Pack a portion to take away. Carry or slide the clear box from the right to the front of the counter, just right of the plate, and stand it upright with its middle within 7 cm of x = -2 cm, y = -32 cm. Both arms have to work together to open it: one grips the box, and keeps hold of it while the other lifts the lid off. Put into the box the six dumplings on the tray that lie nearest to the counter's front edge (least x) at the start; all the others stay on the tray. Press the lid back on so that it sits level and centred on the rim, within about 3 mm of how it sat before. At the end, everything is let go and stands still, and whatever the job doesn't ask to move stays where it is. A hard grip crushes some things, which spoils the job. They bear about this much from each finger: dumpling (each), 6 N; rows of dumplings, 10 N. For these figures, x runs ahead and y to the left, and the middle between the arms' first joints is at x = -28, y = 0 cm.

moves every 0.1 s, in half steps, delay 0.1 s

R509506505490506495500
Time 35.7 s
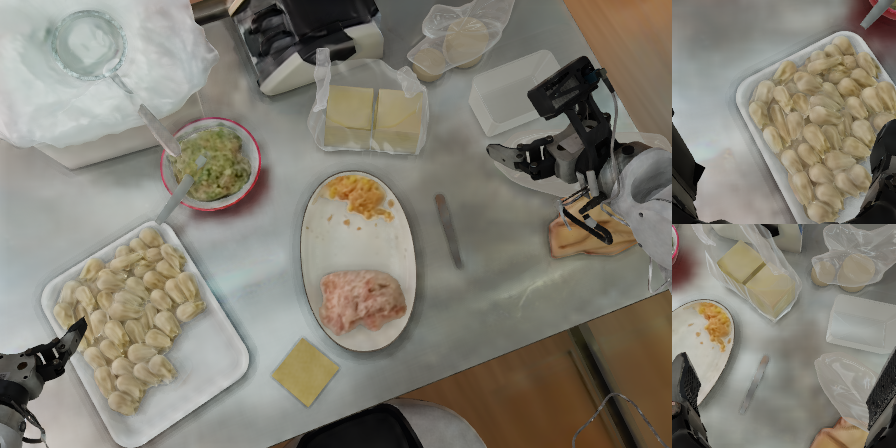C573 R561674341454555570582496557120e632676244 L398705281492558581600500509121e443698169

R517514511479512491500
R530520521466520483500
R538526526453526480500e521388582
R542522531453528478500e496400589
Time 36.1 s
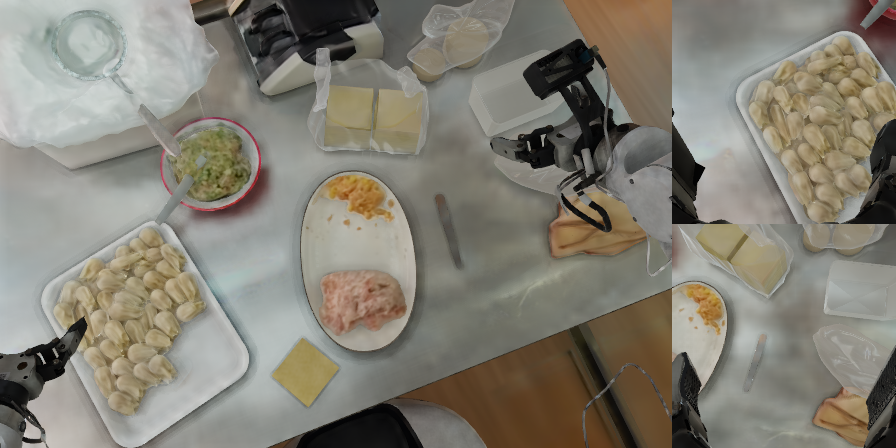C573 R565679343466572561588501548120e632669252 L398705281492558581600500509121e443698169

R550522534454528475500
R535520536453528480500
R534518538453530480500
R549530549460530479500e458380568
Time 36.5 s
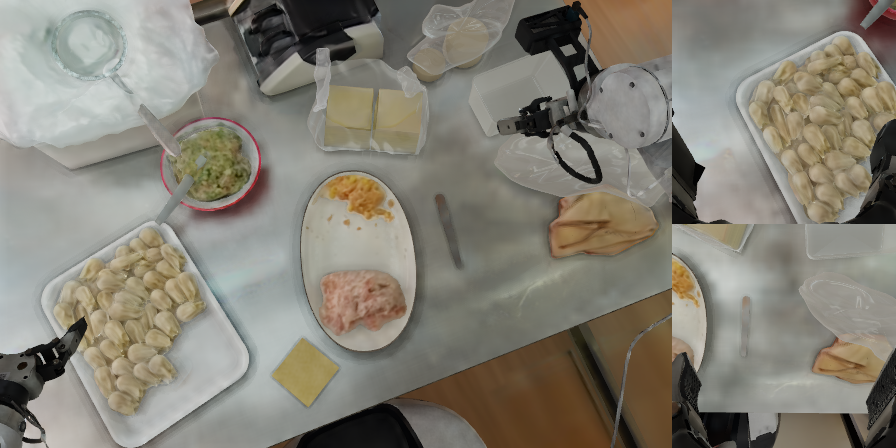C573 R571685348485591538594501533120e629651268 L398705281492558581600500509121e443698169

R566540564466534479500e447412563
R571556595504524488500e478458526
R558564610541508501500
R539582594548498507500
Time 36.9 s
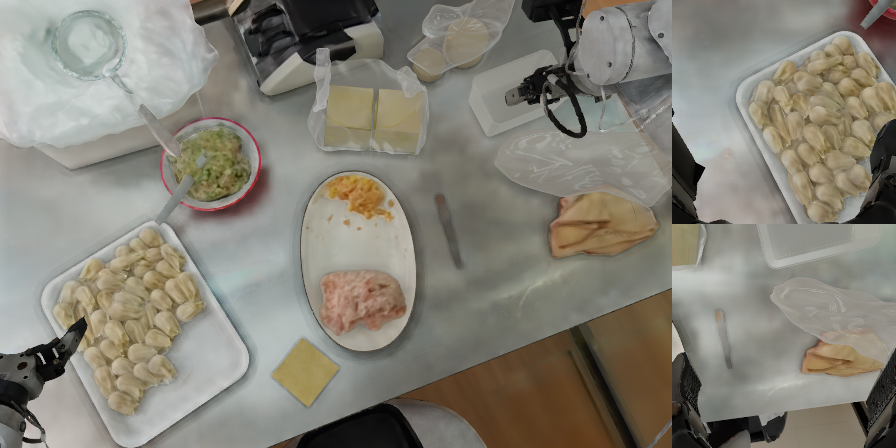C573 R580694363496593535598496519120e624640276 L398705281492558581600500509121e443698169

R532592586546496508500
R527592586547496510500
R532592586545498510500
R526578567534498506500
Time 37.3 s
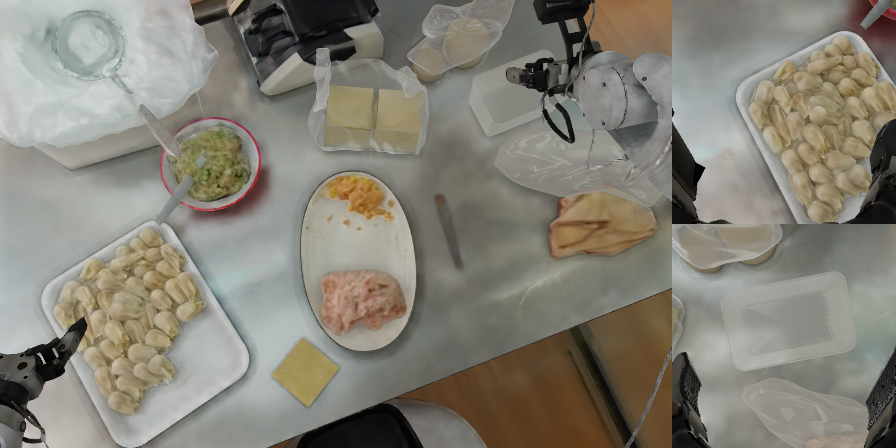C573 R586712386487570570598496521120e626649272 L398705281492558581600500509121e443698169

R519562548526498505500
R508534525514498503500
R506516504
hold
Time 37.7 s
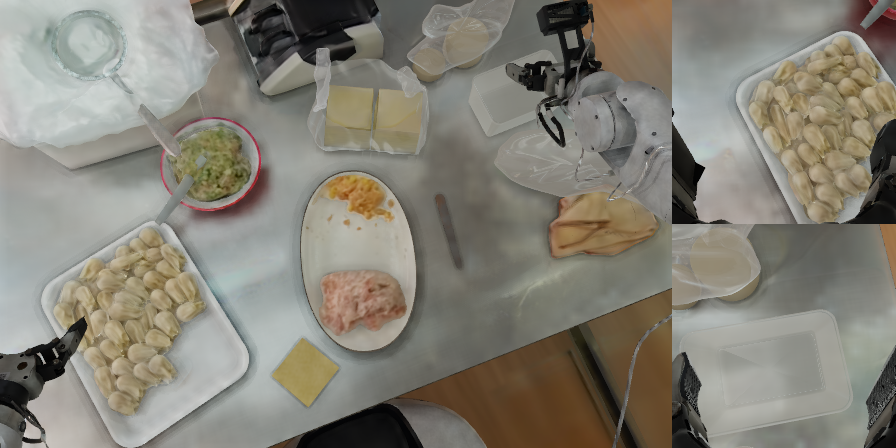C573 R589720392486561578597495522120e623654274 L398705281492558581600500509121e443698169

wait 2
R500516528
R504534554
R508546570
R511548573
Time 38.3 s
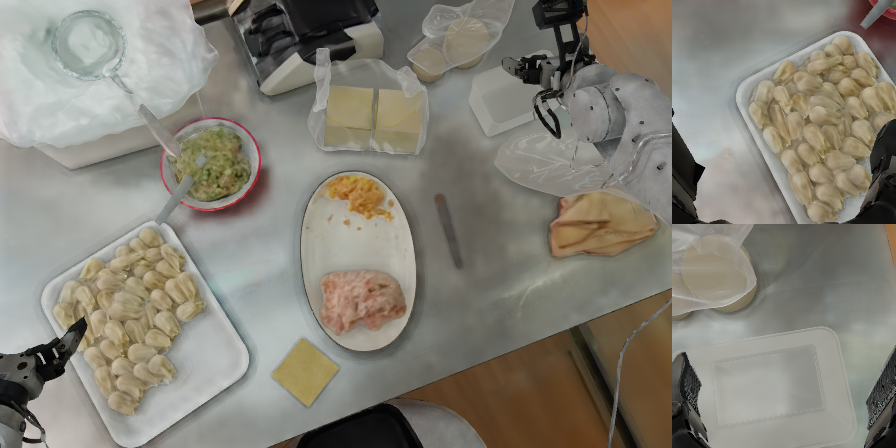C573 R589725399484561577597496523120e615657278 L398705281492558581600500509121e443698169

R507530546
R497526514
R489534500501500497500
R464534490499490498500
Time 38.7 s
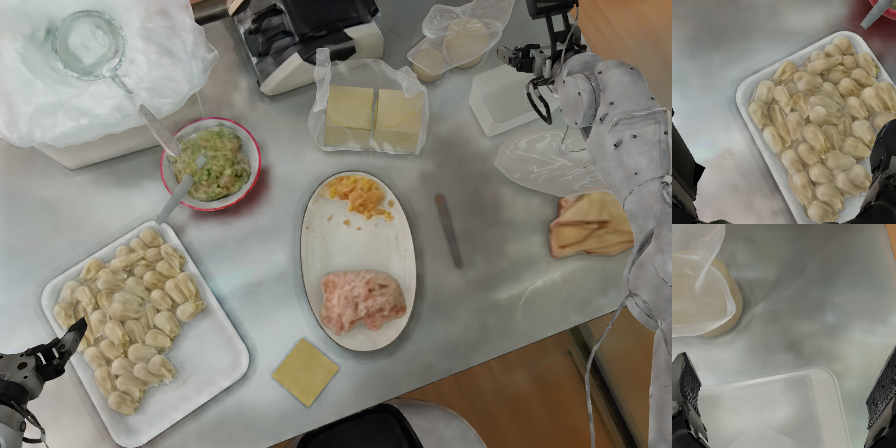C573 R588733407485561578597496522120e598662285 L398705281492558581600500509121e443698169

R449520490499486498500
R445510485500482500500
R438510479498478501500
R447508474499480498500
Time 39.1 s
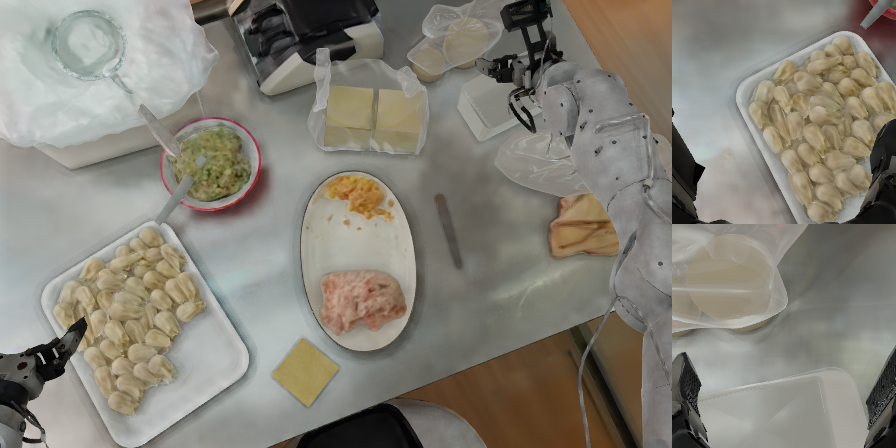C573 R578735405477561576595496532121e596663285 L398705281492558581600500509121e443698169

R450504472499480498500
R450504470499478498500
R450504470499478498500
R457488472500482500500
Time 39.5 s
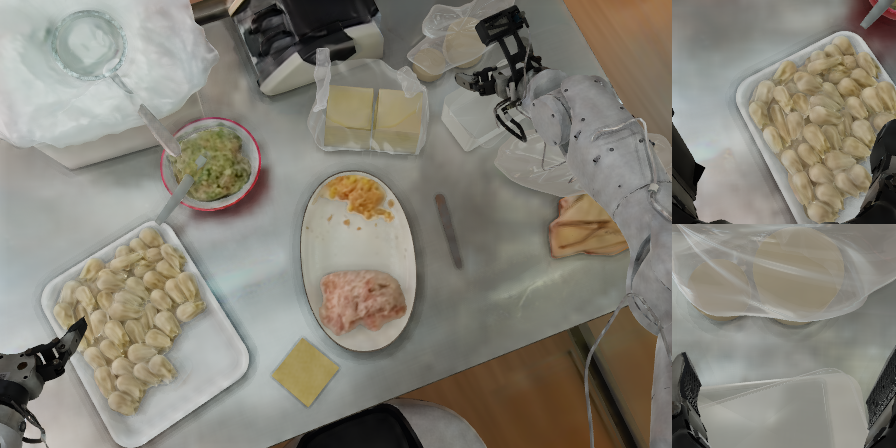C573 R567736399466561572589495546121e601663283 L398705281492558581600500509121e443698169

R466474474500486500500
R489460477493504503500
R503452475485522506500e552488480
R505462474477540513500e536498482
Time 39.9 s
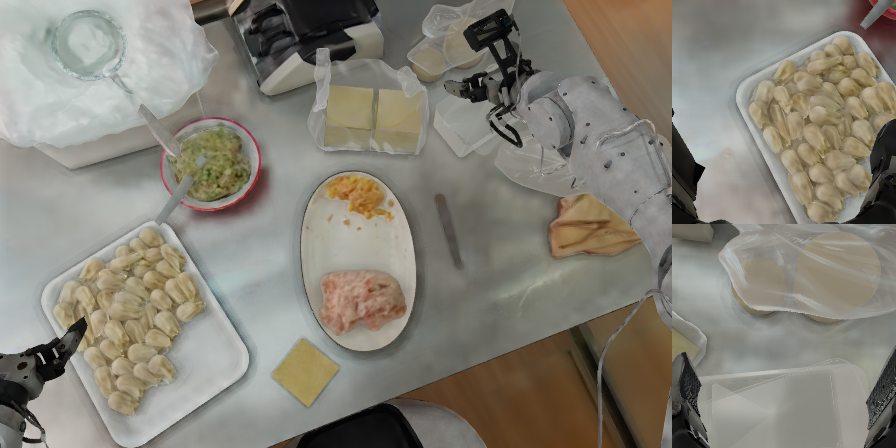C573 R563730394464563569588498547121e608660282 L398705281492558581600500509121e443698169

R504484471471552520500
R501502465467554519500
R506504466467556519500
R501502463467556519500
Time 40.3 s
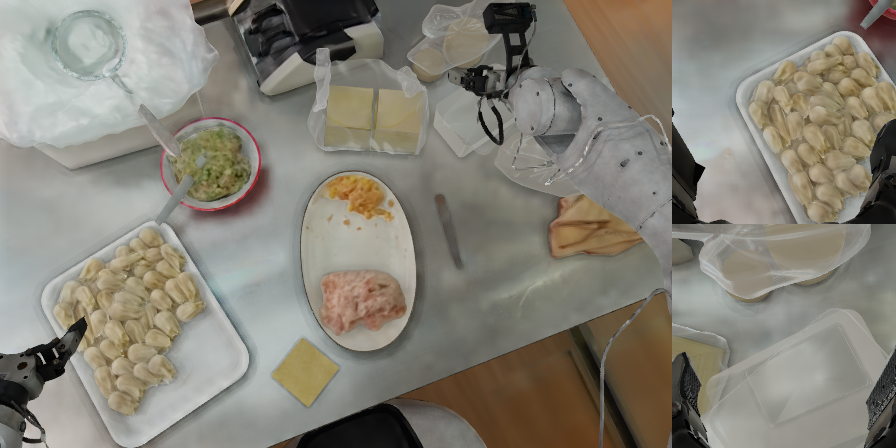C573 R566727389483574565598516507121e611660280 L398705281492558581600500509121e443698169

R498504462467554519500
R499502464469554519500
R504502466469556519500
R504502466468556521500
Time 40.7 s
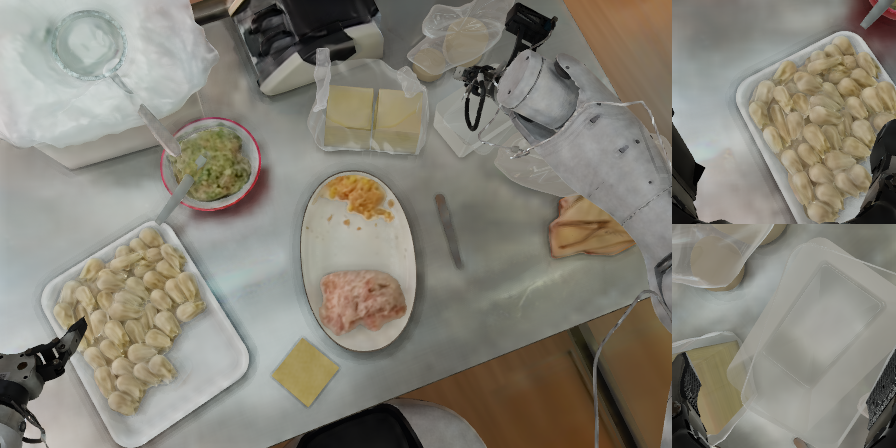C573 R567728381497587550589525461121e607660282 L398705281492558581600500509121e443698169

R503502469468556521500
R522496474472554511500e477378541
R536492477471556509500e471388537
R540490487480544504500e477416524
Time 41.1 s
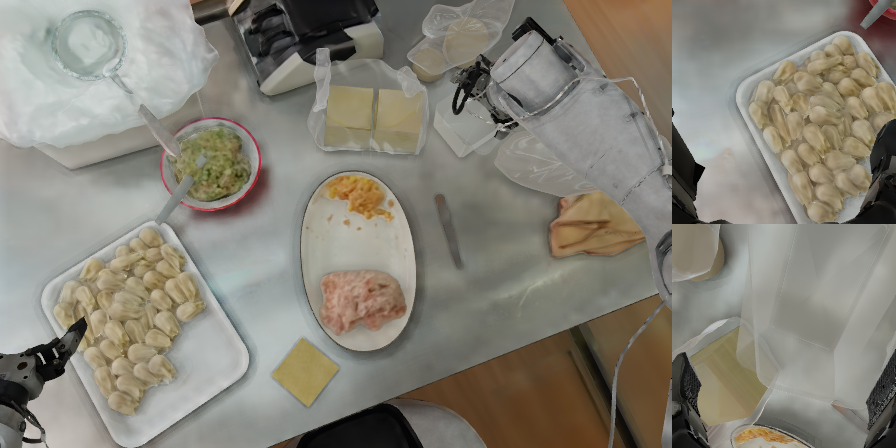C573 R563731374495594533570526434121e604650286 L398705281492558581600500509121e443698169

R542486497489530498500e486444514
R531486507498514494500e494472507
R510494505
hold
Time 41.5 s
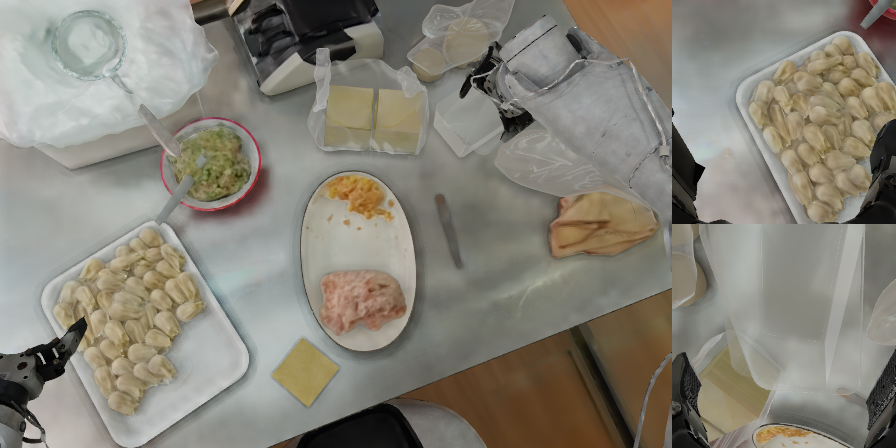C573 R568729374500596528560523424121e601642289 L398705281492558581600500509121e443698169

hold
hold
R518500514503486503494
R533500530507474506494
R549514537507476506500
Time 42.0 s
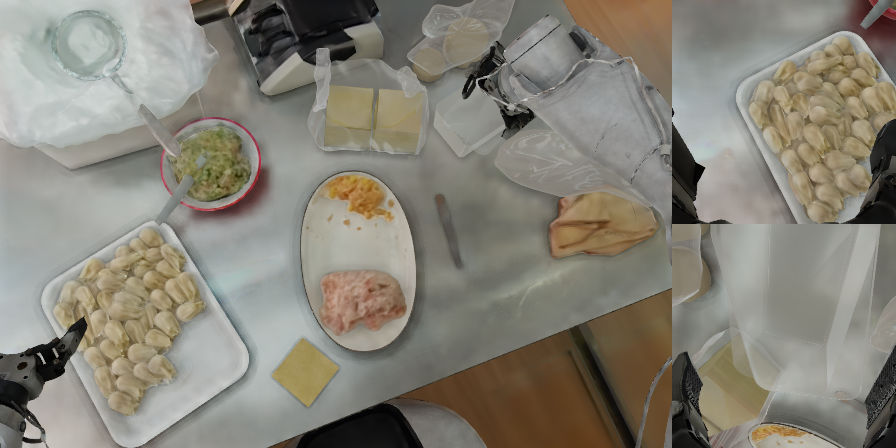C573 R569729376496595530566525429117e601642289 L398705281492558581600500509121e443698169

R548528539507476506500
R529550525501486502500
R515562511
R499552503
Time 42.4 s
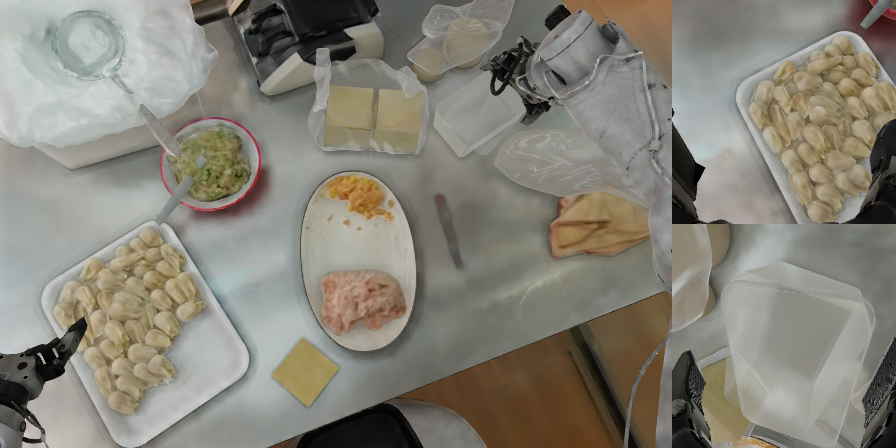C573 R576735383488594533573531439115e595646290 L398705281492558581600500509121e443698169

R499540498
R499522498500508500500
R501512497500514500500
R500502500498516501500
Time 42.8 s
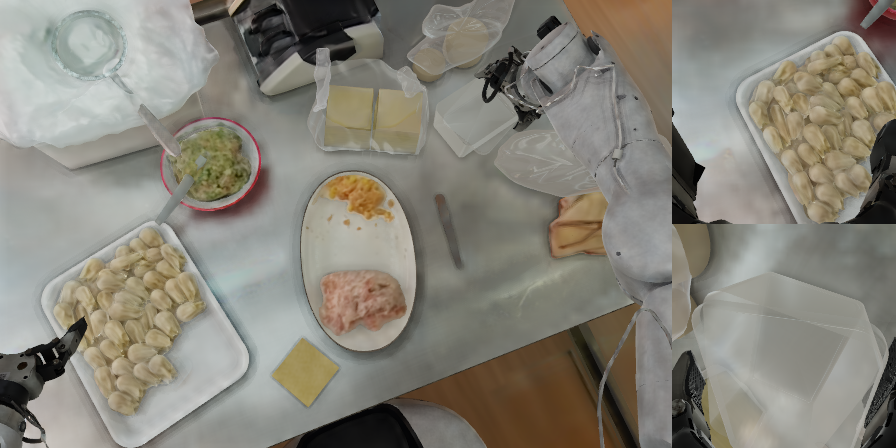C573 R576742384491594533570530435115e588652290 L398705281492558581600500509121e443698169

R501500502498518501500
R498502501500518500500
R500502500501516502500
R499502498501516502500
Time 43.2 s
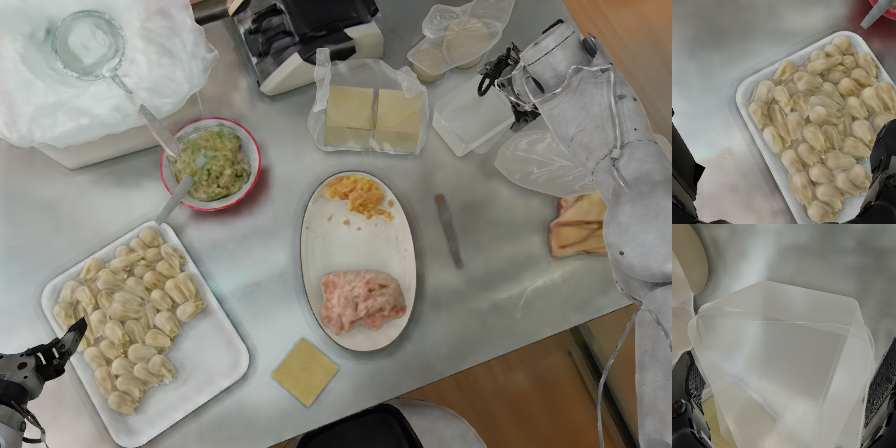C573 R576741384495594534562530428115e588653290 L398705281492558581600500509121e443698169

R502502499500518500500
R497502499498510501500
hold
R497502497
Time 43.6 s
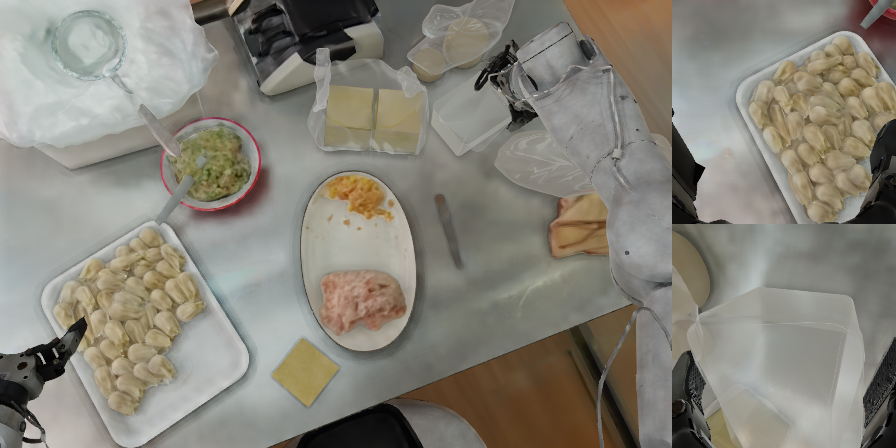C573 R577741385498594535555530422115e588653290 L398705281492558581600500509121e443698169

R499504496
R499504496
hold
hold
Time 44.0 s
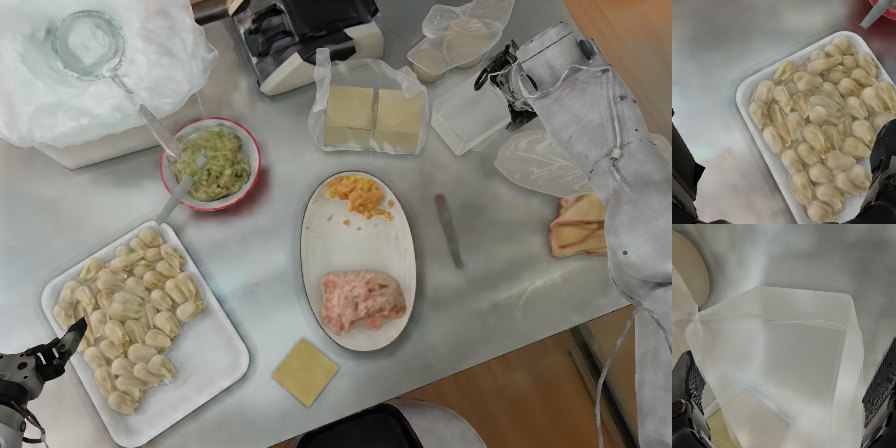C573 R576741385498594534555530422115e588653290 L398705281492558581600500509121e443698169

hold
hold
R496488484
R490476469498498501500
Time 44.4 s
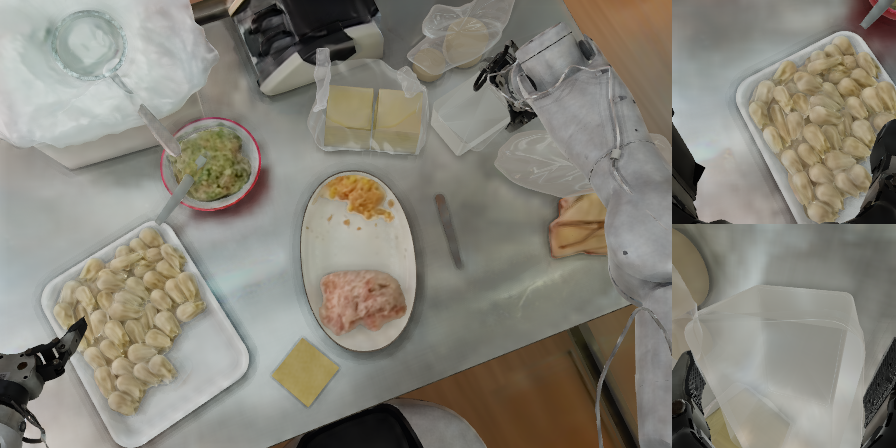C573 R576741383498594534555529422115e591652290 L398705281492558581600500509121e443698169

R466478457496498501500
R447486452
R437494447497498499500
R443496447
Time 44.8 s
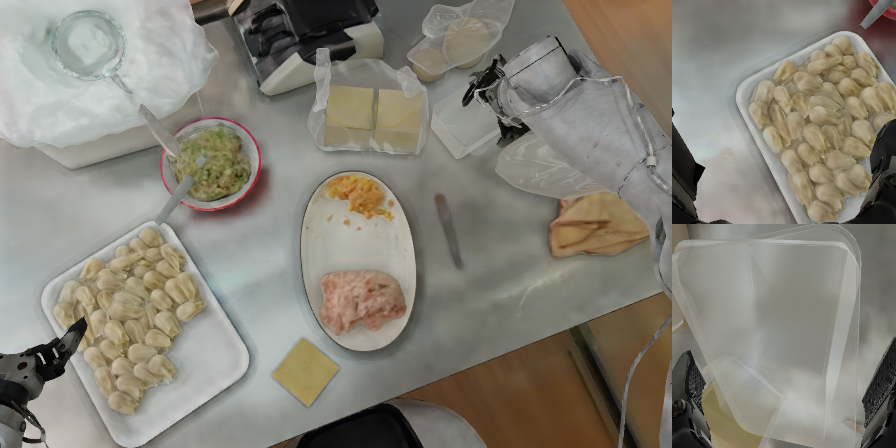C573 R570739374499595532556527421115e601648288 L398705281492558581600500509121e443698169

R457498472
R474498493e484484508
R485498510e471480514
R492492523
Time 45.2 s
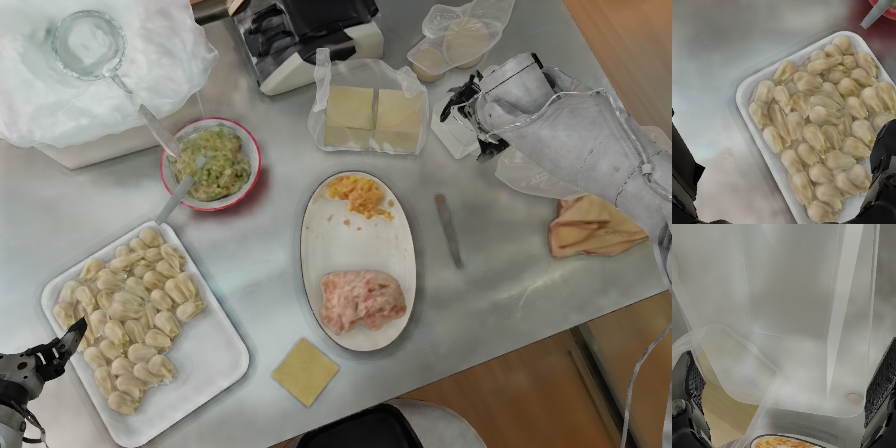C573 R562739369498595530556526421115e601648288 L398705281492558581600500509121e443698169

R489494521
R486496520
R488498520
R488498518
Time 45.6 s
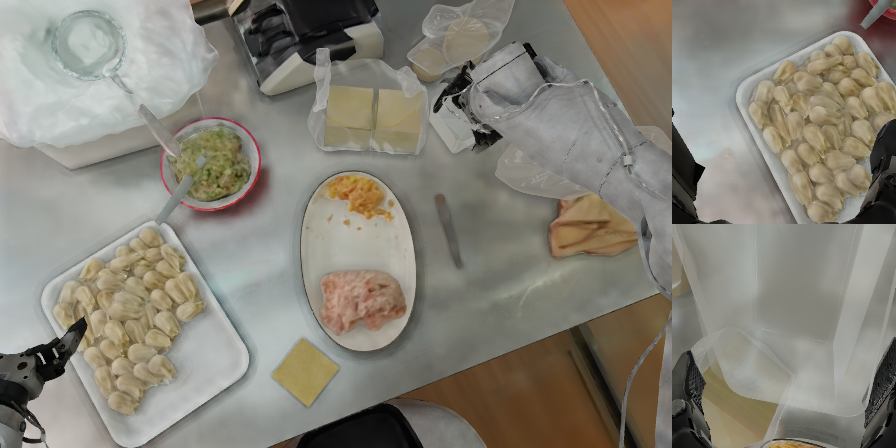C573 R559738373498595531556527422115e596647290 L398705281492558581600500509121e443698169

R493500509e475490508
Re485488506
R504494505
R500494504
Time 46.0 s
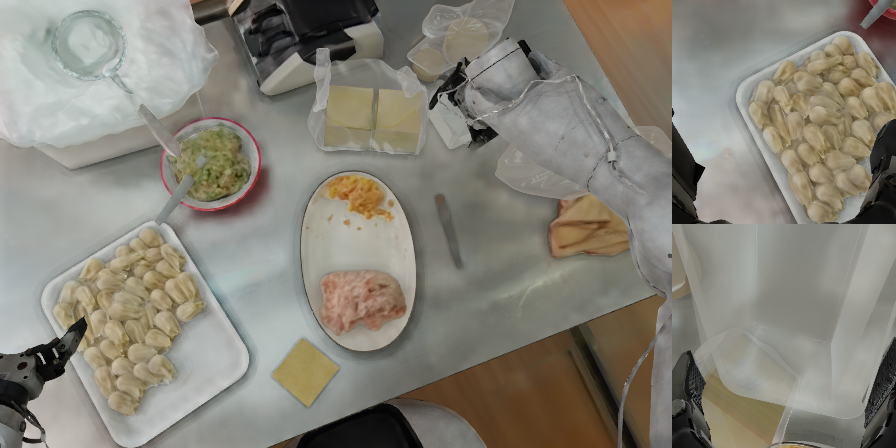C573 R558739374499595531556526421115e592646291 L398705281492558581600500509121e443698169

R497496503
R497496503
R498498501
R498498501
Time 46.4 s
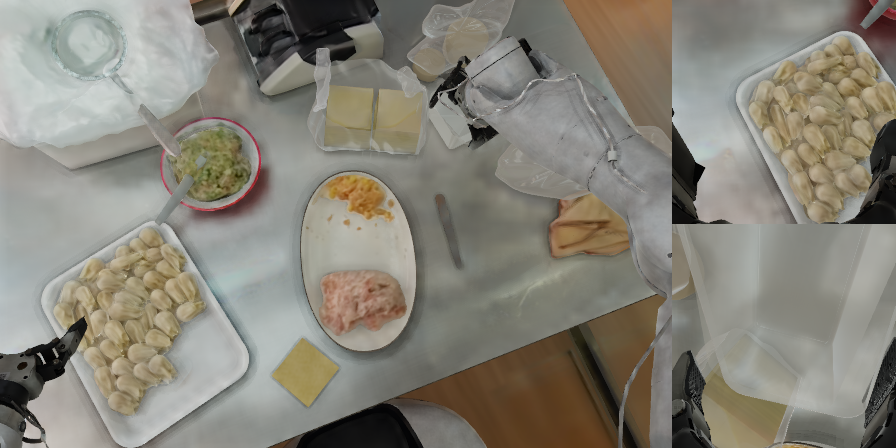C573 R558738375499595531556526422115e592646291 L398705281492558581600500509121e443698169

hold
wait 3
R518500514499500498504
R534500527497498497500
R545504532
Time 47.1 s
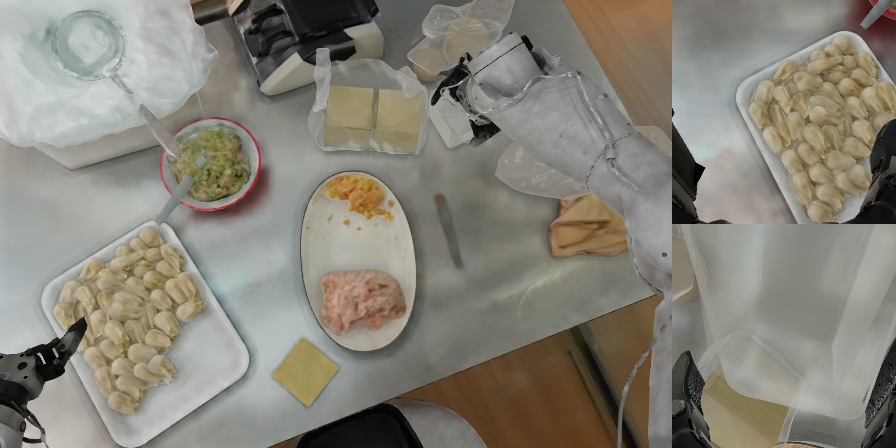C573 R560738377498595530557526422117e590646291 L398705281492558581600500509121e443698169

R544508530498500494500
R528518517
R510524505
R502522495499500498496
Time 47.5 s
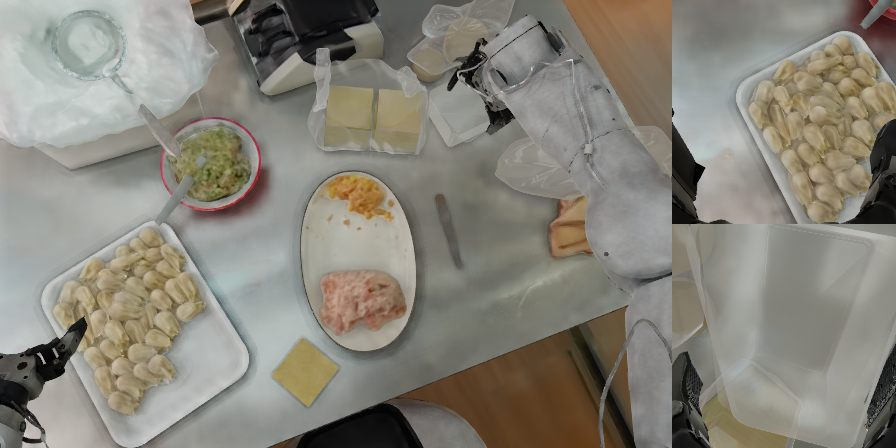C573 R566739382500596530557524422119e583649292 L398705281492558581600500509121e443698169

R502512495
R503506497
R503506497
R503504490500488500500
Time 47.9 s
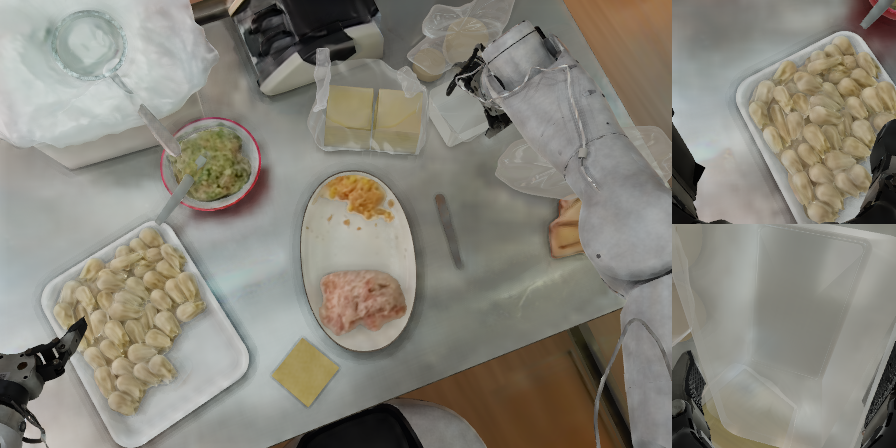C573 R567741381501596529558523422115e583650291 L398705281492558581600500509121e443698169

R500502485500476500500
R499502475498462501500
R494504468498454501500
R496504467497452499500
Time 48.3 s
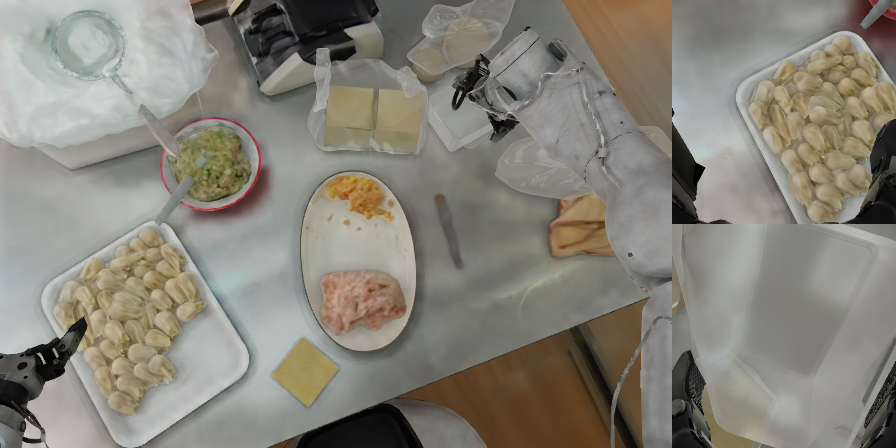C573 R566742378494595529573524436115e589647291 L398705281492558581600500509121e443698169

R492502469497452499500
R488502468497452499500
R488504468498452501500
R486504465498454501500
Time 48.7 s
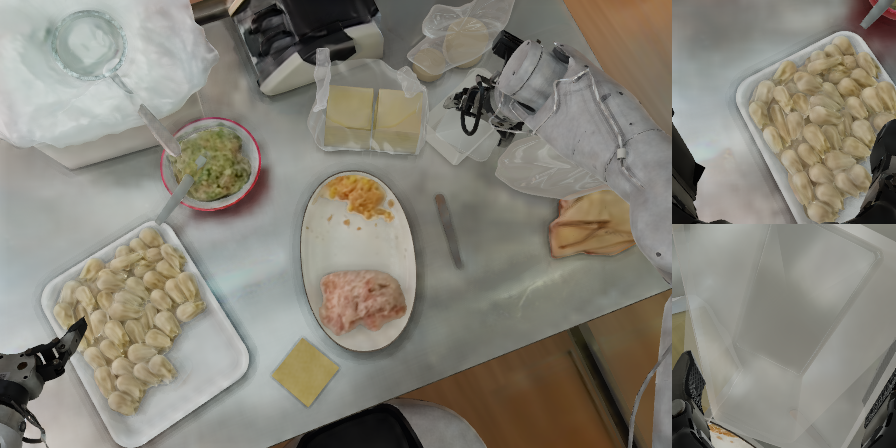C573 R563742372484595525591524466115e593642291 L398705281492558581600500509121e443698169

R485504463499454498500
R485504467499460498500
R488506470497466499500
R495502483497482499504
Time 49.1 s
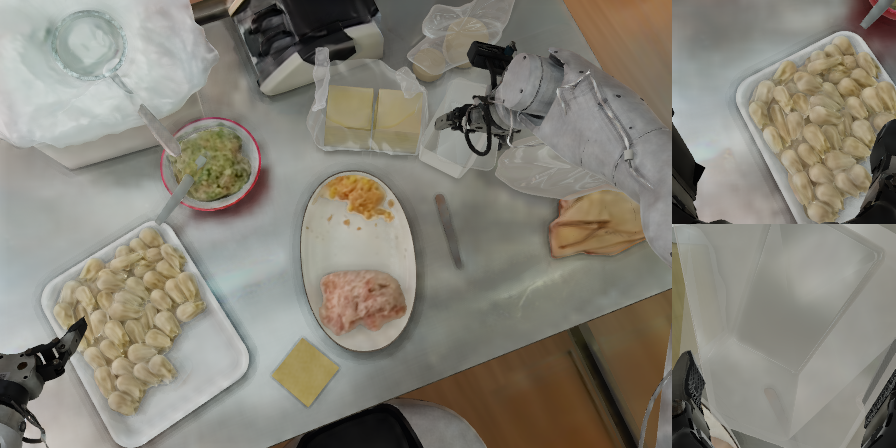C573 R559742366477595519597524496116e595639291 L398705281492558581600500509121e443698169

R501496491
R505472485
R511448479
R505450470520510490500
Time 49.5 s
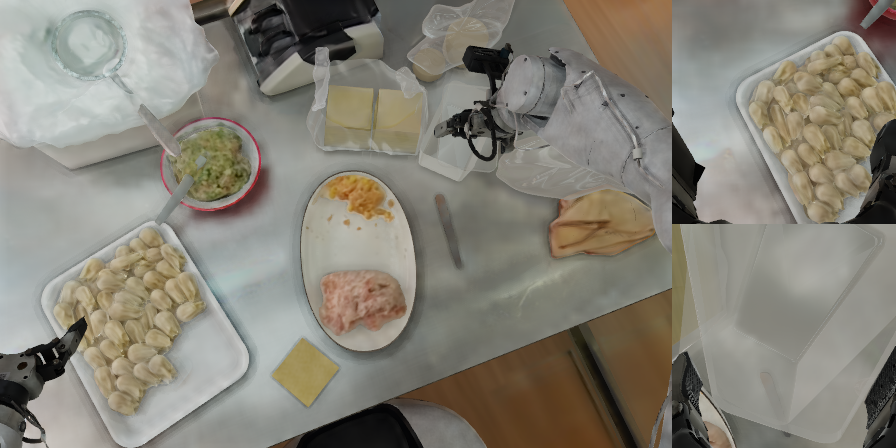C573 R560738363477596517597523500119e598636290 L398705281492558581600500509121e443698169

R494462462540518482500
R475474435548516479500e574490465
R472478434553520477500e549528477
R464488430553520477500
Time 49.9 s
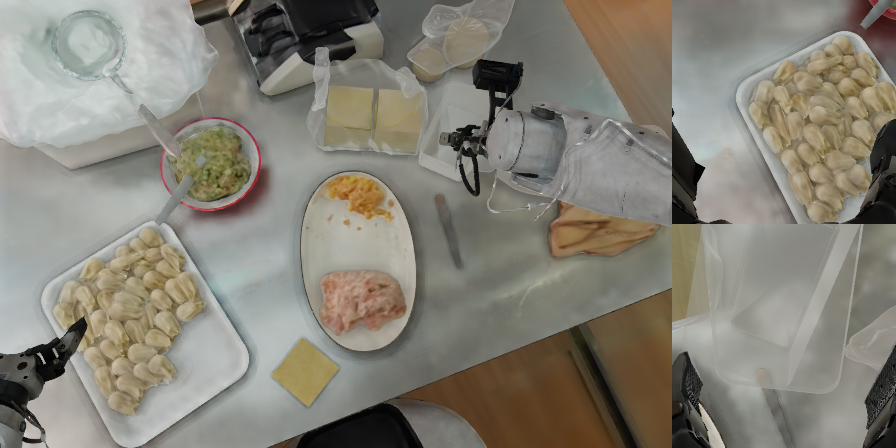C573 R561731356496588548599509490119e611630285 L398705281492558581600500509121e443698169

R471498432556524472500
R478524438565518475500e455608516
R479544442578512474500e427628518
R488558447574506475500e417628513
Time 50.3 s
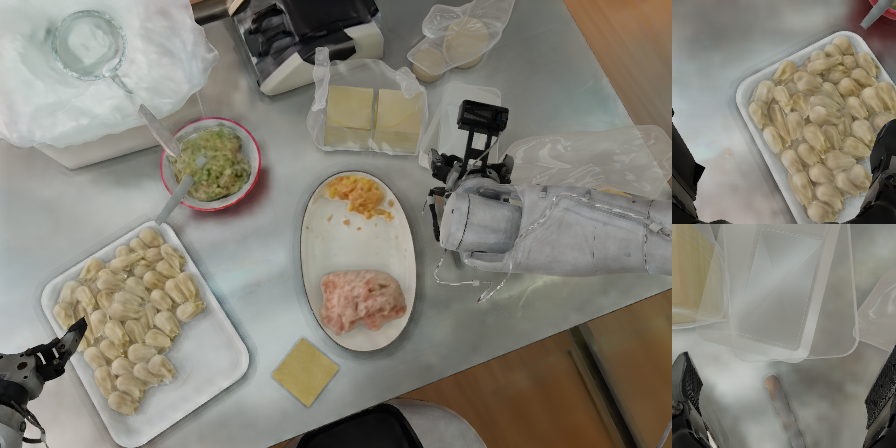C573 R556731350514563576598503479119e608644285 L398705281492558581600500509121e443698169

R493566449566504476500e415628503
R498554458541502484500e441590497
R498538468510500492500e476542494
R500506494
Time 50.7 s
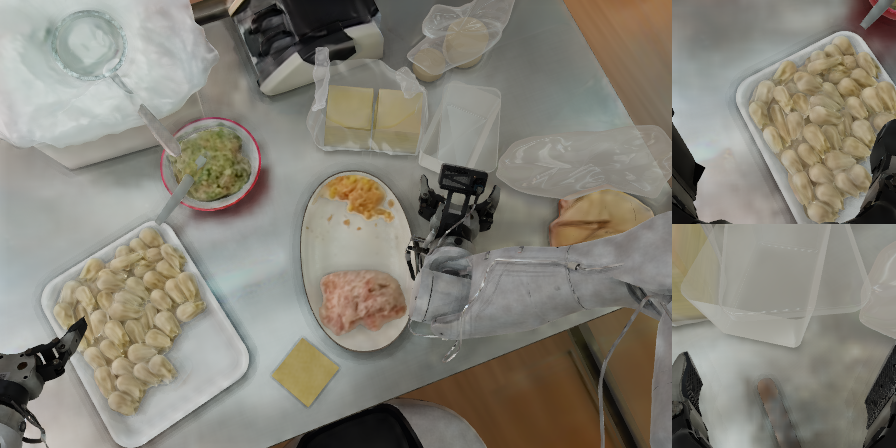C573 R555740343521538590598499478119e598658286 L398705281492558581600500509121e443698169

R498498501
hold
hold
R489512517501506502500
R480522536501514502500
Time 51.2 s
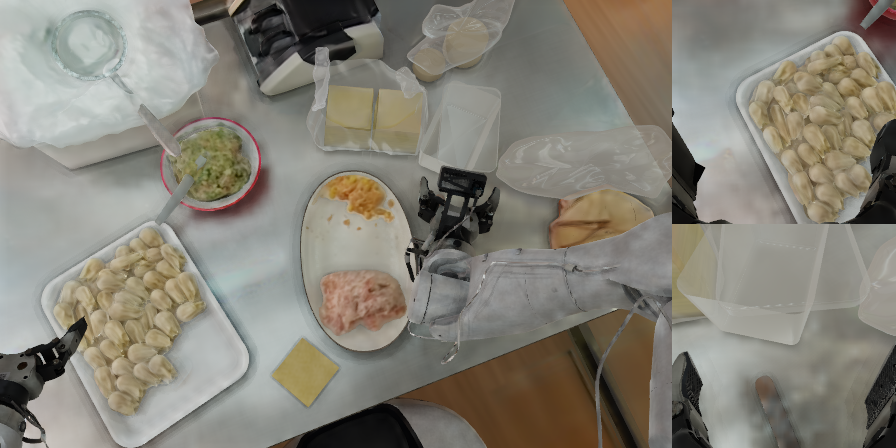C573 R555740344522537590597499477119e596660286 L398705281492558581600500509121e443698169

R477530545501518502500
R480532548501520502500
R499526537499512503500
R512518525e478496504
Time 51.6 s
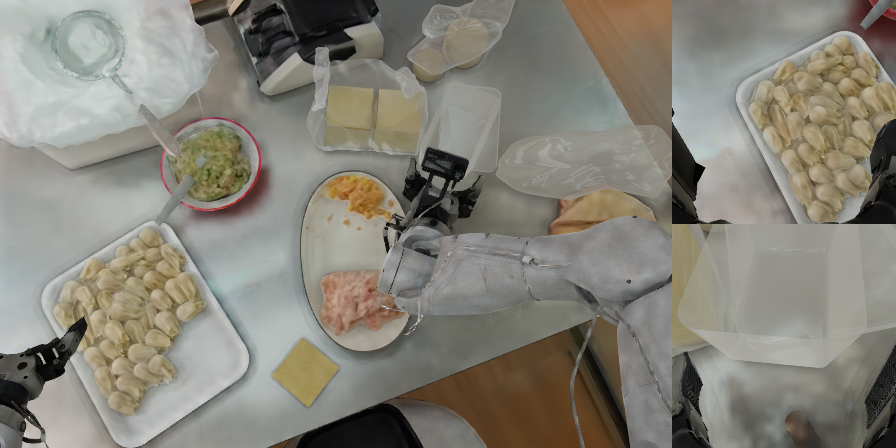C573 R552745353532537587594500465119e587664287 L398705281492558581600500509121e443698169

R527510509499498498500e503484507
R529498497501494497500
R532500488500492500500
R535502486500492500500
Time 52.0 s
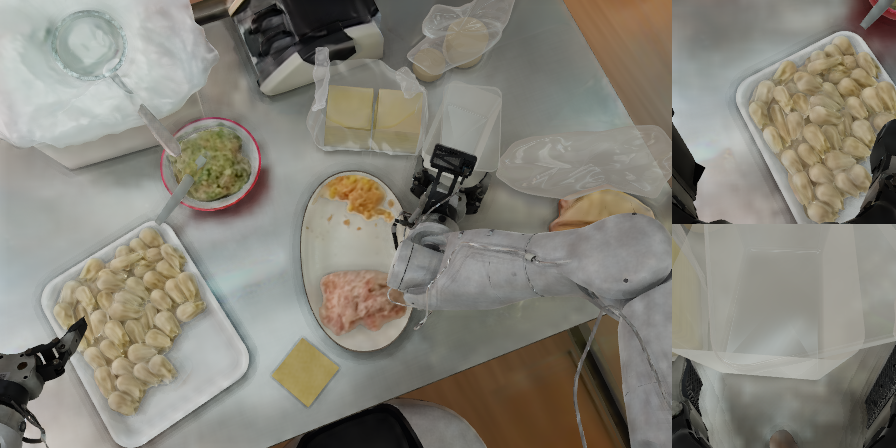C573 R556746354530537588594500467119e587663287 L398705281492558581600500509121e443698169

R522502491
R510502498
hold
hold
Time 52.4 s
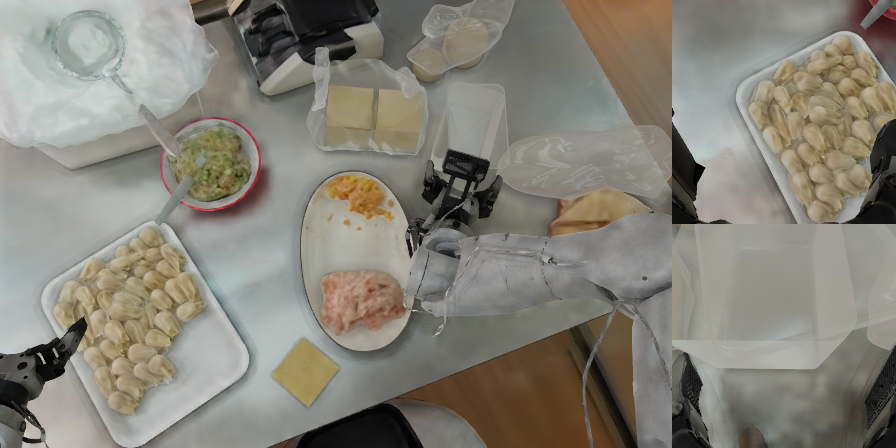C573 R560746353528537589595500470119e591661287 L398705281492558581600500509121e443698169

hold
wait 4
R492502507498498501500
R485506517
R489502521
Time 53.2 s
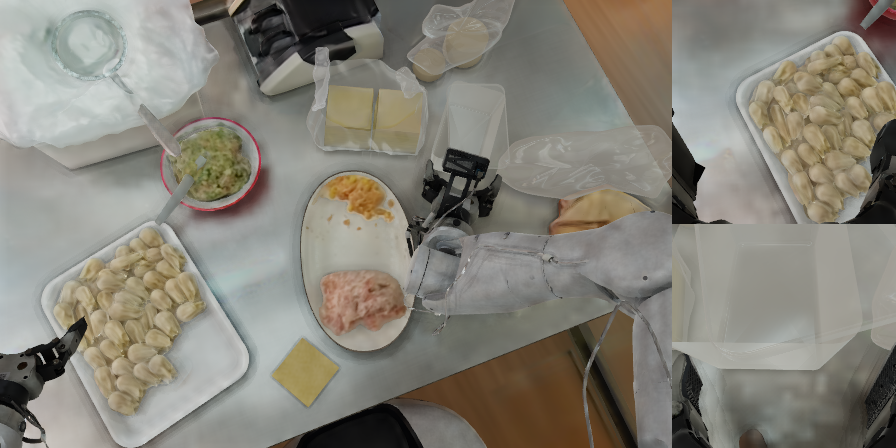C573 R559747354527538588595500470119e591661287 L398705281492558581600500509121e443698169

R495500521
R501498513500500500472
R498498505500500500472
R498500501500500500483
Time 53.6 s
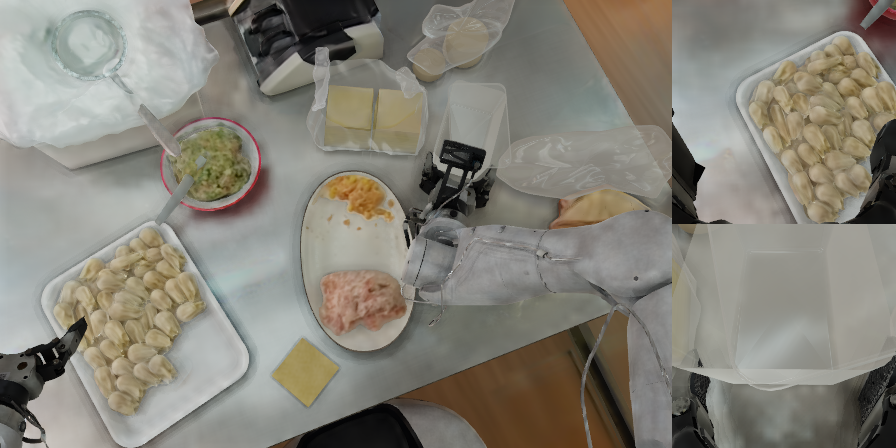C573 R559747357527538588596500471106e589661287 L398705281492558581600500509121e443698169

R499502498500500500490
R497502499500500500490
R497500499499500498490
R499492496
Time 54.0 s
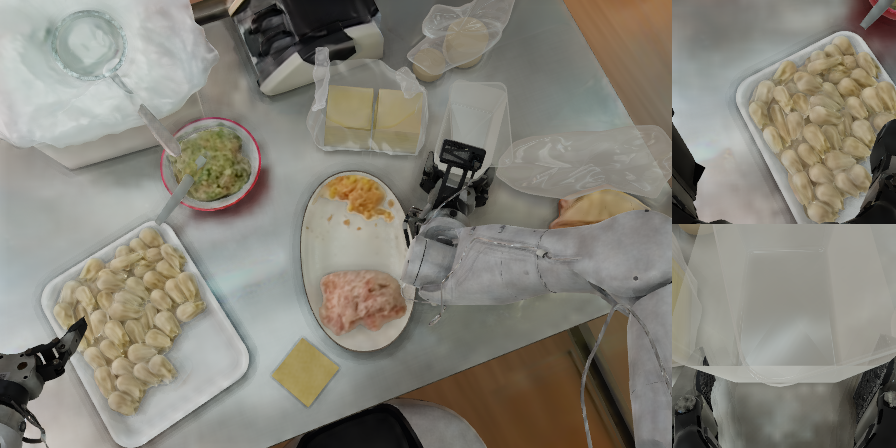C573 R558747357527538589596500471103e589661288 L398705281492558581600500509121e443698169

R498484494
R500472494
R499464496
R498474501
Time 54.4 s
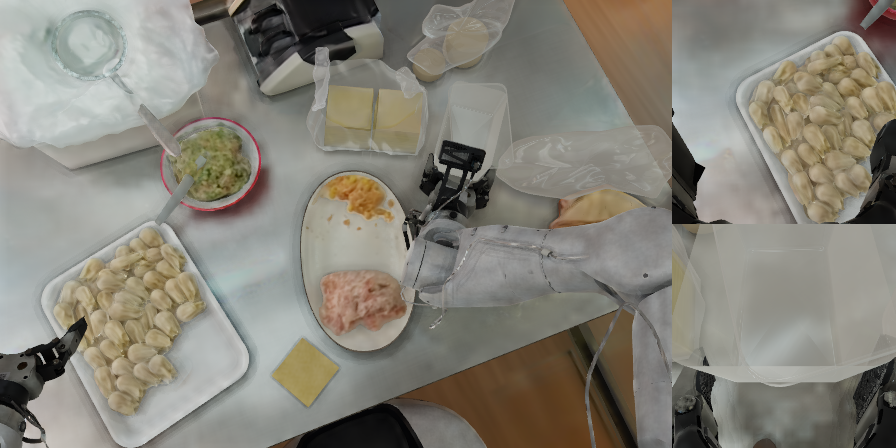C573 R558744355527539588596499471103e590659288 L398705281492558581600500509121e443698169

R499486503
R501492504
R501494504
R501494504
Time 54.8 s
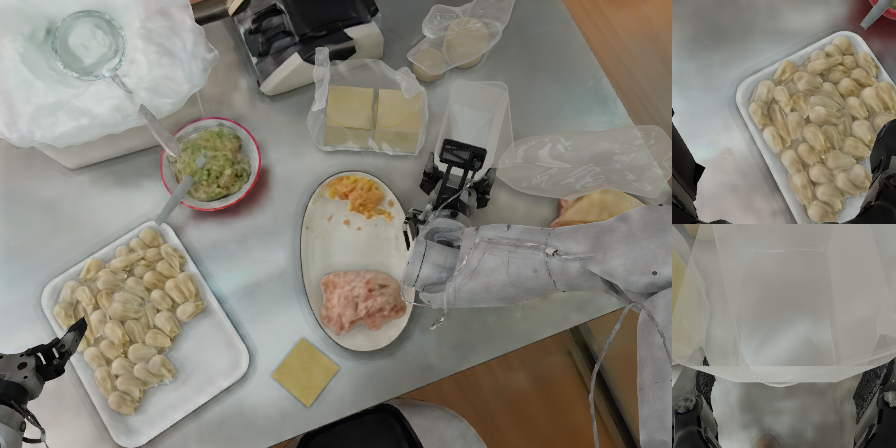C573 R558743355527539588596499471103e592658288 L398705281492558581600500509121e443698169

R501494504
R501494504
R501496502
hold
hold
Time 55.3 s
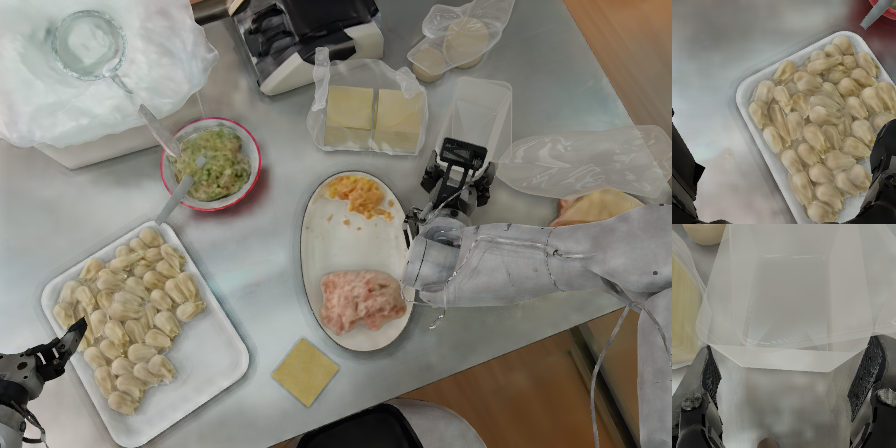C573 R558742356527538588596499471094e592658288 L398705281492558581600500509121e443698169

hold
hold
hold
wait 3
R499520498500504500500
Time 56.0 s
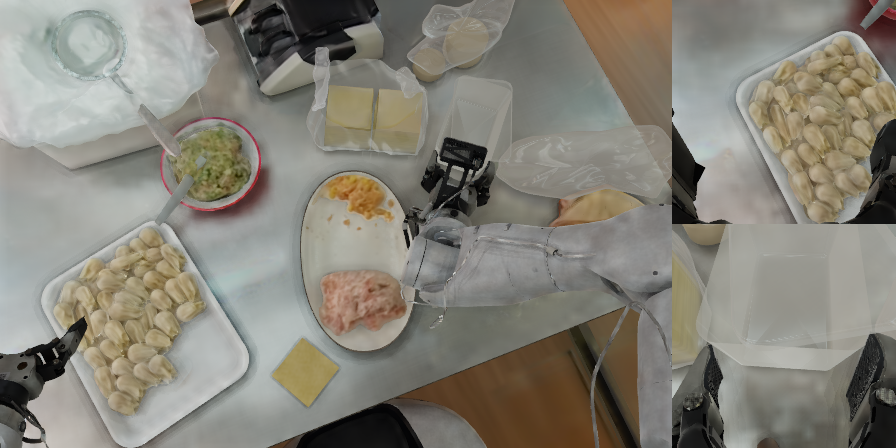C573 R558742356527538588596499471093e591658288 L398705281492558581600500509121e443698169

R499538496502506499500
R497532497500504500521
R499516503500504500521
R500504506501504502513
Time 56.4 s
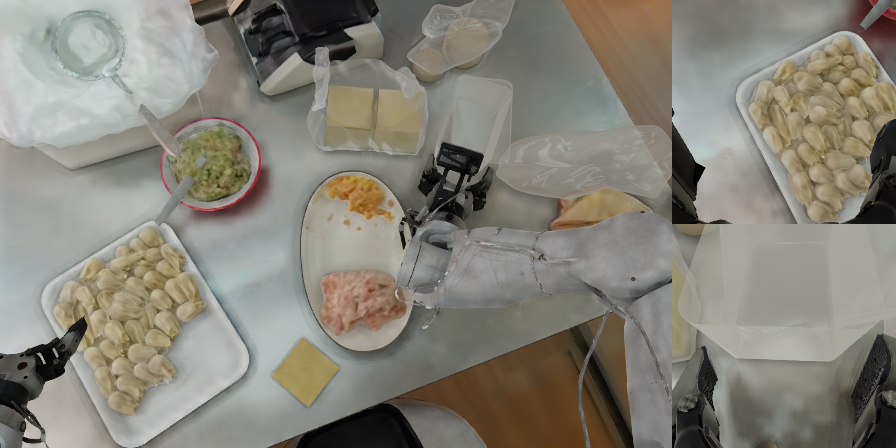C573 R558746356531537588594499467105e588662287 L398705281492558581600500509121e443698169

R500506504
R502506510
R501508513498502501500e484494504
R502506516e483492505
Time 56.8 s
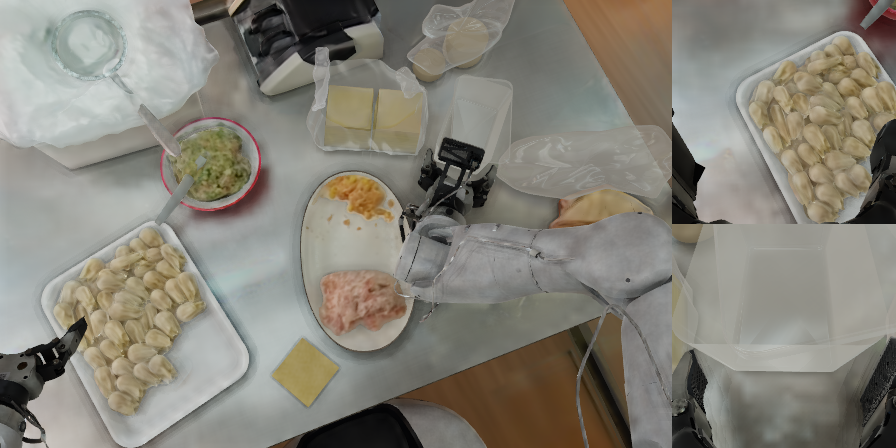C573 R559747358533537587594500465113e587662287 L398705281492558581600500509121e443698169

R502502521
R503502514498500501479
R498502505498500501479
R496502500498500501486
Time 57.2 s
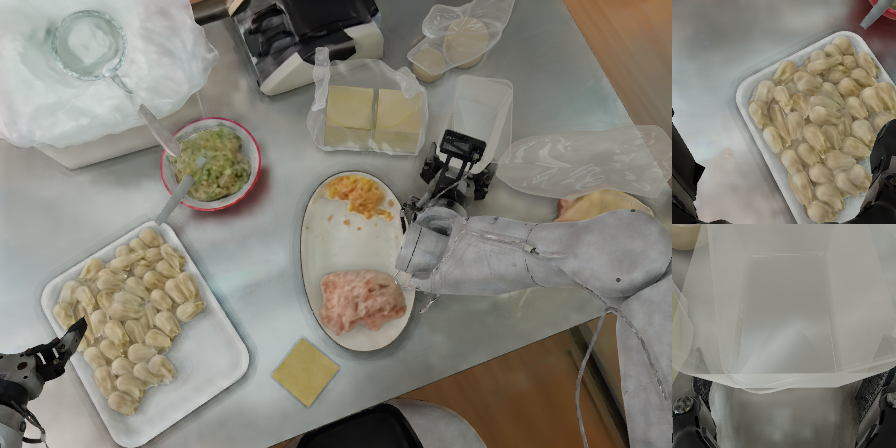C573 R560747361533537587593500464105e585661288 L398705281492558581600500509121e443698169

R497504499500500500488
R497504499500500500488
R497502499498498501488
R497502499
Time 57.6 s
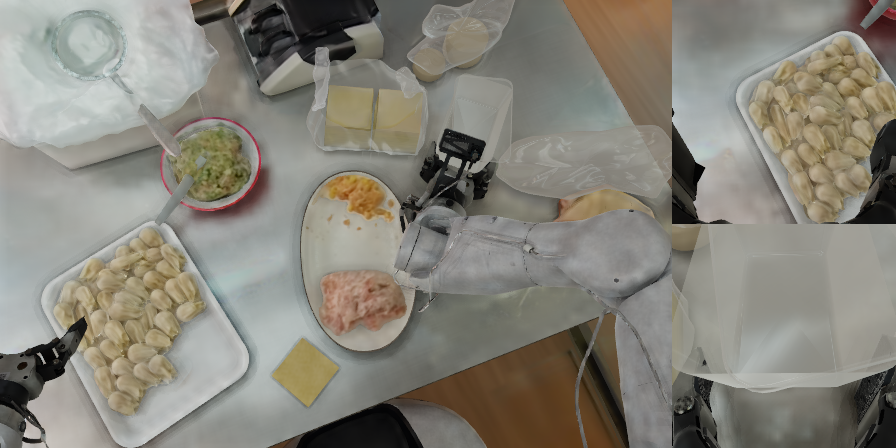C573 R560747361533537587593500464104e585661288 L398705281492558581600500509121e443698169

hold
hold
hold
R499492496
R498480494
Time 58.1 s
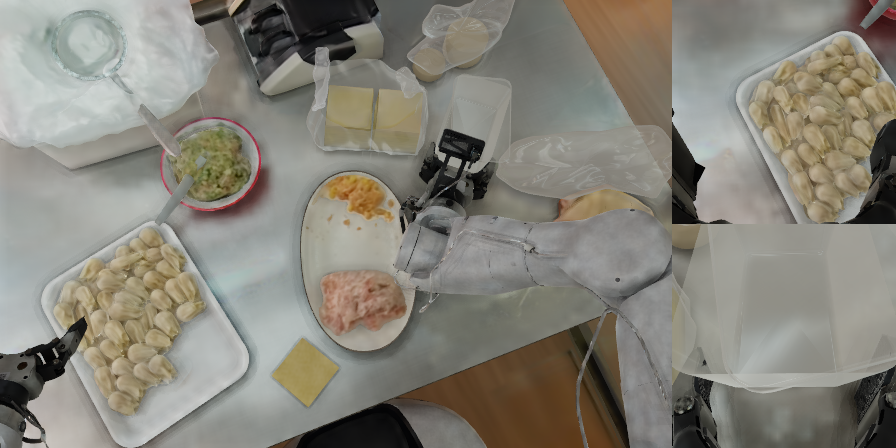C573 R559747361533538587594500465104e585661288 L398705281492558581600500509121e443698169

R499470496
R496464501
R496474501
R499486503
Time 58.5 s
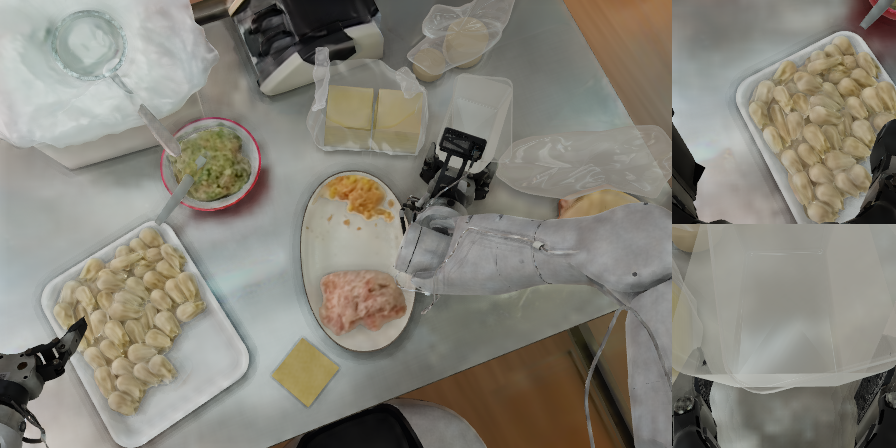C573 R559743359532539586594499465104e587658289 L398705281492558581600500509121e443698169

R501492504
R500492504
R500492504
R500492504
R500494504
hold
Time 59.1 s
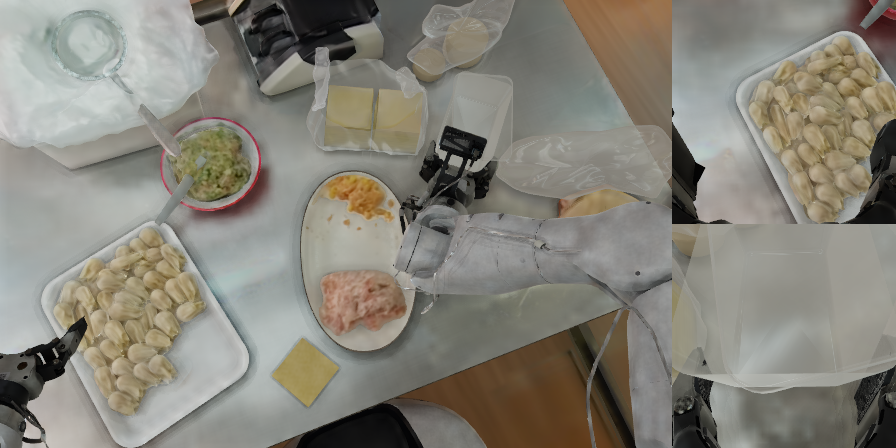C573 R559742360533538587594500465104e588657289 L398705281492558581600500509121e443698169

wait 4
R499490470502492499490 L530504501500508500500
R498480439502484499490 L562508499502516499500
R506478399498472501490 L605512500502528499500
R512472377498464501490 L629516499502534499500
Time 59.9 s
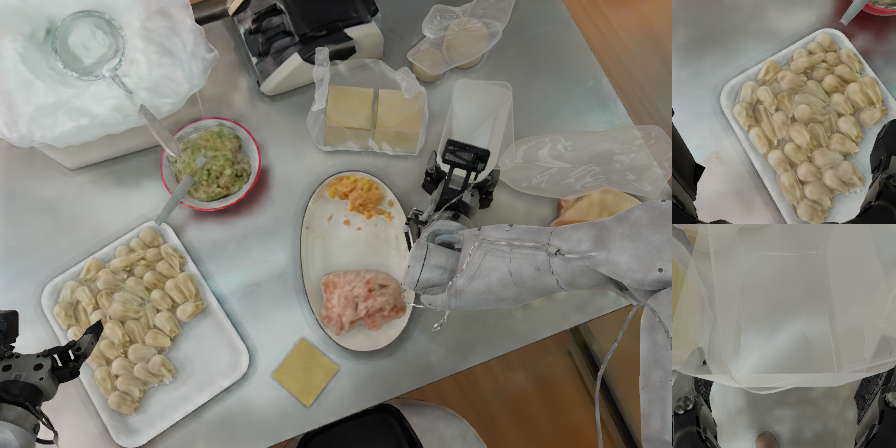C573 R558738352525536590596500473104e594655288 L406706281499557582600500501121e445698167

R529484381497452499490 L639518499503536497500
R536492396497438499490 L639518497503536497500
R557504398495436498490e620450440 L639516497501536497500
R567506401494438496490e615448427 L639516497501536497500
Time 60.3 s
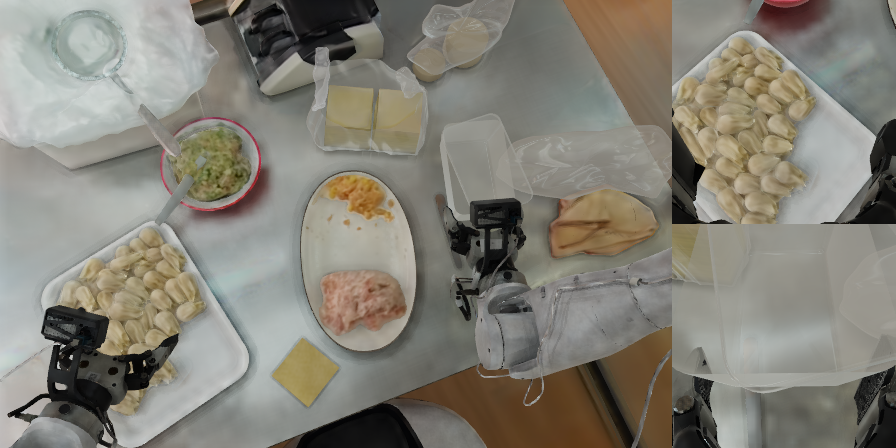C573 R562733330487534593599500513104e613646283 L434709281521556581597499476121e450698161

R566510405494436496490e589442435 L639516499504536499500
R561512409496434495490e554442457 L639516497504536499500
R550512435498434494490 L640516497503536497500e491498499
R539512457498436494490 L641516499501536497500e481500507
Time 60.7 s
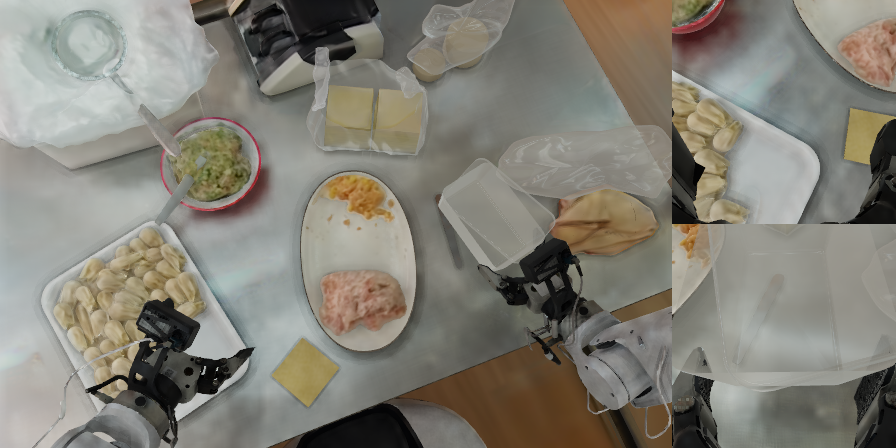C573 R572734310441536572578501563104e626635274 L465713280544553573586499449121e453699161

R528506468500436496490 L638520496500538500500
R526508466500434496490 L639514497504538499500
R525512465500434496490e490506508 L639514499503536497500
R526514462500434496490e500516500 L639516499503536497500e481506550
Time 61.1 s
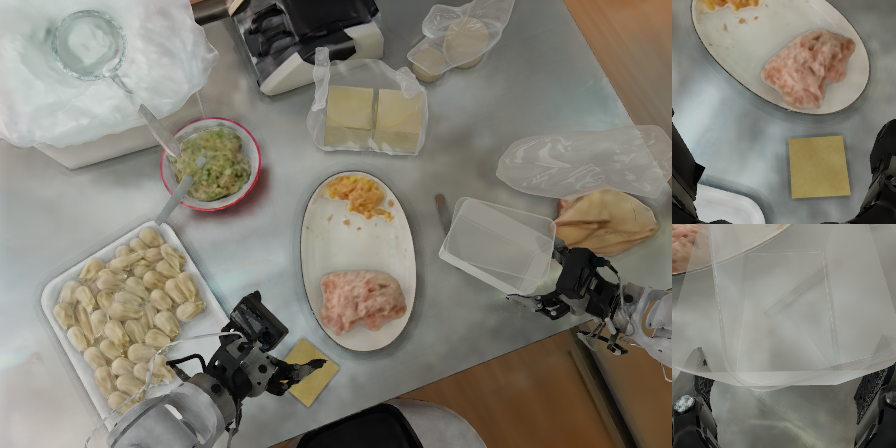C573 R575735303416536541544500590104e622633278 L490716280559552561572500430121e452699165

R525512471501438497490 L636520501503538497500e474504560
R521514470501436497490 L630530498503538501500
R515524468500436496490e479544512 L626534502502534499500
R515534468499438496490e483554507 L619536503501530497500e502500570
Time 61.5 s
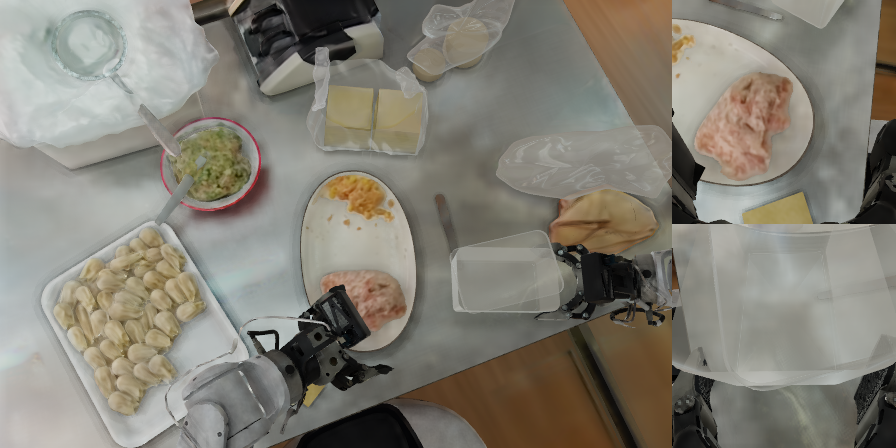C573 R579737295408537491489499599104e618640281 L520722280575550543549501413121e451701178

R511542483500460500490 L603540505501522497500e494498562
R505558485499476498490 L590546506502516499500
R504550483499488498490 L588548504500514496500
R502532493 L588550504500512496500e519494553
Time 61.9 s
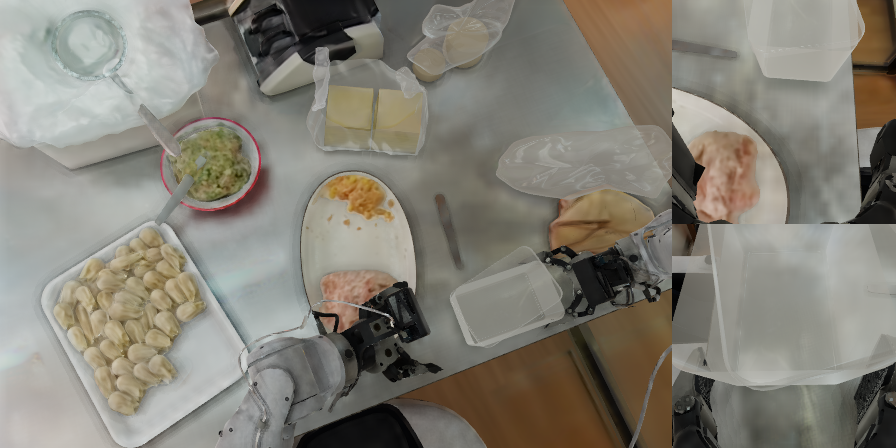C573 R580745292412537472469498595104e615649281 L538729281581548534538501408121e454701188

R502516495497500499517 L573550506501510497500e510492554
R502506495497502499517 L560546505502512499500
R504504494499502498512 L531526503500506500500
R503506497e510500494 L509508501
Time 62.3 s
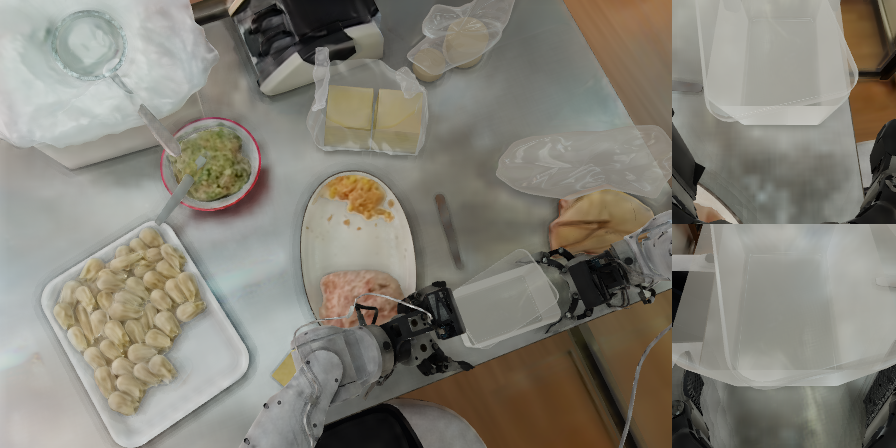C573 R580747292411537472469499595118e615653280 L552738282584545529532501405121e457700197

R504506499
R504506499
R503504497
R503504497
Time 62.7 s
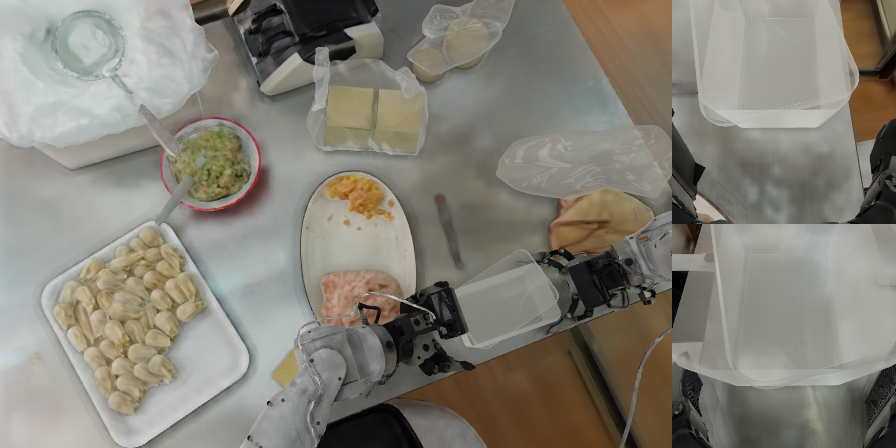C573 R580747292411537472470499595119e616653279 L552738282584545529532501405121e458700197

hold
hold
hold
hold
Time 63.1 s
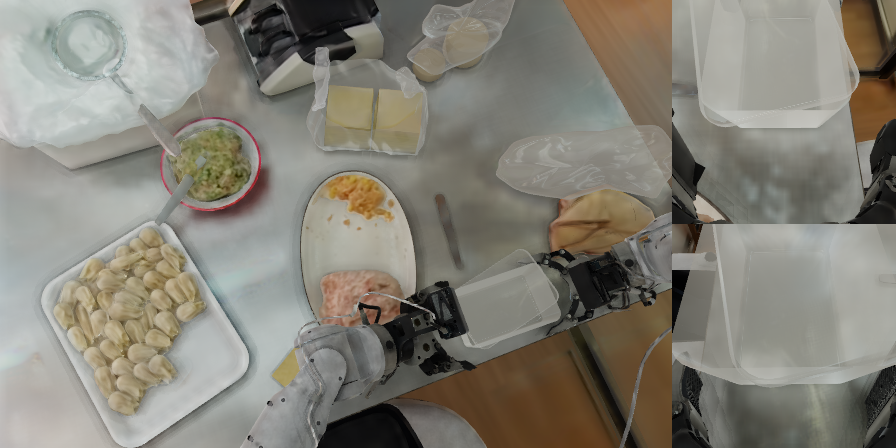C573 R581748292412537472470499595119e617652279 L552738282584545529532501405121e458700197

R521488509501498491500
R541476516502496484500
R548438529506504478500 L508520503
R544412530508512471500e587370438 L516538507
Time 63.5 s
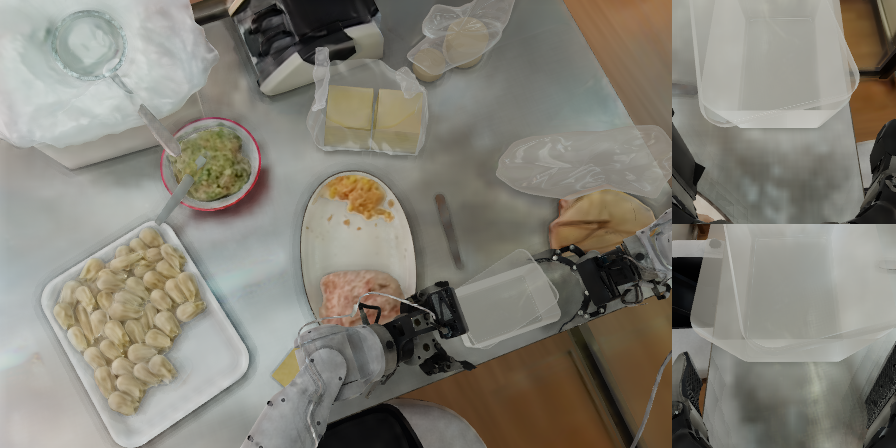C573 R587745293416546471468502595119e620646277 L553739282584545529532501405121e458699198

R518424529501538476500e603392400 L520546507e505490535
R494448528497560482500 L521544511497502499500e508488538
R485460517493566481500 L521532509
R486462514489568478500 L522518506
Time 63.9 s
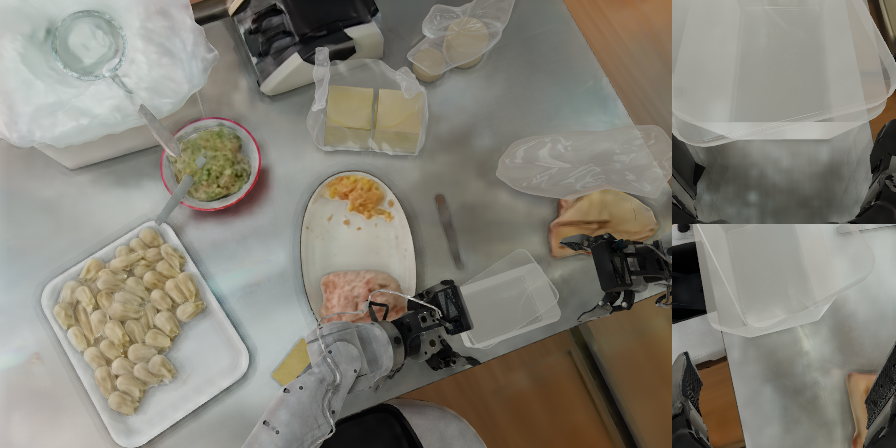C573 R591734298423564499505509599119e633623264 L557748285585545528531500405121e460698203

R494464507489564478500 L514506503500500500475
R497472503489562477500 L504500500500500500475
R494476500486562475500 L500500500500500500485
R489476500487560477500 L500500500500500500493
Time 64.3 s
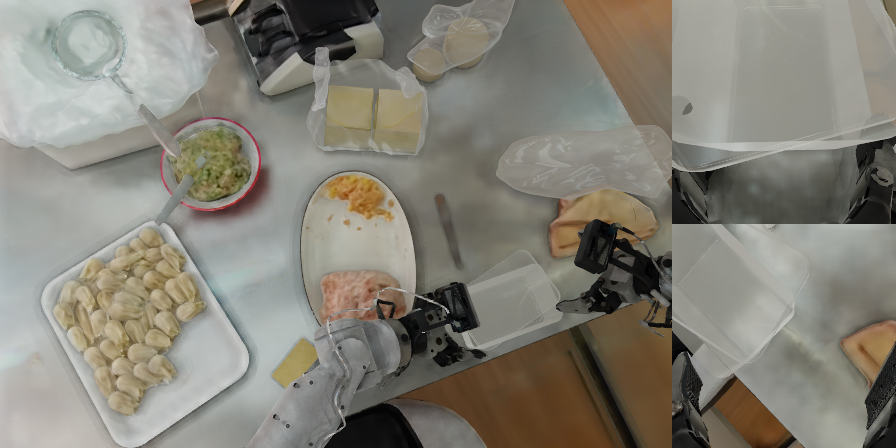C573 R591729301439575524548511587119e629606262 L559749285585545528531500405103e462697205

R487480499488560479500 L500500500500500500493
R485482500487560477500e462450496 L500500500500500500493
R480484499489560477500e470464499
R478486498489558478500
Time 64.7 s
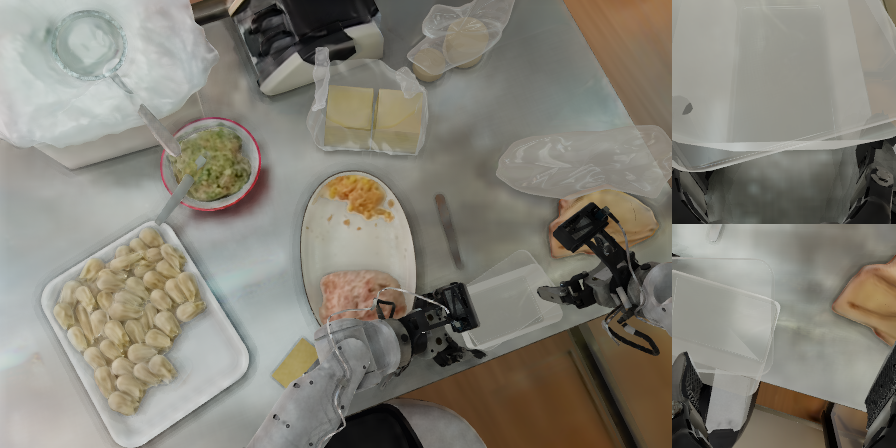C573 R590726302470587539584505553119e622595261 L559749285585545528531500405103e462697205

R474490495486558491500
R473492498483560500500 Le492496507
R476494499483562505500 Le490496508
R475496501481562507500
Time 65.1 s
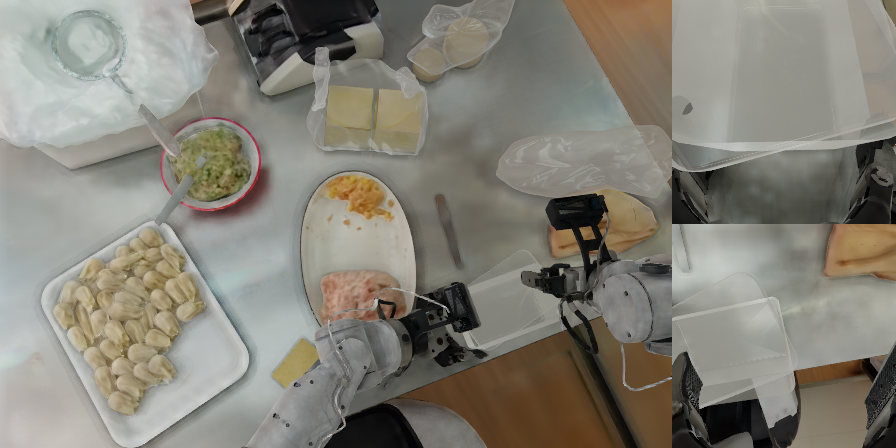C573 R588725301495593535600502509119e624596260 L559749285585545528531500405103e462697206

R477498502481564507500
R479500502483564507500
R479504502483564507500e502536523
R481506501483564507500e481514533
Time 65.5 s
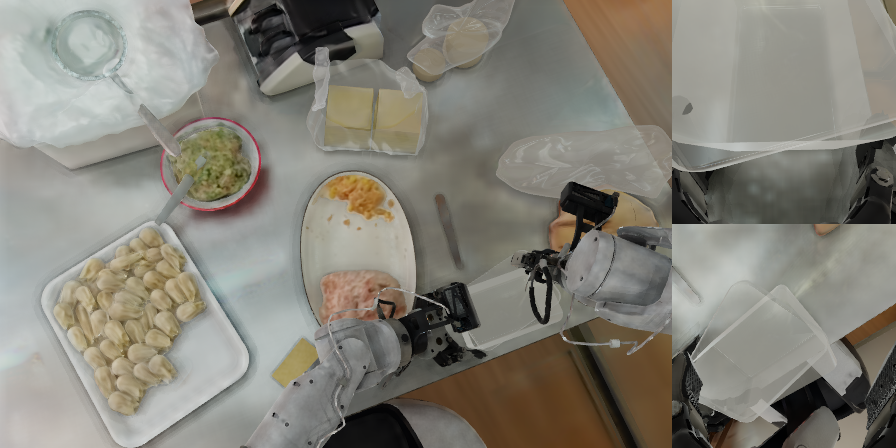C573 R584725299505598520592504460119e630606261 L559749285585545528531500405103e461697206

R487506501484562502500
R487508499481562501500
R486510497480562504500e461494537
R487512499482562503500e459488533
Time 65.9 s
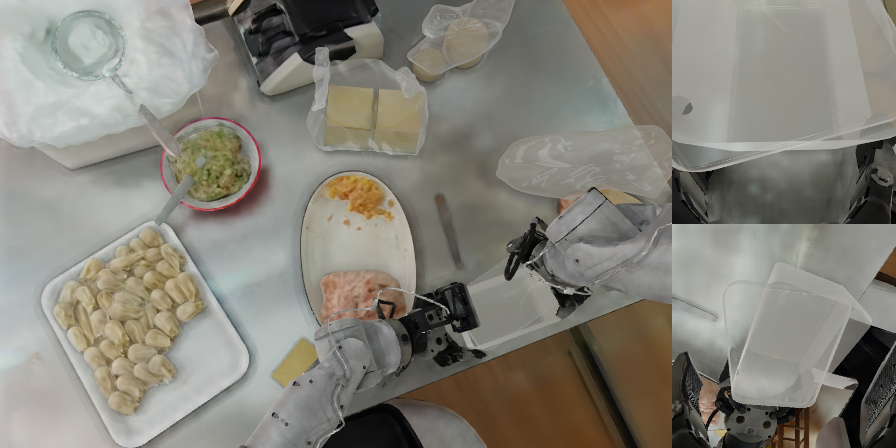C573 R580727298506600502562498421119e626609267 L559749285585545528531500405103e461697206

R496508500487550499500
R497508499489538498500
R502504499495518498500
R506502504
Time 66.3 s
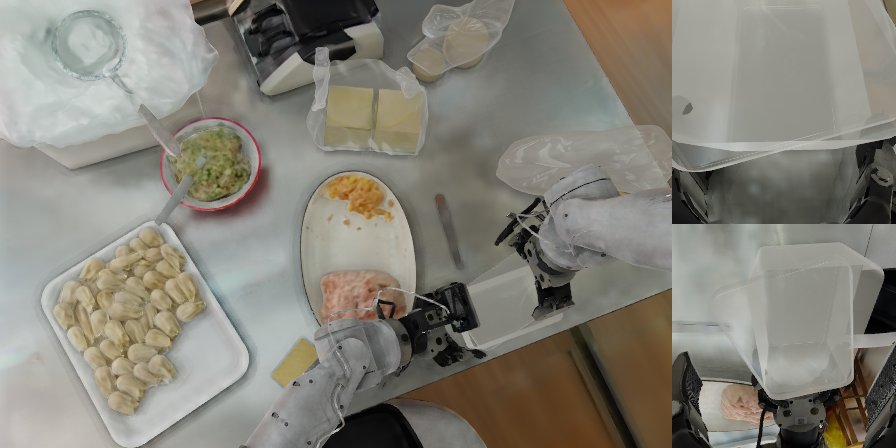C573 R577728297503599490532490406119e621608272 L559749285585545528531500405103e461697206

R505500502
R504500500
R504500500
R504500500
hold
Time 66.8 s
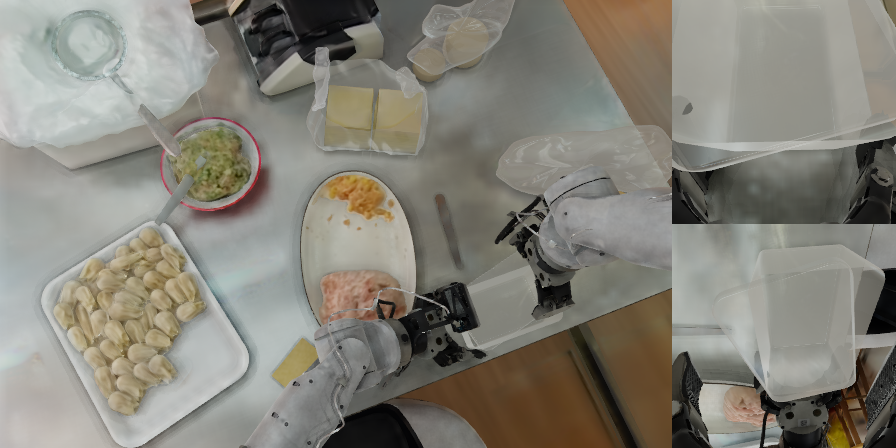C573 R578729297503599490532490406119e620608272 L559749285585545528531500405103e461697206

hold
hold
R501504502497500499500
R501510502
R500512500
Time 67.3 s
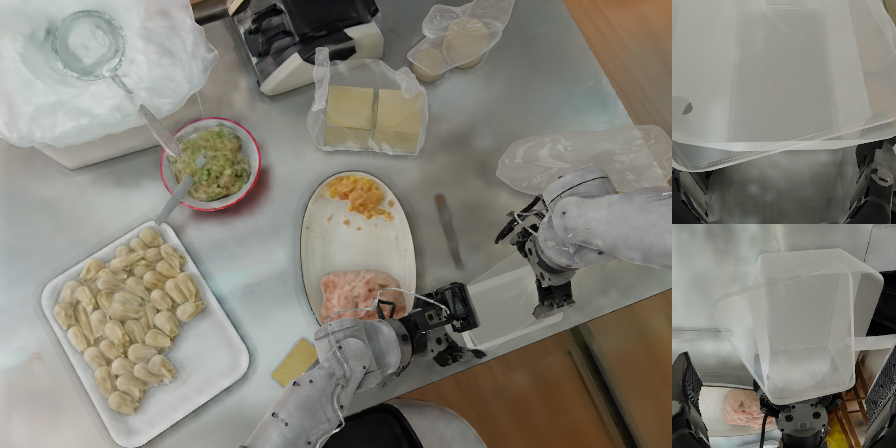C573 R578729297504599490532489406119e620608273 L559749285585545528531500405103e461697206

R498514501496500501500
R496508501
R498508501496500500500
R497512499
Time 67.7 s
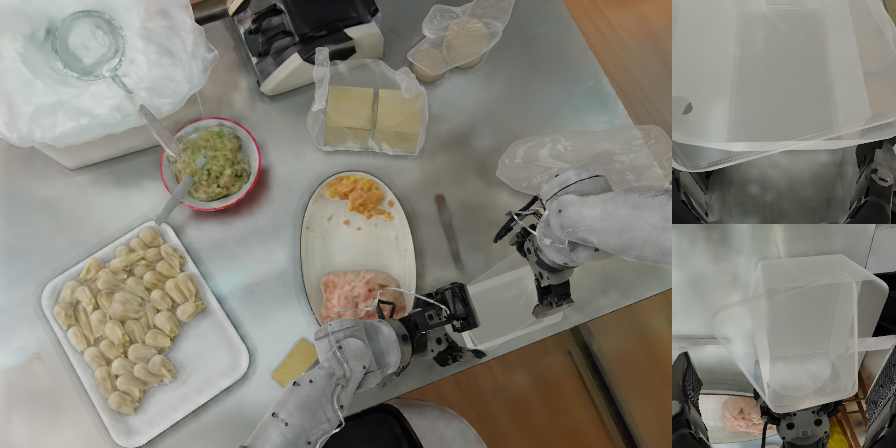C573 R579732298506599488532487406119e619610274 L559749285585545528531500405103e461697206

R497514499
R497514499496500501500
R496508501
R498508501
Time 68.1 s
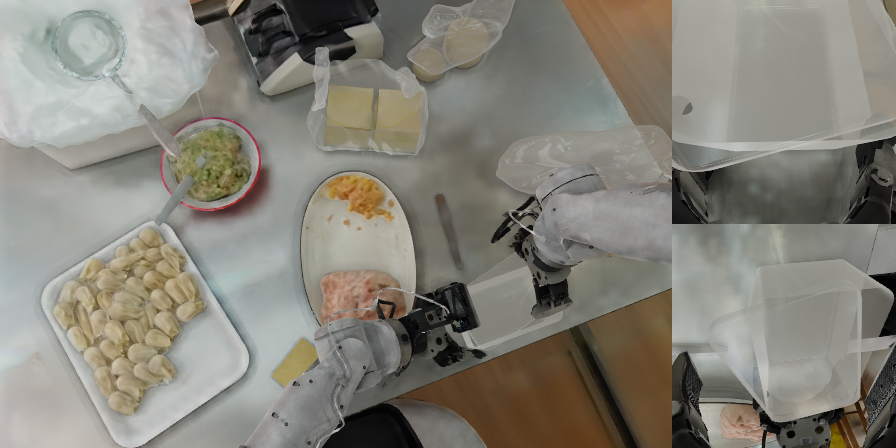C573 R579734298506599486532485406119e617611276 L559749285585545528531500405103e461697206

R497510499496500501500
R497514497496500500500e482502514
R497514499496500500500e480502514
R499508498
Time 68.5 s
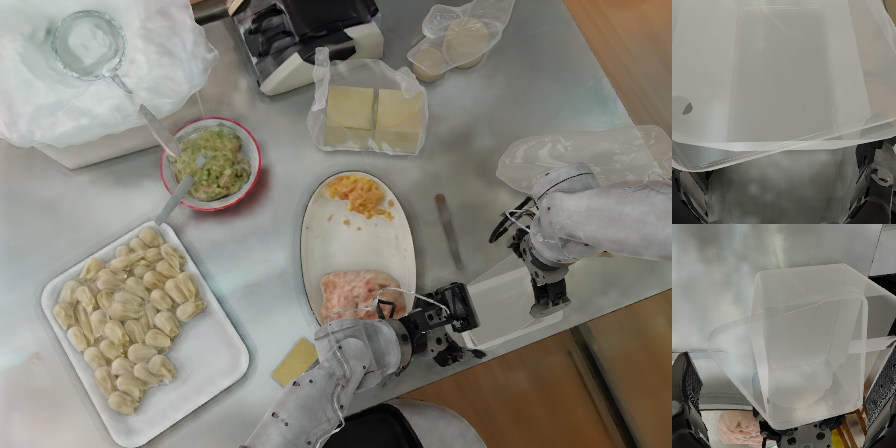C573 R579736298507599485532483407119e615611278 L559749285585545528531500405103e461697206

R499504492
R499502487
R501502487
R502502489
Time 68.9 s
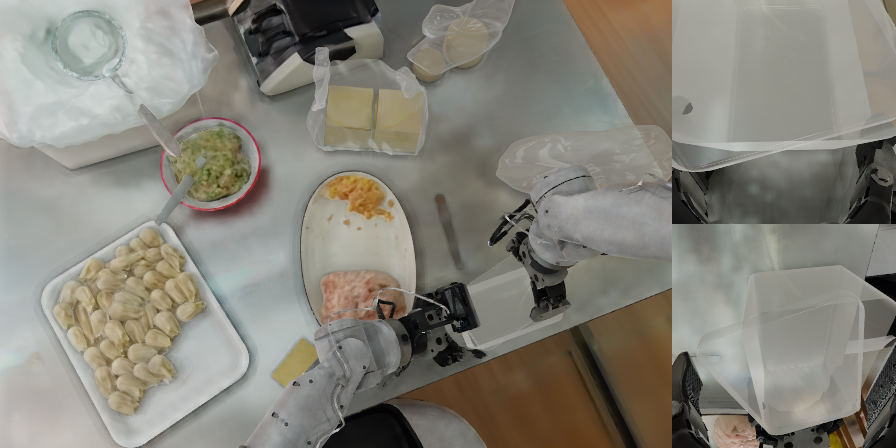C573 R579737296507598484533482407119e615612278 L559749285585545528531500405103e461697206

R504500488
R504500488
R505500490
R506500487
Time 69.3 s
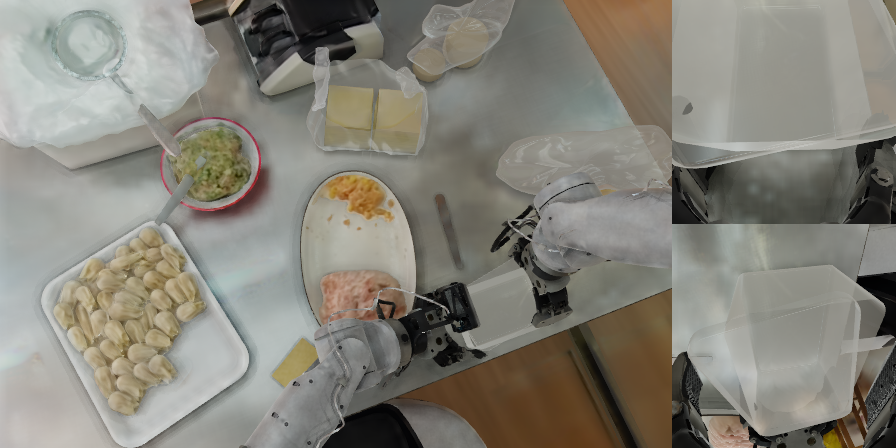C573 R580737294506598483532482407119e616612277 L559749285585545528531500405103e461697206

R506498487
R505498485
R506500483
R505502481
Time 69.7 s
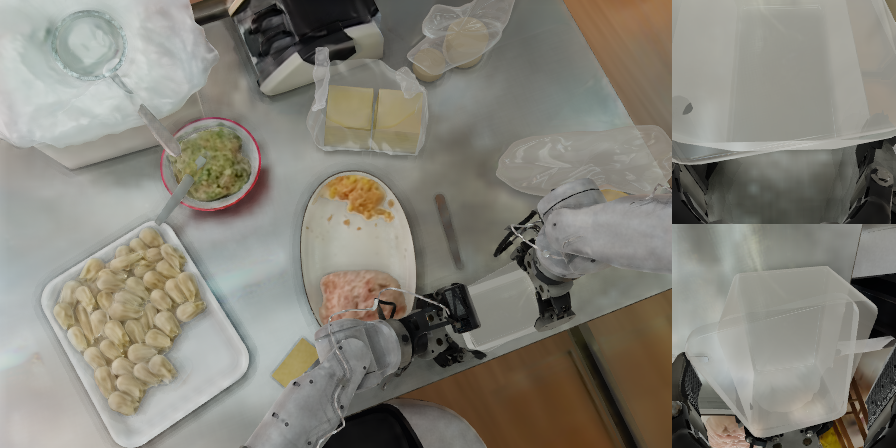C573 R581737293506599485532483407120e617611276 L559749285585545527531500405103e461697206

R500500500500500500500
R500500500 L499500503500500500504
hold
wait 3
R493488498501498502487
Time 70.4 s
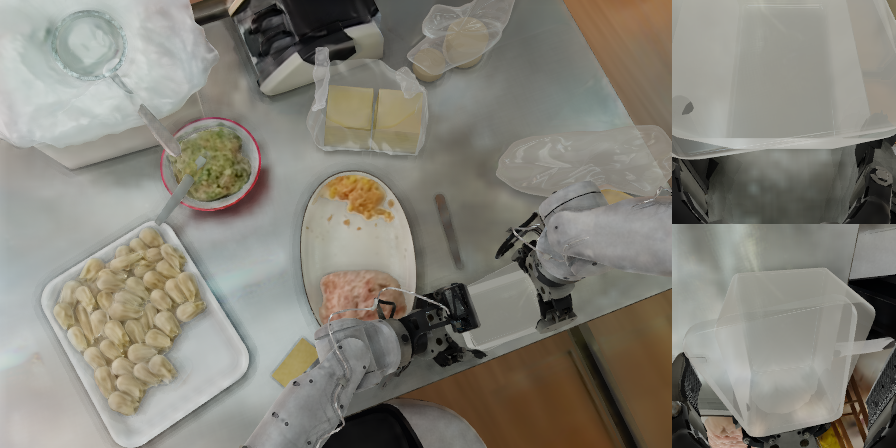C573 R581737292507599485533484407120e618611276 L559749285585545527531500405102e461697206

R487474499503498503487
R481478497510492505491
R477488496516486509500
R476492494517484511500
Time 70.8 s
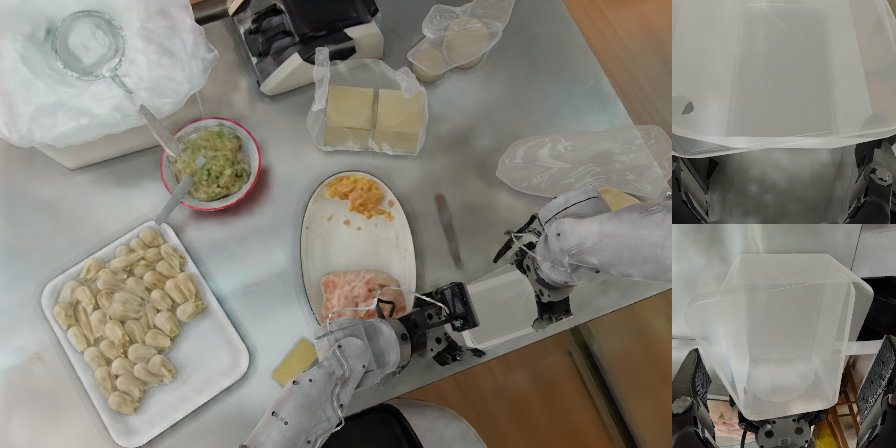C573 R578734292505599491537489408107e620609273 L559749285585545528531500405102e461697206

R476492494517486511500
R483494496509494507500
R492496497
hold
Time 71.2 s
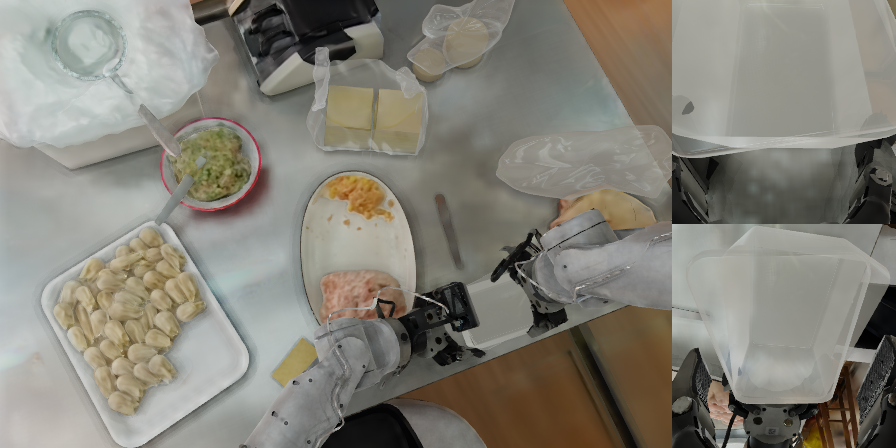C573 R575732291500600499545499411107e623609270 L559749285585545528531500405102e461697206

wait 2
R500504504
R498510505
R498512505
R497510503502500499500
R496510506
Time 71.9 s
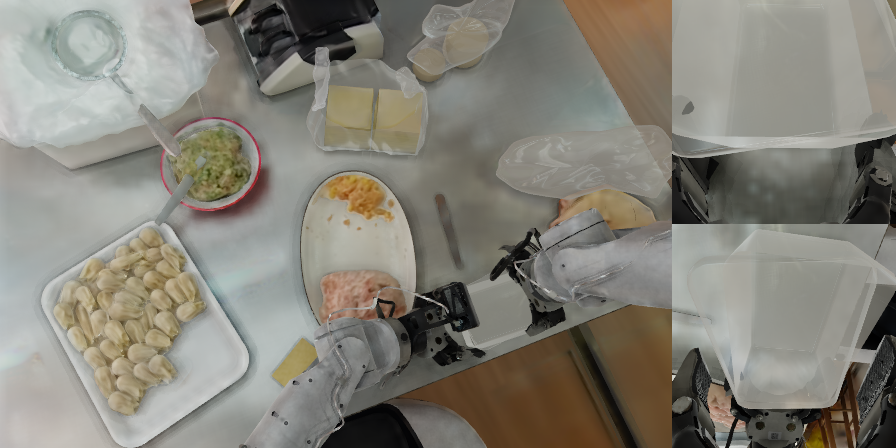C573 R575734292500600500544500410107e623610271 L559749285585545528531500405102e461697206

R499508503
R501506504
R501506504
R500506504
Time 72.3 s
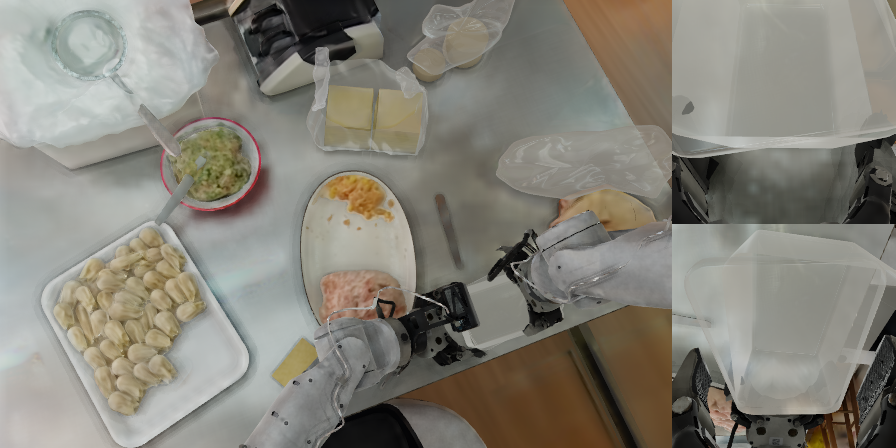C573 R575736292500600500544500410107e622611272 L559749285585545528531500405102e461697206

R499506503
R499506503
R499506503
R498504501
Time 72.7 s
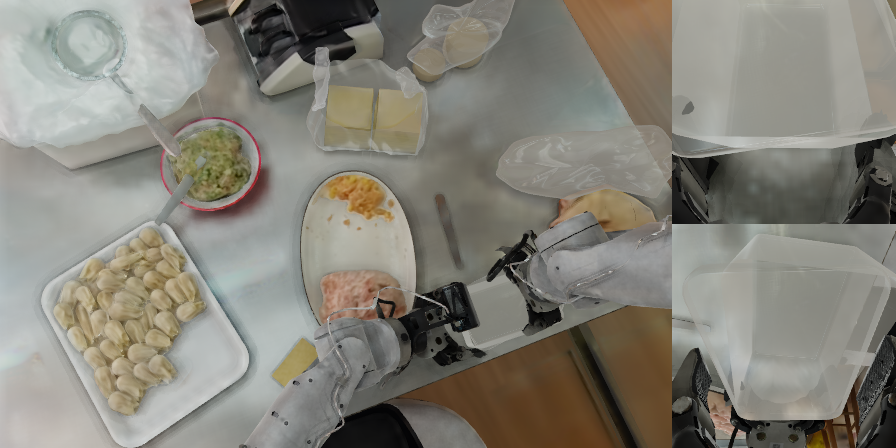C573 R575737292501600500544500410107e622612273 L559749285585545528531500405102e461697206

R496504501
R496506501
R499506503
R499506503
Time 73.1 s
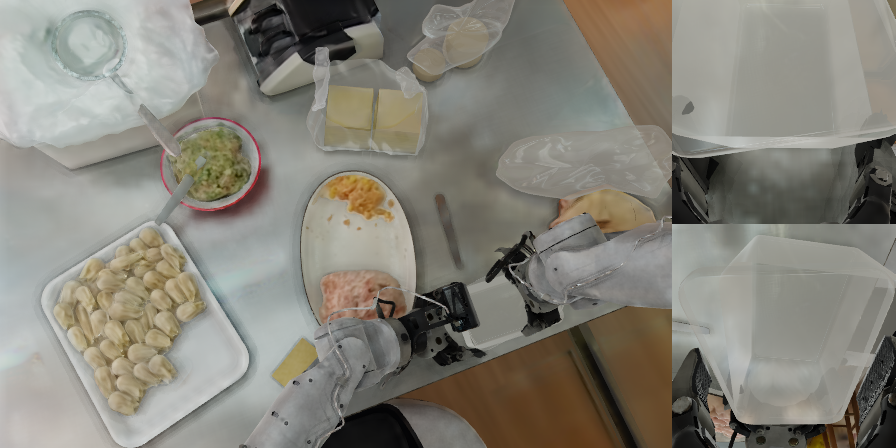C573 R575738292501600500544500410107e621613274 L559749285585545528531500405102e461697206

R496506501
R500500500
R500500500
R500498500
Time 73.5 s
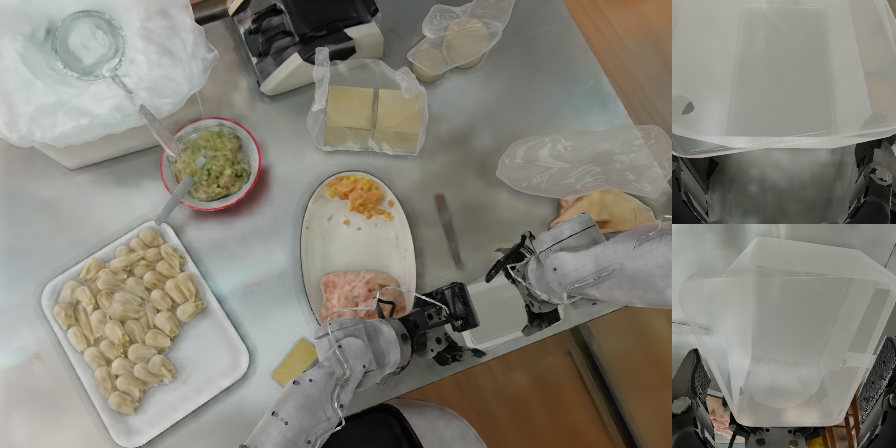C573 R575738292501600500544500410108e621613274 L559749285585545528531500405102e461697206

hold
hold
hold
hold
R498498501500500500478
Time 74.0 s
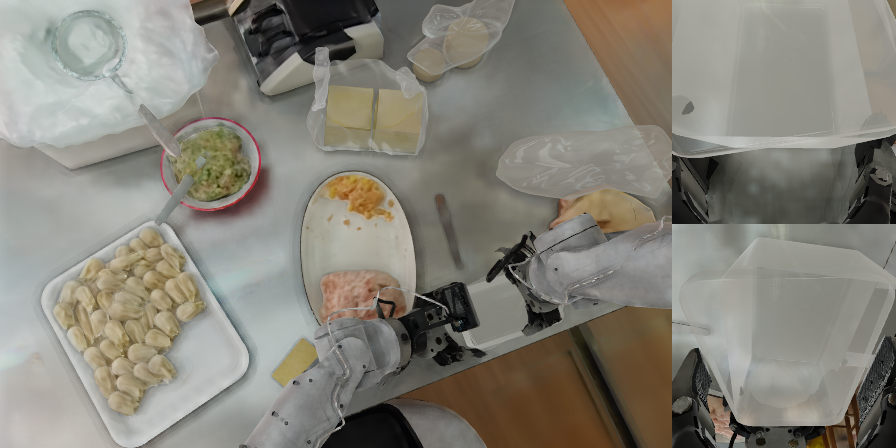C573 R575738292501600501544500410107e622613274 L559749285585545528531500405102e461697206

R498498501500500500478
R498500501500500500484
R500500500500500500484
R500500500500500500484
R499482498500504500490
R500464496500508500490
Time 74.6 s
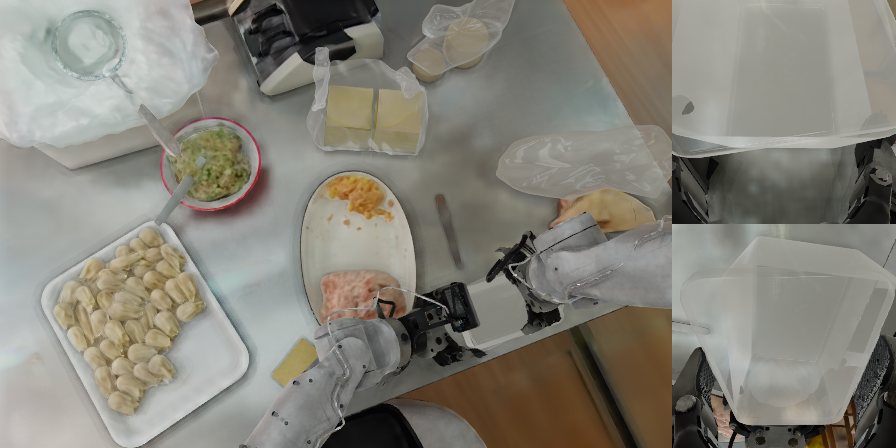C573 R575737292500600500543500410102e622612272 L559749285585545527531500405102e461697206

R505466491500518500490
R509476490502528499490
R508490493501518497490
R504496499
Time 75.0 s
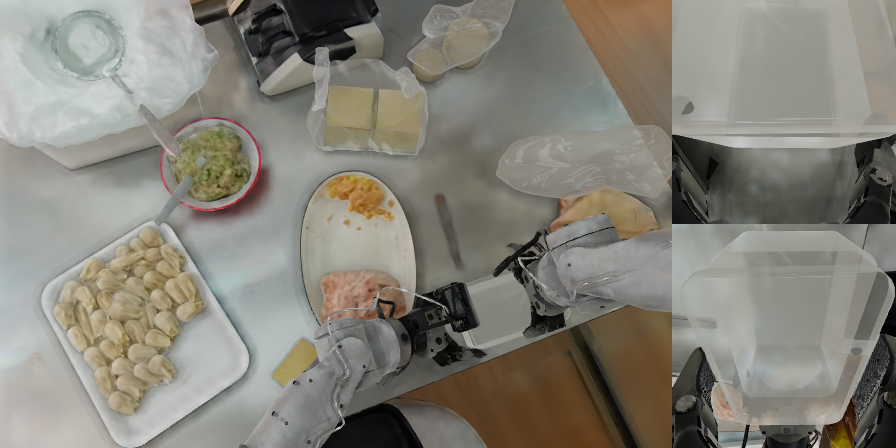C573 R576732290500600500530500405102e625609269 L559749285585545527531500405102e461697206

R503500503
R503500503
hold
hold
hold
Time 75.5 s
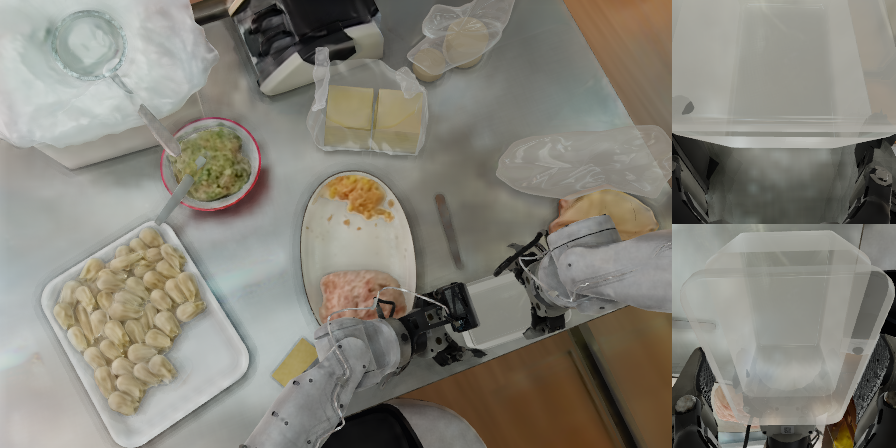C573 R576732290501600500530500405102e625609269 L559749285585545527531500405102e461697206

hold
hold
hold
R500478511 L500500500500500500519
R499458520 L500500500500500500519
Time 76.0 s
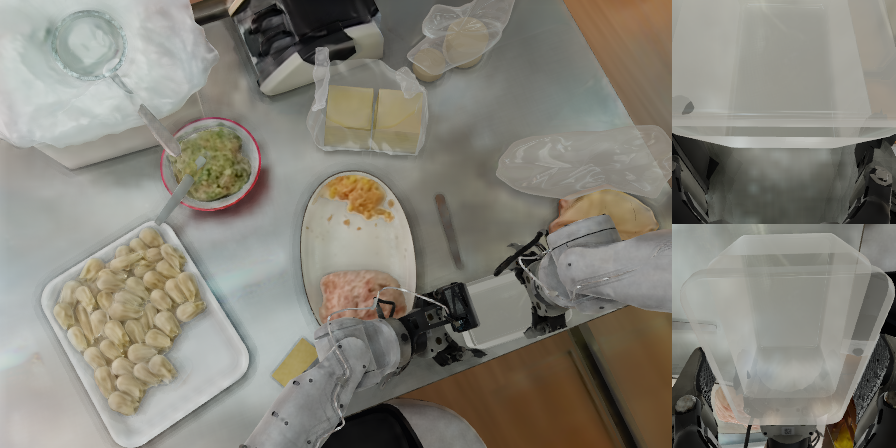C573 R576731290501600500530499405102e625609269 L559749285585545527531500405104e461697206

R501452553 L486488497500498500513
R504456576 L474478495
R498460593 L465444492501498504500
R497464596 L460412490500500506500
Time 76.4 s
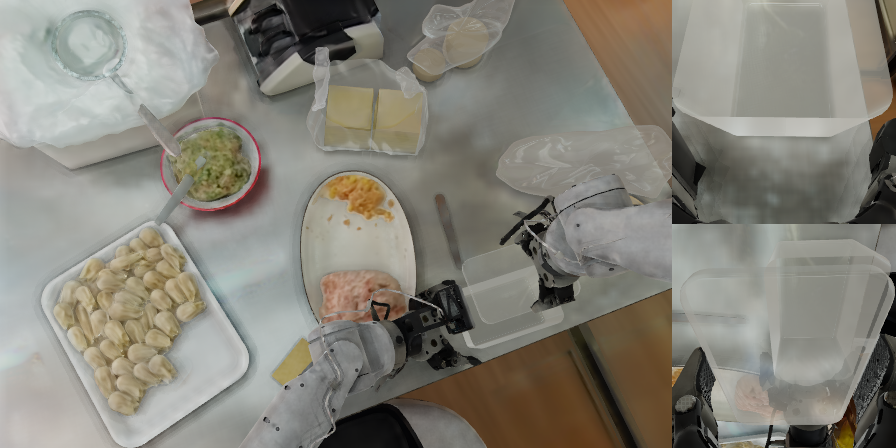C573 R577722301502600500530499405102e623605268 L556746284584547528532500405120e458698204

R500468592 L437398486500508511460
R500468592 L410404484500514517460
R500472582 L383430488502522523460
R497478570 L368452487504528526460e389450539
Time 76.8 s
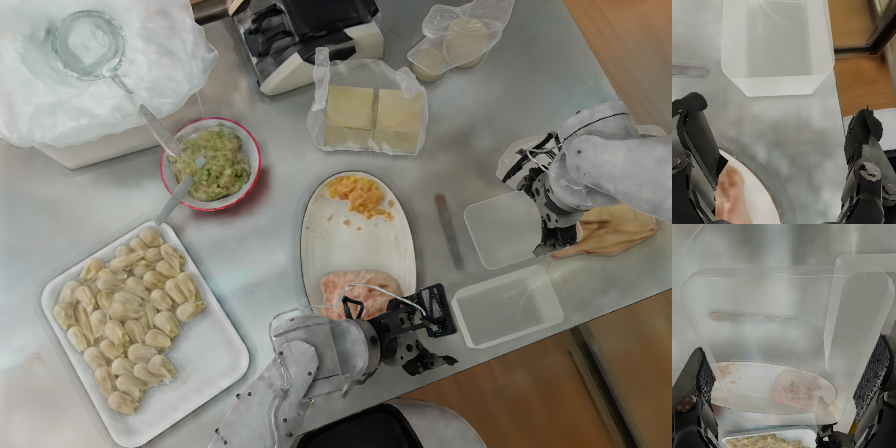C573 R577715320502600500530500405102e618603272 L541729279581556519523500403082e446696201

R497490537 L356468490503528531460e378432545
R498498511 L357474485502532533472
R499500496e483482500 L359478486502532532488
R497500497e479478502 L357484487503530531500
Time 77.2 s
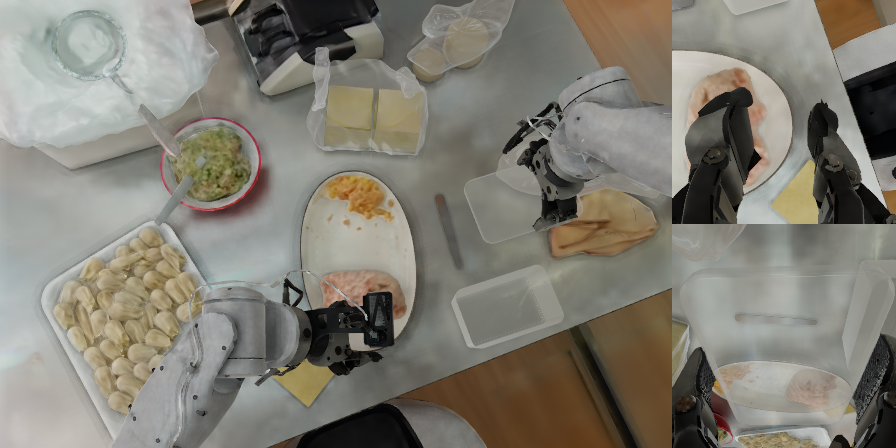C573 R577713326502600500530500405102e614603274 L513722274570571501500501400035e425682209

L357494485505534530500e368278562
L347502482507538534500
L330514478509546535500e455256550
L311520477513552534500e486290531
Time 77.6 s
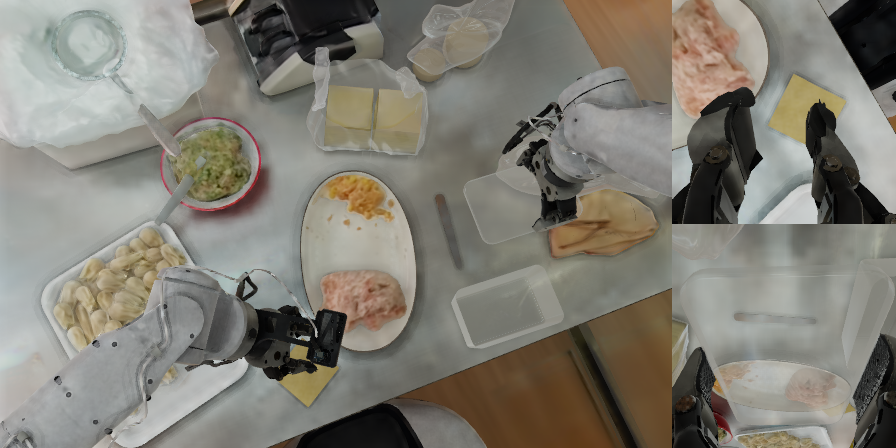C573 R577713326501600500530500405102e612601275 L491722270557581489476503403033e406650218

Re477480502 L304526471513558534500e491358504
Re477480501 L298532467513560534500e491404488
L306536464512560532500e493430483
L319538465512558530500e496444484
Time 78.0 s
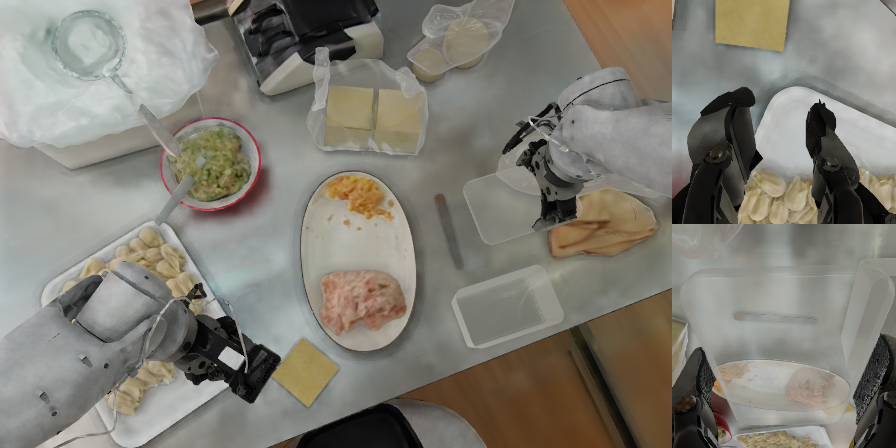C573 R577713326502600500530500405102e610599275 L460727265536592482443506418033e404627220

L360530471509544522500
L405520481506528515500
Re481484501 L454508492503514507500
Re483486500 L487500499
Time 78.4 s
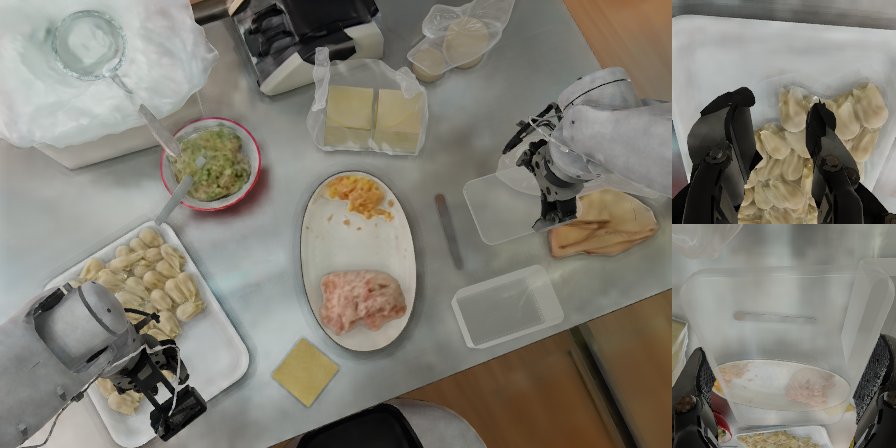C573 R577713326501600500530500405102e609599275 L436733260517596480421501439033e403620218

L499496503
L499496503
hold
hold
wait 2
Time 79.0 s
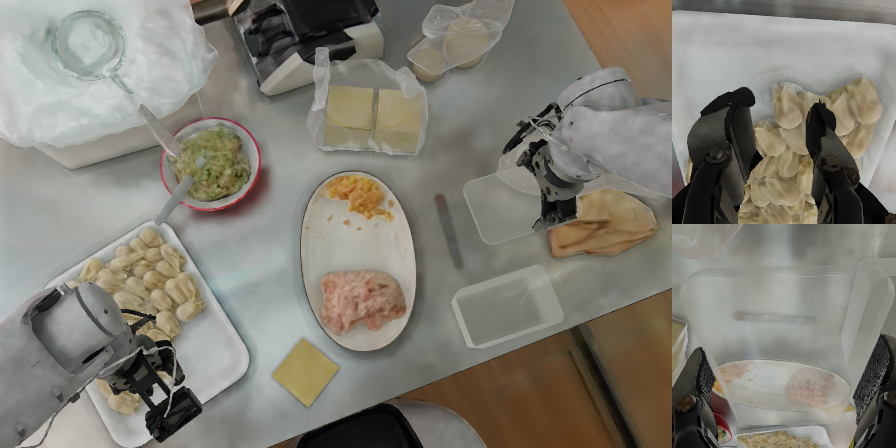C573 R577713326501600500530500405102e608598275 L435733260516597480421500439033e403619218

hold
hold
L501524497503490503500
L505548496507482506500
L510566487507480506500
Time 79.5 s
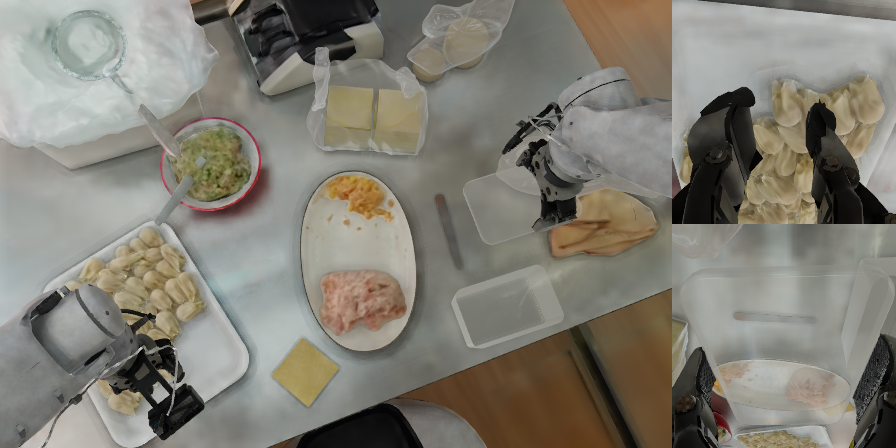C573 R577713326501600500530500405102e607598275 L434738261514598484425500433033e403622217

L511570489509478507500
L509558490505486502500e504528509
L507544491e513512523
L491522506
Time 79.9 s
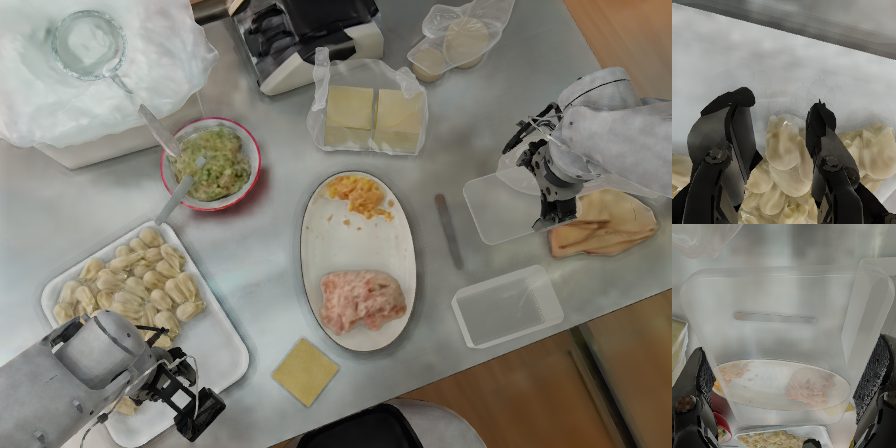C573 R577713326501600500530500405102e607598275 L436748259514598489432501426033e402629217

L489508511
L504502516
L517502517
L510502513e515494522
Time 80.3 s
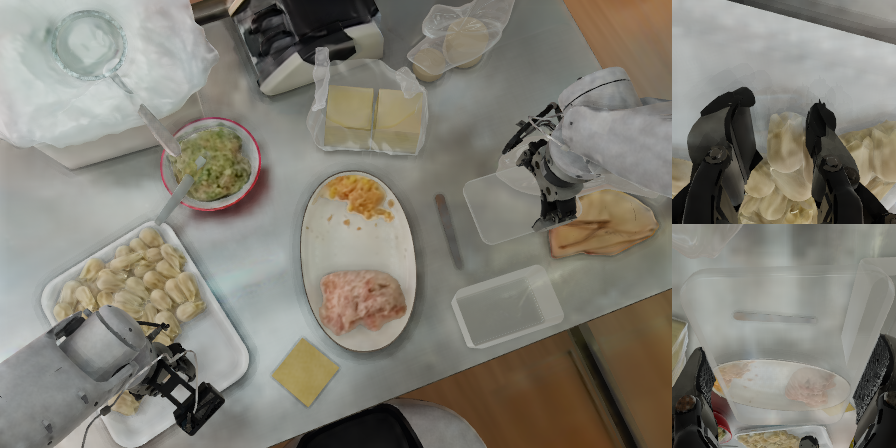C573 R577713326501600500530500405102e607598275 L436750262513598489432501426033e404629221

L492502512e514488518
L479500512
L481500512
L488500509501500502495
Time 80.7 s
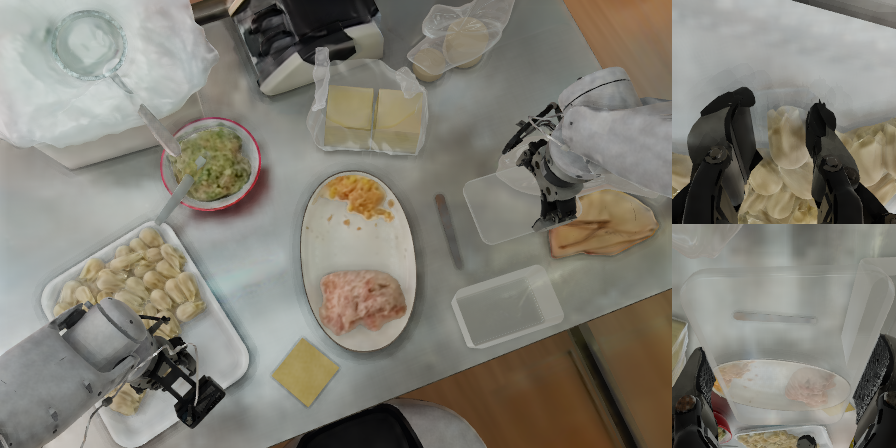C573 R577713326501600500530500405102e607598275 L435750264514598489432501426033e406628223

L495500504501500502495
L499500503500500500495
L501500502500500500495
L500500500500500500495
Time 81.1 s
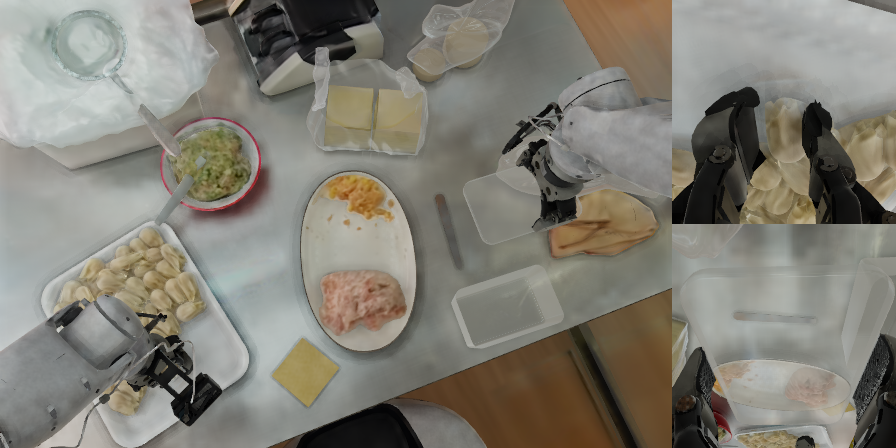C573 R577713326501600500530500405102e607598275 L434750264513598489432501426027e406628223

L500500500500500500495
L500500500500500500495
L500500500500500500495
L500500500500500500495
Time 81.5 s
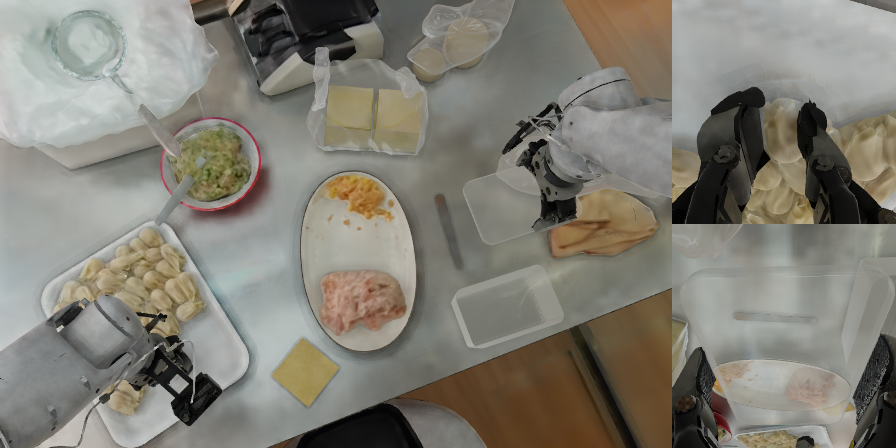C573 R577713326501600500530500405102e607598275 L434750264513598489432501426021e406628223

L500500500500500500495
L500500500500500500495
L500500500500500500495
L500500500500500500495
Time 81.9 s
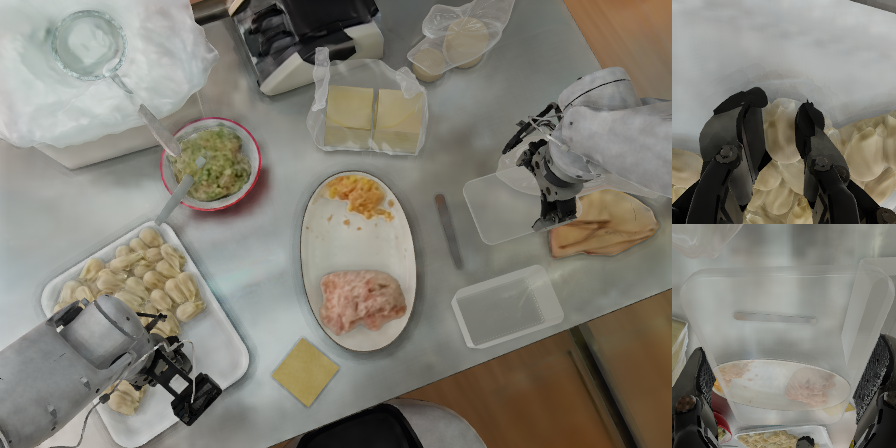C573 R577713326501600500530500405102e607598275 L434750264513598489432501426018e406627223

L502484499500500500509
L502468499
L504456500
L506452498
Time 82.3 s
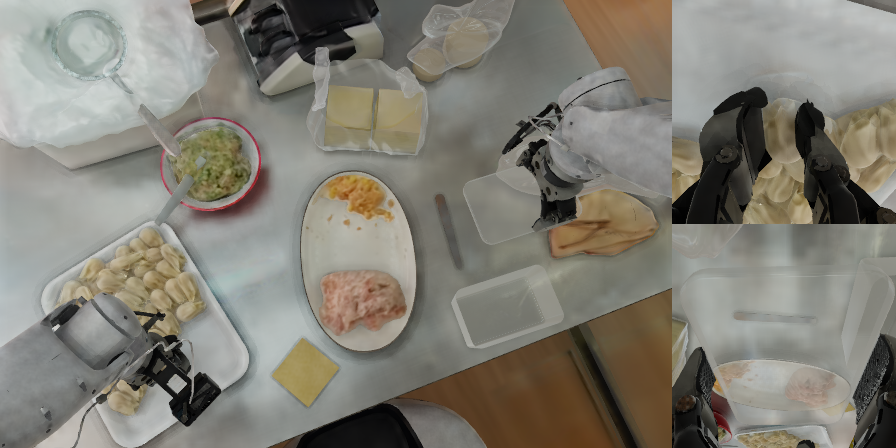C573 R577713326501600500530500405102e607598275 L434746264513599489432500426019e406625222

L504470499e504472499
L502490499e506484504
hold
hold
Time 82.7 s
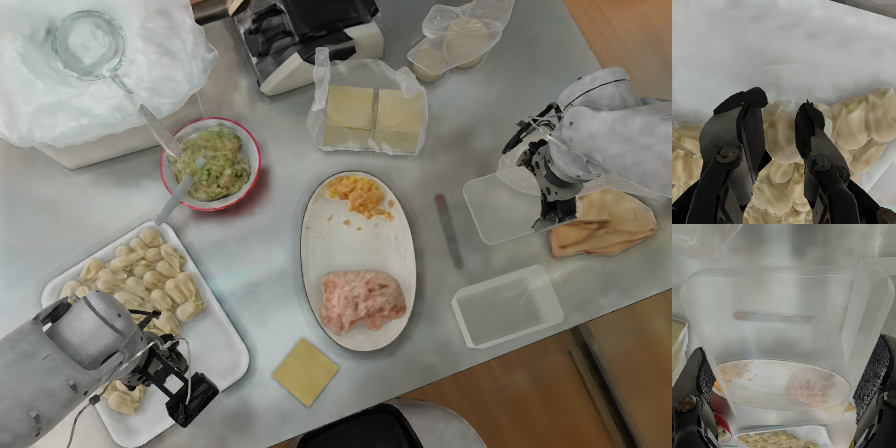C573 R577713326501600500530500405102e607598275 L434741264513598489433501426019e406620221

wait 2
L514472503
L524442508
L569432518499482492500
L611440519496464484500
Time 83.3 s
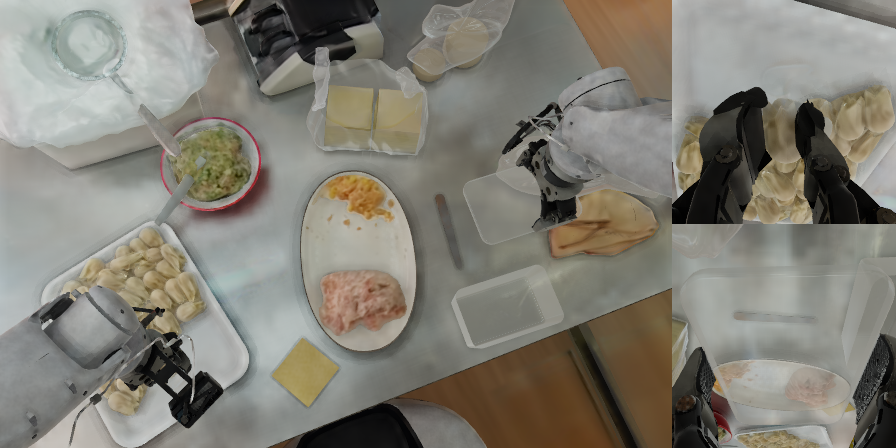C573 R577713326501600500530500405102e607598275 L439734265514598488435500424019e406617221

L632456519495460481500e520490524
L637468515492458480500e531488535
L631474517493458483500
L634476519493458481500
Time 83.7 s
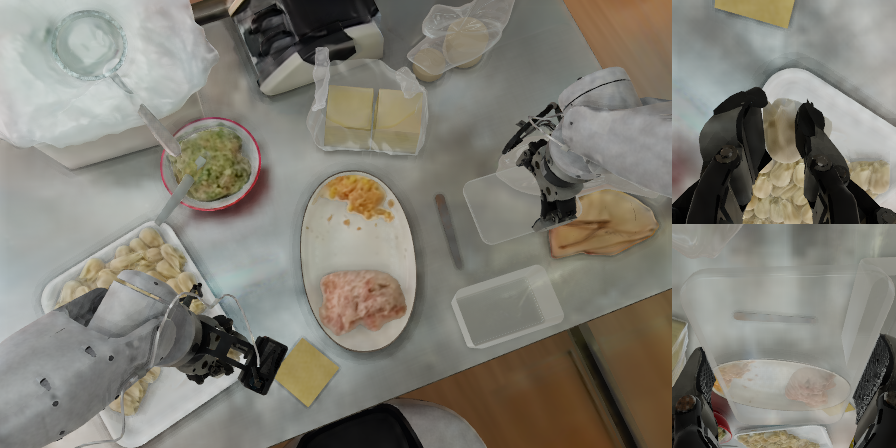C573 R577713326501600500530500405102e607598275 L466725269532594491463503407019e410616225

L637482515493458481500
L637484515493458481500
L638488513493470483500
L638492517494480485500e543548545
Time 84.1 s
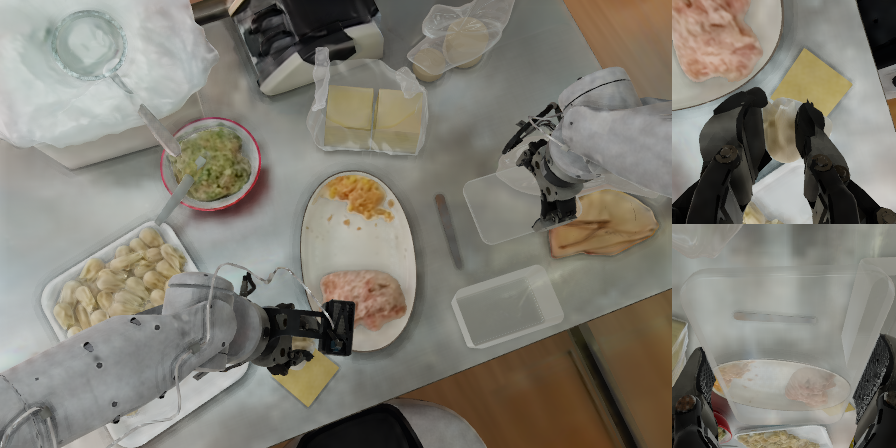C573 R577713326501600500530500405102e607598275 L494721273546589499495501400019e417618233

L639498521493484488500e551562547
L642500522494484485500
L642502524494484485500
L639506525493484488500
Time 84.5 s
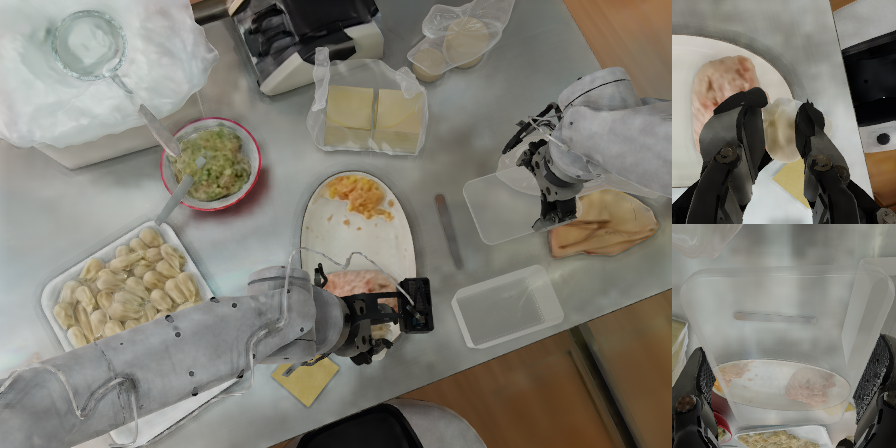C573 R577713326501600500530500405102e607598275 L523720277554584502508496400019e429628242

L639508525495484487500e583572530
L639508525495484487500e583580521
L642508524492484484500
L643508526492484486500
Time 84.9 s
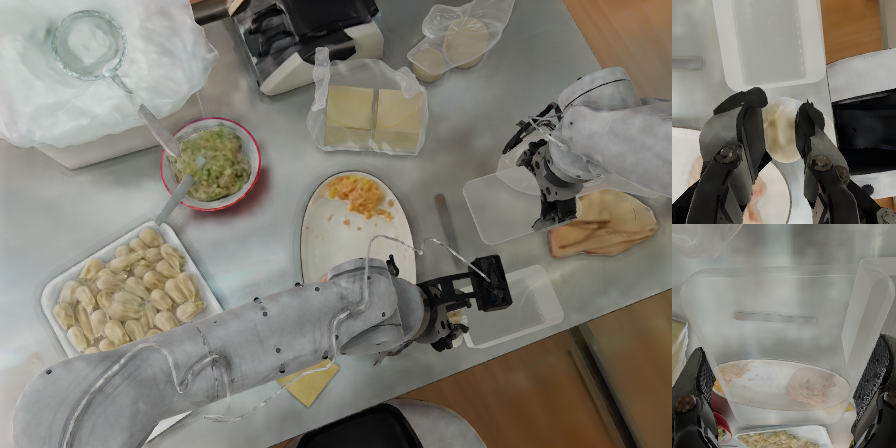C573 R577713326501600500530500405102e607598275 L551722282561579505519491402019e447640248

L626524526495484487500
L615540524496484489500e602578482
L571572517496490495500e583582470
L541592506496496495500
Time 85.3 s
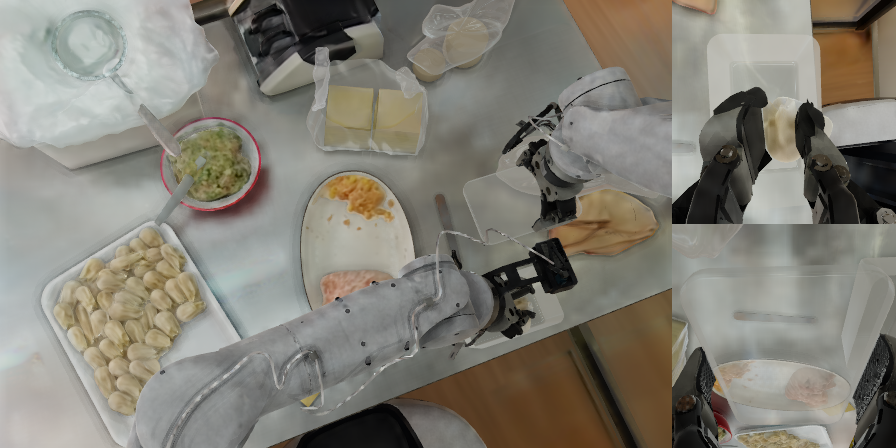C573 R577713326501600500530500405102e607598275 L576728287566574509527487405019e467653247

L516592507
L508582503
L503546501
L506514493492494497500
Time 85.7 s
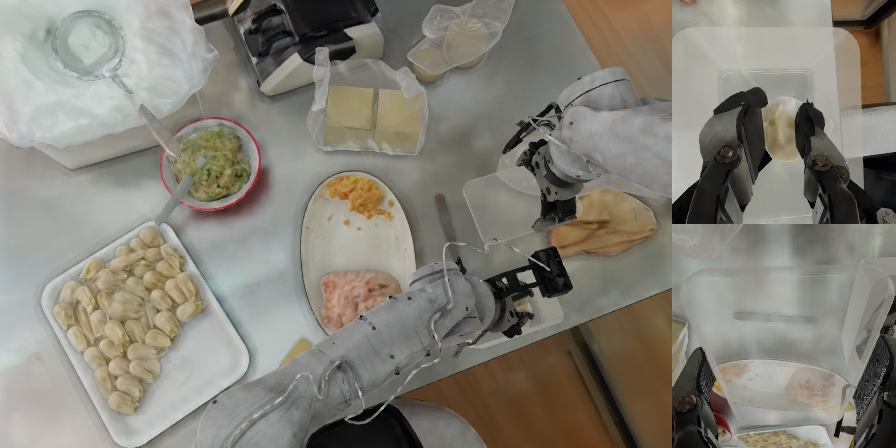C573 R577713326501600500530500405102e607598275 L579744289567574509527488405019e478665241

hold
hold
hold
hold
L500500500500500500514
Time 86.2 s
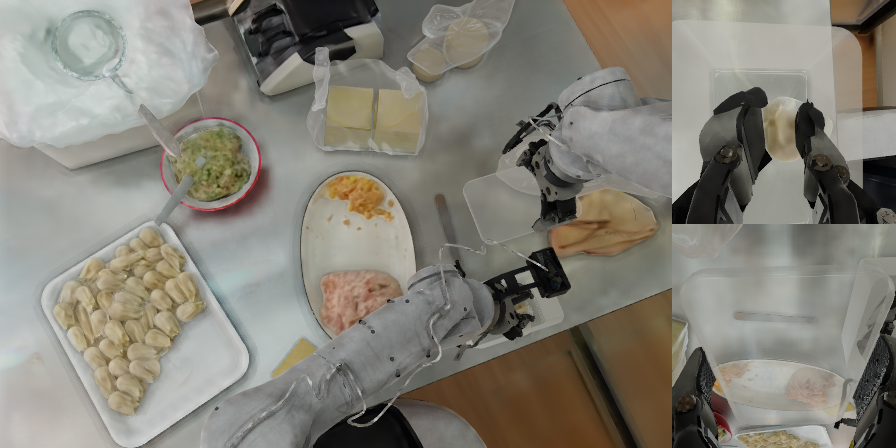C573 R577713326501600500530500405102e607598275 L580745288567574509529485405019e479667239

L500500500500500500514
L500500500500500500509
hold
hold
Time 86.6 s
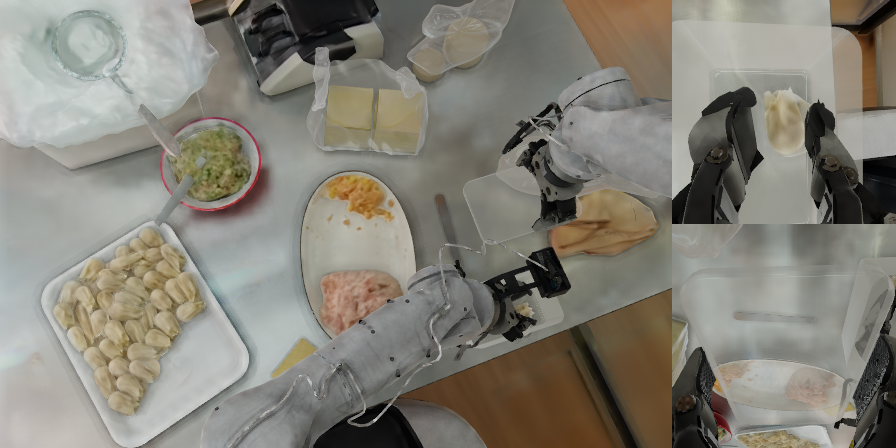C573 R577713326501600500530500405102e607598275 L580745288567573509529485405032e479667239

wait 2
L497476499
L493452498
L476410499
L461384494e413484519
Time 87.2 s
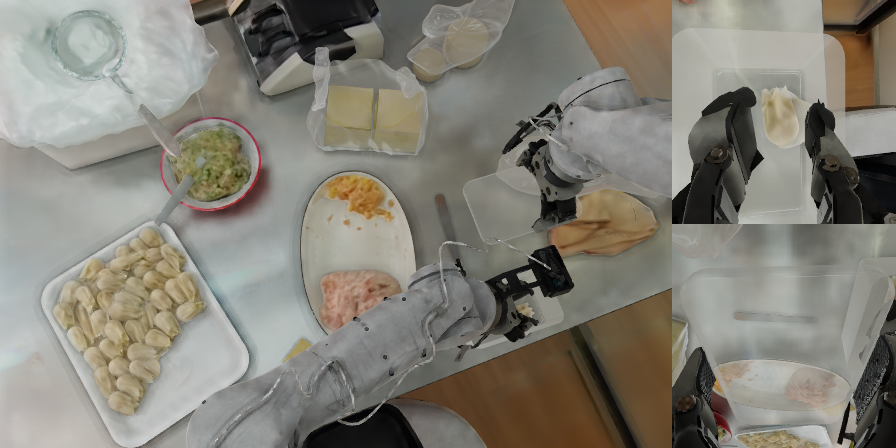C573 R577713326501600500530500405102e607598275 L578739287567574509529485405032e473666241

L422410487504510505500e394490509
L392444478505516507500
L368474481507516512500
L366482477507516512500
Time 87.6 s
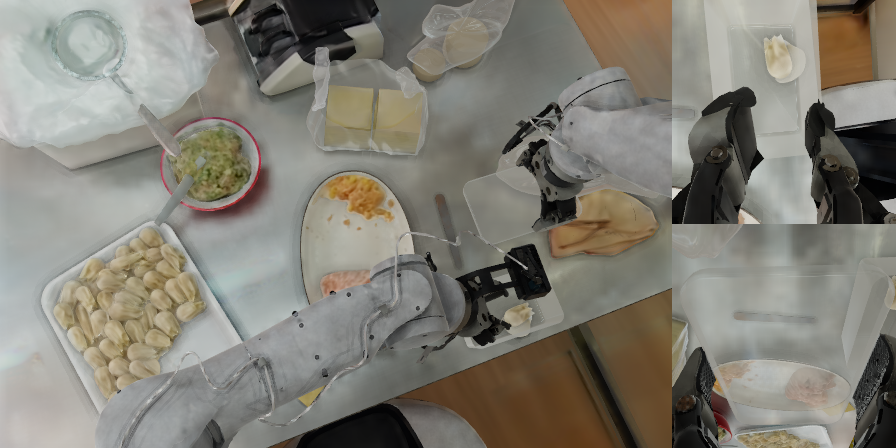C573 R577713326501600500530500405102e607598275 L560724284563577505522488403032e452662242

L366486477506516510500e391486469
L366488475506516510500e397488461
L368488474506514510500
L368488474507514512500
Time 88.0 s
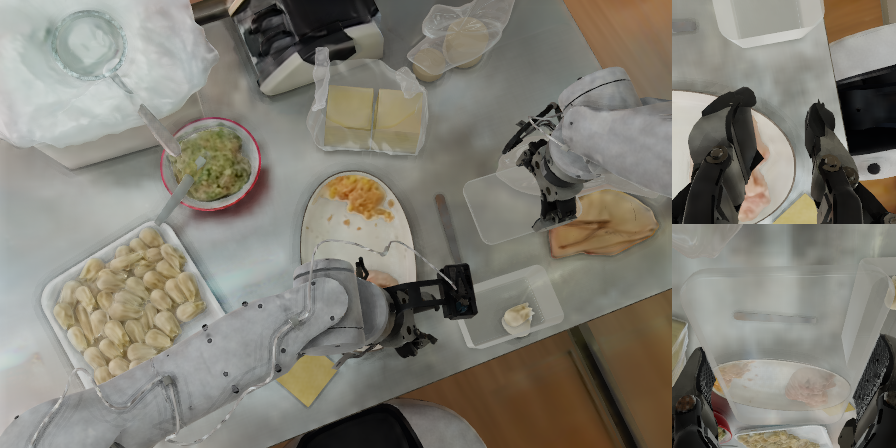C573 R577713326501600500530500405102e607598275 L532722279557582501511494401032e430658236

L366492477507514512500
L366498475505516513500e422482438
L366504475505518513495e431486434
L368506476506520510495
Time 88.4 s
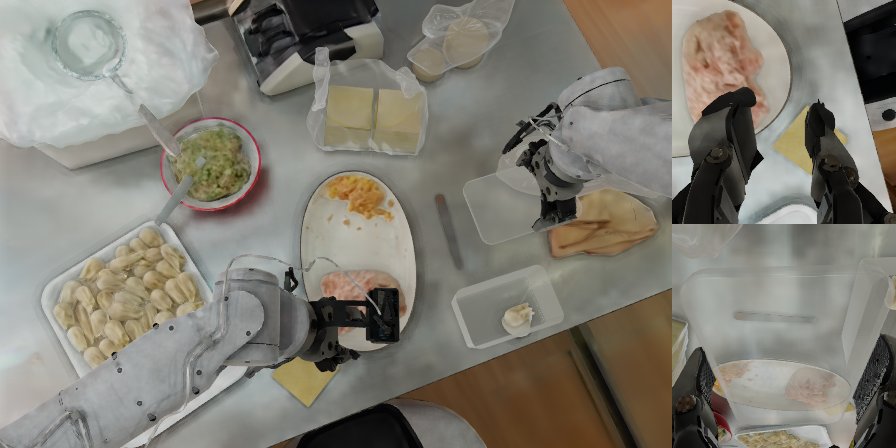C573 R577713326501600500530500405102e607598275 L501721273548588498497499400031e412652224

L368510474506528510500
L368510474504534511500
L370514476504536511500
L360520477506536515500
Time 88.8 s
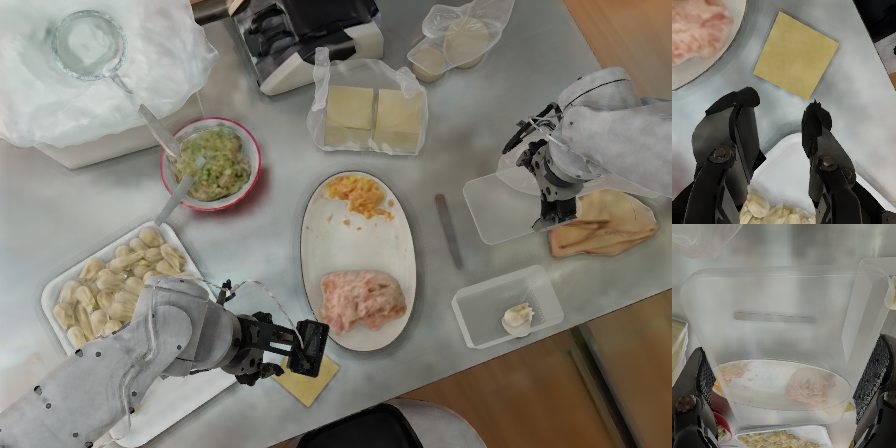C573 R577713326501600500530500405102e607598275 L479724268542590492476503403028e403645216

L343526473505542517500e493376498
L333530469503542518500e492420484
L331530467502544516500e489448478
L337532467502542516500
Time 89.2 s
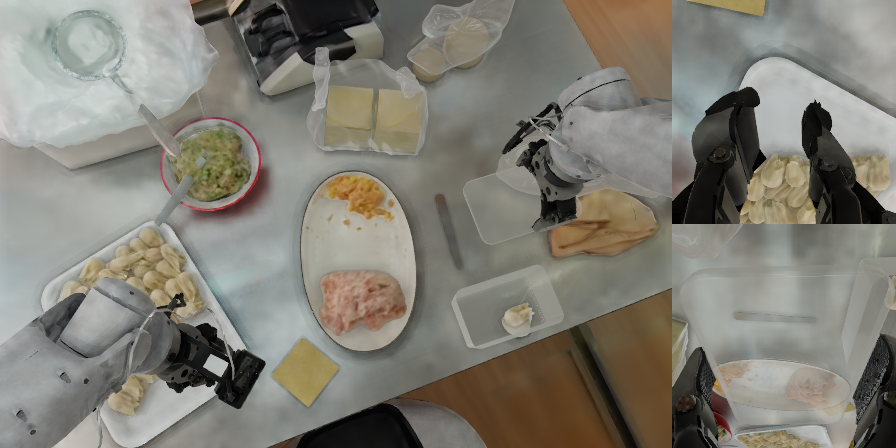C573 R577713326501600500530500405102e607598275 L453729264530594486450504414028e401627215

L371526471501532513500
L408516478501520508500
L456506491501510504500e505480502
L486502497e505486507
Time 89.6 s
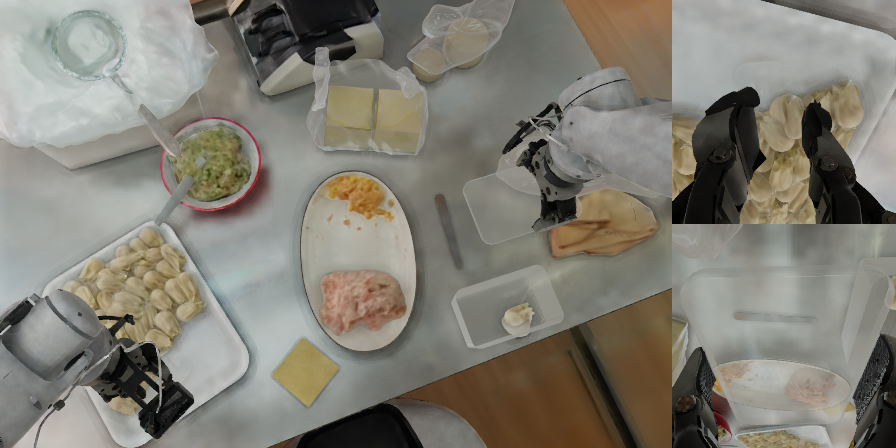C573 R577713326501600500530500405102e607598275 L430734259520596483432501427028e400622212

hold
hold
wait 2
L499522498507498506500
L500544496511494513500
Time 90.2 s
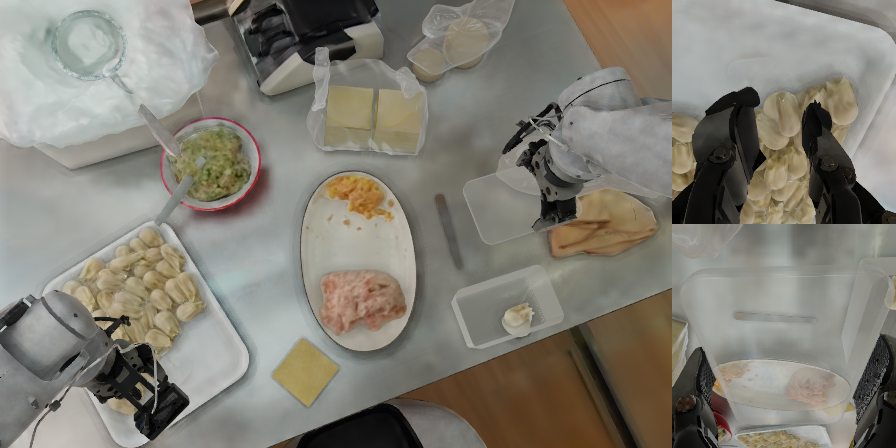C573 R577713326501600500530500405102e607598275 L428735260518597484432500427028e400621213

L509560484512492515500
L509566486515492516500
L509554486507496508500e505520513
L510540487e512508525
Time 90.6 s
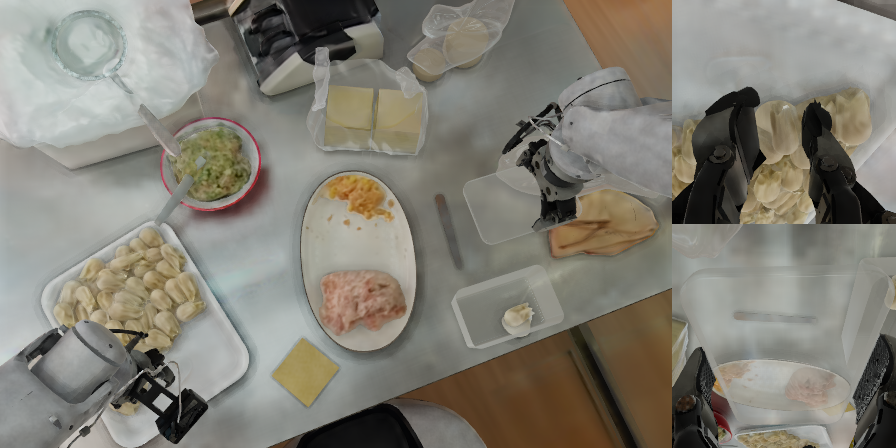C573 R577713326501600500530500405102e607598275 L428746259508600495436501423028e399627211

L489520504
L482508514
L481502516
L481502516
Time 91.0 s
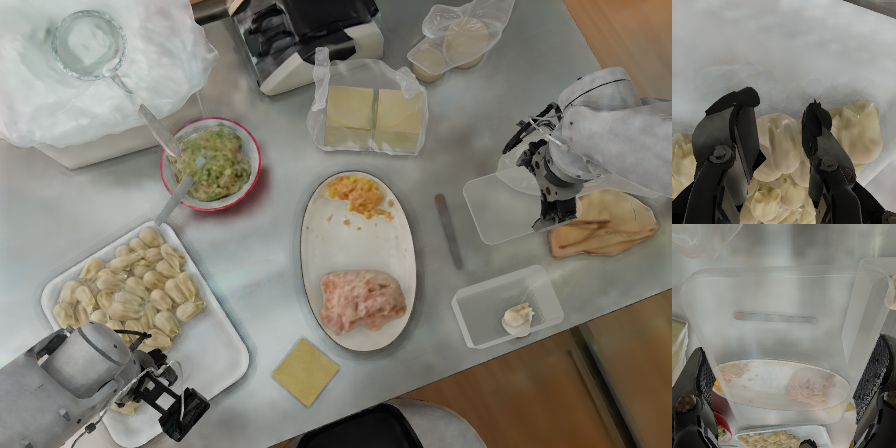C573 R577713326501600500530500405102e607598275 L427750260507600495436501423028e401627215

L488502509500500500495e510492513
L496502501500500500495e506492510
L497500499498500501495
L499500498500500500495
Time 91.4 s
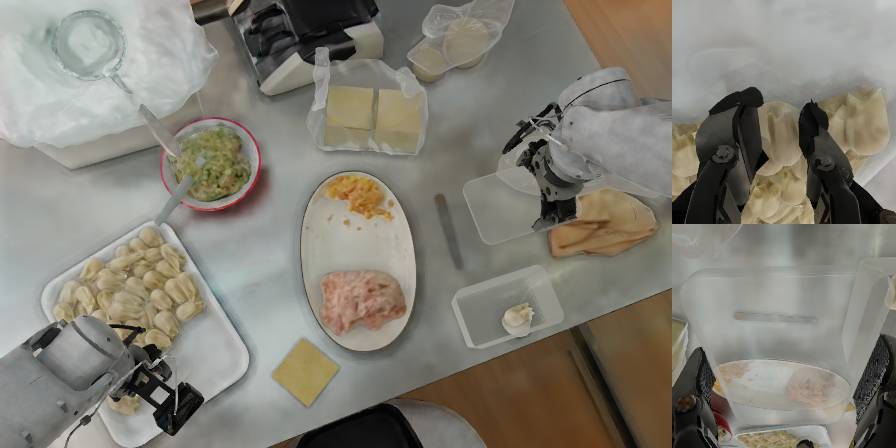C573 R577713326501600500530500405102e607598275 L425750262507600495436501423023e402627217

L499500498500500500495
L499500498500500500495
L502500499500500500495
L502500499500500500495
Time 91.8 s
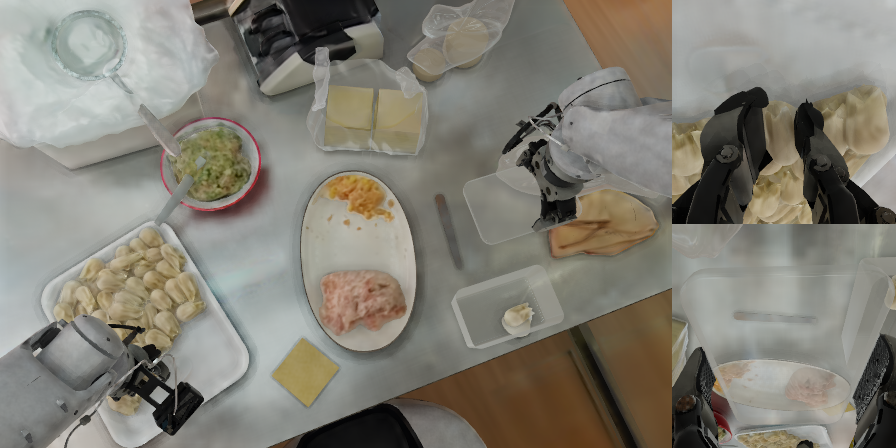C573 R577713326501600500530500405102e607598275 L425750262507600495436501423017e402627217

L500500500500500500495
L500500500500500500495
hold
hold
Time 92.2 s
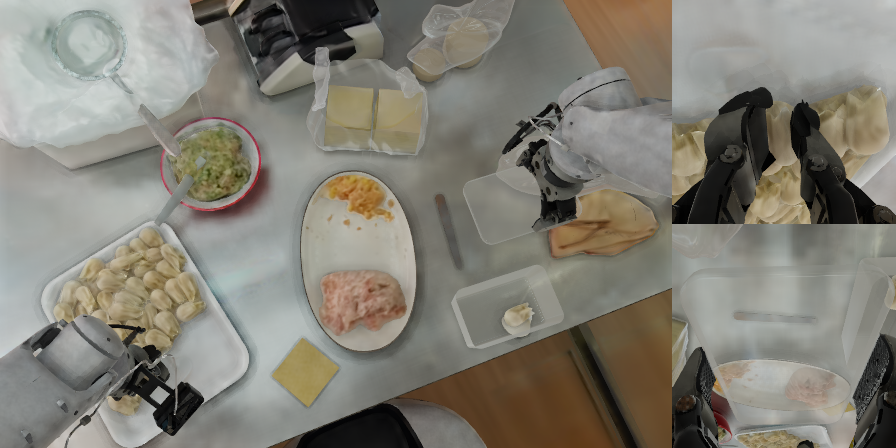C573 R577713326501600500530500405102e607598275 L425750262507600495436501423012e402626217

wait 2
L502484499
L504466499
L504454500
L506452500
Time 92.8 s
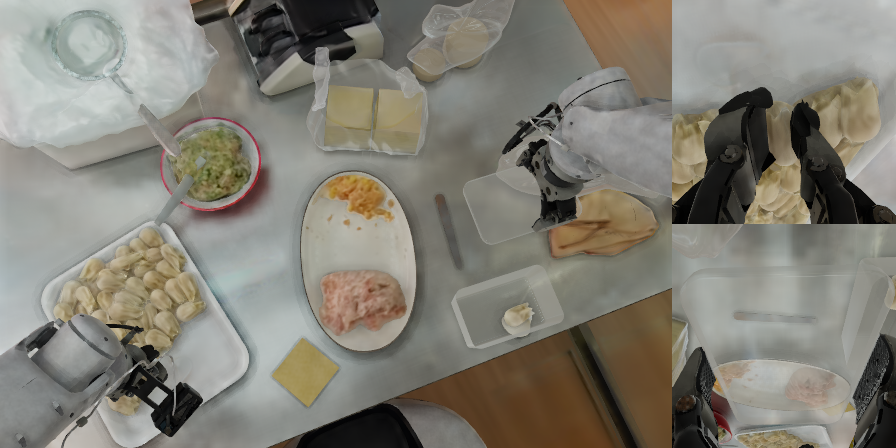C573 R577713326501600500530500405102e607598275 L425744262507600495436501423012e401623215

L504472500e504474499
L503490501e507486506
hold
hold
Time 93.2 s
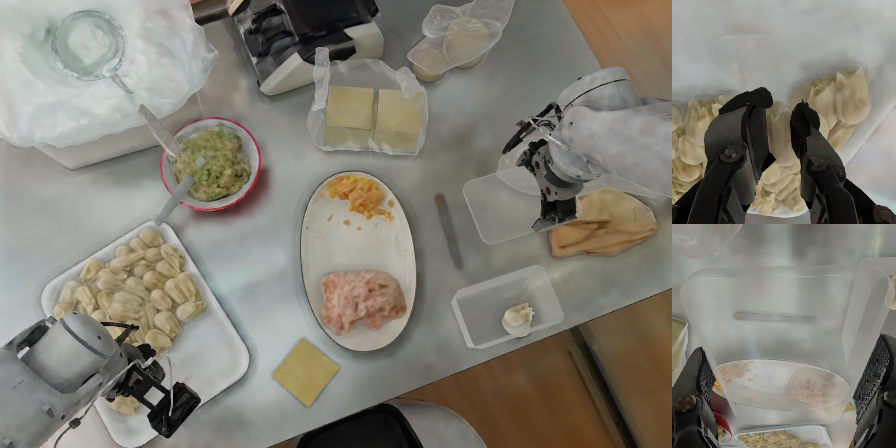C573 R577713326501600500530500405102e607598275 L425741262507600495436501423012e401619214

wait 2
L510472505
L522446506
L567438517497486493500
L605442521495472483500e516478519
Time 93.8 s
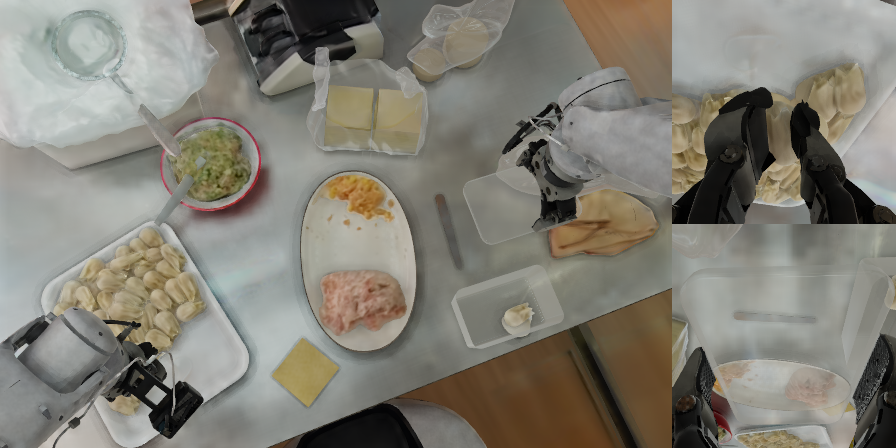C573 R577713326501600500530500405102e607598275 L430734262508599494438500421012e402617214

L627458523494470479500e524486534
L627470523495470481500
L632476519493468481500
L634478519492468480500
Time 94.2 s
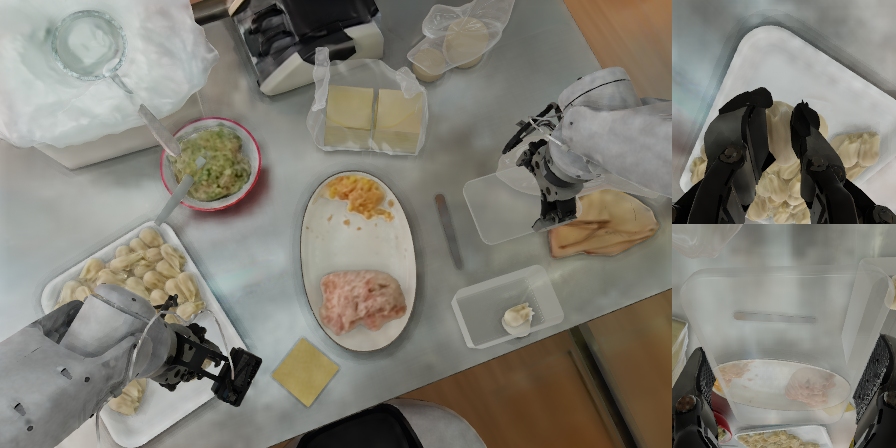C573 R577713326501600500530500405102e607598275 L455726266524597493461503408012e406615220

L633480521494468479500
L633484521494468479500
L633486521492468480500
L633490521492468480500
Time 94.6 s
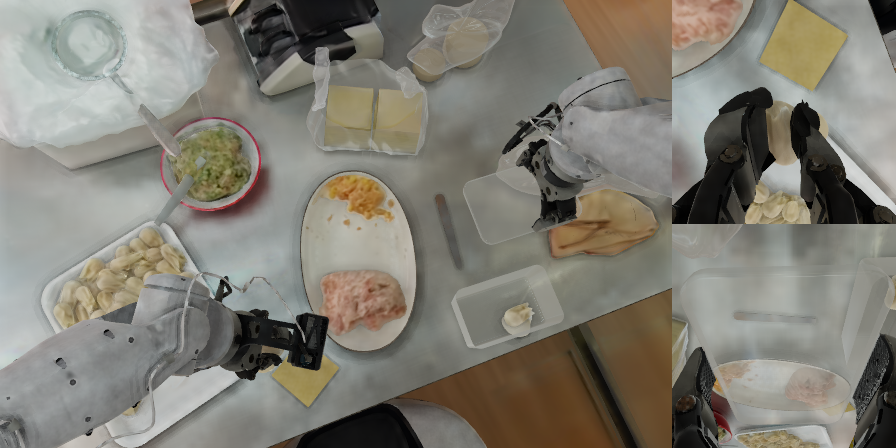C573 R577713326501600500530500405102e607598275 L483722271541591496486502401012e413617229

L632494526500478485500
L632496526506486489500e545548543
L634496525507488491500e548558541
L639498525506486487500
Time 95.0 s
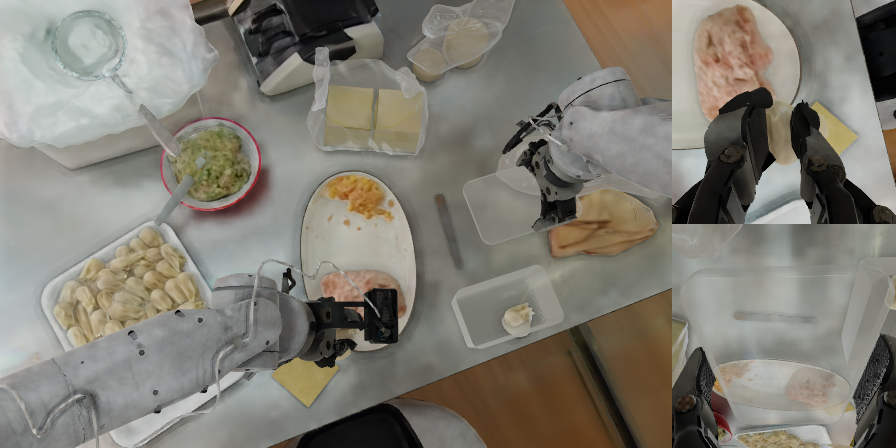C573 R577713326501600500530500405102e607598275 L510721276549587505503504400012e423623238

L638502528508488486500
L634506529508488488500
L634508529507486491500e583568530
L636508529507486491500e588574522
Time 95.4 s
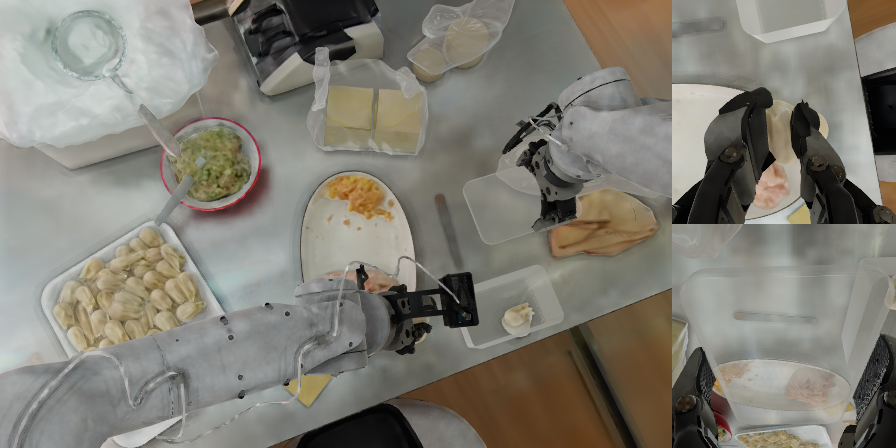C573 R577713326501600500530500405102e607598275 L537721283555582515513510401012e438633246

L638506528506486487500
L636506530506486487500
L621524530506486489500
L609540526505488491500e599574483
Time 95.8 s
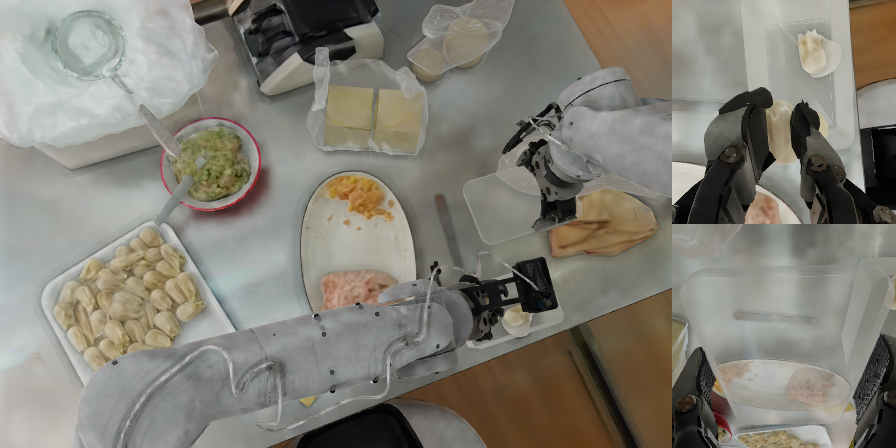C573 R577713326501600500530500405102e607598275 L565723289559577525524513404012e457646249

L567570517503492497500e573580473
L536590505497496497500
L514590503
L510578503
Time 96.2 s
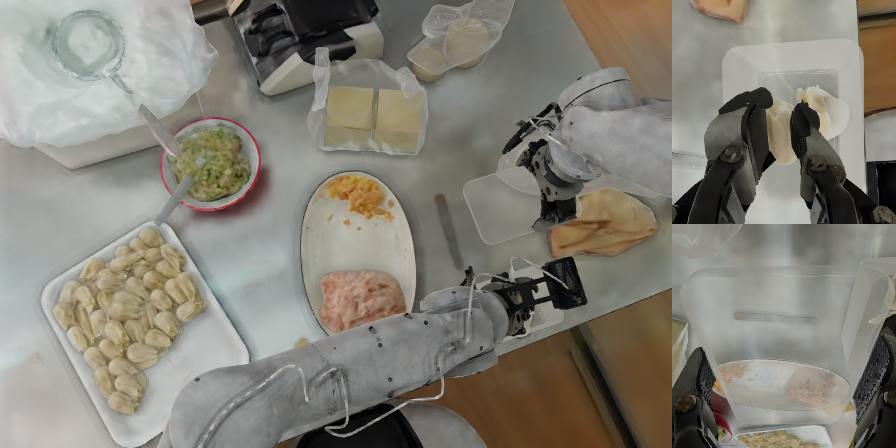C573 R577713326501600500530500405102e607598275 L578737292560575529528515405012e472658245

L505544502e519536477
L500516500e502522489
hold
hold
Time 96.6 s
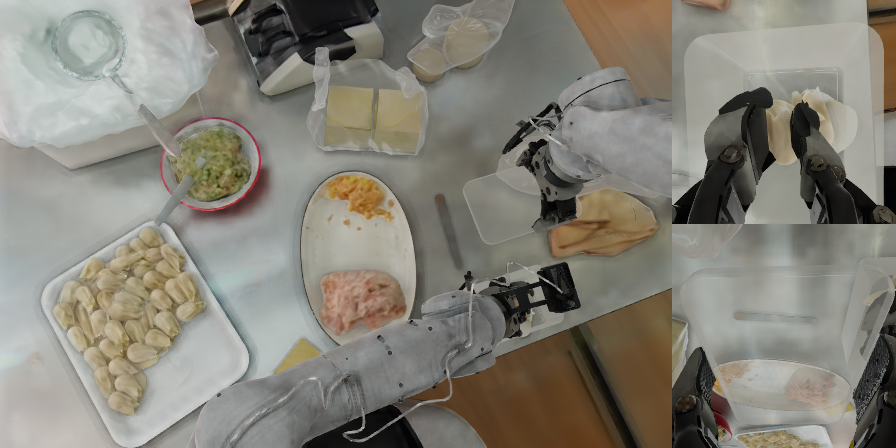C573 R577713326501600500530500405102e607598275 L579745292559575529528515405012e477664242

hold
hold
L498500501500498500520
L498500501500500500520
L500500500500500500513
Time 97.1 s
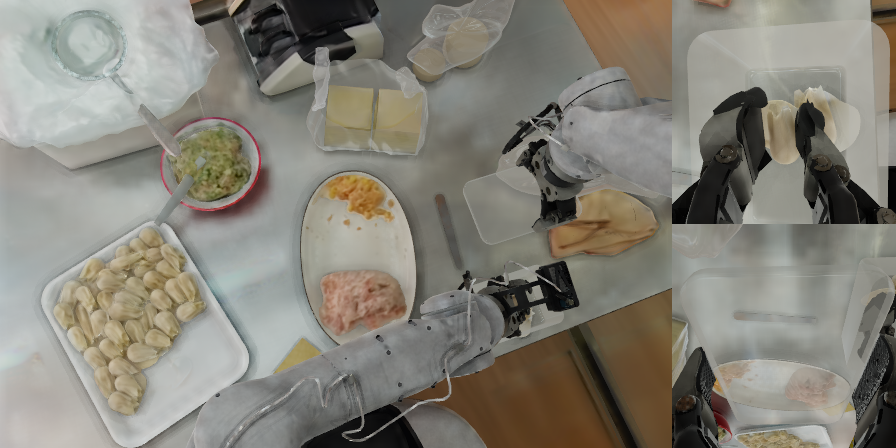C573 R577713326501600500530500405102e607598275 L578745292559575529529514405030e477664242

hold
hold
hold
hold
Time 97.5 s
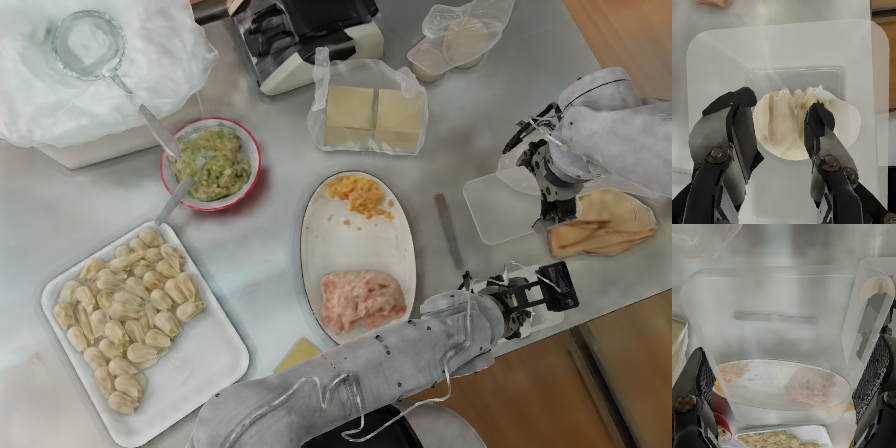C573 R577713326501600500530500405102e607598275 L578745292559575529529514405031e476664242

L497472499
L492446497
L472408494
L453384488500504500500e410468522
L413414480497512503500e388476510
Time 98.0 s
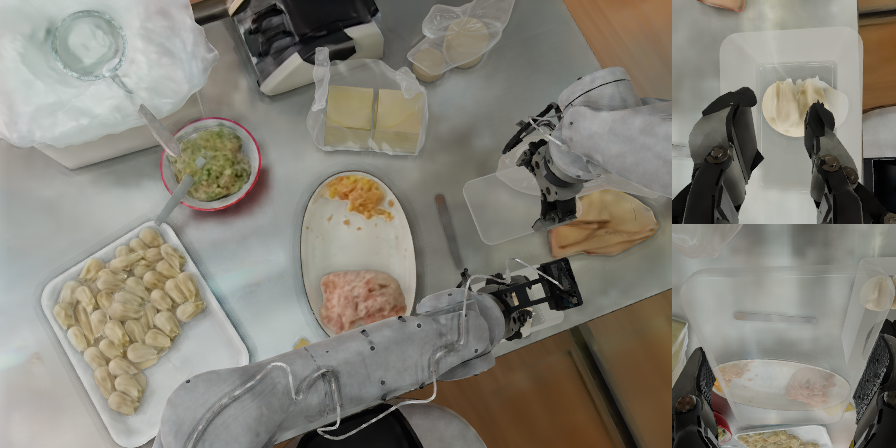C573 R577713326501600500530500405102e607598275 L574732291558576529529514405031e467659245

L383454469493516505500
L362480470494514511500
L363482468494514511500
L363486468493514509500e389484462
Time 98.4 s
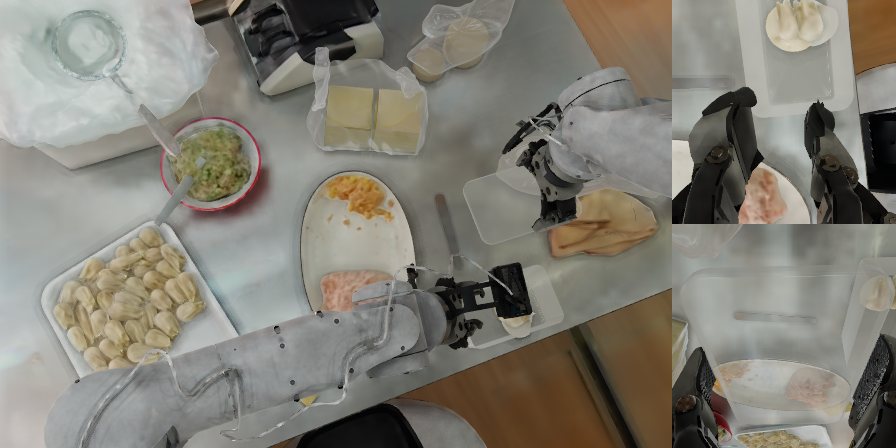C573 R577713326501600500530500405102e607598275 L550723285557580519519510402031e443654244

L361488468493514509500e393488452
L365490467493514509500
L363492468493514509500
L361496468493514509500
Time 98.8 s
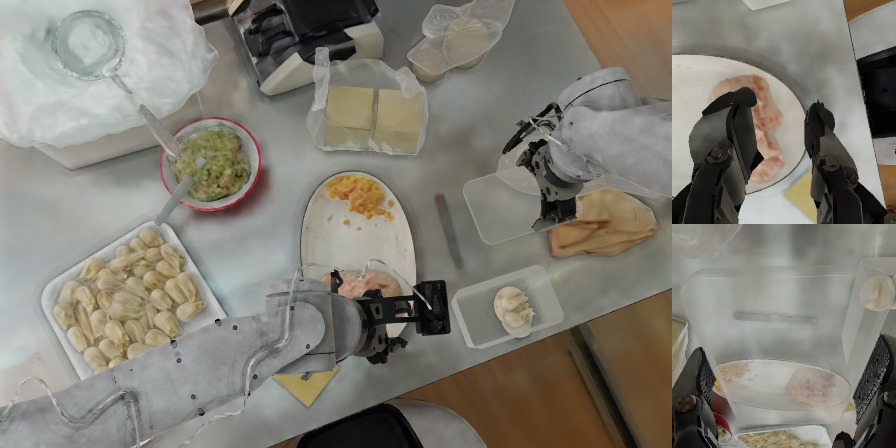C573 R577713326501600500530500405102e607598275 L521721278553584508507505400031e422649235

L360500467492514512500e426486432
L360504467497520514500e437490432
L365508467501524514500
L365512467505530517500
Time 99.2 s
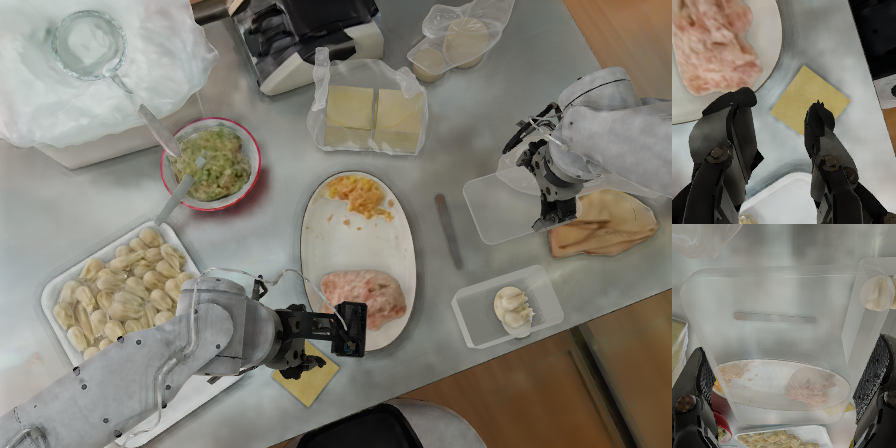C573 R577713326501600500530500405102e607598275 L492722271545589498492502400031e407644222

L365516467507534519500
L366520464507534519500
L368524464505534519500e480388482
L353524465507536523500e487402477
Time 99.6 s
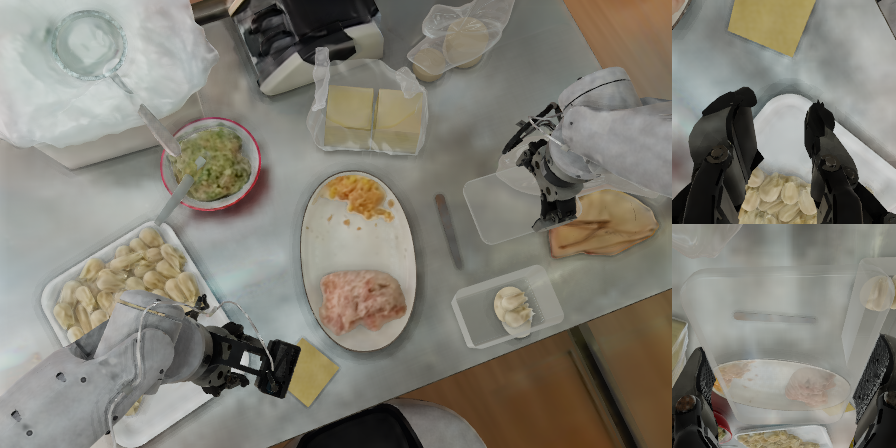C573 R577713326501600500530500405102e607598275 L465726264533594494467505406031e399637211

L351524466507534523500
L357526464506532521500
L363528463505532519500
L390522470504526516500e495464476
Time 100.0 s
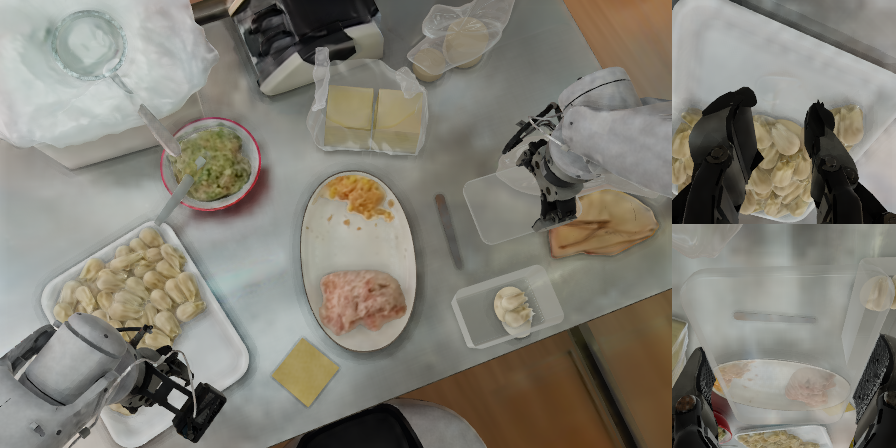C573 R577713326501600500530500405102e607598275 L435731258515599493441504419031e396625204

L411516477503520514500e499464487
L450506487501510508500
L484500493
hold
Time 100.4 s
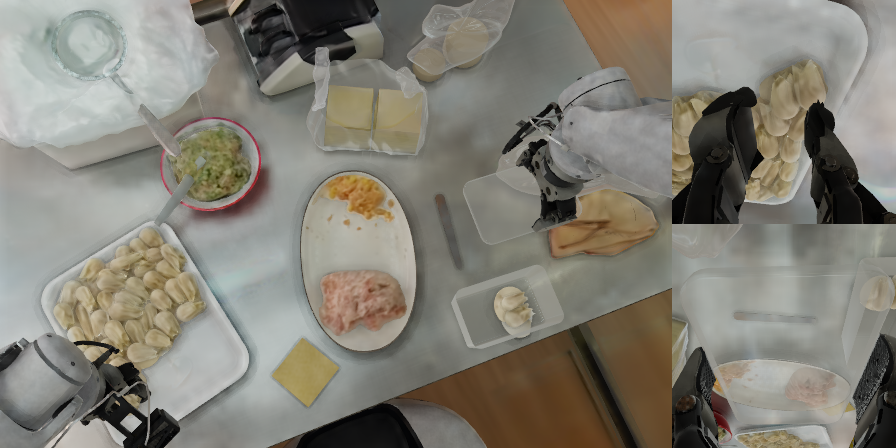C573 R577713326501600500530500405102e607598275 L421734254507600494432501427031e395620201

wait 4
L507520502511496511500
L517538504520492524500
L536556494524490529500
L543564496528488534500e512560541
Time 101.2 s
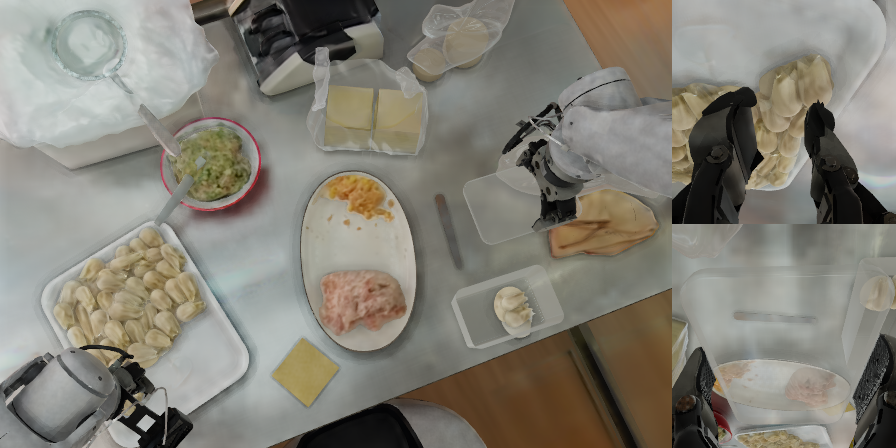C573 R577713326501600500530500405102e607598275 L421739256494600505436500423031e395624201

L533562491518492523500e519540553
L522558491507498512500e520528552
L503534492
L487510505
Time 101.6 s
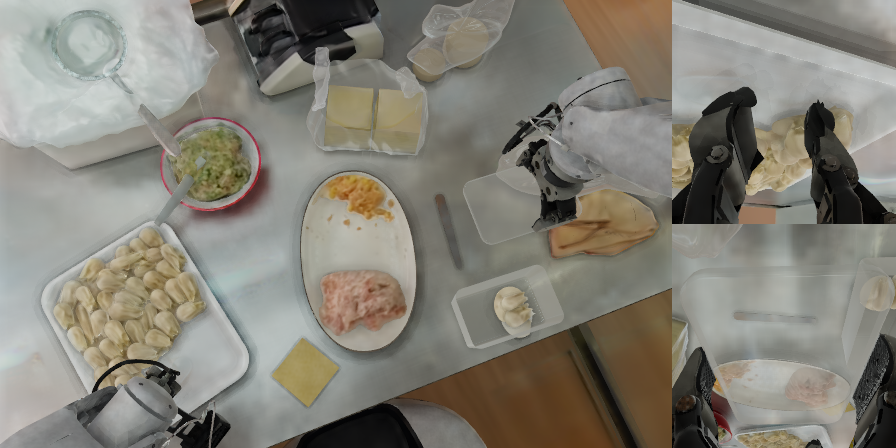C573 R577713326501600500530500405102e607598275 L426749256481597515440501420031e397632208

L487500501
L488500492e503480507
L490500487e503478507
L490498487
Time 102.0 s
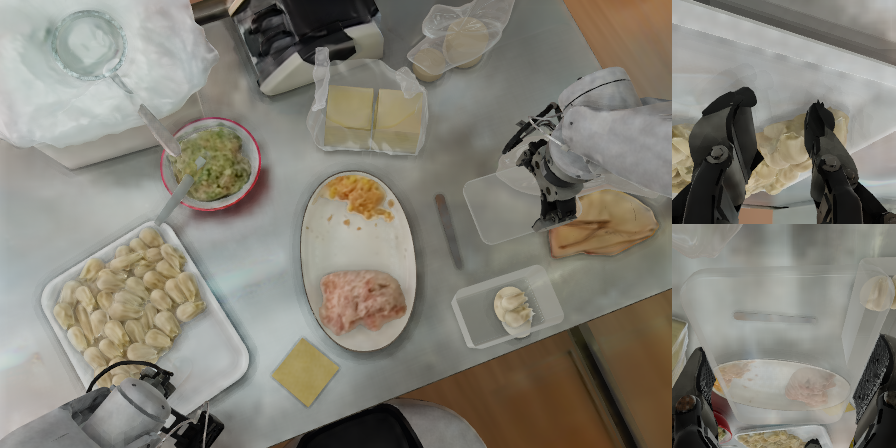C573 R577713326501600500530500405102e607598275 L423750255481597515440501420031e398630209

L487500499
L483500511
L478498521e508484516
L478498521e510482520
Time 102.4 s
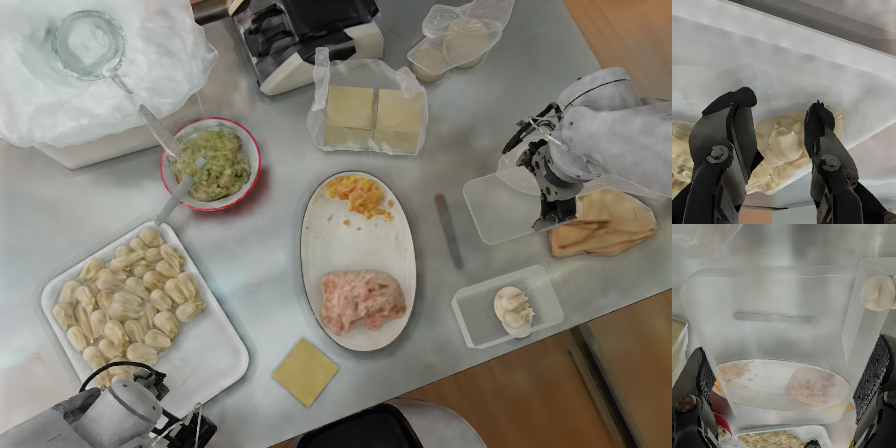C573 R577713326501600500530500405102e607598275 L421750256482597515440501420031e398628209

L484498513501502504495
L491500506501502502495
L498500501500502500495
L498500501500500500495
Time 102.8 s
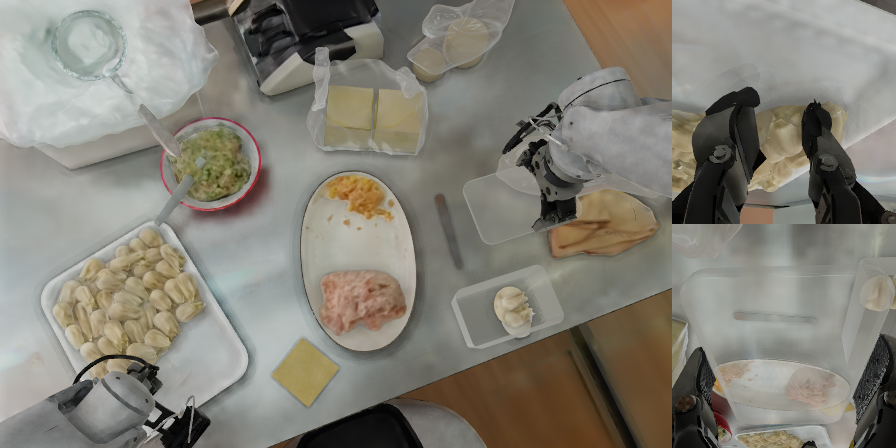C573 R577713326501600500530500405102e607598275 L419750258481597515439501421027e399626211

L500500500501500502495
L500500500501500502495
L502500499500500500495
L502500499500500500495
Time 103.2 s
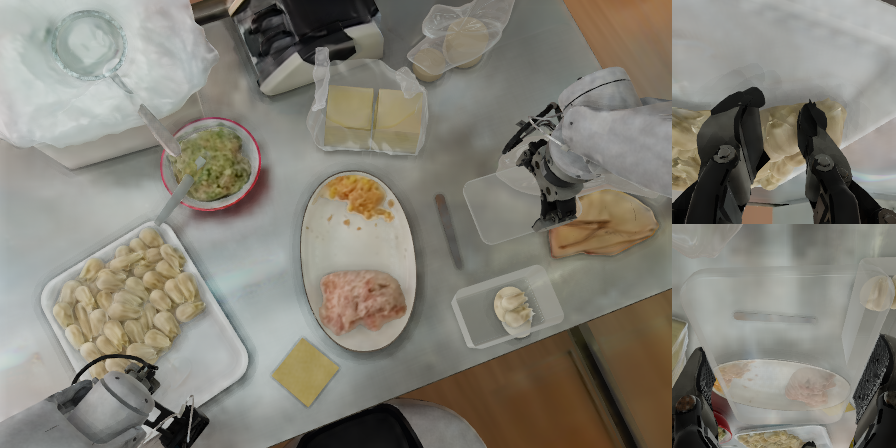C573 R577713326501600500530500405102e607598275 L418750258481597515440501420021e399626211

L502500499500500500495
L502500499500500500495
L502500499500500500495
L500500500500500500495
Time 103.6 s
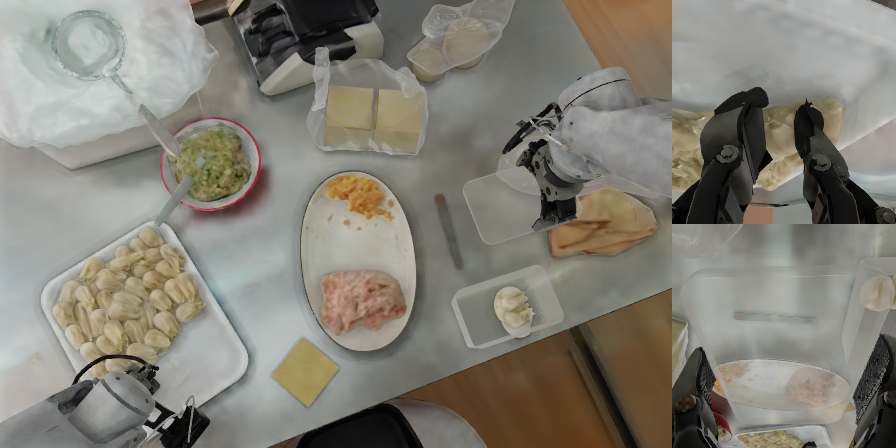C573 R577713326501600500530500405102e607598275 L418750258481597515440501420017e399626211

L500500500500500500495
L502484499500500500509
L504468500
L503456503
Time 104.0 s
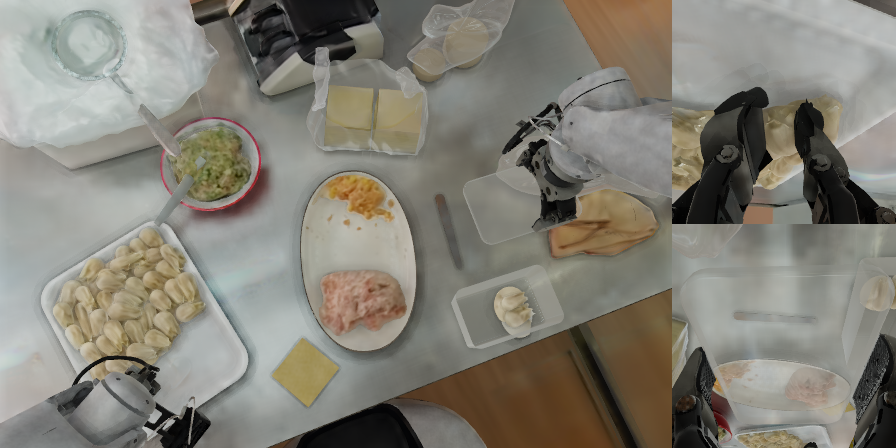C573 R577713326501600500530500405102e607598275 L419748257481597515439500420017e399625210

L501450504
L501468504e504470499
L501490504e506482509
L498498501
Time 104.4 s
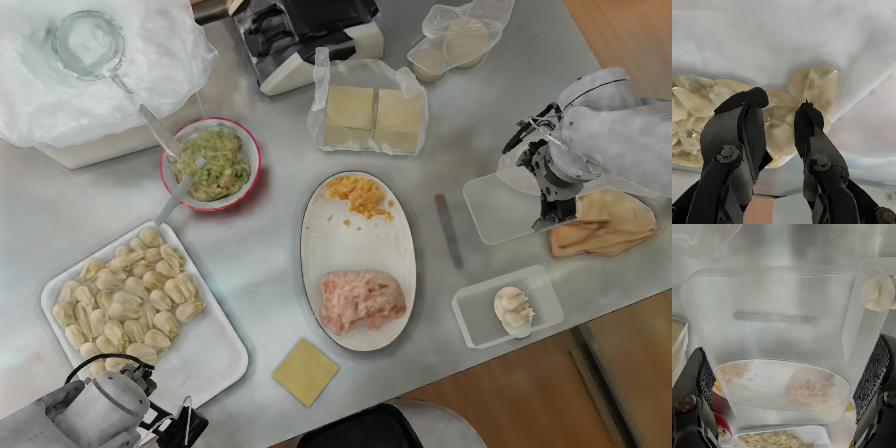C573 R577713326501600500530500405102e607598275 L420741257481597515440501420017e398620208

hold
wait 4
L510472505
L522444506
L568436521497490486500
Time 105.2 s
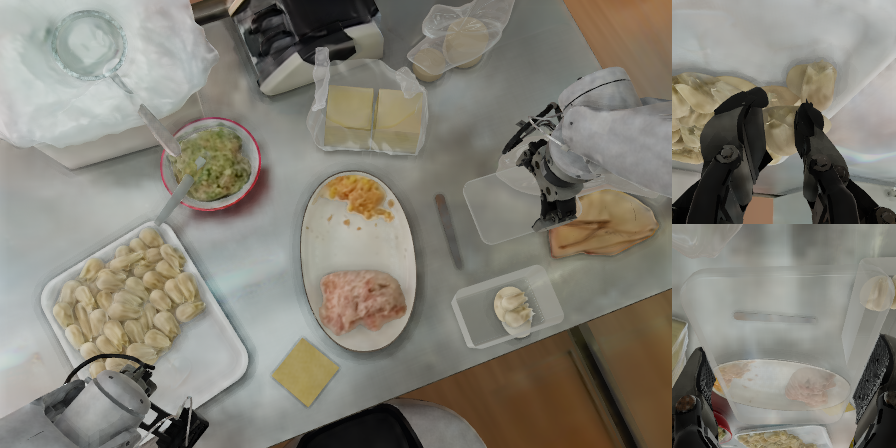C573 R577713326501600500530500405102e607598275 L421738257481597514440500420017e399618209

L608444529491478471500e524466534
L626456537491474467500e533474552
L627466539491472467500
L630474537491472465500
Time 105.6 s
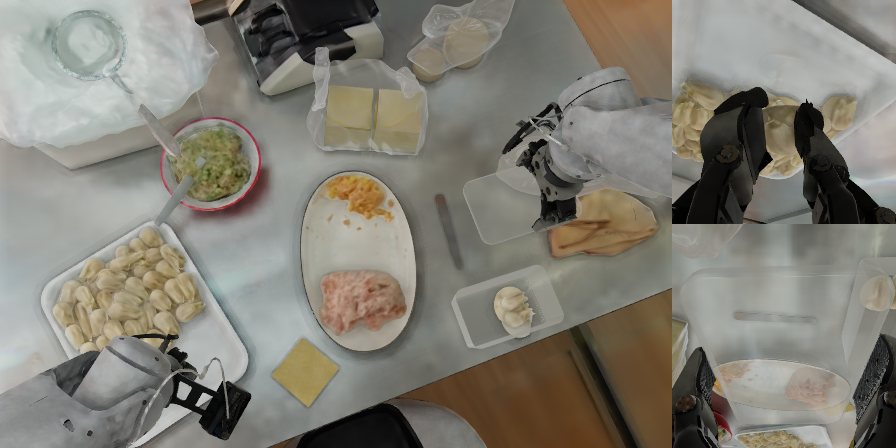C573 R577713326501600500530500405102e607598275 L443728261500600505455504411017e403613214

L632476534491472465500
L631478533489472466500
L632482530488472464500
L632486530488472464500
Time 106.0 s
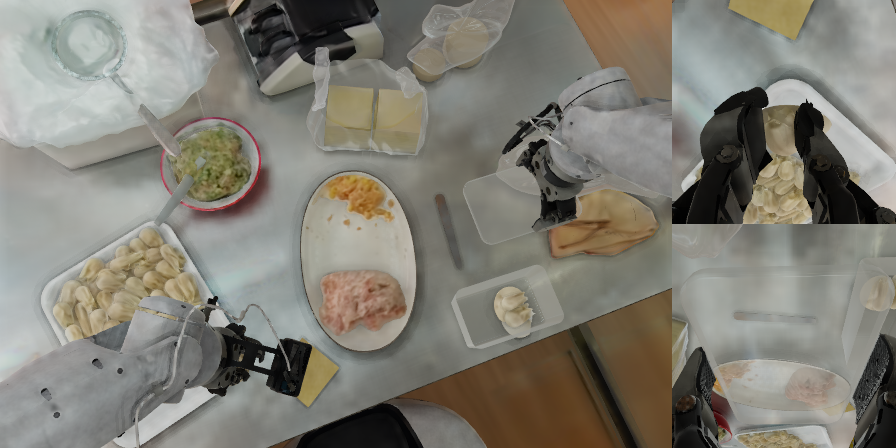C573 R577713326501600500530500405102e607598275 L471723267526597499478505403017e409615224

L635488527488470464500
L635492527490474474500e534554543
L634494525492480484500e548556550
L641496525492482490500
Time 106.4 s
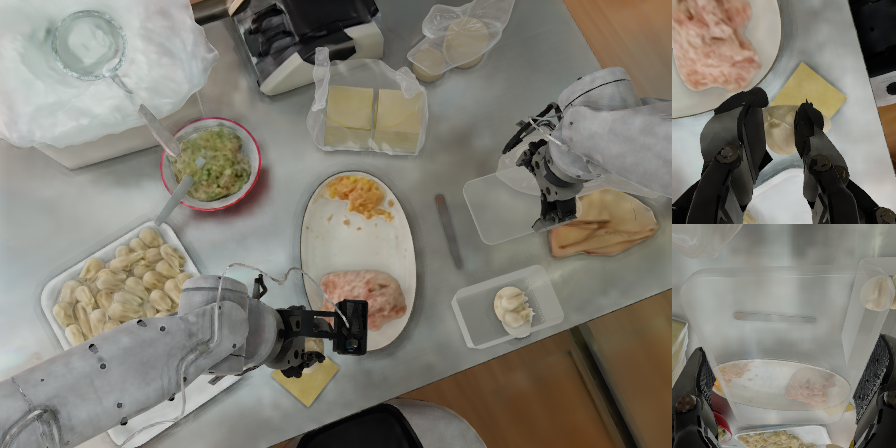C573 R577713326501600500530500405102e607598275 L499721272546589499499499400017e416623233

L638500523491482495500
L638504523492482497500
L638506523492484497500e590562544
L637508522492484497500e595570534
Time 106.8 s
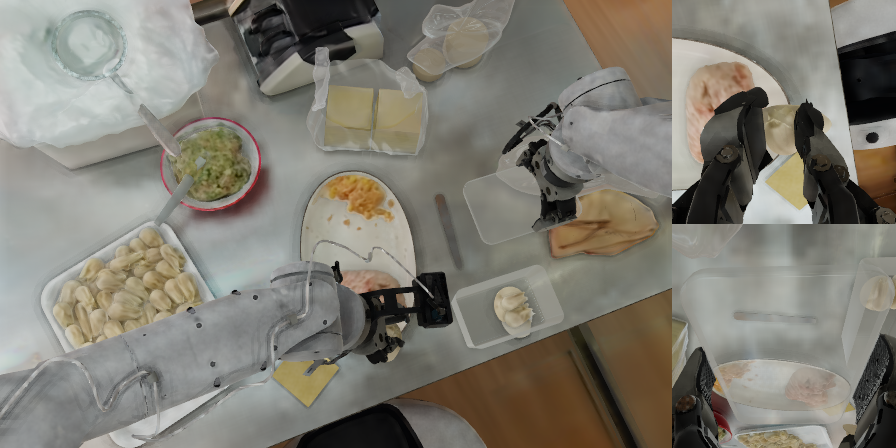C573 R577713326501600500530500405102e607598275 L527721277548587500513493401017e434630244

L643508519491480493500
L637516520491482495500
L629526523490482495500
L590554516494488496500e591572490
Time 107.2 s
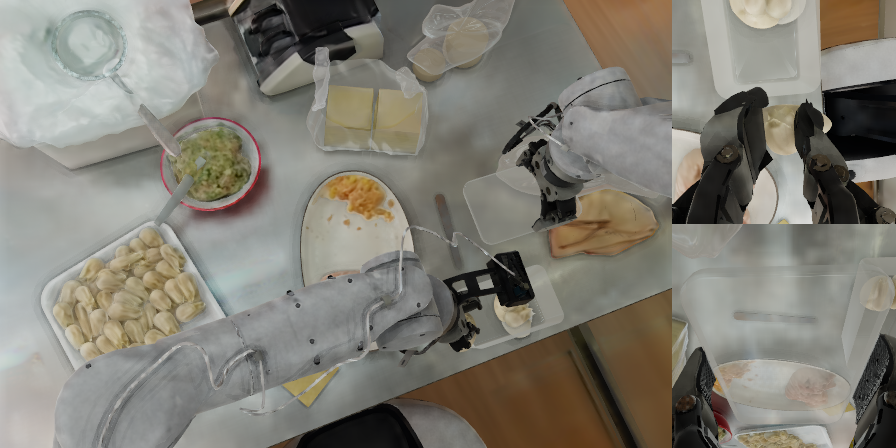C573 R577713326501600500530500405102e607598275 L558725282551586501527486405017e456644249

L554580511e567580480
L527586502
L519576499
L505544502
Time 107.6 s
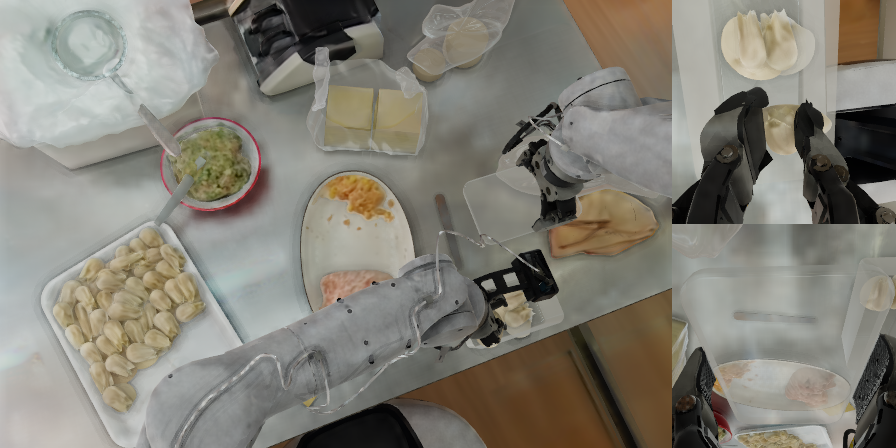C573 R577713326501600500530500405102e607598275 L566740284552585502528485405017e468655247

L502514499
hold
hold
hold
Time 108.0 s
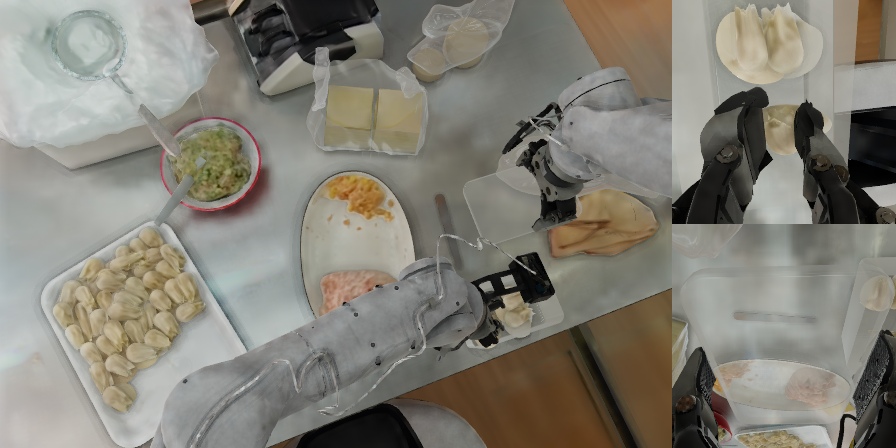C573 R577713326501600500530500405102e607598275 L566742284552586502528485405017e470657246

L500500500500500500515
L500500500500500500515
L502500499500500500510
hold
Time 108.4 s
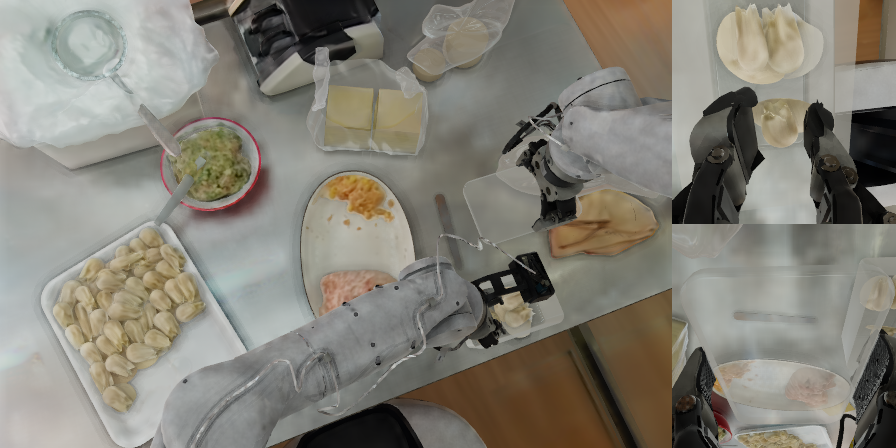C573 R577713326501600500530500405102e607598275 L566742284552586502528485405031e470657246

hold
hold
hold
L494474500
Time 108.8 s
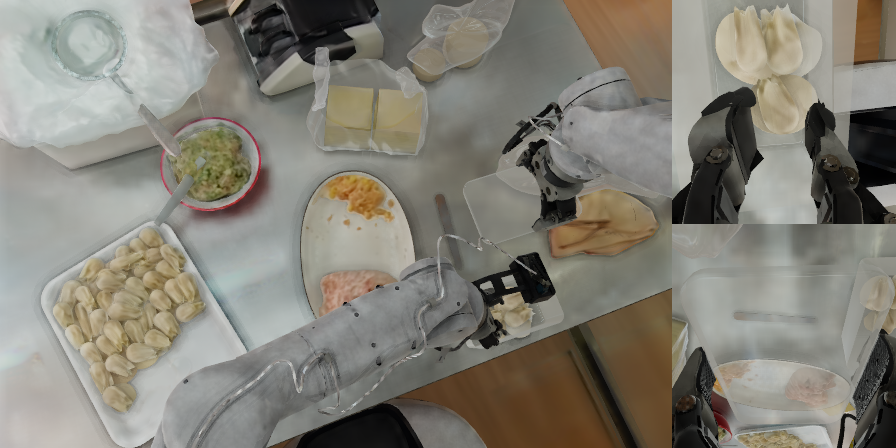C573 R577713326501600500530500405102e607598275 L566742284552586502528485405032e469655247

L489446498
L459416494503504501500
L430398486503508501500e400460509
L394426486507514502500e376474495
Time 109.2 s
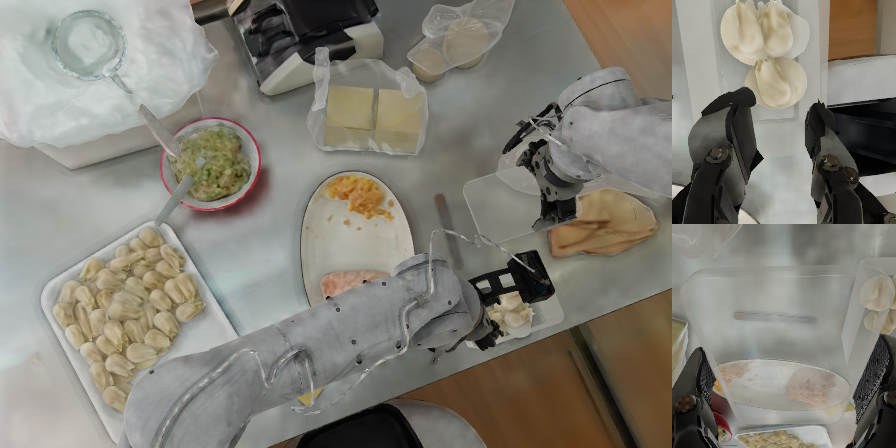C573 R577713326501600500530500405102e607598275 L560730282551586501527485405032e460651248

L374462480509518501500
L359482474508518503500
L357484474510518503500
L357488474510520503500e383486443
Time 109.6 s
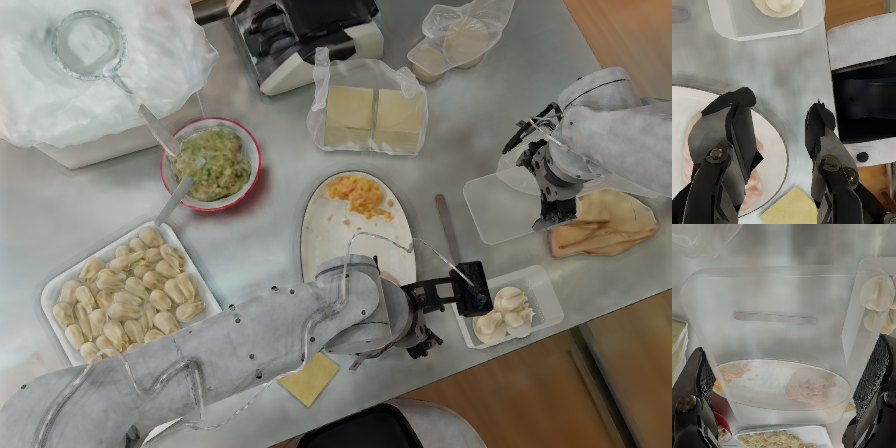C573 R577713326501600500530500405102e607598275 L534722278550587500515492402032e435646243

L358490472509520505500e391494431
L363494468508518503500
L363498468508518503500
L362502466507520506500
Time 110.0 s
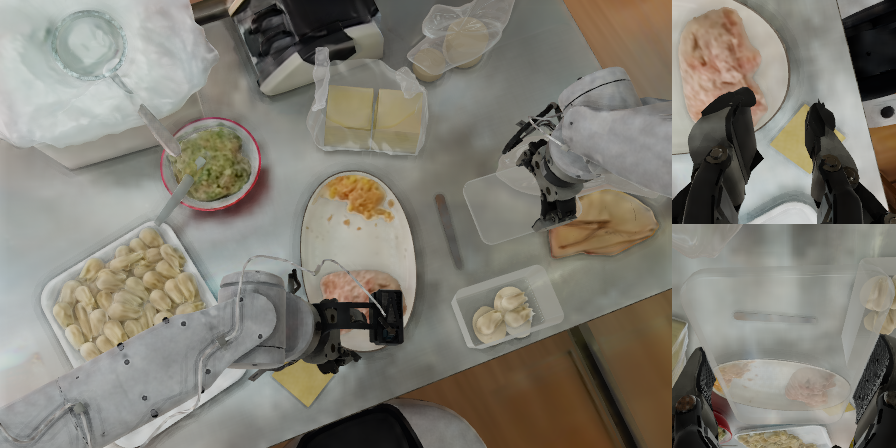C573 R577713326501600500530500405102e607598275 L504721273547588499500499400032e414643230

L361506464504524509500e436490418
L363512461502528510500e448494422
L365514463503526507500
L366518458504526509500
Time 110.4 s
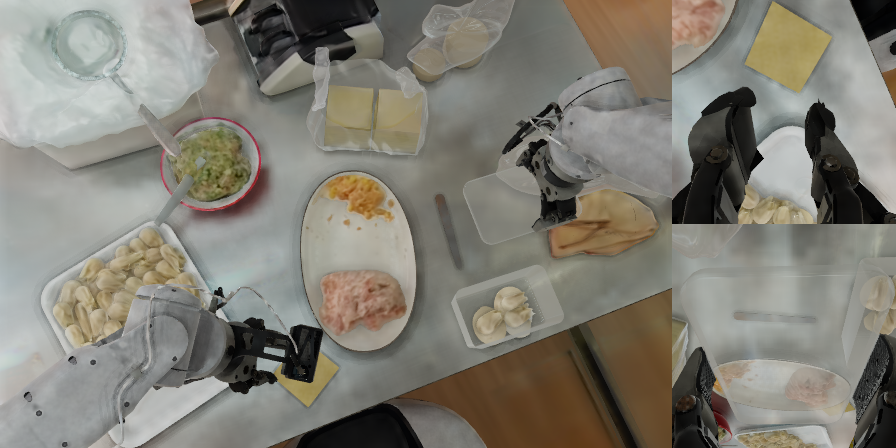C573 R577713326501600500530500405102e607598275 L475723265541591493479502402032e401639214

L364522454503526512500
L355522454501528514500e485418467
L354522456501526514500
L359522458503526512500
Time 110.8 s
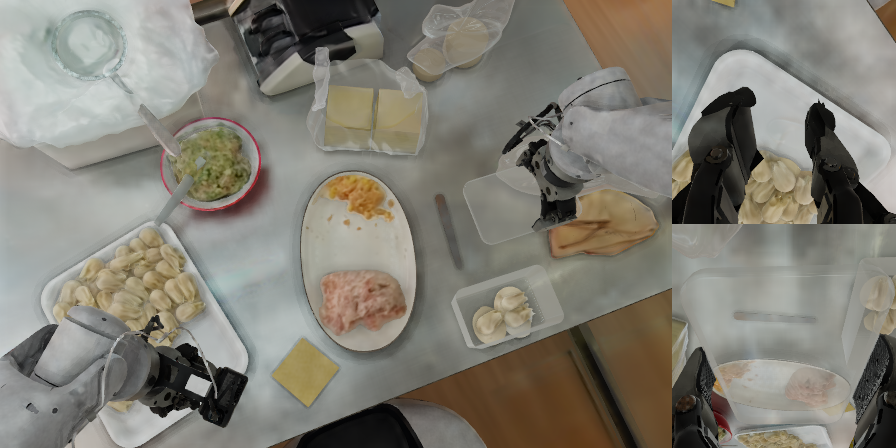C573 R577713326501600500530500405102e607598275 L447728256531594488458502409032e396626205

L366524458504524509500
L389520464501520508500
L411514470501514508500e501472491
L454506486501508504500e502478499
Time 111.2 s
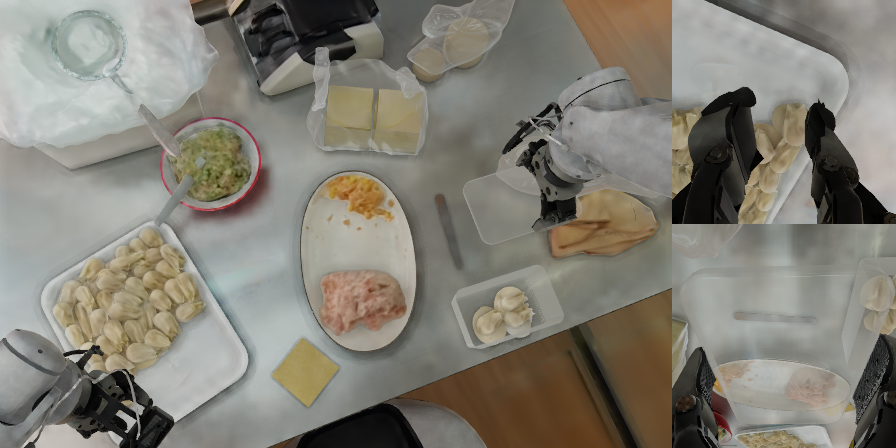C573 R577713326501600500530500405102e607598275 L423733248523596485443501418032e394623198

L483500496
hold
hold
hold
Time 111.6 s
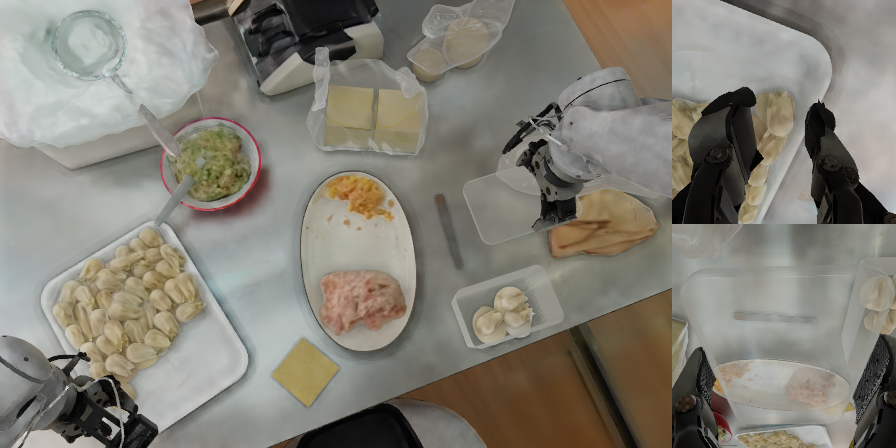C573 R577713326501600500530500405102e607598275 L419733247521597485441500420032e395621198

L500522504503500503500
L498544507507500508500
L500562504506500509500
L502568506506500509500
L501556504504500505500
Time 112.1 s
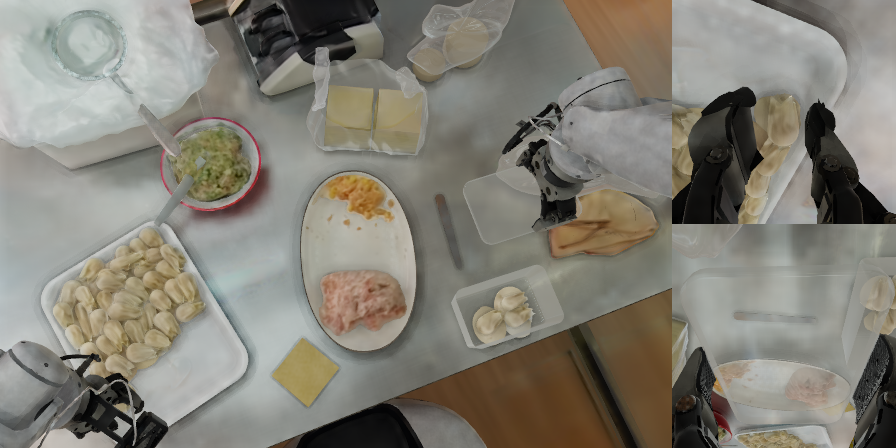C573 R577713326501600500530500405102e607598275 L418743249516598489441501419032e395624201

L504542499e508514527
L493522505e509502524
L483508507
L483500511
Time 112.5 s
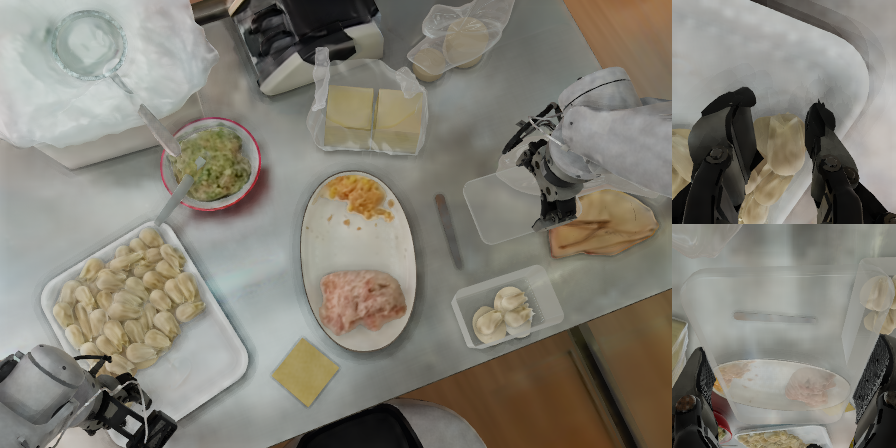C573 R577713326501600500530500405102e607598275 L417750250515598490441501419032e396627206

L487500511
L492500507500500500495
L496500501500500500495
L499502498500500500495
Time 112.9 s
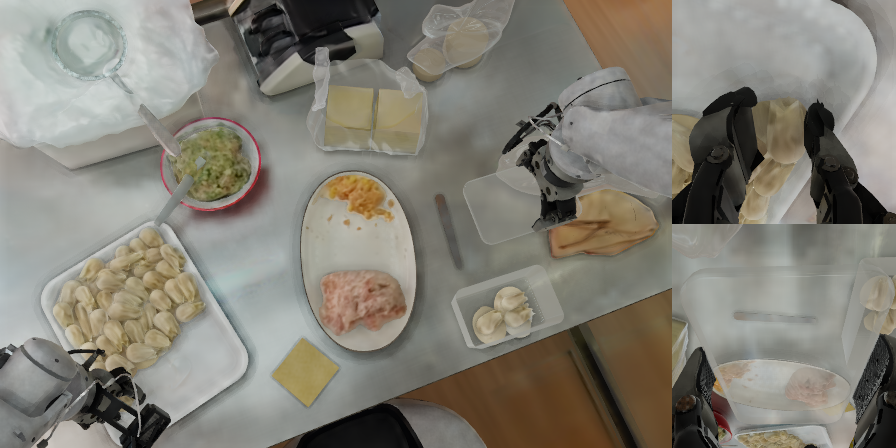C573 R577713326501600500530500405102e607598275 L415750252515598490441501419028e397627207

L499502498500500500495
L500500500500500500495
L499500498498500501495
L499500498498500501495
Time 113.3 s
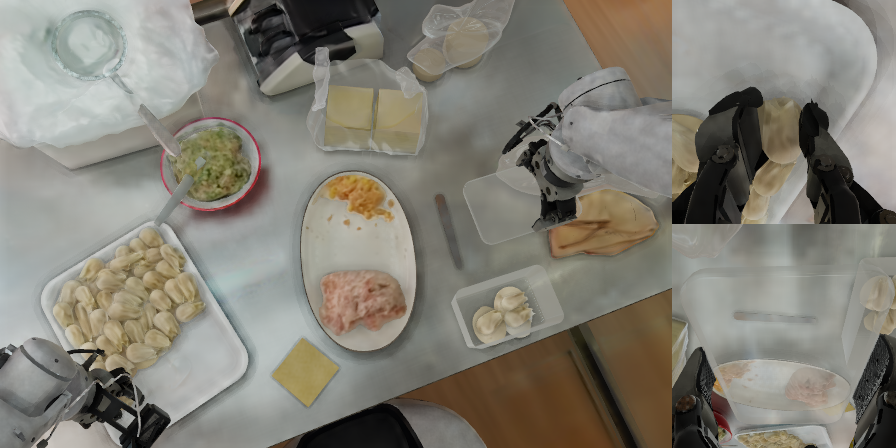C573 R577713326501600500530500405102e607598275 L415750252515598490441501419022e397627207

L500500500500500500495
L500500500500500500495
L500500500500500500495
L500500500500500500495
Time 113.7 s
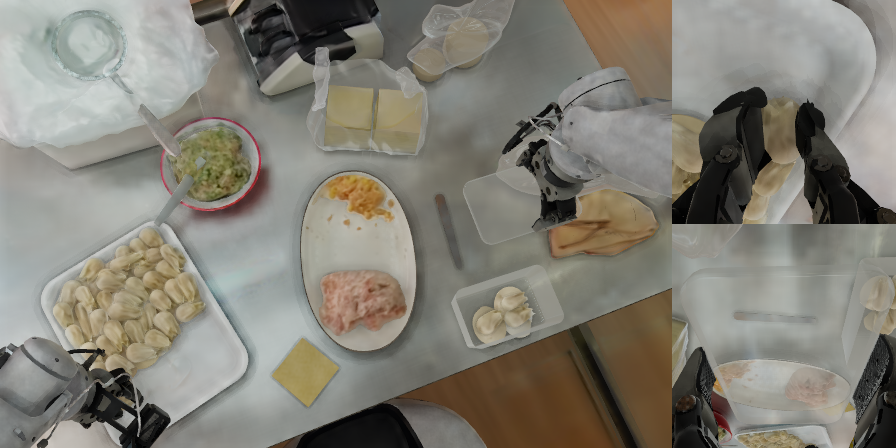C573 R577713326501600500530500405102e607598275 L415750252515598490441501419019e397627207

L500500500500500500495
L502484499500500500509
L504468499
L505456502
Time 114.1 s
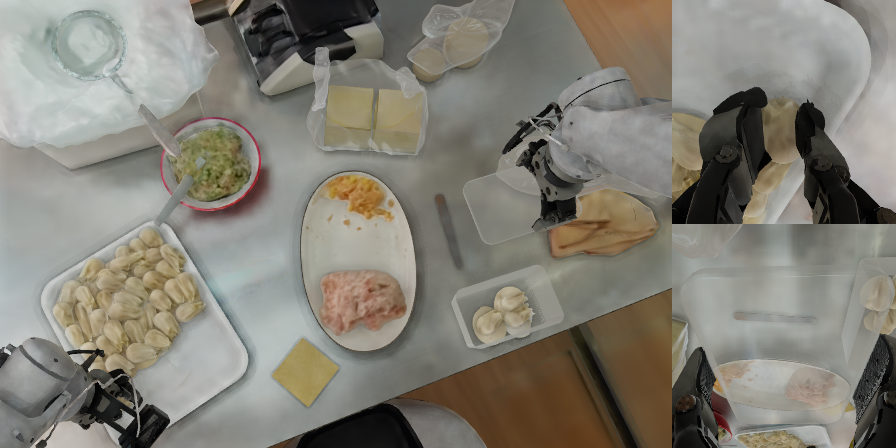C573 R577713326501600500530500405102e607598275 L415747251514598490441500419019e396626206

L507452502
L505470502
L503488503e503486503
Le502490506
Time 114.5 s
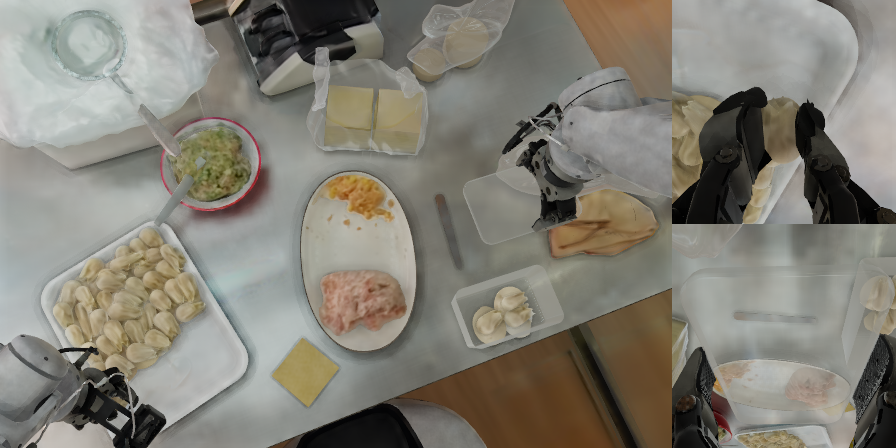C573 R577713326501600500530500405102e607598275 L416741251515598490441501419019e396622203

hold
hold
hold
L513470506
L525438509
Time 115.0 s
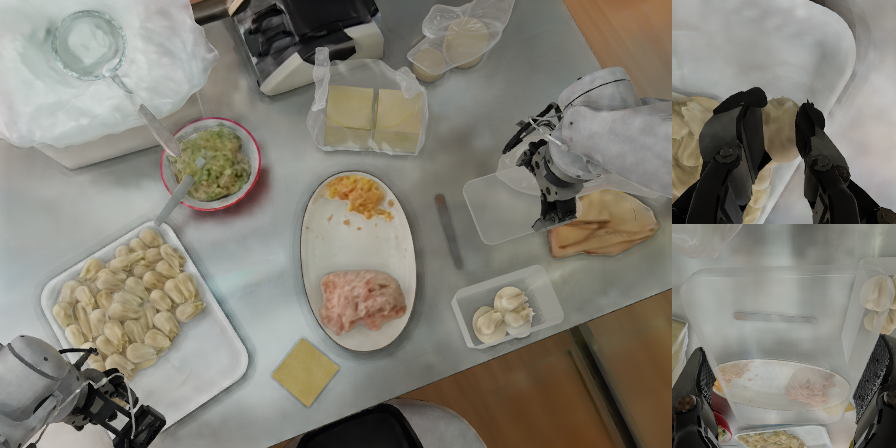C573 R577713326501600500530500405102e607598275 L417740251514598490441500419019e396621204

L574436525500488494500
L617446536497476486500
L639464536496474484500e517496543
L640476535496474484500e524496555
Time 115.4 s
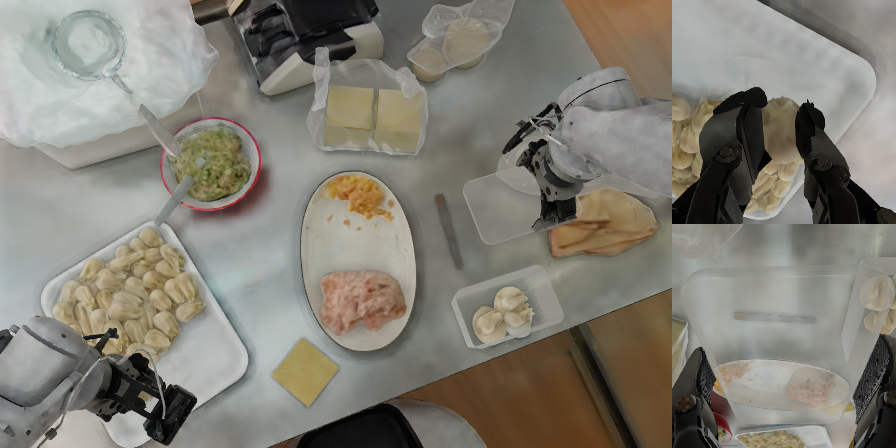C573 R577713326501600500530500405102e607598275 L438728257524597491455502411019e398618206

L637478532497476486500
L638478534496474484500
L640480533494474485500
L638484534495474487500
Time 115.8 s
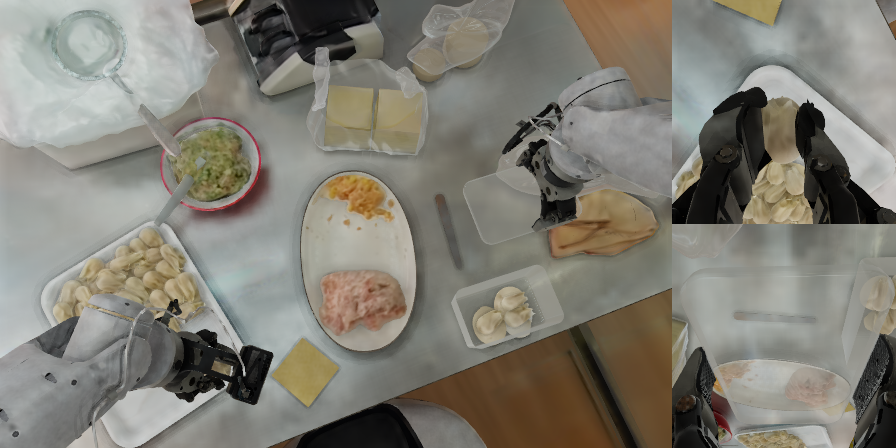C573 R577713326501600500530500405102e607598275 L463724264535594493473503404019e403618217

L639486532496474484500
L639490532496472484500
L638494534500476489500
L640496533504480494500
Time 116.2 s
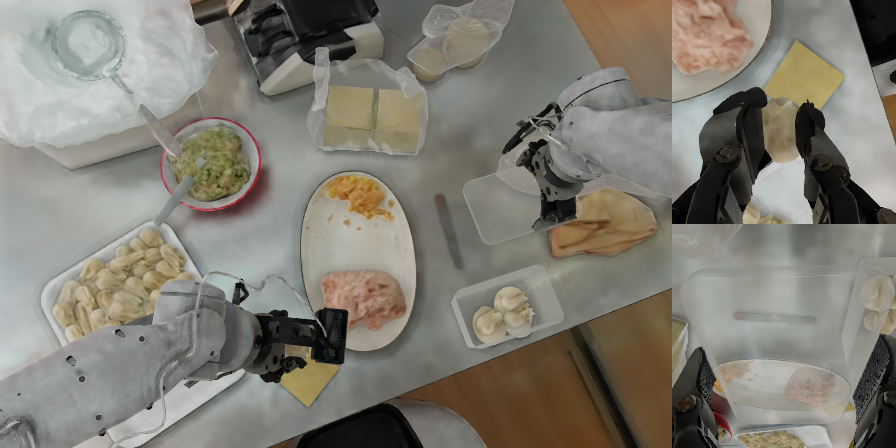C573 R577713326501600500530500405102e607598275 L496721272546589500497502400019e415621231

L641498531505482496500e563550557
L643502530507484497500e571562554
L648504528507482495500
L648506526507482497500
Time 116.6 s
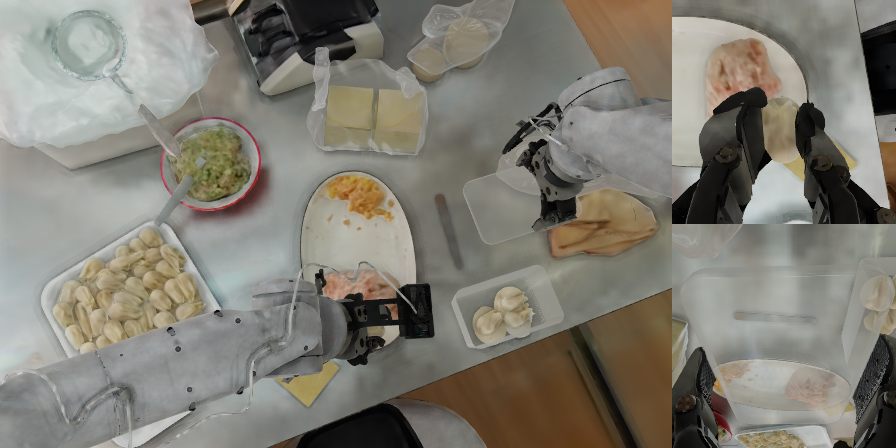C573 R577713326501600500530500405102e607598275 L521721278546588510509507401019e428628242

L643508530508482499500
L645510529507482497500e614566528
L636522529507482497500e613578514
L629536523505482496500
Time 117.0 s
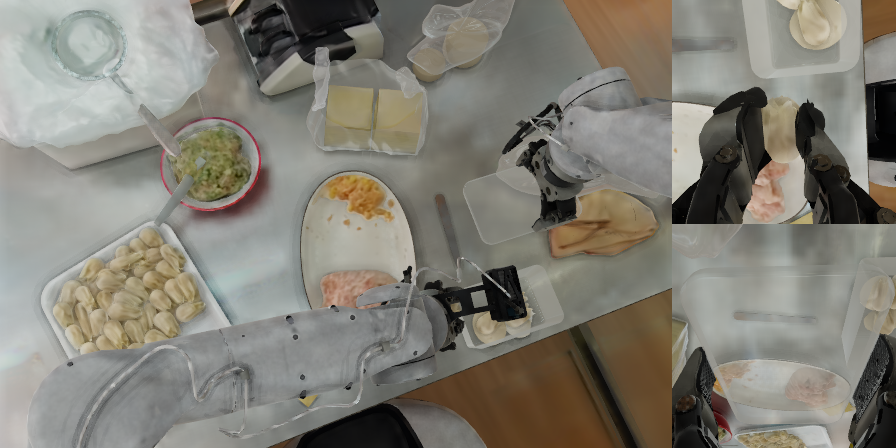C573 R577713326501600500530500405102e607598275 L549723285544587523523514404019e450638249

L583568515501490497500
L542594509
L514598508e537576475
L511584502e530574471
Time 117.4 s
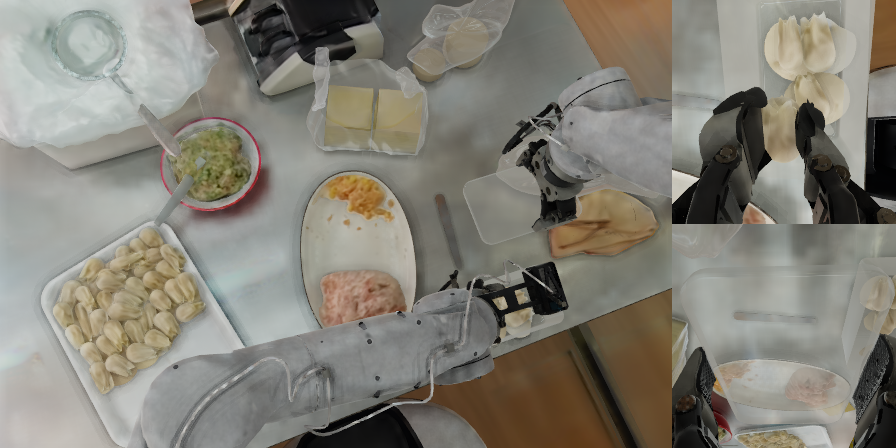C573 R577713326501600500530500405102e607598275 L565737289544585527528516405019e467651248

L507550495
L503516497
hold
hold
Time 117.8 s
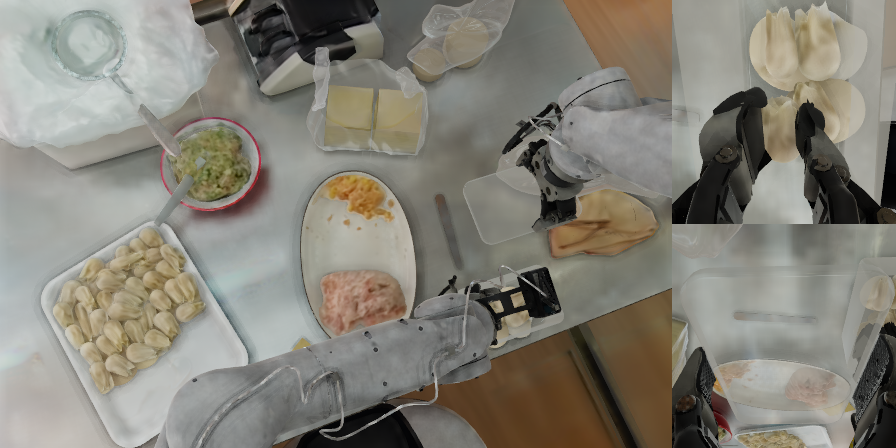C573 R577713326501600500530500405102e607598275 L566745288544586527529515405019e471659245

L500500500500500500514
L500500500500500500514
L500500500500500500508
hold
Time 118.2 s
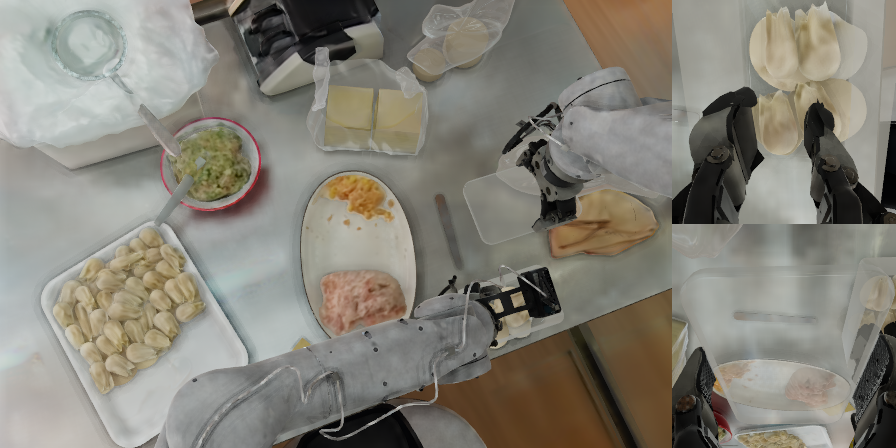C573 R577713326501600500530500405102e607598275 L566745288544586527529515405031e470659245

hold
hold
L497474499
L492446497
L470406495
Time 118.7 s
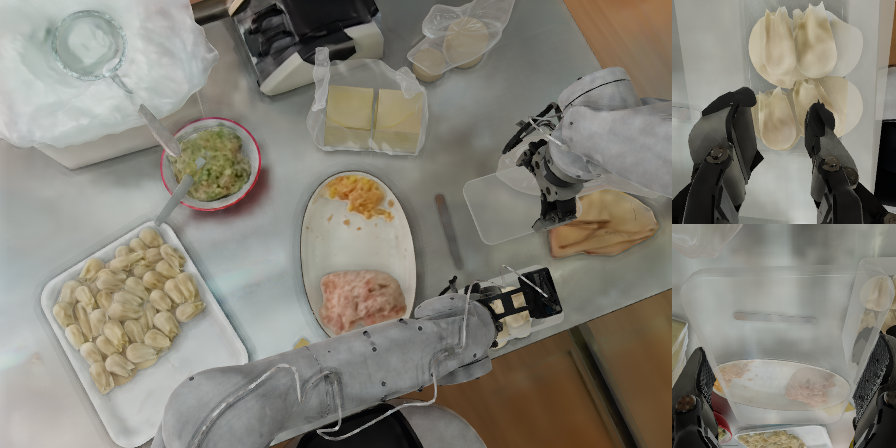C573 R577713326501600500530500405102e607598275 L565742288544586526529514405032e468657246

L451382491500504500500e417462513
L412410483497512499500e386474499
L384450472492518497500
L360478471492518501500
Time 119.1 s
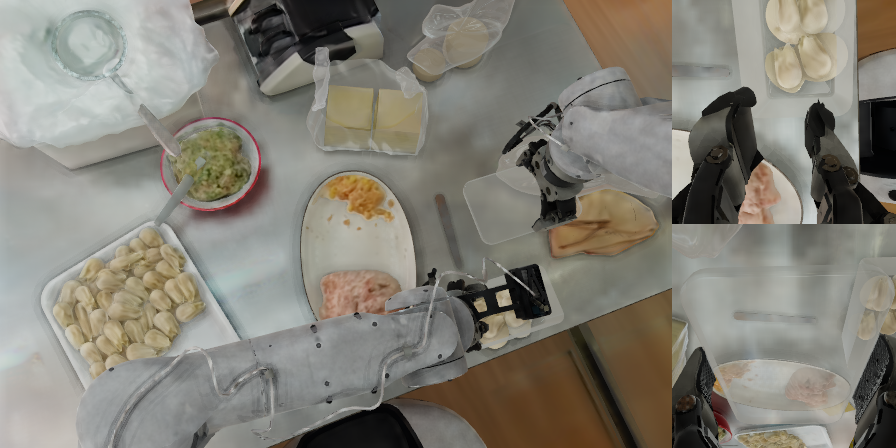C573 R577713326501600500530500405102e607598275 L551725284546586521523512403032e450651247

L360480471494518500500
L360484471492518501500e381490443
L358490472493516503500e390494433
L362492472492516501500
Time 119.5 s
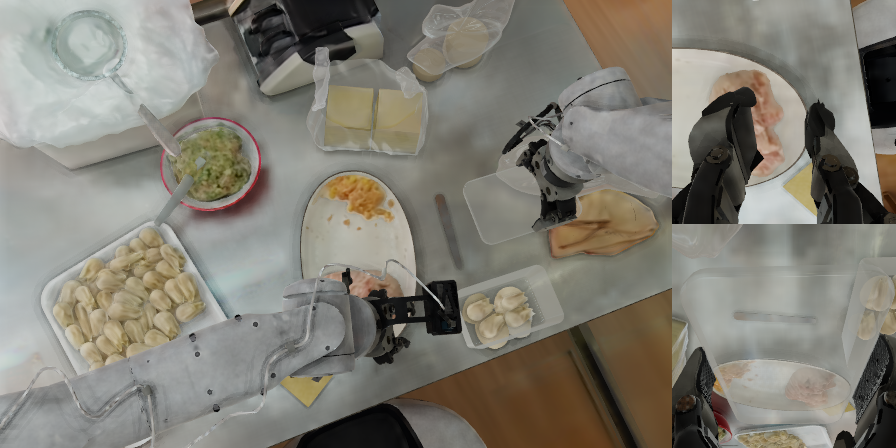C573 R577713326501600500530500405102e607598275 L522722278547588509508506401032e425646238

L362496472491516499500
L356502479496518506500
L356506477501522513500e439488432
L358510478504524516500e449490434
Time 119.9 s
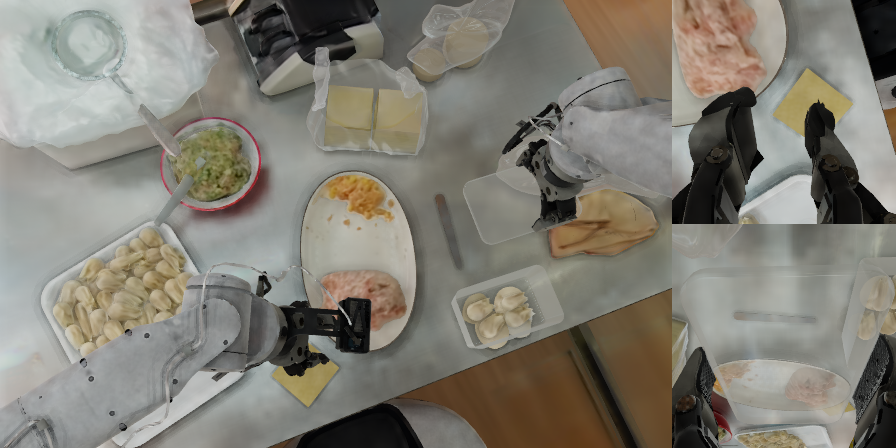C573 R577713326501600500530500405102e607598275 L493722272544590498493502400032e408642224

L361514479507524517500
L361518479505526519500
L363520480505526519500
L354522484507526523500
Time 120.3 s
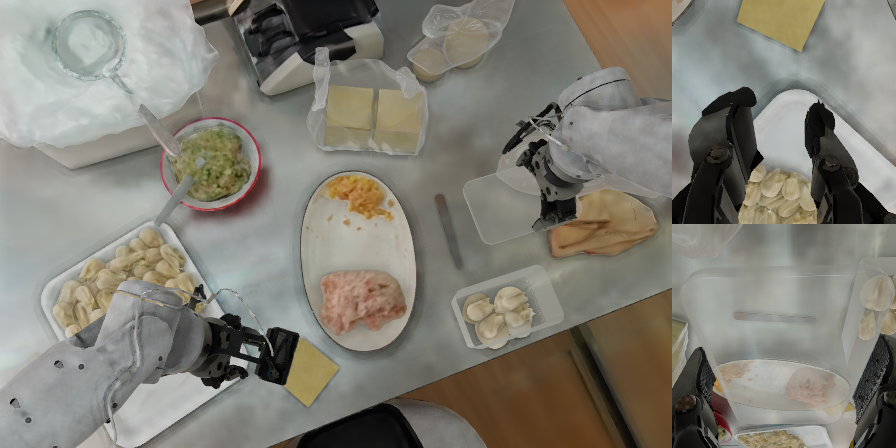C573 R577713326501600500530500405102e607598275 L465725268532594495472504404032e400636213

L350524484507526523500e489434478
L353526482504526522500
L355526481504526522500
L383520486505520517500
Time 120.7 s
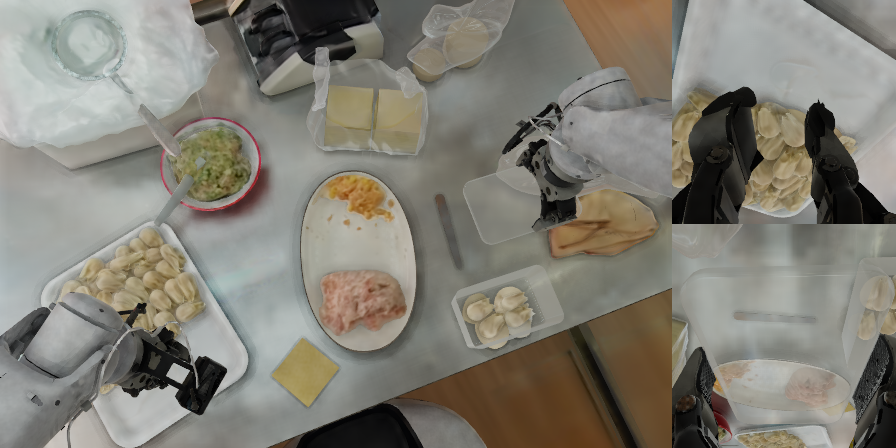C573 R577713326501600500530500405102e607598275 L435731264515599494451503413032e398624209

L408516489505514513500
L453508495502506506500e502478499
L486502497e505484507
L497496503
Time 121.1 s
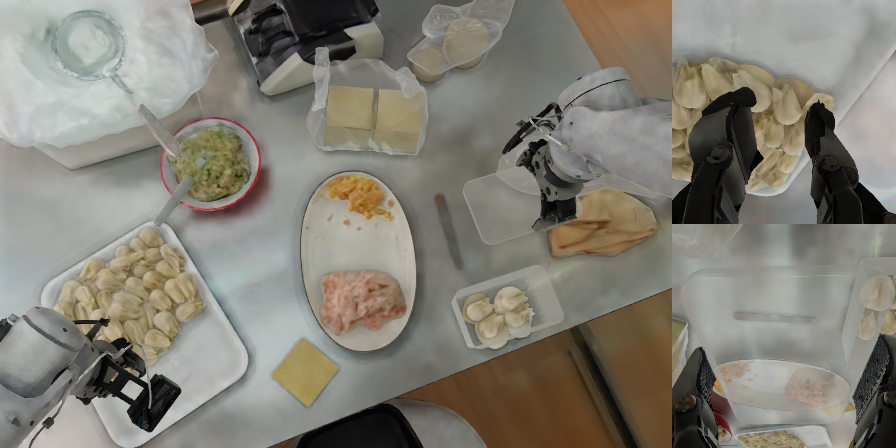C573 R577713326501600500530500405102e607598275 L420734262508600495444500417032e397621206

hold
hold
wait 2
L504520499510498513495
L507540497517494526495
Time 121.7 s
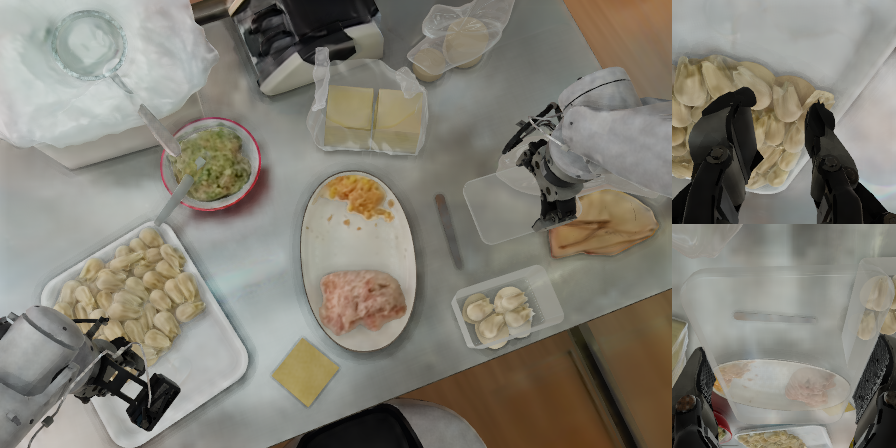C573 R577713326501600500530500405102e607598275 L419734263505600497444501417031e397622206

L523560482519492531500
L526568483523490538500e511546534
L523564482516494524500e519530544
L515558483504500511500
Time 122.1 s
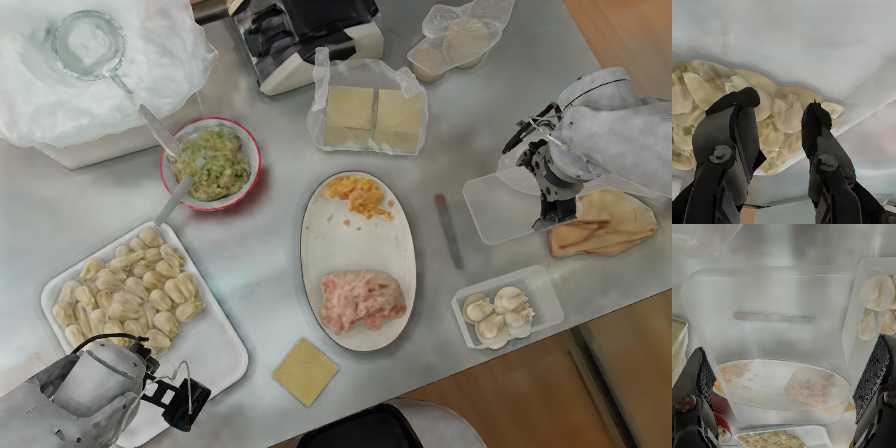C573 R577713326501600500530500405102e607598275 L420744263482598512450502413027e397629208

L495532493
L480510508
L475500512
L473498513e508480514
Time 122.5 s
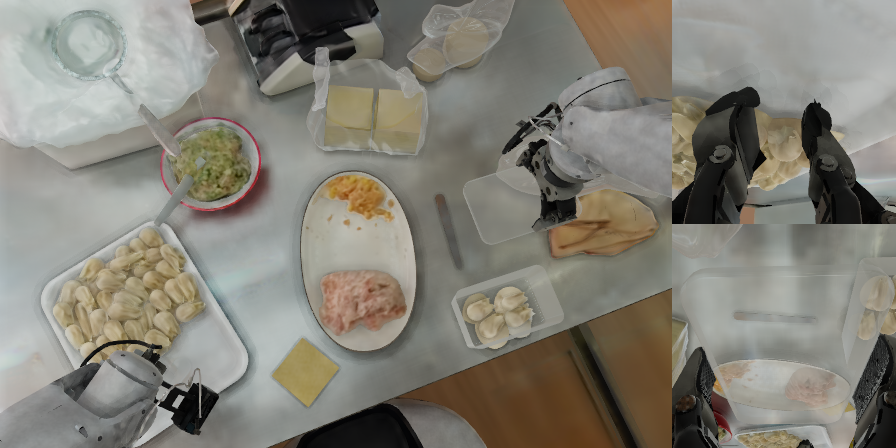C573 R577713326501600500530500405102e607598275 L419750263480597513450501413027e399631212

L475500512e509478518
L474498515
L484498508501500502495
L494498502501500502495
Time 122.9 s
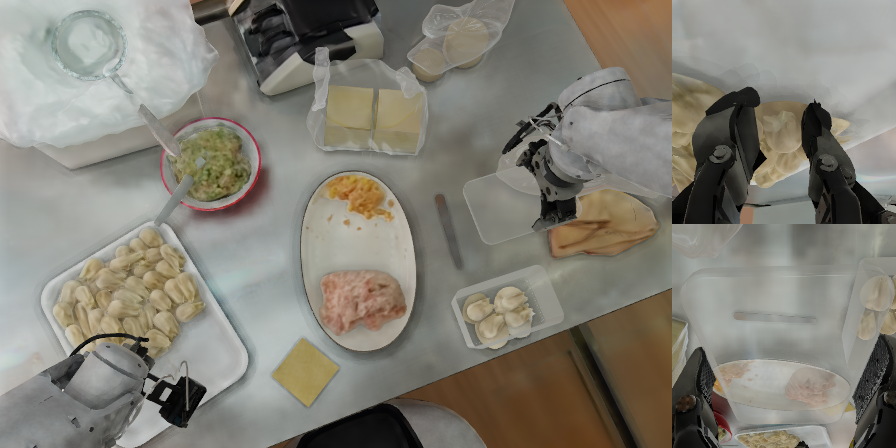C573 R577713326501600500530500405102e607598275 L415750265479597513450501413026e400628214

L500500500500500500495
L502500499500500500495
L502500499500500500495
L502500499500500500495
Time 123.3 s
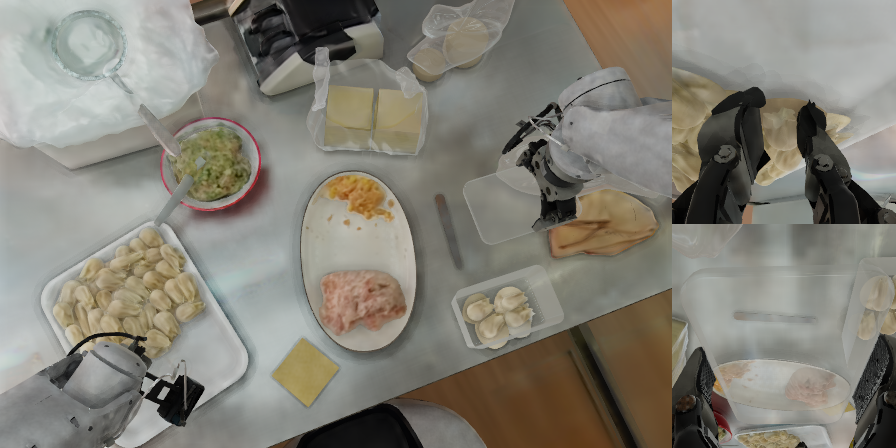C573 R577713326501600500530500405102e607598275 L414750265479597513450501413020e400628214

L502500499500500500495
L502500499500500500495
L502500499500500500495
L500500500500500500509
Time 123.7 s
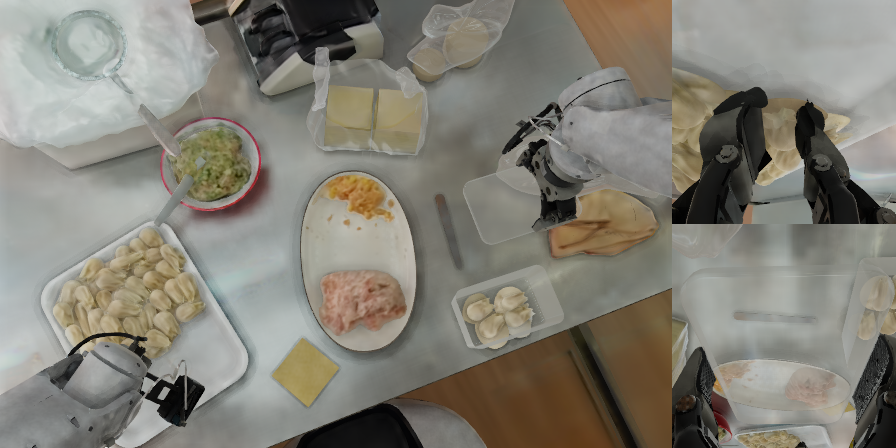C573 R577713326501600500530500405102e607598275 L414750265479597513450501413018e400628214

L503484501
L504468500
L503456503
L503450503e502456495
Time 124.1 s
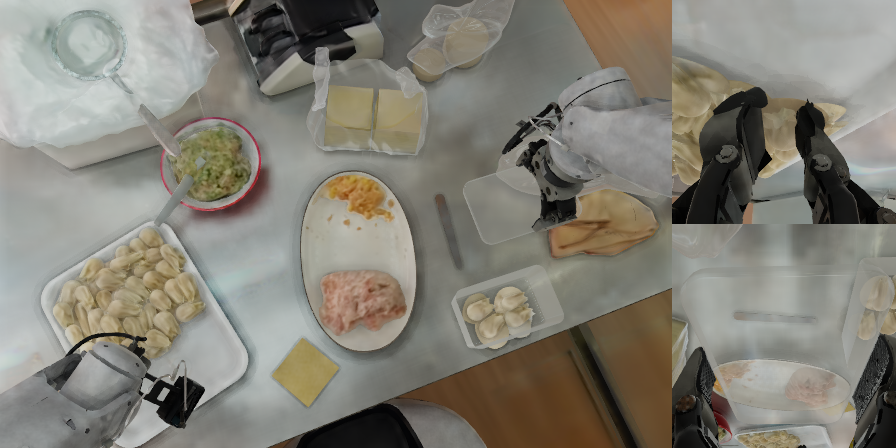C573 R577713326501600500530500405102e607598275 L415746265479597513450500413019e400626213

L501468504e504466500
L498488505
hold
hold
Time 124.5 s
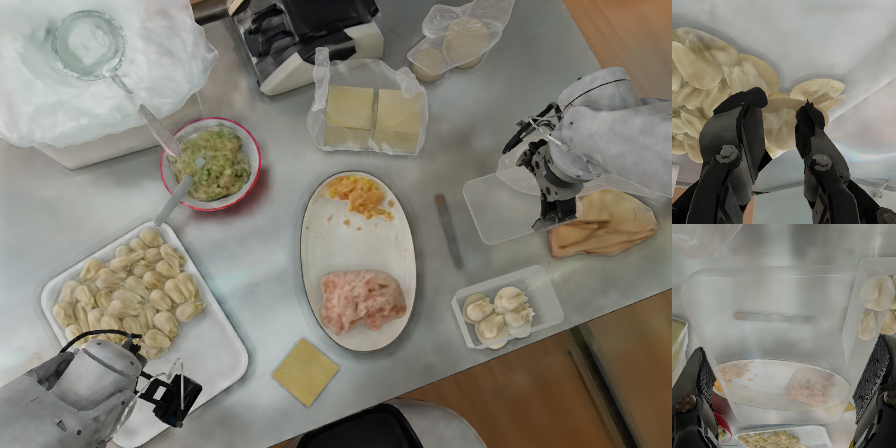C573 R577713326501600500530500405102e607598275 L415741265479597513450501413019e400621212

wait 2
L511472502
L522444506
L567436517499492486500
L608444518494482472500e520464522
L628456521494482468500e528470538
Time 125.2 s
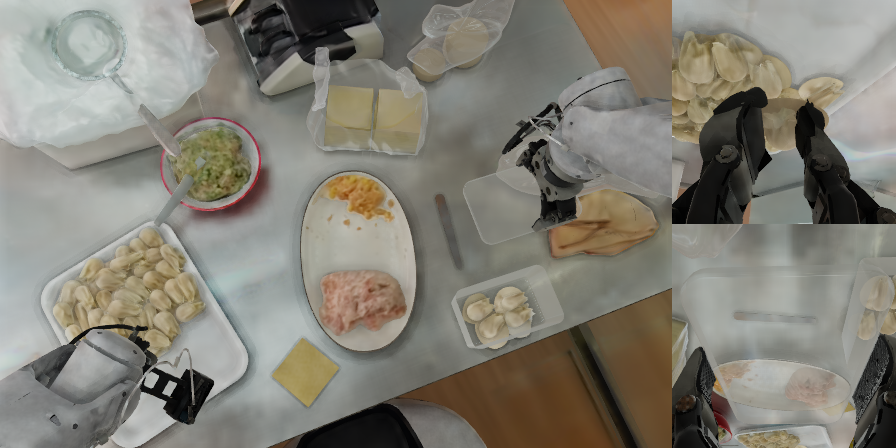C573 R577713326501600500530500405102e607598275 L426732265486599508456501410019e401617213

L629466523494482468500
L631474517491480467500
L632476519492478464500
L631478517492478464500
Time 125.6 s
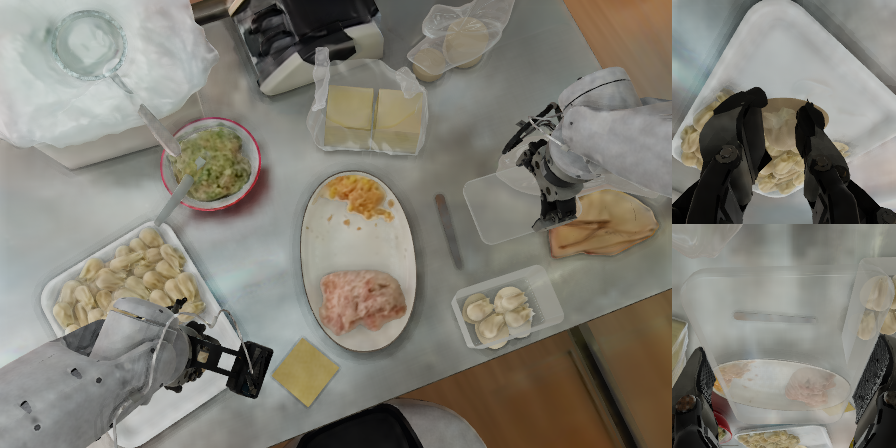C573 R577713326501600500530500405102e607598275 L454725268511599501471504404019e406614220

L633480517491478465500
L636484518491480465500
L637486520491480465500
L635490520494480472500e528550538
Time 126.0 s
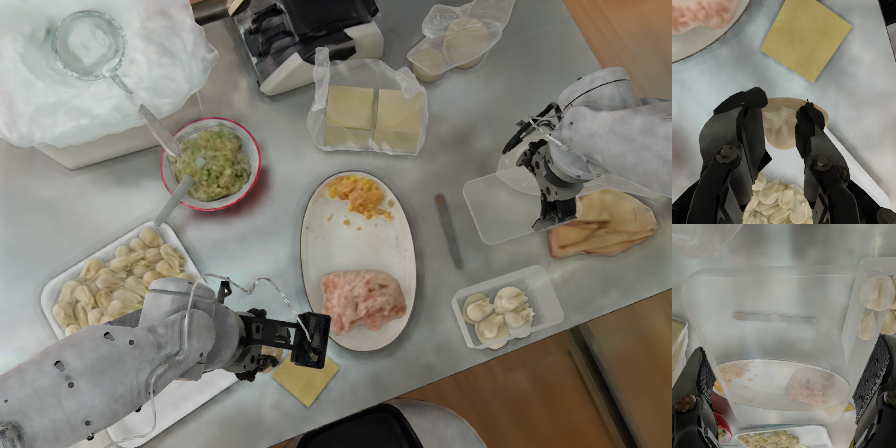C573 R577713326501600500530500405102e607598275 L482721271536593498489502401019e412618228

L635492520496480480500e533554541
L638496519497482488500
L637498520499484496500
L635502522499484498500
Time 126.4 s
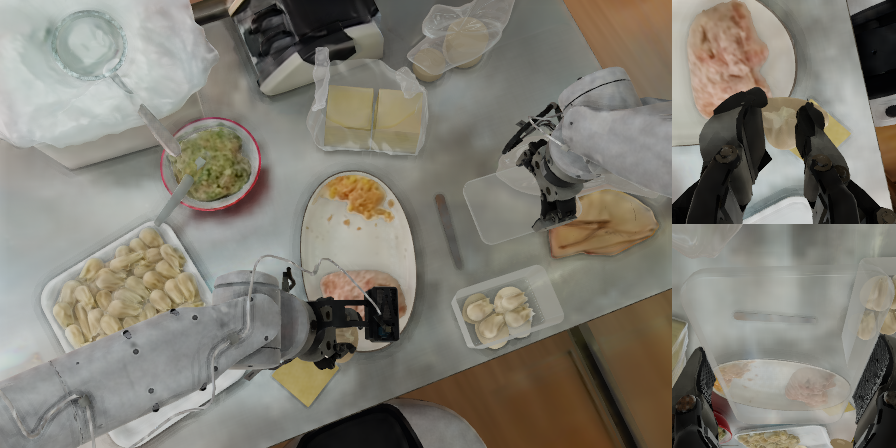C573 R577713326501600500530500405102e607598275 L510720276547588502505500400019e421626237

L636504524501484497500e585556546
L635506527501484497500e591564540
L640506523499482496500
L637510526499482498500
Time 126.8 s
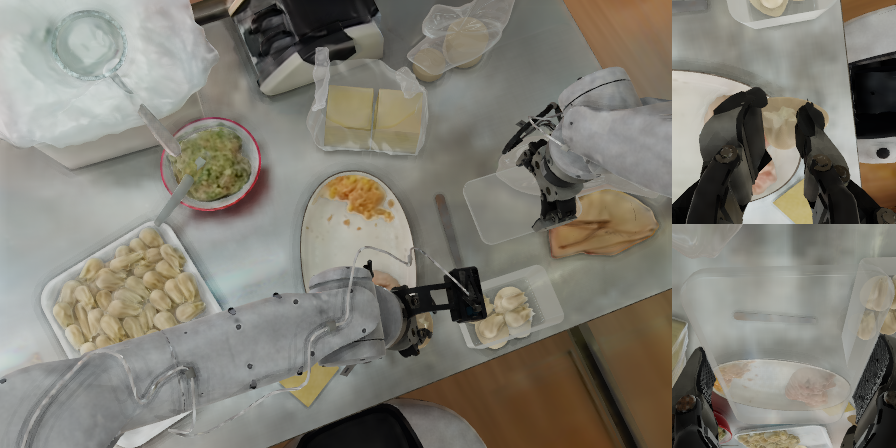C573 R577713326501600500530500405102e607598275 L541721282547588510519501402019e443636247

L637512526499482498500
L609538522499486498500e603568499
L584562517499492498500e587578485
L546574508497494499500
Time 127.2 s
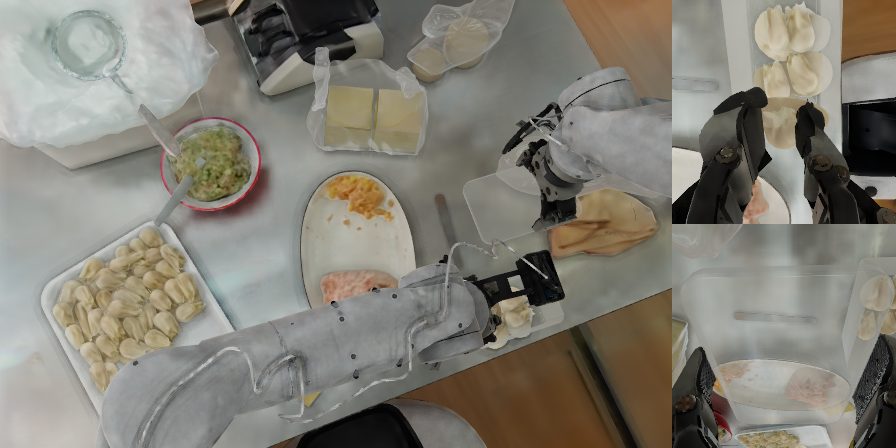C573 R577713326501600500530500405102e607598275 L562727286547587514527501404019e462645250

L525570503
L506546504
L500516500e506518493
Le499512496
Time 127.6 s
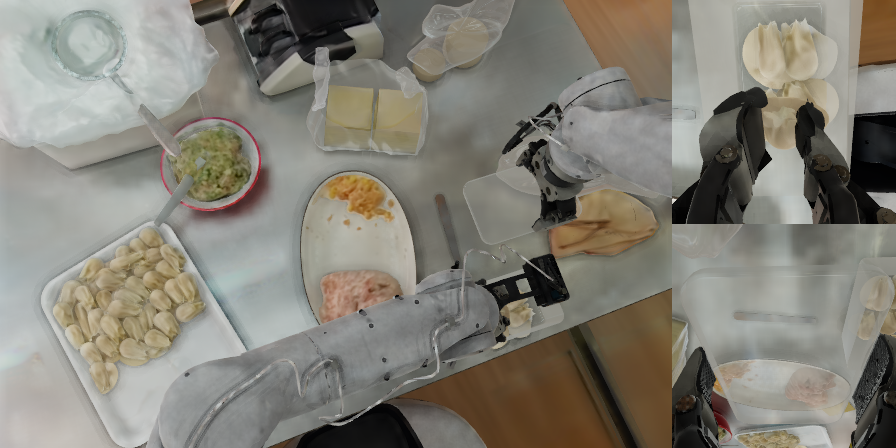C573 R577713326501600500530500405102e607598275 L567737287546587515529501404019e470653247

hold
hold
hold
hold
L500500500498500501514
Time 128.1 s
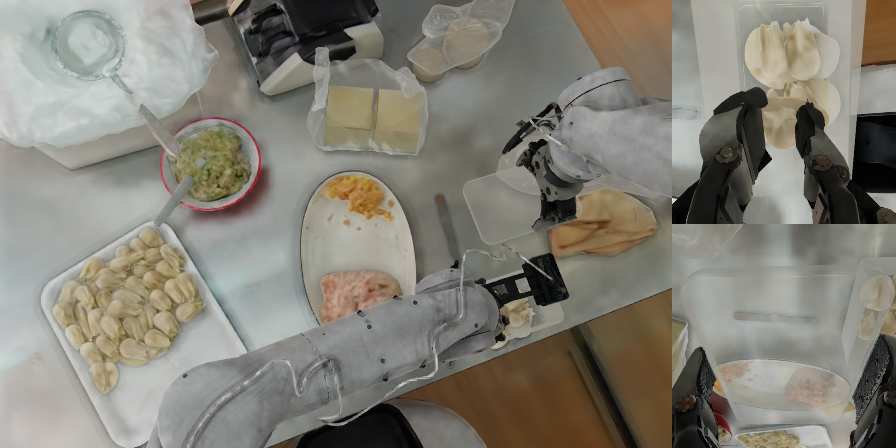C573 R577713326501600500530500405102e607598275 L567737287547587515529501404019e470654247

L502500499498500501514
L501500502500498500509
hold
hold
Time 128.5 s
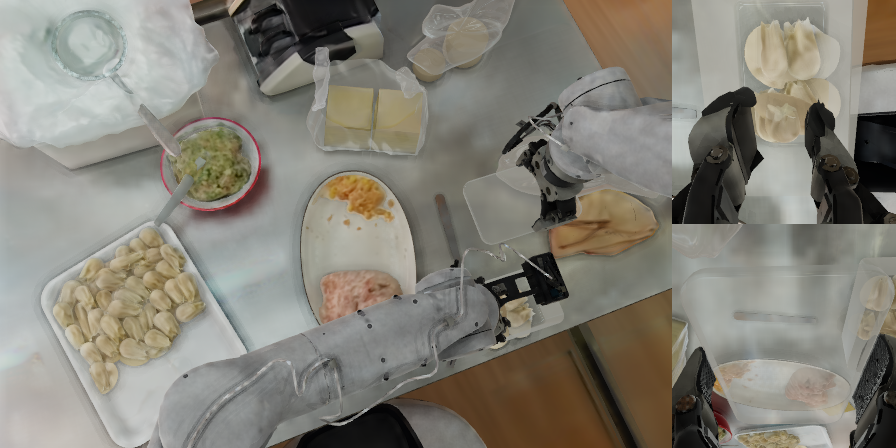C573 R577713326501600500530500405102e607598275 L567738287546587514529500404032e470654247

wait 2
L493476498
L488454496
L450434492502506499500
L414426484502512499500
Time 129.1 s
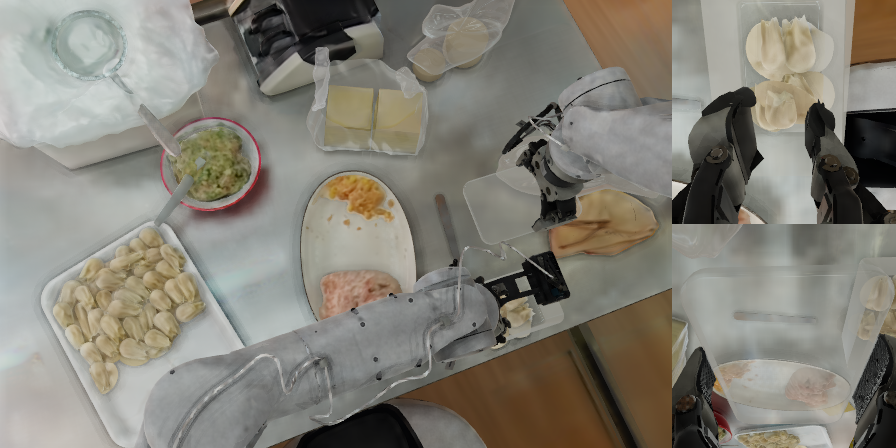C573 R577713326501600500530500405102e607598275 L564732286547587514529500404032e465652248

L383448481501514502500e373484489
L377472475500518500500e374498474
L372486469497516499500
L371486471500516500500
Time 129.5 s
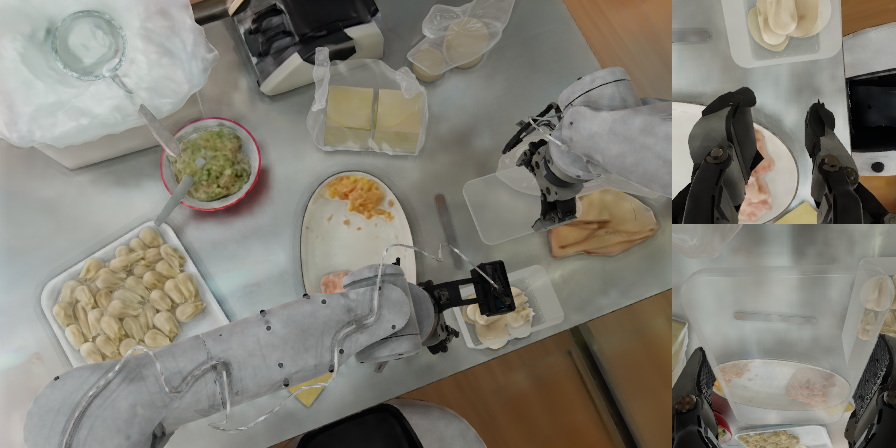C573 R577713326501600500530500405102e607598275 L540723281547588508518500402032e441648245

L368488474501518502500
L367492473501516502500e398490437
L368496474501516502500e405498428
L371498471498516501500
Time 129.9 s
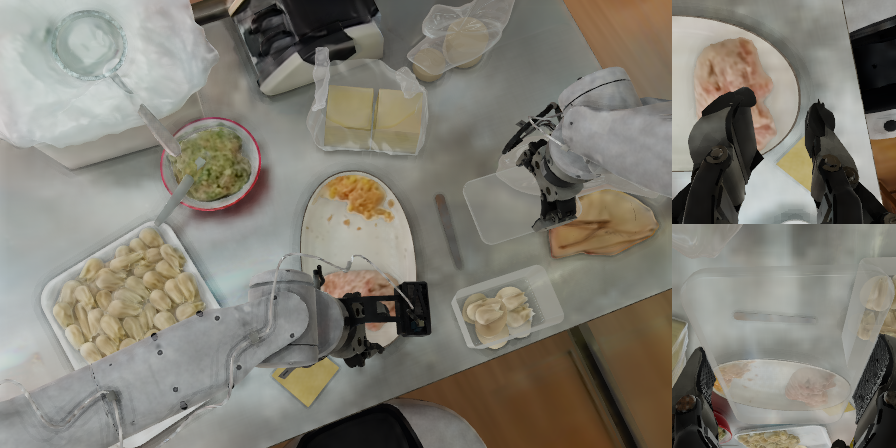C573 R577713326501600500530500405102e607598275 L513721276547588502504500400032e419643234

L369500474501524502500
L368504474504532505500
L367510473505538507500
L369512472503544507500
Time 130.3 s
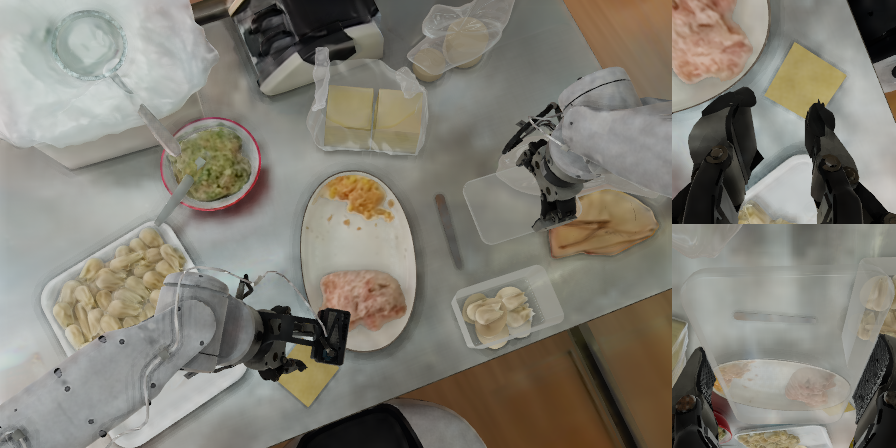C573 R577713326501600500530500405102e607598275 L486722270544589494482502402032e406640221

L369516474503542507500
L345518472505548513500e495394493
L328524466506552515500e491424482
L325524463504556516500e492442480
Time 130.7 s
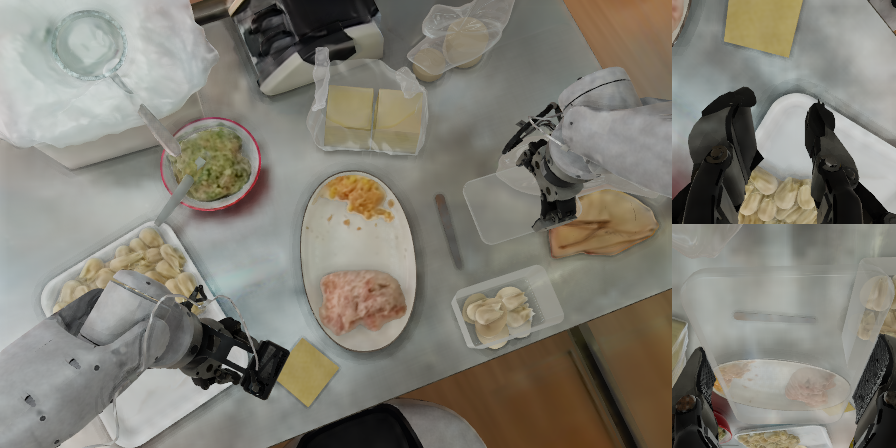C573 R577713326501600500530500405102e607598275 L460725265536592485450506413032e402626217

L325526459503558514500e496450484
L329526459503556514500e499458486
L342522463503548514500
L359520469504544511500
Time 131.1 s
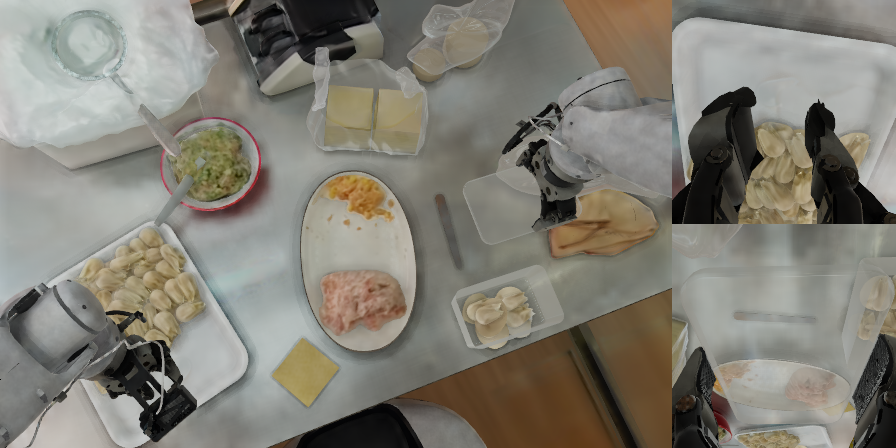C573 R577713326501600500530500405102e607598275 L432730259522595478422504437032e402619215

L388516477503534507500
L414512482502524506500
L453506490501512504500
L485502495
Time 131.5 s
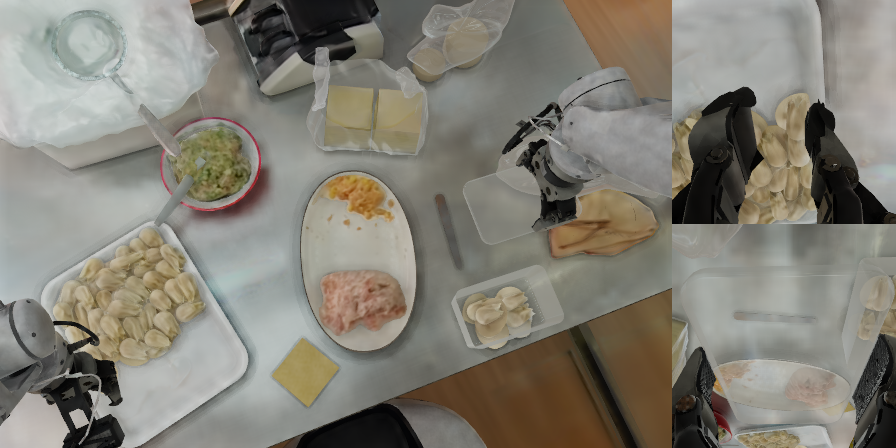C573 R577713326501600500530500405102e607598275 L412734254512596476409501458032e401617213

hold
hold
L497522499503498503500
L497544499509494505500
L502560495509492505500
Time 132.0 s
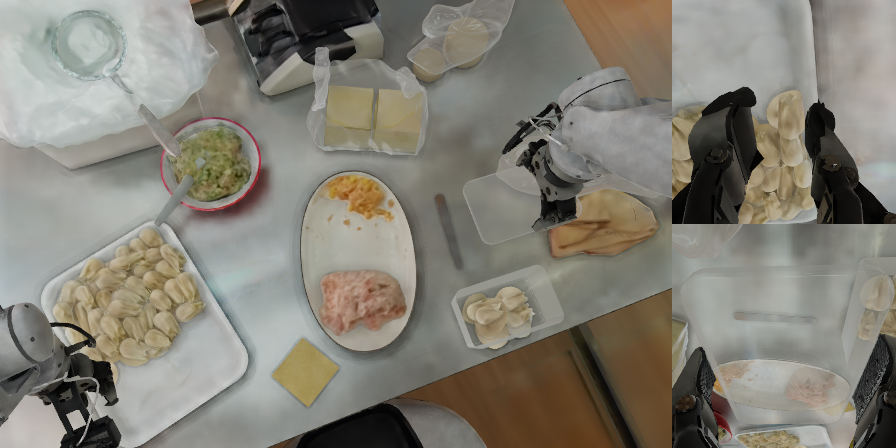C573 R577713326501600500530500405102e607598275 L410737255510597479410500457032e400618212

L506566493510492505500
L504554494505494502500
L504542494
L495522510
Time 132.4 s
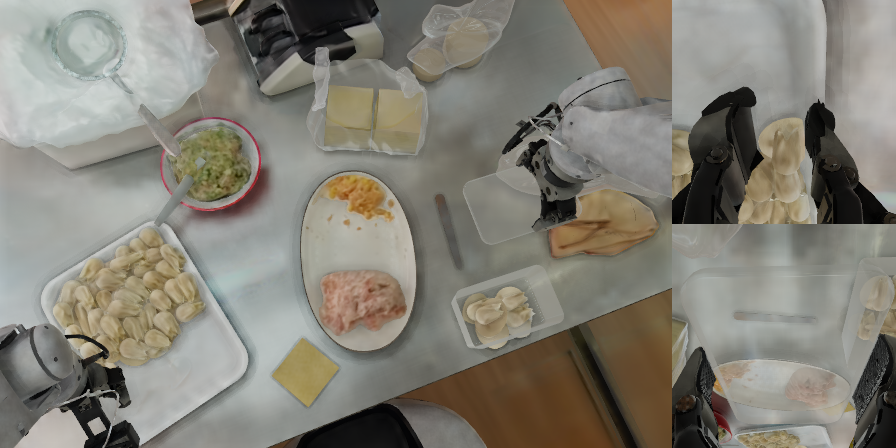C573 R577713326501600500530500405102e607598275 L410748254508598484412500453032e400624213

L491506514
L486500518
L486502520
L488502520
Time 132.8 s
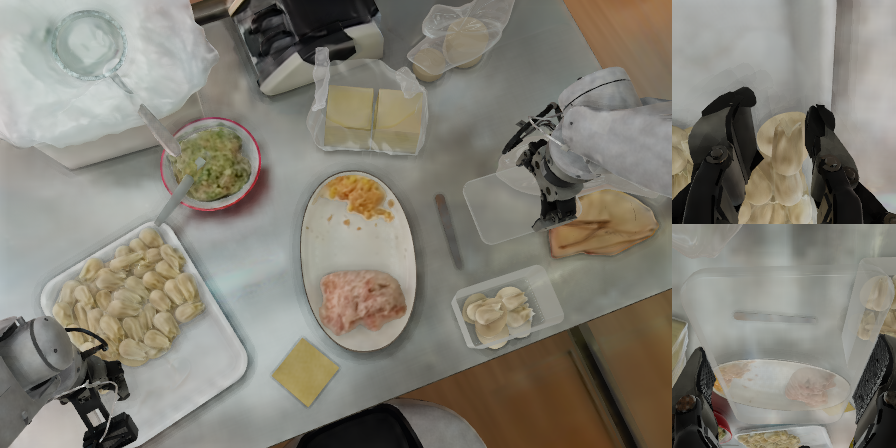C573 R577713326501600500530500405102e607598275 L408750257508598484412500452032e401627215

L489500517
L495500510500500500495
L500500504500500500495
L502500499500500500495
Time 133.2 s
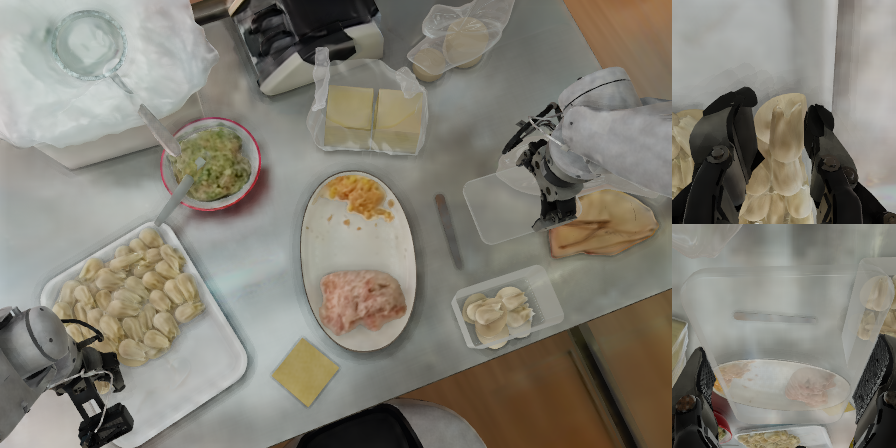C573 R577713326501600500530500405102e607598275 L407750260508598485412500452029e402627217

L502500499500500500495
L502500499500500500495
L500500500500500500495
L501500502500500500495
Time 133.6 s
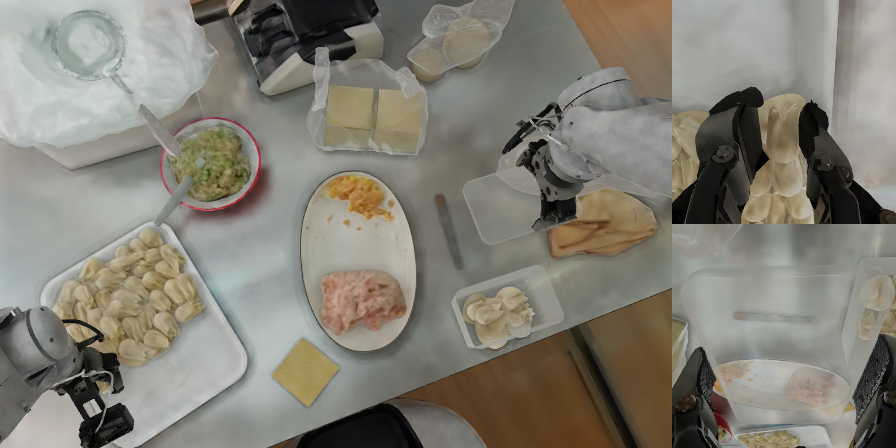C573 R577713326501600500530500405102e607598275 L407750260508598484412500453023e402627217

L501500502500500500495
L500500500500500500495
L500500500500500500495
L500500500500500500495
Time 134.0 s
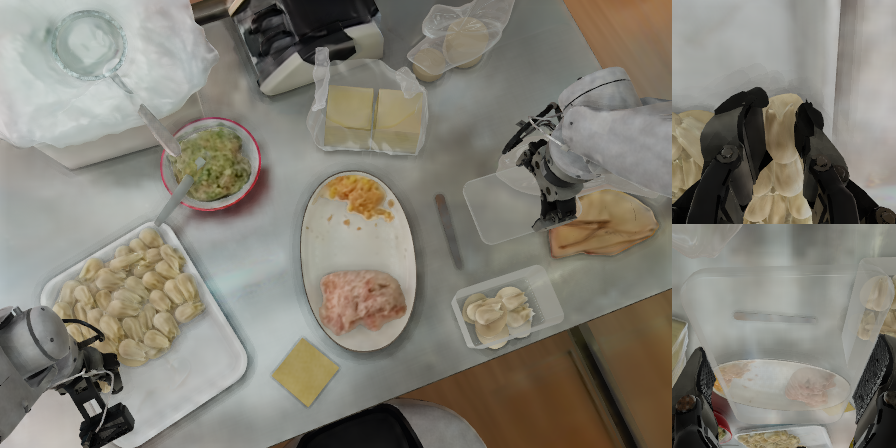C573 R577713326501600500530500405102e607598275 L407750260508598484412500453017e402627217

L500500500500500500495
L500500500500500500495
L500500500500500500495
L502484499500500500509
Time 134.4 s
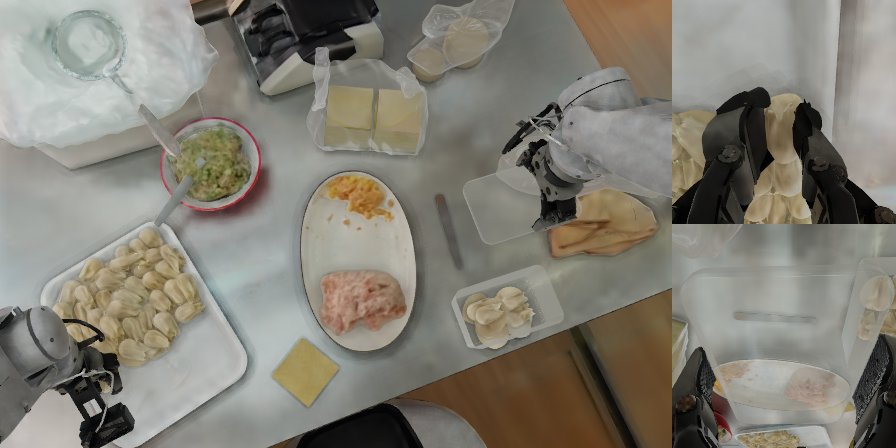C573 R577713326501600500530500405102e607598275 L407750260508598484412500453015e402627217

L501468497
L501454497
L503452497
L502470499
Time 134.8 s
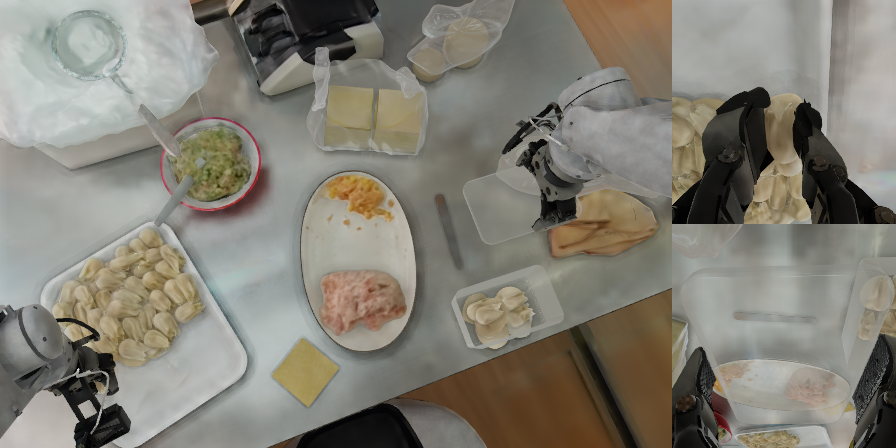C573 R577713326501600500530500405102e607598275 L408743259508598484412500452015e401624215

L500490500
L499500496
L499500496
L499500496
hold
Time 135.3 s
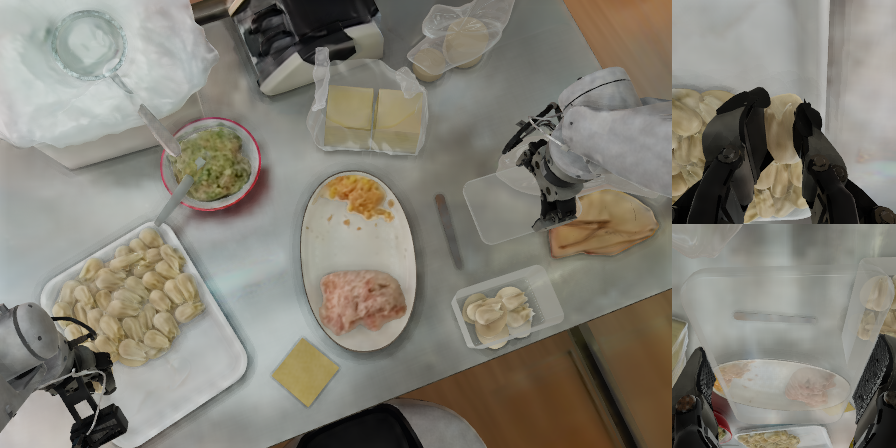C573 R577713326501600500530500405102e607598275 L408741259508598485412500452015e401621213

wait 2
L512470504
L524440508
L571438517500482494500
L616448521496462489500
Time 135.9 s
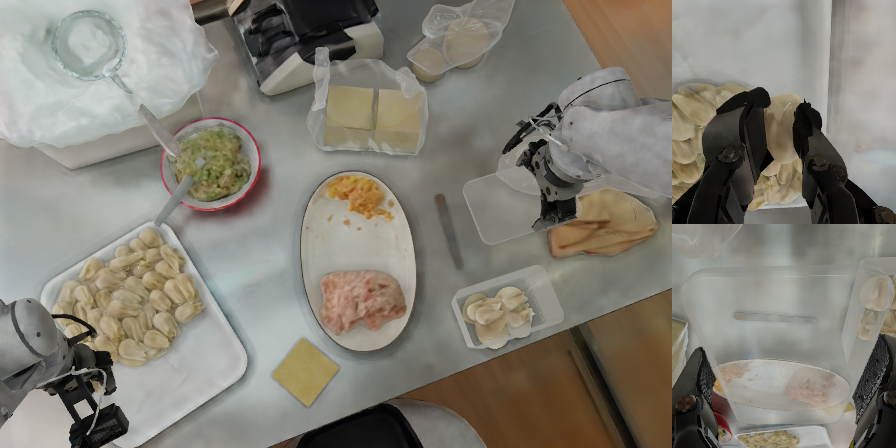C573 R577713326501600500530500405102e607598275 L412734260509598484414500449015e401618212

L636464524495458487500
L639474525495458487500
L643480519492458486500
L645480519494458485500
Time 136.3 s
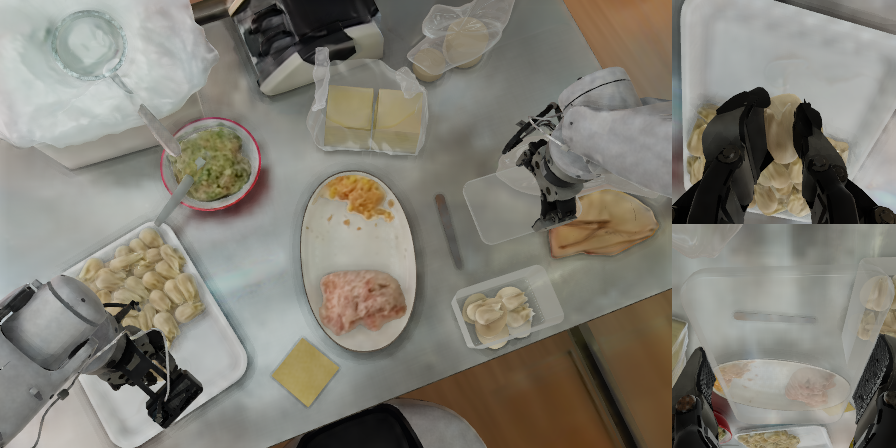C573 R577713326501600500530500405102e607598275 L439726264523596485436503423015e401619214

L643482519494458485500
L642482517492456486500e525504542
L643482519493456488500e538486554
L645484520491452488500
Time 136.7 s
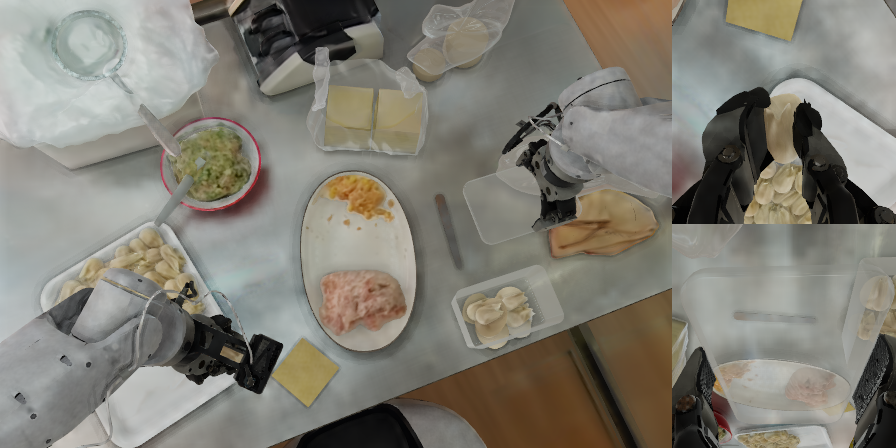C573 R577713326501600500530500405102e607598275 L468722268538592490465505406015e404624220

L645488519491454488500
L638492519494460490500
L639494521497474488500
L640498518500486489500e555550554
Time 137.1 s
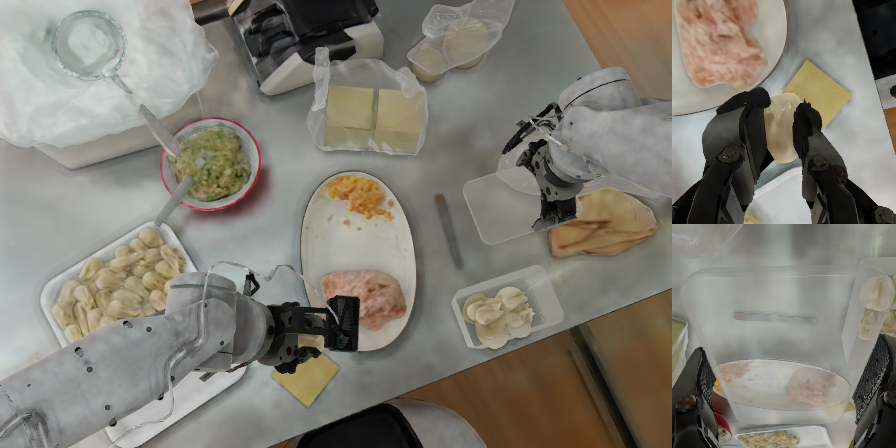C573 R577713326501600500530500405102e607598275 L497720273548588500498501400015e414624231

L641500525500486489500e560562550
L645500525500484485500
L643504526501486487500
L639508527500486489500
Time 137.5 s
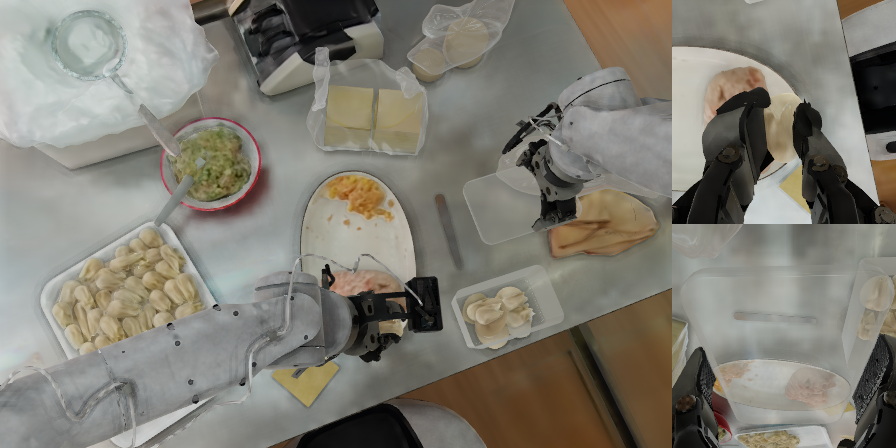C573 R577713326501600500530500405102e607598275 L526720279555583507510502400015e427634241

L640508529499484487500e591570529
L640508529501484487500e595576519
L643508526499484486500
L641508526499484487500
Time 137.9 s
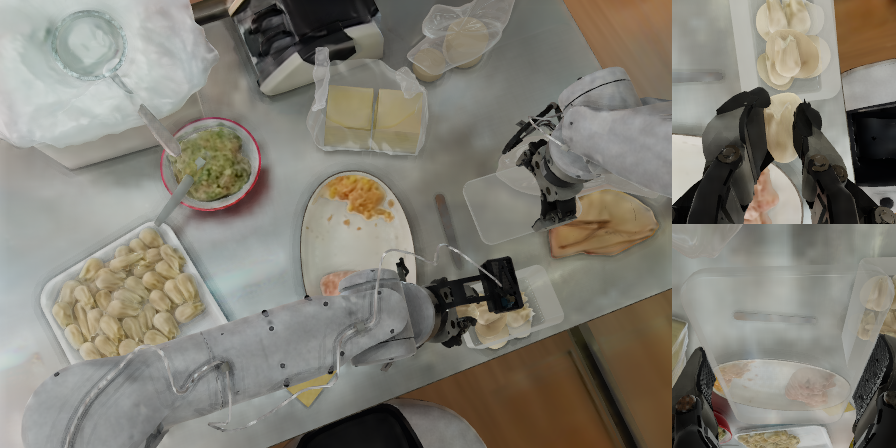C573 R577713326501600500530500405102e607598275 L554721285561578514521502402015e447646247

L617532525500486489500
L596558520501490491500e599568479
L554576513499494498500e573568472
L530574501
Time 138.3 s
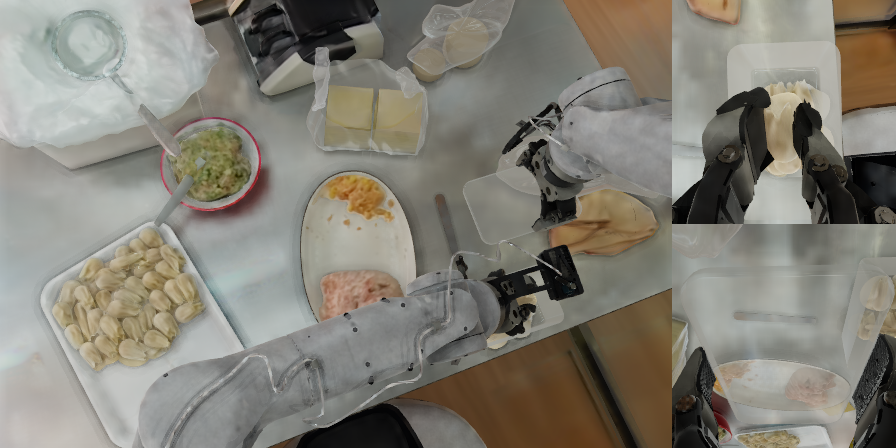C573 R577713326501600500530500405102e607598275 L576729290564574520528502404015e467656246

L510544503
L502516499
hold
hold
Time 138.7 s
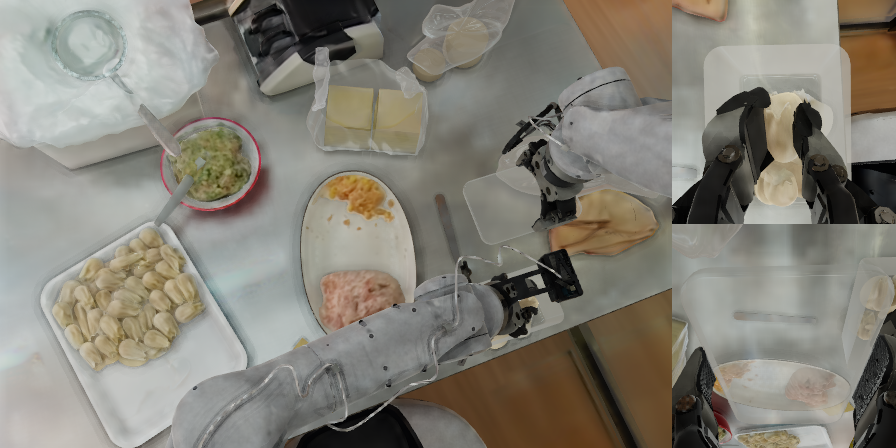C573 R577713326501600500530500405102e607598275 L579736290564574520529501404015e472662244

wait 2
L502502499500500500518
L502500499500500500518
L500500500500500500511
hold
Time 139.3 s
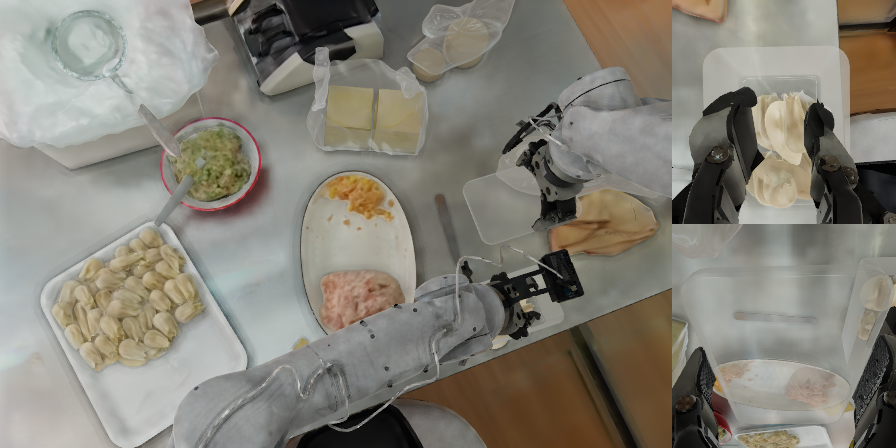C573 R577713326501600500530500405102e607598275 L579736290564574520529501404031e473662243

hold
hold
hold
L493480498
L488458496
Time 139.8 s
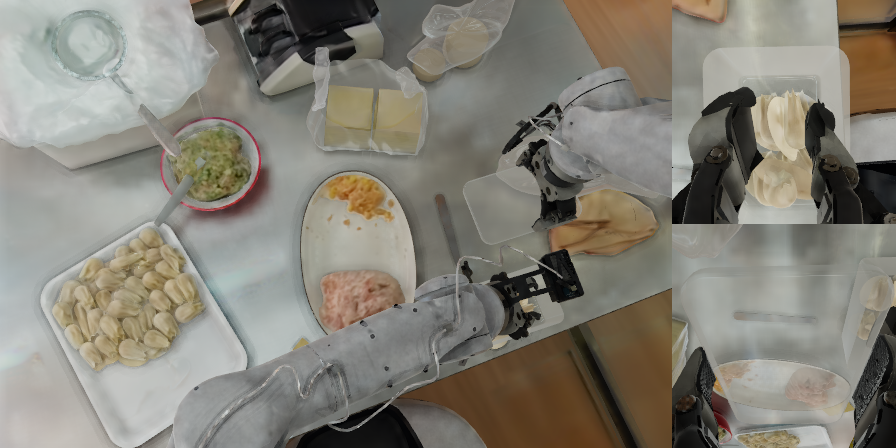C573 R577713326501600500530500405102e607598275 L579735290564574520529500404032e469660244

L452434493501500502500
L421424484499500503500
R500508472e494486491 L392442482500500504500e383486496
R500518444e502480484 L384462477498500507500e381496482
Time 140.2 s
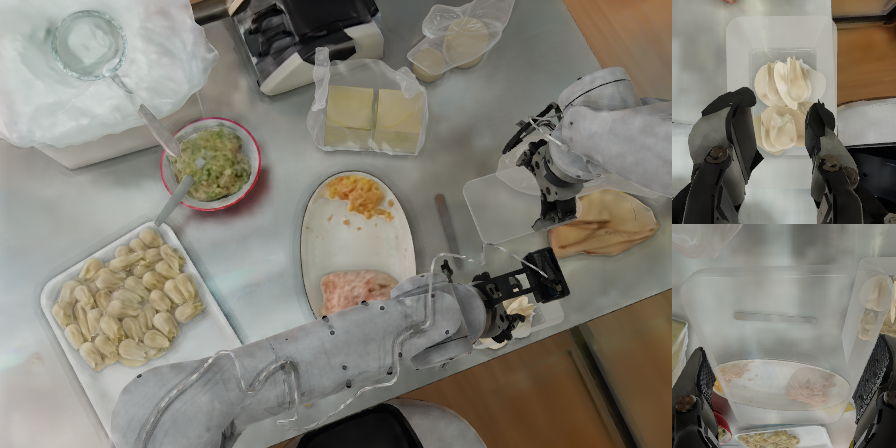C573 R577714326501600501530500405102e608597275 L566725288562576520529501404032e457656246

R499524415 L378474473496500506500
R500528406 L378472473498500505500
R500530397 L375474476498500507500
R501530399 L377474475499500509500
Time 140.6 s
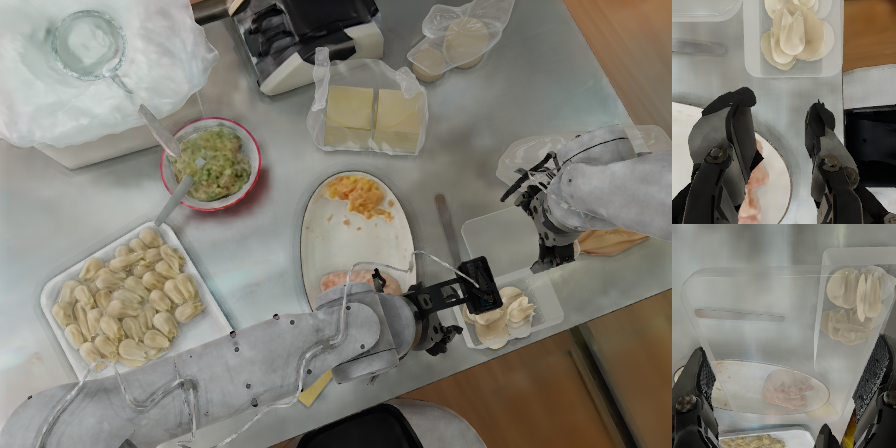C573 R576720307501600501530501405102e610595271 L538719281558580517529500404032e431653239

R501536414 L400478481498500507500e423492451
R500542429498500501490 L425482484e442502456
R502546445496500501490 L466490490
R505546457494500500490 L489496498
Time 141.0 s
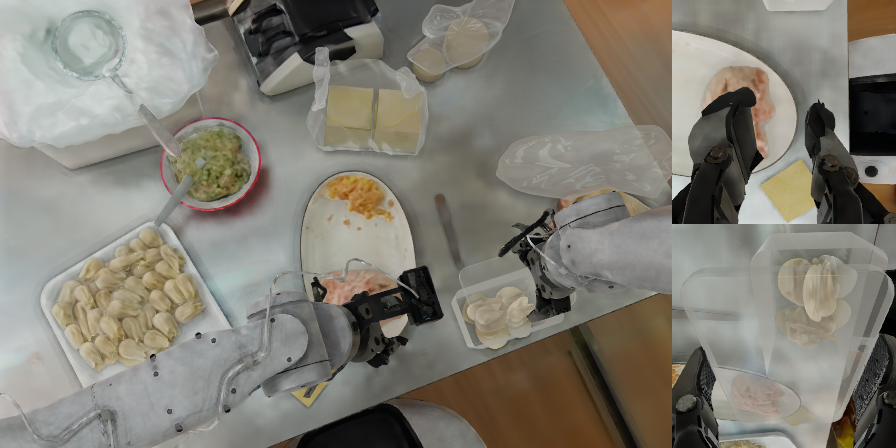C573 R576726294500600501530501405102e613596270 L522716279555582517529500404032e419651232

R504528477
R501510491e509512501
Re509506496
hold
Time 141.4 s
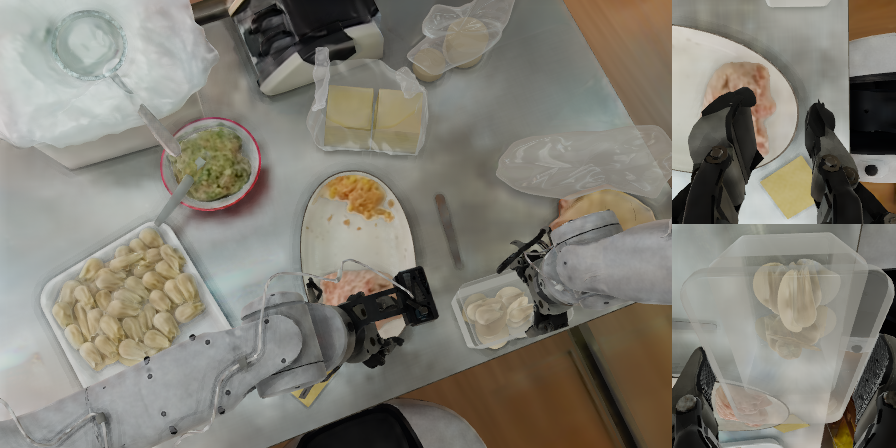C573 R576731290500600499530499405102e614600272 L522716279555581517529500404032e418651232

hold
hold
R502512499
R501526497
R501526497
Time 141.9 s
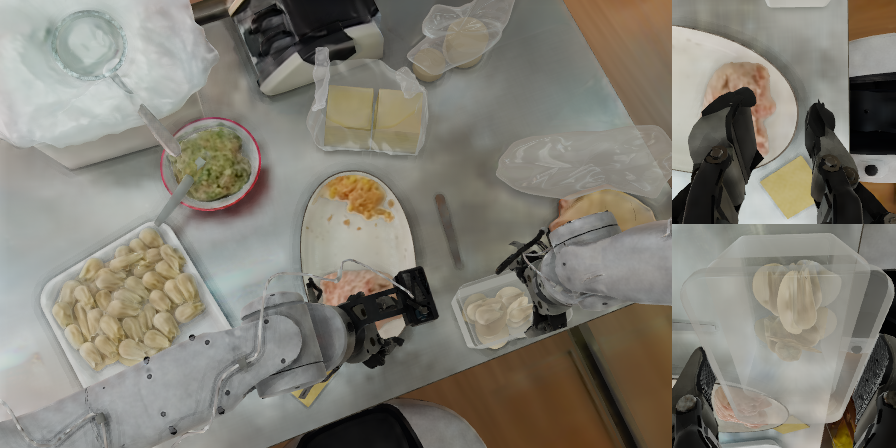C573 R577733290500600499530499405102e614601273 L522715278556581517529500404032e418651231

R501520497
R500514500
R500512500
R501510502
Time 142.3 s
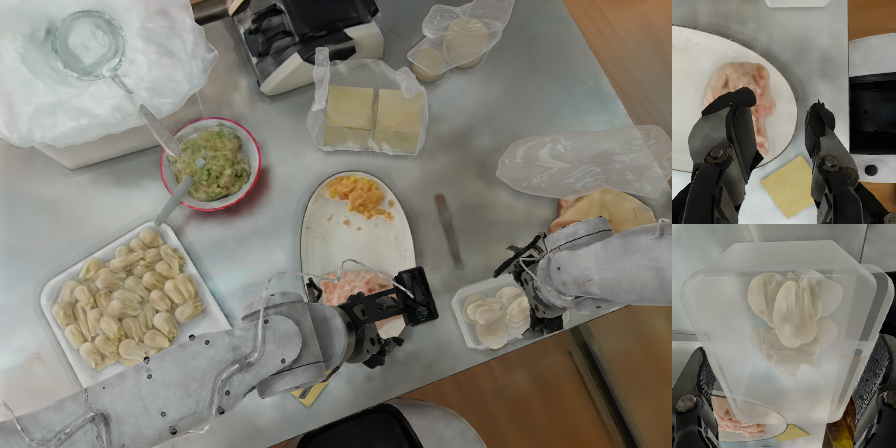C573 R577736289500600498530498405102e614604275 L522715278556581517529500404032e418651231

R500510500
R498506501
hold
hold
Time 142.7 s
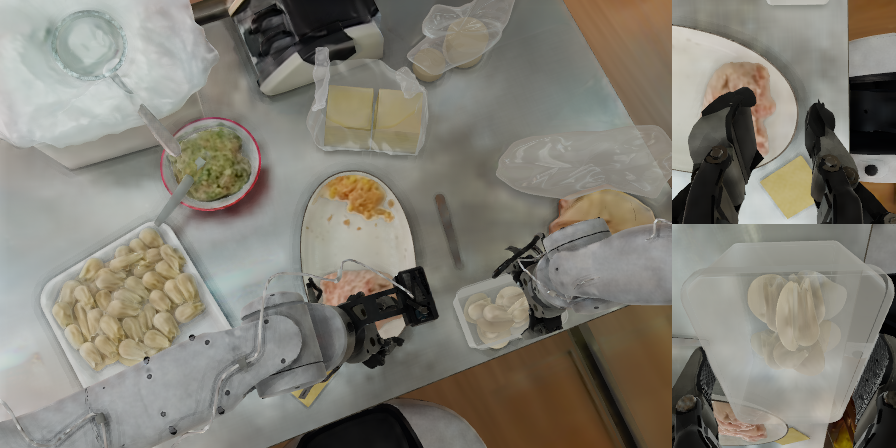C573 R577738290501600499530499405102e614605276 L522715278556581517529500404032e418651231

hold
R499502498501500502518
R499502498501500502518
R499502498500500500514
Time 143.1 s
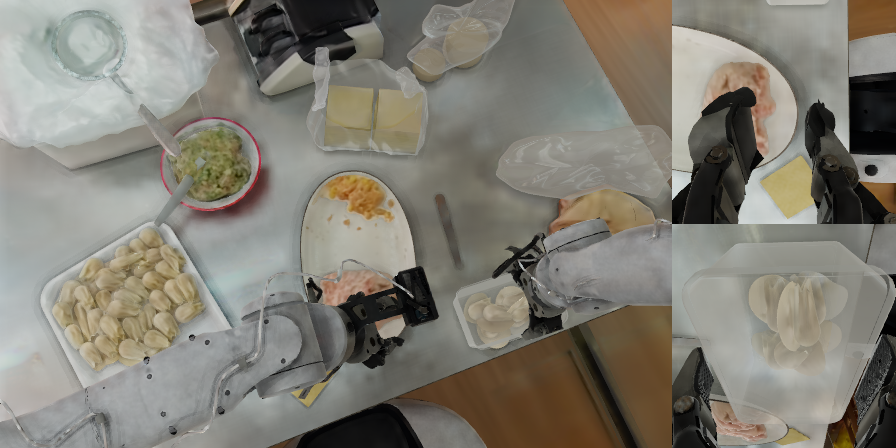C573 R577738290500600499530499405110e614605276 L522715278556581517529500404032e418651231

hold
hold
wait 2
R498486501
R500472500
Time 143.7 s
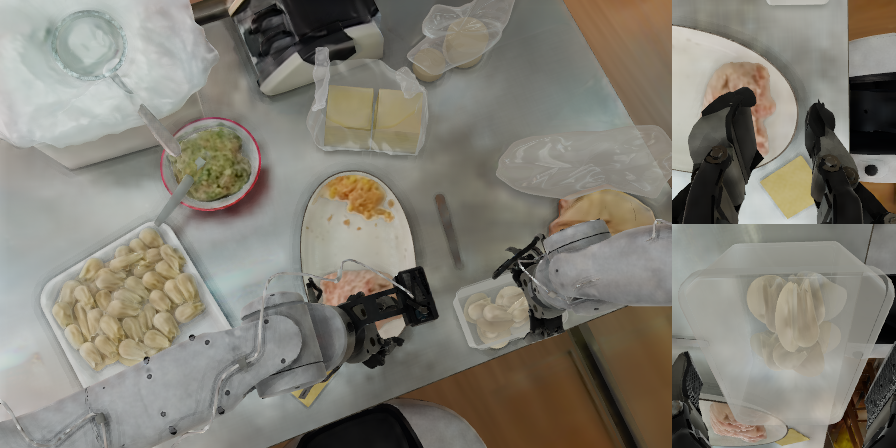C573 R577738289500600499530499405118e614605275 L522715278556581517529500404032e418651231

R503454501
R503444501
R502446506
R504454505
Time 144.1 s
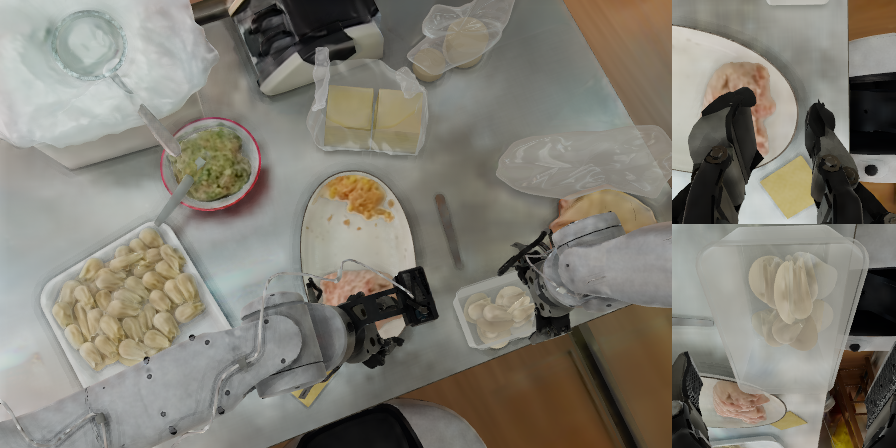C573 R576729289500600498530499405118e615599271 L522715278556581517529500404032e418651231

R504474505
R503492503
R504498500
R506500500
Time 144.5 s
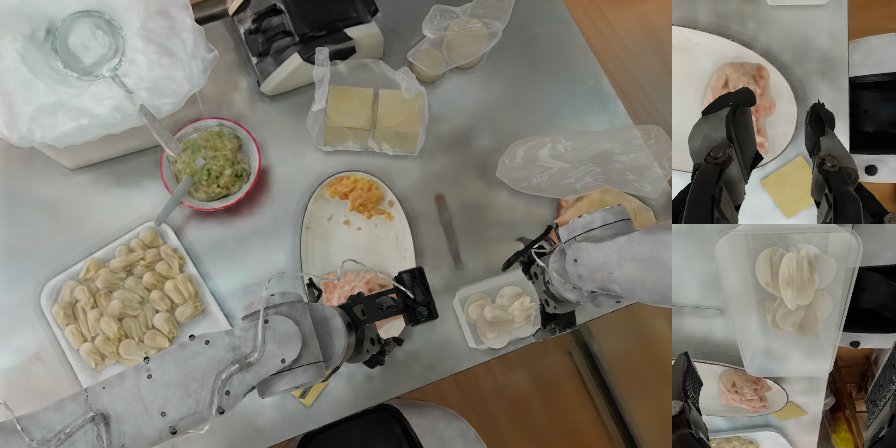C573 R576724290500600499530499405118e615595268 L522715278556581517529500404032e418651231

R506500500
R504500500
hold
hold
hold
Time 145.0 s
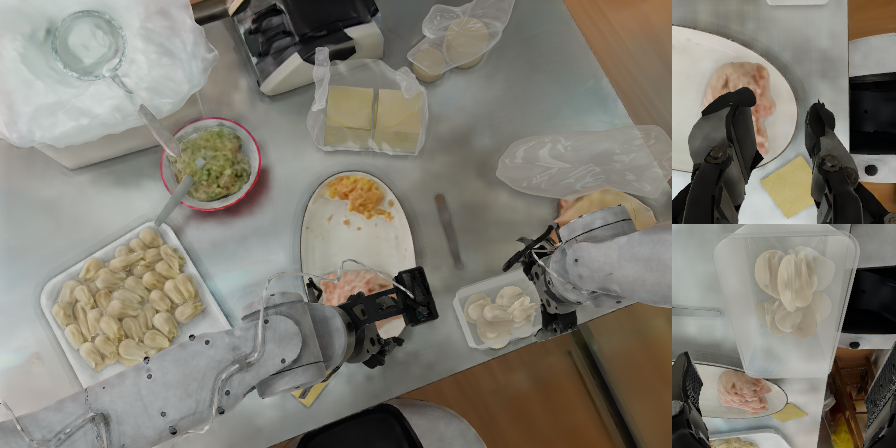C573 R577724289500600499530499405118e615595268 L522715278556581517529500404032e418651231

hold
hold
hold
hold
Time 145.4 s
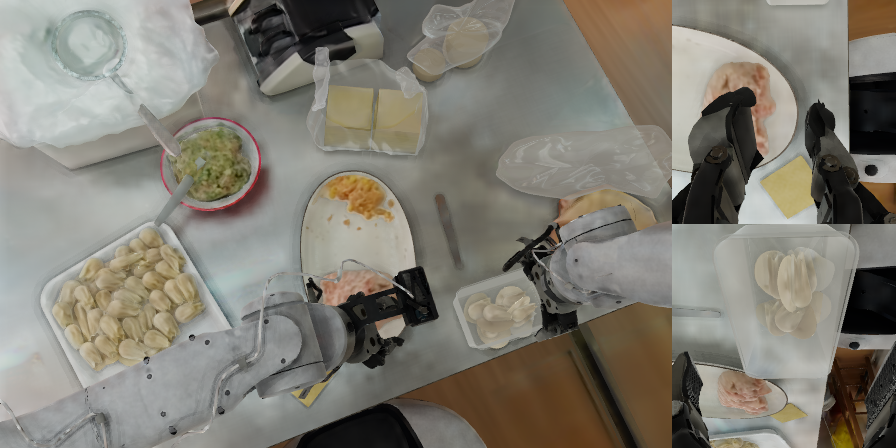C573 R577724289500600499530499405118e615595268 L522715278556581517529500404032e418651231

hold
hold
hold
hold
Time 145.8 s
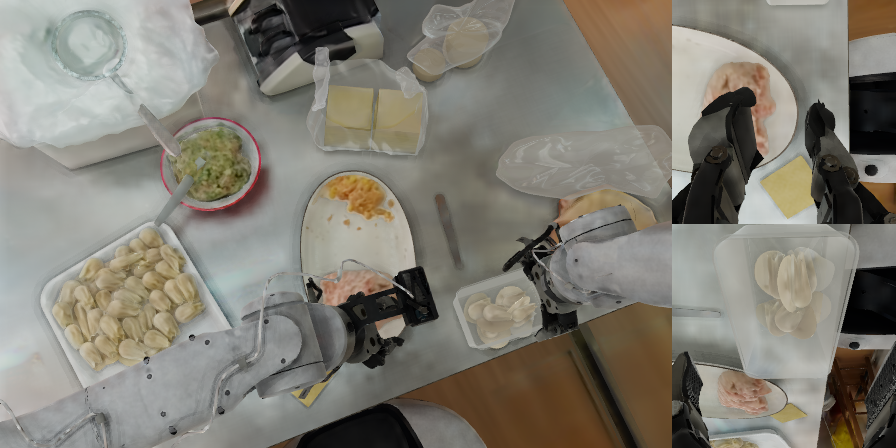C573 R577724289500600499530499405118e615595268 L522715278556581517529500404032e418651231

hold
hold
hold
hold
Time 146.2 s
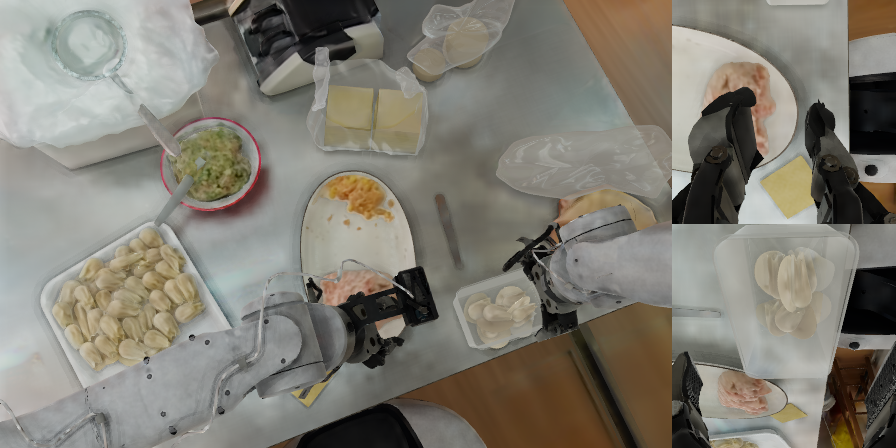C573 R577724289500600499530499405118e615595268 L522715278556581517529500404032e418651231

done
